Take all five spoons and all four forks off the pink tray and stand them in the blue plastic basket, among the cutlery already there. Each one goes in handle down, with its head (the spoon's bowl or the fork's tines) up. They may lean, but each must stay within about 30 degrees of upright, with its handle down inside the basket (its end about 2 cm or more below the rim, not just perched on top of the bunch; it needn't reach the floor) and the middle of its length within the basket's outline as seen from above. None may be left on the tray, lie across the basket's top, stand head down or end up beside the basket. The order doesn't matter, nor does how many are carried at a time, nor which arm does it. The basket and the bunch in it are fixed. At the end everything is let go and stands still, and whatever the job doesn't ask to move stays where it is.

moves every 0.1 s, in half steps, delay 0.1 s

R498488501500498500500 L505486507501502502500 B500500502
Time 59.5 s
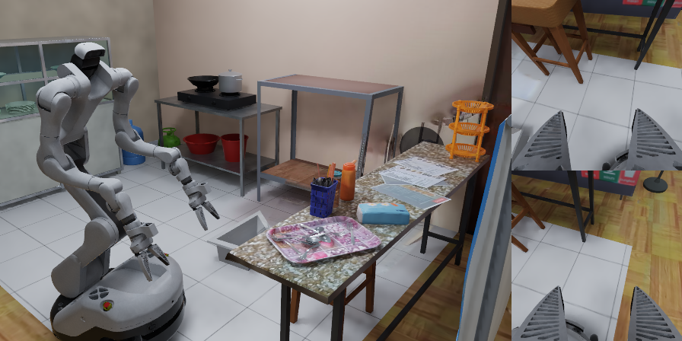C521 R400769658546587480463498407119e295665712 L448768766549586482462502407118e340665821 E500530

R496476502500496500500 L511472511501506502500
R489450505501490502500 L528436525504512505500
R486430508501484502500 L537408539507518506500
R483414505501482502500 L552386548509520505500
R479410506501482502500 L553382552509522507500
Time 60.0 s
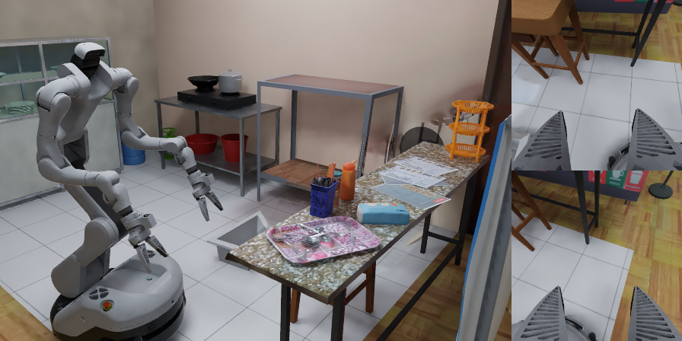C521 R399756658547586483470498405119e290665709 L452754771543588480453503412118e348662828 E500530

R481406506500480500500 L557378555505524502500
R486446503500488500500 L540424540507512501500
R486446497499490503500 L539424549513512505500e626364602
R483424505501486502500 L542400556515518511500e645322596
R484404498498480496500 L564362582519522510500e648284589
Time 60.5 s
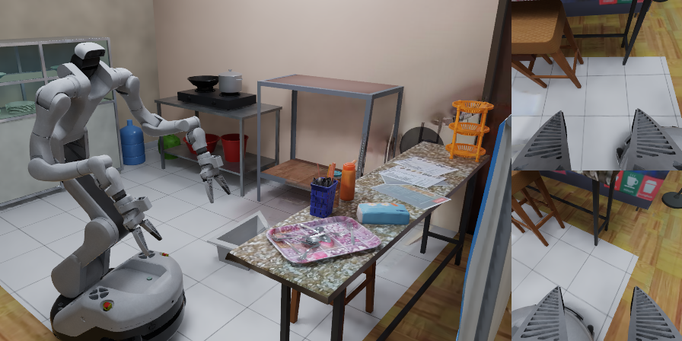C521 R397737660549586491483499401119e284664698 L459735776535590475439501420118e370645847 E500530

R485444495499488503500e474466357 L561382581517516504500e611318565
R481442490497490510500e489450334 L578364591516516502500e589316544
R479410487497486508500e496428316 L581358583514520503500
R475376482494480507500e497408311 L577354568510520503500
R474356483493476505500e498394320 L580352565509518501500
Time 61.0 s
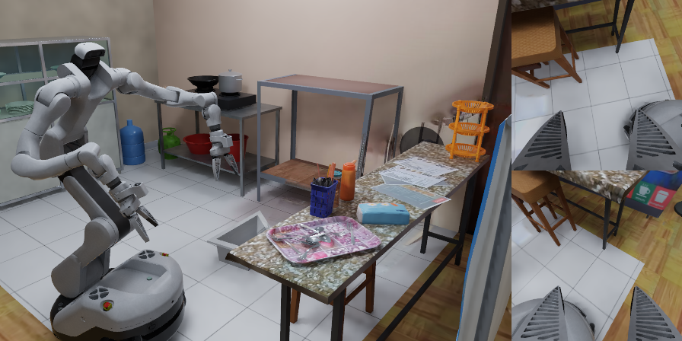C521 R395723662551586498494501400119e279657675 L468709790521595478425502434118e392607858 E500530

R475346486494474502500e501384333 L577354557507520501500
R477348490494472502500e505380358 L580344547506520500500
R479366491493474503500e506386387 L579338546504522498500
R485394489492478501500 L578334542503522501500
R486410493496482502500 L571342542504522500500e528400467
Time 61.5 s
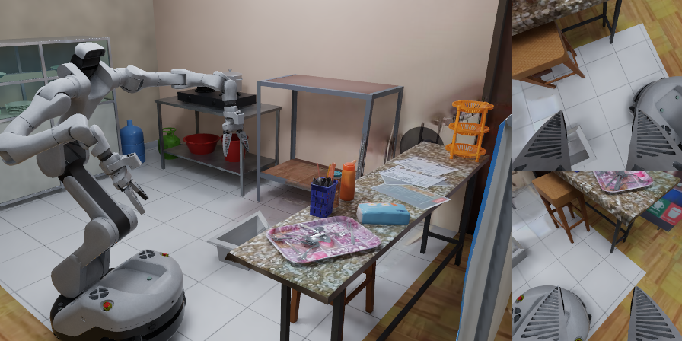C521 R390691662549587507513500401119e279635646 L480682804511598483414501449118e401583854 E500530

R482418503499482503500e498412453 L566352536505522502500e527362450
R485446500499488503500e493430468 L563366528501518497500e518364449
R486472503499492503500 L559372523500514496500e510376451
R493488503 L552394516499508492500e500412468
R494498502e497488497 L541422501498504490500e495452487
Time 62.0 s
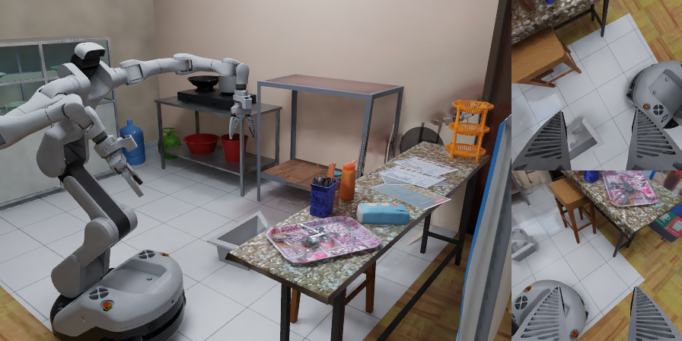C521 R388675661548587511524498403119e279620637 L487663812503599486408497460118e406564846 E500530

R496500502 L517468493
L503494497
hold
hold
hold
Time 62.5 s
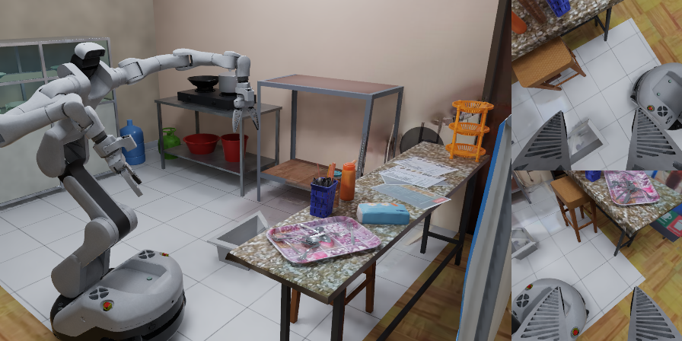C521 R387675662548587511525499403119e279619637 L491657811506599485408500461118e406559844 E500530

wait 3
B505501500
B510502500
B515503499
B519503499
B521504499
B522505500
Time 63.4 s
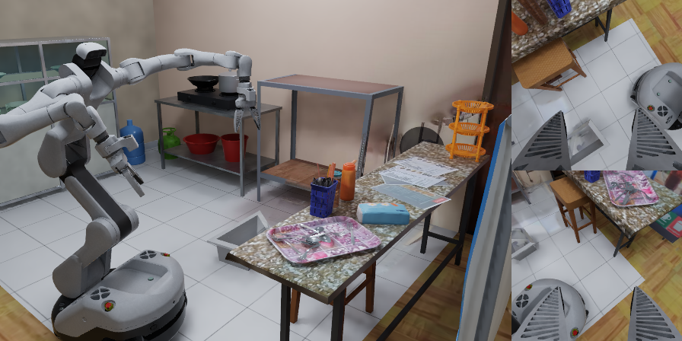C521 R390675661548587511525499403119e281619636 L493657810506599485408500462118e408559843 E500530

B522505500
B522505499
B522505499
B522505499
B522505499
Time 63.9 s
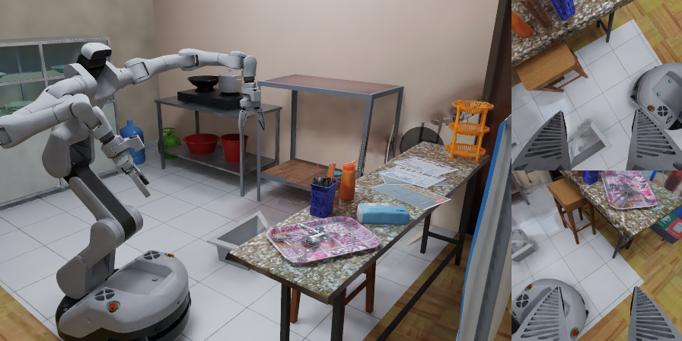C521 R396675659548587511525499403119e287619635 L499657809506599485408500462118e414559841 E500530

B522505499
B522505499
B522506499
B522506499
B522506499
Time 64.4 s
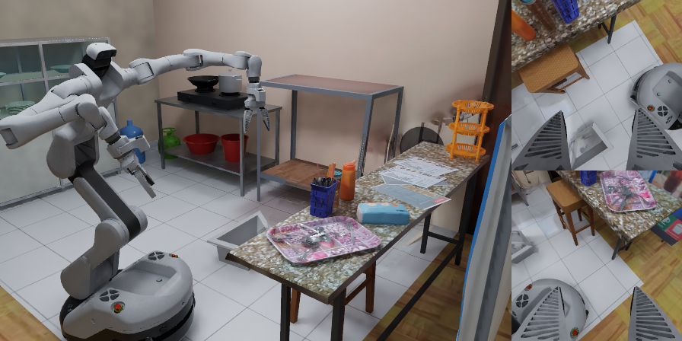C521 R402675658548587511524499403119e292619633 L505656807506599485408500462118e420559840 E500530

B522505499
B522505499
B522505499
B522505499
B522505498
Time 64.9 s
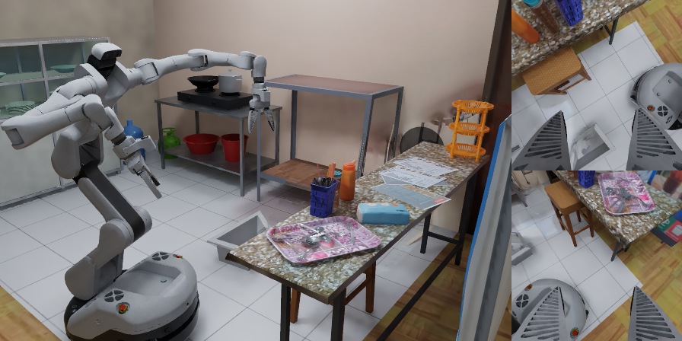C521 R408675656548587511524499403119e298619632 L511656806506599485408500462118e427559839 E500530

B521505498
B521505499
B521505499
B522505499
B522505499
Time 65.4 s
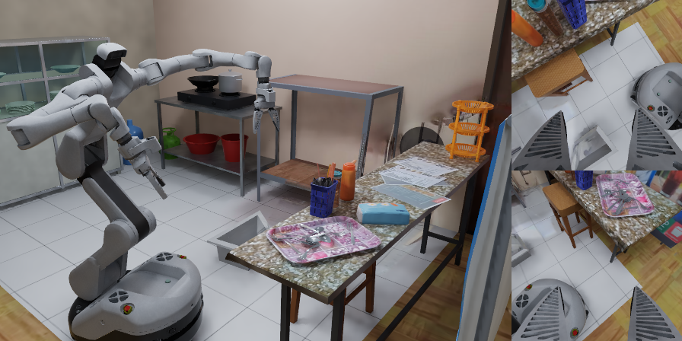C521 R413675655548587511524499403119e304619631 L517656804506599485407500462118e433559837 E500530

B522505499
B522506499
B522506499
B522506499
B522505499
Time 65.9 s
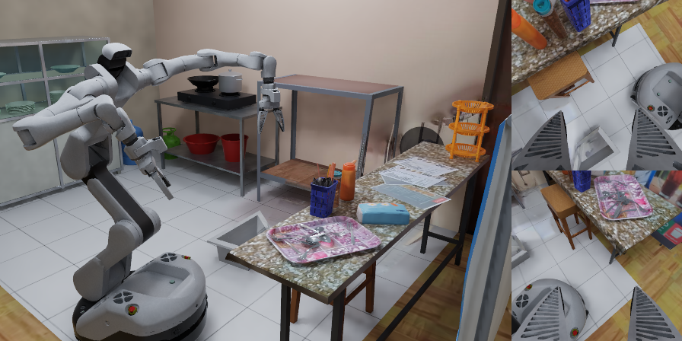C521 R419675653548587511524499403119e310619629 L523656802506599485407500462118e439559835 E500530

B522505498
B522505498
B522505499
B522505499
B522505499
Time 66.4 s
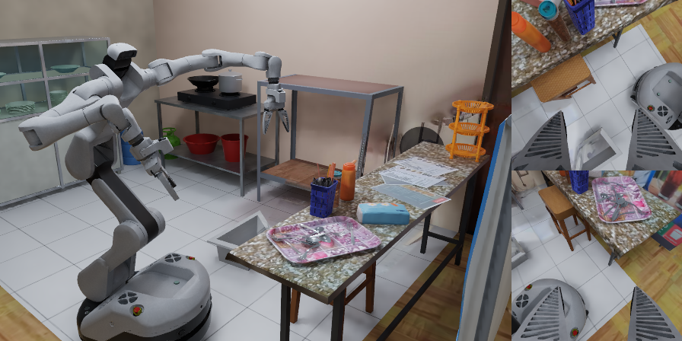C521 R425675652548587510524499403119e315619628 L529656801506599485407500462118e445559834 E500530

B522505499
B522505499
B522505499
B522506499
B522506499
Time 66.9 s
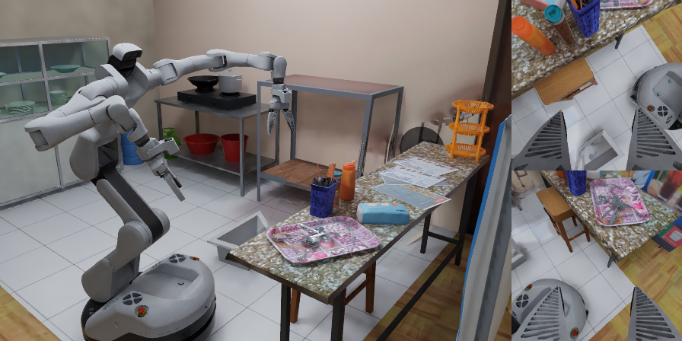C521 R430675650548587510523499403119e321619627 L535656799506599485407500463118e451559832 E500530

B522506499
B522505499
B522505498
B522505498
B522505499
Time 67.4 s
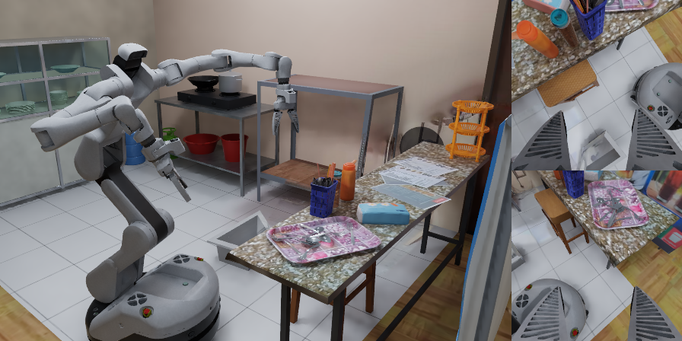C521 R436675649548587510523499403119e327619626 L542656797506599485407500463118e457559831 E500530

B522505499
B522505499
B522505499
B521505499
B521505499
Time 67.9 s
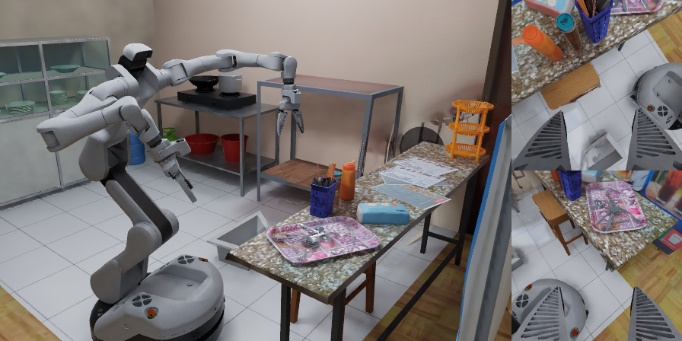C521 R442675647548587510523499403119e333619624 L548656795506599485407500463118e463559829 E500530

B521505499
B522506499
B522506499
B522506499
B522505499
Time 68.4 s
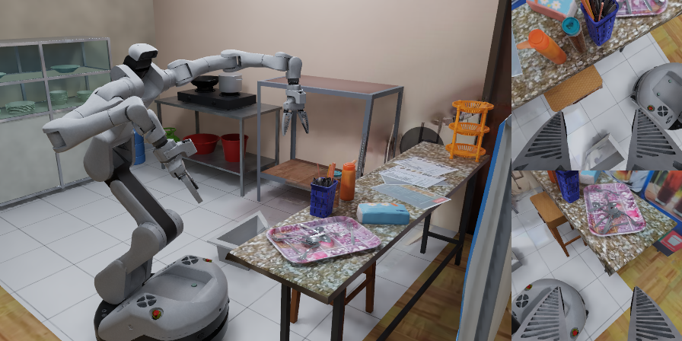C521 R448675646548587510523499403119e338619623 L553656794506599485407500463118e469559828 E500530

B522505499
B522505499
B522505498
B522505498
B522505499
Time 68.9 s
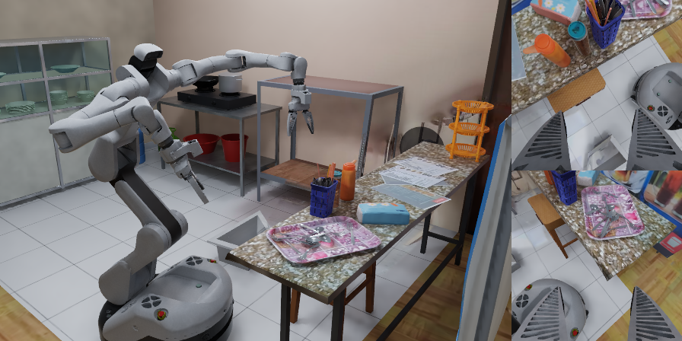C521 R453675644548587510523499403119e344619622 L560656792506599485407500463118e475559826 E500530

B522505499
B522505499
B522506499
B522506499
B522506499
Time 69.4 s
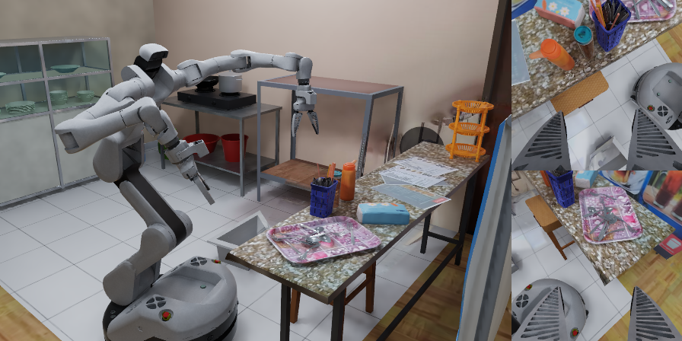C521 R459675642548587510522499403119e350619620 L566656790506599485407500464118e482559824 E500530

B522505499
B522505499
B522505499
B522505498
B522505498
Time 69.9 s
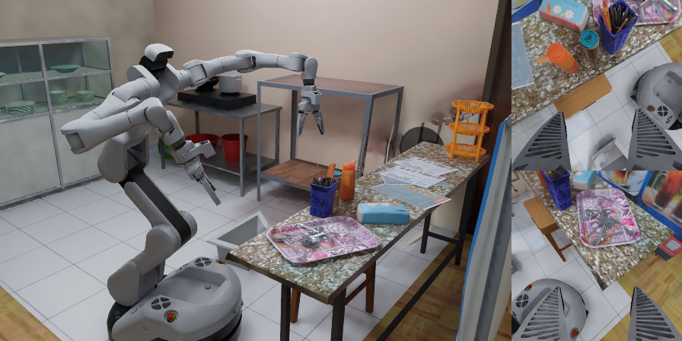C521 R465675641548587510522499403119e355619619 L572656788506599485407500464118e488559823 E500530

B522505499
B522505499
B522505499
B522506499
B522506499
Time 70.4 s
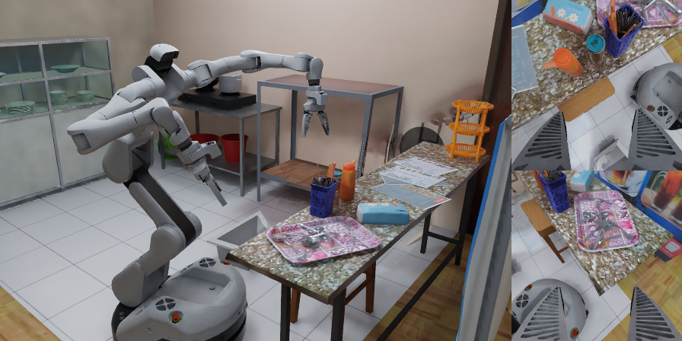C521 R471675639548587510522499402119e361619617 L578656786506599485407500464118e494559821 E500530

B522506499
B522505499
B521505499
B521505498
B521505498
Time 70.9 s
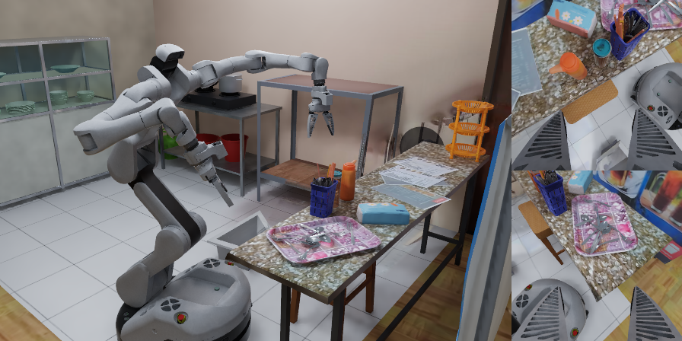C521 R477675638548587510522499402119e367619616 L584656785506599485407500464118e500559819 E500530

B522505499
B522505499
B522505499
B522505499
B522505499
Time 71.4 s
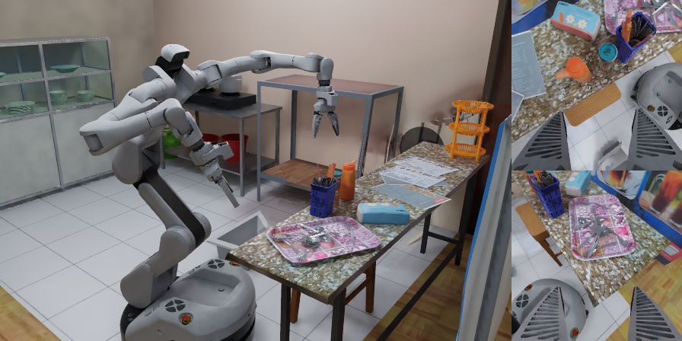C521 R482675636548587509522499402119e372619615 L590656783506599485407500464118e506559818 E500530

B522506499
B522506499
B522506499
B522505499
B522505499
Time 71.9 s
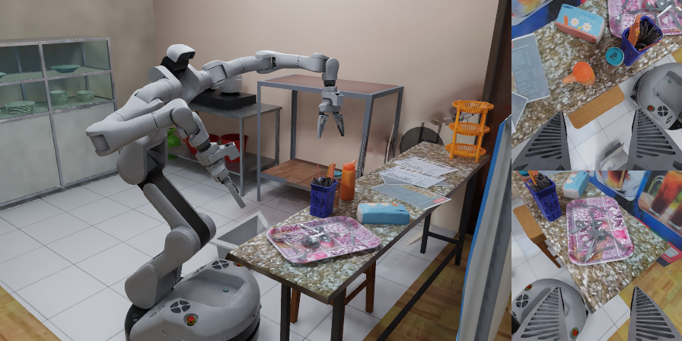C521 R488675634548587509521499402119e378619613 L596656781506599485407500464118e512559816 E500530

B522505499
B522505498
B522505498
B522505499
B522505499
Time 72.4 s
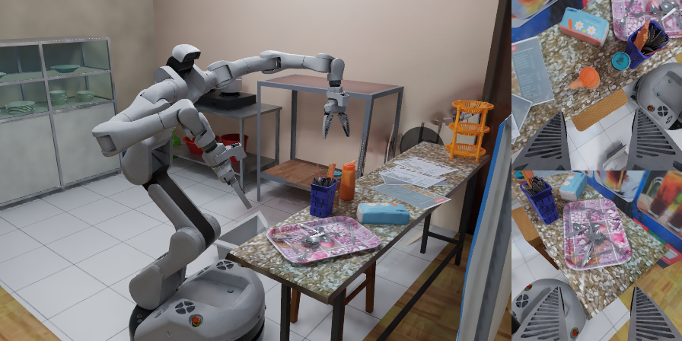C521 R494675633548587509521499402119e384619612 L602656779506599485406500465118e518559814 E500530

B522505499
B522506499
B522506499
B521506499
B521505499
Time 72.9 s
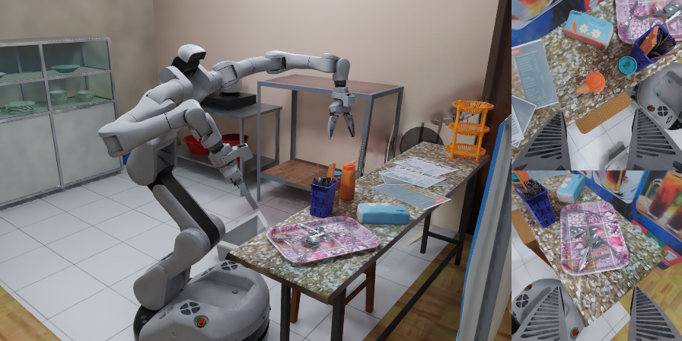C521 R499675631548587509521499402119e389619610 L608656777506599485406500465118e524559812 E500530

B521505499
B522505499
B522505499
B522505498
B522505498
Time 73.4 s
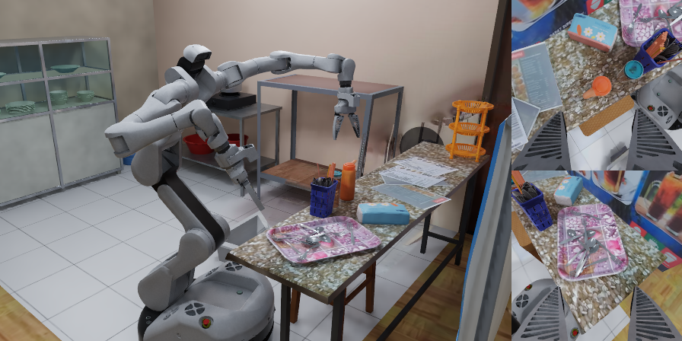C521 R505675629548587509521499402119e395619609 L614656775506599485406500465118e530559811 E500530

B522505499
B522506499
B522506499
B522506499
B522505499
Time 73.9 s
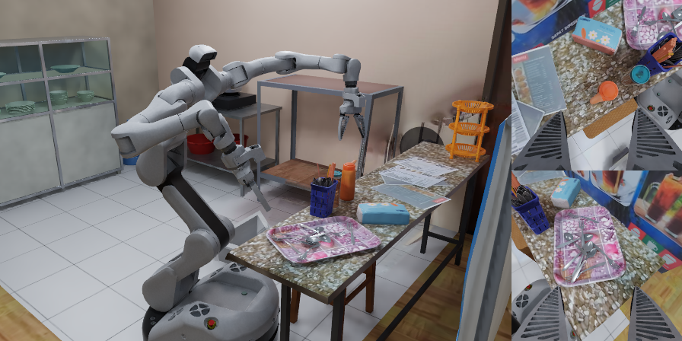C521 R511675628548587509521499402119e401619607 L620656773505599485406500465118e536559809 E500530

B522505499
B522505499
B522505499
B522505498
B522505498
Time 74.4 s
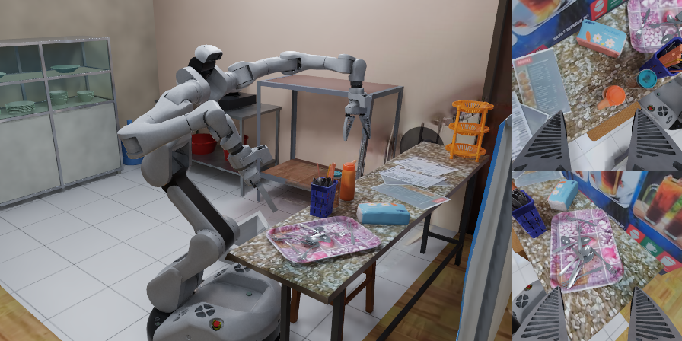C521 R517675626548587509520499402119e406619606 L626656771505599485406500465118e542559807 E500530

B522505499
B522506499
B522506499
B522506499
B522505499
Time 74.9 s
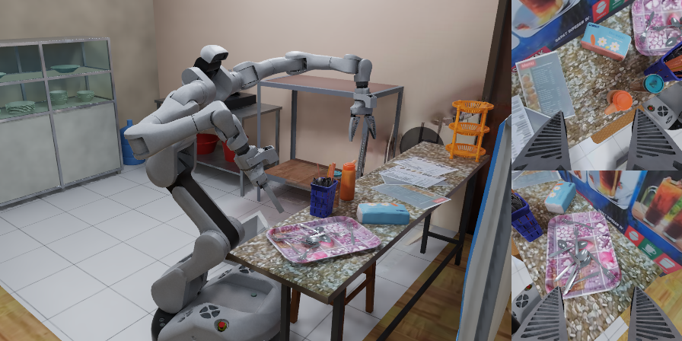C521 R522675624548587509520499402119e412619604 L632656769505599485406500466118e549559805 E500530

B522505499
B521505499
B516504499
B512504499
B507503499
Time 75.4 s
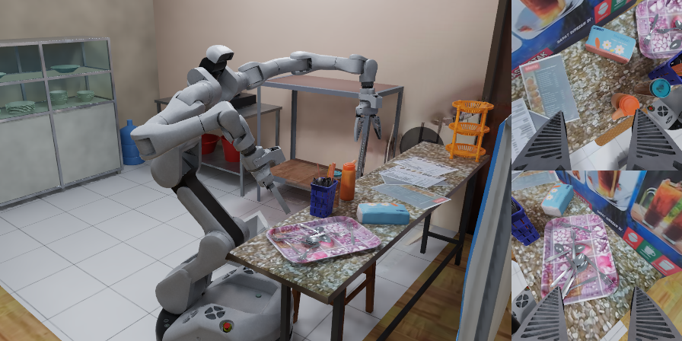C521 R528675623548587509520499402119e417619603 L638656768505599485406500466118e554559804 E500530

hold
hold
hold
hold
R513504509501500502460
R529506520501500502460
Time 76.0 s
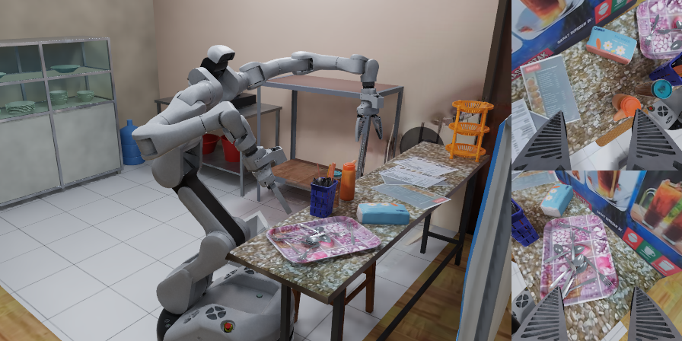C521 R529675623548587509520499402109e419618602 L638656767505599485406500466118e555559804 E500530

R563512537497498503460
R591516553496496506460
R627498547490498502467e690554476
R664492568490496502491e737588498
R691498603490488507500e784580518
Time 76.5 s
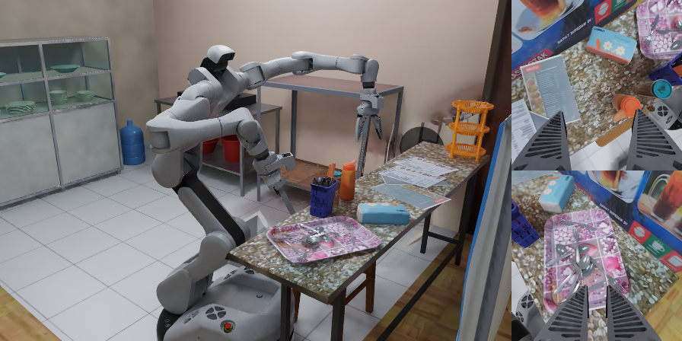C521 R536684630542590510517503402031e432614598 L639656767505599485406500466118e555559804 E500530

R711504627487480510500e812548536
R720520641480472518500e834508564
R719536639475468523500e837476599
R706544625472468526500e813450633
R685544608475472523500e766436665
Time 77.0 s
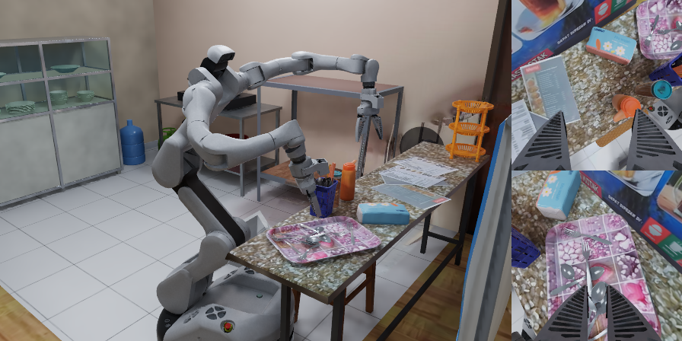C521 R566696650530595512522506403032e474625607 L639656767505599485406500466118e555559803 E500530

R649550587481480520500e700432665
R610560581487484519500e649434669
R572556555494490511500e588456622
R542556533498494505500e543480579
R524538518
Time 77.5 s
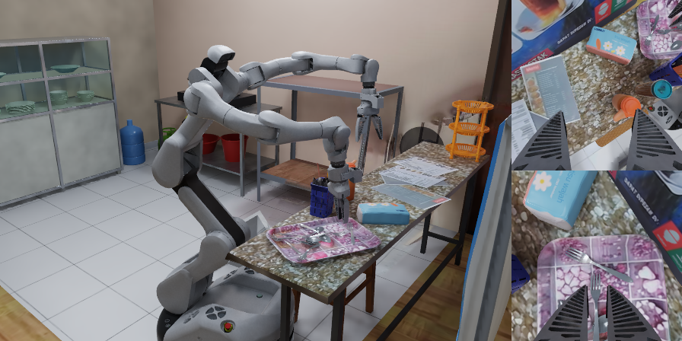C521 R592712665514599505534500406032e512615636 L639656767505599485406500466118e555559804 E500530

R512524508
R505512502
R501506502e502492499
hold
R507494501
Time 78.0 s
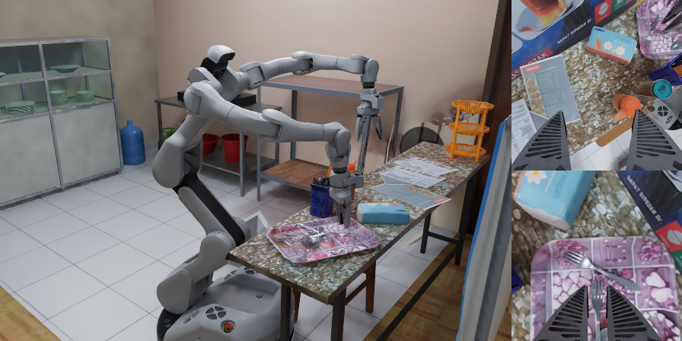C521 R594717666514599505534500406032e513615641 L639656767505599485406500466118e555559804 E500530

R503496503
hold
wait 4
R500508500
R503516501
R503520501
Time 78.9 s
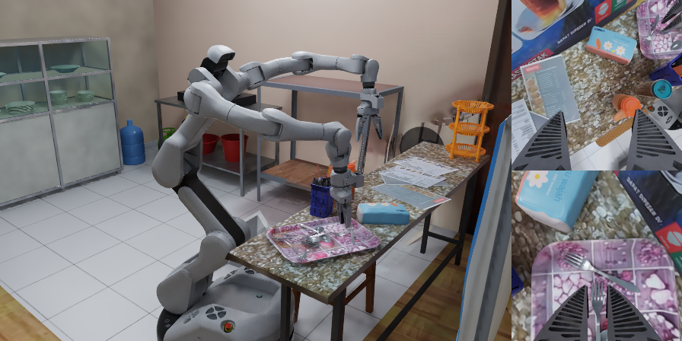C521 R595717667514599505534500406032e514614641 L639656767505599485406500466118e555559804 E500530

R500522500
R500524500
R500524500e503494507
R501524502e505494506
R513512500
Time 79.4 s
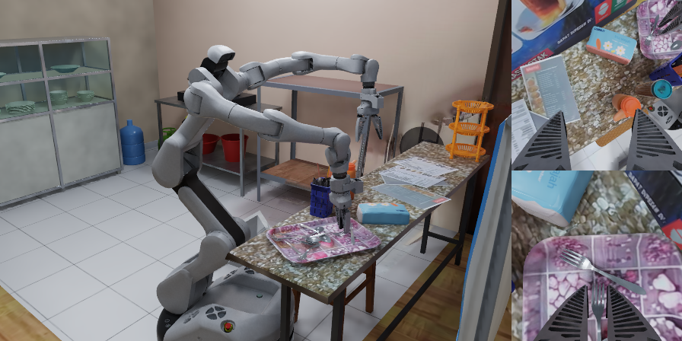C521 R594723667513599505534500406032e514615643 L639656767505599485406500466118e555559804 E500530

R508514503
R502518499
R498514501
R497508499
R499504498
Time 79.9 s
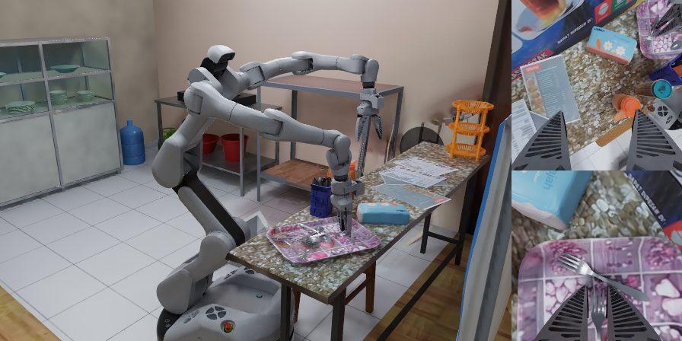C521 R596725668514599505534500406032e514616645 L639656767505599485406500466118e555559804 E500530

R498504496
R498504496
R498504496
R497504499
hold
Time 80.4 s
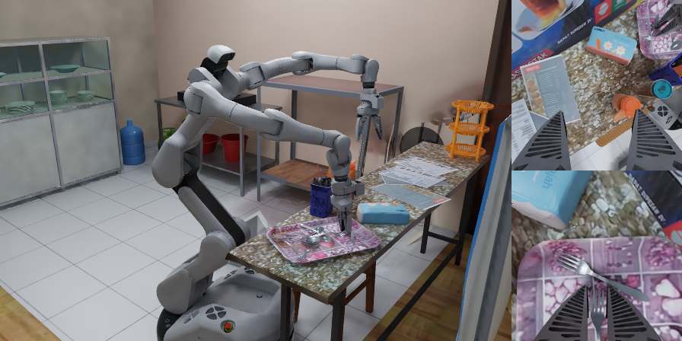C521 R596726668514599505534500406032e514616645 L639656767505599485406500466118e555559804 E500530

hold
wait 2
R501500497498500501495
R502500499498500501495
R499498503500498500493
R498498501500498500493
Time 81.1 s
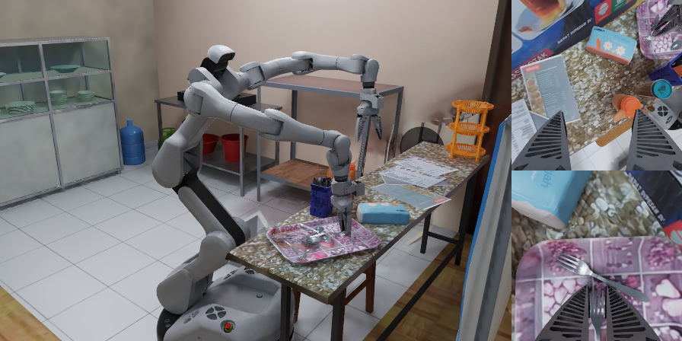C521 R596726668514599505534499406026e514616646 L639656767505599485406500466118e555559804 E500530

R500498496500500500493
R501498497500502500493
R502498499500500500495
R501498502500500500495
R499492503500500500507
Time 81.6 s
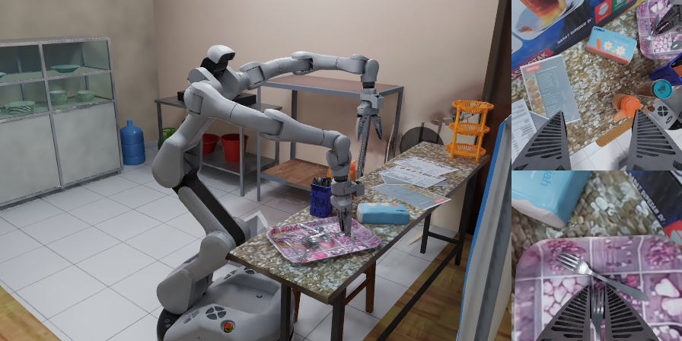C521 R596726667514599504534499406022e514616644 L639656767505599485406500466118e555559804 E500530

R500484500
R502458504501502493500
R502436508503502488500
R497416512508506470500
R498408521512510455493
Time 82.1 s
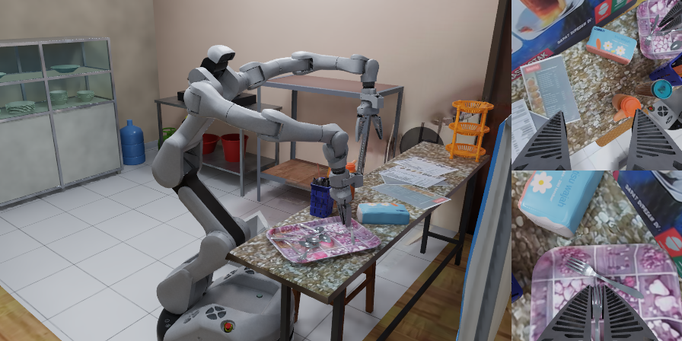C521 R597716670522598505534498406018e511615636 L639656767505599485406500466118e555559804 E500530

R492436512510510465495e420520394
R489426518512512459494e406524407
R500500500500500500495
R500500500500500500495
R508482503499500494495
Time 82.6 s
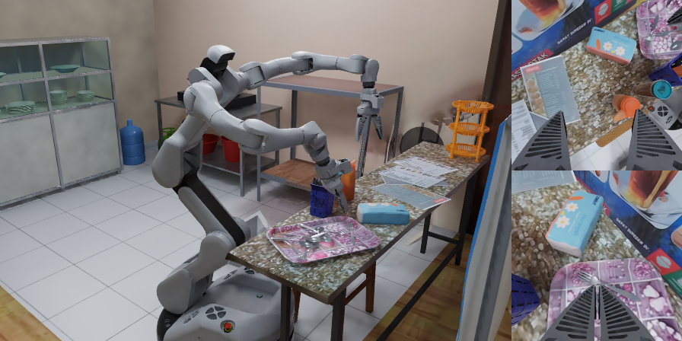C521 R596704673543590509529496404003e497618617 L639656767505599485406500466118e555559803 E500530

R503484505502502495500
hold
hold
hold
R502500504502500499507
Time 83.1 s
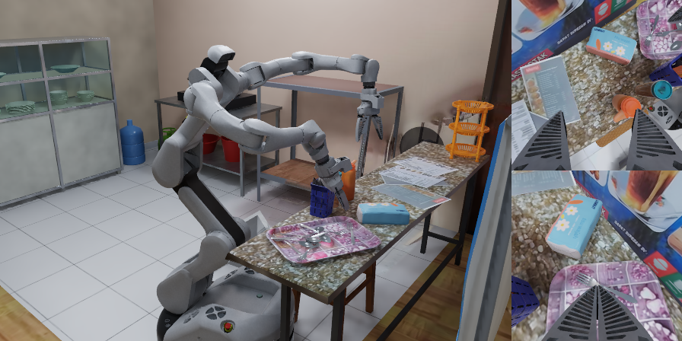C521 R597702673545589508529494404000e497618616 L639656767505599485406500466118e556559803 E500530

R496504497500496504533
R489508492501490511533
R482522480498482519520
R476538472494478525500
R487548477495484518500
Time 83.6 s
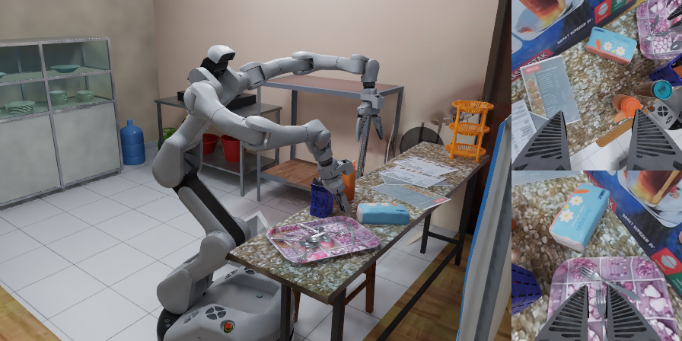C521 R594706672535593513537499407031e500616618 L639656767505599485406500466118e556559803 E500530

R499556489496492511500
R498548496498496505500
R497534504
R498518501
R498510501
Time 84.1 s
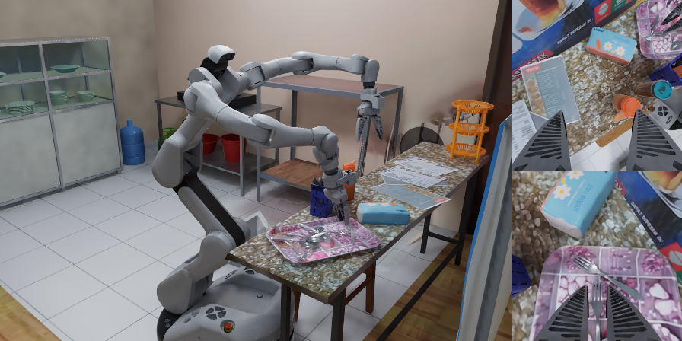C521 R594715670528595513542500409031e504616623 L639656767505599485406500466118e556559803 E500530

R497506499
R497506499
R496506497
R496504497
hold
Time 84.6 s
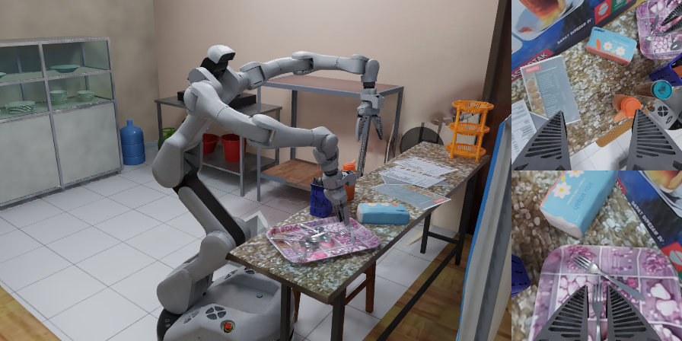C521 R594716670528595513542500409031e504616623 L639656767505599485406500466118e556559803 E500530

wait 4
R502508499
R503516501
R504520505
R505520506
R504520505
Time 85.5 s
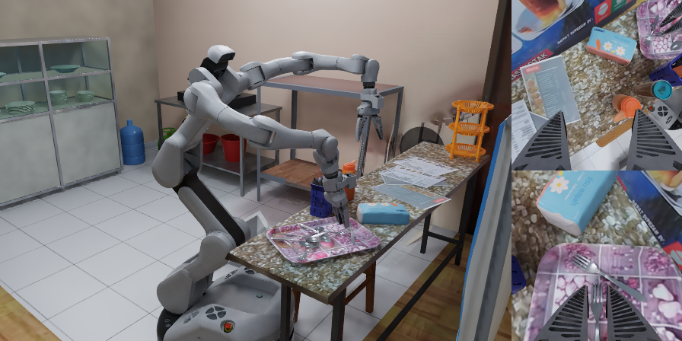C521 R594719669528595512542499409031e504617624 L639656767505599485406500466118e556559803 E500530

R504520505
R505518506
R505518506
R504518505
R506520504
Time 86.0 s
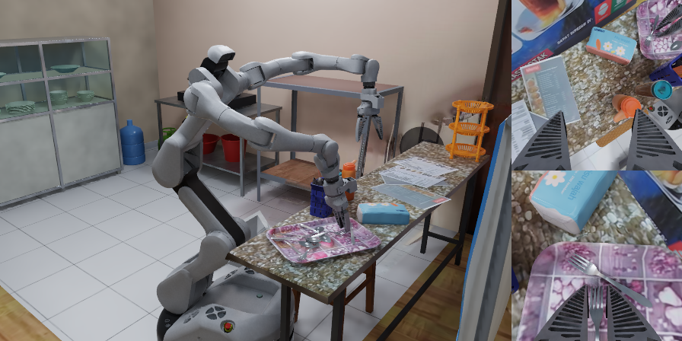C521 R595724670528595512542499409031e505619627 L639656767505599485406500466118e556559803 E500530

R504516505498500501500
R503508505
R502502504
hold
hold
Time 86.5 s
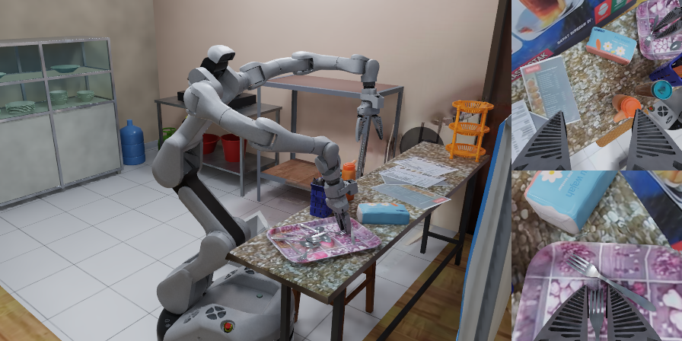C521 R596726671528595512542499409031e505620629 L639656767505599485406500466118e556559803 E500530

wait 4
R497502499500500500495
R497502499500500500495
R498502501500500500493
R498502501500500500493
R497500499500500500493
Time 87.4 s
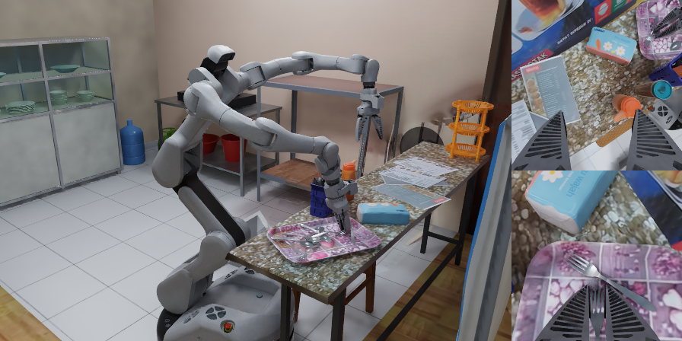C521 R596726671528595512542499409024e505620629 L639656767505599485406500466118e556559803 E500530

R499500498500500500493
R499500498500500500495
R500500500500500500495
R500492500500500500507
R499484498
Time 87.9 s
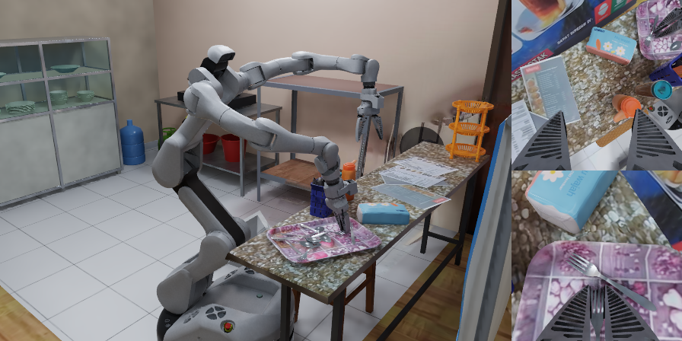C521 R596726671528595512543499410022e504620627 L639656767505599485406500466118e556559803 E500530

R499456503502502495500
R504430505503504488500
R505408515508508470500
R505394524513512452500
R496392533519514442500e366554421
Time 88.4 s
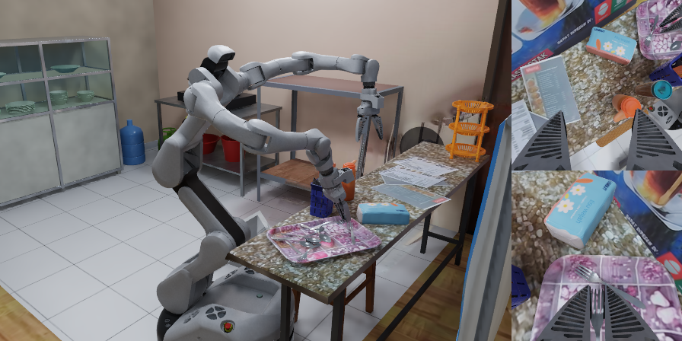C521 R597711673543589514539495408022e496620618 L639656767505599485406500466118e556559803 E500530

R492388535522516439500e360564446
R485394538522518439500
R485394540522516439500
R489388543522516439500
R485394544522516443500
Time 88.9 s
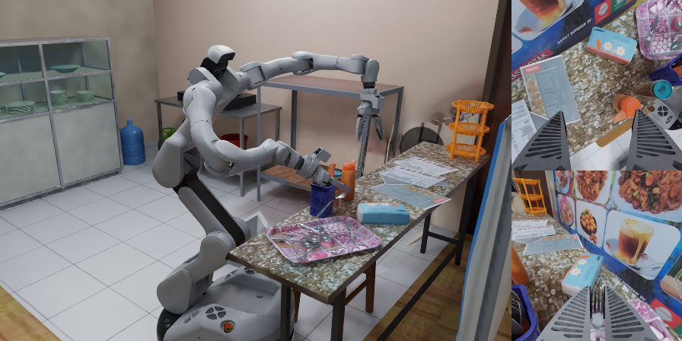C521 R598681682586548516522493403022e467634608 L639656767505599485406500466118e556559803 E500530

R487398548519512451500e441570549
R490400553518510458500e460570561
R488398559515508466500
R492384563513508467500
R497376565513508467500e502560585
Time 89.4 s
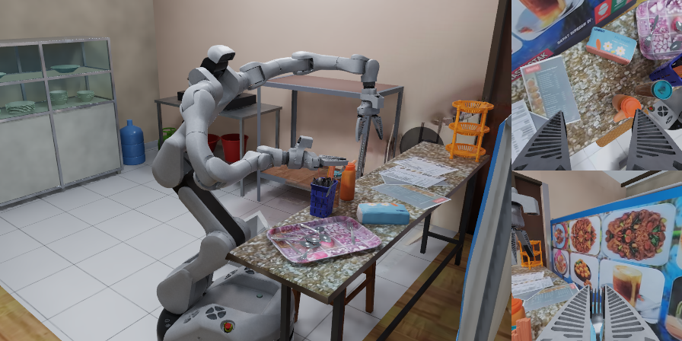C521 R596653693599508510510499400022e456649620 L639656767505599485406500466118e556559803 E500530

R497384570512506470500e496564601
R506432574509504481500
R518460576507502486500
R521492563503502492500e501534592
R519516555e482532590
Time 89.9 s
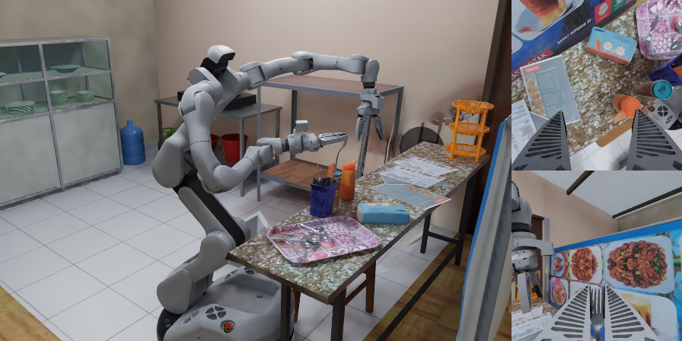C521 R598633709599486505505504400022e459659639 L639656767505599485406500466118e556559803 E500530

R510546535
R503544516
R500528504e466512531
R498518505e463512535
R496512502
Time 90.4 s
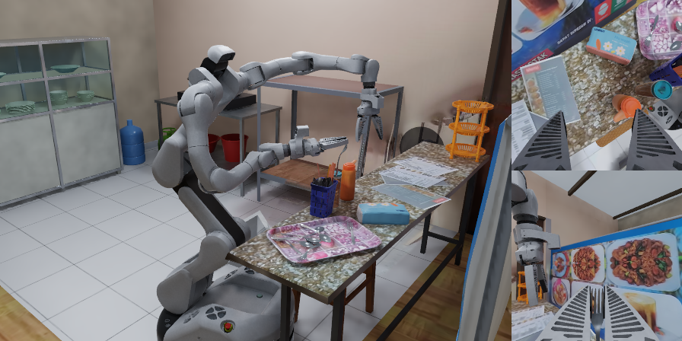C521 R599641716599486505505504400022e454664652 L639656767505599485406500466118e556559803 E500530

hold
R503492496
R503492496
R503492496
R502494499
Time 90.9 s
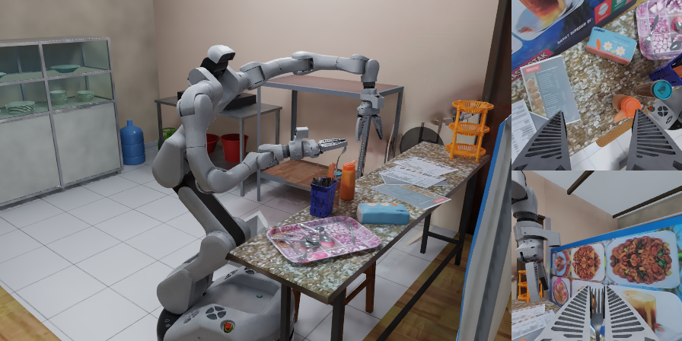C521 R599643716599486505505504400022e452665654 L639656767505599485406500466118e556559803 E500530

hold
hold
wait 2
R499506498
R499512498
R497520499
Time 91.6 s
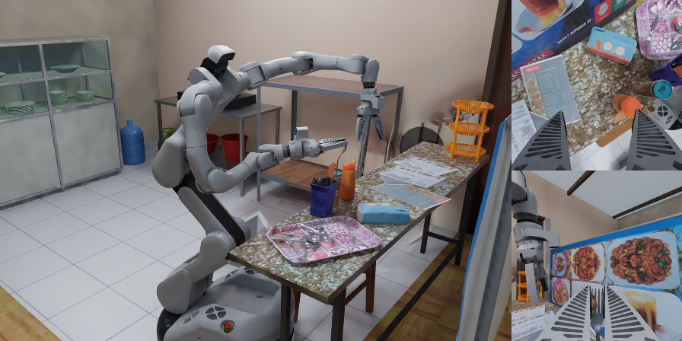C521 R599642716599486504505505400022e452665655 L639656767505599485406500466118e556559803 E500530

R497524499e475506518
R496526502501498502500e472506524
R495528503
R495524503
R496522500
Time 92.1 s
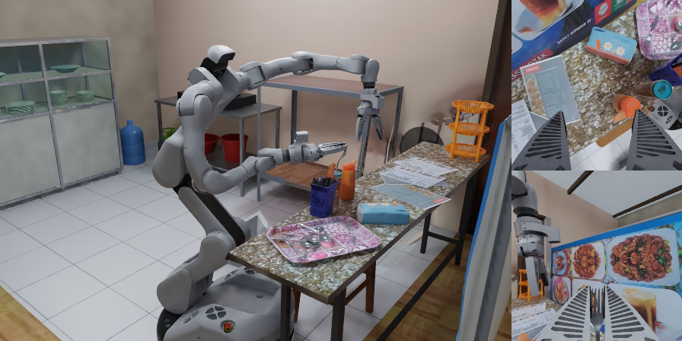C521 R599648715599486505506505400022e448665658 L639656767505599485406500466118e556559803 E500530

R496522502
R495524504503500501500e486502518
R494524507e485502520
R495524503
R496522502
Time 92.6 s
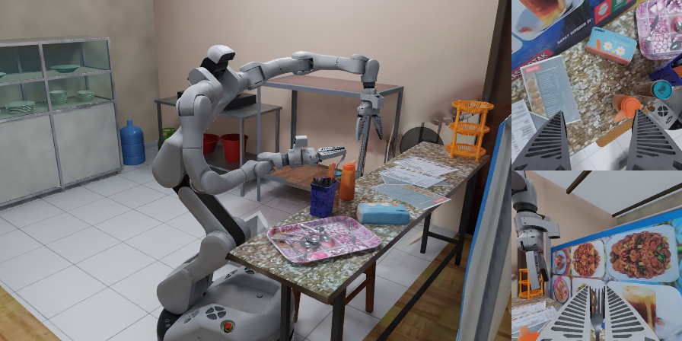C521 R598652715599486505506506400022e446666660 L639656767505599485406500466118e556559803 E500530

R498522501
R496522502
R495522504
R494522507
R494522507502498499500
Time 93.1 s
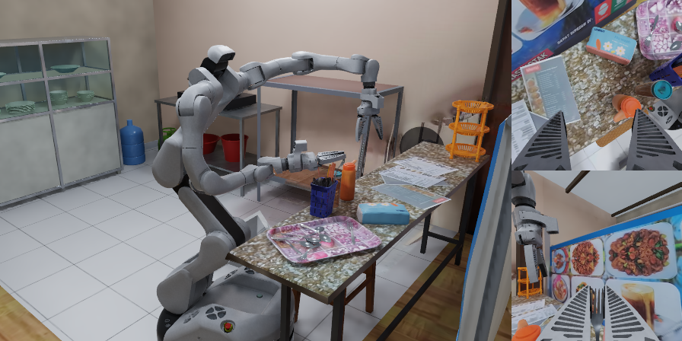C521 R598657715599486504505506400022e445666661 L639656767505599485406500466118e556559803 E500530

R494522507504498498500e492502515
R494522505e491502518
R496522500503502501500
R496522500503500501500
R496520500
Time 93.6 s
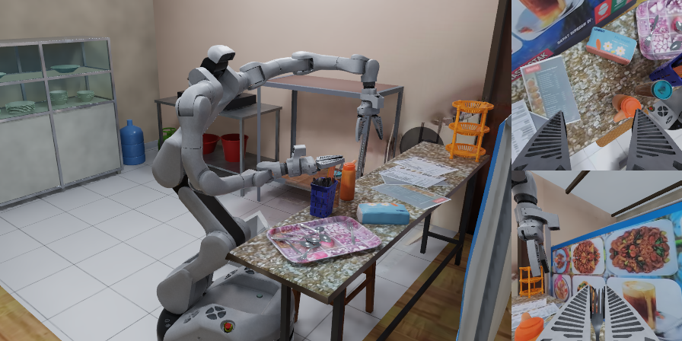C521 R597663715599485504506508400022e444666663 L639656767505599485406500466118e556559803 E500530

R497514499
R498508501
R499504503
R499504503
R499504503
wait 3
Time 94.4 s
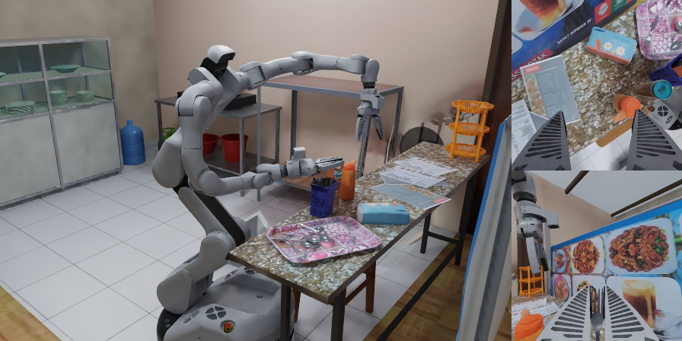C521 R597664715599485504506508400022e444666664 L639656767505599485406500466118e556559803 E500530

hold
R498500501502500499514
R498500501502500499509
hold
hold
hold
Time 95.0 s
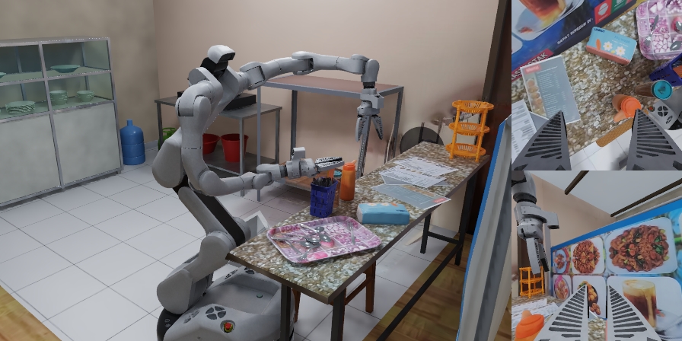C521 R596664715599485504506509401031e444666664 L639656767505599485406500466118e556559803 E500530

hold
R493498499
R486496498
R463488497
R445482495
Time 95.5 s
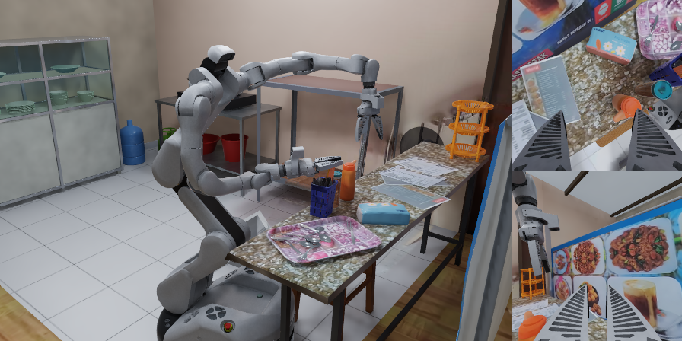C521 R594663716599485505506510401031e441666662 L639656767505599485406500466118e556559803 E500530

R436478490495498503500
R433478485492496506500
R457500469482486513500
R483526459472478520500
R511546438461470525495e497460376
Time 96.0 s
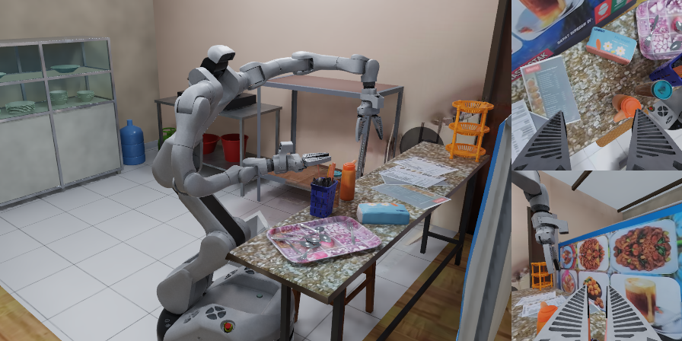C521 R581660713599492513513504401031e431663649 L639656767505599485406500466118e556559803 E500530

R523556432454464528495e522448368
R525562426450460530494
R530560422450460530500
R535556418449462528500
R537552414449462528500
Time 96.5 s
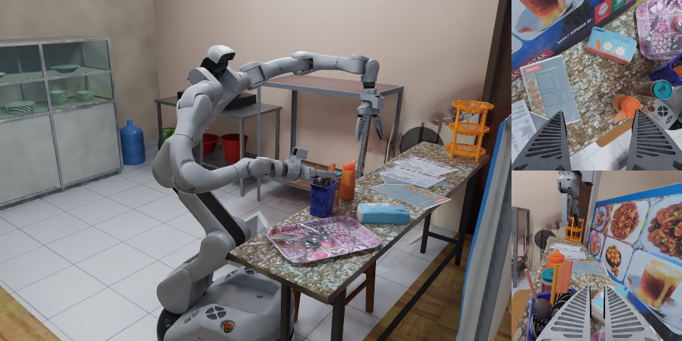C521 R585676699585529543550478416022e440650620 L639656767505599485406500466118e556559803 E500530

R542550410451462527500
R545546411451464527500
R548542414451464527500
R552536416453462526500
R554528422456464523500
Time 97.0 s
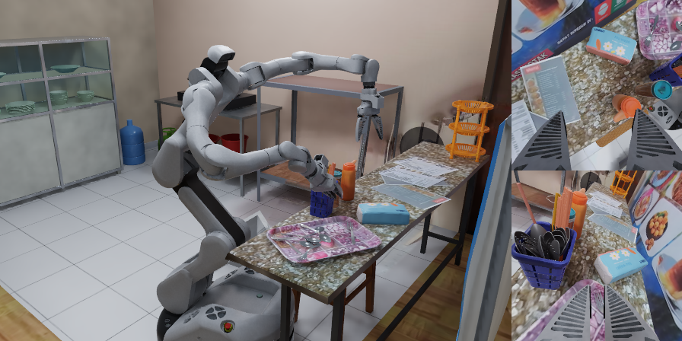C521 R590695682552570549583470453022e468635610 L639656767505599485406500466118e556559803 E500530

R554522431459466521500e626444534
R549528444465468519500e614454551
R541540456468470517500
R534546478478482510500
R530548497490490502500
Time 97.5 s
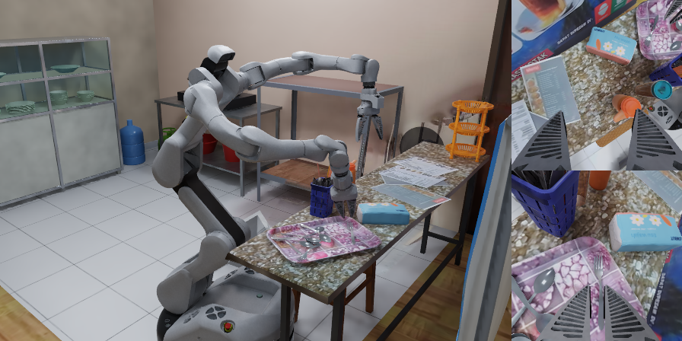C521 R598708667523591533597480487022e495624619 L639656767505599485406500466118e556559803 E500530

R513542505
R506530504
R504514500
R504504498
R505500497
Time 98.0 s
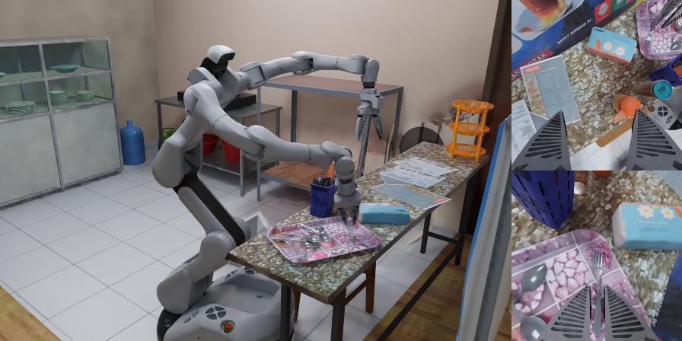C521 R600715668521592532598481491022e499625625 L639656767505599485406500466118e556559803 E500530

R505500497
R505500496
R505500496
R503500496
hold
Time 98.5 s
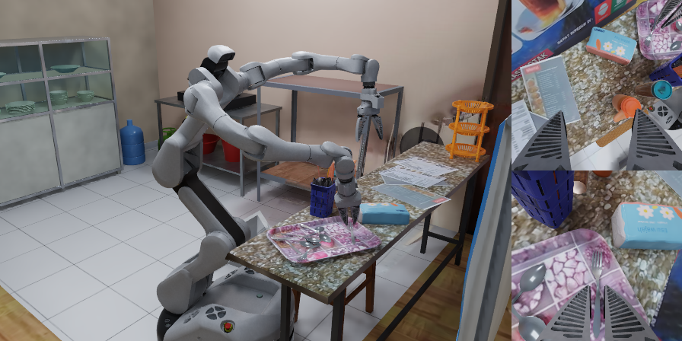C521 R601715668522592532598480491022e500626625 L639656767505599485406500466118e556559803 E500530

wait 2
R504510503
R505520506
R504530514
R505534515498502501500
R505534515
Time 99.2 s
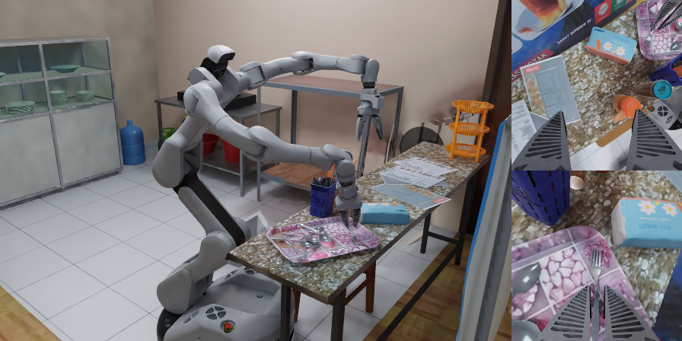C521 R602719668522592531597480490022e500627628 L639656767505599485406500466118e556559803 E500530

R505530515
R496520511
R487508510
R473504504
R463504497
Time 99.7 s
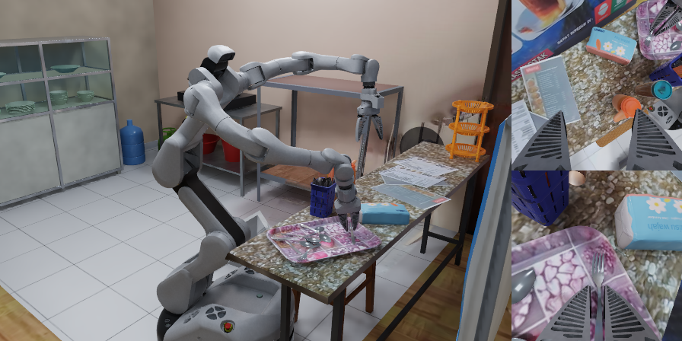C521 R601724672522592531597480491022e500629630 L639656767505599485406500466118e556559803 E500530

R459504497
R461504496
R461504496
R459504497
R468502497
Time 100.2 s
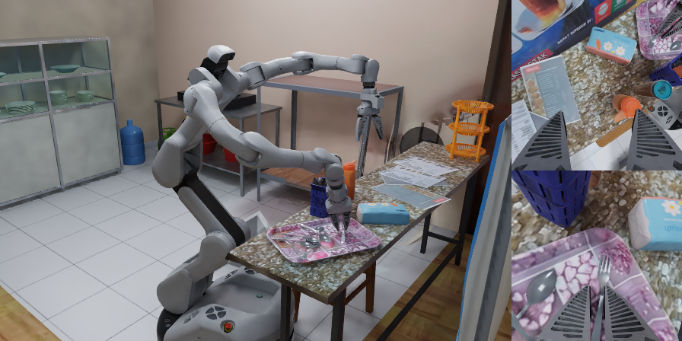C521 R592724672522592531597480491022e494630623 L639656767505599485406500466118e556559803 E500530

R476500496
R489488496500500500516
R501478497501500502516
R509472514500502509509
R516466534500502513500
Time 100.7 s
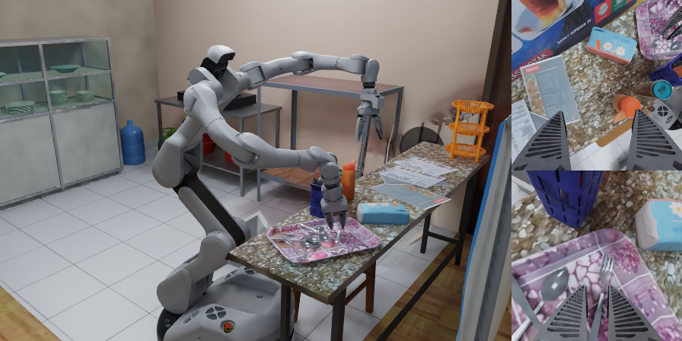C521 R588722672520593531598482491036e492630621 L639656767505599485406500466118e556559803 E500530

R518468553500500518500
R515474561500500520500
R511480557500500518500
R509484549499500516500
R505488531500500509500e531476534
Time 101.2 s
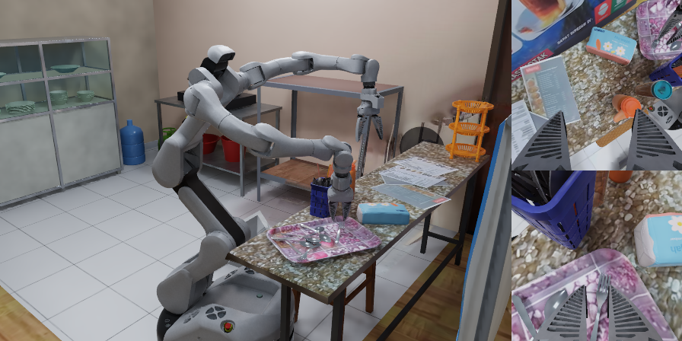C521 R591718683506595529599497490037e505625634 L639656767505599485406500466118e556559803 E500530

R502490519e513482505
R507490501
R504494503
R502496504
R502496504
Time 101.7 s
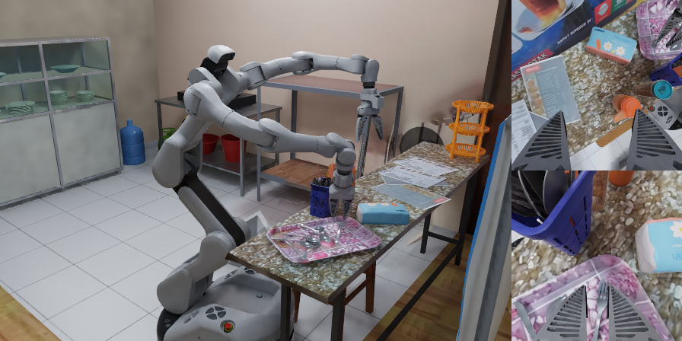C521 R592717686504596529600499490037e508623638 L639656767505599485406500466118e556559803 E500530

hold
hold
hold
R503502501500506500500
R507506501500514500500
R514514502500524500500
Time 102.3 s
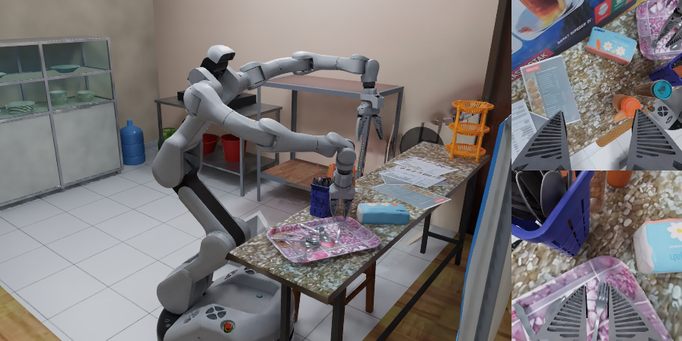C521 R593717686505596529599499487037e508623639 L639656767505599485406500466118e556559803 E500530

R519518507503530501500
R512528512501524502500
R508536512501518502500
R504532514501510502500e503508521
R501526511e502504514
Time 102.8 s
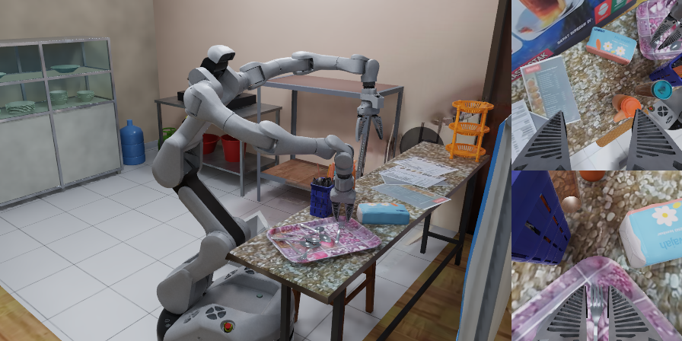C521 R596722688510595528595499470037e508626642 L639656767505599485406500466118e556559803 E500530

R504514505
R504508505
R499508503500500500495
R496506502500500500495
R498504501500500500493
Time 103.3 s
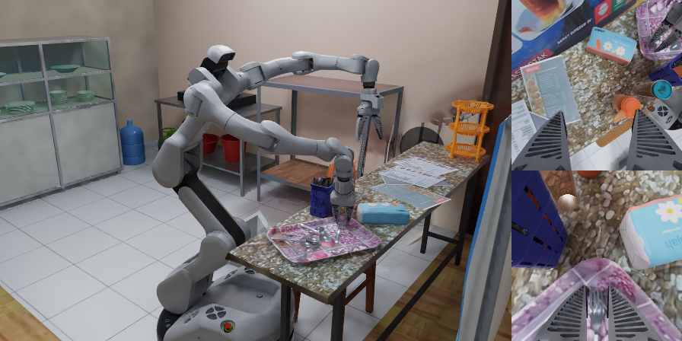C521 R597725689510595528595499469034e509626645 L639656767505599485406500466118e556559803 E500530

R497504499500500500493
R496504497500500500493
R496504497500500500493
R498504496500500500493
R499502498500500500493
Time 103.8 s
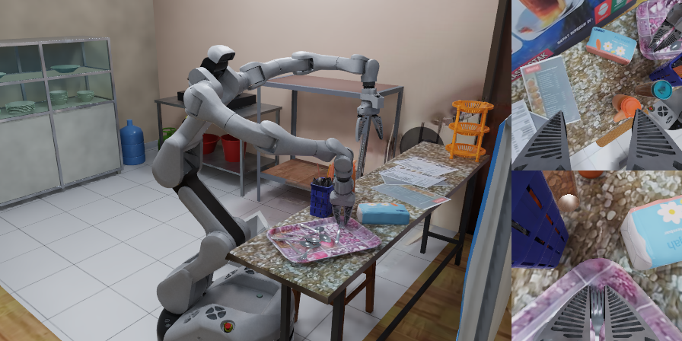C521 R596725689510595528595499469022e509626645 L639656767505599485406500466118e556559803 E500530

R500502500500500500495
R500502500500500500495
R499494498500500500507
R499484498
R499462498502502499500
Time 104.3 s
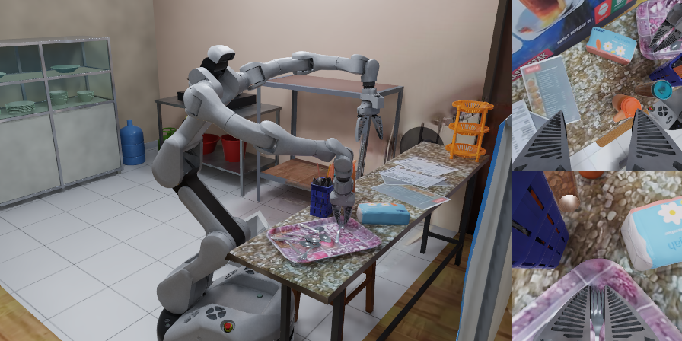C521 R596725689510595529595499470022e508626643 L639656767505599485406500466118e556559803 E500530

R500440500505504496500
R501406506514508487500
R500384509521510479500
R492372506526514475500
R485372511529516473500
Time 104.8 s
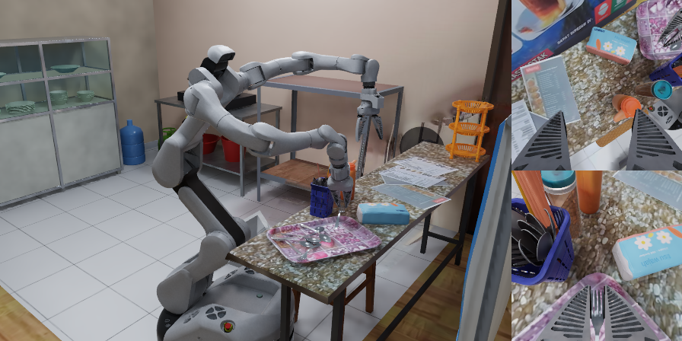C521 R597703693523589539593492464022e502625628 L639656767505599485406500466118e556559803 E500530

R481382511529514473500
R479392512527512477500
R480386514528514476500
R480378518531514472500e419554487
R474392525529514473500e419562502
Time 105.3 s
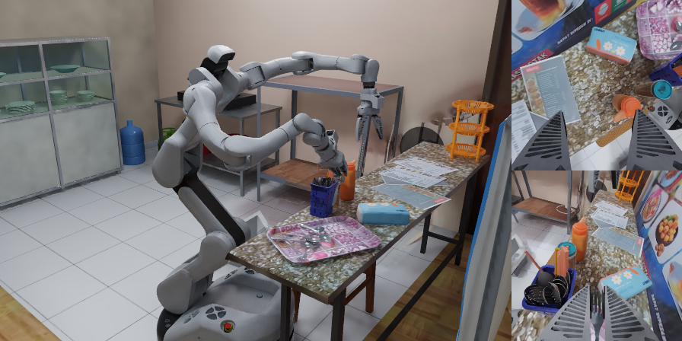C521 R595668697550566556584480449022e483632615 L639656767505599485406500466118e556559803 E500530

R469412537531512477500
R462414560537514470500
R457416582542518463500
R442426604547516463500
R444424608549518459500
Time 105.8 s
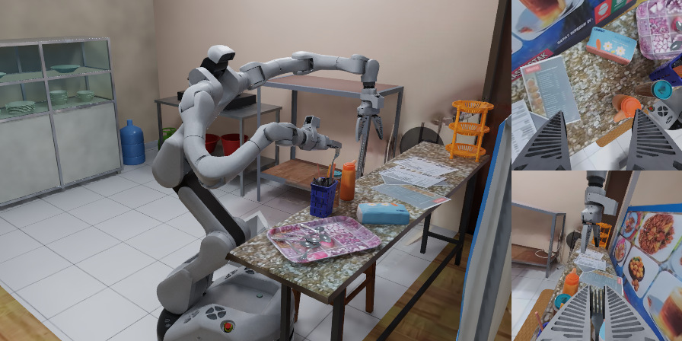C521 R589643710574528562568475431022e460649622 L639656767505599485406500466118e556559803 E500530

R448442606543514465500e390566604
R457452597536512472500
R475478584524508485500
R487498577512502492500
R500520547505502496500
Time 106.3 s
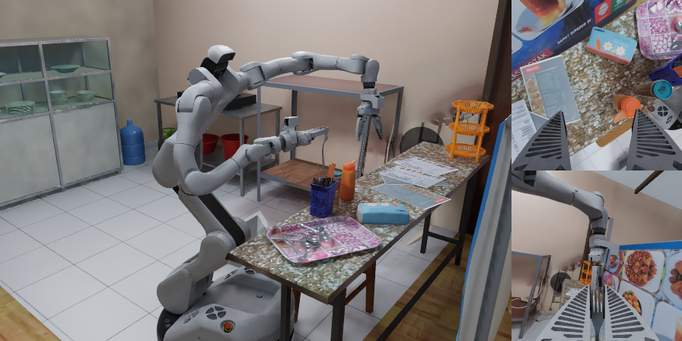C521 R579633734582492556554482418022e439662642 L639656767505599485406500466118e556559803 E500530

R503532521
R504538503
R503536496
R500526496
R498520496
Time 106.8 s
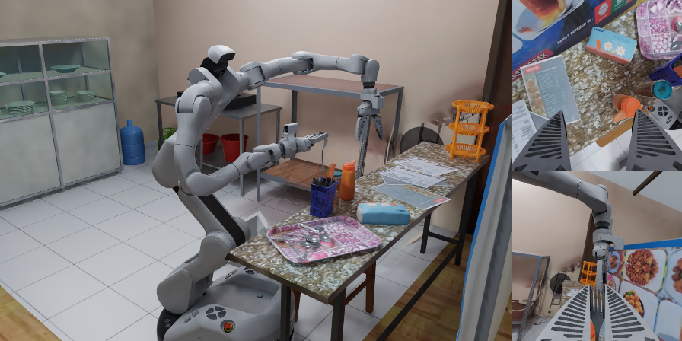C521 R580641738583490555553483417022e438664647 L639656767505599485406500466118e556559803 E500530

R497508499
hold
hold
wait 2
R499506503
R499512503
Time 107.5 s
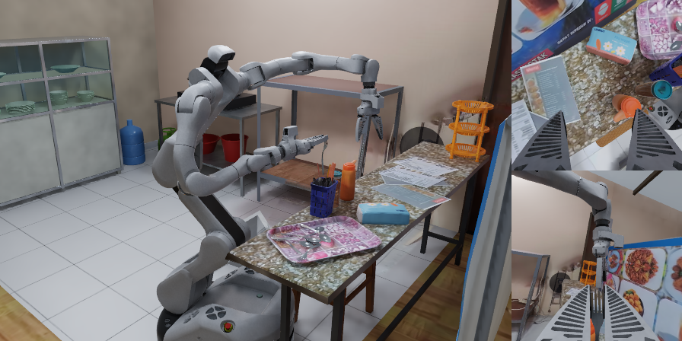C521 R580643738583490555553483417022e437663647 L639656767505599485406500466118e556559803 E500530

R498518501499498498500
R497518499
R499520498
R499520498497500499500
R499518498
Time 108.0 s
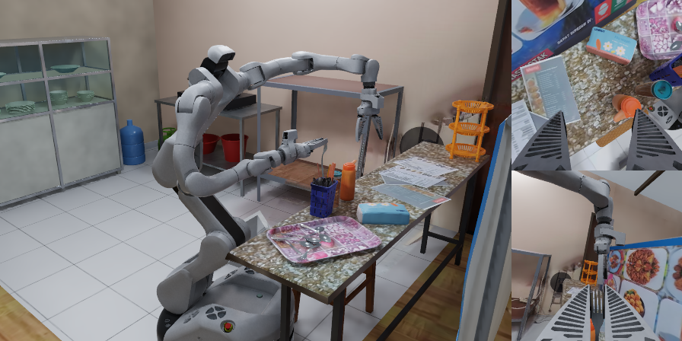C521 R580647738582490556554481418022e436663646 L639656767505599485406500466118e556559803 E500530

R499520498
R499520498
R499522498499500498500
R499520498
R499518498497500499500
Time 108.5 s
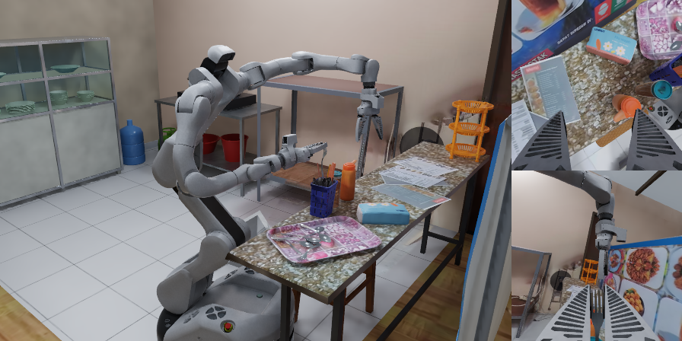C521 R579652737582489556553480418022e436663646 L639656767505599485406500466118e556559803 E500530

R501516497
R501518497
R501520497499500498500
R499520498
R502516499
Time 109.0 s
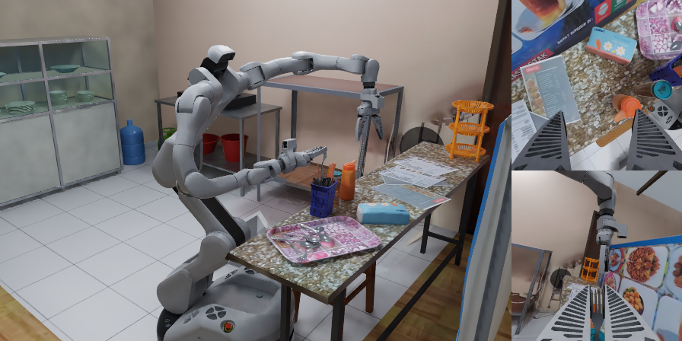C521 R579657736582490556553479418022e436663646 L639656767505599485406500466118e556559803 E500530

R502514499
R503514496499500498500
R503516496
R503516496
R503514496
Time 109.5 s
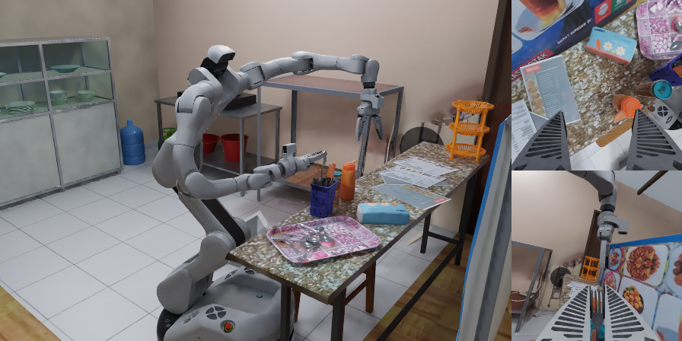C521 R579662736582490556553478418022e436663647 L639656767505599485406500466118e556559803 E500530

R503514496
R505514497
R505514497
R505514496
R505520496
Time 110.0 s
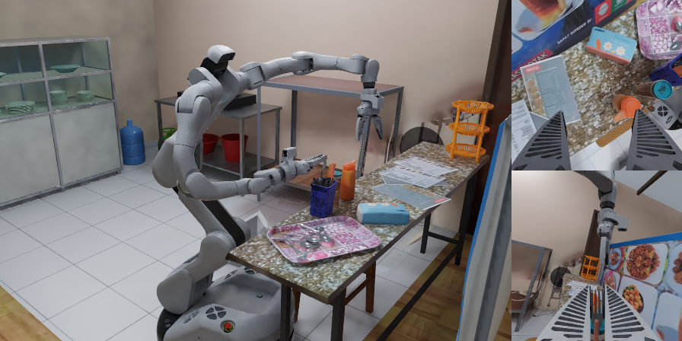C521 R580666735582489556553478418022e436664648 L639656767505599485406500466118e556559803 E500530

R505524496
R505524496
R505526496
R505528496
R505532496
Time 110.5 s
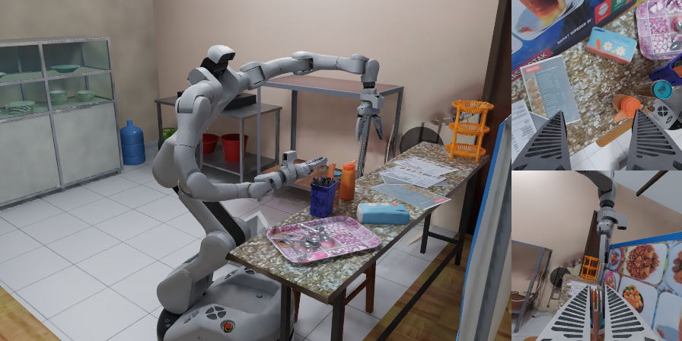C521 R580669734582487556553478418022e437664649 L639656767505599485406500466118e556559803 E500530

R504534494
R504534494
R505524496497500499507
R504506500
R504498500499500498507
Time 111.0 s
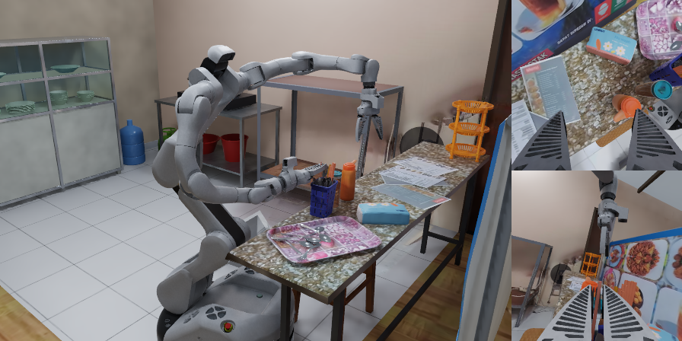C521 R580676733582489556553477418017e438664649 L639656767505599485406500466118e556559803 E500530

R504494500500500500507
R504496500
R504500498500500500507
R504500498
R502498499500500500507
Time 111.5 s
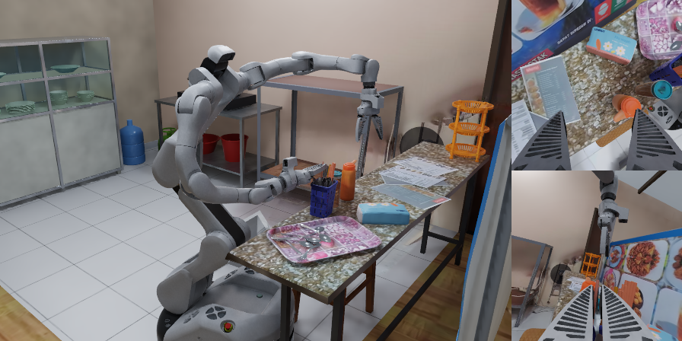C521 R580676733582489557553477419012e438664650 L639656767505599485406500466118e556559803 E500530

R502498499500500500507
hold
R502500499500500500507e495502509
Re495502509
R499502498500502500507
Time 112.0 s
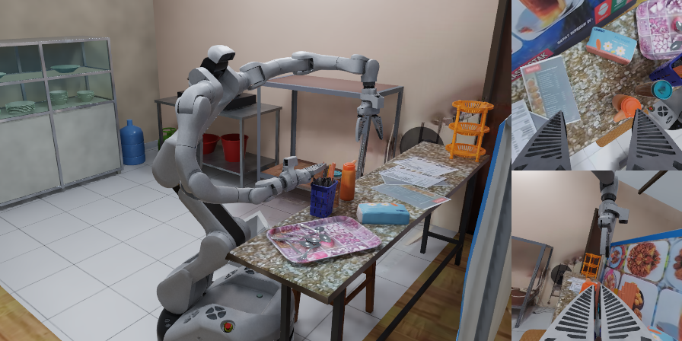C521 R581675733582489557553477419007e438664650 L639656767505599485406500466118e556559803 E500530

R499502498500500500507
hold
R500502500500500500507
R501500497
hold
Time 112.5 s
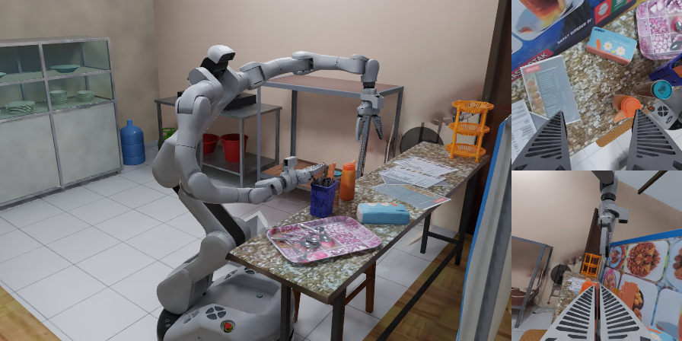C521 R581675733582489557553477419005e438664650 L639656767505599485406500466118e556559803 E500530

hold
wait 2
R500500500500500500526
R500500500500500500526
R500500500500500500516
hold
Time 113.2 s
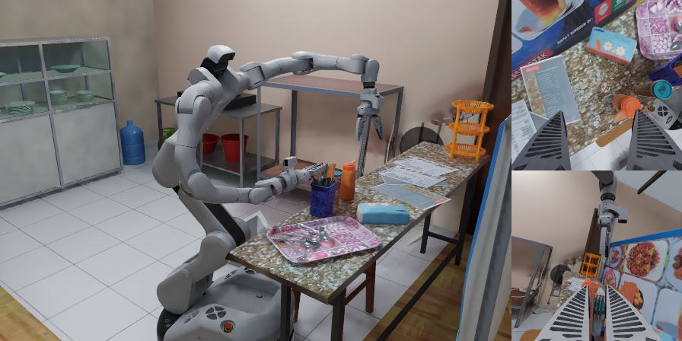C521 R581675733582489557553477418028e438664651 L639656767505599485406500466118e556559803 E500530

hold
hold
hold
R494498496
R489496492
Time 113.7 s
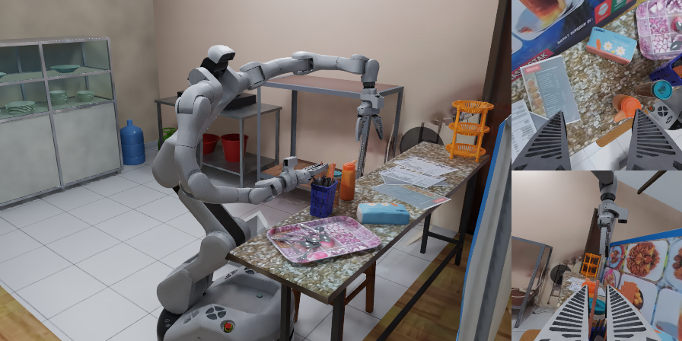C521 R581675733582489557553477418029e437664650 L639656767505599485406500466118e556559803 E500530

R474488481
R461482472
R449478462498500501500
R447474456496498502500
R459490444481490507500
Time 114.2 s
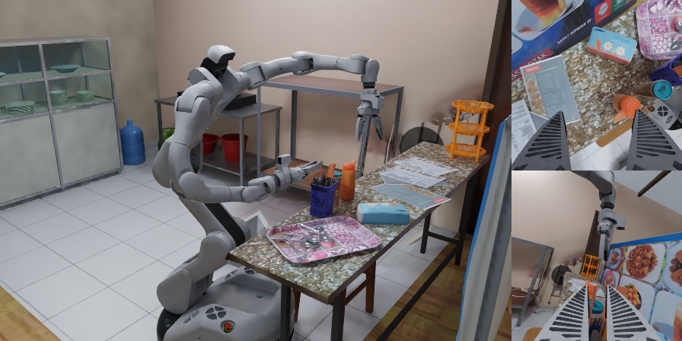C521 R572670727581488557553476419029e430661642 L639656767505599485406500466118e556559803 E500530

R470506435467482511500
R489526424453474513520
R500540420445470515520
R511544411441468514511e560444415
R513542410441468514500
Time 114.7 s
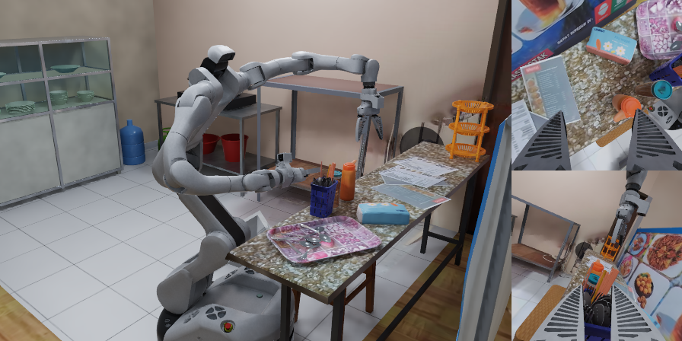C521 R567676710567520572572459444047e432648620 L639656767505599485406500466118e556559803 E500530

R516538411442468514500
R520532411442468512500
R521532413443470511500
R523524421447472509500
R523526421446470512500
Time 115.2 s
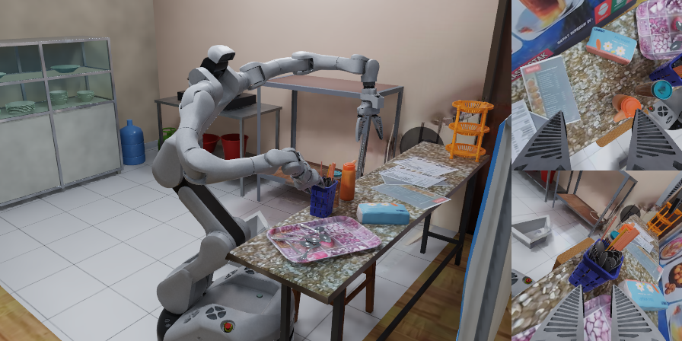C521 R568688689540564566588454492048e453638609 L639656767505599485406500466118e556559803 E500530

R525526420444466513500
R526524419443466511500
R526522424443464511500
R523524425443464511500e612418508
R524524425445464510500e609386502
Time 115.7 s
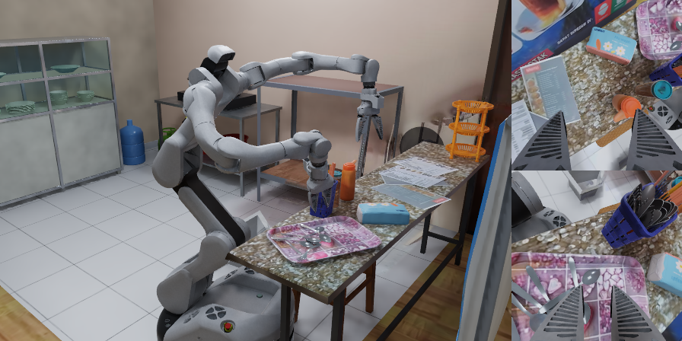C521 R568701668512594532589476538048e480629611 L639656767505599485406500466118e556559803 E500530

R538512425452472505500
R540510444461476503500
R518540472478484504500
R514550487489492501500
R504546498496496500500e515486508
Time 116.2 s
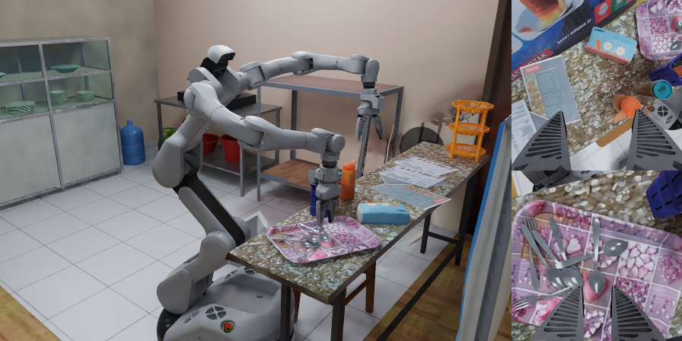C521 R573710655502600501581498559048e497615614 L639656767505599485406500466118e556559803 E500530

R495538504e513476500
R512504501
R509496500
hold
hold
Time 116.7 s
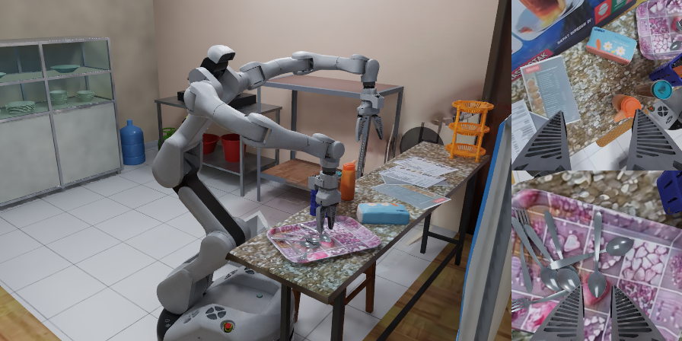C521 R573716654501600500579499561048e499613615 L639656767505599485406500466118e556559803 E500530

hold
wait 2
R500508500
R501516502
R499522503
R496524502e510482502
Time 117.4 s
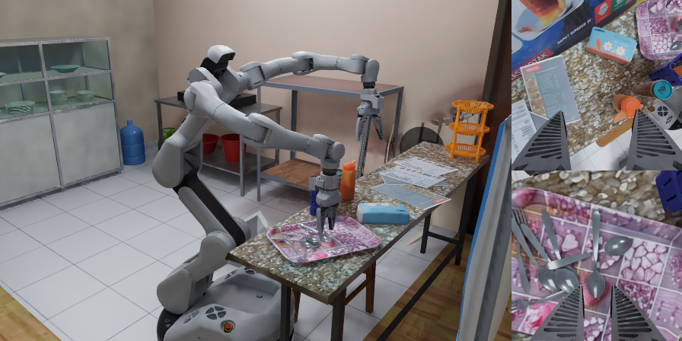C521 R573717655502600500580499560048e499613616 L639656767505599485406500466118e556559803 E500530

R496524502e512476501
R511508499
R507512501
R500520500
R496524502e507494506
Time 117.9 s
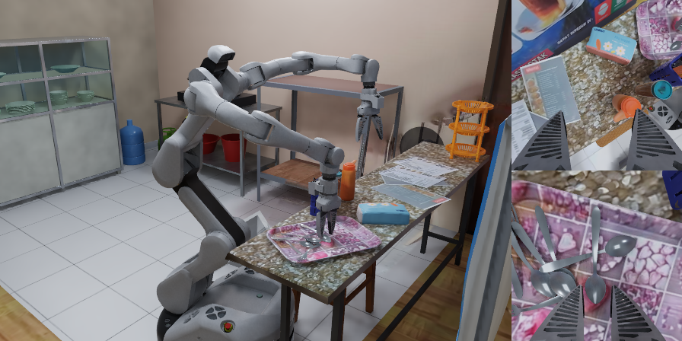C521 R573722655502600500580499560048e501611617 L639656767505599485406500466118e556559803 E500530

R495524503e510492507
R504506505
R502502504
hold
hold
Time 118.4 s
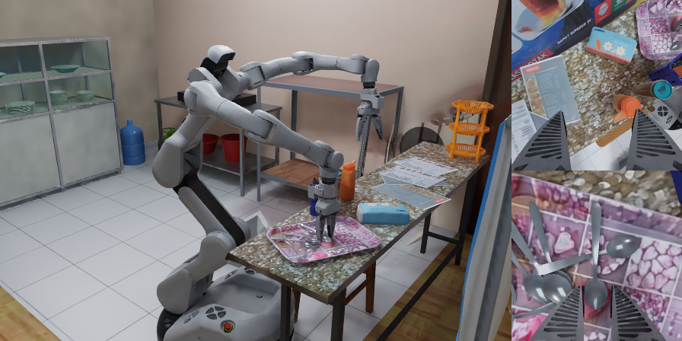C521 R573726655502600500580499560048e502611618 L639656767505599485406500466118e556559803 E500530

hold
R499500503500500500495
R498500501500500500495
R500500500500500500490
R500500500500500500490
R500500500500500500490
R500500500500500500490
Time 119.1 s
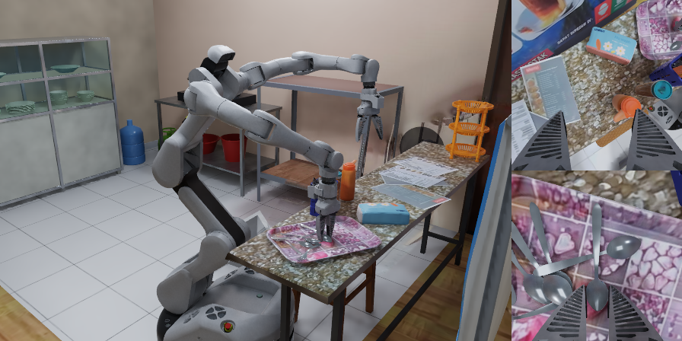C521 R573726655502600500580499560038e502611618 L639656767505599485406500466118e556559803 E500530

R500500500500500500495
R500500500500500500495
R500492500500500500495
R500484500500500500505
R502458504498498496500
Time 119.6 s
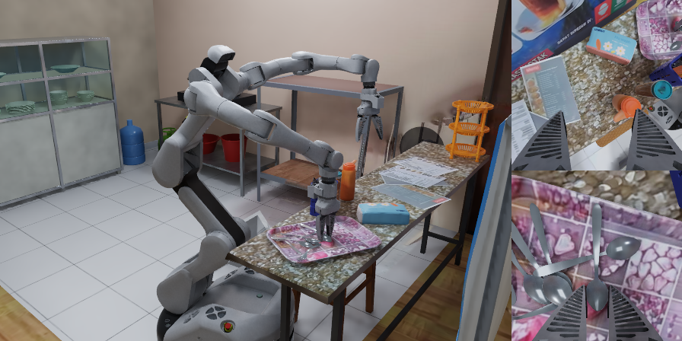C521 R572726656501600500579499561037e502609617 L639656767505599485406500466118e556559803 E500530

R506436508498496490500
R522410527492484473500e494426468
R535394543486476460500e496414469
R543380559482470451500
R544378566482466447500
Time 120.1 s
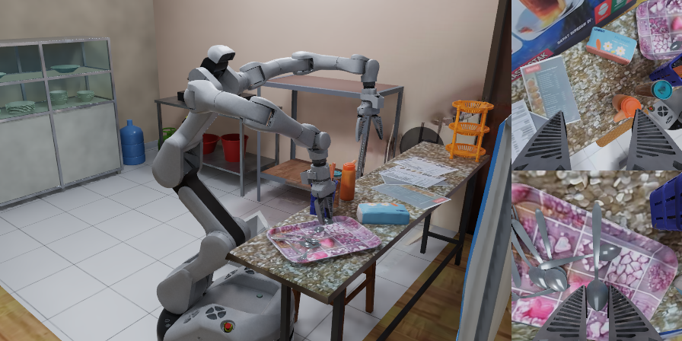C521 R575708664521598494569489571037e501597612 L639656767505599485406500466118e556559803 E500530

R540378572482466447500
R539378574483466449500
R535378576483466449500
R535380574482466447500
R534386573482466451500e536424554
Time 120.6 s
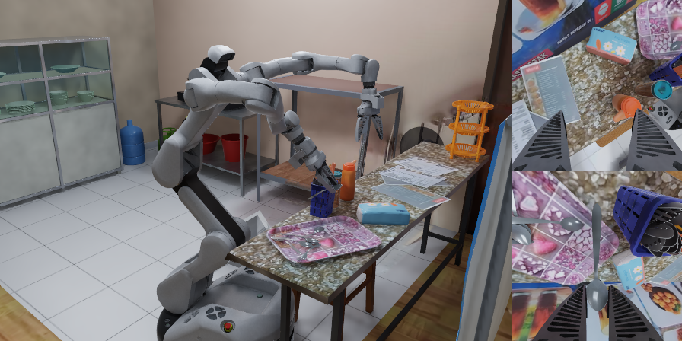C521 R585678681565576493535477591037e504582614 L639656767505599485406500466118e556559803 E500530

R531392572483468455500e537418565
R536380578483466450500
R534380579482466447500
R533384580481466449500
R534390581482466451500e523452582
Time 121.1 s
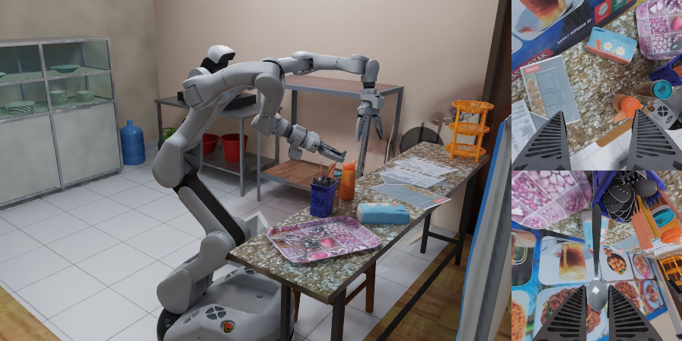C521 R593651699591541507498486599037e512566629 L639656767505599485406500466118e556559803 E500530

R540422576488476464500e519486560
R542456575493484475500
R534496564496490486500
R524526553498496496500e518558511
R512540534e513564499
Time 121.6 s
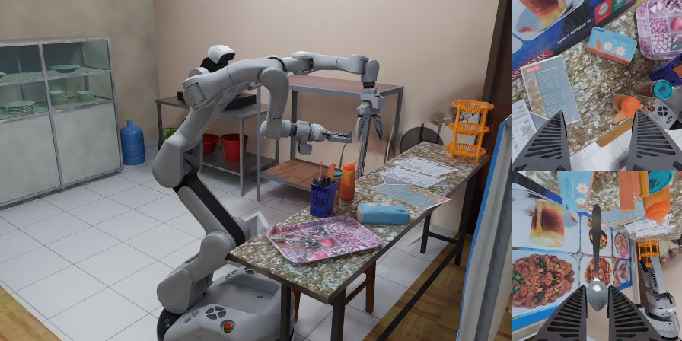C521 R602639715596519520480497598037e517565642 L639656767505599485406500466118e556559803 E500530

R501548513
R497538504
R494526505
R497510504e498526486
R499504503e497520484
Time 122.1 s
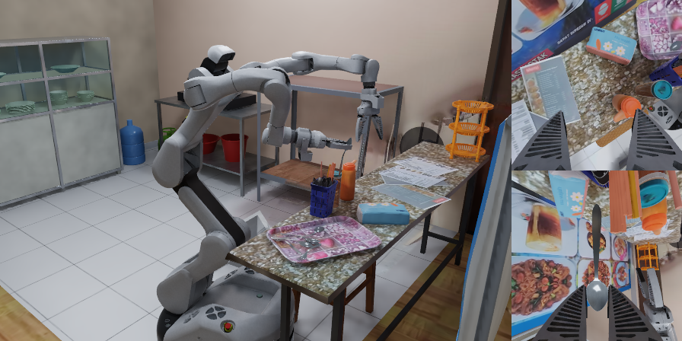C521 R603647719596519520480497598037e519575642 L639656767505599485406500466118e556559803 E500530

hold
hold
R501496502
R501496502
hold
hold
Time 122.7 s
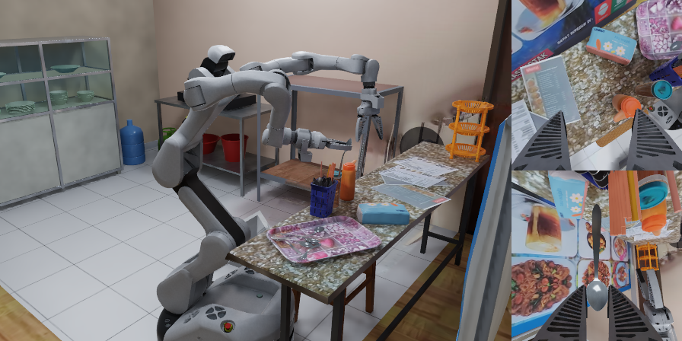C521 R603648718596519520480497598037e519578641 L639656767505599485406500466118e556559803 E500530

hold
R498506501
R496512502
R496520502
R497524499e499528487
R497524499e497532484
R498520496
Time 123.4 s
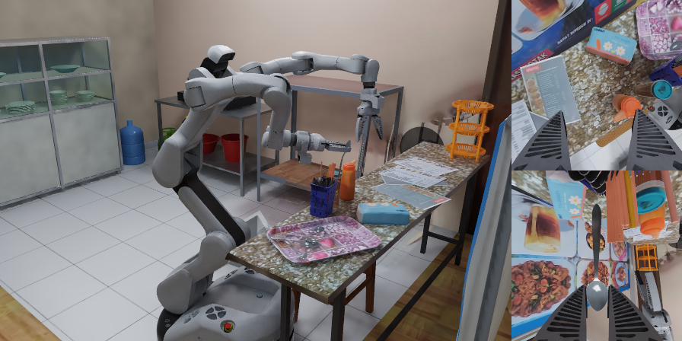C521 R602650719596519521480497598037e519581640 L639656767505599485406500466118e556559803 E500530

R495516498
R493514499
R487514501
R483510506501500502500e490524474
R483506506e481544454
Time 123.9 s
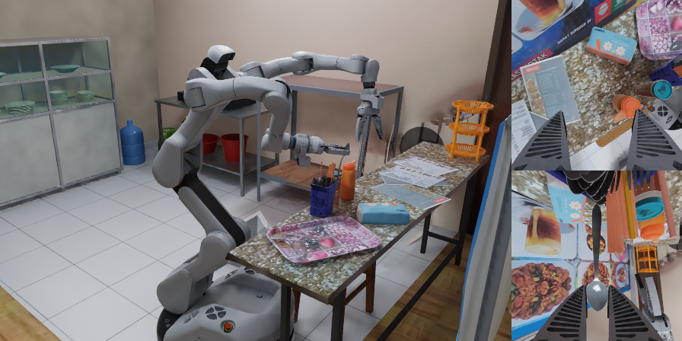C521 R601653720596519521479496598037e518586639 L639656767505599485406500466118e556559803 E500530

R491520491499504503500e475562452
R496534486500504504500e485546476
R496534491e495522498
R497520499
R498520501499500503500
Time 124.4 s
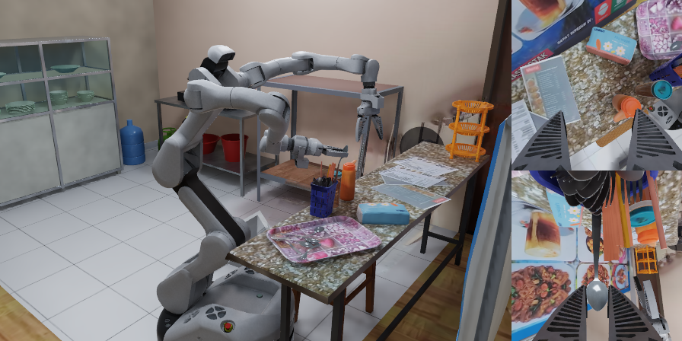C521 R599656720596520521480496598037e514597631 L639656767505599485406500466118e556559803 E500530

R496524502
R496530500500500504500e489526492
R493530499e488528488
R493536494499500507500
R495534494498500505500
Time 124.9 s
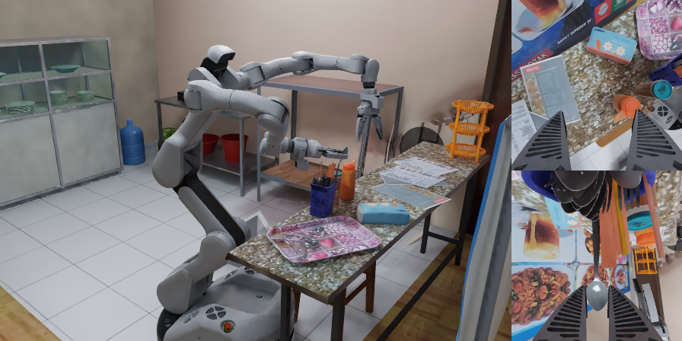C521 R599659721596521521480495598037e513601630 L639656767505599485406500466118e556559803 E500530

R496528497
R497528499500500504500
R496528502e487528491
R496528502e486530489
R497520499
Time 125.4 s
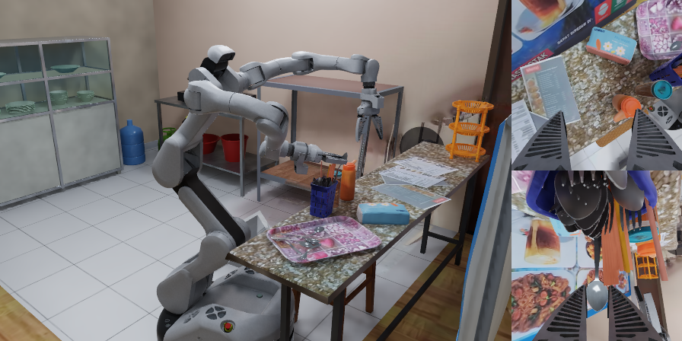C521 R599665720595523521480495598037e512605629 L639656767505599485406500466118e556559803 E500530

R496508502
hold
hold
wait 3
R498502501501498502514
R498502501501498502509
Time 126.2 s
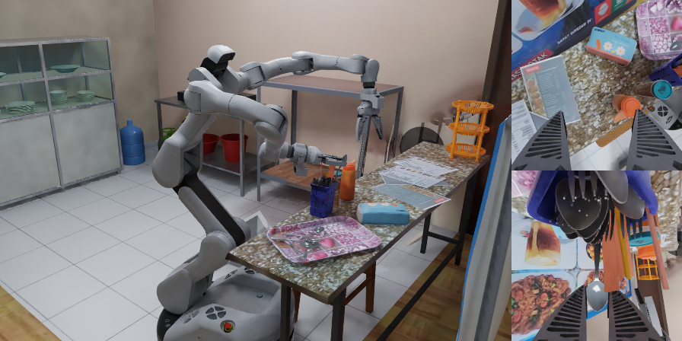C521 R599666720595523521480494598039e511607629 L639656767505599485406500466118e556559803 E500530

R501502497498500501505
R501502497
hold
hold
R495498498
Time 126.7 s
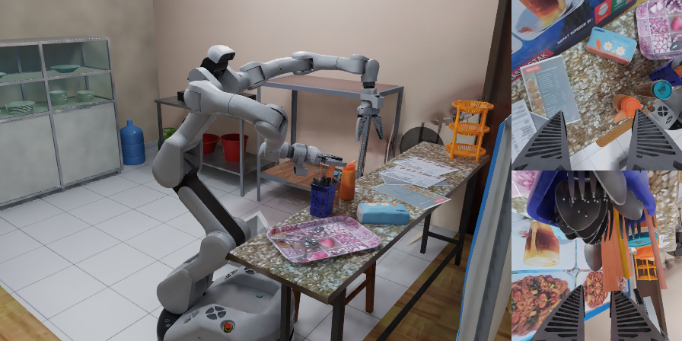C521 R599667720595524521479495598046e511607628 L639656767505599485406500466118e556559803 E500530

R489494496
R475482494
R465470492
R450458488e428568434
R436452481501500502500e388610420
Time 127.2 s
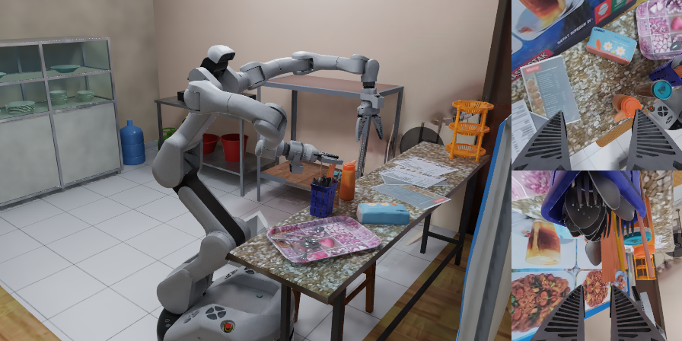C521 R593661720595523522478495597046e508606624 L639656767505599485406500466118e556559803 E500530

R428506445491496518500
R430528435484488527500
R454532424476482533495
R468544418471478538495e445386424
R473552404467474542490e444384440
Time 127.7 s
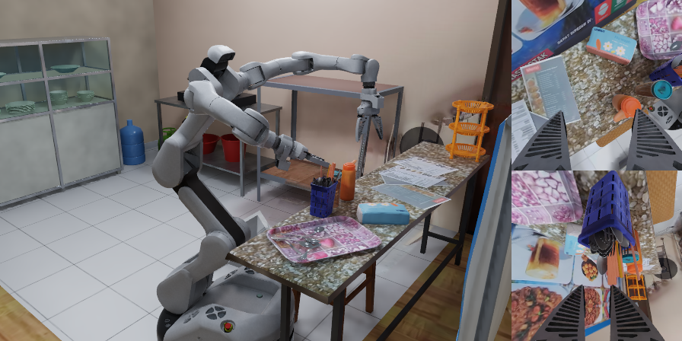C521 R576666708584547528468501595042e491604605 L639656767505599485406500466118e556559803 E500530

R472558398466472545490
R480556395465472543491
R479562393463472544500
R473564400463472544500
R471564410465472543500
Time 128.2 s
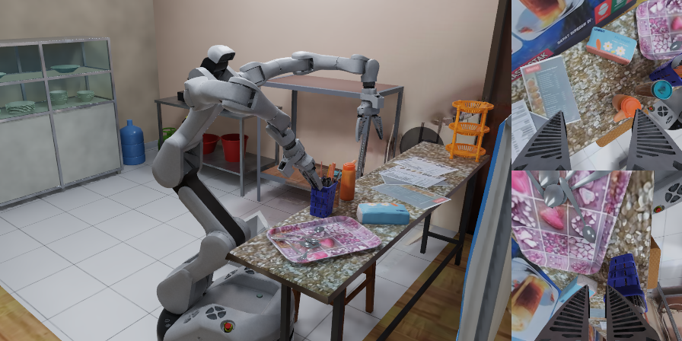C521 R566684685548584526442508581028e487580600 L639656767505599485406500466118e556559803 E500530

R467570410466472546500
R462576405466470549500
R470578417468474541500
R472582436474478534500
R480576467486486522500
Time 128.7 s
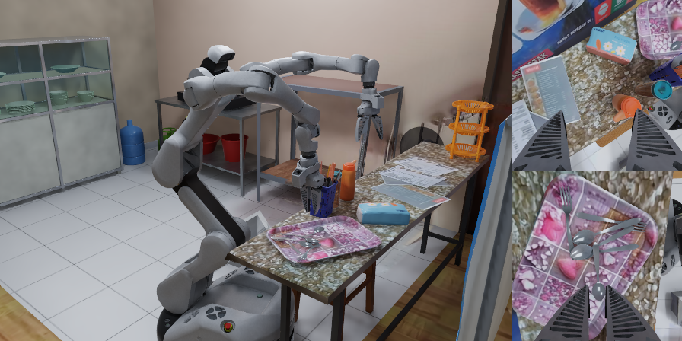C521 R558703663507600506423501563028e503574614 L639656767505599485406500466118e556559803 E500530

R491568491493494510500
R494552501
R496536506
R502518504
R504508503
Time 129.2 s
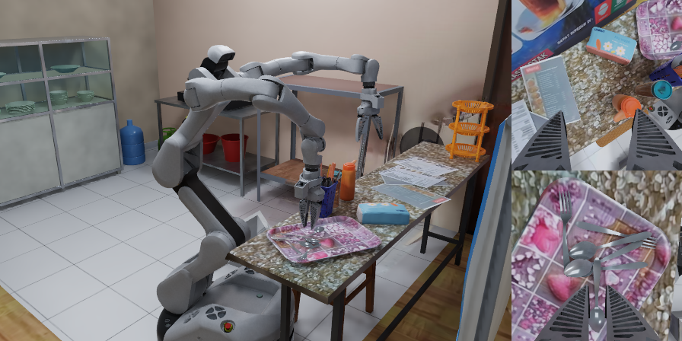C521 R556715660499600501420498560028e509582620 L639656767505599485406500466118e556559803 E500530

R505504502
R504502503
R504502503
R504502503e498510496
Re498510496
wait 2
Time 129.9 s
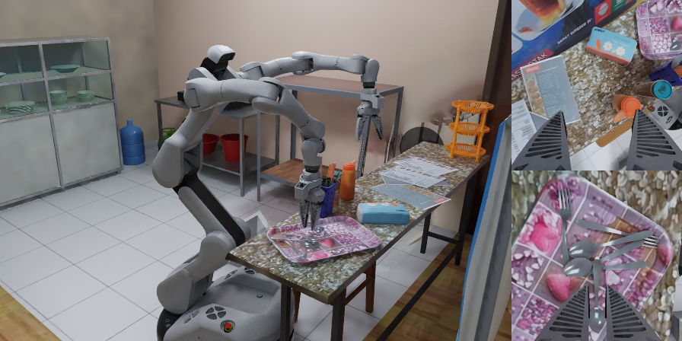C521 R556716660499600502420499560028e509584620 L639656767505599485406500466118e556559803 E500530

hold
R502506499
R500514500
R501528502
R502538504
R499540503
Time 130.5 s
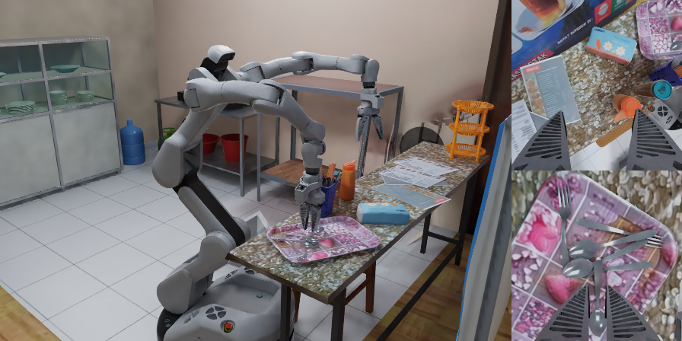C521 R557719660500600501420499560028e509586620 L639656767505599485406500466118e556559803 E500530

R498536501
R499528503
R499520503
R498512501500500500495
R498506501500500500495
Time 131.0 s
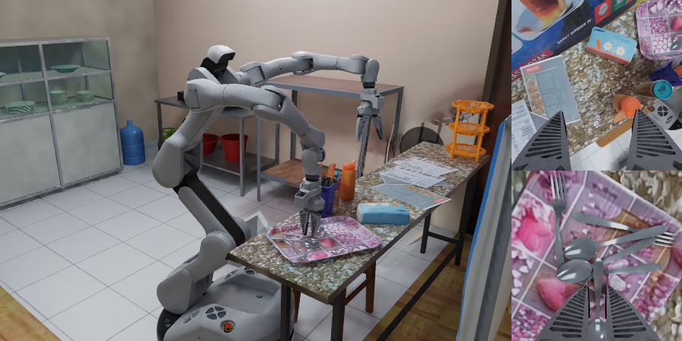C521 R557725660500600501420499560027e510591621 L639656767505599485406500466118e556559803 E500530

R498504501500500500493
R499504503500500500493
R499504503500500500493
R498502501500500500493
R498500501501500502494
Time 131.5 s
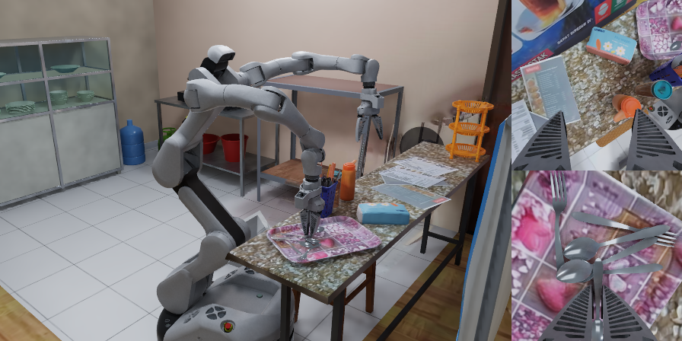C521 R557726660500600501420499560013e510591622 L639656767505599485406500466118e556559803 E500530

R498500501501500502495
R500500500500500500495
R500500500500500500495
R500488500500500500507
R500474500
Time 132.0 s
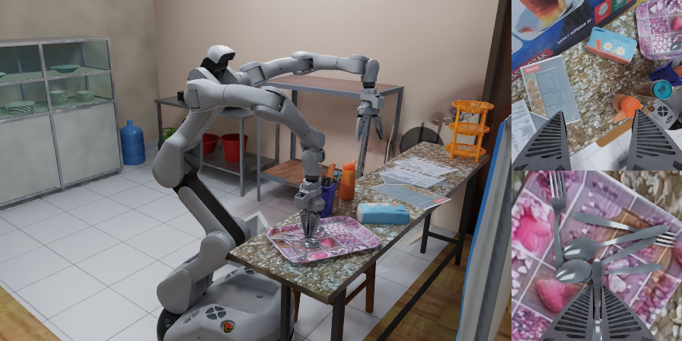C521 R556726660499600501420499560011e510590621 L639656767505599485406500466118e556559803 E500530

R504466500502492499500
R509466500504482498500
R519478502508460498500
R525490502510444498500
R526492508512442497500
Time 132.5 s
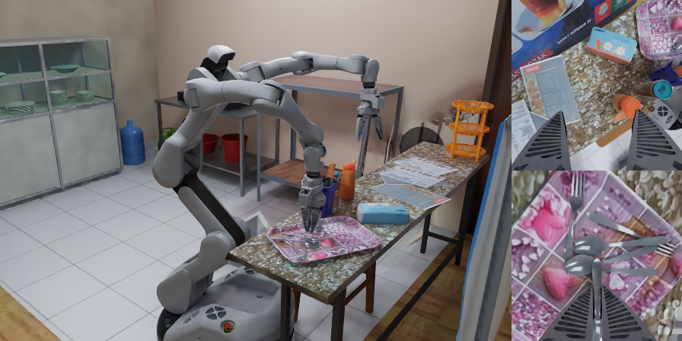C521 R558721660499600505409497542011e509585620 L639656767505599485406500466118e556559803 E500530

R524494513513442499500
R527494510513440499500
R528494509513436499500
R527496510513438499500
R522500510513438499500
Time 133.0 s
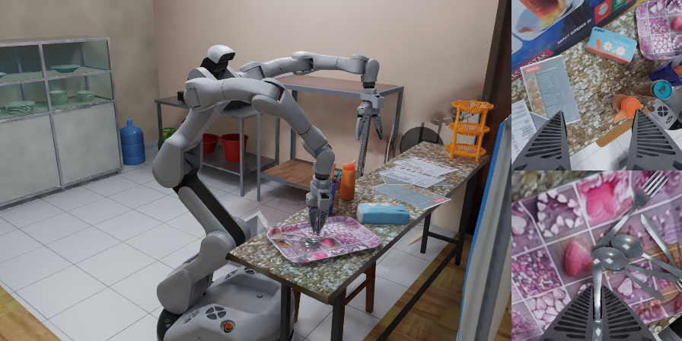C521 R564720661495599514401497488011e508583619 L639656767505599485406500466118e556559803 E500530

R510514507508460498500
R502524504504484500500
R498528501
R497528499
R497518499498498501516
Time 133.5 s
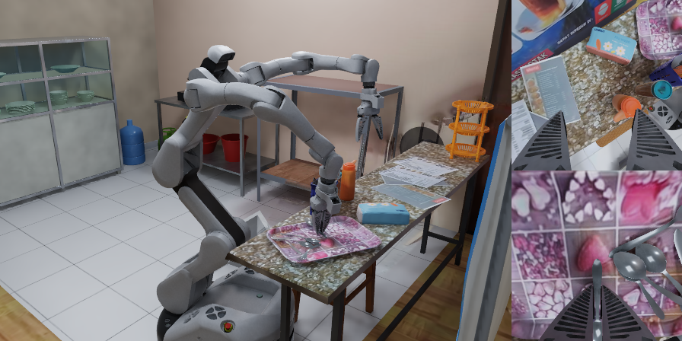C521 R567724662493598518406499465011e509589620 L639656767505599485406500466118e556559803 E500530

R500508500498498501516
R502502499500500500511
hold
hold
hold
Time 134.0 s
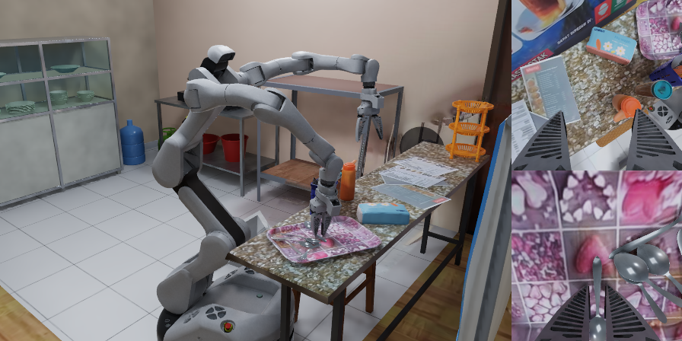C521 R567725662492598517406499465026e509590621 L639656767505599485406500466118e556559803 E500530

hold
R499484498
R500470500
R501460506497500499528
R500458513495500498528e506448508
R492466539491500495515e515442524
R484476556485500492500
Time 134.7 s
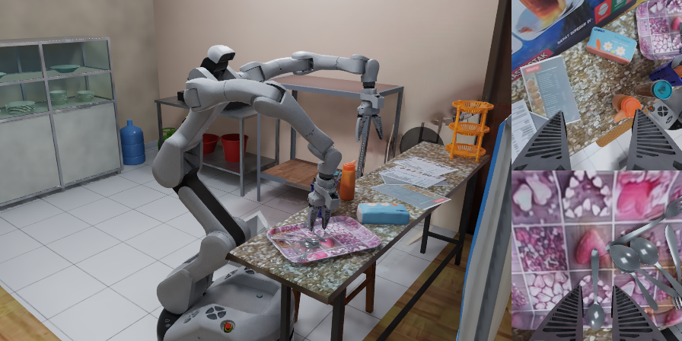C521 R565719665492598516407498464052e510584622 L639656767505599485406500466118e556559803 E500530

R479482563481500493500
R481482564483500492500
R482486557486500493500
R483488548487500495500
R490492527492500497500
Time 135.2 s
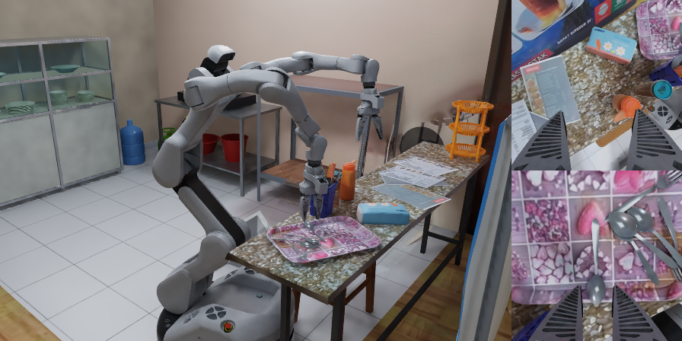C521 R559716680497600503406499465053e515575632 L639656767505599485406500466118e556559803 E500530

R499496507
R504498500
R504498500
R504498500
hold
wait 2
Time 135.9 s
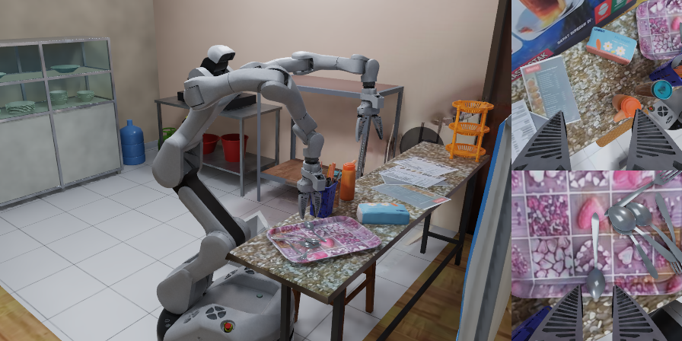C521 R558715682498600501407499465053e517575636 L639656767505599485406500466118e556559803 E500530

R503508501
R503518501
R498534501
R496542497
R496540497498498501500
R496534497
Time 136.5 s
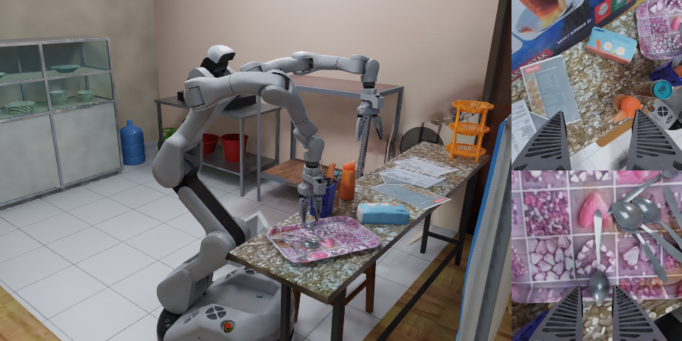C521 R560720682499600501406499465053e518578636 L639656767505599485406500466118e556559803 E500530

R495526498
R495520498
R496512497500498500495
R496508495500498500495
R494506496501498502490
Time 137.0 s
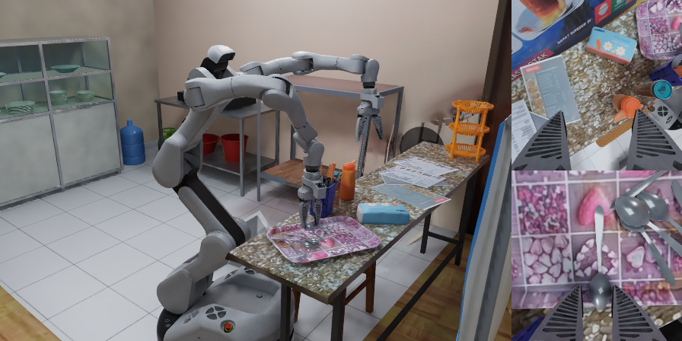C521 R560724683499600500406500465050e518582637 L639656767505599485406500466118e556559803 E500530

R494504496501498502490
R494504496498498501490
R494504496498500501490
R496504497498500501490
R496504497501500502495
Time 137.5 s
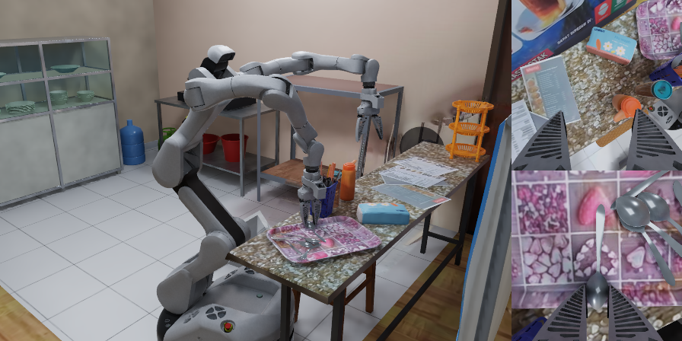C521 R560725682499600500407500464036e518582637 L639656767505599485406500466118e556559803 E500530

R495502498501500502495
R495494498500500500495
R495486498500500500505
R499462498506502499500
R503442501513506499500
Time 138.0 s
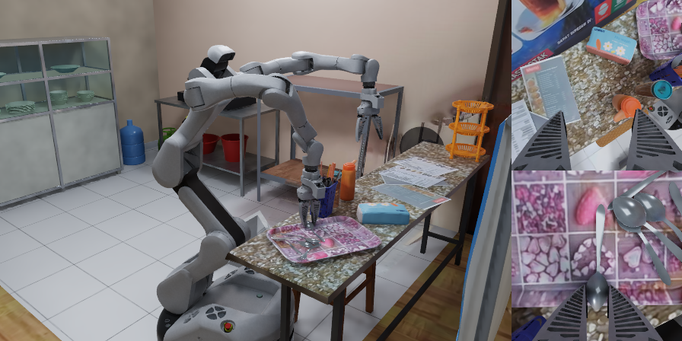C521 R558723682499600501407499464036e517580635 L639656767505599485406500466118e556559803 E500530

R509416509531514495500
R510400513547522491500
R512390512558528491500
R511390510562530491500
R512392512561530489500
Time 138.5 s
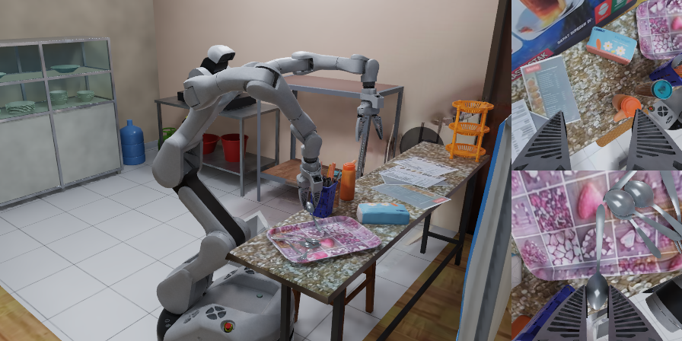C521 R559702684506594534403513480036e501571614 L639656767505599485406500466118e556559804 E500530

R512396512559528490500
R512394512561528489500
R512390512564530490500
R507396510562530491500
R508402507558528491500e401568471
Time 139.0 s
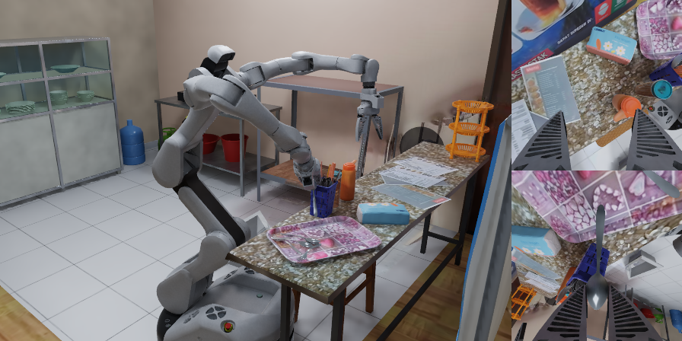C521 R561676688526563573404523514036e473579594 L639656767505599485406500466118e556559804 E500530

R507400510560528492500
R507394510565530492500
R507392510566530489500
R506392508566528489500
R508408512558524493500
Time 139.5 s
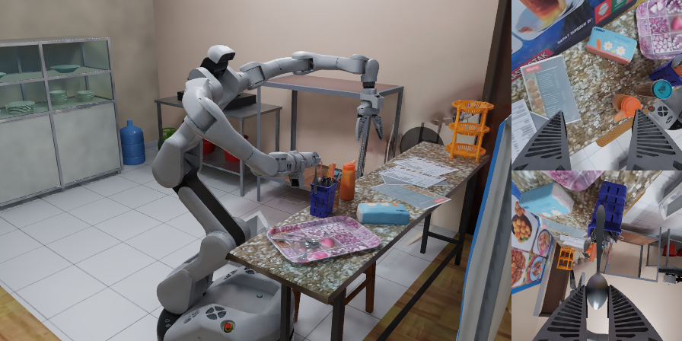C521 R563650690550516585413514548036e454595591 L639656767505599485406500466118e556559803 E500530

R508424516550522494500
R519458535533514496500
R526486552522508499500
R522516552509502500500e543546516
R515536542e536544516
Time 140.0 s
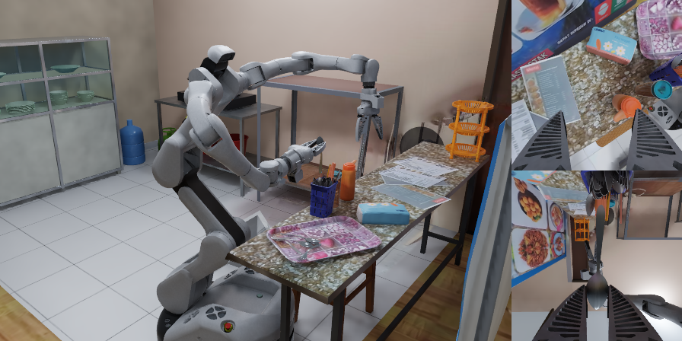C521 R569638697562487577422500563036e457606593 L639656767505599485406500466118e556559803 E500530

R508552523
R502546514
R501528506
R500518504
R501504502
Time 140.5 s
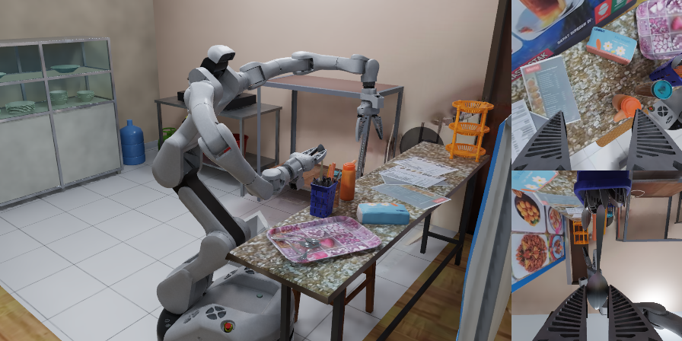C521 R570648701562488577422499562036e462613596 L639656767505599485406500466118e556559803 E500530

hold
R501494502
R501494502
R500494500
R502496499
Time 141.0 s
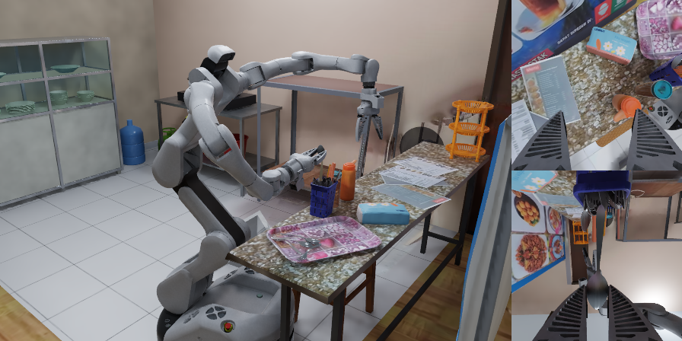C521 R570648702562487578422499562036e462614596 L639656767505599485406500466118e556559803 E500530

hold
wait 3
R503506497
R504512494499500498500
R505516496
R503520501
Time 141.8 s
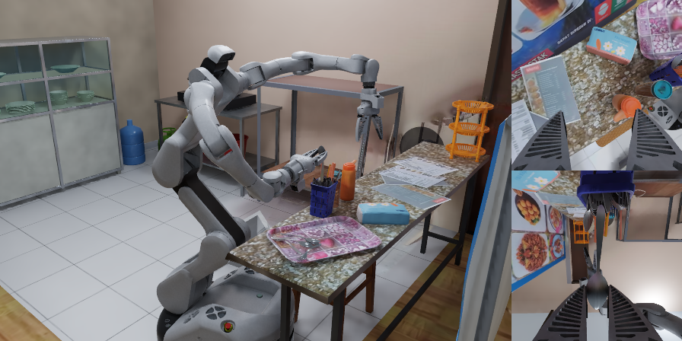C521 R571649701562487577422500562036e463615597 L639656767505599485406500466118e556559803 E500530

R502522504499500503500
R501522502
R503522501502500504500
R503522501
R503520501
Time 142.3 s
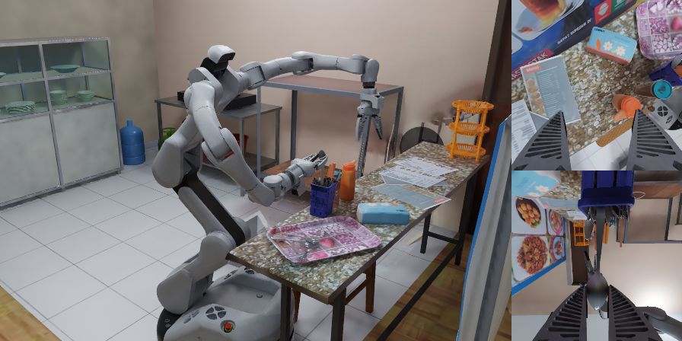C521 R572654701562487577422499563036e464618598 L639656767505599485406500466118e556559803 E500530

R501520502500500504500
R503520501
R501522502
R501526502
R501520502
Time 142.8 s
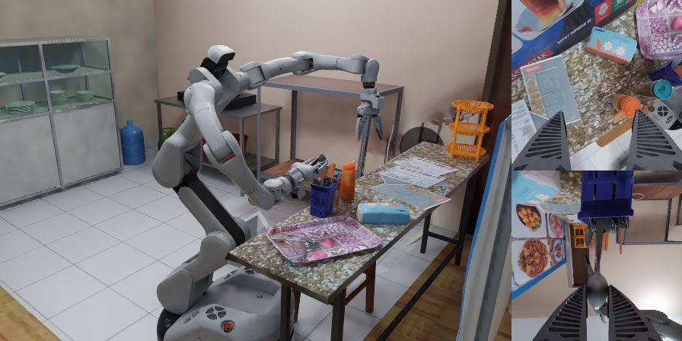C521 R572659701562488577422498563036e465620599 L639656767505599485406500466118e556559803 E500530

R502520504
R502522504502500504500
R501522502
R499516503
R501516502
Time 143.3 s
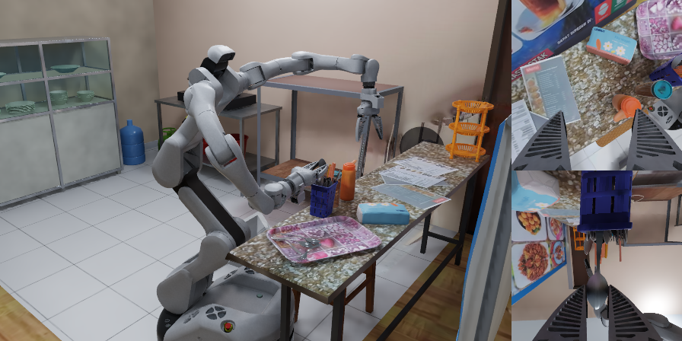C521 R572664702562489577422497562036e466623601 L639656767505599485406500466118e556559803 E500530

R501518502
R501520502
R501520502501500502500
R501520502
R499516503
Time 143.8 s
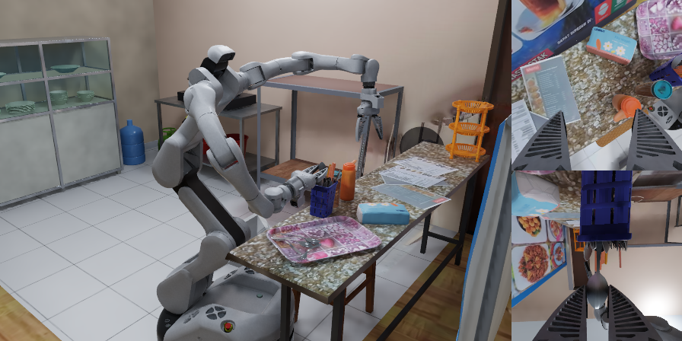C521 R573668702562489577422496562036e467626603 L639656767505599485406500466118e556559803 E500530

R500520504500500504500
R500526504
R499532503e491518509
R500500500500500500500
R500500500
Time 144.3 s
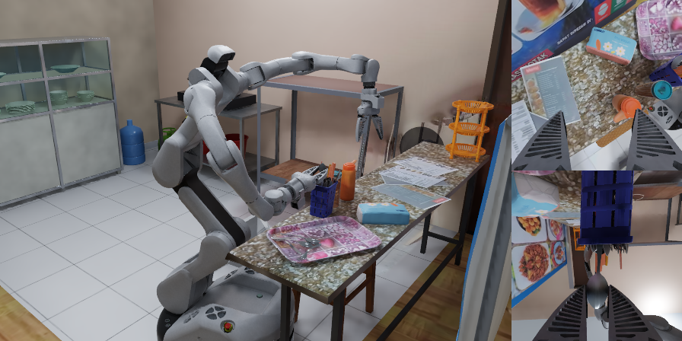C521 R573669702563487577422496563036e467629605 L639656766505599485406500466118e556559803 E500530

hold
hold
hold
R502502499499500498514
R500502500499500498509
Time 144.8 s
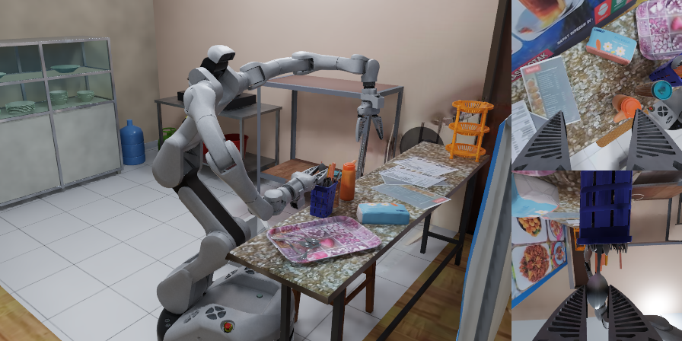C521 R573669702563488577422496563038e466629604 L639656766505599485406500466118e556559803 E500530

R498502501500500500505
hold
hold
hold
R497500495
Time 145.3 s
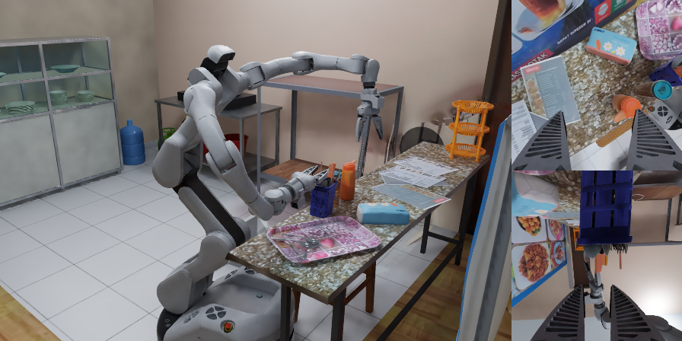C521 R573669702563487577422496563045e466629604 L639656767505599485406500466118e556559803 E500530

R492498488
R480490476
R471484467
R460470452498498501500
R453462442499500503500
R460474437493504519500e414428458
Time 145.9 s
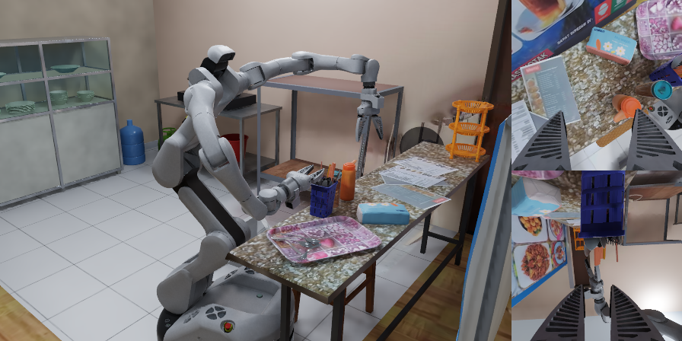C521 R566665695563488577422495563045e458623600 L639656767505599485406500466118e556559803 E500530

R465494439487506535500e398410461
R477508440484510547495
R488512446482512552495
R489516448481512558490
R488518446480514560490
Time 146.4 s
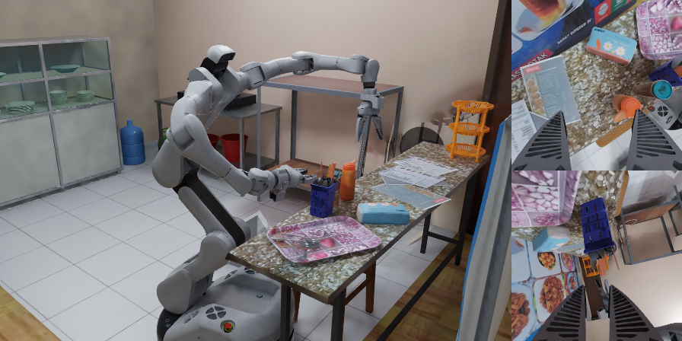C521 R558668682566521572433474569038e438603593 L639656767505599485406500466118e556559803 E500530

R485518449480512560490
R480520452480512560490
R482526453477514555490
R479540455474518554493
R476554454470524554500e601426484
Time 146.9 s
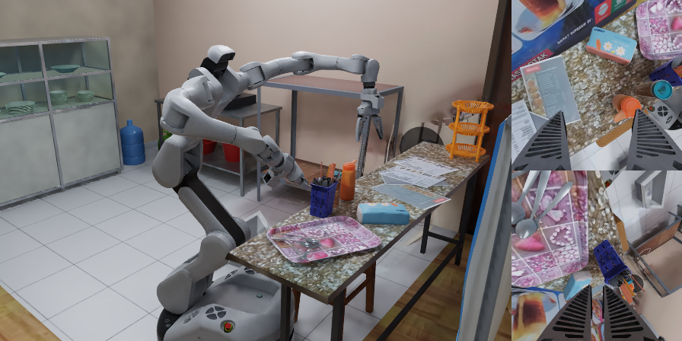C521 R554676670552565556464457583018e439592592 L639656767505599485406500466118e556559803 E500530

R478562453466528549500e613428491
R481560454466528545500
R481558458469528543500
R485562458467530544500
R482568457467532547500
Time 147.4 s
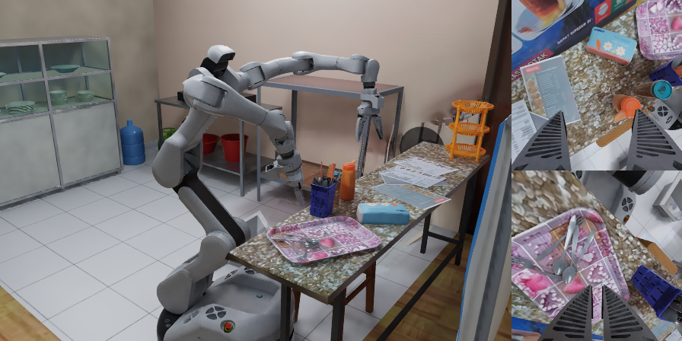C521 R548691658527594523506474596016e466579592 L639656767505599485406500466118e556559803 E500530

R484572466471528538500
R487576473475522532500
R491572486487512519500
R499566498495504509500e531550519
R496550502e511542506
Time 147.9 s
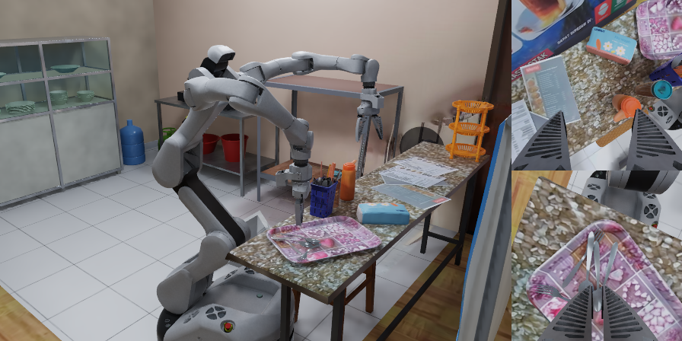C521 R546708651503600501529499596016e490580602 L639656767505599485406500466118e556559803 E500530

R496536502
R501518502
R502506504
hold
hold
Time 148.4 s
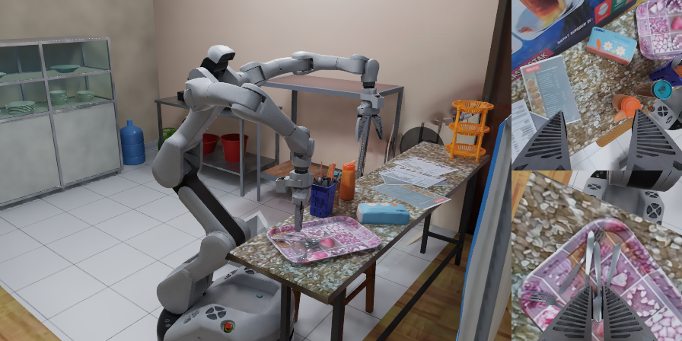C521 R545714651501600500530499595016e492586603 L639656767505599485406500466118e556559803 E500530

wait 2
R503508503
R503514503
R505524502500498500500
R507532501
R503536501
R498534501
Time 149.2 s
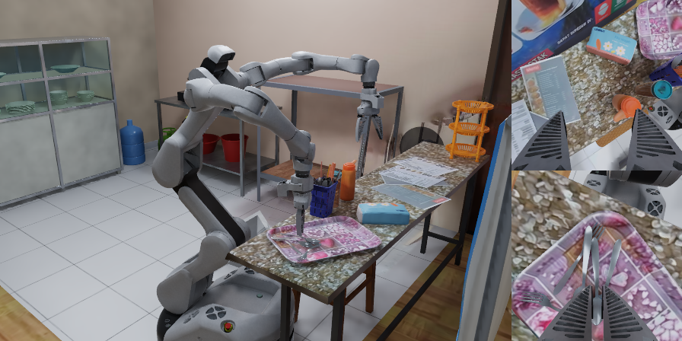C521 R547719651502600501529499596016e493588604 L639656767505599485406500466118e556559803 E500530

R496526500
R495520498
R497512497500500500495
R498506496500500500495
R497506495498500501495
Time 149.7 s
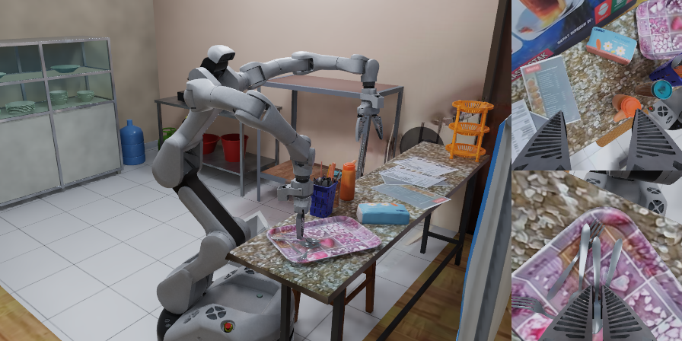C521 R547723652502600501528498596012e494591605 L639656767505599485406500466118e556559803 E500530

R496504495498500501495
R496504495500500500495
R495504494500500500495
R495504494499500503507
R495504494
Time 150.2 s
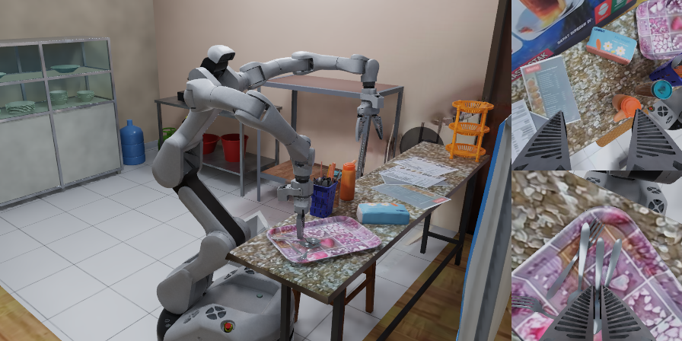C521 R547723652502600501528498596009e494591605 L639656767505599485406500466118e556559803 E500530

R494494496
R493484499
R509484515
R525486530
R535492543
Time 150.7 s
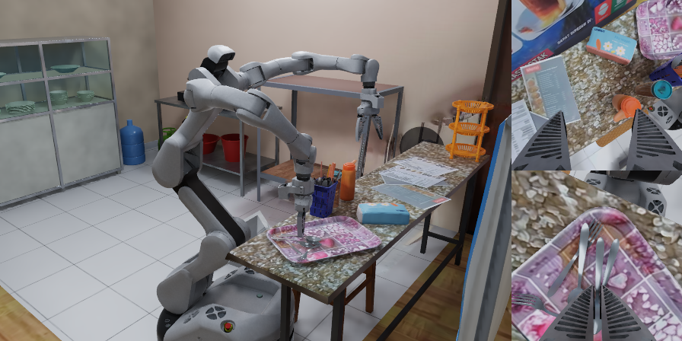C521 R549721653502600500529499596010e496591606 L639656767505599485406500466118e556559803 E500530

R534500548
R526508541e526526528
R517514532e516528521
R502522514
R498522505
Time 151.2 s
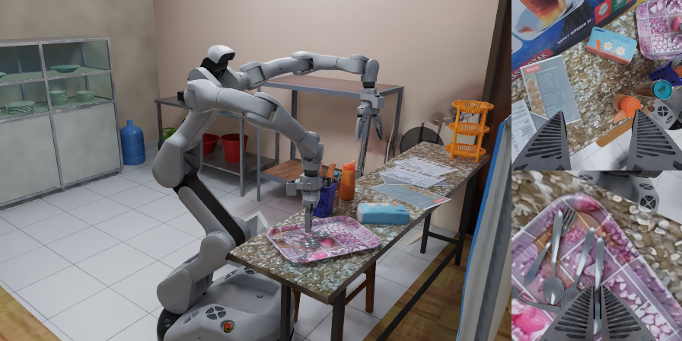C521 R556722662502600500529499596010e502595613 L639656767505599485406500466118e556559803 E500530

R496512502500500500514
R496506502500500500506
hold
hold
hold
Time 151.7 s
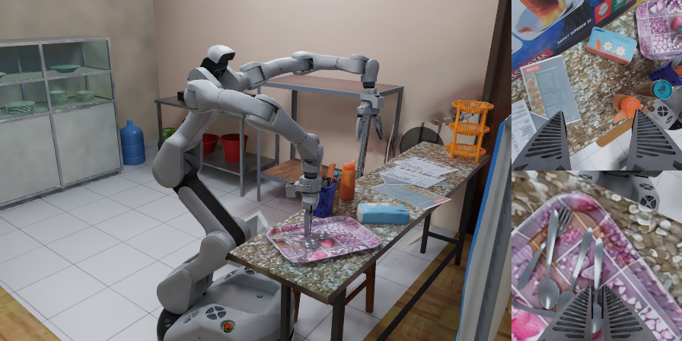C521 R556724663501600501528499596016e503597614 L639656767505599485406500466118e556559803 E500530

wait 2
R501488497
R501476497
R513470494500500500539
R525468493500500500539
R541474490500500500521
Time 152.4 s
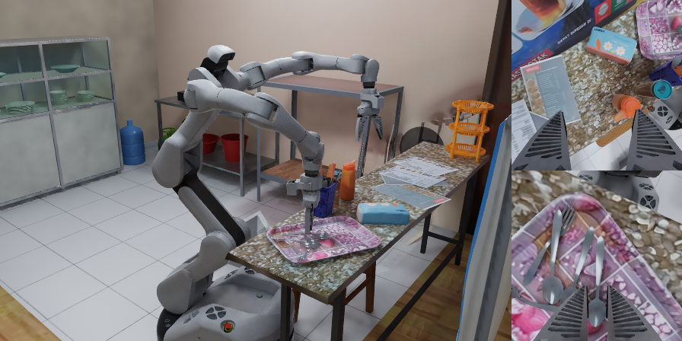C521 R558720661502600500529499596050e503595614 L639656767505599485406500466118e556559803 E500530

R551478487
R549484491
R540488497
R520494504
R504496509
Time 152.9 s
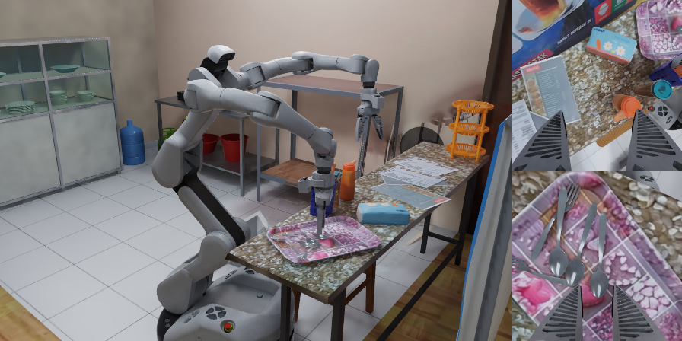C521 R569717657502600499529500596053e506595618 L639656767505599485406500466118e556559803 E500530

R496498511
R496496511
R499498507
R500498504
hold
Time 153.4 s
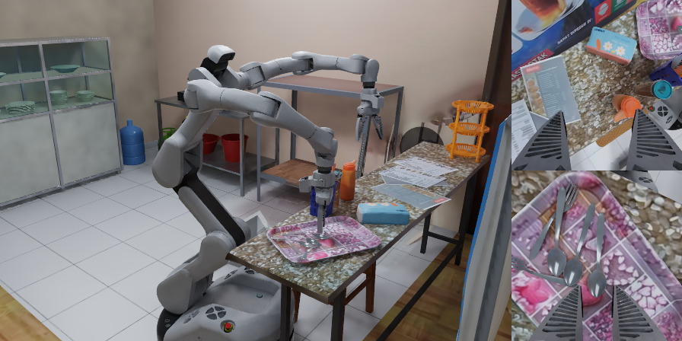C521 R569716658502600500529499596053e507595618 L639656767505599485406500466118e556559803 E500530

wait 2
R500508500
R502516499500504500500
R501532497500508500500
R503544497500512500500
R500542496500508500500
R497534495
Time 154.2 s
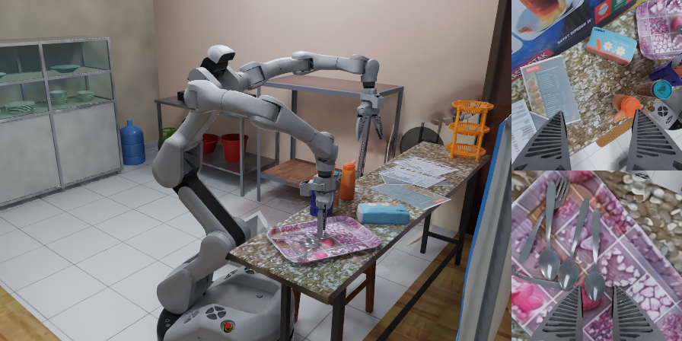C521 R569722659502600501533498594053e507599619 L639656767505599485406500466118e556559803 E500530

R498524492
R500518491
R500512491498500501495
R500508491498500501495
R497506493498500501490
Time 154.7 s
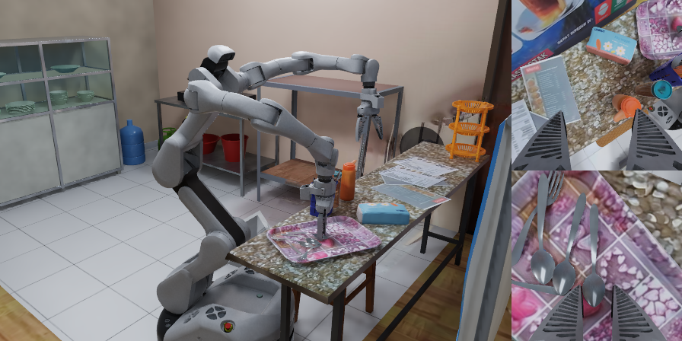C521 R570725659502600502534498594050e507602620 L639656767505599485406500466118e556559803 E500530

R497506493498500501490
R497504493498500501490
R497504493498500501490
R496504495498500501490
R496504495500500500495
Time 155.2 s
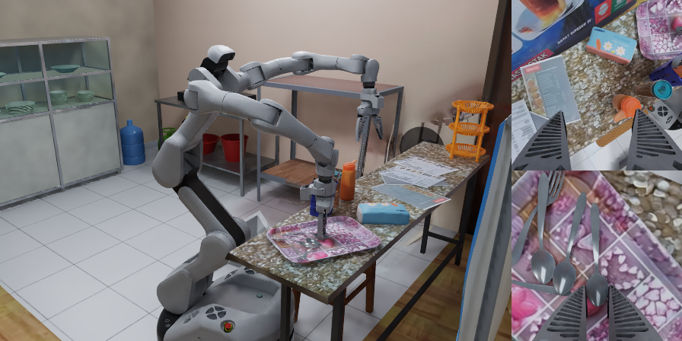C521 R570726659501600501534498594037e507602621 L639656767505599485406500466118e556559803 E500530

R497504495500500500495
R497496495498500501495
R497488495498500501505
R499460498499498494500
R505434502501498488500
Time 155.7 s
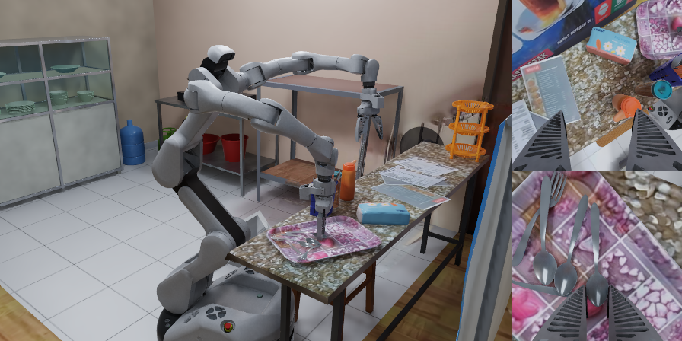C521 R568724659501600501533498594037e506600619 L639656767505599485406500466118e556559803 E500530

R518402511501492469500
R528382527500488453500
R529364544504484443500e411444418
R527360545506484438500e403468424
R525358548507484439500
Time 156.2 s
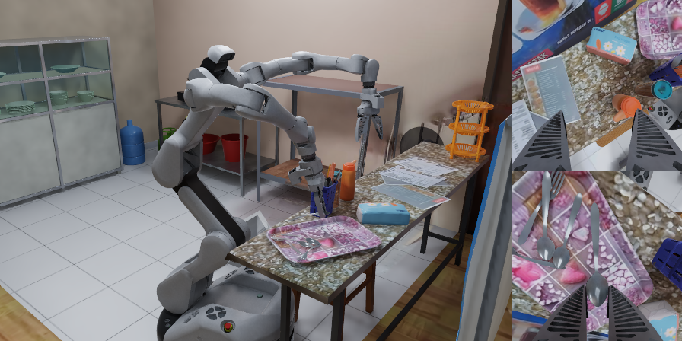C521 R572699667534594505519488597037e493587604 L639656767505599485406500466118e556559803 E500530

R521362545505484440500
R523362545506484438500
R520364548508484441500e415528469
R518370544507484444500
R514384540507486448500
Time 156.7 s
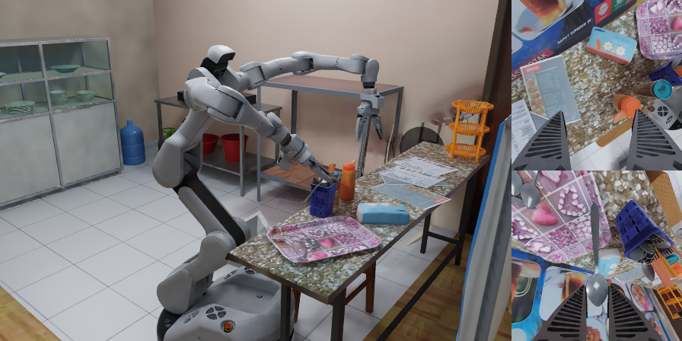C521 R577665680576562518492481598037e473587594 L639656767505599485406500466118e556559803 E500530

R512384541507486448500
R516378548508484446500
R522406552506486455500
R527436554505490467500e529544511
R534476555502494481500e556544520
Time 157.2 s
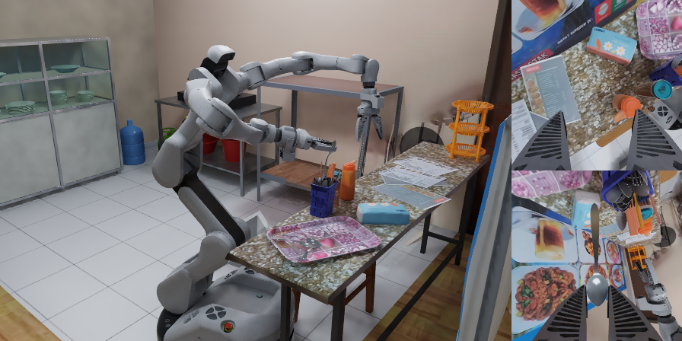C521 R582637692592522532470486594037e465596592 L639656767505599485406500466118e556559803 E500530

R533520551502498495500
R520538539
R508542527
R502544514
R500544509
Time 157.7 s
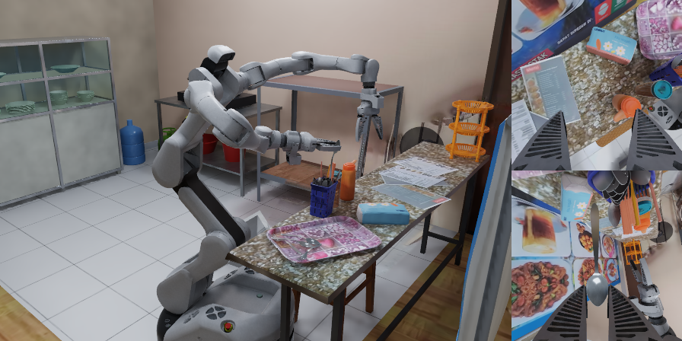C521 R587643701592517534468487594037e476605597 L639656767505599485406500466118e556559803 E500530

R499534503
R498524501
R500508500
hold
R504498498
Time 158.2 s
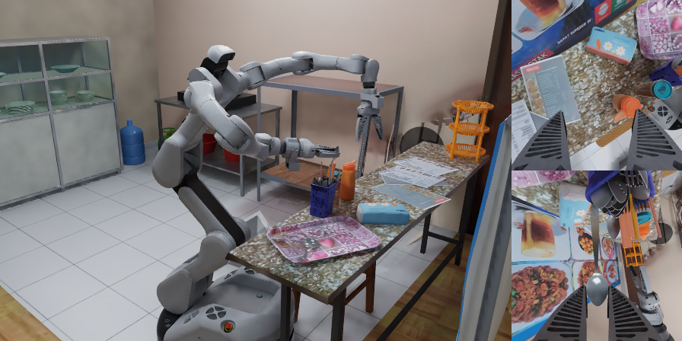C521 R586649702592517534468487594037e476609599 L639656767505599485406500466118e556559803 E500530

R504498498
hold
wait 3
R499506503
R495512504503500501500
R495518504
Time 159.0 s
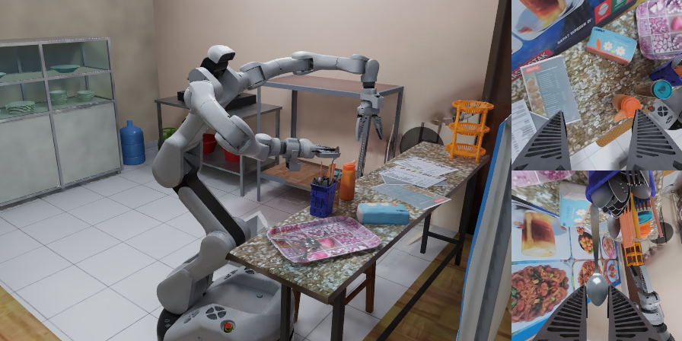C521 R587650702593517534468487594036e477610599 L639656767505599485406500466118e556559803 E500530

R495522504
R496524506
R496524506
R497524503
R496522502
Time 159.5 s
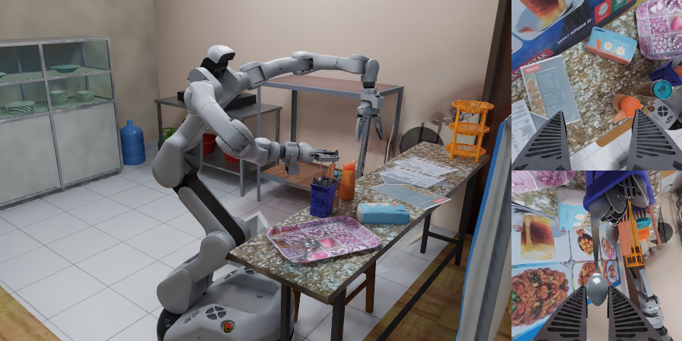C521 R586654703592517534468486594036e477613600 L639656767505599485406500466118e556559803 E500530

R497522503
R497522503
R495524504
R496524506
R496524506
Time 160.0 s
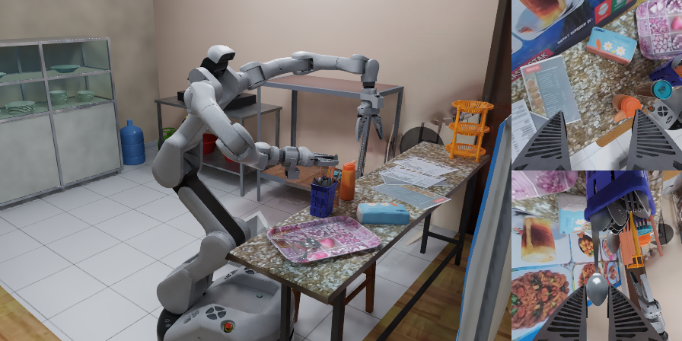C521 R586659703593517534468486594036e477616601 L639656767505599485406500466118e556559803 E500530

R497520503
R497522503
R496522506
R494524507
R496522506
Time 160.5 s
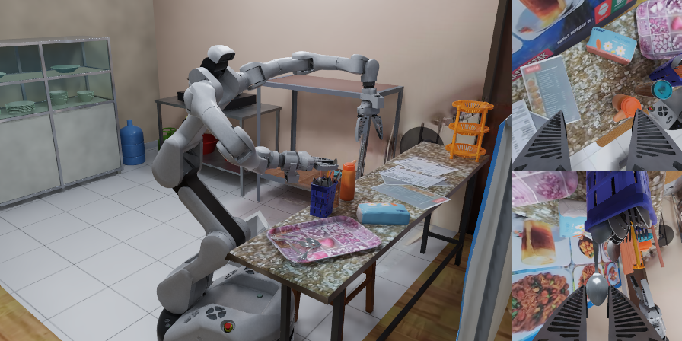C521 R586664704593517534468486594036e476619603 L639656767505599485406500466118e556559803 E500530

R496522506
R496522506e493522508
R494522507499500498500e493522508
R495522504
R495522504497500499500
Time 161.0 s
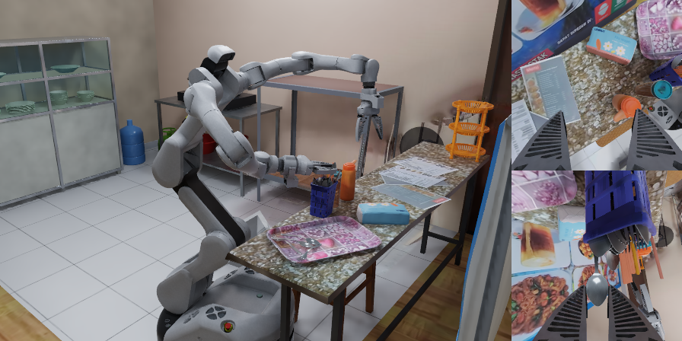C521 R585669705593516534468486594036e476623605 L639656767505599485406500466118e556559803 E500530

R497516503
R497518503
R497520503497500499500
R495522504
R497518503
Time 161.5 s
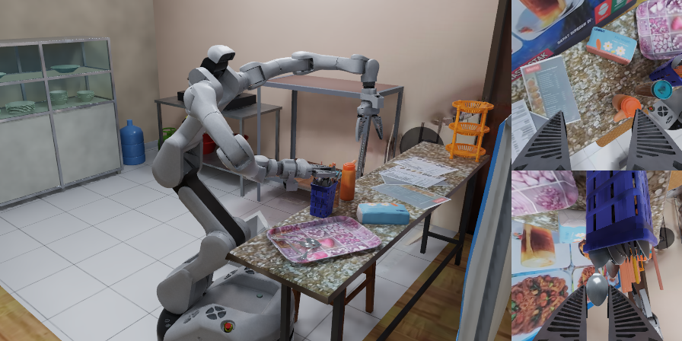C521 R585673706593516533468489594036e476626606 L639656767505599485406500466118e556559803 E500530

R496510502
hold
hold
hold
R498502501498500501514
R498502501498500501509
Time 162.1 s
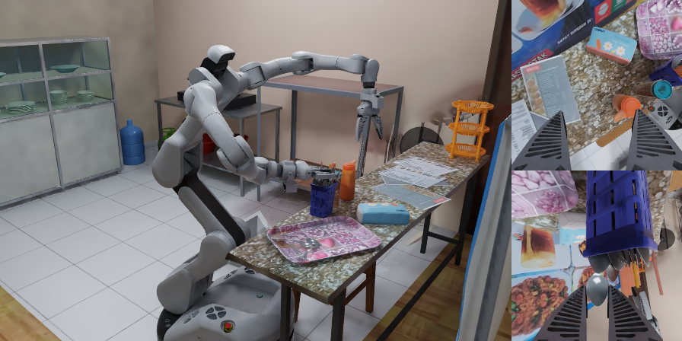C521 R584674706593516533468489594038e476627607 L639656767505599485406500466118e556559803 E500530

R500502500498500501505
hold
hold
hold
R495496498
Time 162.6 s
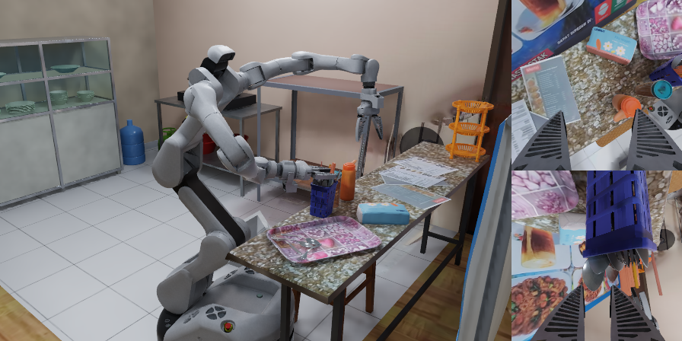C521 R584674706593516533468489594045e475626606 L639656767505599485406500466118e556559803 E500530

R487492495
R474482488
R464474484
R448462473501500502500
R437454468499502503500
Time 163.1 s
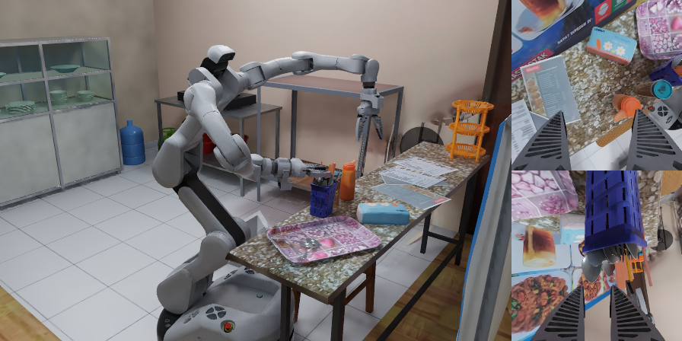C521 R575670704592518534468488594045e471622603 L639656767505599485406500466118e556559803 E500530

R446472450499510518500
R454498440502516532500e441458468
R465524430501522546495e455458475
R473546422499526555495
R478546424500524557490
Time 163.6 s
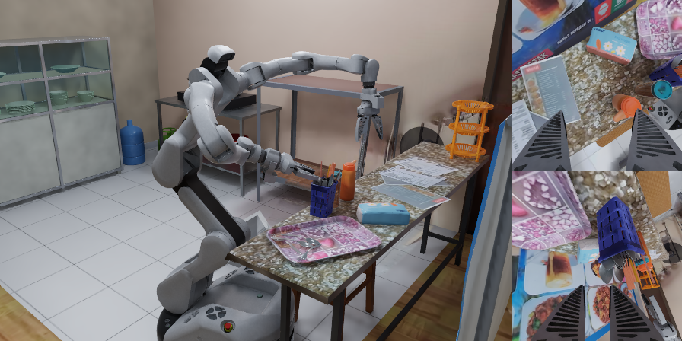C521 R563673691587544522485481597042e462613596 L639656767505599485406500466118e556559803 E500530

R481544425500524557490
R483540426500524553490
R485538430499524551491
R489542428498524554494
R486546427499524555500
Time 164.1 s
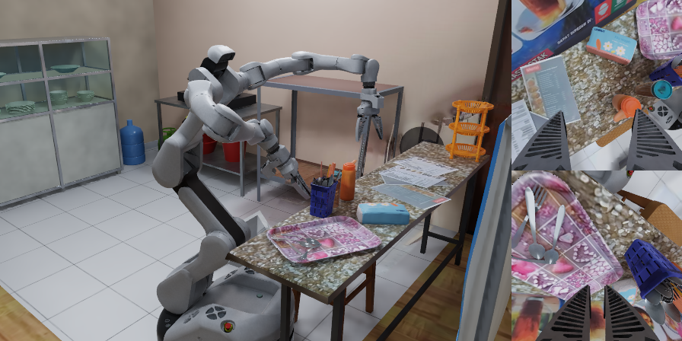C521 R555688673555583507518480596023e470599594 L639656767505599485406500466118e556559803 E500530

R489546428499524555500
R487550429500524557500
R492552440500520547500
R493552452500516538500e556496529
R493562475500510524500e542504524
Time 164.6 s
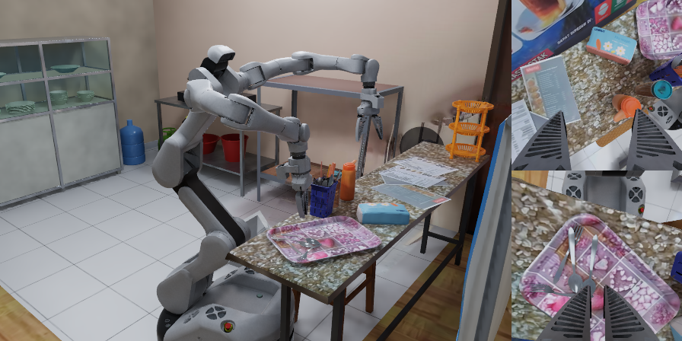C521 R550703656509600500544496590022e484594599 L639656767505599485406500466118e556559803 E500530

R505564487500504509500
R500550500
R496536502
R499518503
R499508503e505496502
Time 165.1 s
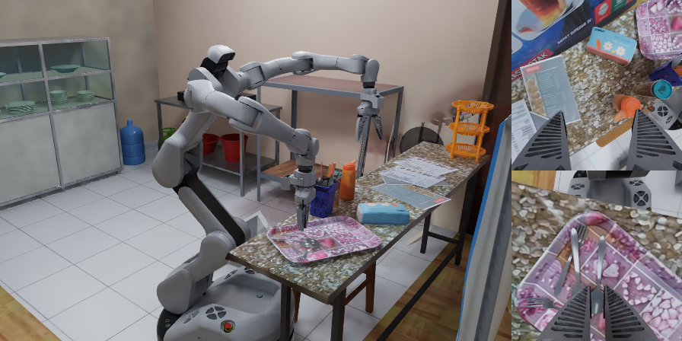C521 R549714653501600500547499588022e490596602 L639656767505599485406500466118e556559803 E500530

R501504502e505492502
R507498501
R507498501
R505500502
R503500503
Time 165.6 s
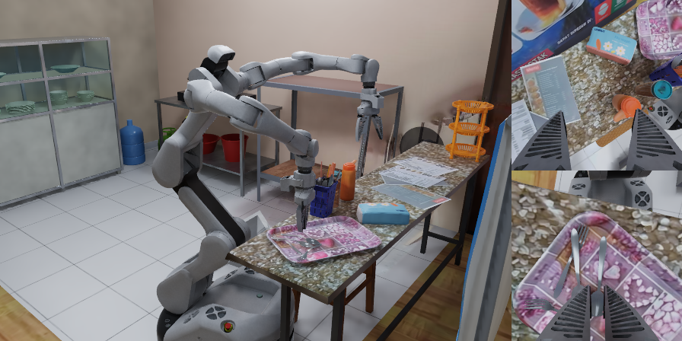C521 R549715653501600500547499588022e490596603 L639656767505599485406500466118e556559803 E500530

hold
hold
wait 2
R501506502500504500500
R501514502500508500500
R499528503501512502500
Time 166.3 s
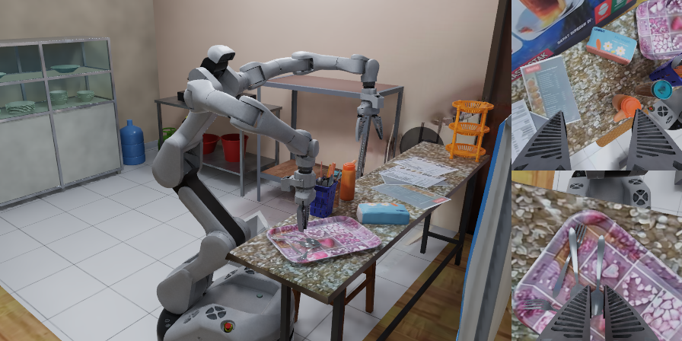C521 R550715653502600500549499587022e491596603 L639656767505599485406500466118e556559803 E500530

R498538505501514502500
R498538505500510500500
R495536504
R496528500
R497520497e507502506
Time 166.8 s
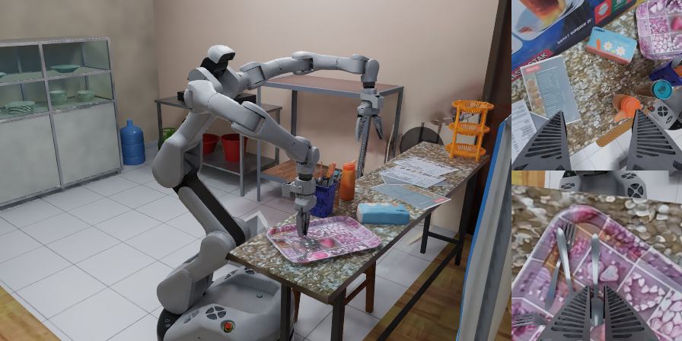C521 R550723655502600501556498583022e491601604 L639656767505599485406500466118e556559803 E500530

R498512496500500500495e506496504
R501502497500500500495
R501500497500500500493
R499500498498500501493
R497500499498500501494
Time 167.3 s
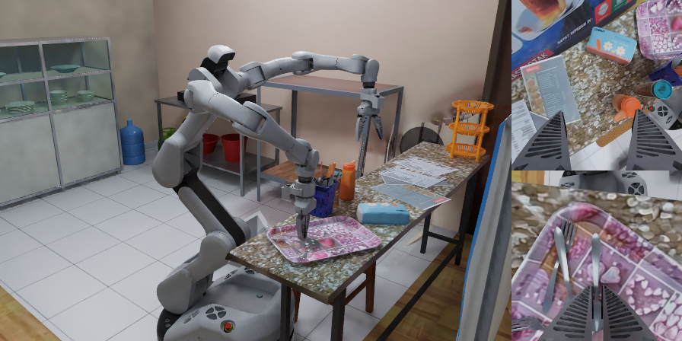C521 R550725655502600501556498583011e492601605 L639656767505599485406500466118e556559803 E500530

R498500496500500500495
R497500497500500500495
R497500499500500500495
R501490502500498500507
R504478500
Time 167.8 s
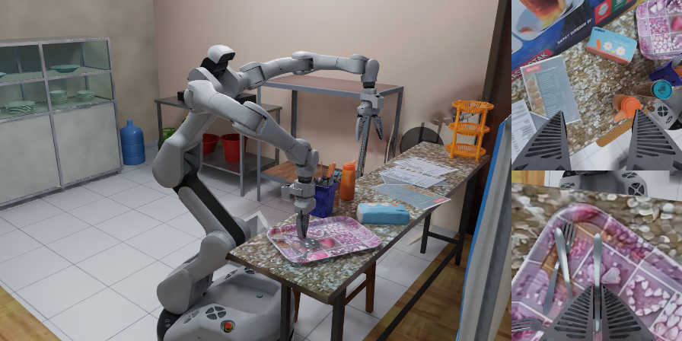C521 R550724654502600501556499583010e492601605 L639656767505599485406500466118e556559803 E500530

R521480517
R540488534
R546498542
R540506543
R522514529
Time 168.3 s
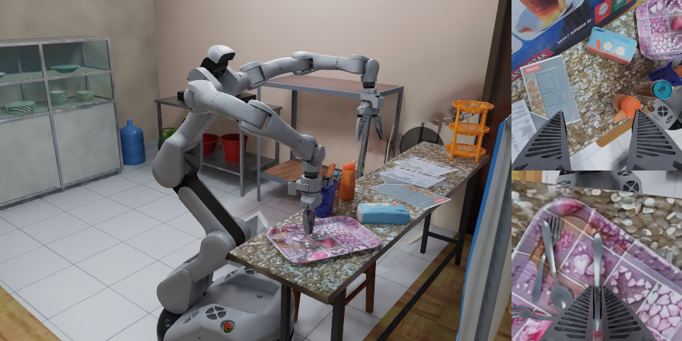C521 R557722659502600500556499583011e497600609 L639656767505599485406500466118e556559803 E500530

R508522516
R500516509501500502514
R499506507501500502512
R498502505500500500507
R498500505
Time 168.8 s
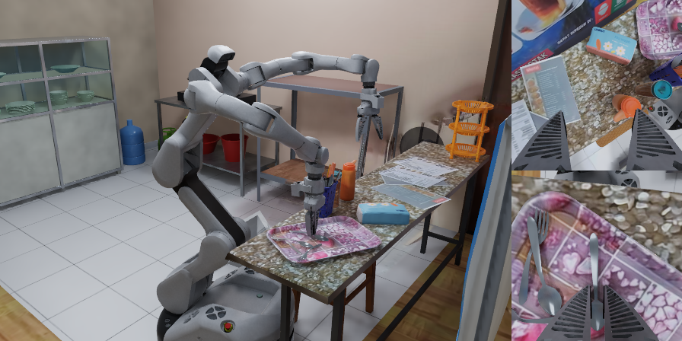C521 R560724661501600500556499583021e500603613 L639656767505599485406500466118e556559803 E500530

R499500503
hold
R501484502
R503468501
R523464487502500499533
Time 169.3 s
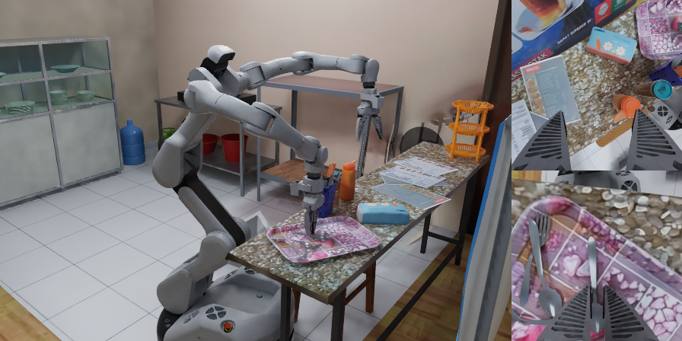C521 R559723662501600500555500583021e500602613 L639656767505599485406500466118e556559803 E500530

R541466474502500499533
R549472468500500500518e516480510
R548474471e518482516
R529484482
R509494496
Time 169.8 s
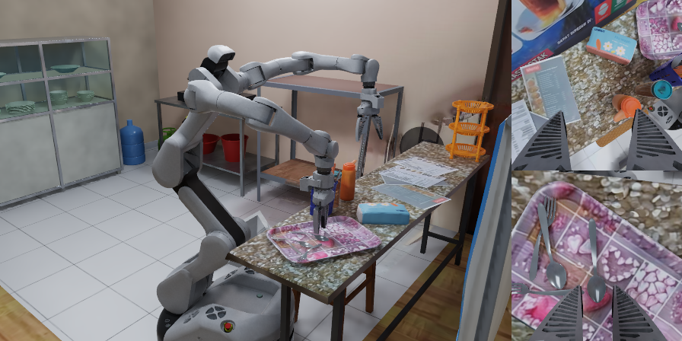C521 R568716656501600500556499583053e503599614 L639656767505599485406500466118e556559803 E500530

R502498504
hold
hold
hold
hold
hold
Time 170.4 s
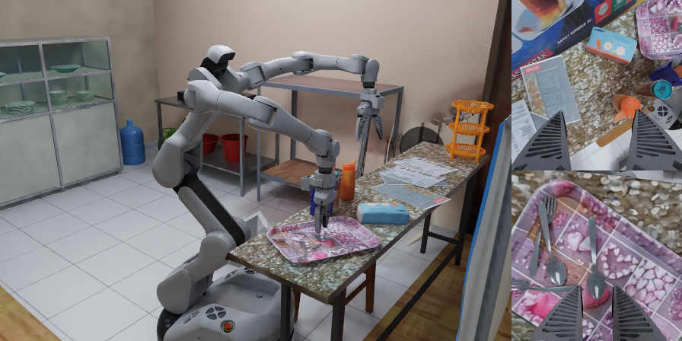C521 R569716656501600500556499583053e503599614 L639656767505599485406500466118e556559803 E500530

hold
R499512498500498500500
R499522498500494500500
R496534497500492500500
R495542498500490500500
R494540496500492500500
R495532498
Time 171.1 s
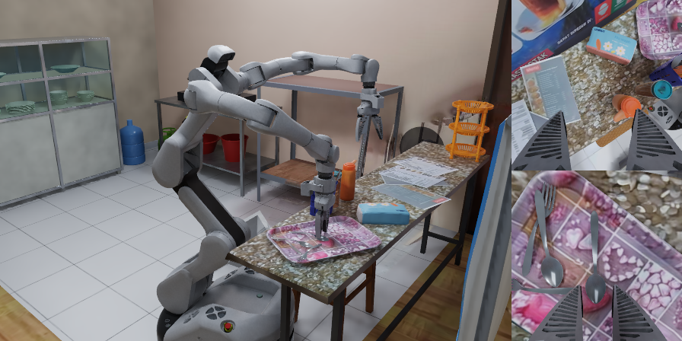C521 R569722655502600501551498586053e504601616 L639656767505599485406500466118e556559803 E500530

R496524500
R496518500
R497512499498498501495
R498508496498500501495
R496504497498500501490
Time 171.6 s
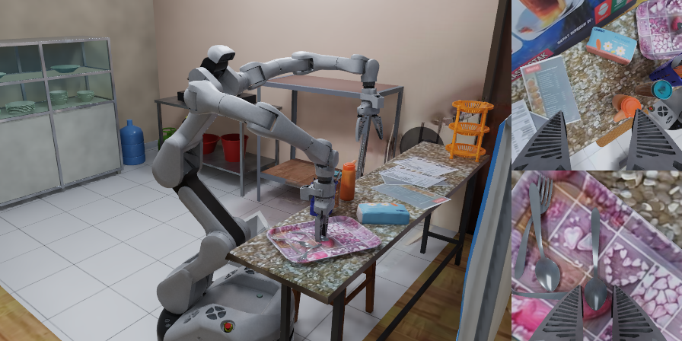C521 R569725656502600501550498586050e504604617 L639656767505599485406500466118e556559803 E500530

R496504497498500501490
R496504497500500500490
R498504496500500500490
R498504496500500500490
R498502496498500501495
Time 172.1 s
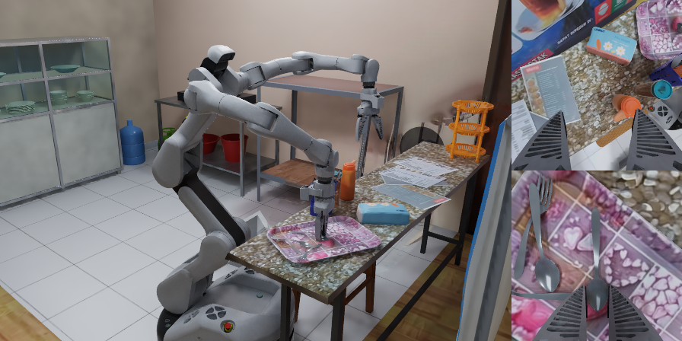C521 R569726656501600501550498586037e504604617 L639656767505599485406500466118e556559803 E500530

R498502496498500501495
R497494499500500500495
R497486499500500500505
R500462500497498495500
R504440505497496488500
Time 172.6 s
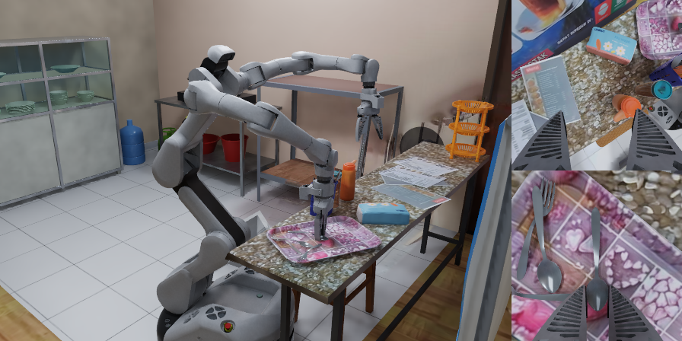C521 R568724656501600501549499587037e503602615 L639656767505599485406500466118e556559803 E500530

R508422512493490470500
R511414519490486459500
R508402536490480445500
R511394543488478437500e440470451
R506390550488478437500e450486464
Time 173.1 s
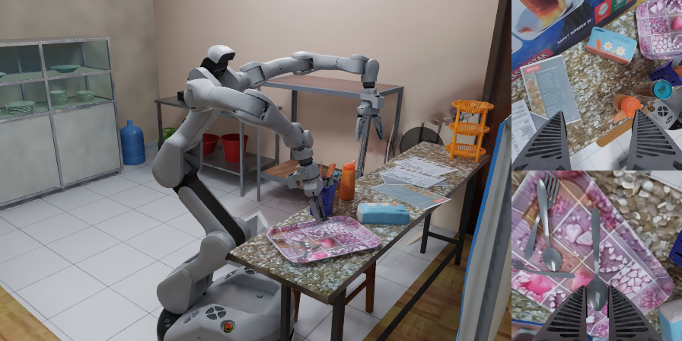C521 R569705662535594495534493594037e494591605 L639656767505599485406500466118e556559803 E500530

R499394551489478439500
R500394553489476439500
R500396553489476439500
R498396558490476441500
R495394564489474439500
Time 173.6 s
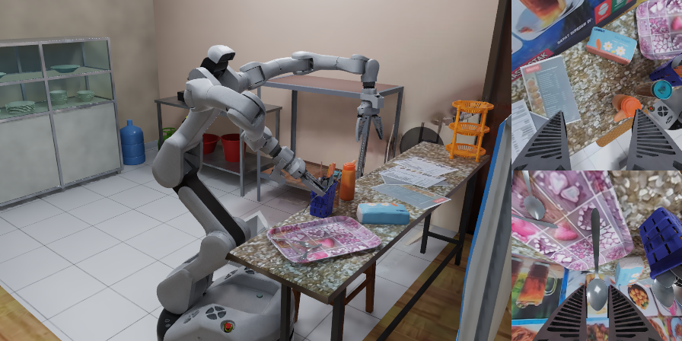C521 R570679673579561498508493599037e485594600 L639656767505599485406500466118e556559803 E500530

R490396564491480447500e324708487
R480416533486490456500e343676504
R476424538486492465500e395630527
R477428559490490474500
R485418577493488475500
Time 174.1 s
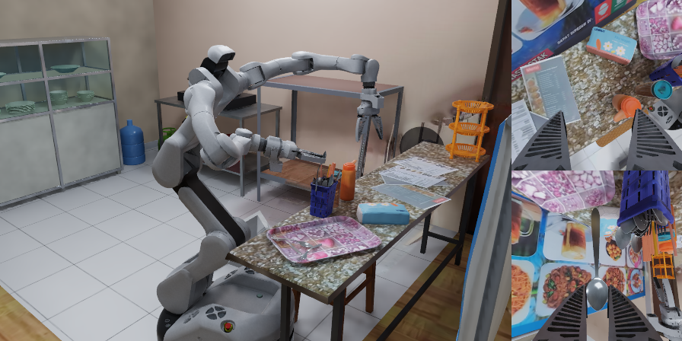C521 R570651690597522509490502599037e464625602 L639656767505599485406500466118e556559803 E500530

R497406583493488470500e510564546
R504446584495490480500
R513478584499494487500
R517502565499498494500e510564564
R513530547
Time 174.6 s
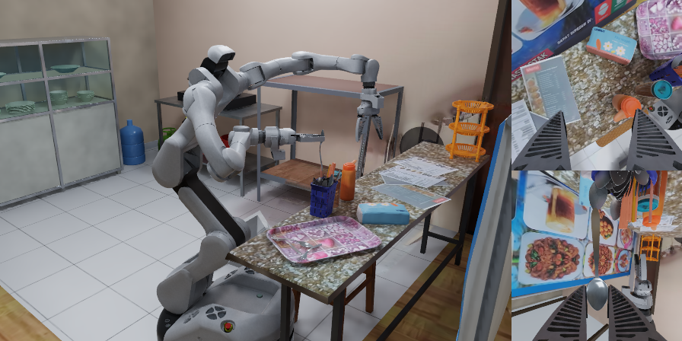C521 R572636709599504516484510598037e467640613 L639656767505599485406500466118e556559803 E500530

R509542524
R508542507e454530519
R504536500e443530515
R501534493
R500516496
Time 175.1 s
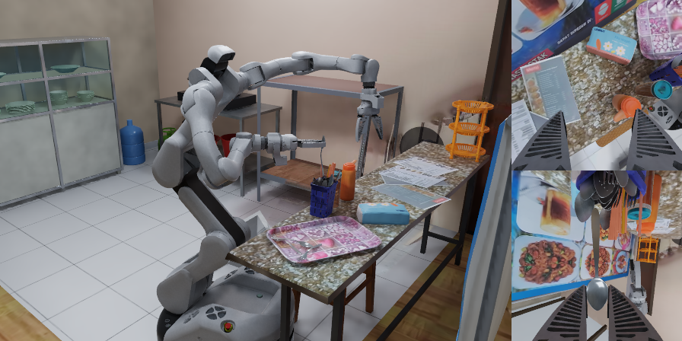C521 R574644714598504517483510598037e461648621 L639656767505599485406500466118e556559803 E500530

R503502497e486506502
R503496497e487504501
R502500495
R502498495
R503496497
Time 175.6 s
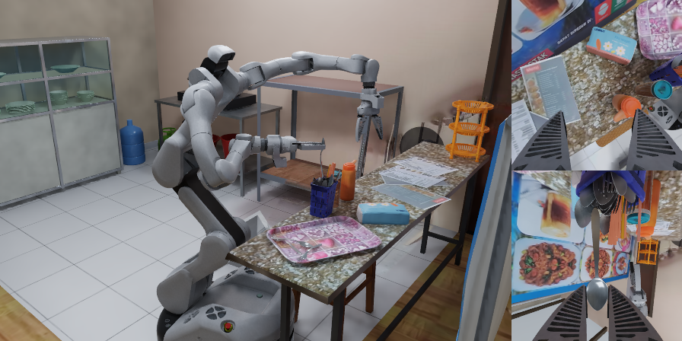C521 R574646714598505517483510598037e459650622 L639656767505599485406500466118e556559803 E500530

R503496497
hold
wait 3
R498506501501500502500
R496512502
R498518501e467514511
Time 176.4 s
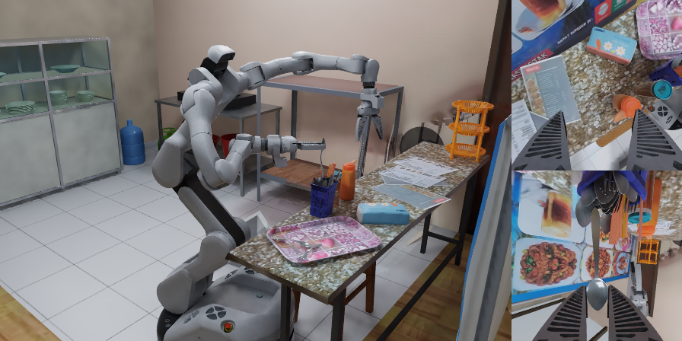C521 R574646713599505516483510598037e458650622 L639656767505599485406500466118e556559803 E500530

R500520500e458518515
R497532499
R499530498
R501522497
R500516500e472510511
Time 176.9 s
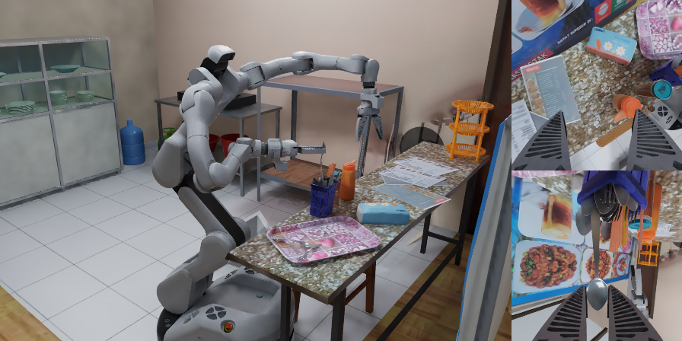C521 R574650713599505516483510598037e453652624 L639656767505599485406500466118e556559803 E500530

R499518503e467512513
R497528499
R499528498
R502524499
R500526500
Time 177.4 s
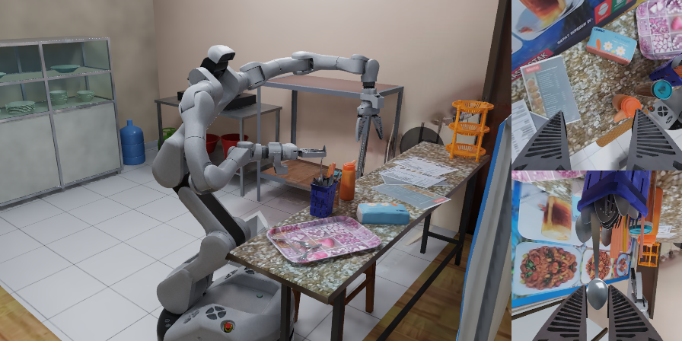C521 R575654712599505516484510598037e448654626 L639656767505599485406500466118e556559803 E500530

R499520503e481504507
R497522503e481506507
R497528503
R498530501
R500532500
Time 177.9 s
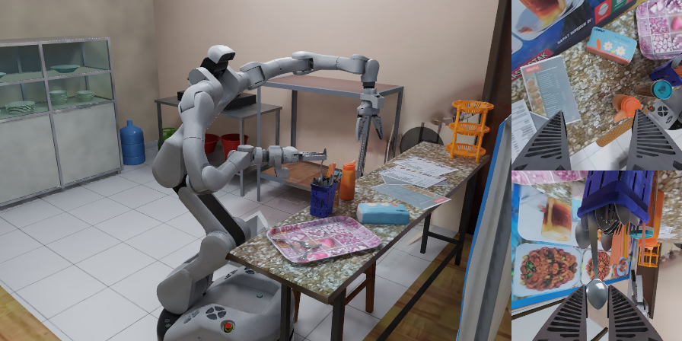C521 R576657712599504516484509598037e446655627 L639656767505599485406500466118e556559803 E500530

R498536501
R500500500500500500500
R500500500
hold
hold
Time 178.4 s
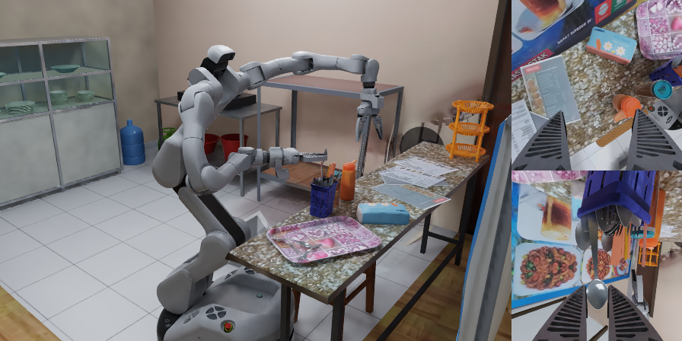C521 R576658712599502516484509598037e446655627 L639656767505599485406500466118e556559803 E500530

hold
R500502500
R498498501
R497490503
R495480504
R494468507
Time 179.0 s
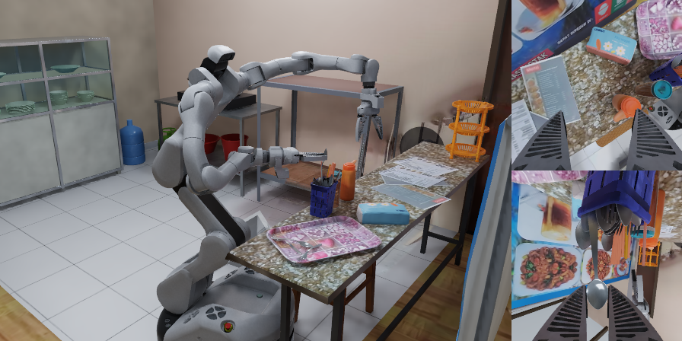C521 R576657712599503516484509598036e446655627 L639656767505599485406500466118e556559803 E500530

R493460508
R494460505502494499500
R497464503504488498500
R497476495504478498500
R499480489506470499500
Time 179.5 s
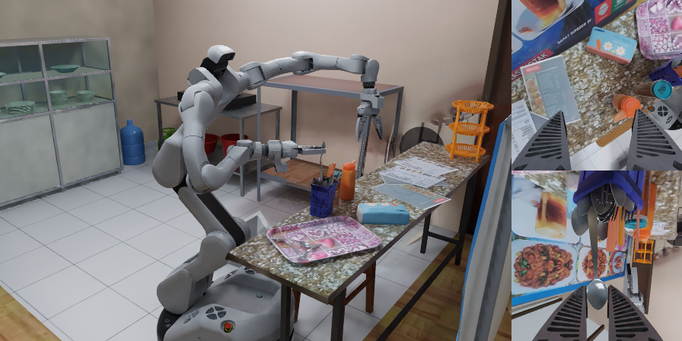C521 R574650714597503523476508597036e446651622 L639656767505599485406500466118e556559803 E500530

R501486482506466499500
R501488479508464498500
R503492474508464498500
R503492474506462499500
R503492474506462499500
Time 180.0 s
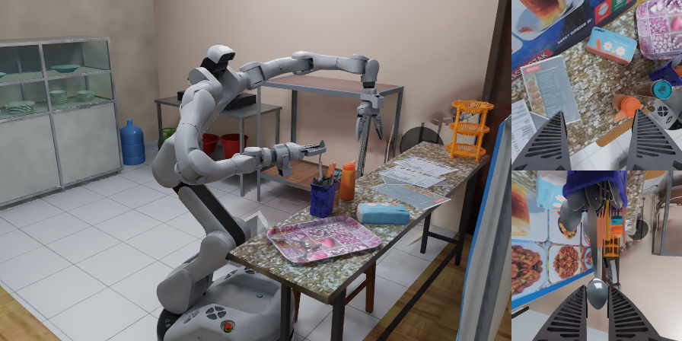C521 R572649713584502555445500584036e442637607 L639656767505599485406500466118e556559803 E500530

R506488475506464499500
R505488478508464498500
R504488480507462497500e533502500
R506490484505468497500
R503494492506476499500
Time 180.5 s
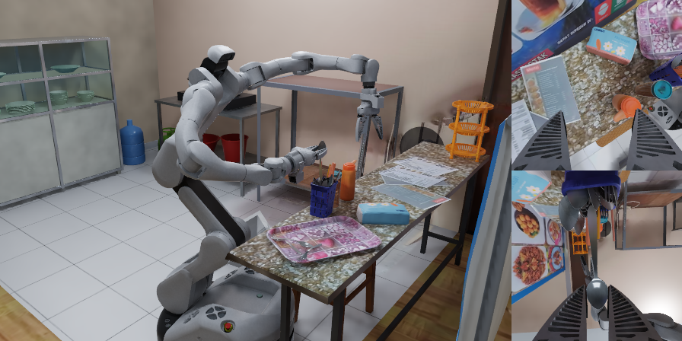C521 R572648708560498580420494560036e446631602 L639656767505599485406500466118e556559803 E500530

R503492497504484498500
R505488497503490497500
R504490500
R503490501
R501490502
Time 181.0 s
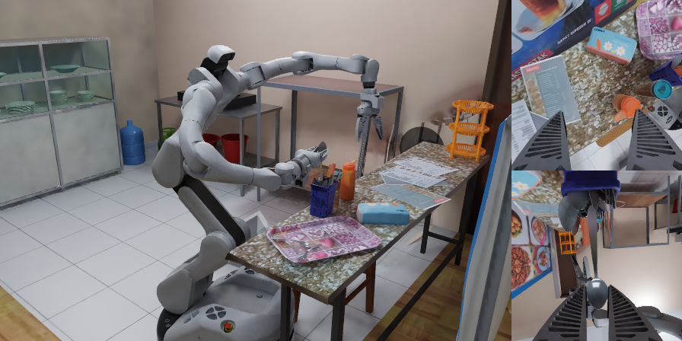C521 R572648706552496586414493551036e451632603 L639656767505599485406500466118e556559803 E500530

R501490502
R501492502
R501494502
hold
hold
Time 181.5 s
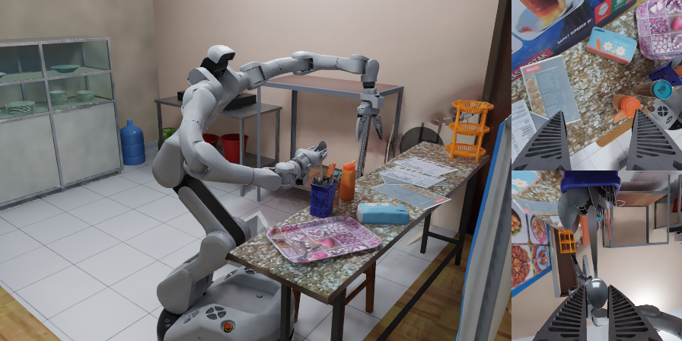C521 R572647707551495586414494551036e451632603 L639656767505599485406500466118e556559803 E500530

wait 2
R500502500
R499504498498502501500
R499506498
R499512498
R499514498497500503500
R499516498
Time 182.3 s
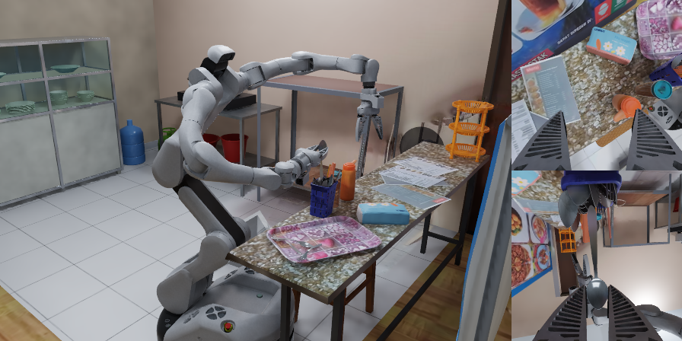C521 R572647706552495585414494551036e451632603 L639656767505599485406500466118e556559803 E500530

R499512498
R498512501
R498514501
R498514501
R497514503
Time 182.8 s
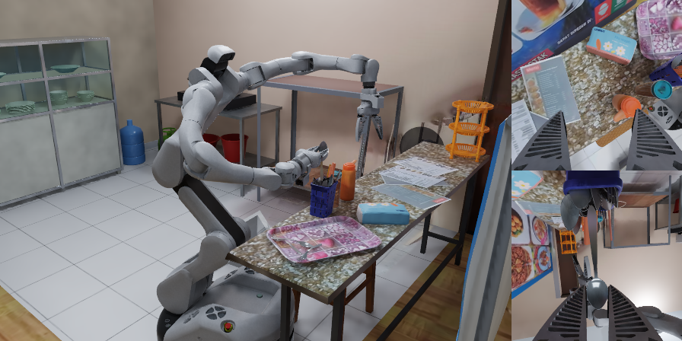C521 R573648706552496585415494552036e451632603 L639656767505599485406500466118e556559803 E500530

R495514504
R495516504
R495516504
R494516505
R494516505
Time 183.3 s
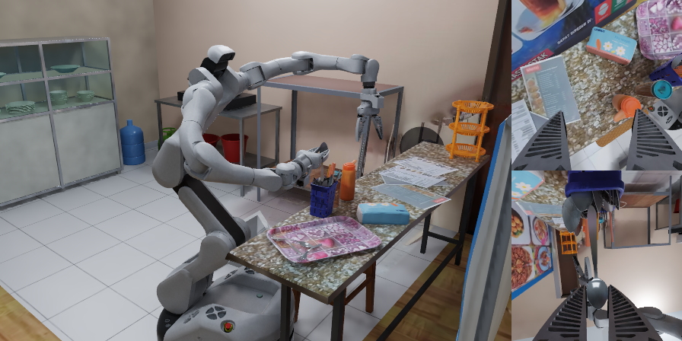C521 R573649706552496585415493552036e451632604 L639656767505599485406500466118e556559803 E500530

R493516503
R493516503
R494518505
R494518505
R494516505
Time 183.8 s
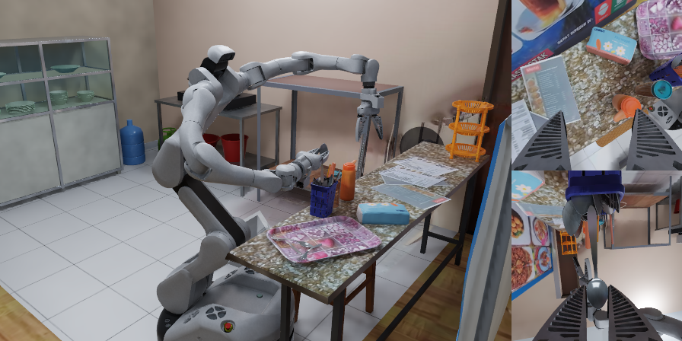C521 R574650706552496585415494552036e451633604 L639656767505599485406500466118e556559803 E500530

R494516505
R494516505
R494516505
R494516505
R492516506
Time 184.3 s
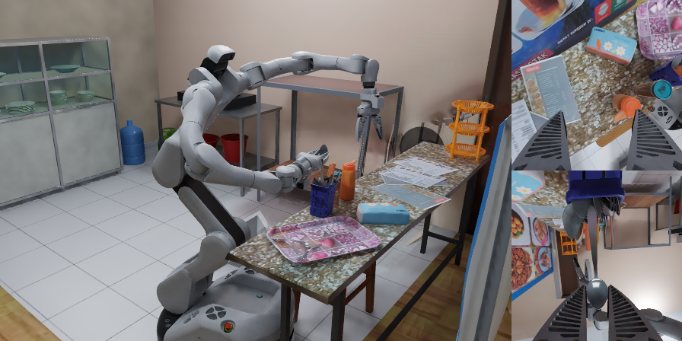C521 R574651706552496585415493552036e452634605 L639656767505599485406500466118e556559803 E500530

R492516506
R494516505
R494516505
R493518503
R495518503
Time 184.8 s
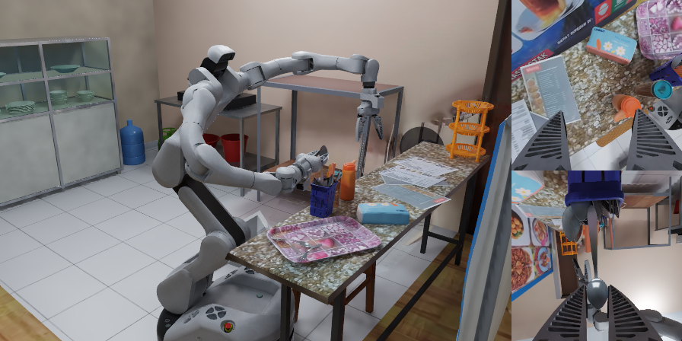C521 R573653706552496585415494552036e452634605 L639656767505599485406500466118e556559803 E500530

R495518504
R494516505
R494516505
R494516505
R494516505
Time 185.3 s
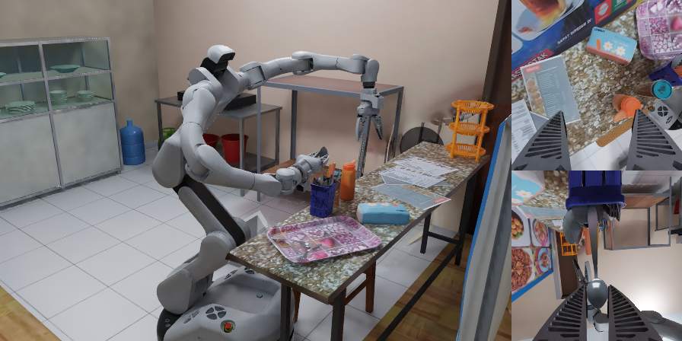C521 R574654706552496585415493552036e452635605 L639656767505599485406500466118e556559803 E500530

R493516503
R493516503
R494516505
R494516505
R494516505
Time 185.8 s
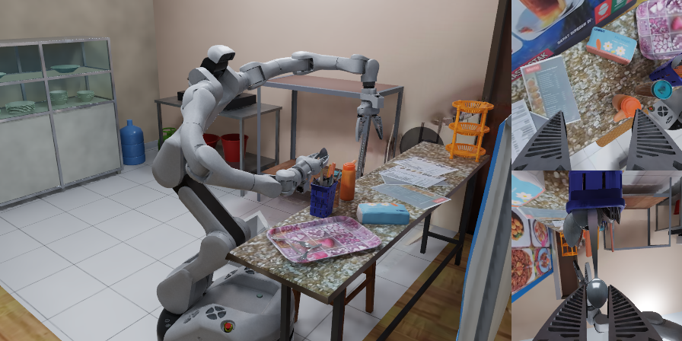C521 R574655706552496585415493552036e452635606 L639656767505599485406500466118e556559803 E500530

R494518505
R494518505
R494518505
R493518503
R495518503
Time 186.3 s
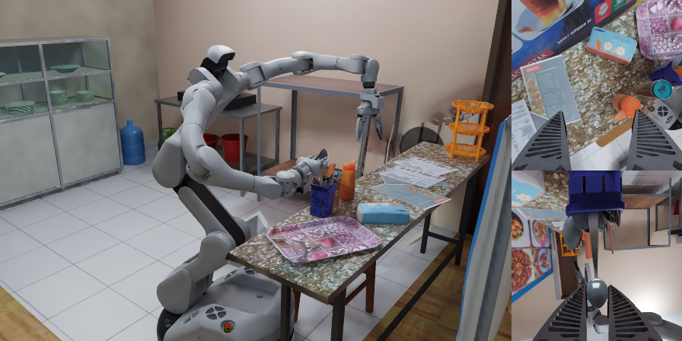C521 R574657707552496585415494552036e452636606 L639656767505599485406500466118e556559803 E500530

R495516503
R495516504
R495518504
R495518503
R493518503
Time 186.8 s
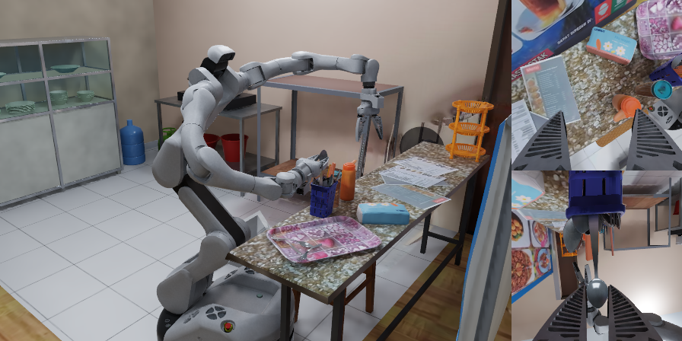C521 R574658707552496585415493552036e452637607 L639656767505599485406500466118e556559803 E500530

R493518503
R495518504
R495518504
R494518505
R493518503
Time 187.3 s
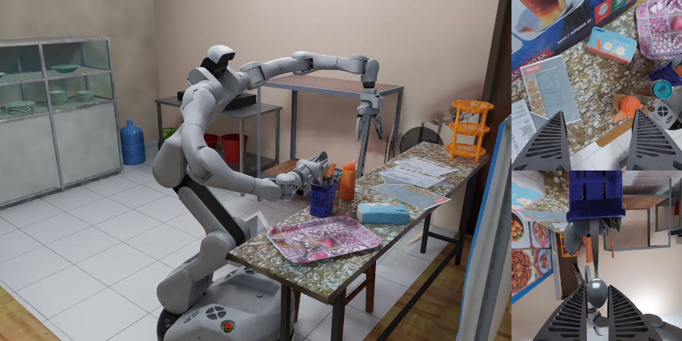C521 R574659707552496585415493552036e453637607 L639656767505599485406500466118e556559803 E500530

R493516503
R494516505
R494518505
R494518505
R494518505
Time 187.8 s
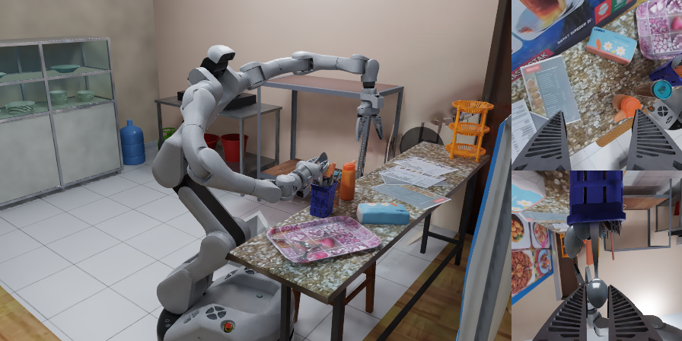C521 R574660707552496585415493552036e453638608 L639656767505599485406500466118e556559803 E500530

R494516505
R493516503
R493516503
R494516505
R494518505
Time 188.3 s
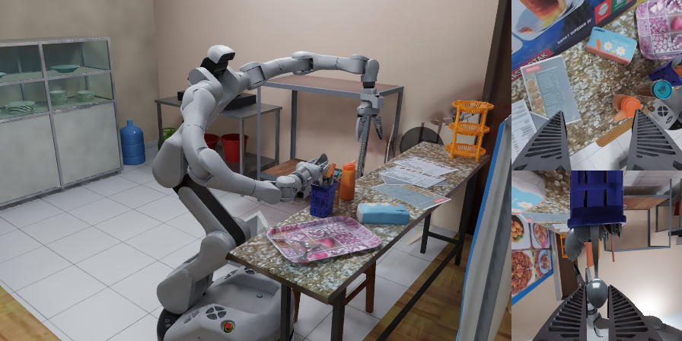C521 R574662707552496585415493552036e453638608 L639656767505599485406500466118e556559803 E500530

R494518505
R494516505
R492516506
R492516506
R492516506
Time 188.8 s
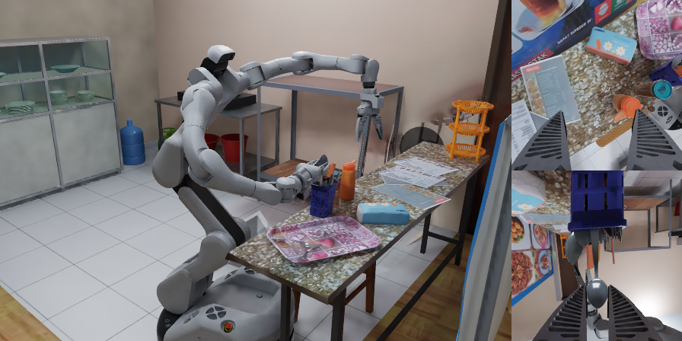C521 R574663707552496585415493552036e453639609 L639656767505599485406500466118e556559803 E500530

R494516505
R494518505
R492518506
R492516506
R492516506
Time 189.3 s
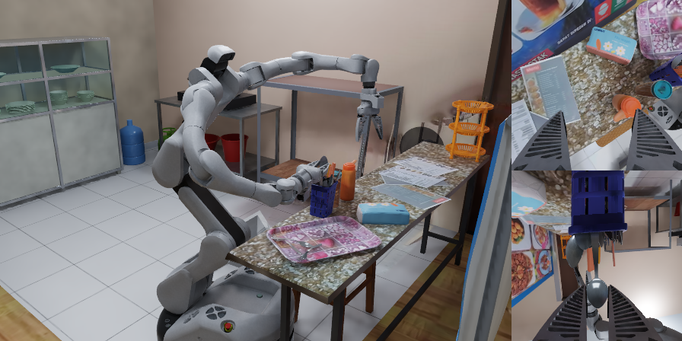C521 R574664707552496585415493552036e454640610 L639656767505599485406500466118e556559803 E500530

R492516506
R492516506
R492516506
R492516506
R492516506
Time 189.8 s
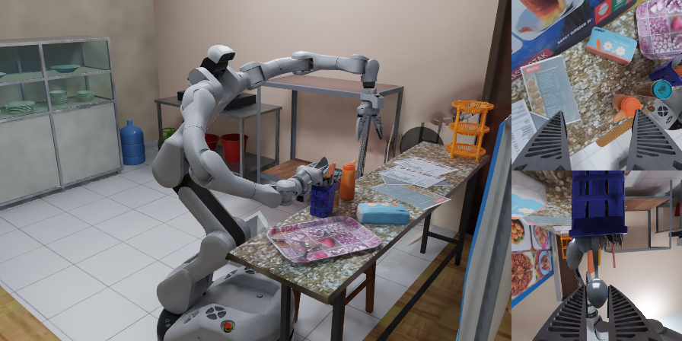C521 R575666707552496585415493552036e454640610 L639656767505599485406500466118e556559803 E500530

R492516506
R492516506
R492516506
R490516507
R490516507
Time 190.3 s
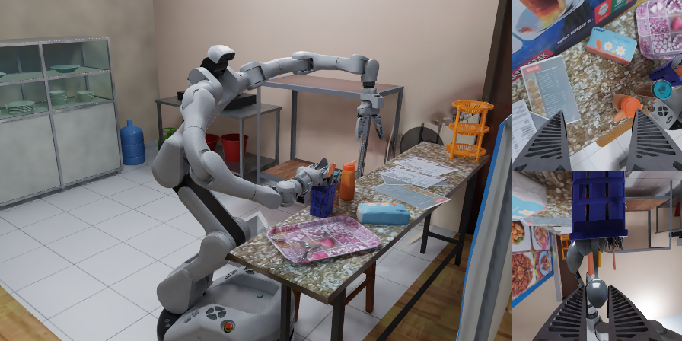C521 R575667707552496585415493552036e454641611 L639656767505599485406500466118e556559803 E500530

R492516506
R492516506
R492518506
R492518506
R492516506
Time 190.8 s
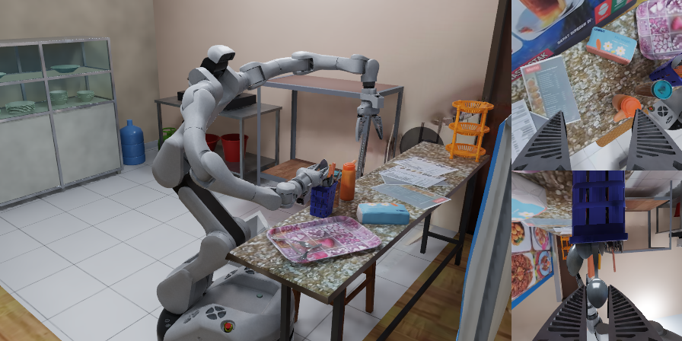C521 R575668707552496585415493552036e454642611 L639656767505599485406500466118e556559803 E500530

R492516506
R490516507
R490516507
R492516506
R492516506
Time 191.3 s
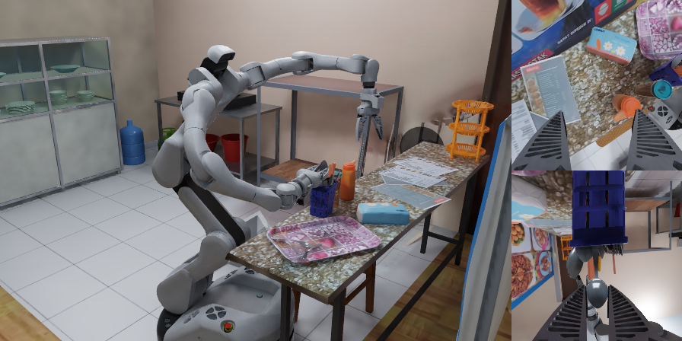C521 R575670707552496585415493552036e454642612 L639656767505599485406500466118e556559803 E500530

R492516506
R492518506
R490518507
R490516507
R492514506
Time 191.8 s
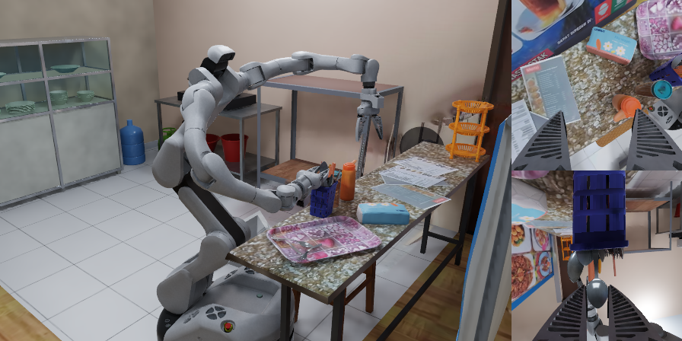C521 R575671707552496585415493552036e455643613 L639656767505599485406500466118e556559803 E500530

R492512506
R492512506
R492512506
R490512507
R493506503
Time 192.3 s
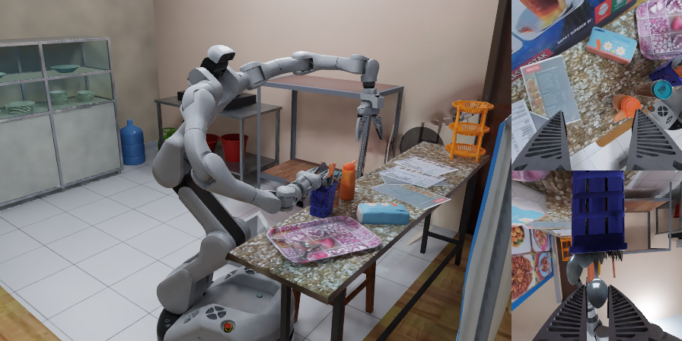C521 R574672708552496585415493552036e455643613 L639656767505599485406500466118e556559803 E500530

R496504502
hold
hold
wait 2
R500500500498500501514
R500500500498500501509
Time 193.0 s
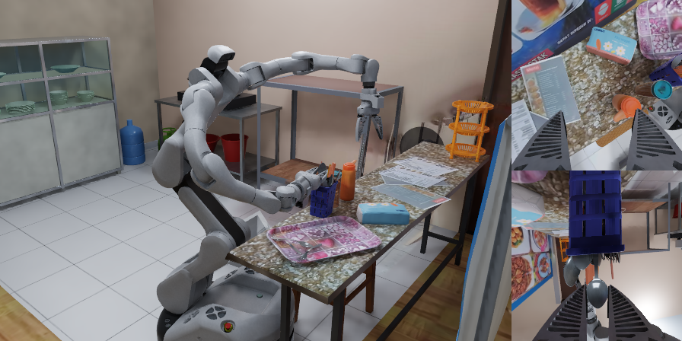C521 R573673708552497586414493551038e454643613 L639656767505599485406500466118e556559803 E500530

R502502499500500500505
hold
hold
hold
R496494495
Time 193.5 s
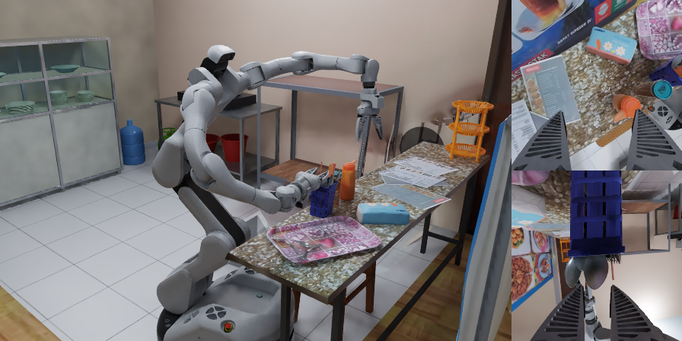C521 R574673708552497585415493552045e454643613 L639656767505599485406500466118e556559803 E500530

R492494488
R487486471
R481478460
R473468442498502501500
R468458427496502502500
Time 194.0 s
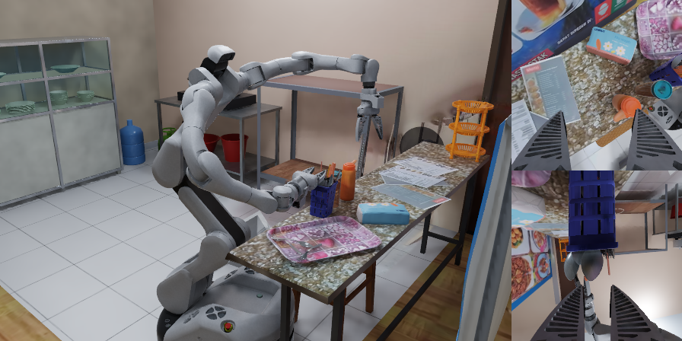C521 R569670703551497586414493551045e450639609 L639656767505599485406500466118e556559803 E500530

R471482410481502511500
R475510399465502520500
R482534389452504529495
R485550383443504533495
R488558380439504535490
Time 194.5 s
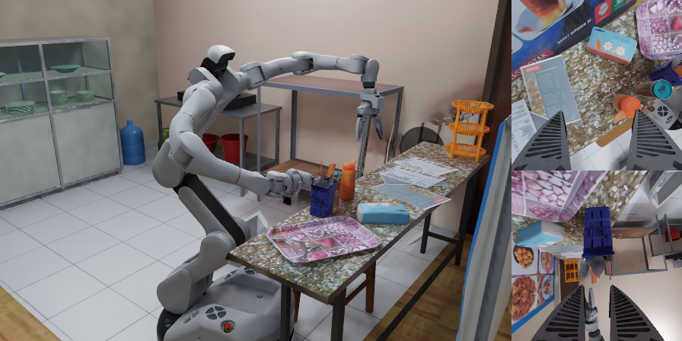C521 R561672682549527583416491553042e441621598 L639656767505599485406500466118e556559803 E500530

R488558380437504536490
R488552389442502536490
R490546397444502532491
R490548399444502532494
R488550398442500536500e609504507
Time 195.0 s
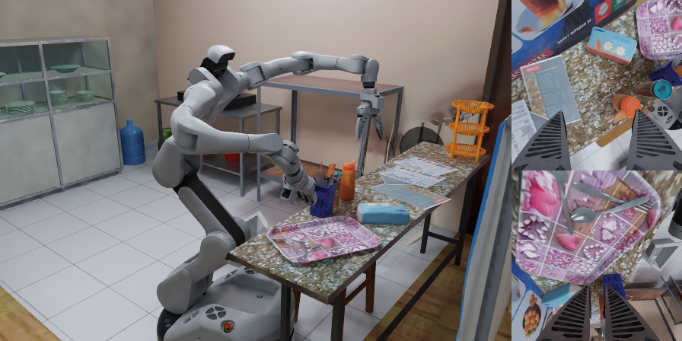C521 R556688655533578553419494559023e449610594 L639656767505599485406500466118e556559803 E500530

R486552398443500538500e625500517
R488552404444502537500
R495548418452502529500
R505540436461500520500
R503550463475500514500e564482523
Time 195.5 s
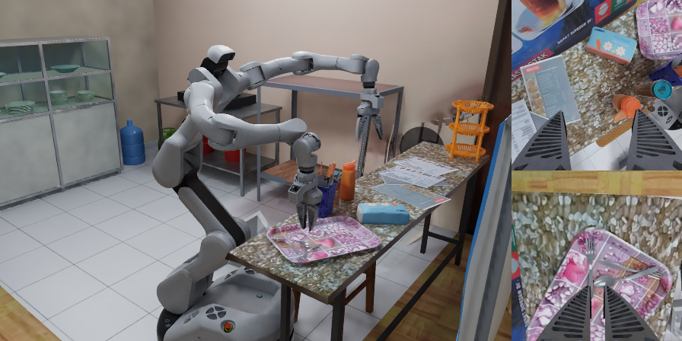C521 R551704630504599510421497561022e475609598 L639656767505599485406500466118e556559803 E500530

R508556483487500506500e539492517
R515536491
R507528501
R500518504
R499508503
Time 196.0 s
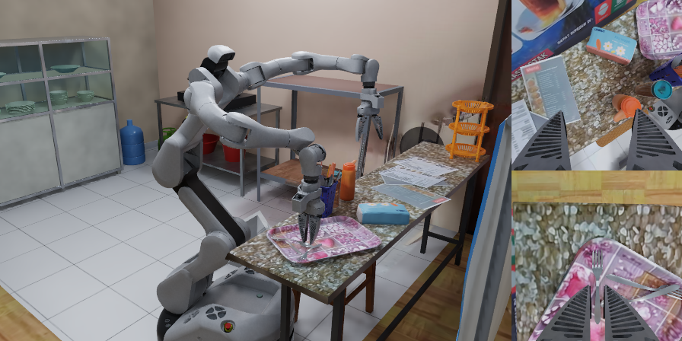C521 R551714626500600501421500562022e482609601 L639656767505599485406500466118e556559803 E500530

hold
hold
R501510502
R501518502
R502530504
R502538504
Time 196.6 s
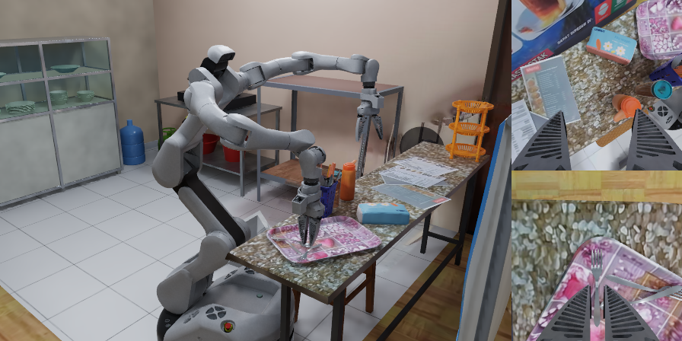C521 R551717627500600501421499562022e483610602 L639656767505599485406500466118e556559803 E500530

R501538502e507504506
R501534502e506500504
R509518500
R505514502
R499510503503500501495
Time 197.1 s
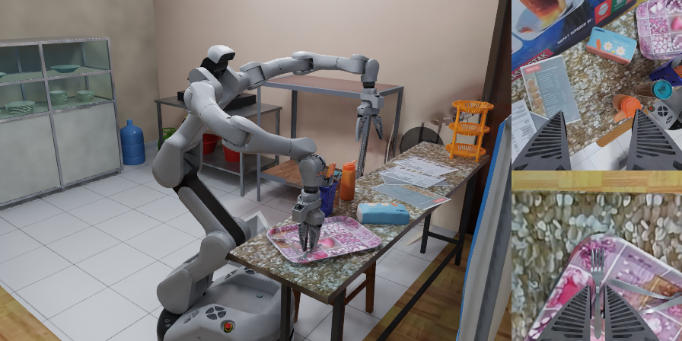C521 R552724627500600501421500562022e484612603 L639656767505599485406500466118e556559803 E500530

R499504503503500501495
R498502501500500500493
R500500500500500500493
R500500500500502500494
R499500498500502500495
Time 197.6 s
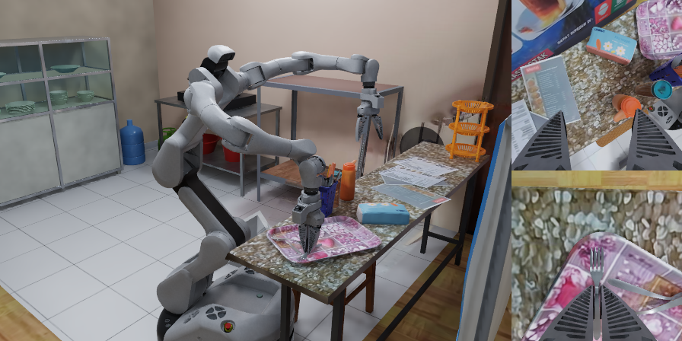C521 R552725627500600501421499561009e484613603 L639656767505599485406500466118e556559803 E500530

R500500500500500500495
R502500499500500500495
R502500499500500500495
R500500500500500500495
R501496513500500500507
R503494525
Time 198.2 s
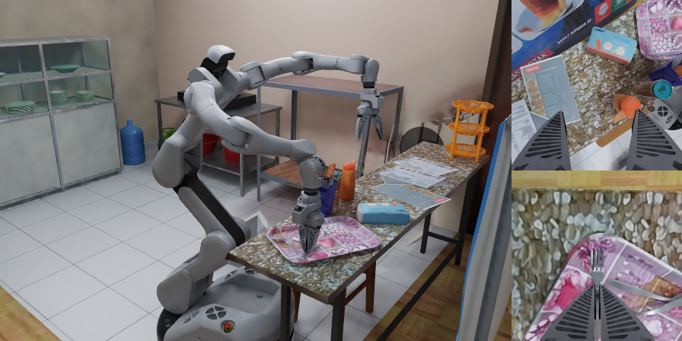C521 R552725627500600501421499562006e484613604 L639656767505599485406500466118e556559803 E500530

R503496536
R501500539e520496510
R499500527500500500516e516492506
R504496505499498498516
R501498497500500500510
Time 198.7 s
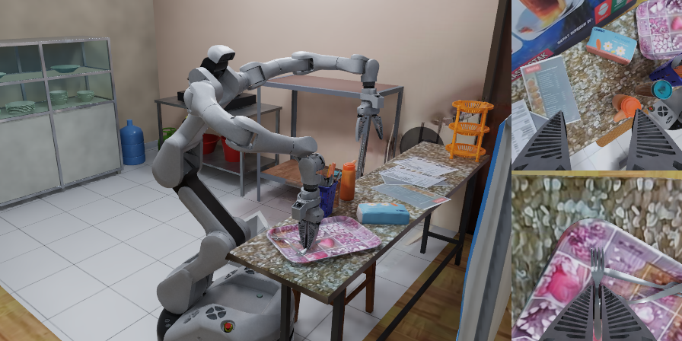C521 R552725634500600502421499562015e487613605 L639656767505599485406500466118e556559803 E500530

hold
hold
hold
hold
R498488501
R497474499
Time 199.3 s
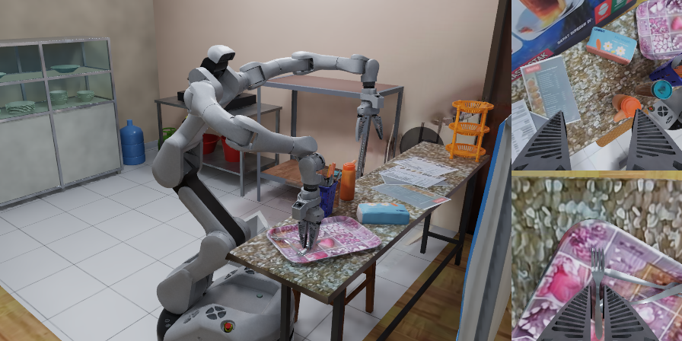C521 R552724634500600502421499562020e486612605 L639656767505599485406500466118e556559803 E500530

R486470480498500501518
R477474464498500501518
R467480449497500499510e464458466
R466480441e455454464
R477474445
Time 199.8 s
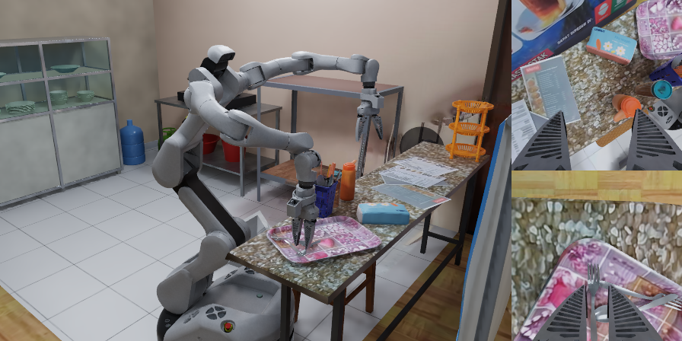C521 R545719628498600501421498561037e482606600 L639656767505599485406500466118e556559803 E500530

R478478453
R488488470
R500494487
R503498497
hold
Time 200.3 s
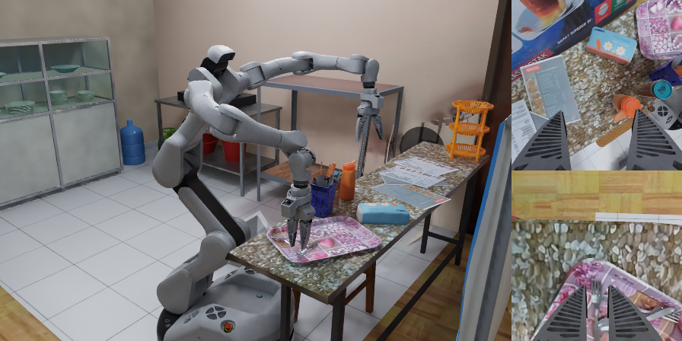C521 R541716621499600501421499561037e475601596 L639656767505599485406500466118e556559803 E500530

R503500497
R502500495
R503500497
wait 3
R499510498
R499518498
R498534501
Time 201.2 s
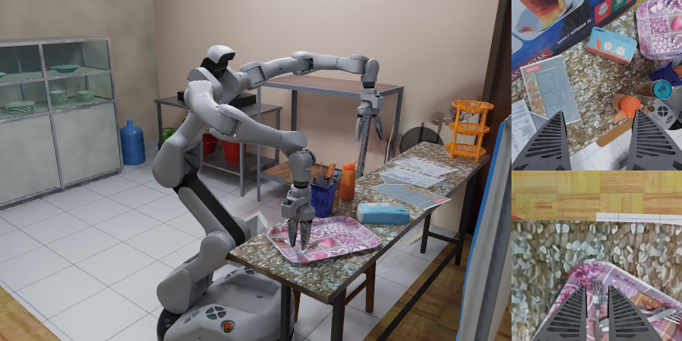C521 R542717620500600501421499562037e475602596 L639656767505599485406500466118e556559803 E500530

R496544502
R495540503
R495532503
R497522503e508500503
R497516503e508496503
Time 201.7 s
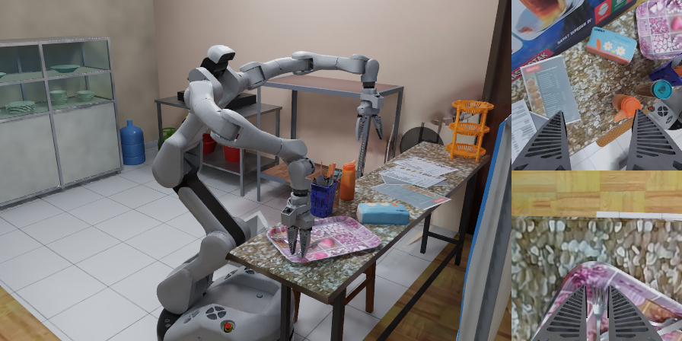C521 R541725620500600501421499562037e475605597 L639656767505599485406500466118e556559803 E500530

R506504504502500499495
R502502504503500501495
R497500503501500502493
R499500503500500500493
R499500503500500500493
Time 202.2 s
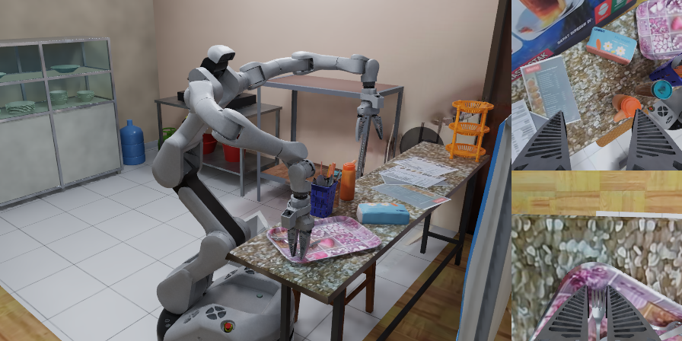C521 R542726620500600501421499561028e476605597 L639656767505599485406500466118e556559803 E500530

R498500501500500500493
R496500502500500500493
R498500501500500500493
R499500498500502500493
R499500498500502500495
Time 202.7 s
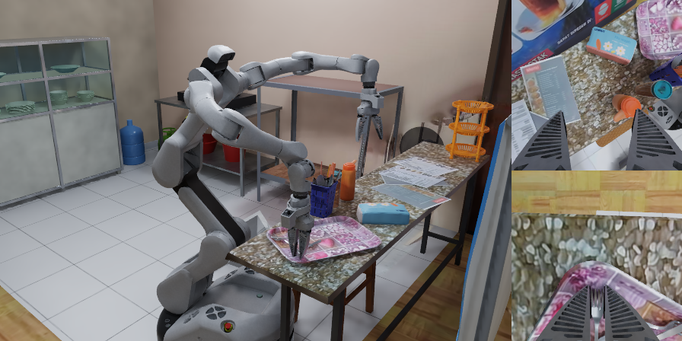C521 R542726620500600502421499561022e476605597 L639656767505599485406500466118e556559803 E500530

R499500498500500500507
R500492500
R500484500
R502462508503506501500
R502444514505512502500
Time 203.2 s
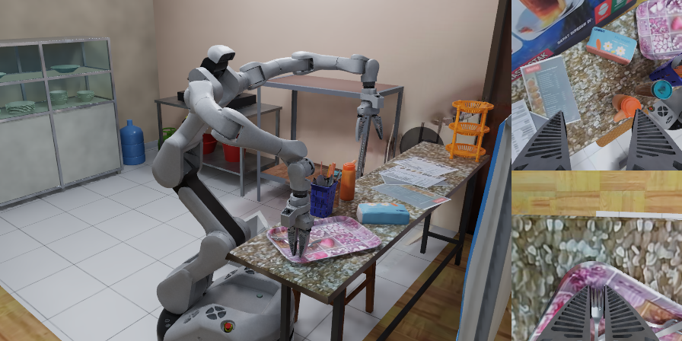C521 R541724620500600502422499562022e476604597 L639656767505599485406500466118e556559803 E500530

R516428539513530500500
R522424561522546501500
R518430567526554503500e504496500
R514432573529560504500e501494497
R530424570527560501500
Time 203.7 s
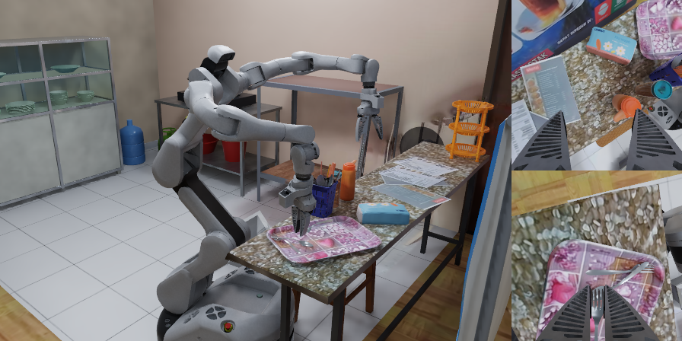C521 R545706635501598519447484583022e476602596 L639656767505599485406500466118e556559803 E500530

R530422570527562501500
R525422577530566504500
R537412584534572502500e452468478
R544402585534578502500e438466476
R548396584533580500500e428476478
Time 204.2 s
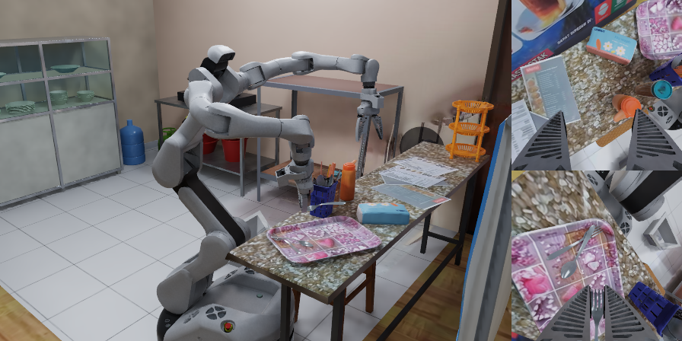C521 R550689654513591539491461592022e471599594 L639656767505599485406500466118e556559803 E500530

R543402579533576500500e426488484
R536418572529568502500
R532426573533560509500
R528432575537554514500
R530438574542546518500
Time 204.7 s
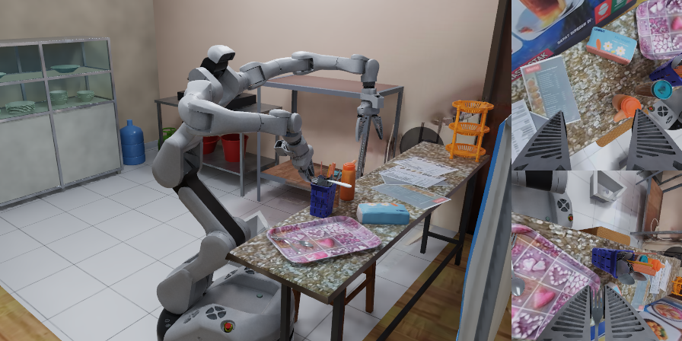C521 R559666676536578551544438565022e457597591 L639656767505599485406500466118e556559803 E500530

R531440576546540523500
R533444580549538526500
R532446582550536527500
R529446581550536527500
R527448582548536528500e521528508
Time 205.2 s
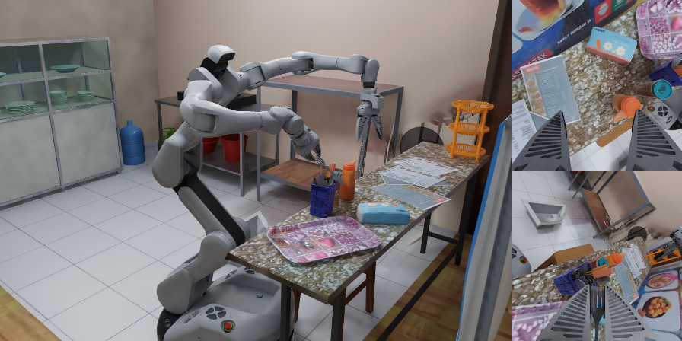C521 R566651697541560568574434513022e460598592 L639656767505599485406500466118e556559803 E500530

R525450583548536528500e524534509
R520460586551534529500
R521456583551534529500
R522452585548534528500
R520458581543530526500
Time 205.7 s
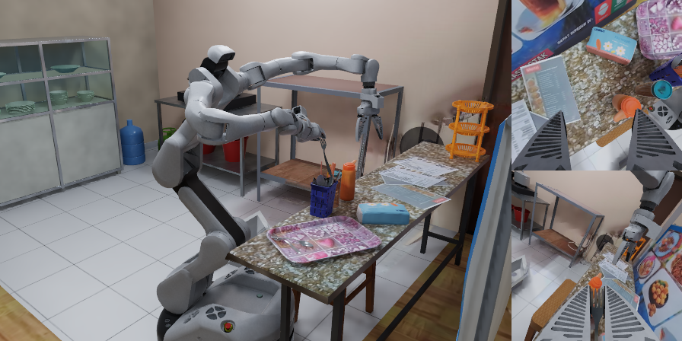C521 R574636717553538576583461461022e467605594 L639656767505599485406500466118e556559803 E500530

R516466581540526524500
R518484582529518515500e556554540
R518498586519510509500e565558549
R514524568510504507500
R510538550
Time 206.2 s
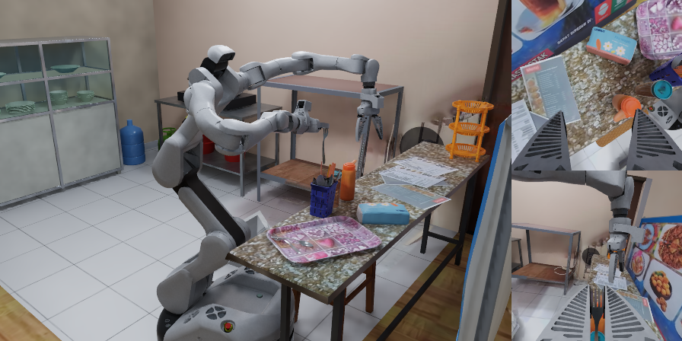C521 R580630736563525574578487438022e479615602 L639656767505599485406500466118e556559803 E500530

R508548523
R503550507
R500536500
R498524501
R498512501
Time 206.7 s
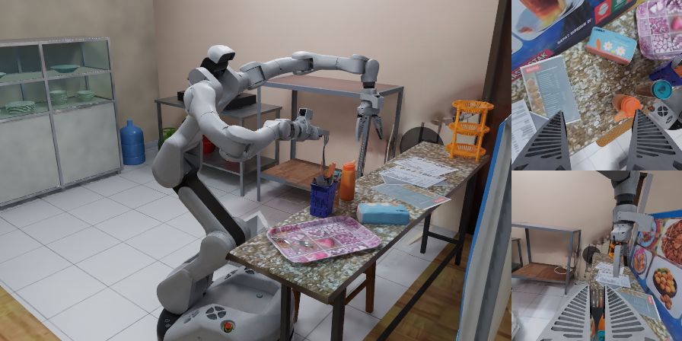C521 R582639739563526574578487438022e481621606 L639656767505599485406500466118e556559803 E500530

R498506501
hold
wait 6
R500504500
R500506500
R500506500
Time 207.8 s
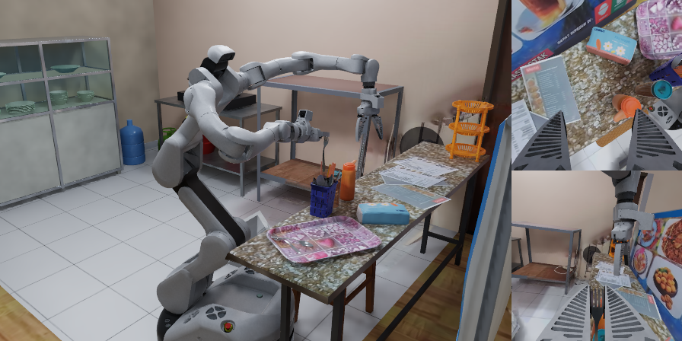C521 R582641739563526574578487438022e481622606 L639656767505599485406500466118e556559803 E500530

R500504500
R500504500
hold
R500504500
R500506500
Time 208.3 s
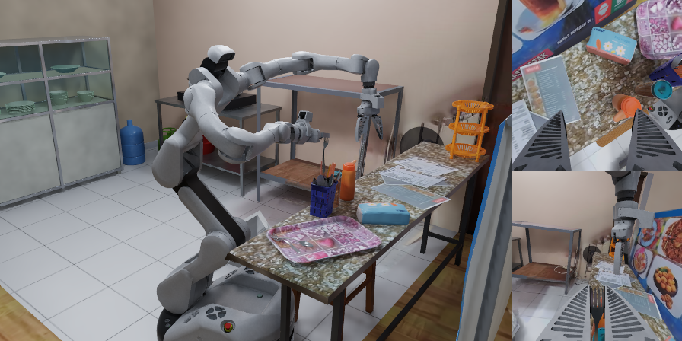C521 R582642739563526574578487438022e480622606 L639656767505599485406500466118e556559803 E500530

R499506498
R499504498
R502506499
R502506499
R500504500
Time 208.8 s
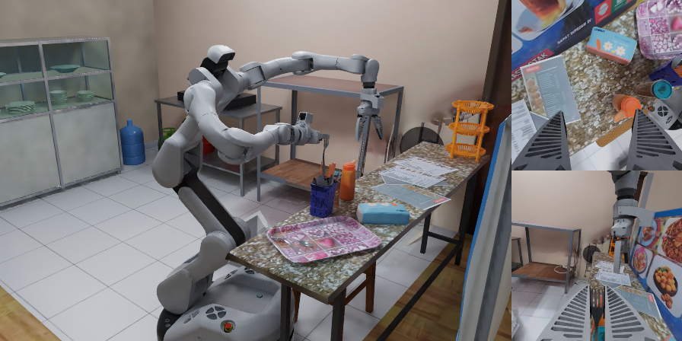C521 R582643739563526574578487438022e480623606 L639656767505599485406500466118e556559803 E500530

R498504501
R498504501
R499506498
R499506498
R499506498
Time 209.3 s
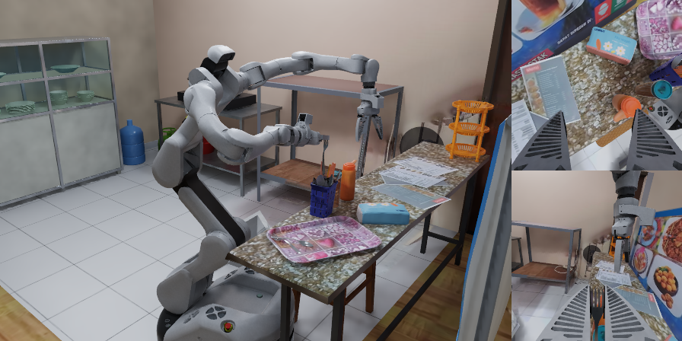C521 R581644739563526574578487438022e480623606 L639656767505599485406500466118e556559803 E500530

R499504498497500499500
R499506498
R499506498
R501506497
R500508496
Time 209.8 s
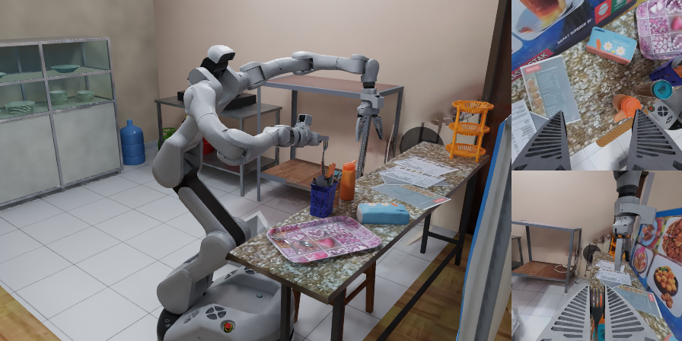C521 R581645739563526574578487439022e479624606 L639656767505599485406500466118e556559803 E500530

R500508496
R499506498
R499506498
R499506498
R499506498
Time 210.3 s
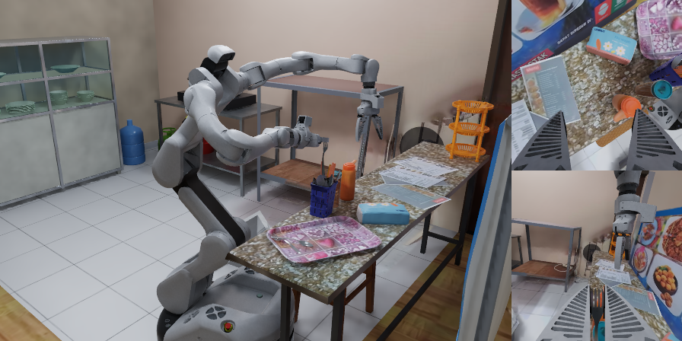C521 R581647738563526573578486439022e479624606 L639656767505599485406500466118e556559803 E500530

R499504498
R499504498
R501506497
R501506497
R500506500
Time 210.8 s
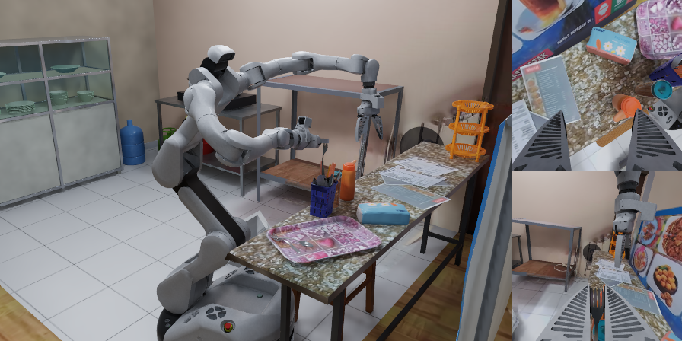C521 R581648738563526573578486439022e478624606 L639656767505599485406500466118e556559803 E500530

R500506500
R500506500499500498500
R500504500
R500504500
R500504500
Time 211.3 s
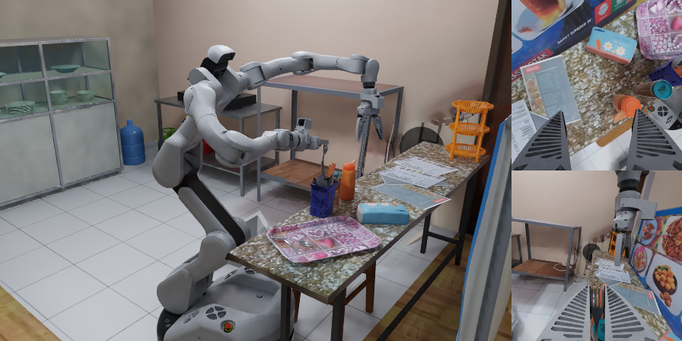C521 R581649738563526573578485439022e477625606 L639656767505599485406500466118e556559803 E500530

R498506501
R498506501
R500506500
hold
R498504501
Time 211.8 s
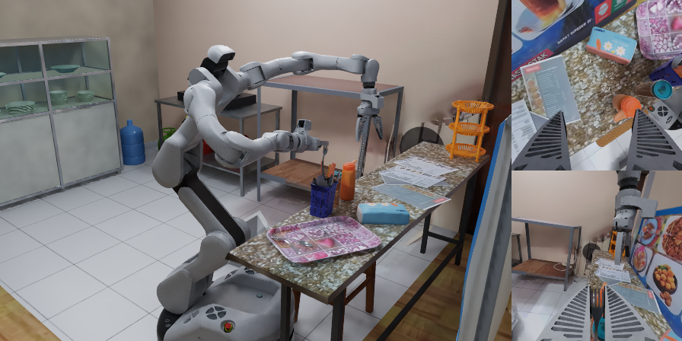C521 R581651738563526573578485439022e477626607 L639656767505599485406500466118e556559803 E500530

R498504501
R500504500
R500504500
R500506500
R500506500499500498500
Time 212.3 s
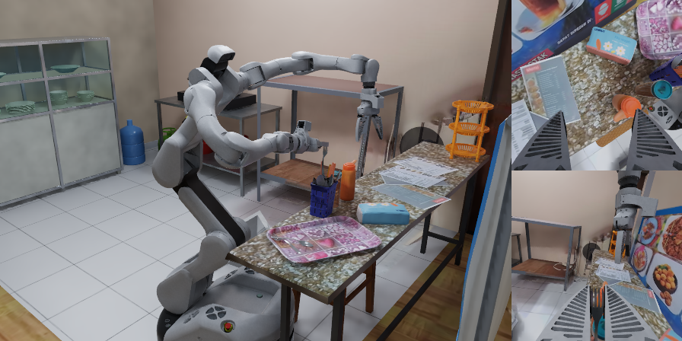C521 R581652738563526573578485439022e477626607 L639656767505599485406500466118e556559803 E500530

R500506500
R500506500
R500504500
R498504501
R498504501
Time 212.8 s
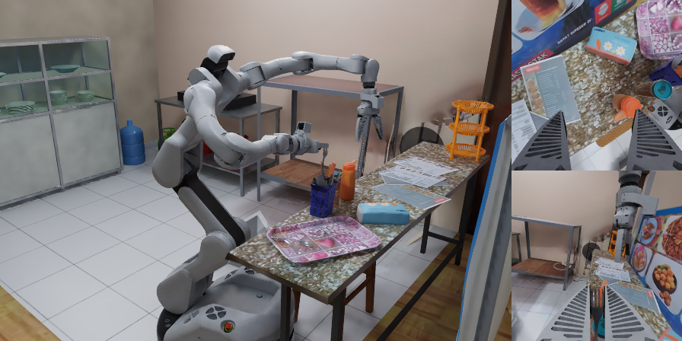C521 R581653737563526573577485439022e476627607 L639656767505599485406500466118e556559803 E500530

R500506500
R500504500e495510504
R500504500
R502504499
R502506499497500499500
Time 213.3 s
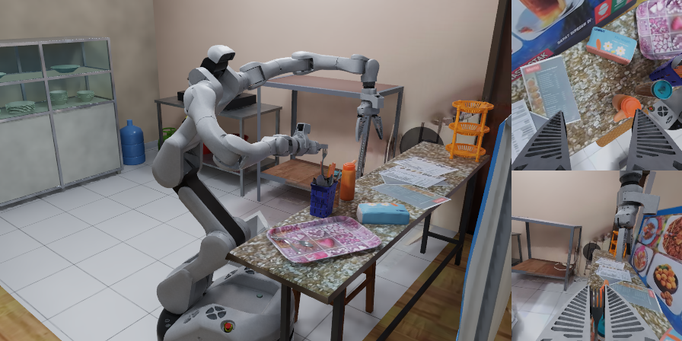C521 R580654738563525573578485439022e475628607 L639656767505599485406500466118e556559803 E500530

R502504499
R502506499
R500508500
R498508501499500498500
R499506503
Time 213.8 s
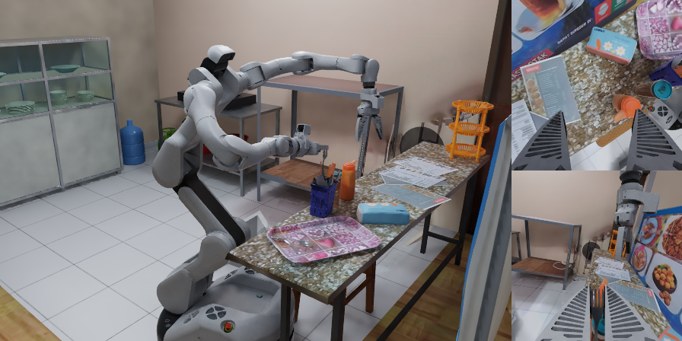C521 R581656737563526573577484439022e475629607 L639656767505599485406500466118e556559803 E500530

R499504503
R499504503497500499500
R498504501
R500506500
R502506499
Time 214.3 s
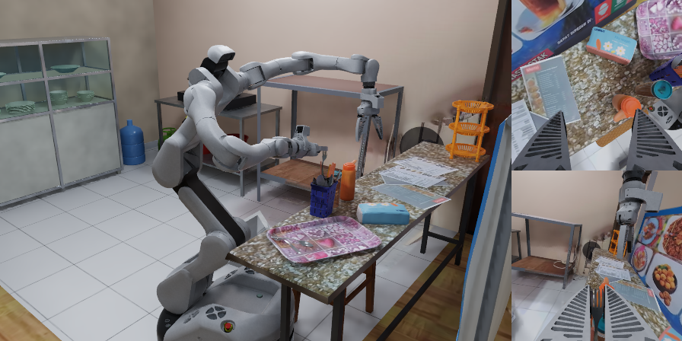C521 R580657738563526573577483439022e475629608 L639656767505599485406500466118e556559803 E500530

R502506499
R500504500
R501504502
R501504502
R499504503499500498500
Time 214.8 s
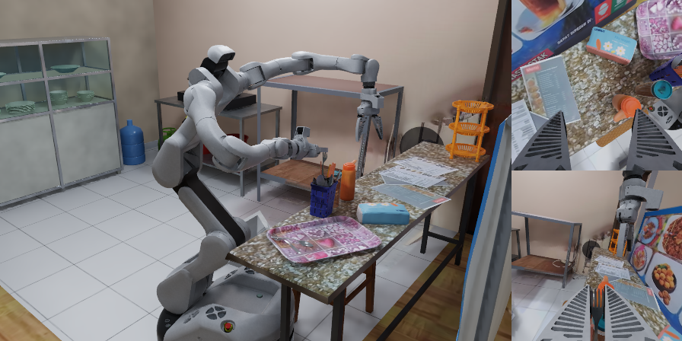C521 R580658737563526573577482439022e475629608 L639656767505599485406500466118e556559803 E500530

R498504501
R500504500
R502504499
R500504500497502499500
R501504502
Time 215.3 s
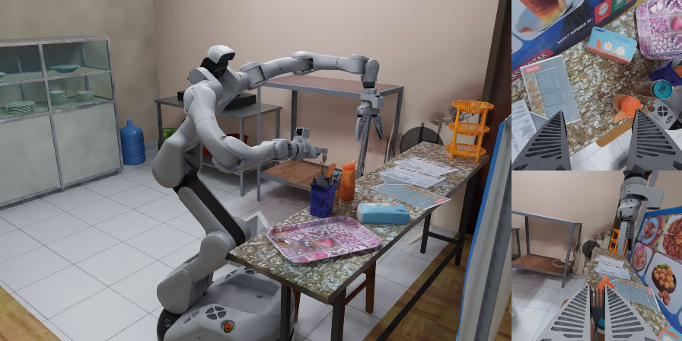C521 R580660737564526572577481439022e474630608 L639656767505599485406500466118e556559803 E500530

R499506503
R500506500
R502508499
R502508499
R500506500
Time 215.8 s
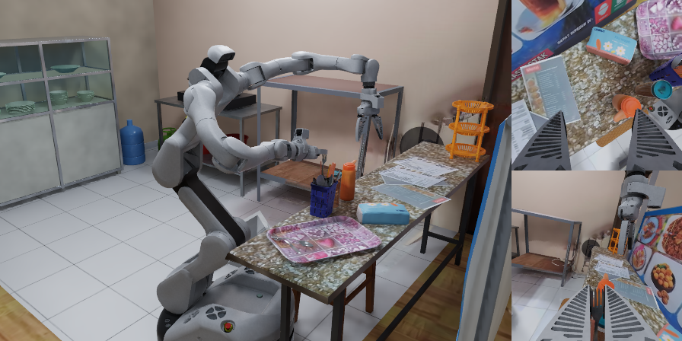C521 R580661737564527572577480439022e474630608 L639656767505599485406500466118e556559803 E500530

R500504500499500498500
hold
R500502500
R502504499
R502504499
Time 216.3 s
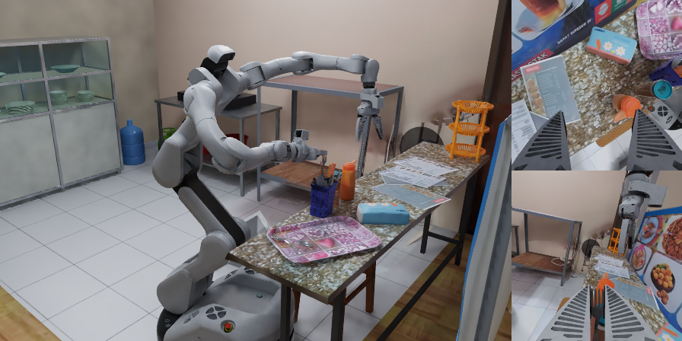C521 R580662737564527572577479439022e474631608 L639656767505599485406500466118e556559803 E500530

R500504500
R501506502
R501506502
R500504500
R498504501
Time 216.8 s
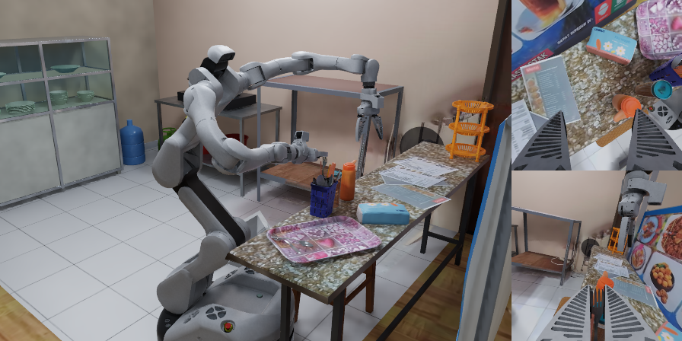C521 R580663737564527572576479439022e473631609 L639656767505599485406500466118e556559803 E500530

R500504500
R500506500
R500504500
R500504500
R500504500
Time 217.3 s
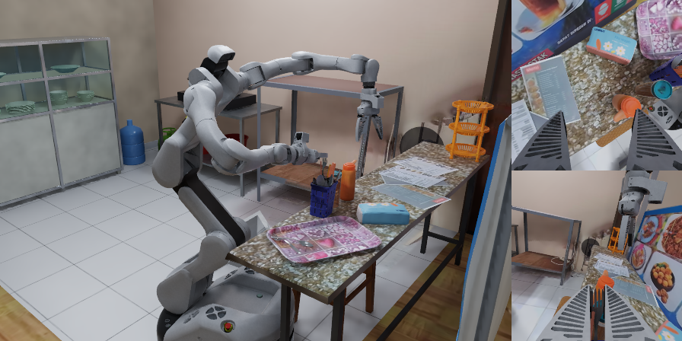C521 R580665737564527572577479439022e473632609 L639656767505599485406500466118e556559803 E500530

R500506500
R500506500
R501506502
R501504502
R499504503
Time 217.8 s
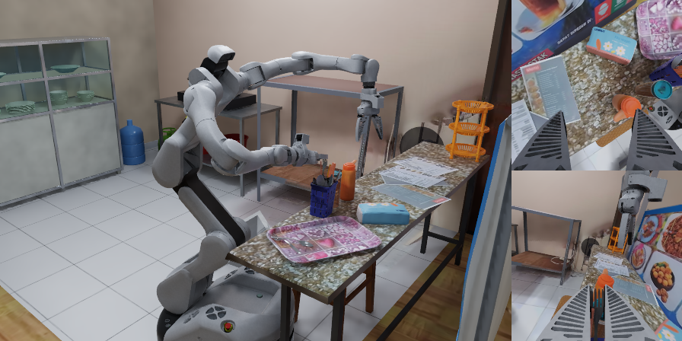C521 R581666736564527572576479439022e473632609 L639656767505599485406500466118e556559803 E500530

R498504501
R498504501
R500504500
R500504500
R500504500
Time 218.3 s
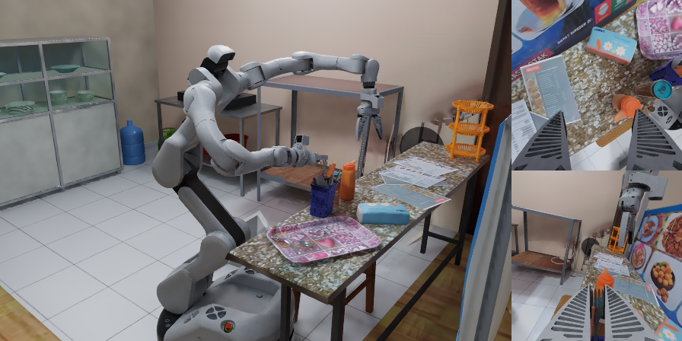C521 R581667736564527572577479439022e472632609 L639656767505599485406500466118e556559803 E500530

R500504500
R500506500
R501506502
R501504502
R501504502
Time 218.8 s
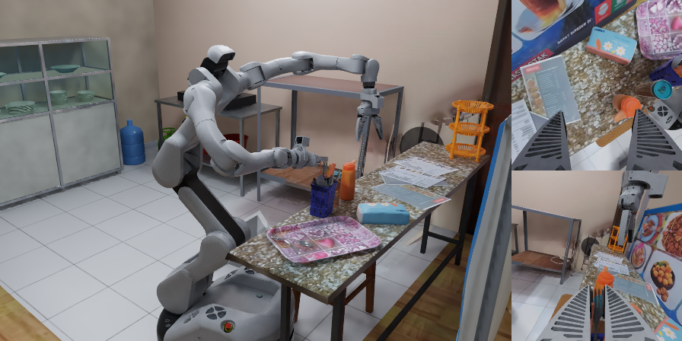C521 R581669736564527572576479439022e472633609 L639656767505599485406500466118e556559803 E500530

R500504500
R498504501
R498504501
R500506500498500501500
R500506500
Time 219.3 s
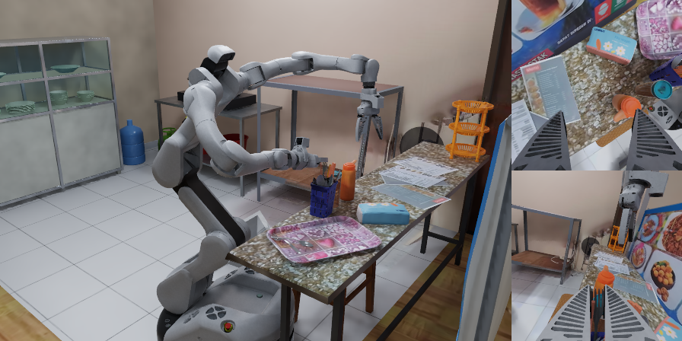C521 R581670736564527572577479439022e472633610 L639656767505599485406500466118e556559803 E500530

R500506500
R502506499
R502506499e495510504
R500506500e494510505
R502506499
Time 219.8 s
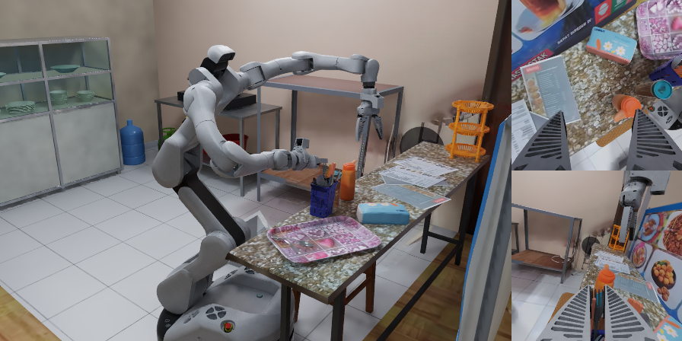C521 R580671736564527572577479439022e472634610 L639656767505599485406500466118e556559803 E500530

R505506496
R505504496
R504502498
R504500498
R502500499
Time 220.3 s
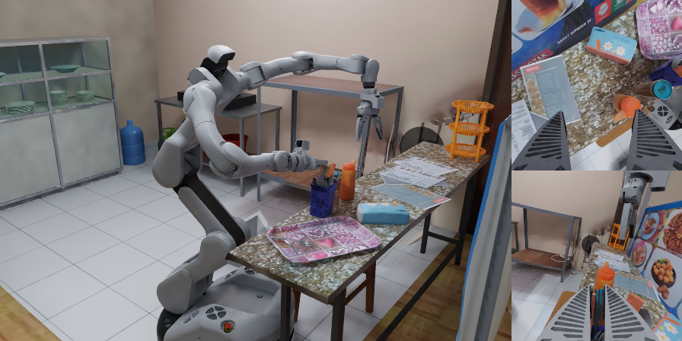C521 R581673735564528572577479439022e471635610 L639656767505599485406500466118e556559803 E500530

R502502499
R502502499
R502504499
R502504499
R502504499
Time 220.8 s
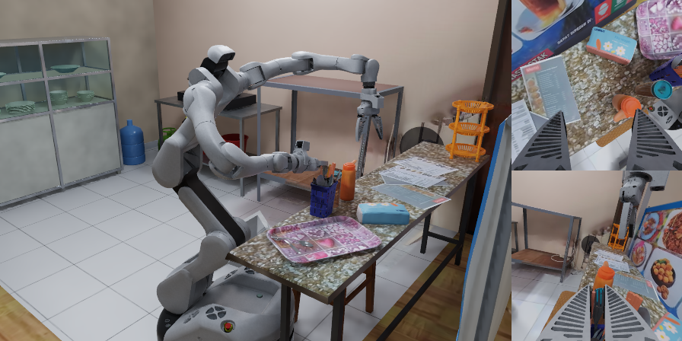C521 R581674734564527572577479439022e471635610 L639656767505599485406500466118e556559803 E500530

R500506500
R499506498
R499506498
R500506500
R500504500
R500504500
R500504500
R500504500
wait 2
R500504500498500501514
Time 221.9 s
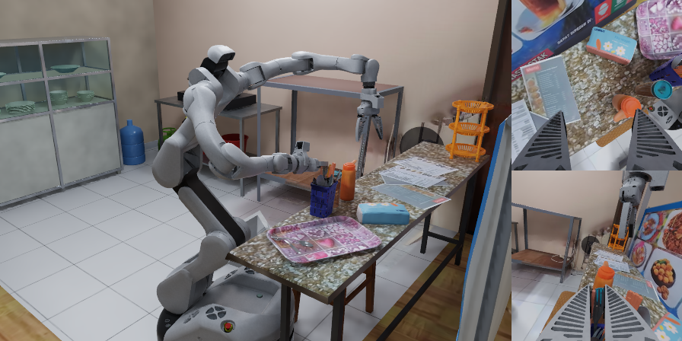C521 R581674734564527572577479439022e470635611 L639656767505599485406500466118e556559803 E500530

R500504500498500501509
hold
hold
hold
hold
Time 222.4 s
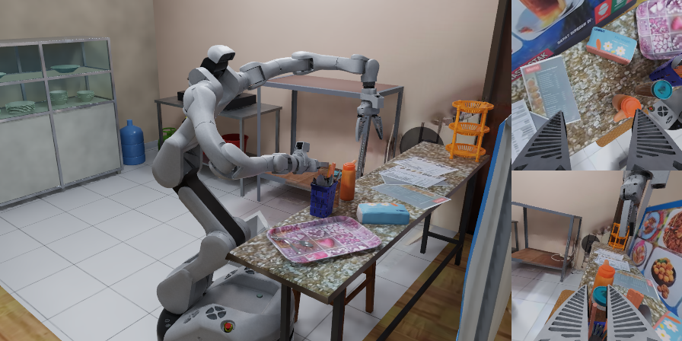C521 R581675734564528571577479439031e470635610 L639656767505599485406500466118e556559803 E500530

R497494495
R493490490
R485482478
R477476469
R466464452
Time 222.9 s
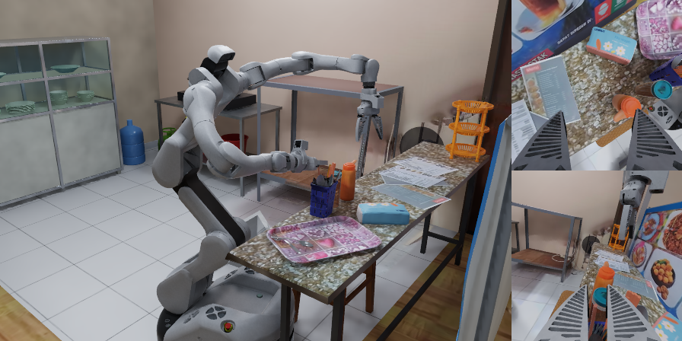C521 R579672732564527572577479440031e468633608 L639656767505599485406500466118e556559803 E500530

R457456441
R458472425487488500500
R460492415477478498500
R477518398464468495523e470446470
R481536397455460492523
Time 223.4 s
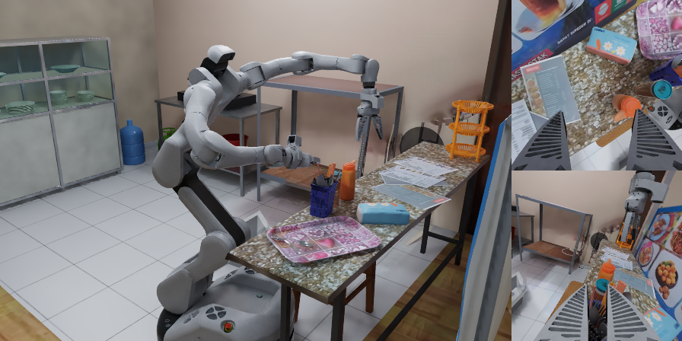C521 R567667717554536576584473453036e458621598 L639656767505599485406500466118e556559803 E500530

R489542395453460493514
R493536404456460492500
R495536403456456490500
R488540404452452491500
R486542403450452492500
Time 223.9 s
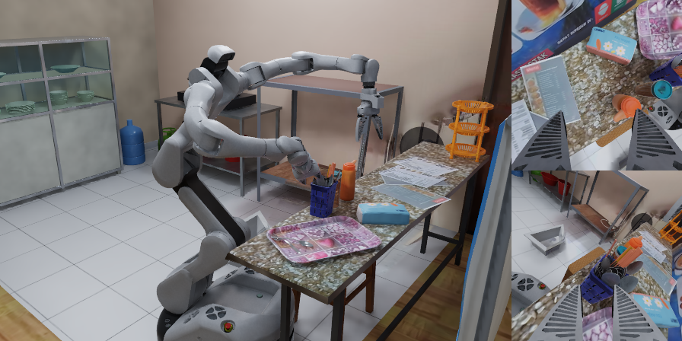C521 R562679692528565571591459503053e463613596 L639656767505599485406500466118e556559803 E500530

R484544404453452493500
R483540411455454494500e547492511
R484538417457456493500e545492512
R483542415457454493500
R481546407454450495500
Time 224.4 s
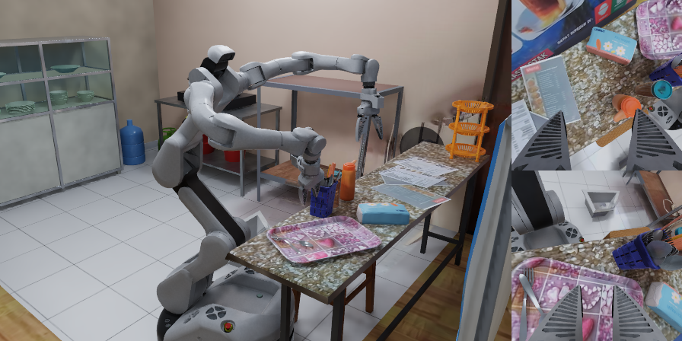C521 R557691669507589544577467554053e474608597 L639656767505599485406500466118e556559803 E500530

R482546405451450494500
R481546407451450494500e534468506
R482550424461458496500e527470505
R497544437468466493500
R498552463480480496500
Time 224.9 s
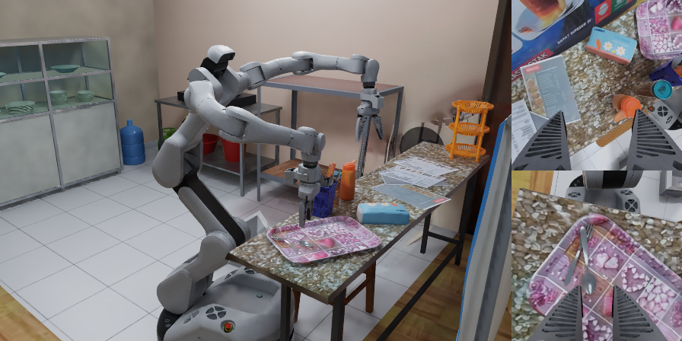C521 R551705646500600506547494588053e482604600 L639656767505599485406500466118e556559803 E500530

R494556492494490501500
R494548501e511498506
R494534501e511488504
R510506498
R508500498
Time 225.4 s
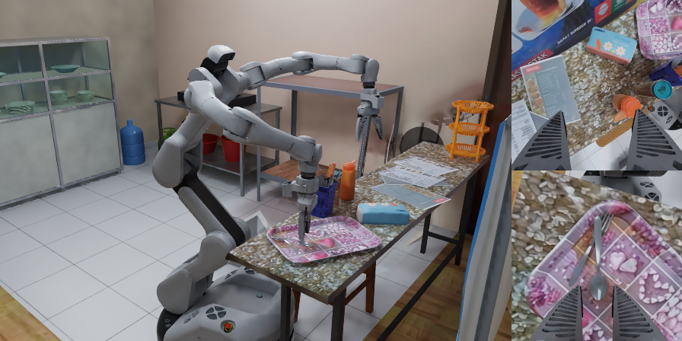C521 R550716643500600501541499591053e485605601 L639656767505599485406500466118e556559803 E500530

hold
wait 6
R500508500
R500518500
R496534502
R494544505
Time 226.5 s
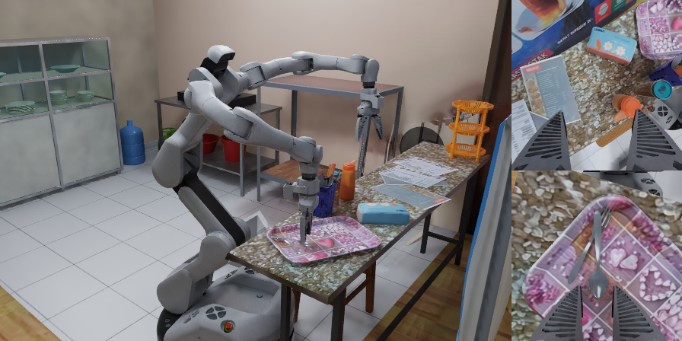C521 R552718643501600500541499591053e485605602 L639656767505599485406500466118e556559803 E500530

R494540505e505506506
R494530505e506502504
R503514501
R503510501
R498508501500498500495
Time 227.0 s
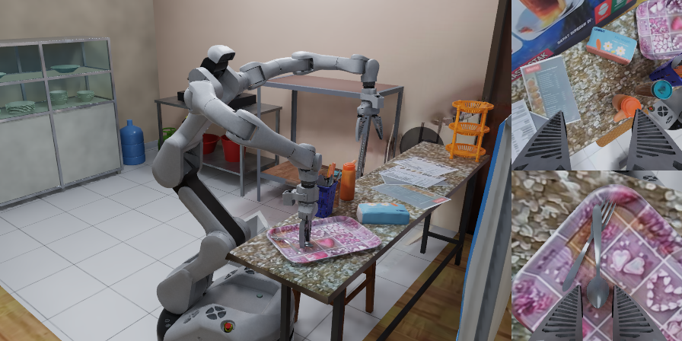C521 R551725643501600501541499591053e487607603 L639656767505599485406500466118e556559803 E500530

R496504502500498500495
R495502503500500500490
R495502503500500500490
R496504500500500500490
R496502500500500500490
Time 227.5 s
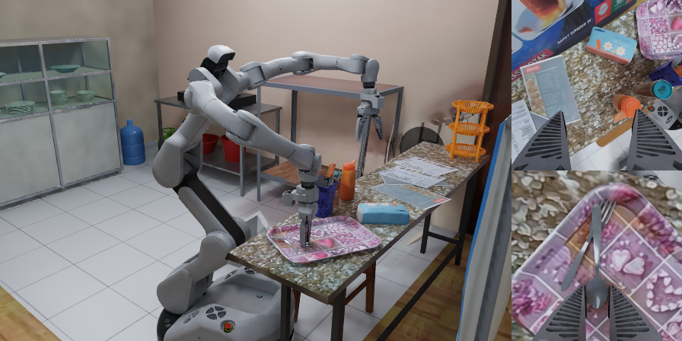C521 R551726643502600500540499592039e487607603 L639656767505599485406500466118e556559803 E500530

R496502500501500502490
R496502502501500502495
R498502501500500500495
R496494502500500500495
R496486502500500500505
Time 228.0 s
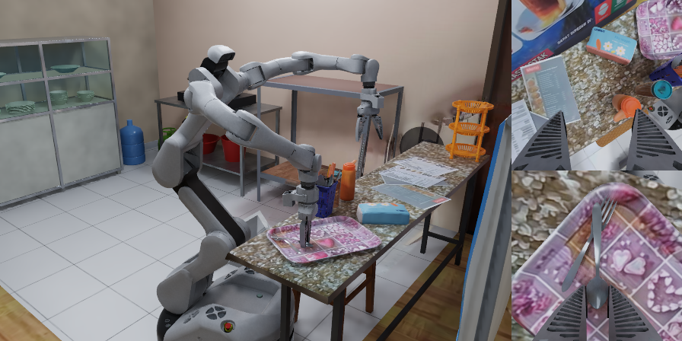C521 R551726643501600501540499592037e486607603 L639656767505599485406500466118e556559803 E500530

R501464506501498497500
R506446513501496493500
R519426540503486479500
R530410565506476466500
R535400585509468458500e453464471
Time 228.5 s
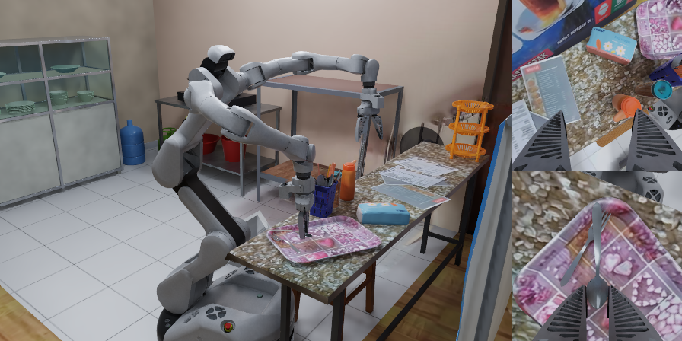C521 R551715649510599502532495595037e482603599 L639656767505599485406500466118e556559803 E500530

R537396593509466454500e452472474
R534398597509464454500
R532398598509464454500
R532400593508466456500
R531406589509468458500
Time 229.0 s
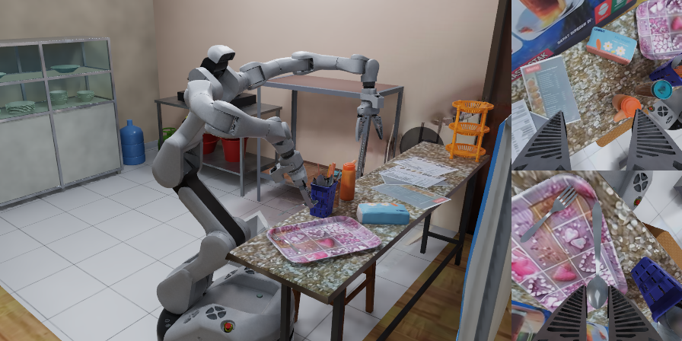C521 R559692672544588518496482598037e470598594 L639656767505599485406500466118e556559803 E500530

R531404591508466456500e466514494
R529400597509466454500
R520408601510464456500
R522406600510464456500
R526402598508464456500
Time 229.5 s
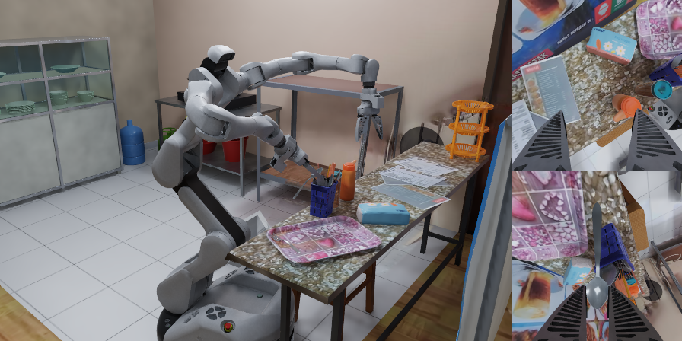C521 R566668696566562541458485590037e464601593 L639656767505599485406500466118e556559803 E500530

R525402601508464456500
R525406596508464456500
R522412591510466460500e518530511
R525418592509468463500e534534517
R523428597509468463500
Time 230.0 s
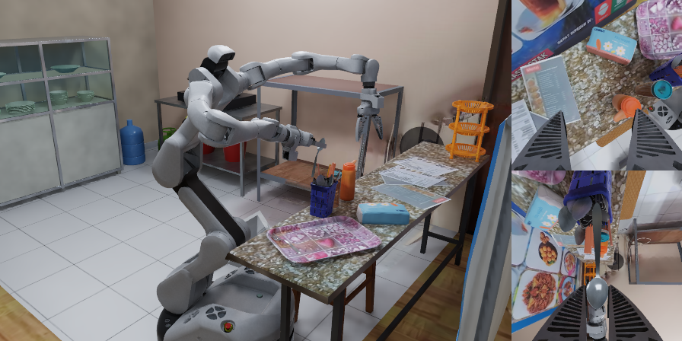C521 R573644719568532566430502571037e467606595 L639656767505599485406500466118e556559803 E500530

R523454593506478475500
R525480588504488485500
R520508566503494492500
R514526544
R509536520
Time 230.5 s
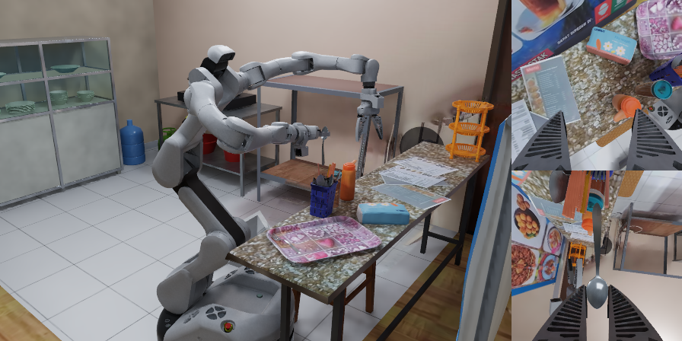C521 R579640738562519576422512561037e480613601 L639656767505599485406500466118e556559803 E500530

R503540505
R500528500
R498518501
R499506503
R497500503
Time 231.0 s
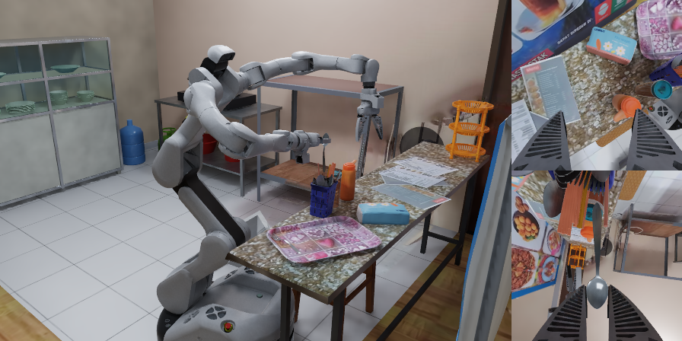C521 R581647738562519576422512561037e480617604 L639656767505599485406500466118e556559803 E500530

R497496503
R497496503
R497496503
R497496503
R497498503
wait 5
R500506500
R501514497
R503518497
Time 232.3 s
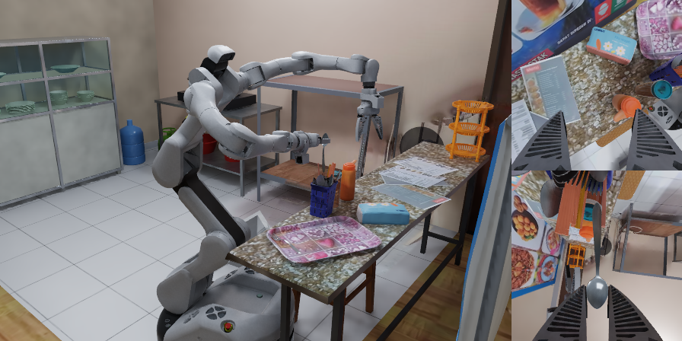C521 R580648739562519576422512561037e480618604 L639656767505599485406500466118e556559803 E500530

R503514497
R500516496
R499520494497500499500
R500522491
R502520490
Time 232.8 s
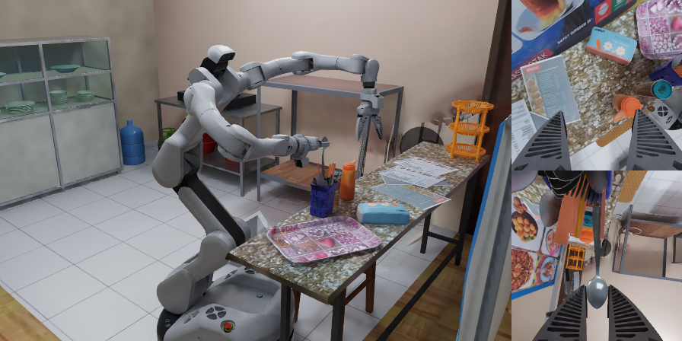C521 R580652738562519576421513560037e479620604 L639656767505599485406500466118e556559803 E500530

R503516492
R503516492
R501520493499500498500
R501524493
R502518495
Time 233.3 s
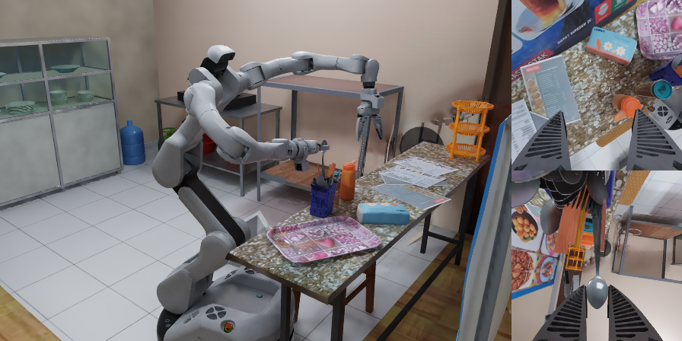C521 R579655738562518577421514560037e478621605 L639656767505599485406500466118e556559803 E500530

R503518497
R503522497497500499500
R502524495
R501524493
R500520496497502499500
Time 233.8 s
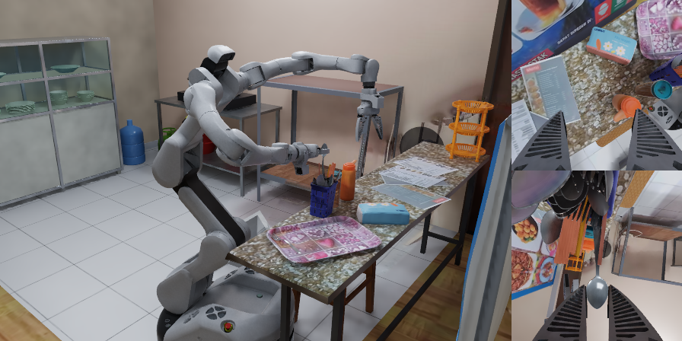C521 R579659737562519576421515560037e477623605 L639656767505599485406500466118e556559803 E500530

R499522498
R501524497497502497500
R503520497
R503520497498502496500
R503520497498502496500
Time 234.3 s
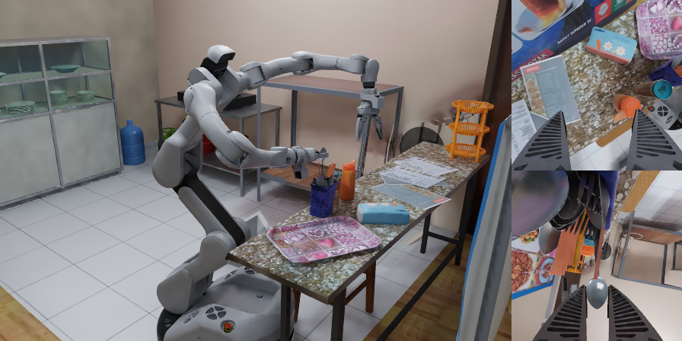C521 R579664737562519576422518560037e477625606 L639656767505599485406500466118e556559803 E500530

R503522497497500497500
R502520495
R502520495
R502520495
R504522494
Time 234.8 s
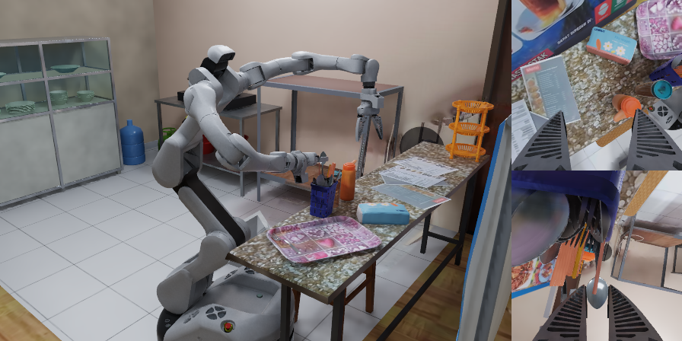C521 R579669736563519576422521559037e476627607 L639656767505599485406500466118e556559803 E500530

R505516496
R503516497499502498500
R503518497
R504522494
R506514493
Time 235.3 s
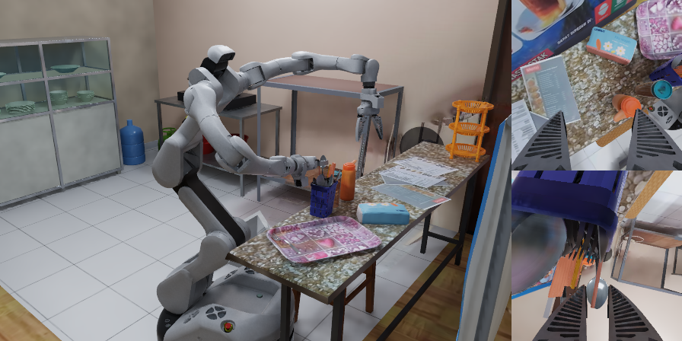C521 R579673736563519575422522559037e476629608 L639656767505599485406500466118e556559803 E500530

R503508497
R502504499
hold
R503502497
R503502497
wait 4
R500500500500500500514
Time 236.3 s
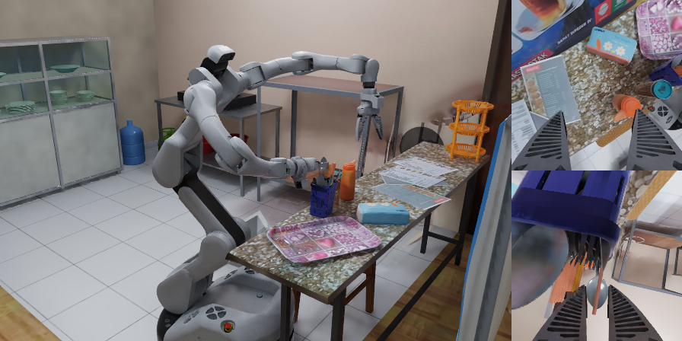C521 R579674735563519575423522560037e475629609 L639656767505599485406500466118e556559803 E500530

R500500500500500500509
R500500500500500500505
hold
hold
hold
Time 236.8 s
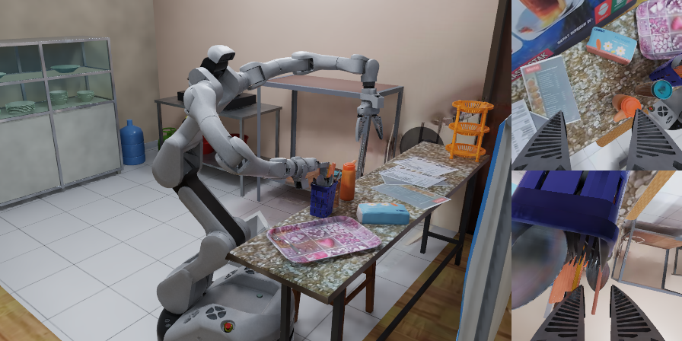C521 R579675736563519575423522559045e475629608 L639656767505599485406500466118e556559803 E500530

R497496495
R493492490
R485484478
R479476468
R466464452497500499500
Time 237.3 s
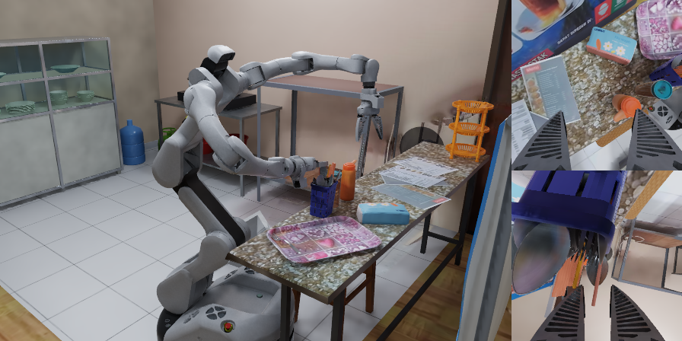C521 R577672733563518575423521560045e472627606 L639656767505599485406500466118e556559803 E500530

R456456443496498500500
R454474424483490501500
R452494410472484502500
R458518400460478503495
R462536399453472504495
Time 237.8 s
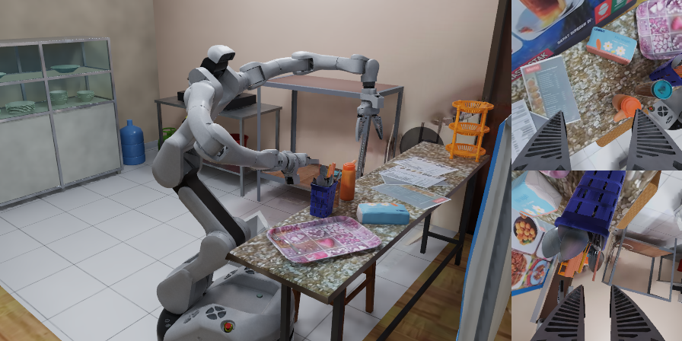C521 R563668718555530578416526548044e460614596 L639656767505599485406500466118e556559803 E500530

R463546392447468505490e475448483
R460554386443466505490e488456488
R459554384443466505490
R460552386443466505491
R459552387443466505494
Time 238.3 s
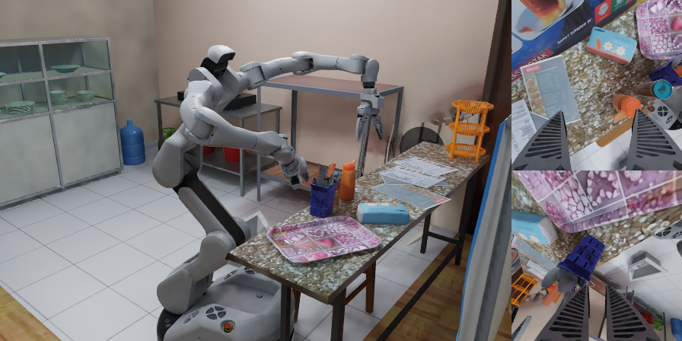C521 R550681692528568568406534504026e456601592 L639656767505599485406500466118e556559803 E500530

R457552392443464506500
R457550399446466507500
R460546404448468507500
R458546405447466505500
R455550402445464506500e576396516
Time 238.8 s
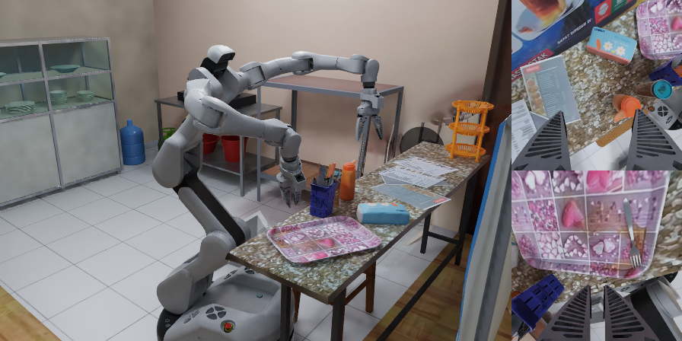C521 R537696665506594532410519460022e464592592 L639656767505599485406500466118e556559803 E500530

R462552414452468505500e597374528
R497538418457472498500
R504544452475482498500
R503552479488492499500e558482530
R503542492e544488524
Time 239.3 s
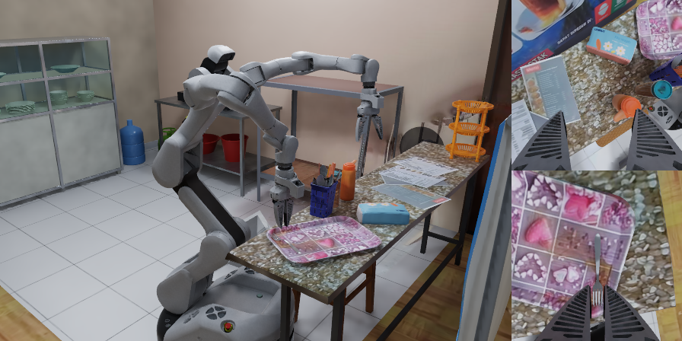C521 R529711649498600502421500439022e482575598 L639656767505599485406500466118e556559803 E500530

R501528497
R501514497
R498508496e510494507
Re508490507
R504498498
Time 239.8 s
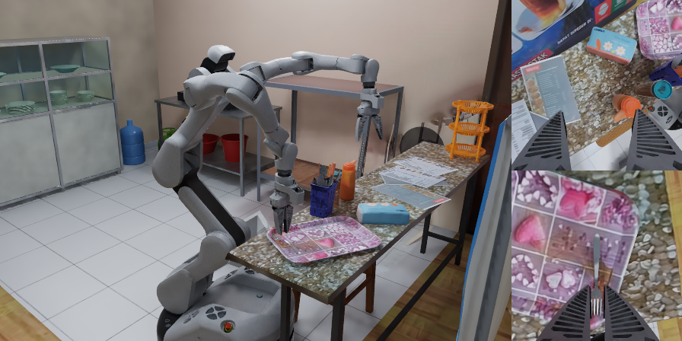C521 R529716648498600500422499438022e487574601 L639656767505599485406500466118e556559803 E500530

hold
hold
hold
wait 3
R502512499
R502522499
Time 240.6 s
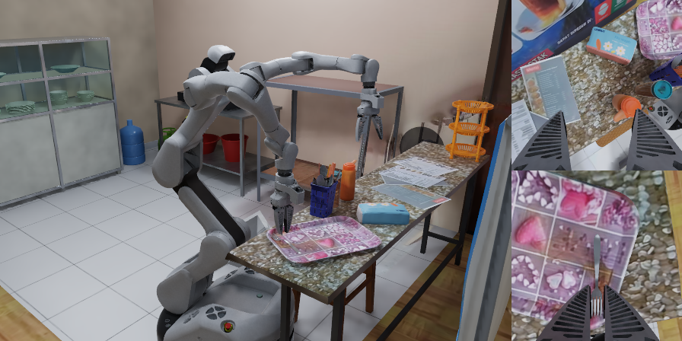C521 R529716648499600500421499438022e488573602 L639656767505599485406500466118e556559803 E500530

R498536501e532498521
R498542501e539496528
R503534501
R497530503
R500522509e532494527
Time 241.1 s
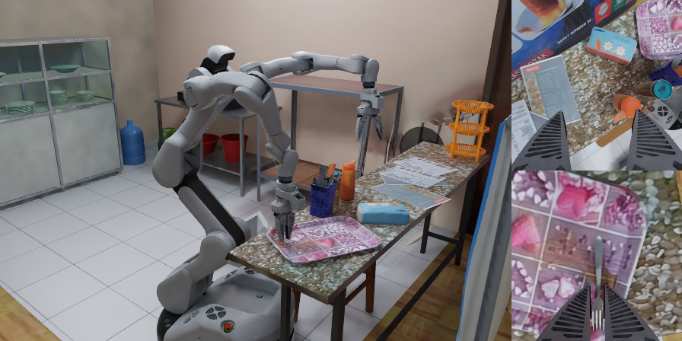C521 R530723648499600500421499439022e494574606 L639656767505599485406500466118e556559803 E500530

R509512514e538482535
R525500521
R530500526
R530500532e533496533
R523502531e533494538
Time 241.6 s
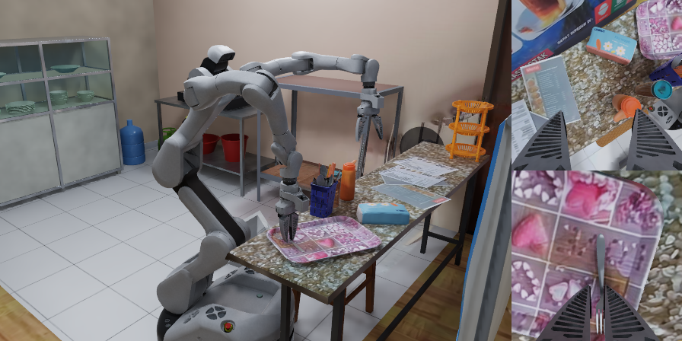C521 R535725651499600500421499439022e501573611 L639656767505599485406500466118e556559803 E500530

R518498520500498500516
R510494513500500500516
R499478512502500499509
R492464506e497458508
R480466518e501458513
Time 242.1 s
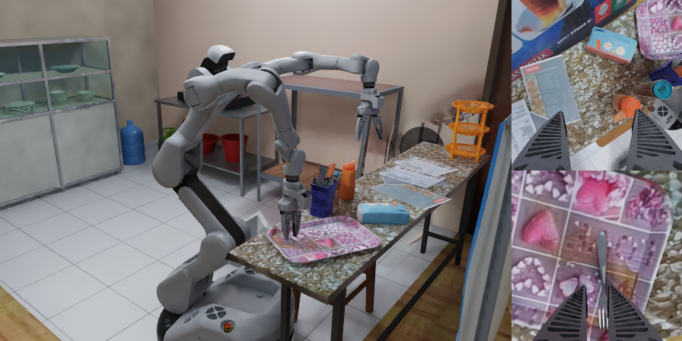C521 R537723655499600500421499439036e504571616 L639656767505599485406500466118e556559803 E500530

R470474531
R463478544
R462478551
R467482544
R474486534
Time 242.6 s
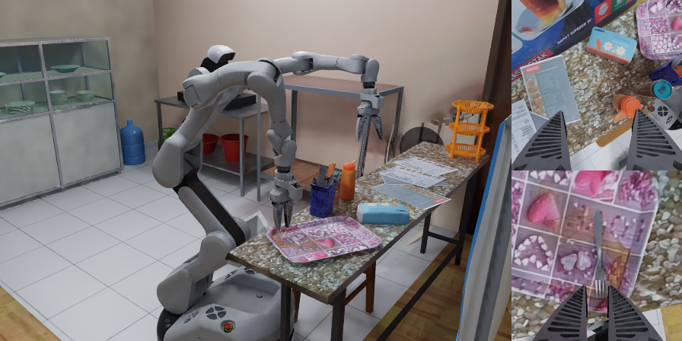C521 R528717663499600500421499439036e505565619 L639656767505599485406500466118e556559803 E500530

R487492519
R497498508
R503498505
R503498505
R503498505
R503498505
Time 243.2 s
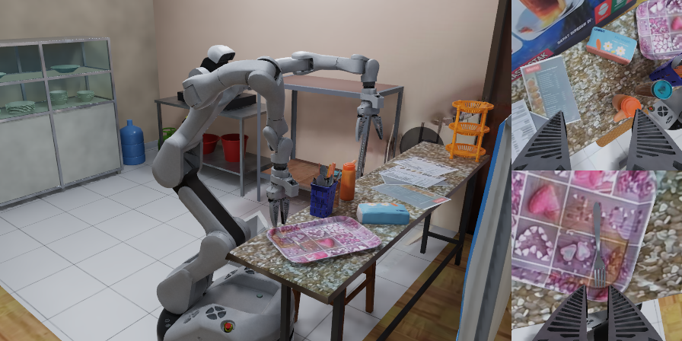C521 R526716666499600500421499439036e506564620 L639656767505599485406500466118e556559803 E500530

hold
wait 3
R497506499500498500500
R496510495500496500500
R492522493500494500500
R487532491499492503500
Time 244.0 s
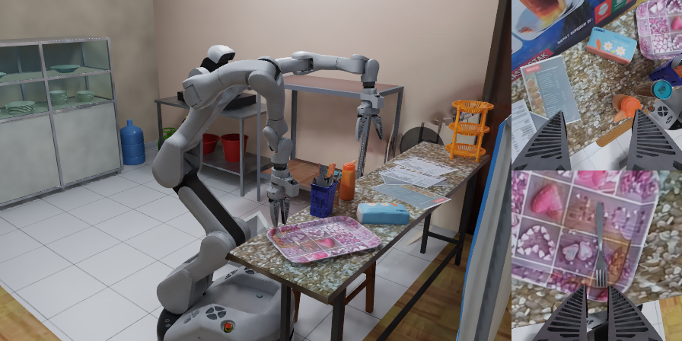C521 R526717666500600500422500438036e506564620 L639656767505599485406500466118e556559803 E500530

R489536494501494502500
R492536497
R491530500
R493526499
R496518495
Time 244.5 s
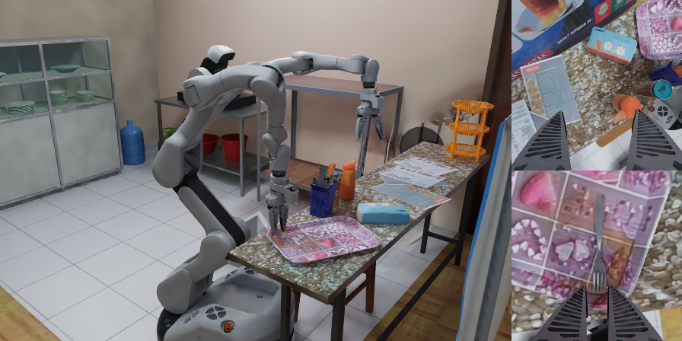C521 R525724666499600500424500436036e508569620 L639656767505599485406500466118e556559803 E500530

R497514495
R497510495498498501495
R497506495498498501495
R496504495498500501493
R496504495501500502493
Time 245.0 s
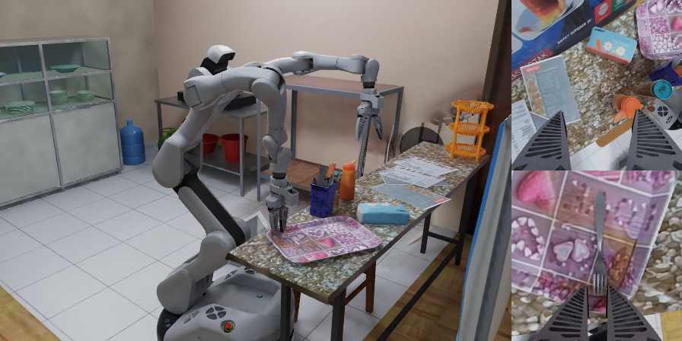C521 R525725666499600500424499435031e508571621 L639656767505599485406500466118e556559803 E500530

R496504495501500502493
R494504496501500502493
R495502498498500501493
R497502499500500500493
R497502499500500500493
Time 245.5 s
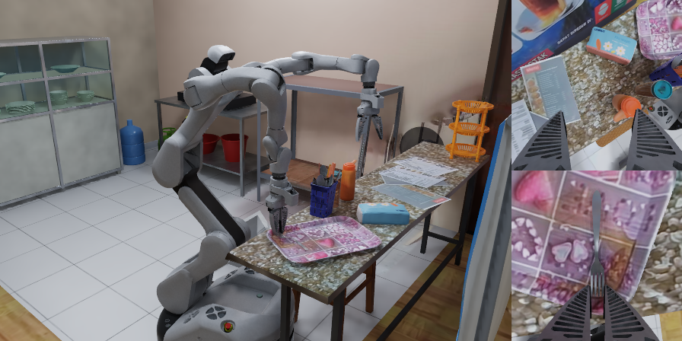C521 R525726665499600500424499435022e508571621 L639656767505599485406500466118e556559803 E500530

R498500501500500500495
R498500501500500500507
R498492501
R498484501
R507460501504504500500
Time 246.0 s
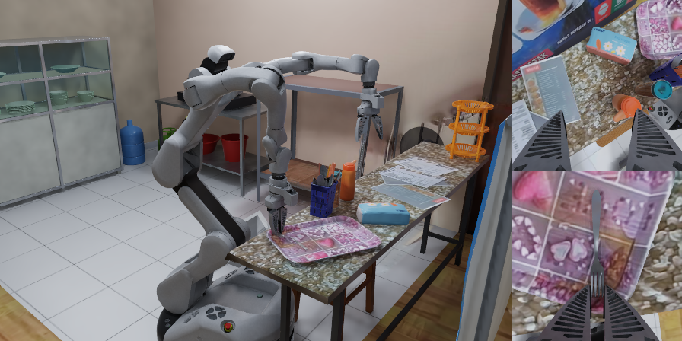C521 R524725665499600500424499435022e507570620 L639656767505599485406500466118e556559803 E500530

R513440505510510498500
R532418516524524495500
R548404526539536493500
R560396529546546490500
R567392535550550490500e379484424
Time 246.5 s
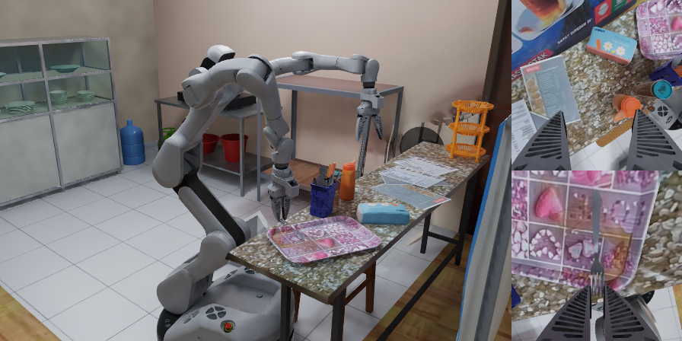C521 R529709669502598519413511451022e493561609 L639656767505599485406500466118e556559803 E500530

R570390536552550489500
R571388533552550489500
R570388532552552489500
R570388532550552490500
R566388533550550490500e385570472
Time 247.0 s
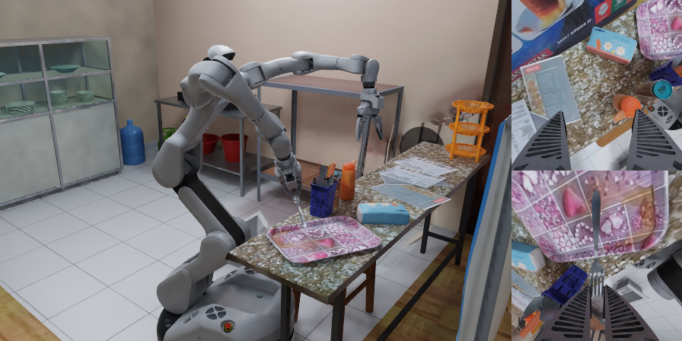C521 R543683677525580554404529502022e464564594 L639656767505599485406500466118e556559803 E500530

R566388533552548489500e390584481
R564392530553552491500
R562394529551552492500
R556394531551550492500
R556394529551548492500
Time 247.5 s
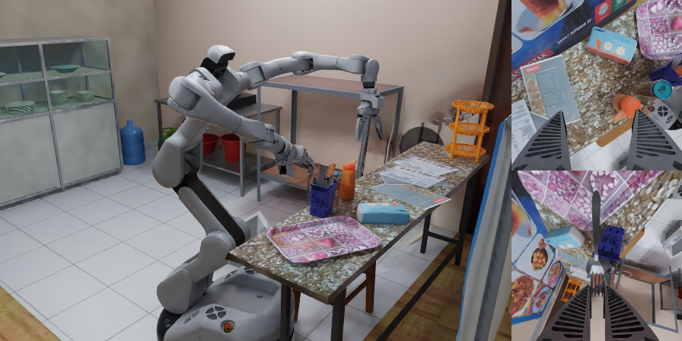C521 R559656685558549565420523555022e443580591 L639656767505599485406500466118e556559803 E500530

R554398530552548493500
R555396532551548492500
R550414536548542493500
R546434542543536498500
R547478549529520502500
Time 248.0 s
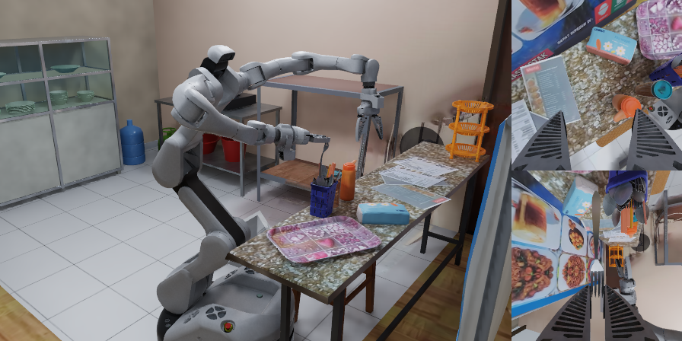C521 R575629691586517547452498588022e447588591 L639656767505599485406500466118e556559803 E500530

R548510555516508501500
R540536539505502502500
R524550533
R512552516
R503548512
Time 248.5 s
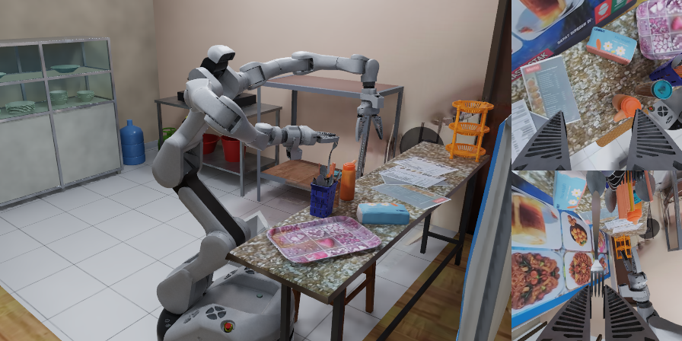C521 R585634700589512543458488590022e470594593 L639656767505599485406500466118e556559804 E500530

R501534506
R500522504e503526505
R502508504e499518503
R502504499
hold
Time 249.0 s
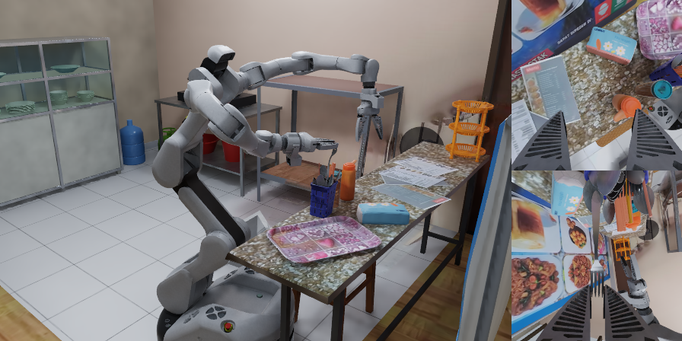C521 R585640701589513544458487590022e472599595 L639656767505599485406500466118e556559804 E500530

R504498498
R502498499
R502496499
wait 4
R501506502502502499500
R501514502504502498500
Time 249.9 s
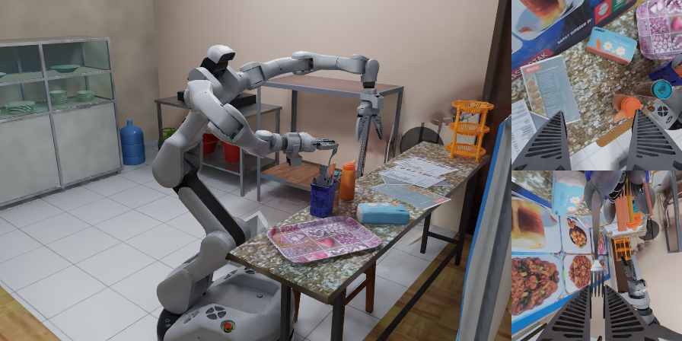C521 R585640701589512543458488590022e472600595 L639656767505599485406500466118e556559804 E500530

R497522503
R498522501
R497522499
R497518499
R496520500504500500500
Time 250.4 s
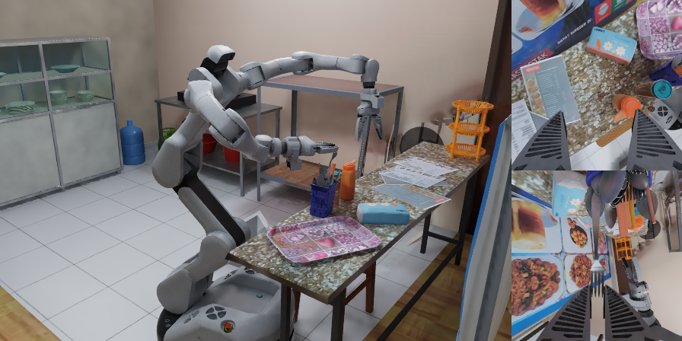C521 R585644701590511543459487590022e472603596 L639656767505599485406500466118e556559804 E500530

R494524501
R493528503
R495524503
R495524503
R495524504
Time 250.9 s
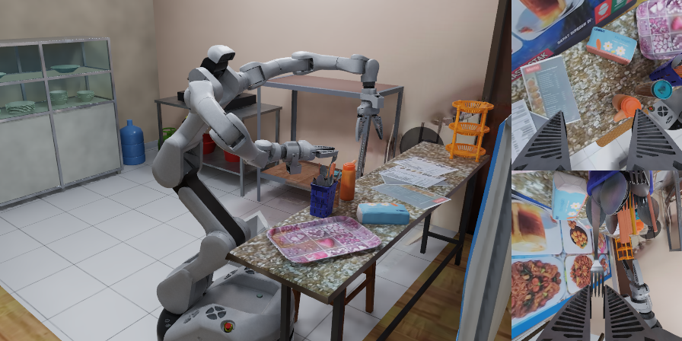C521 R585648701590510542459486590022e472607596 L639656767505599485406500466118e556559804 E500530

R494526505
R495526504503500501500
R495526504
R495526504
R497526503503500501500
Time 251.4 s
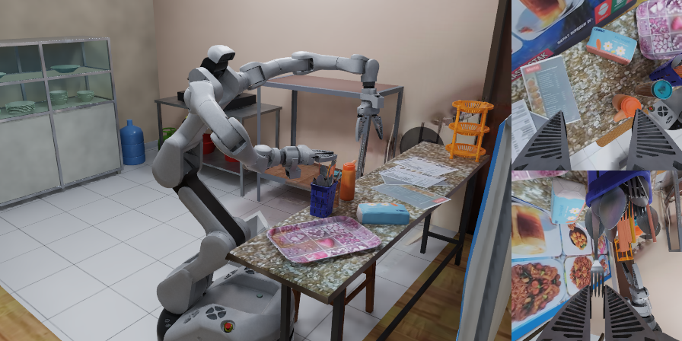C521 R584652701590509543459486590022e472610597 L639656767505599485406500466118e556559804 E500530

R496532502e494524507
R495536503
R494542501
R500500500500500500500
R500500500
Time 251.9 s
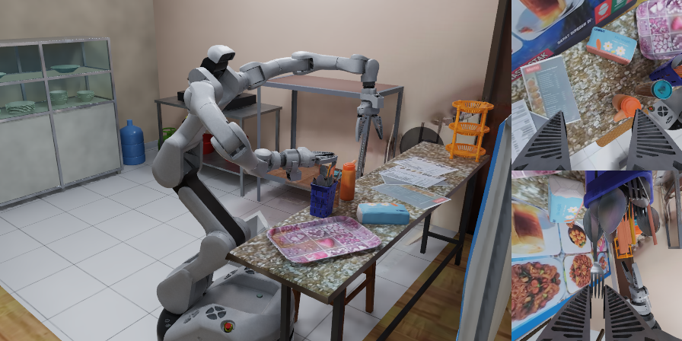C521 R585654702590506543458485590022e472613599 L639656767505599485406500466118e556559804 E500530

hold
R501504497
R501504497
R501502497
R500500496
R498494492502502499500
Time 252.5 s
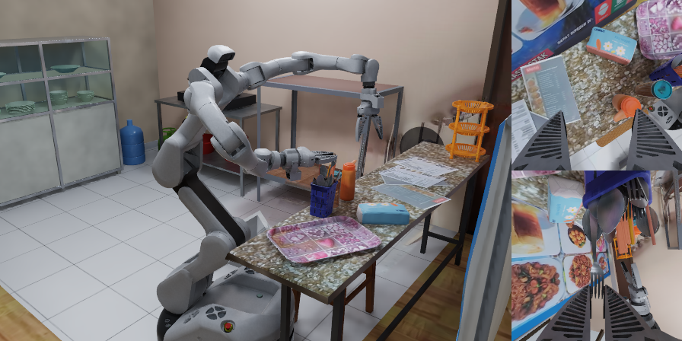C521 R585654702590506543458485589022e472614599 L639656767505599485406500466118e556559804 E500530

R495488489
R487488482511504495500
R483490473518508492500
R482504471519510493500
R484506474519508493500
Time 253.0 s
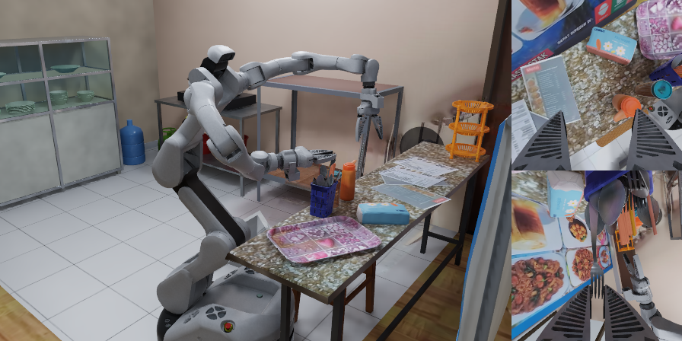C521 R583651698592499540460480590022e468616599 L639656767505599485406500466118e556559804 E500530

R487506482514506496500
R490506487508504498500
R495502494
hold
hold
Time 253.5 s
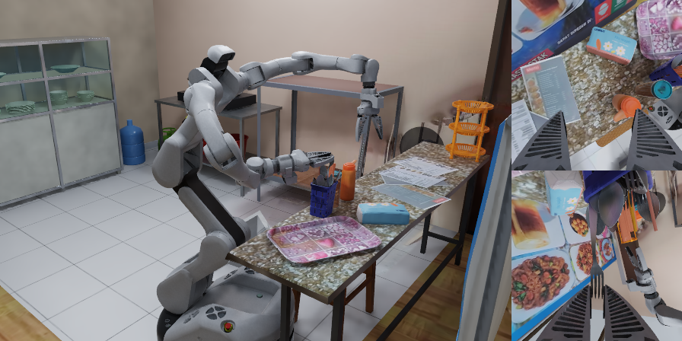C521 R580651695593493537463474589021e465621600 L639656767505599485406500466118e556559804 E500530

hold
hold
hold
R504506505499502503500
R508512507498504505500
R504512509
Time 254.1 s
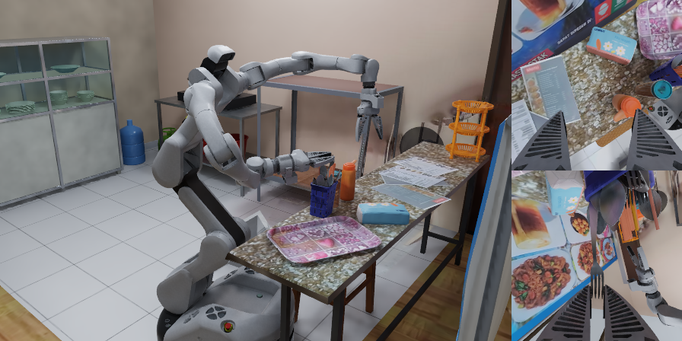C521 R581651695593494535464474590022e465622600 L639656767505599485406500466118e556559804 E500530

R502518510498502505500
R502522510498504505500
R501524513498504505500
R502524514497504503500
R502524514497504503500
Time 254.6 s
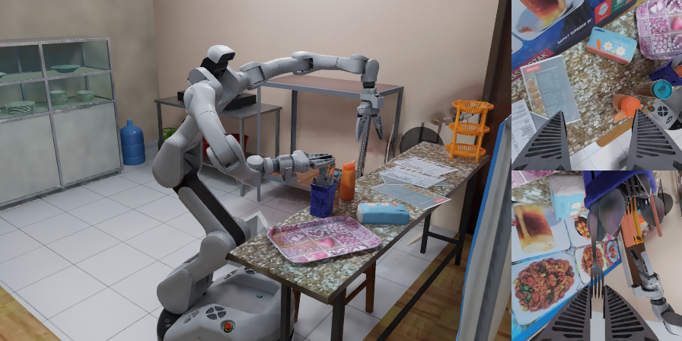C521 R582655696595497532468474591022e468624602 L639656767505599485406500466118e556559804 E500530

R500526515496504506500
R499518512
R499516512
R501518513497500503500
R504522514495500504500
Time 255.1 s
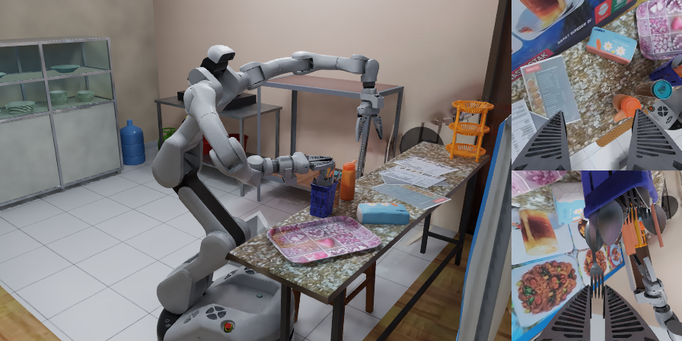C521 R583658698596500529471475593021e470626604 L639656767505599485406500466118e556559804 E500530

R503520512495500504500
R503520512495500504500
R503522512496500506500
R503524512496500506500e499512507
R502520510495500504500e496512506
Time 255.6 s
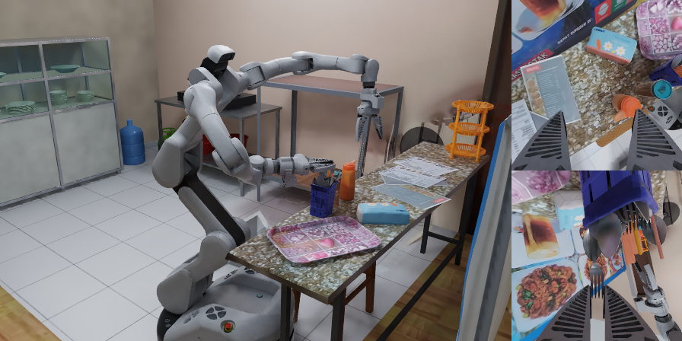C521 R584662701596503529473477593021e472627606 L639656767505599485406500466118e556559804 E500530

R498526510495500504500
R500526509
R502526508497498503500
R500524509495498504500
R501524511495498504500
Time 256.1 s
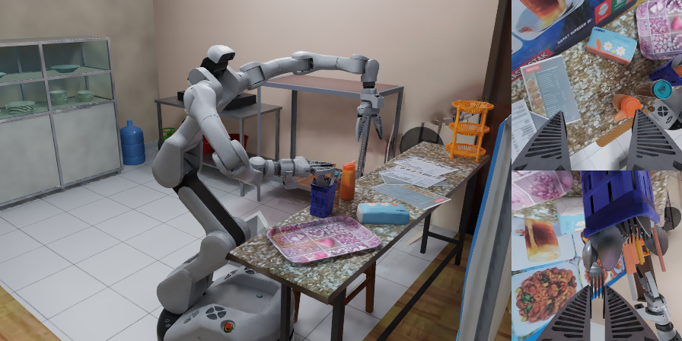C521 R584666702596506529473479594021e472630607 L639656767505599485406500466118e556559804 E500530

R501526511
R499520507
R497512508
R498506505
R498504505
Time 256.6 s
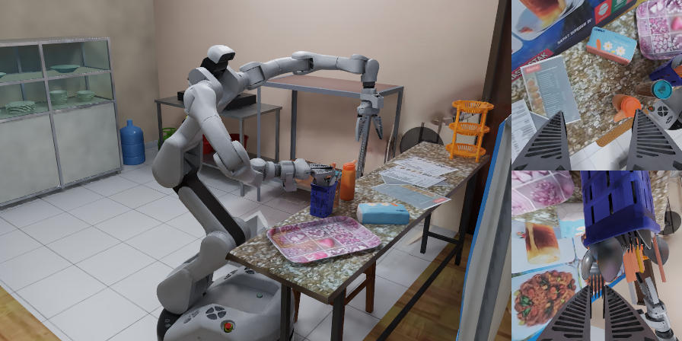C521 R584670703595508529473480594021e472631608 L639656767505599485406500466118e556559804 E500530

R500504504
R500504504
R499504503
hold
hold
R498502501498500501514
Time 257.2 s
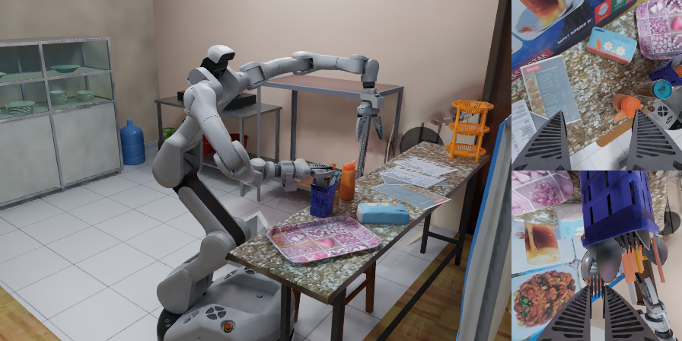C521 R584670703595508529473480594021e473631608 L639656767505599485406500466118e556559804 E500530

R500502500498500501509
hold
hold
hold
hold
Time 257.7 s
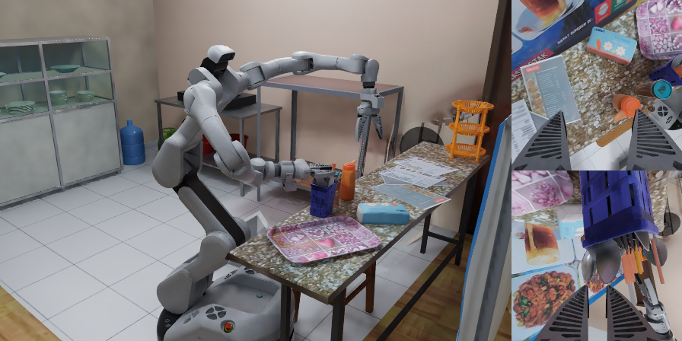C521 R584670704595508529473481594031e472631608 L639656767505599485406500466118e556559804 E500530

R492498497
R487494495
R469484490
R453472484
R436458477
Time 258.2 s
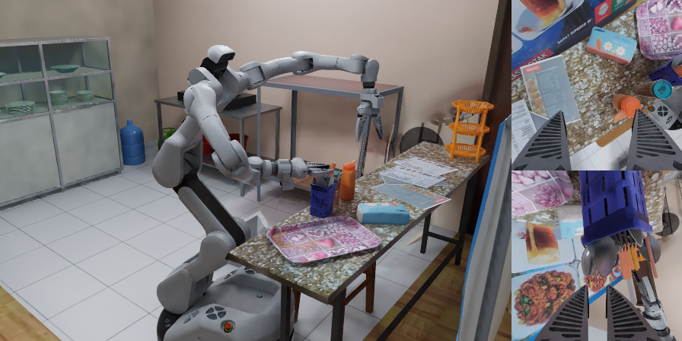C521 R580668703595509529473480594031e469629606 L639656767505599485406500466118e556559804 E500530

R426448473e423474463
R424446469e407472466
R419454469
R441470477
R465478481
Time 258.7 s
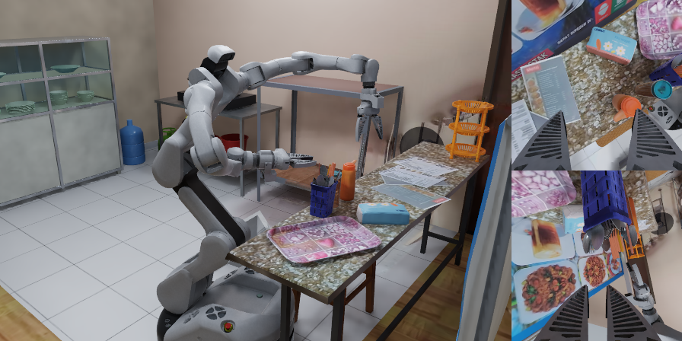C521 R561656697595509529473481594031e453622598 L639656767505599485406500466118e556559804 E500530

R483488492
R497496497e482500499
Re487504501
hold
hold
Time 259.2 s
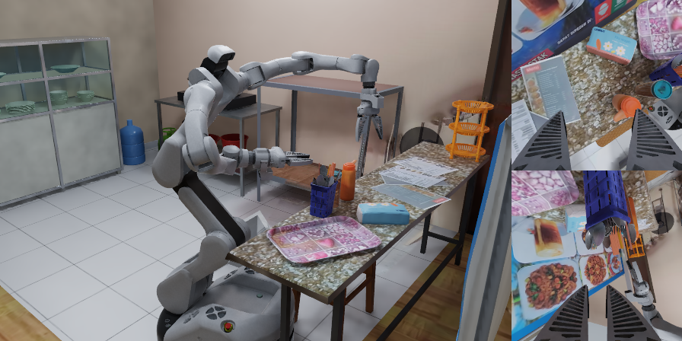C521 R558655696595509529473481594031e447620597 L639656767505599485406500466118e556559804 E500530

hold
hold
hold
hold
hold
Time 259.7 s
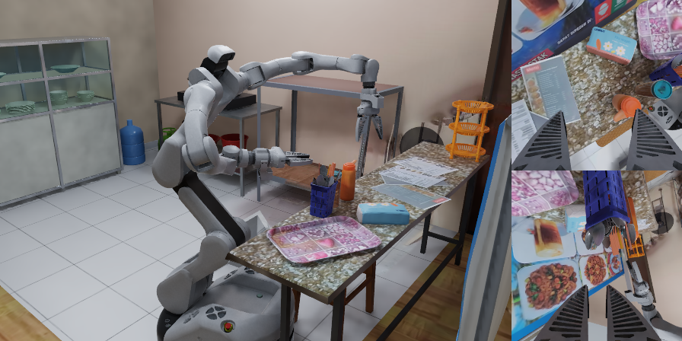C521 R558654696595509529473481594031e447620597 L639656767505599485406500466118e556559804 E500530

hold
hold
hold
hold
hold
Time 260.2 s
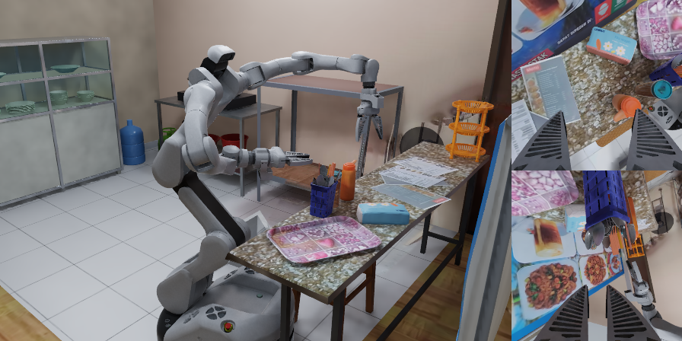C521 R558654696595509529473481594031e447620597 L639656767505599485406500466118e556559804 E500530

hold
hold
hold
hold
hold
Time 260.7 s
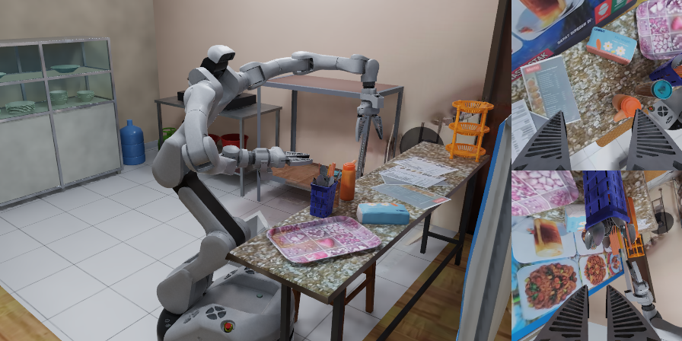C521 R558654696595509529473481594031e447620597 L639656767505599485406500466118e556559804 E500530

done
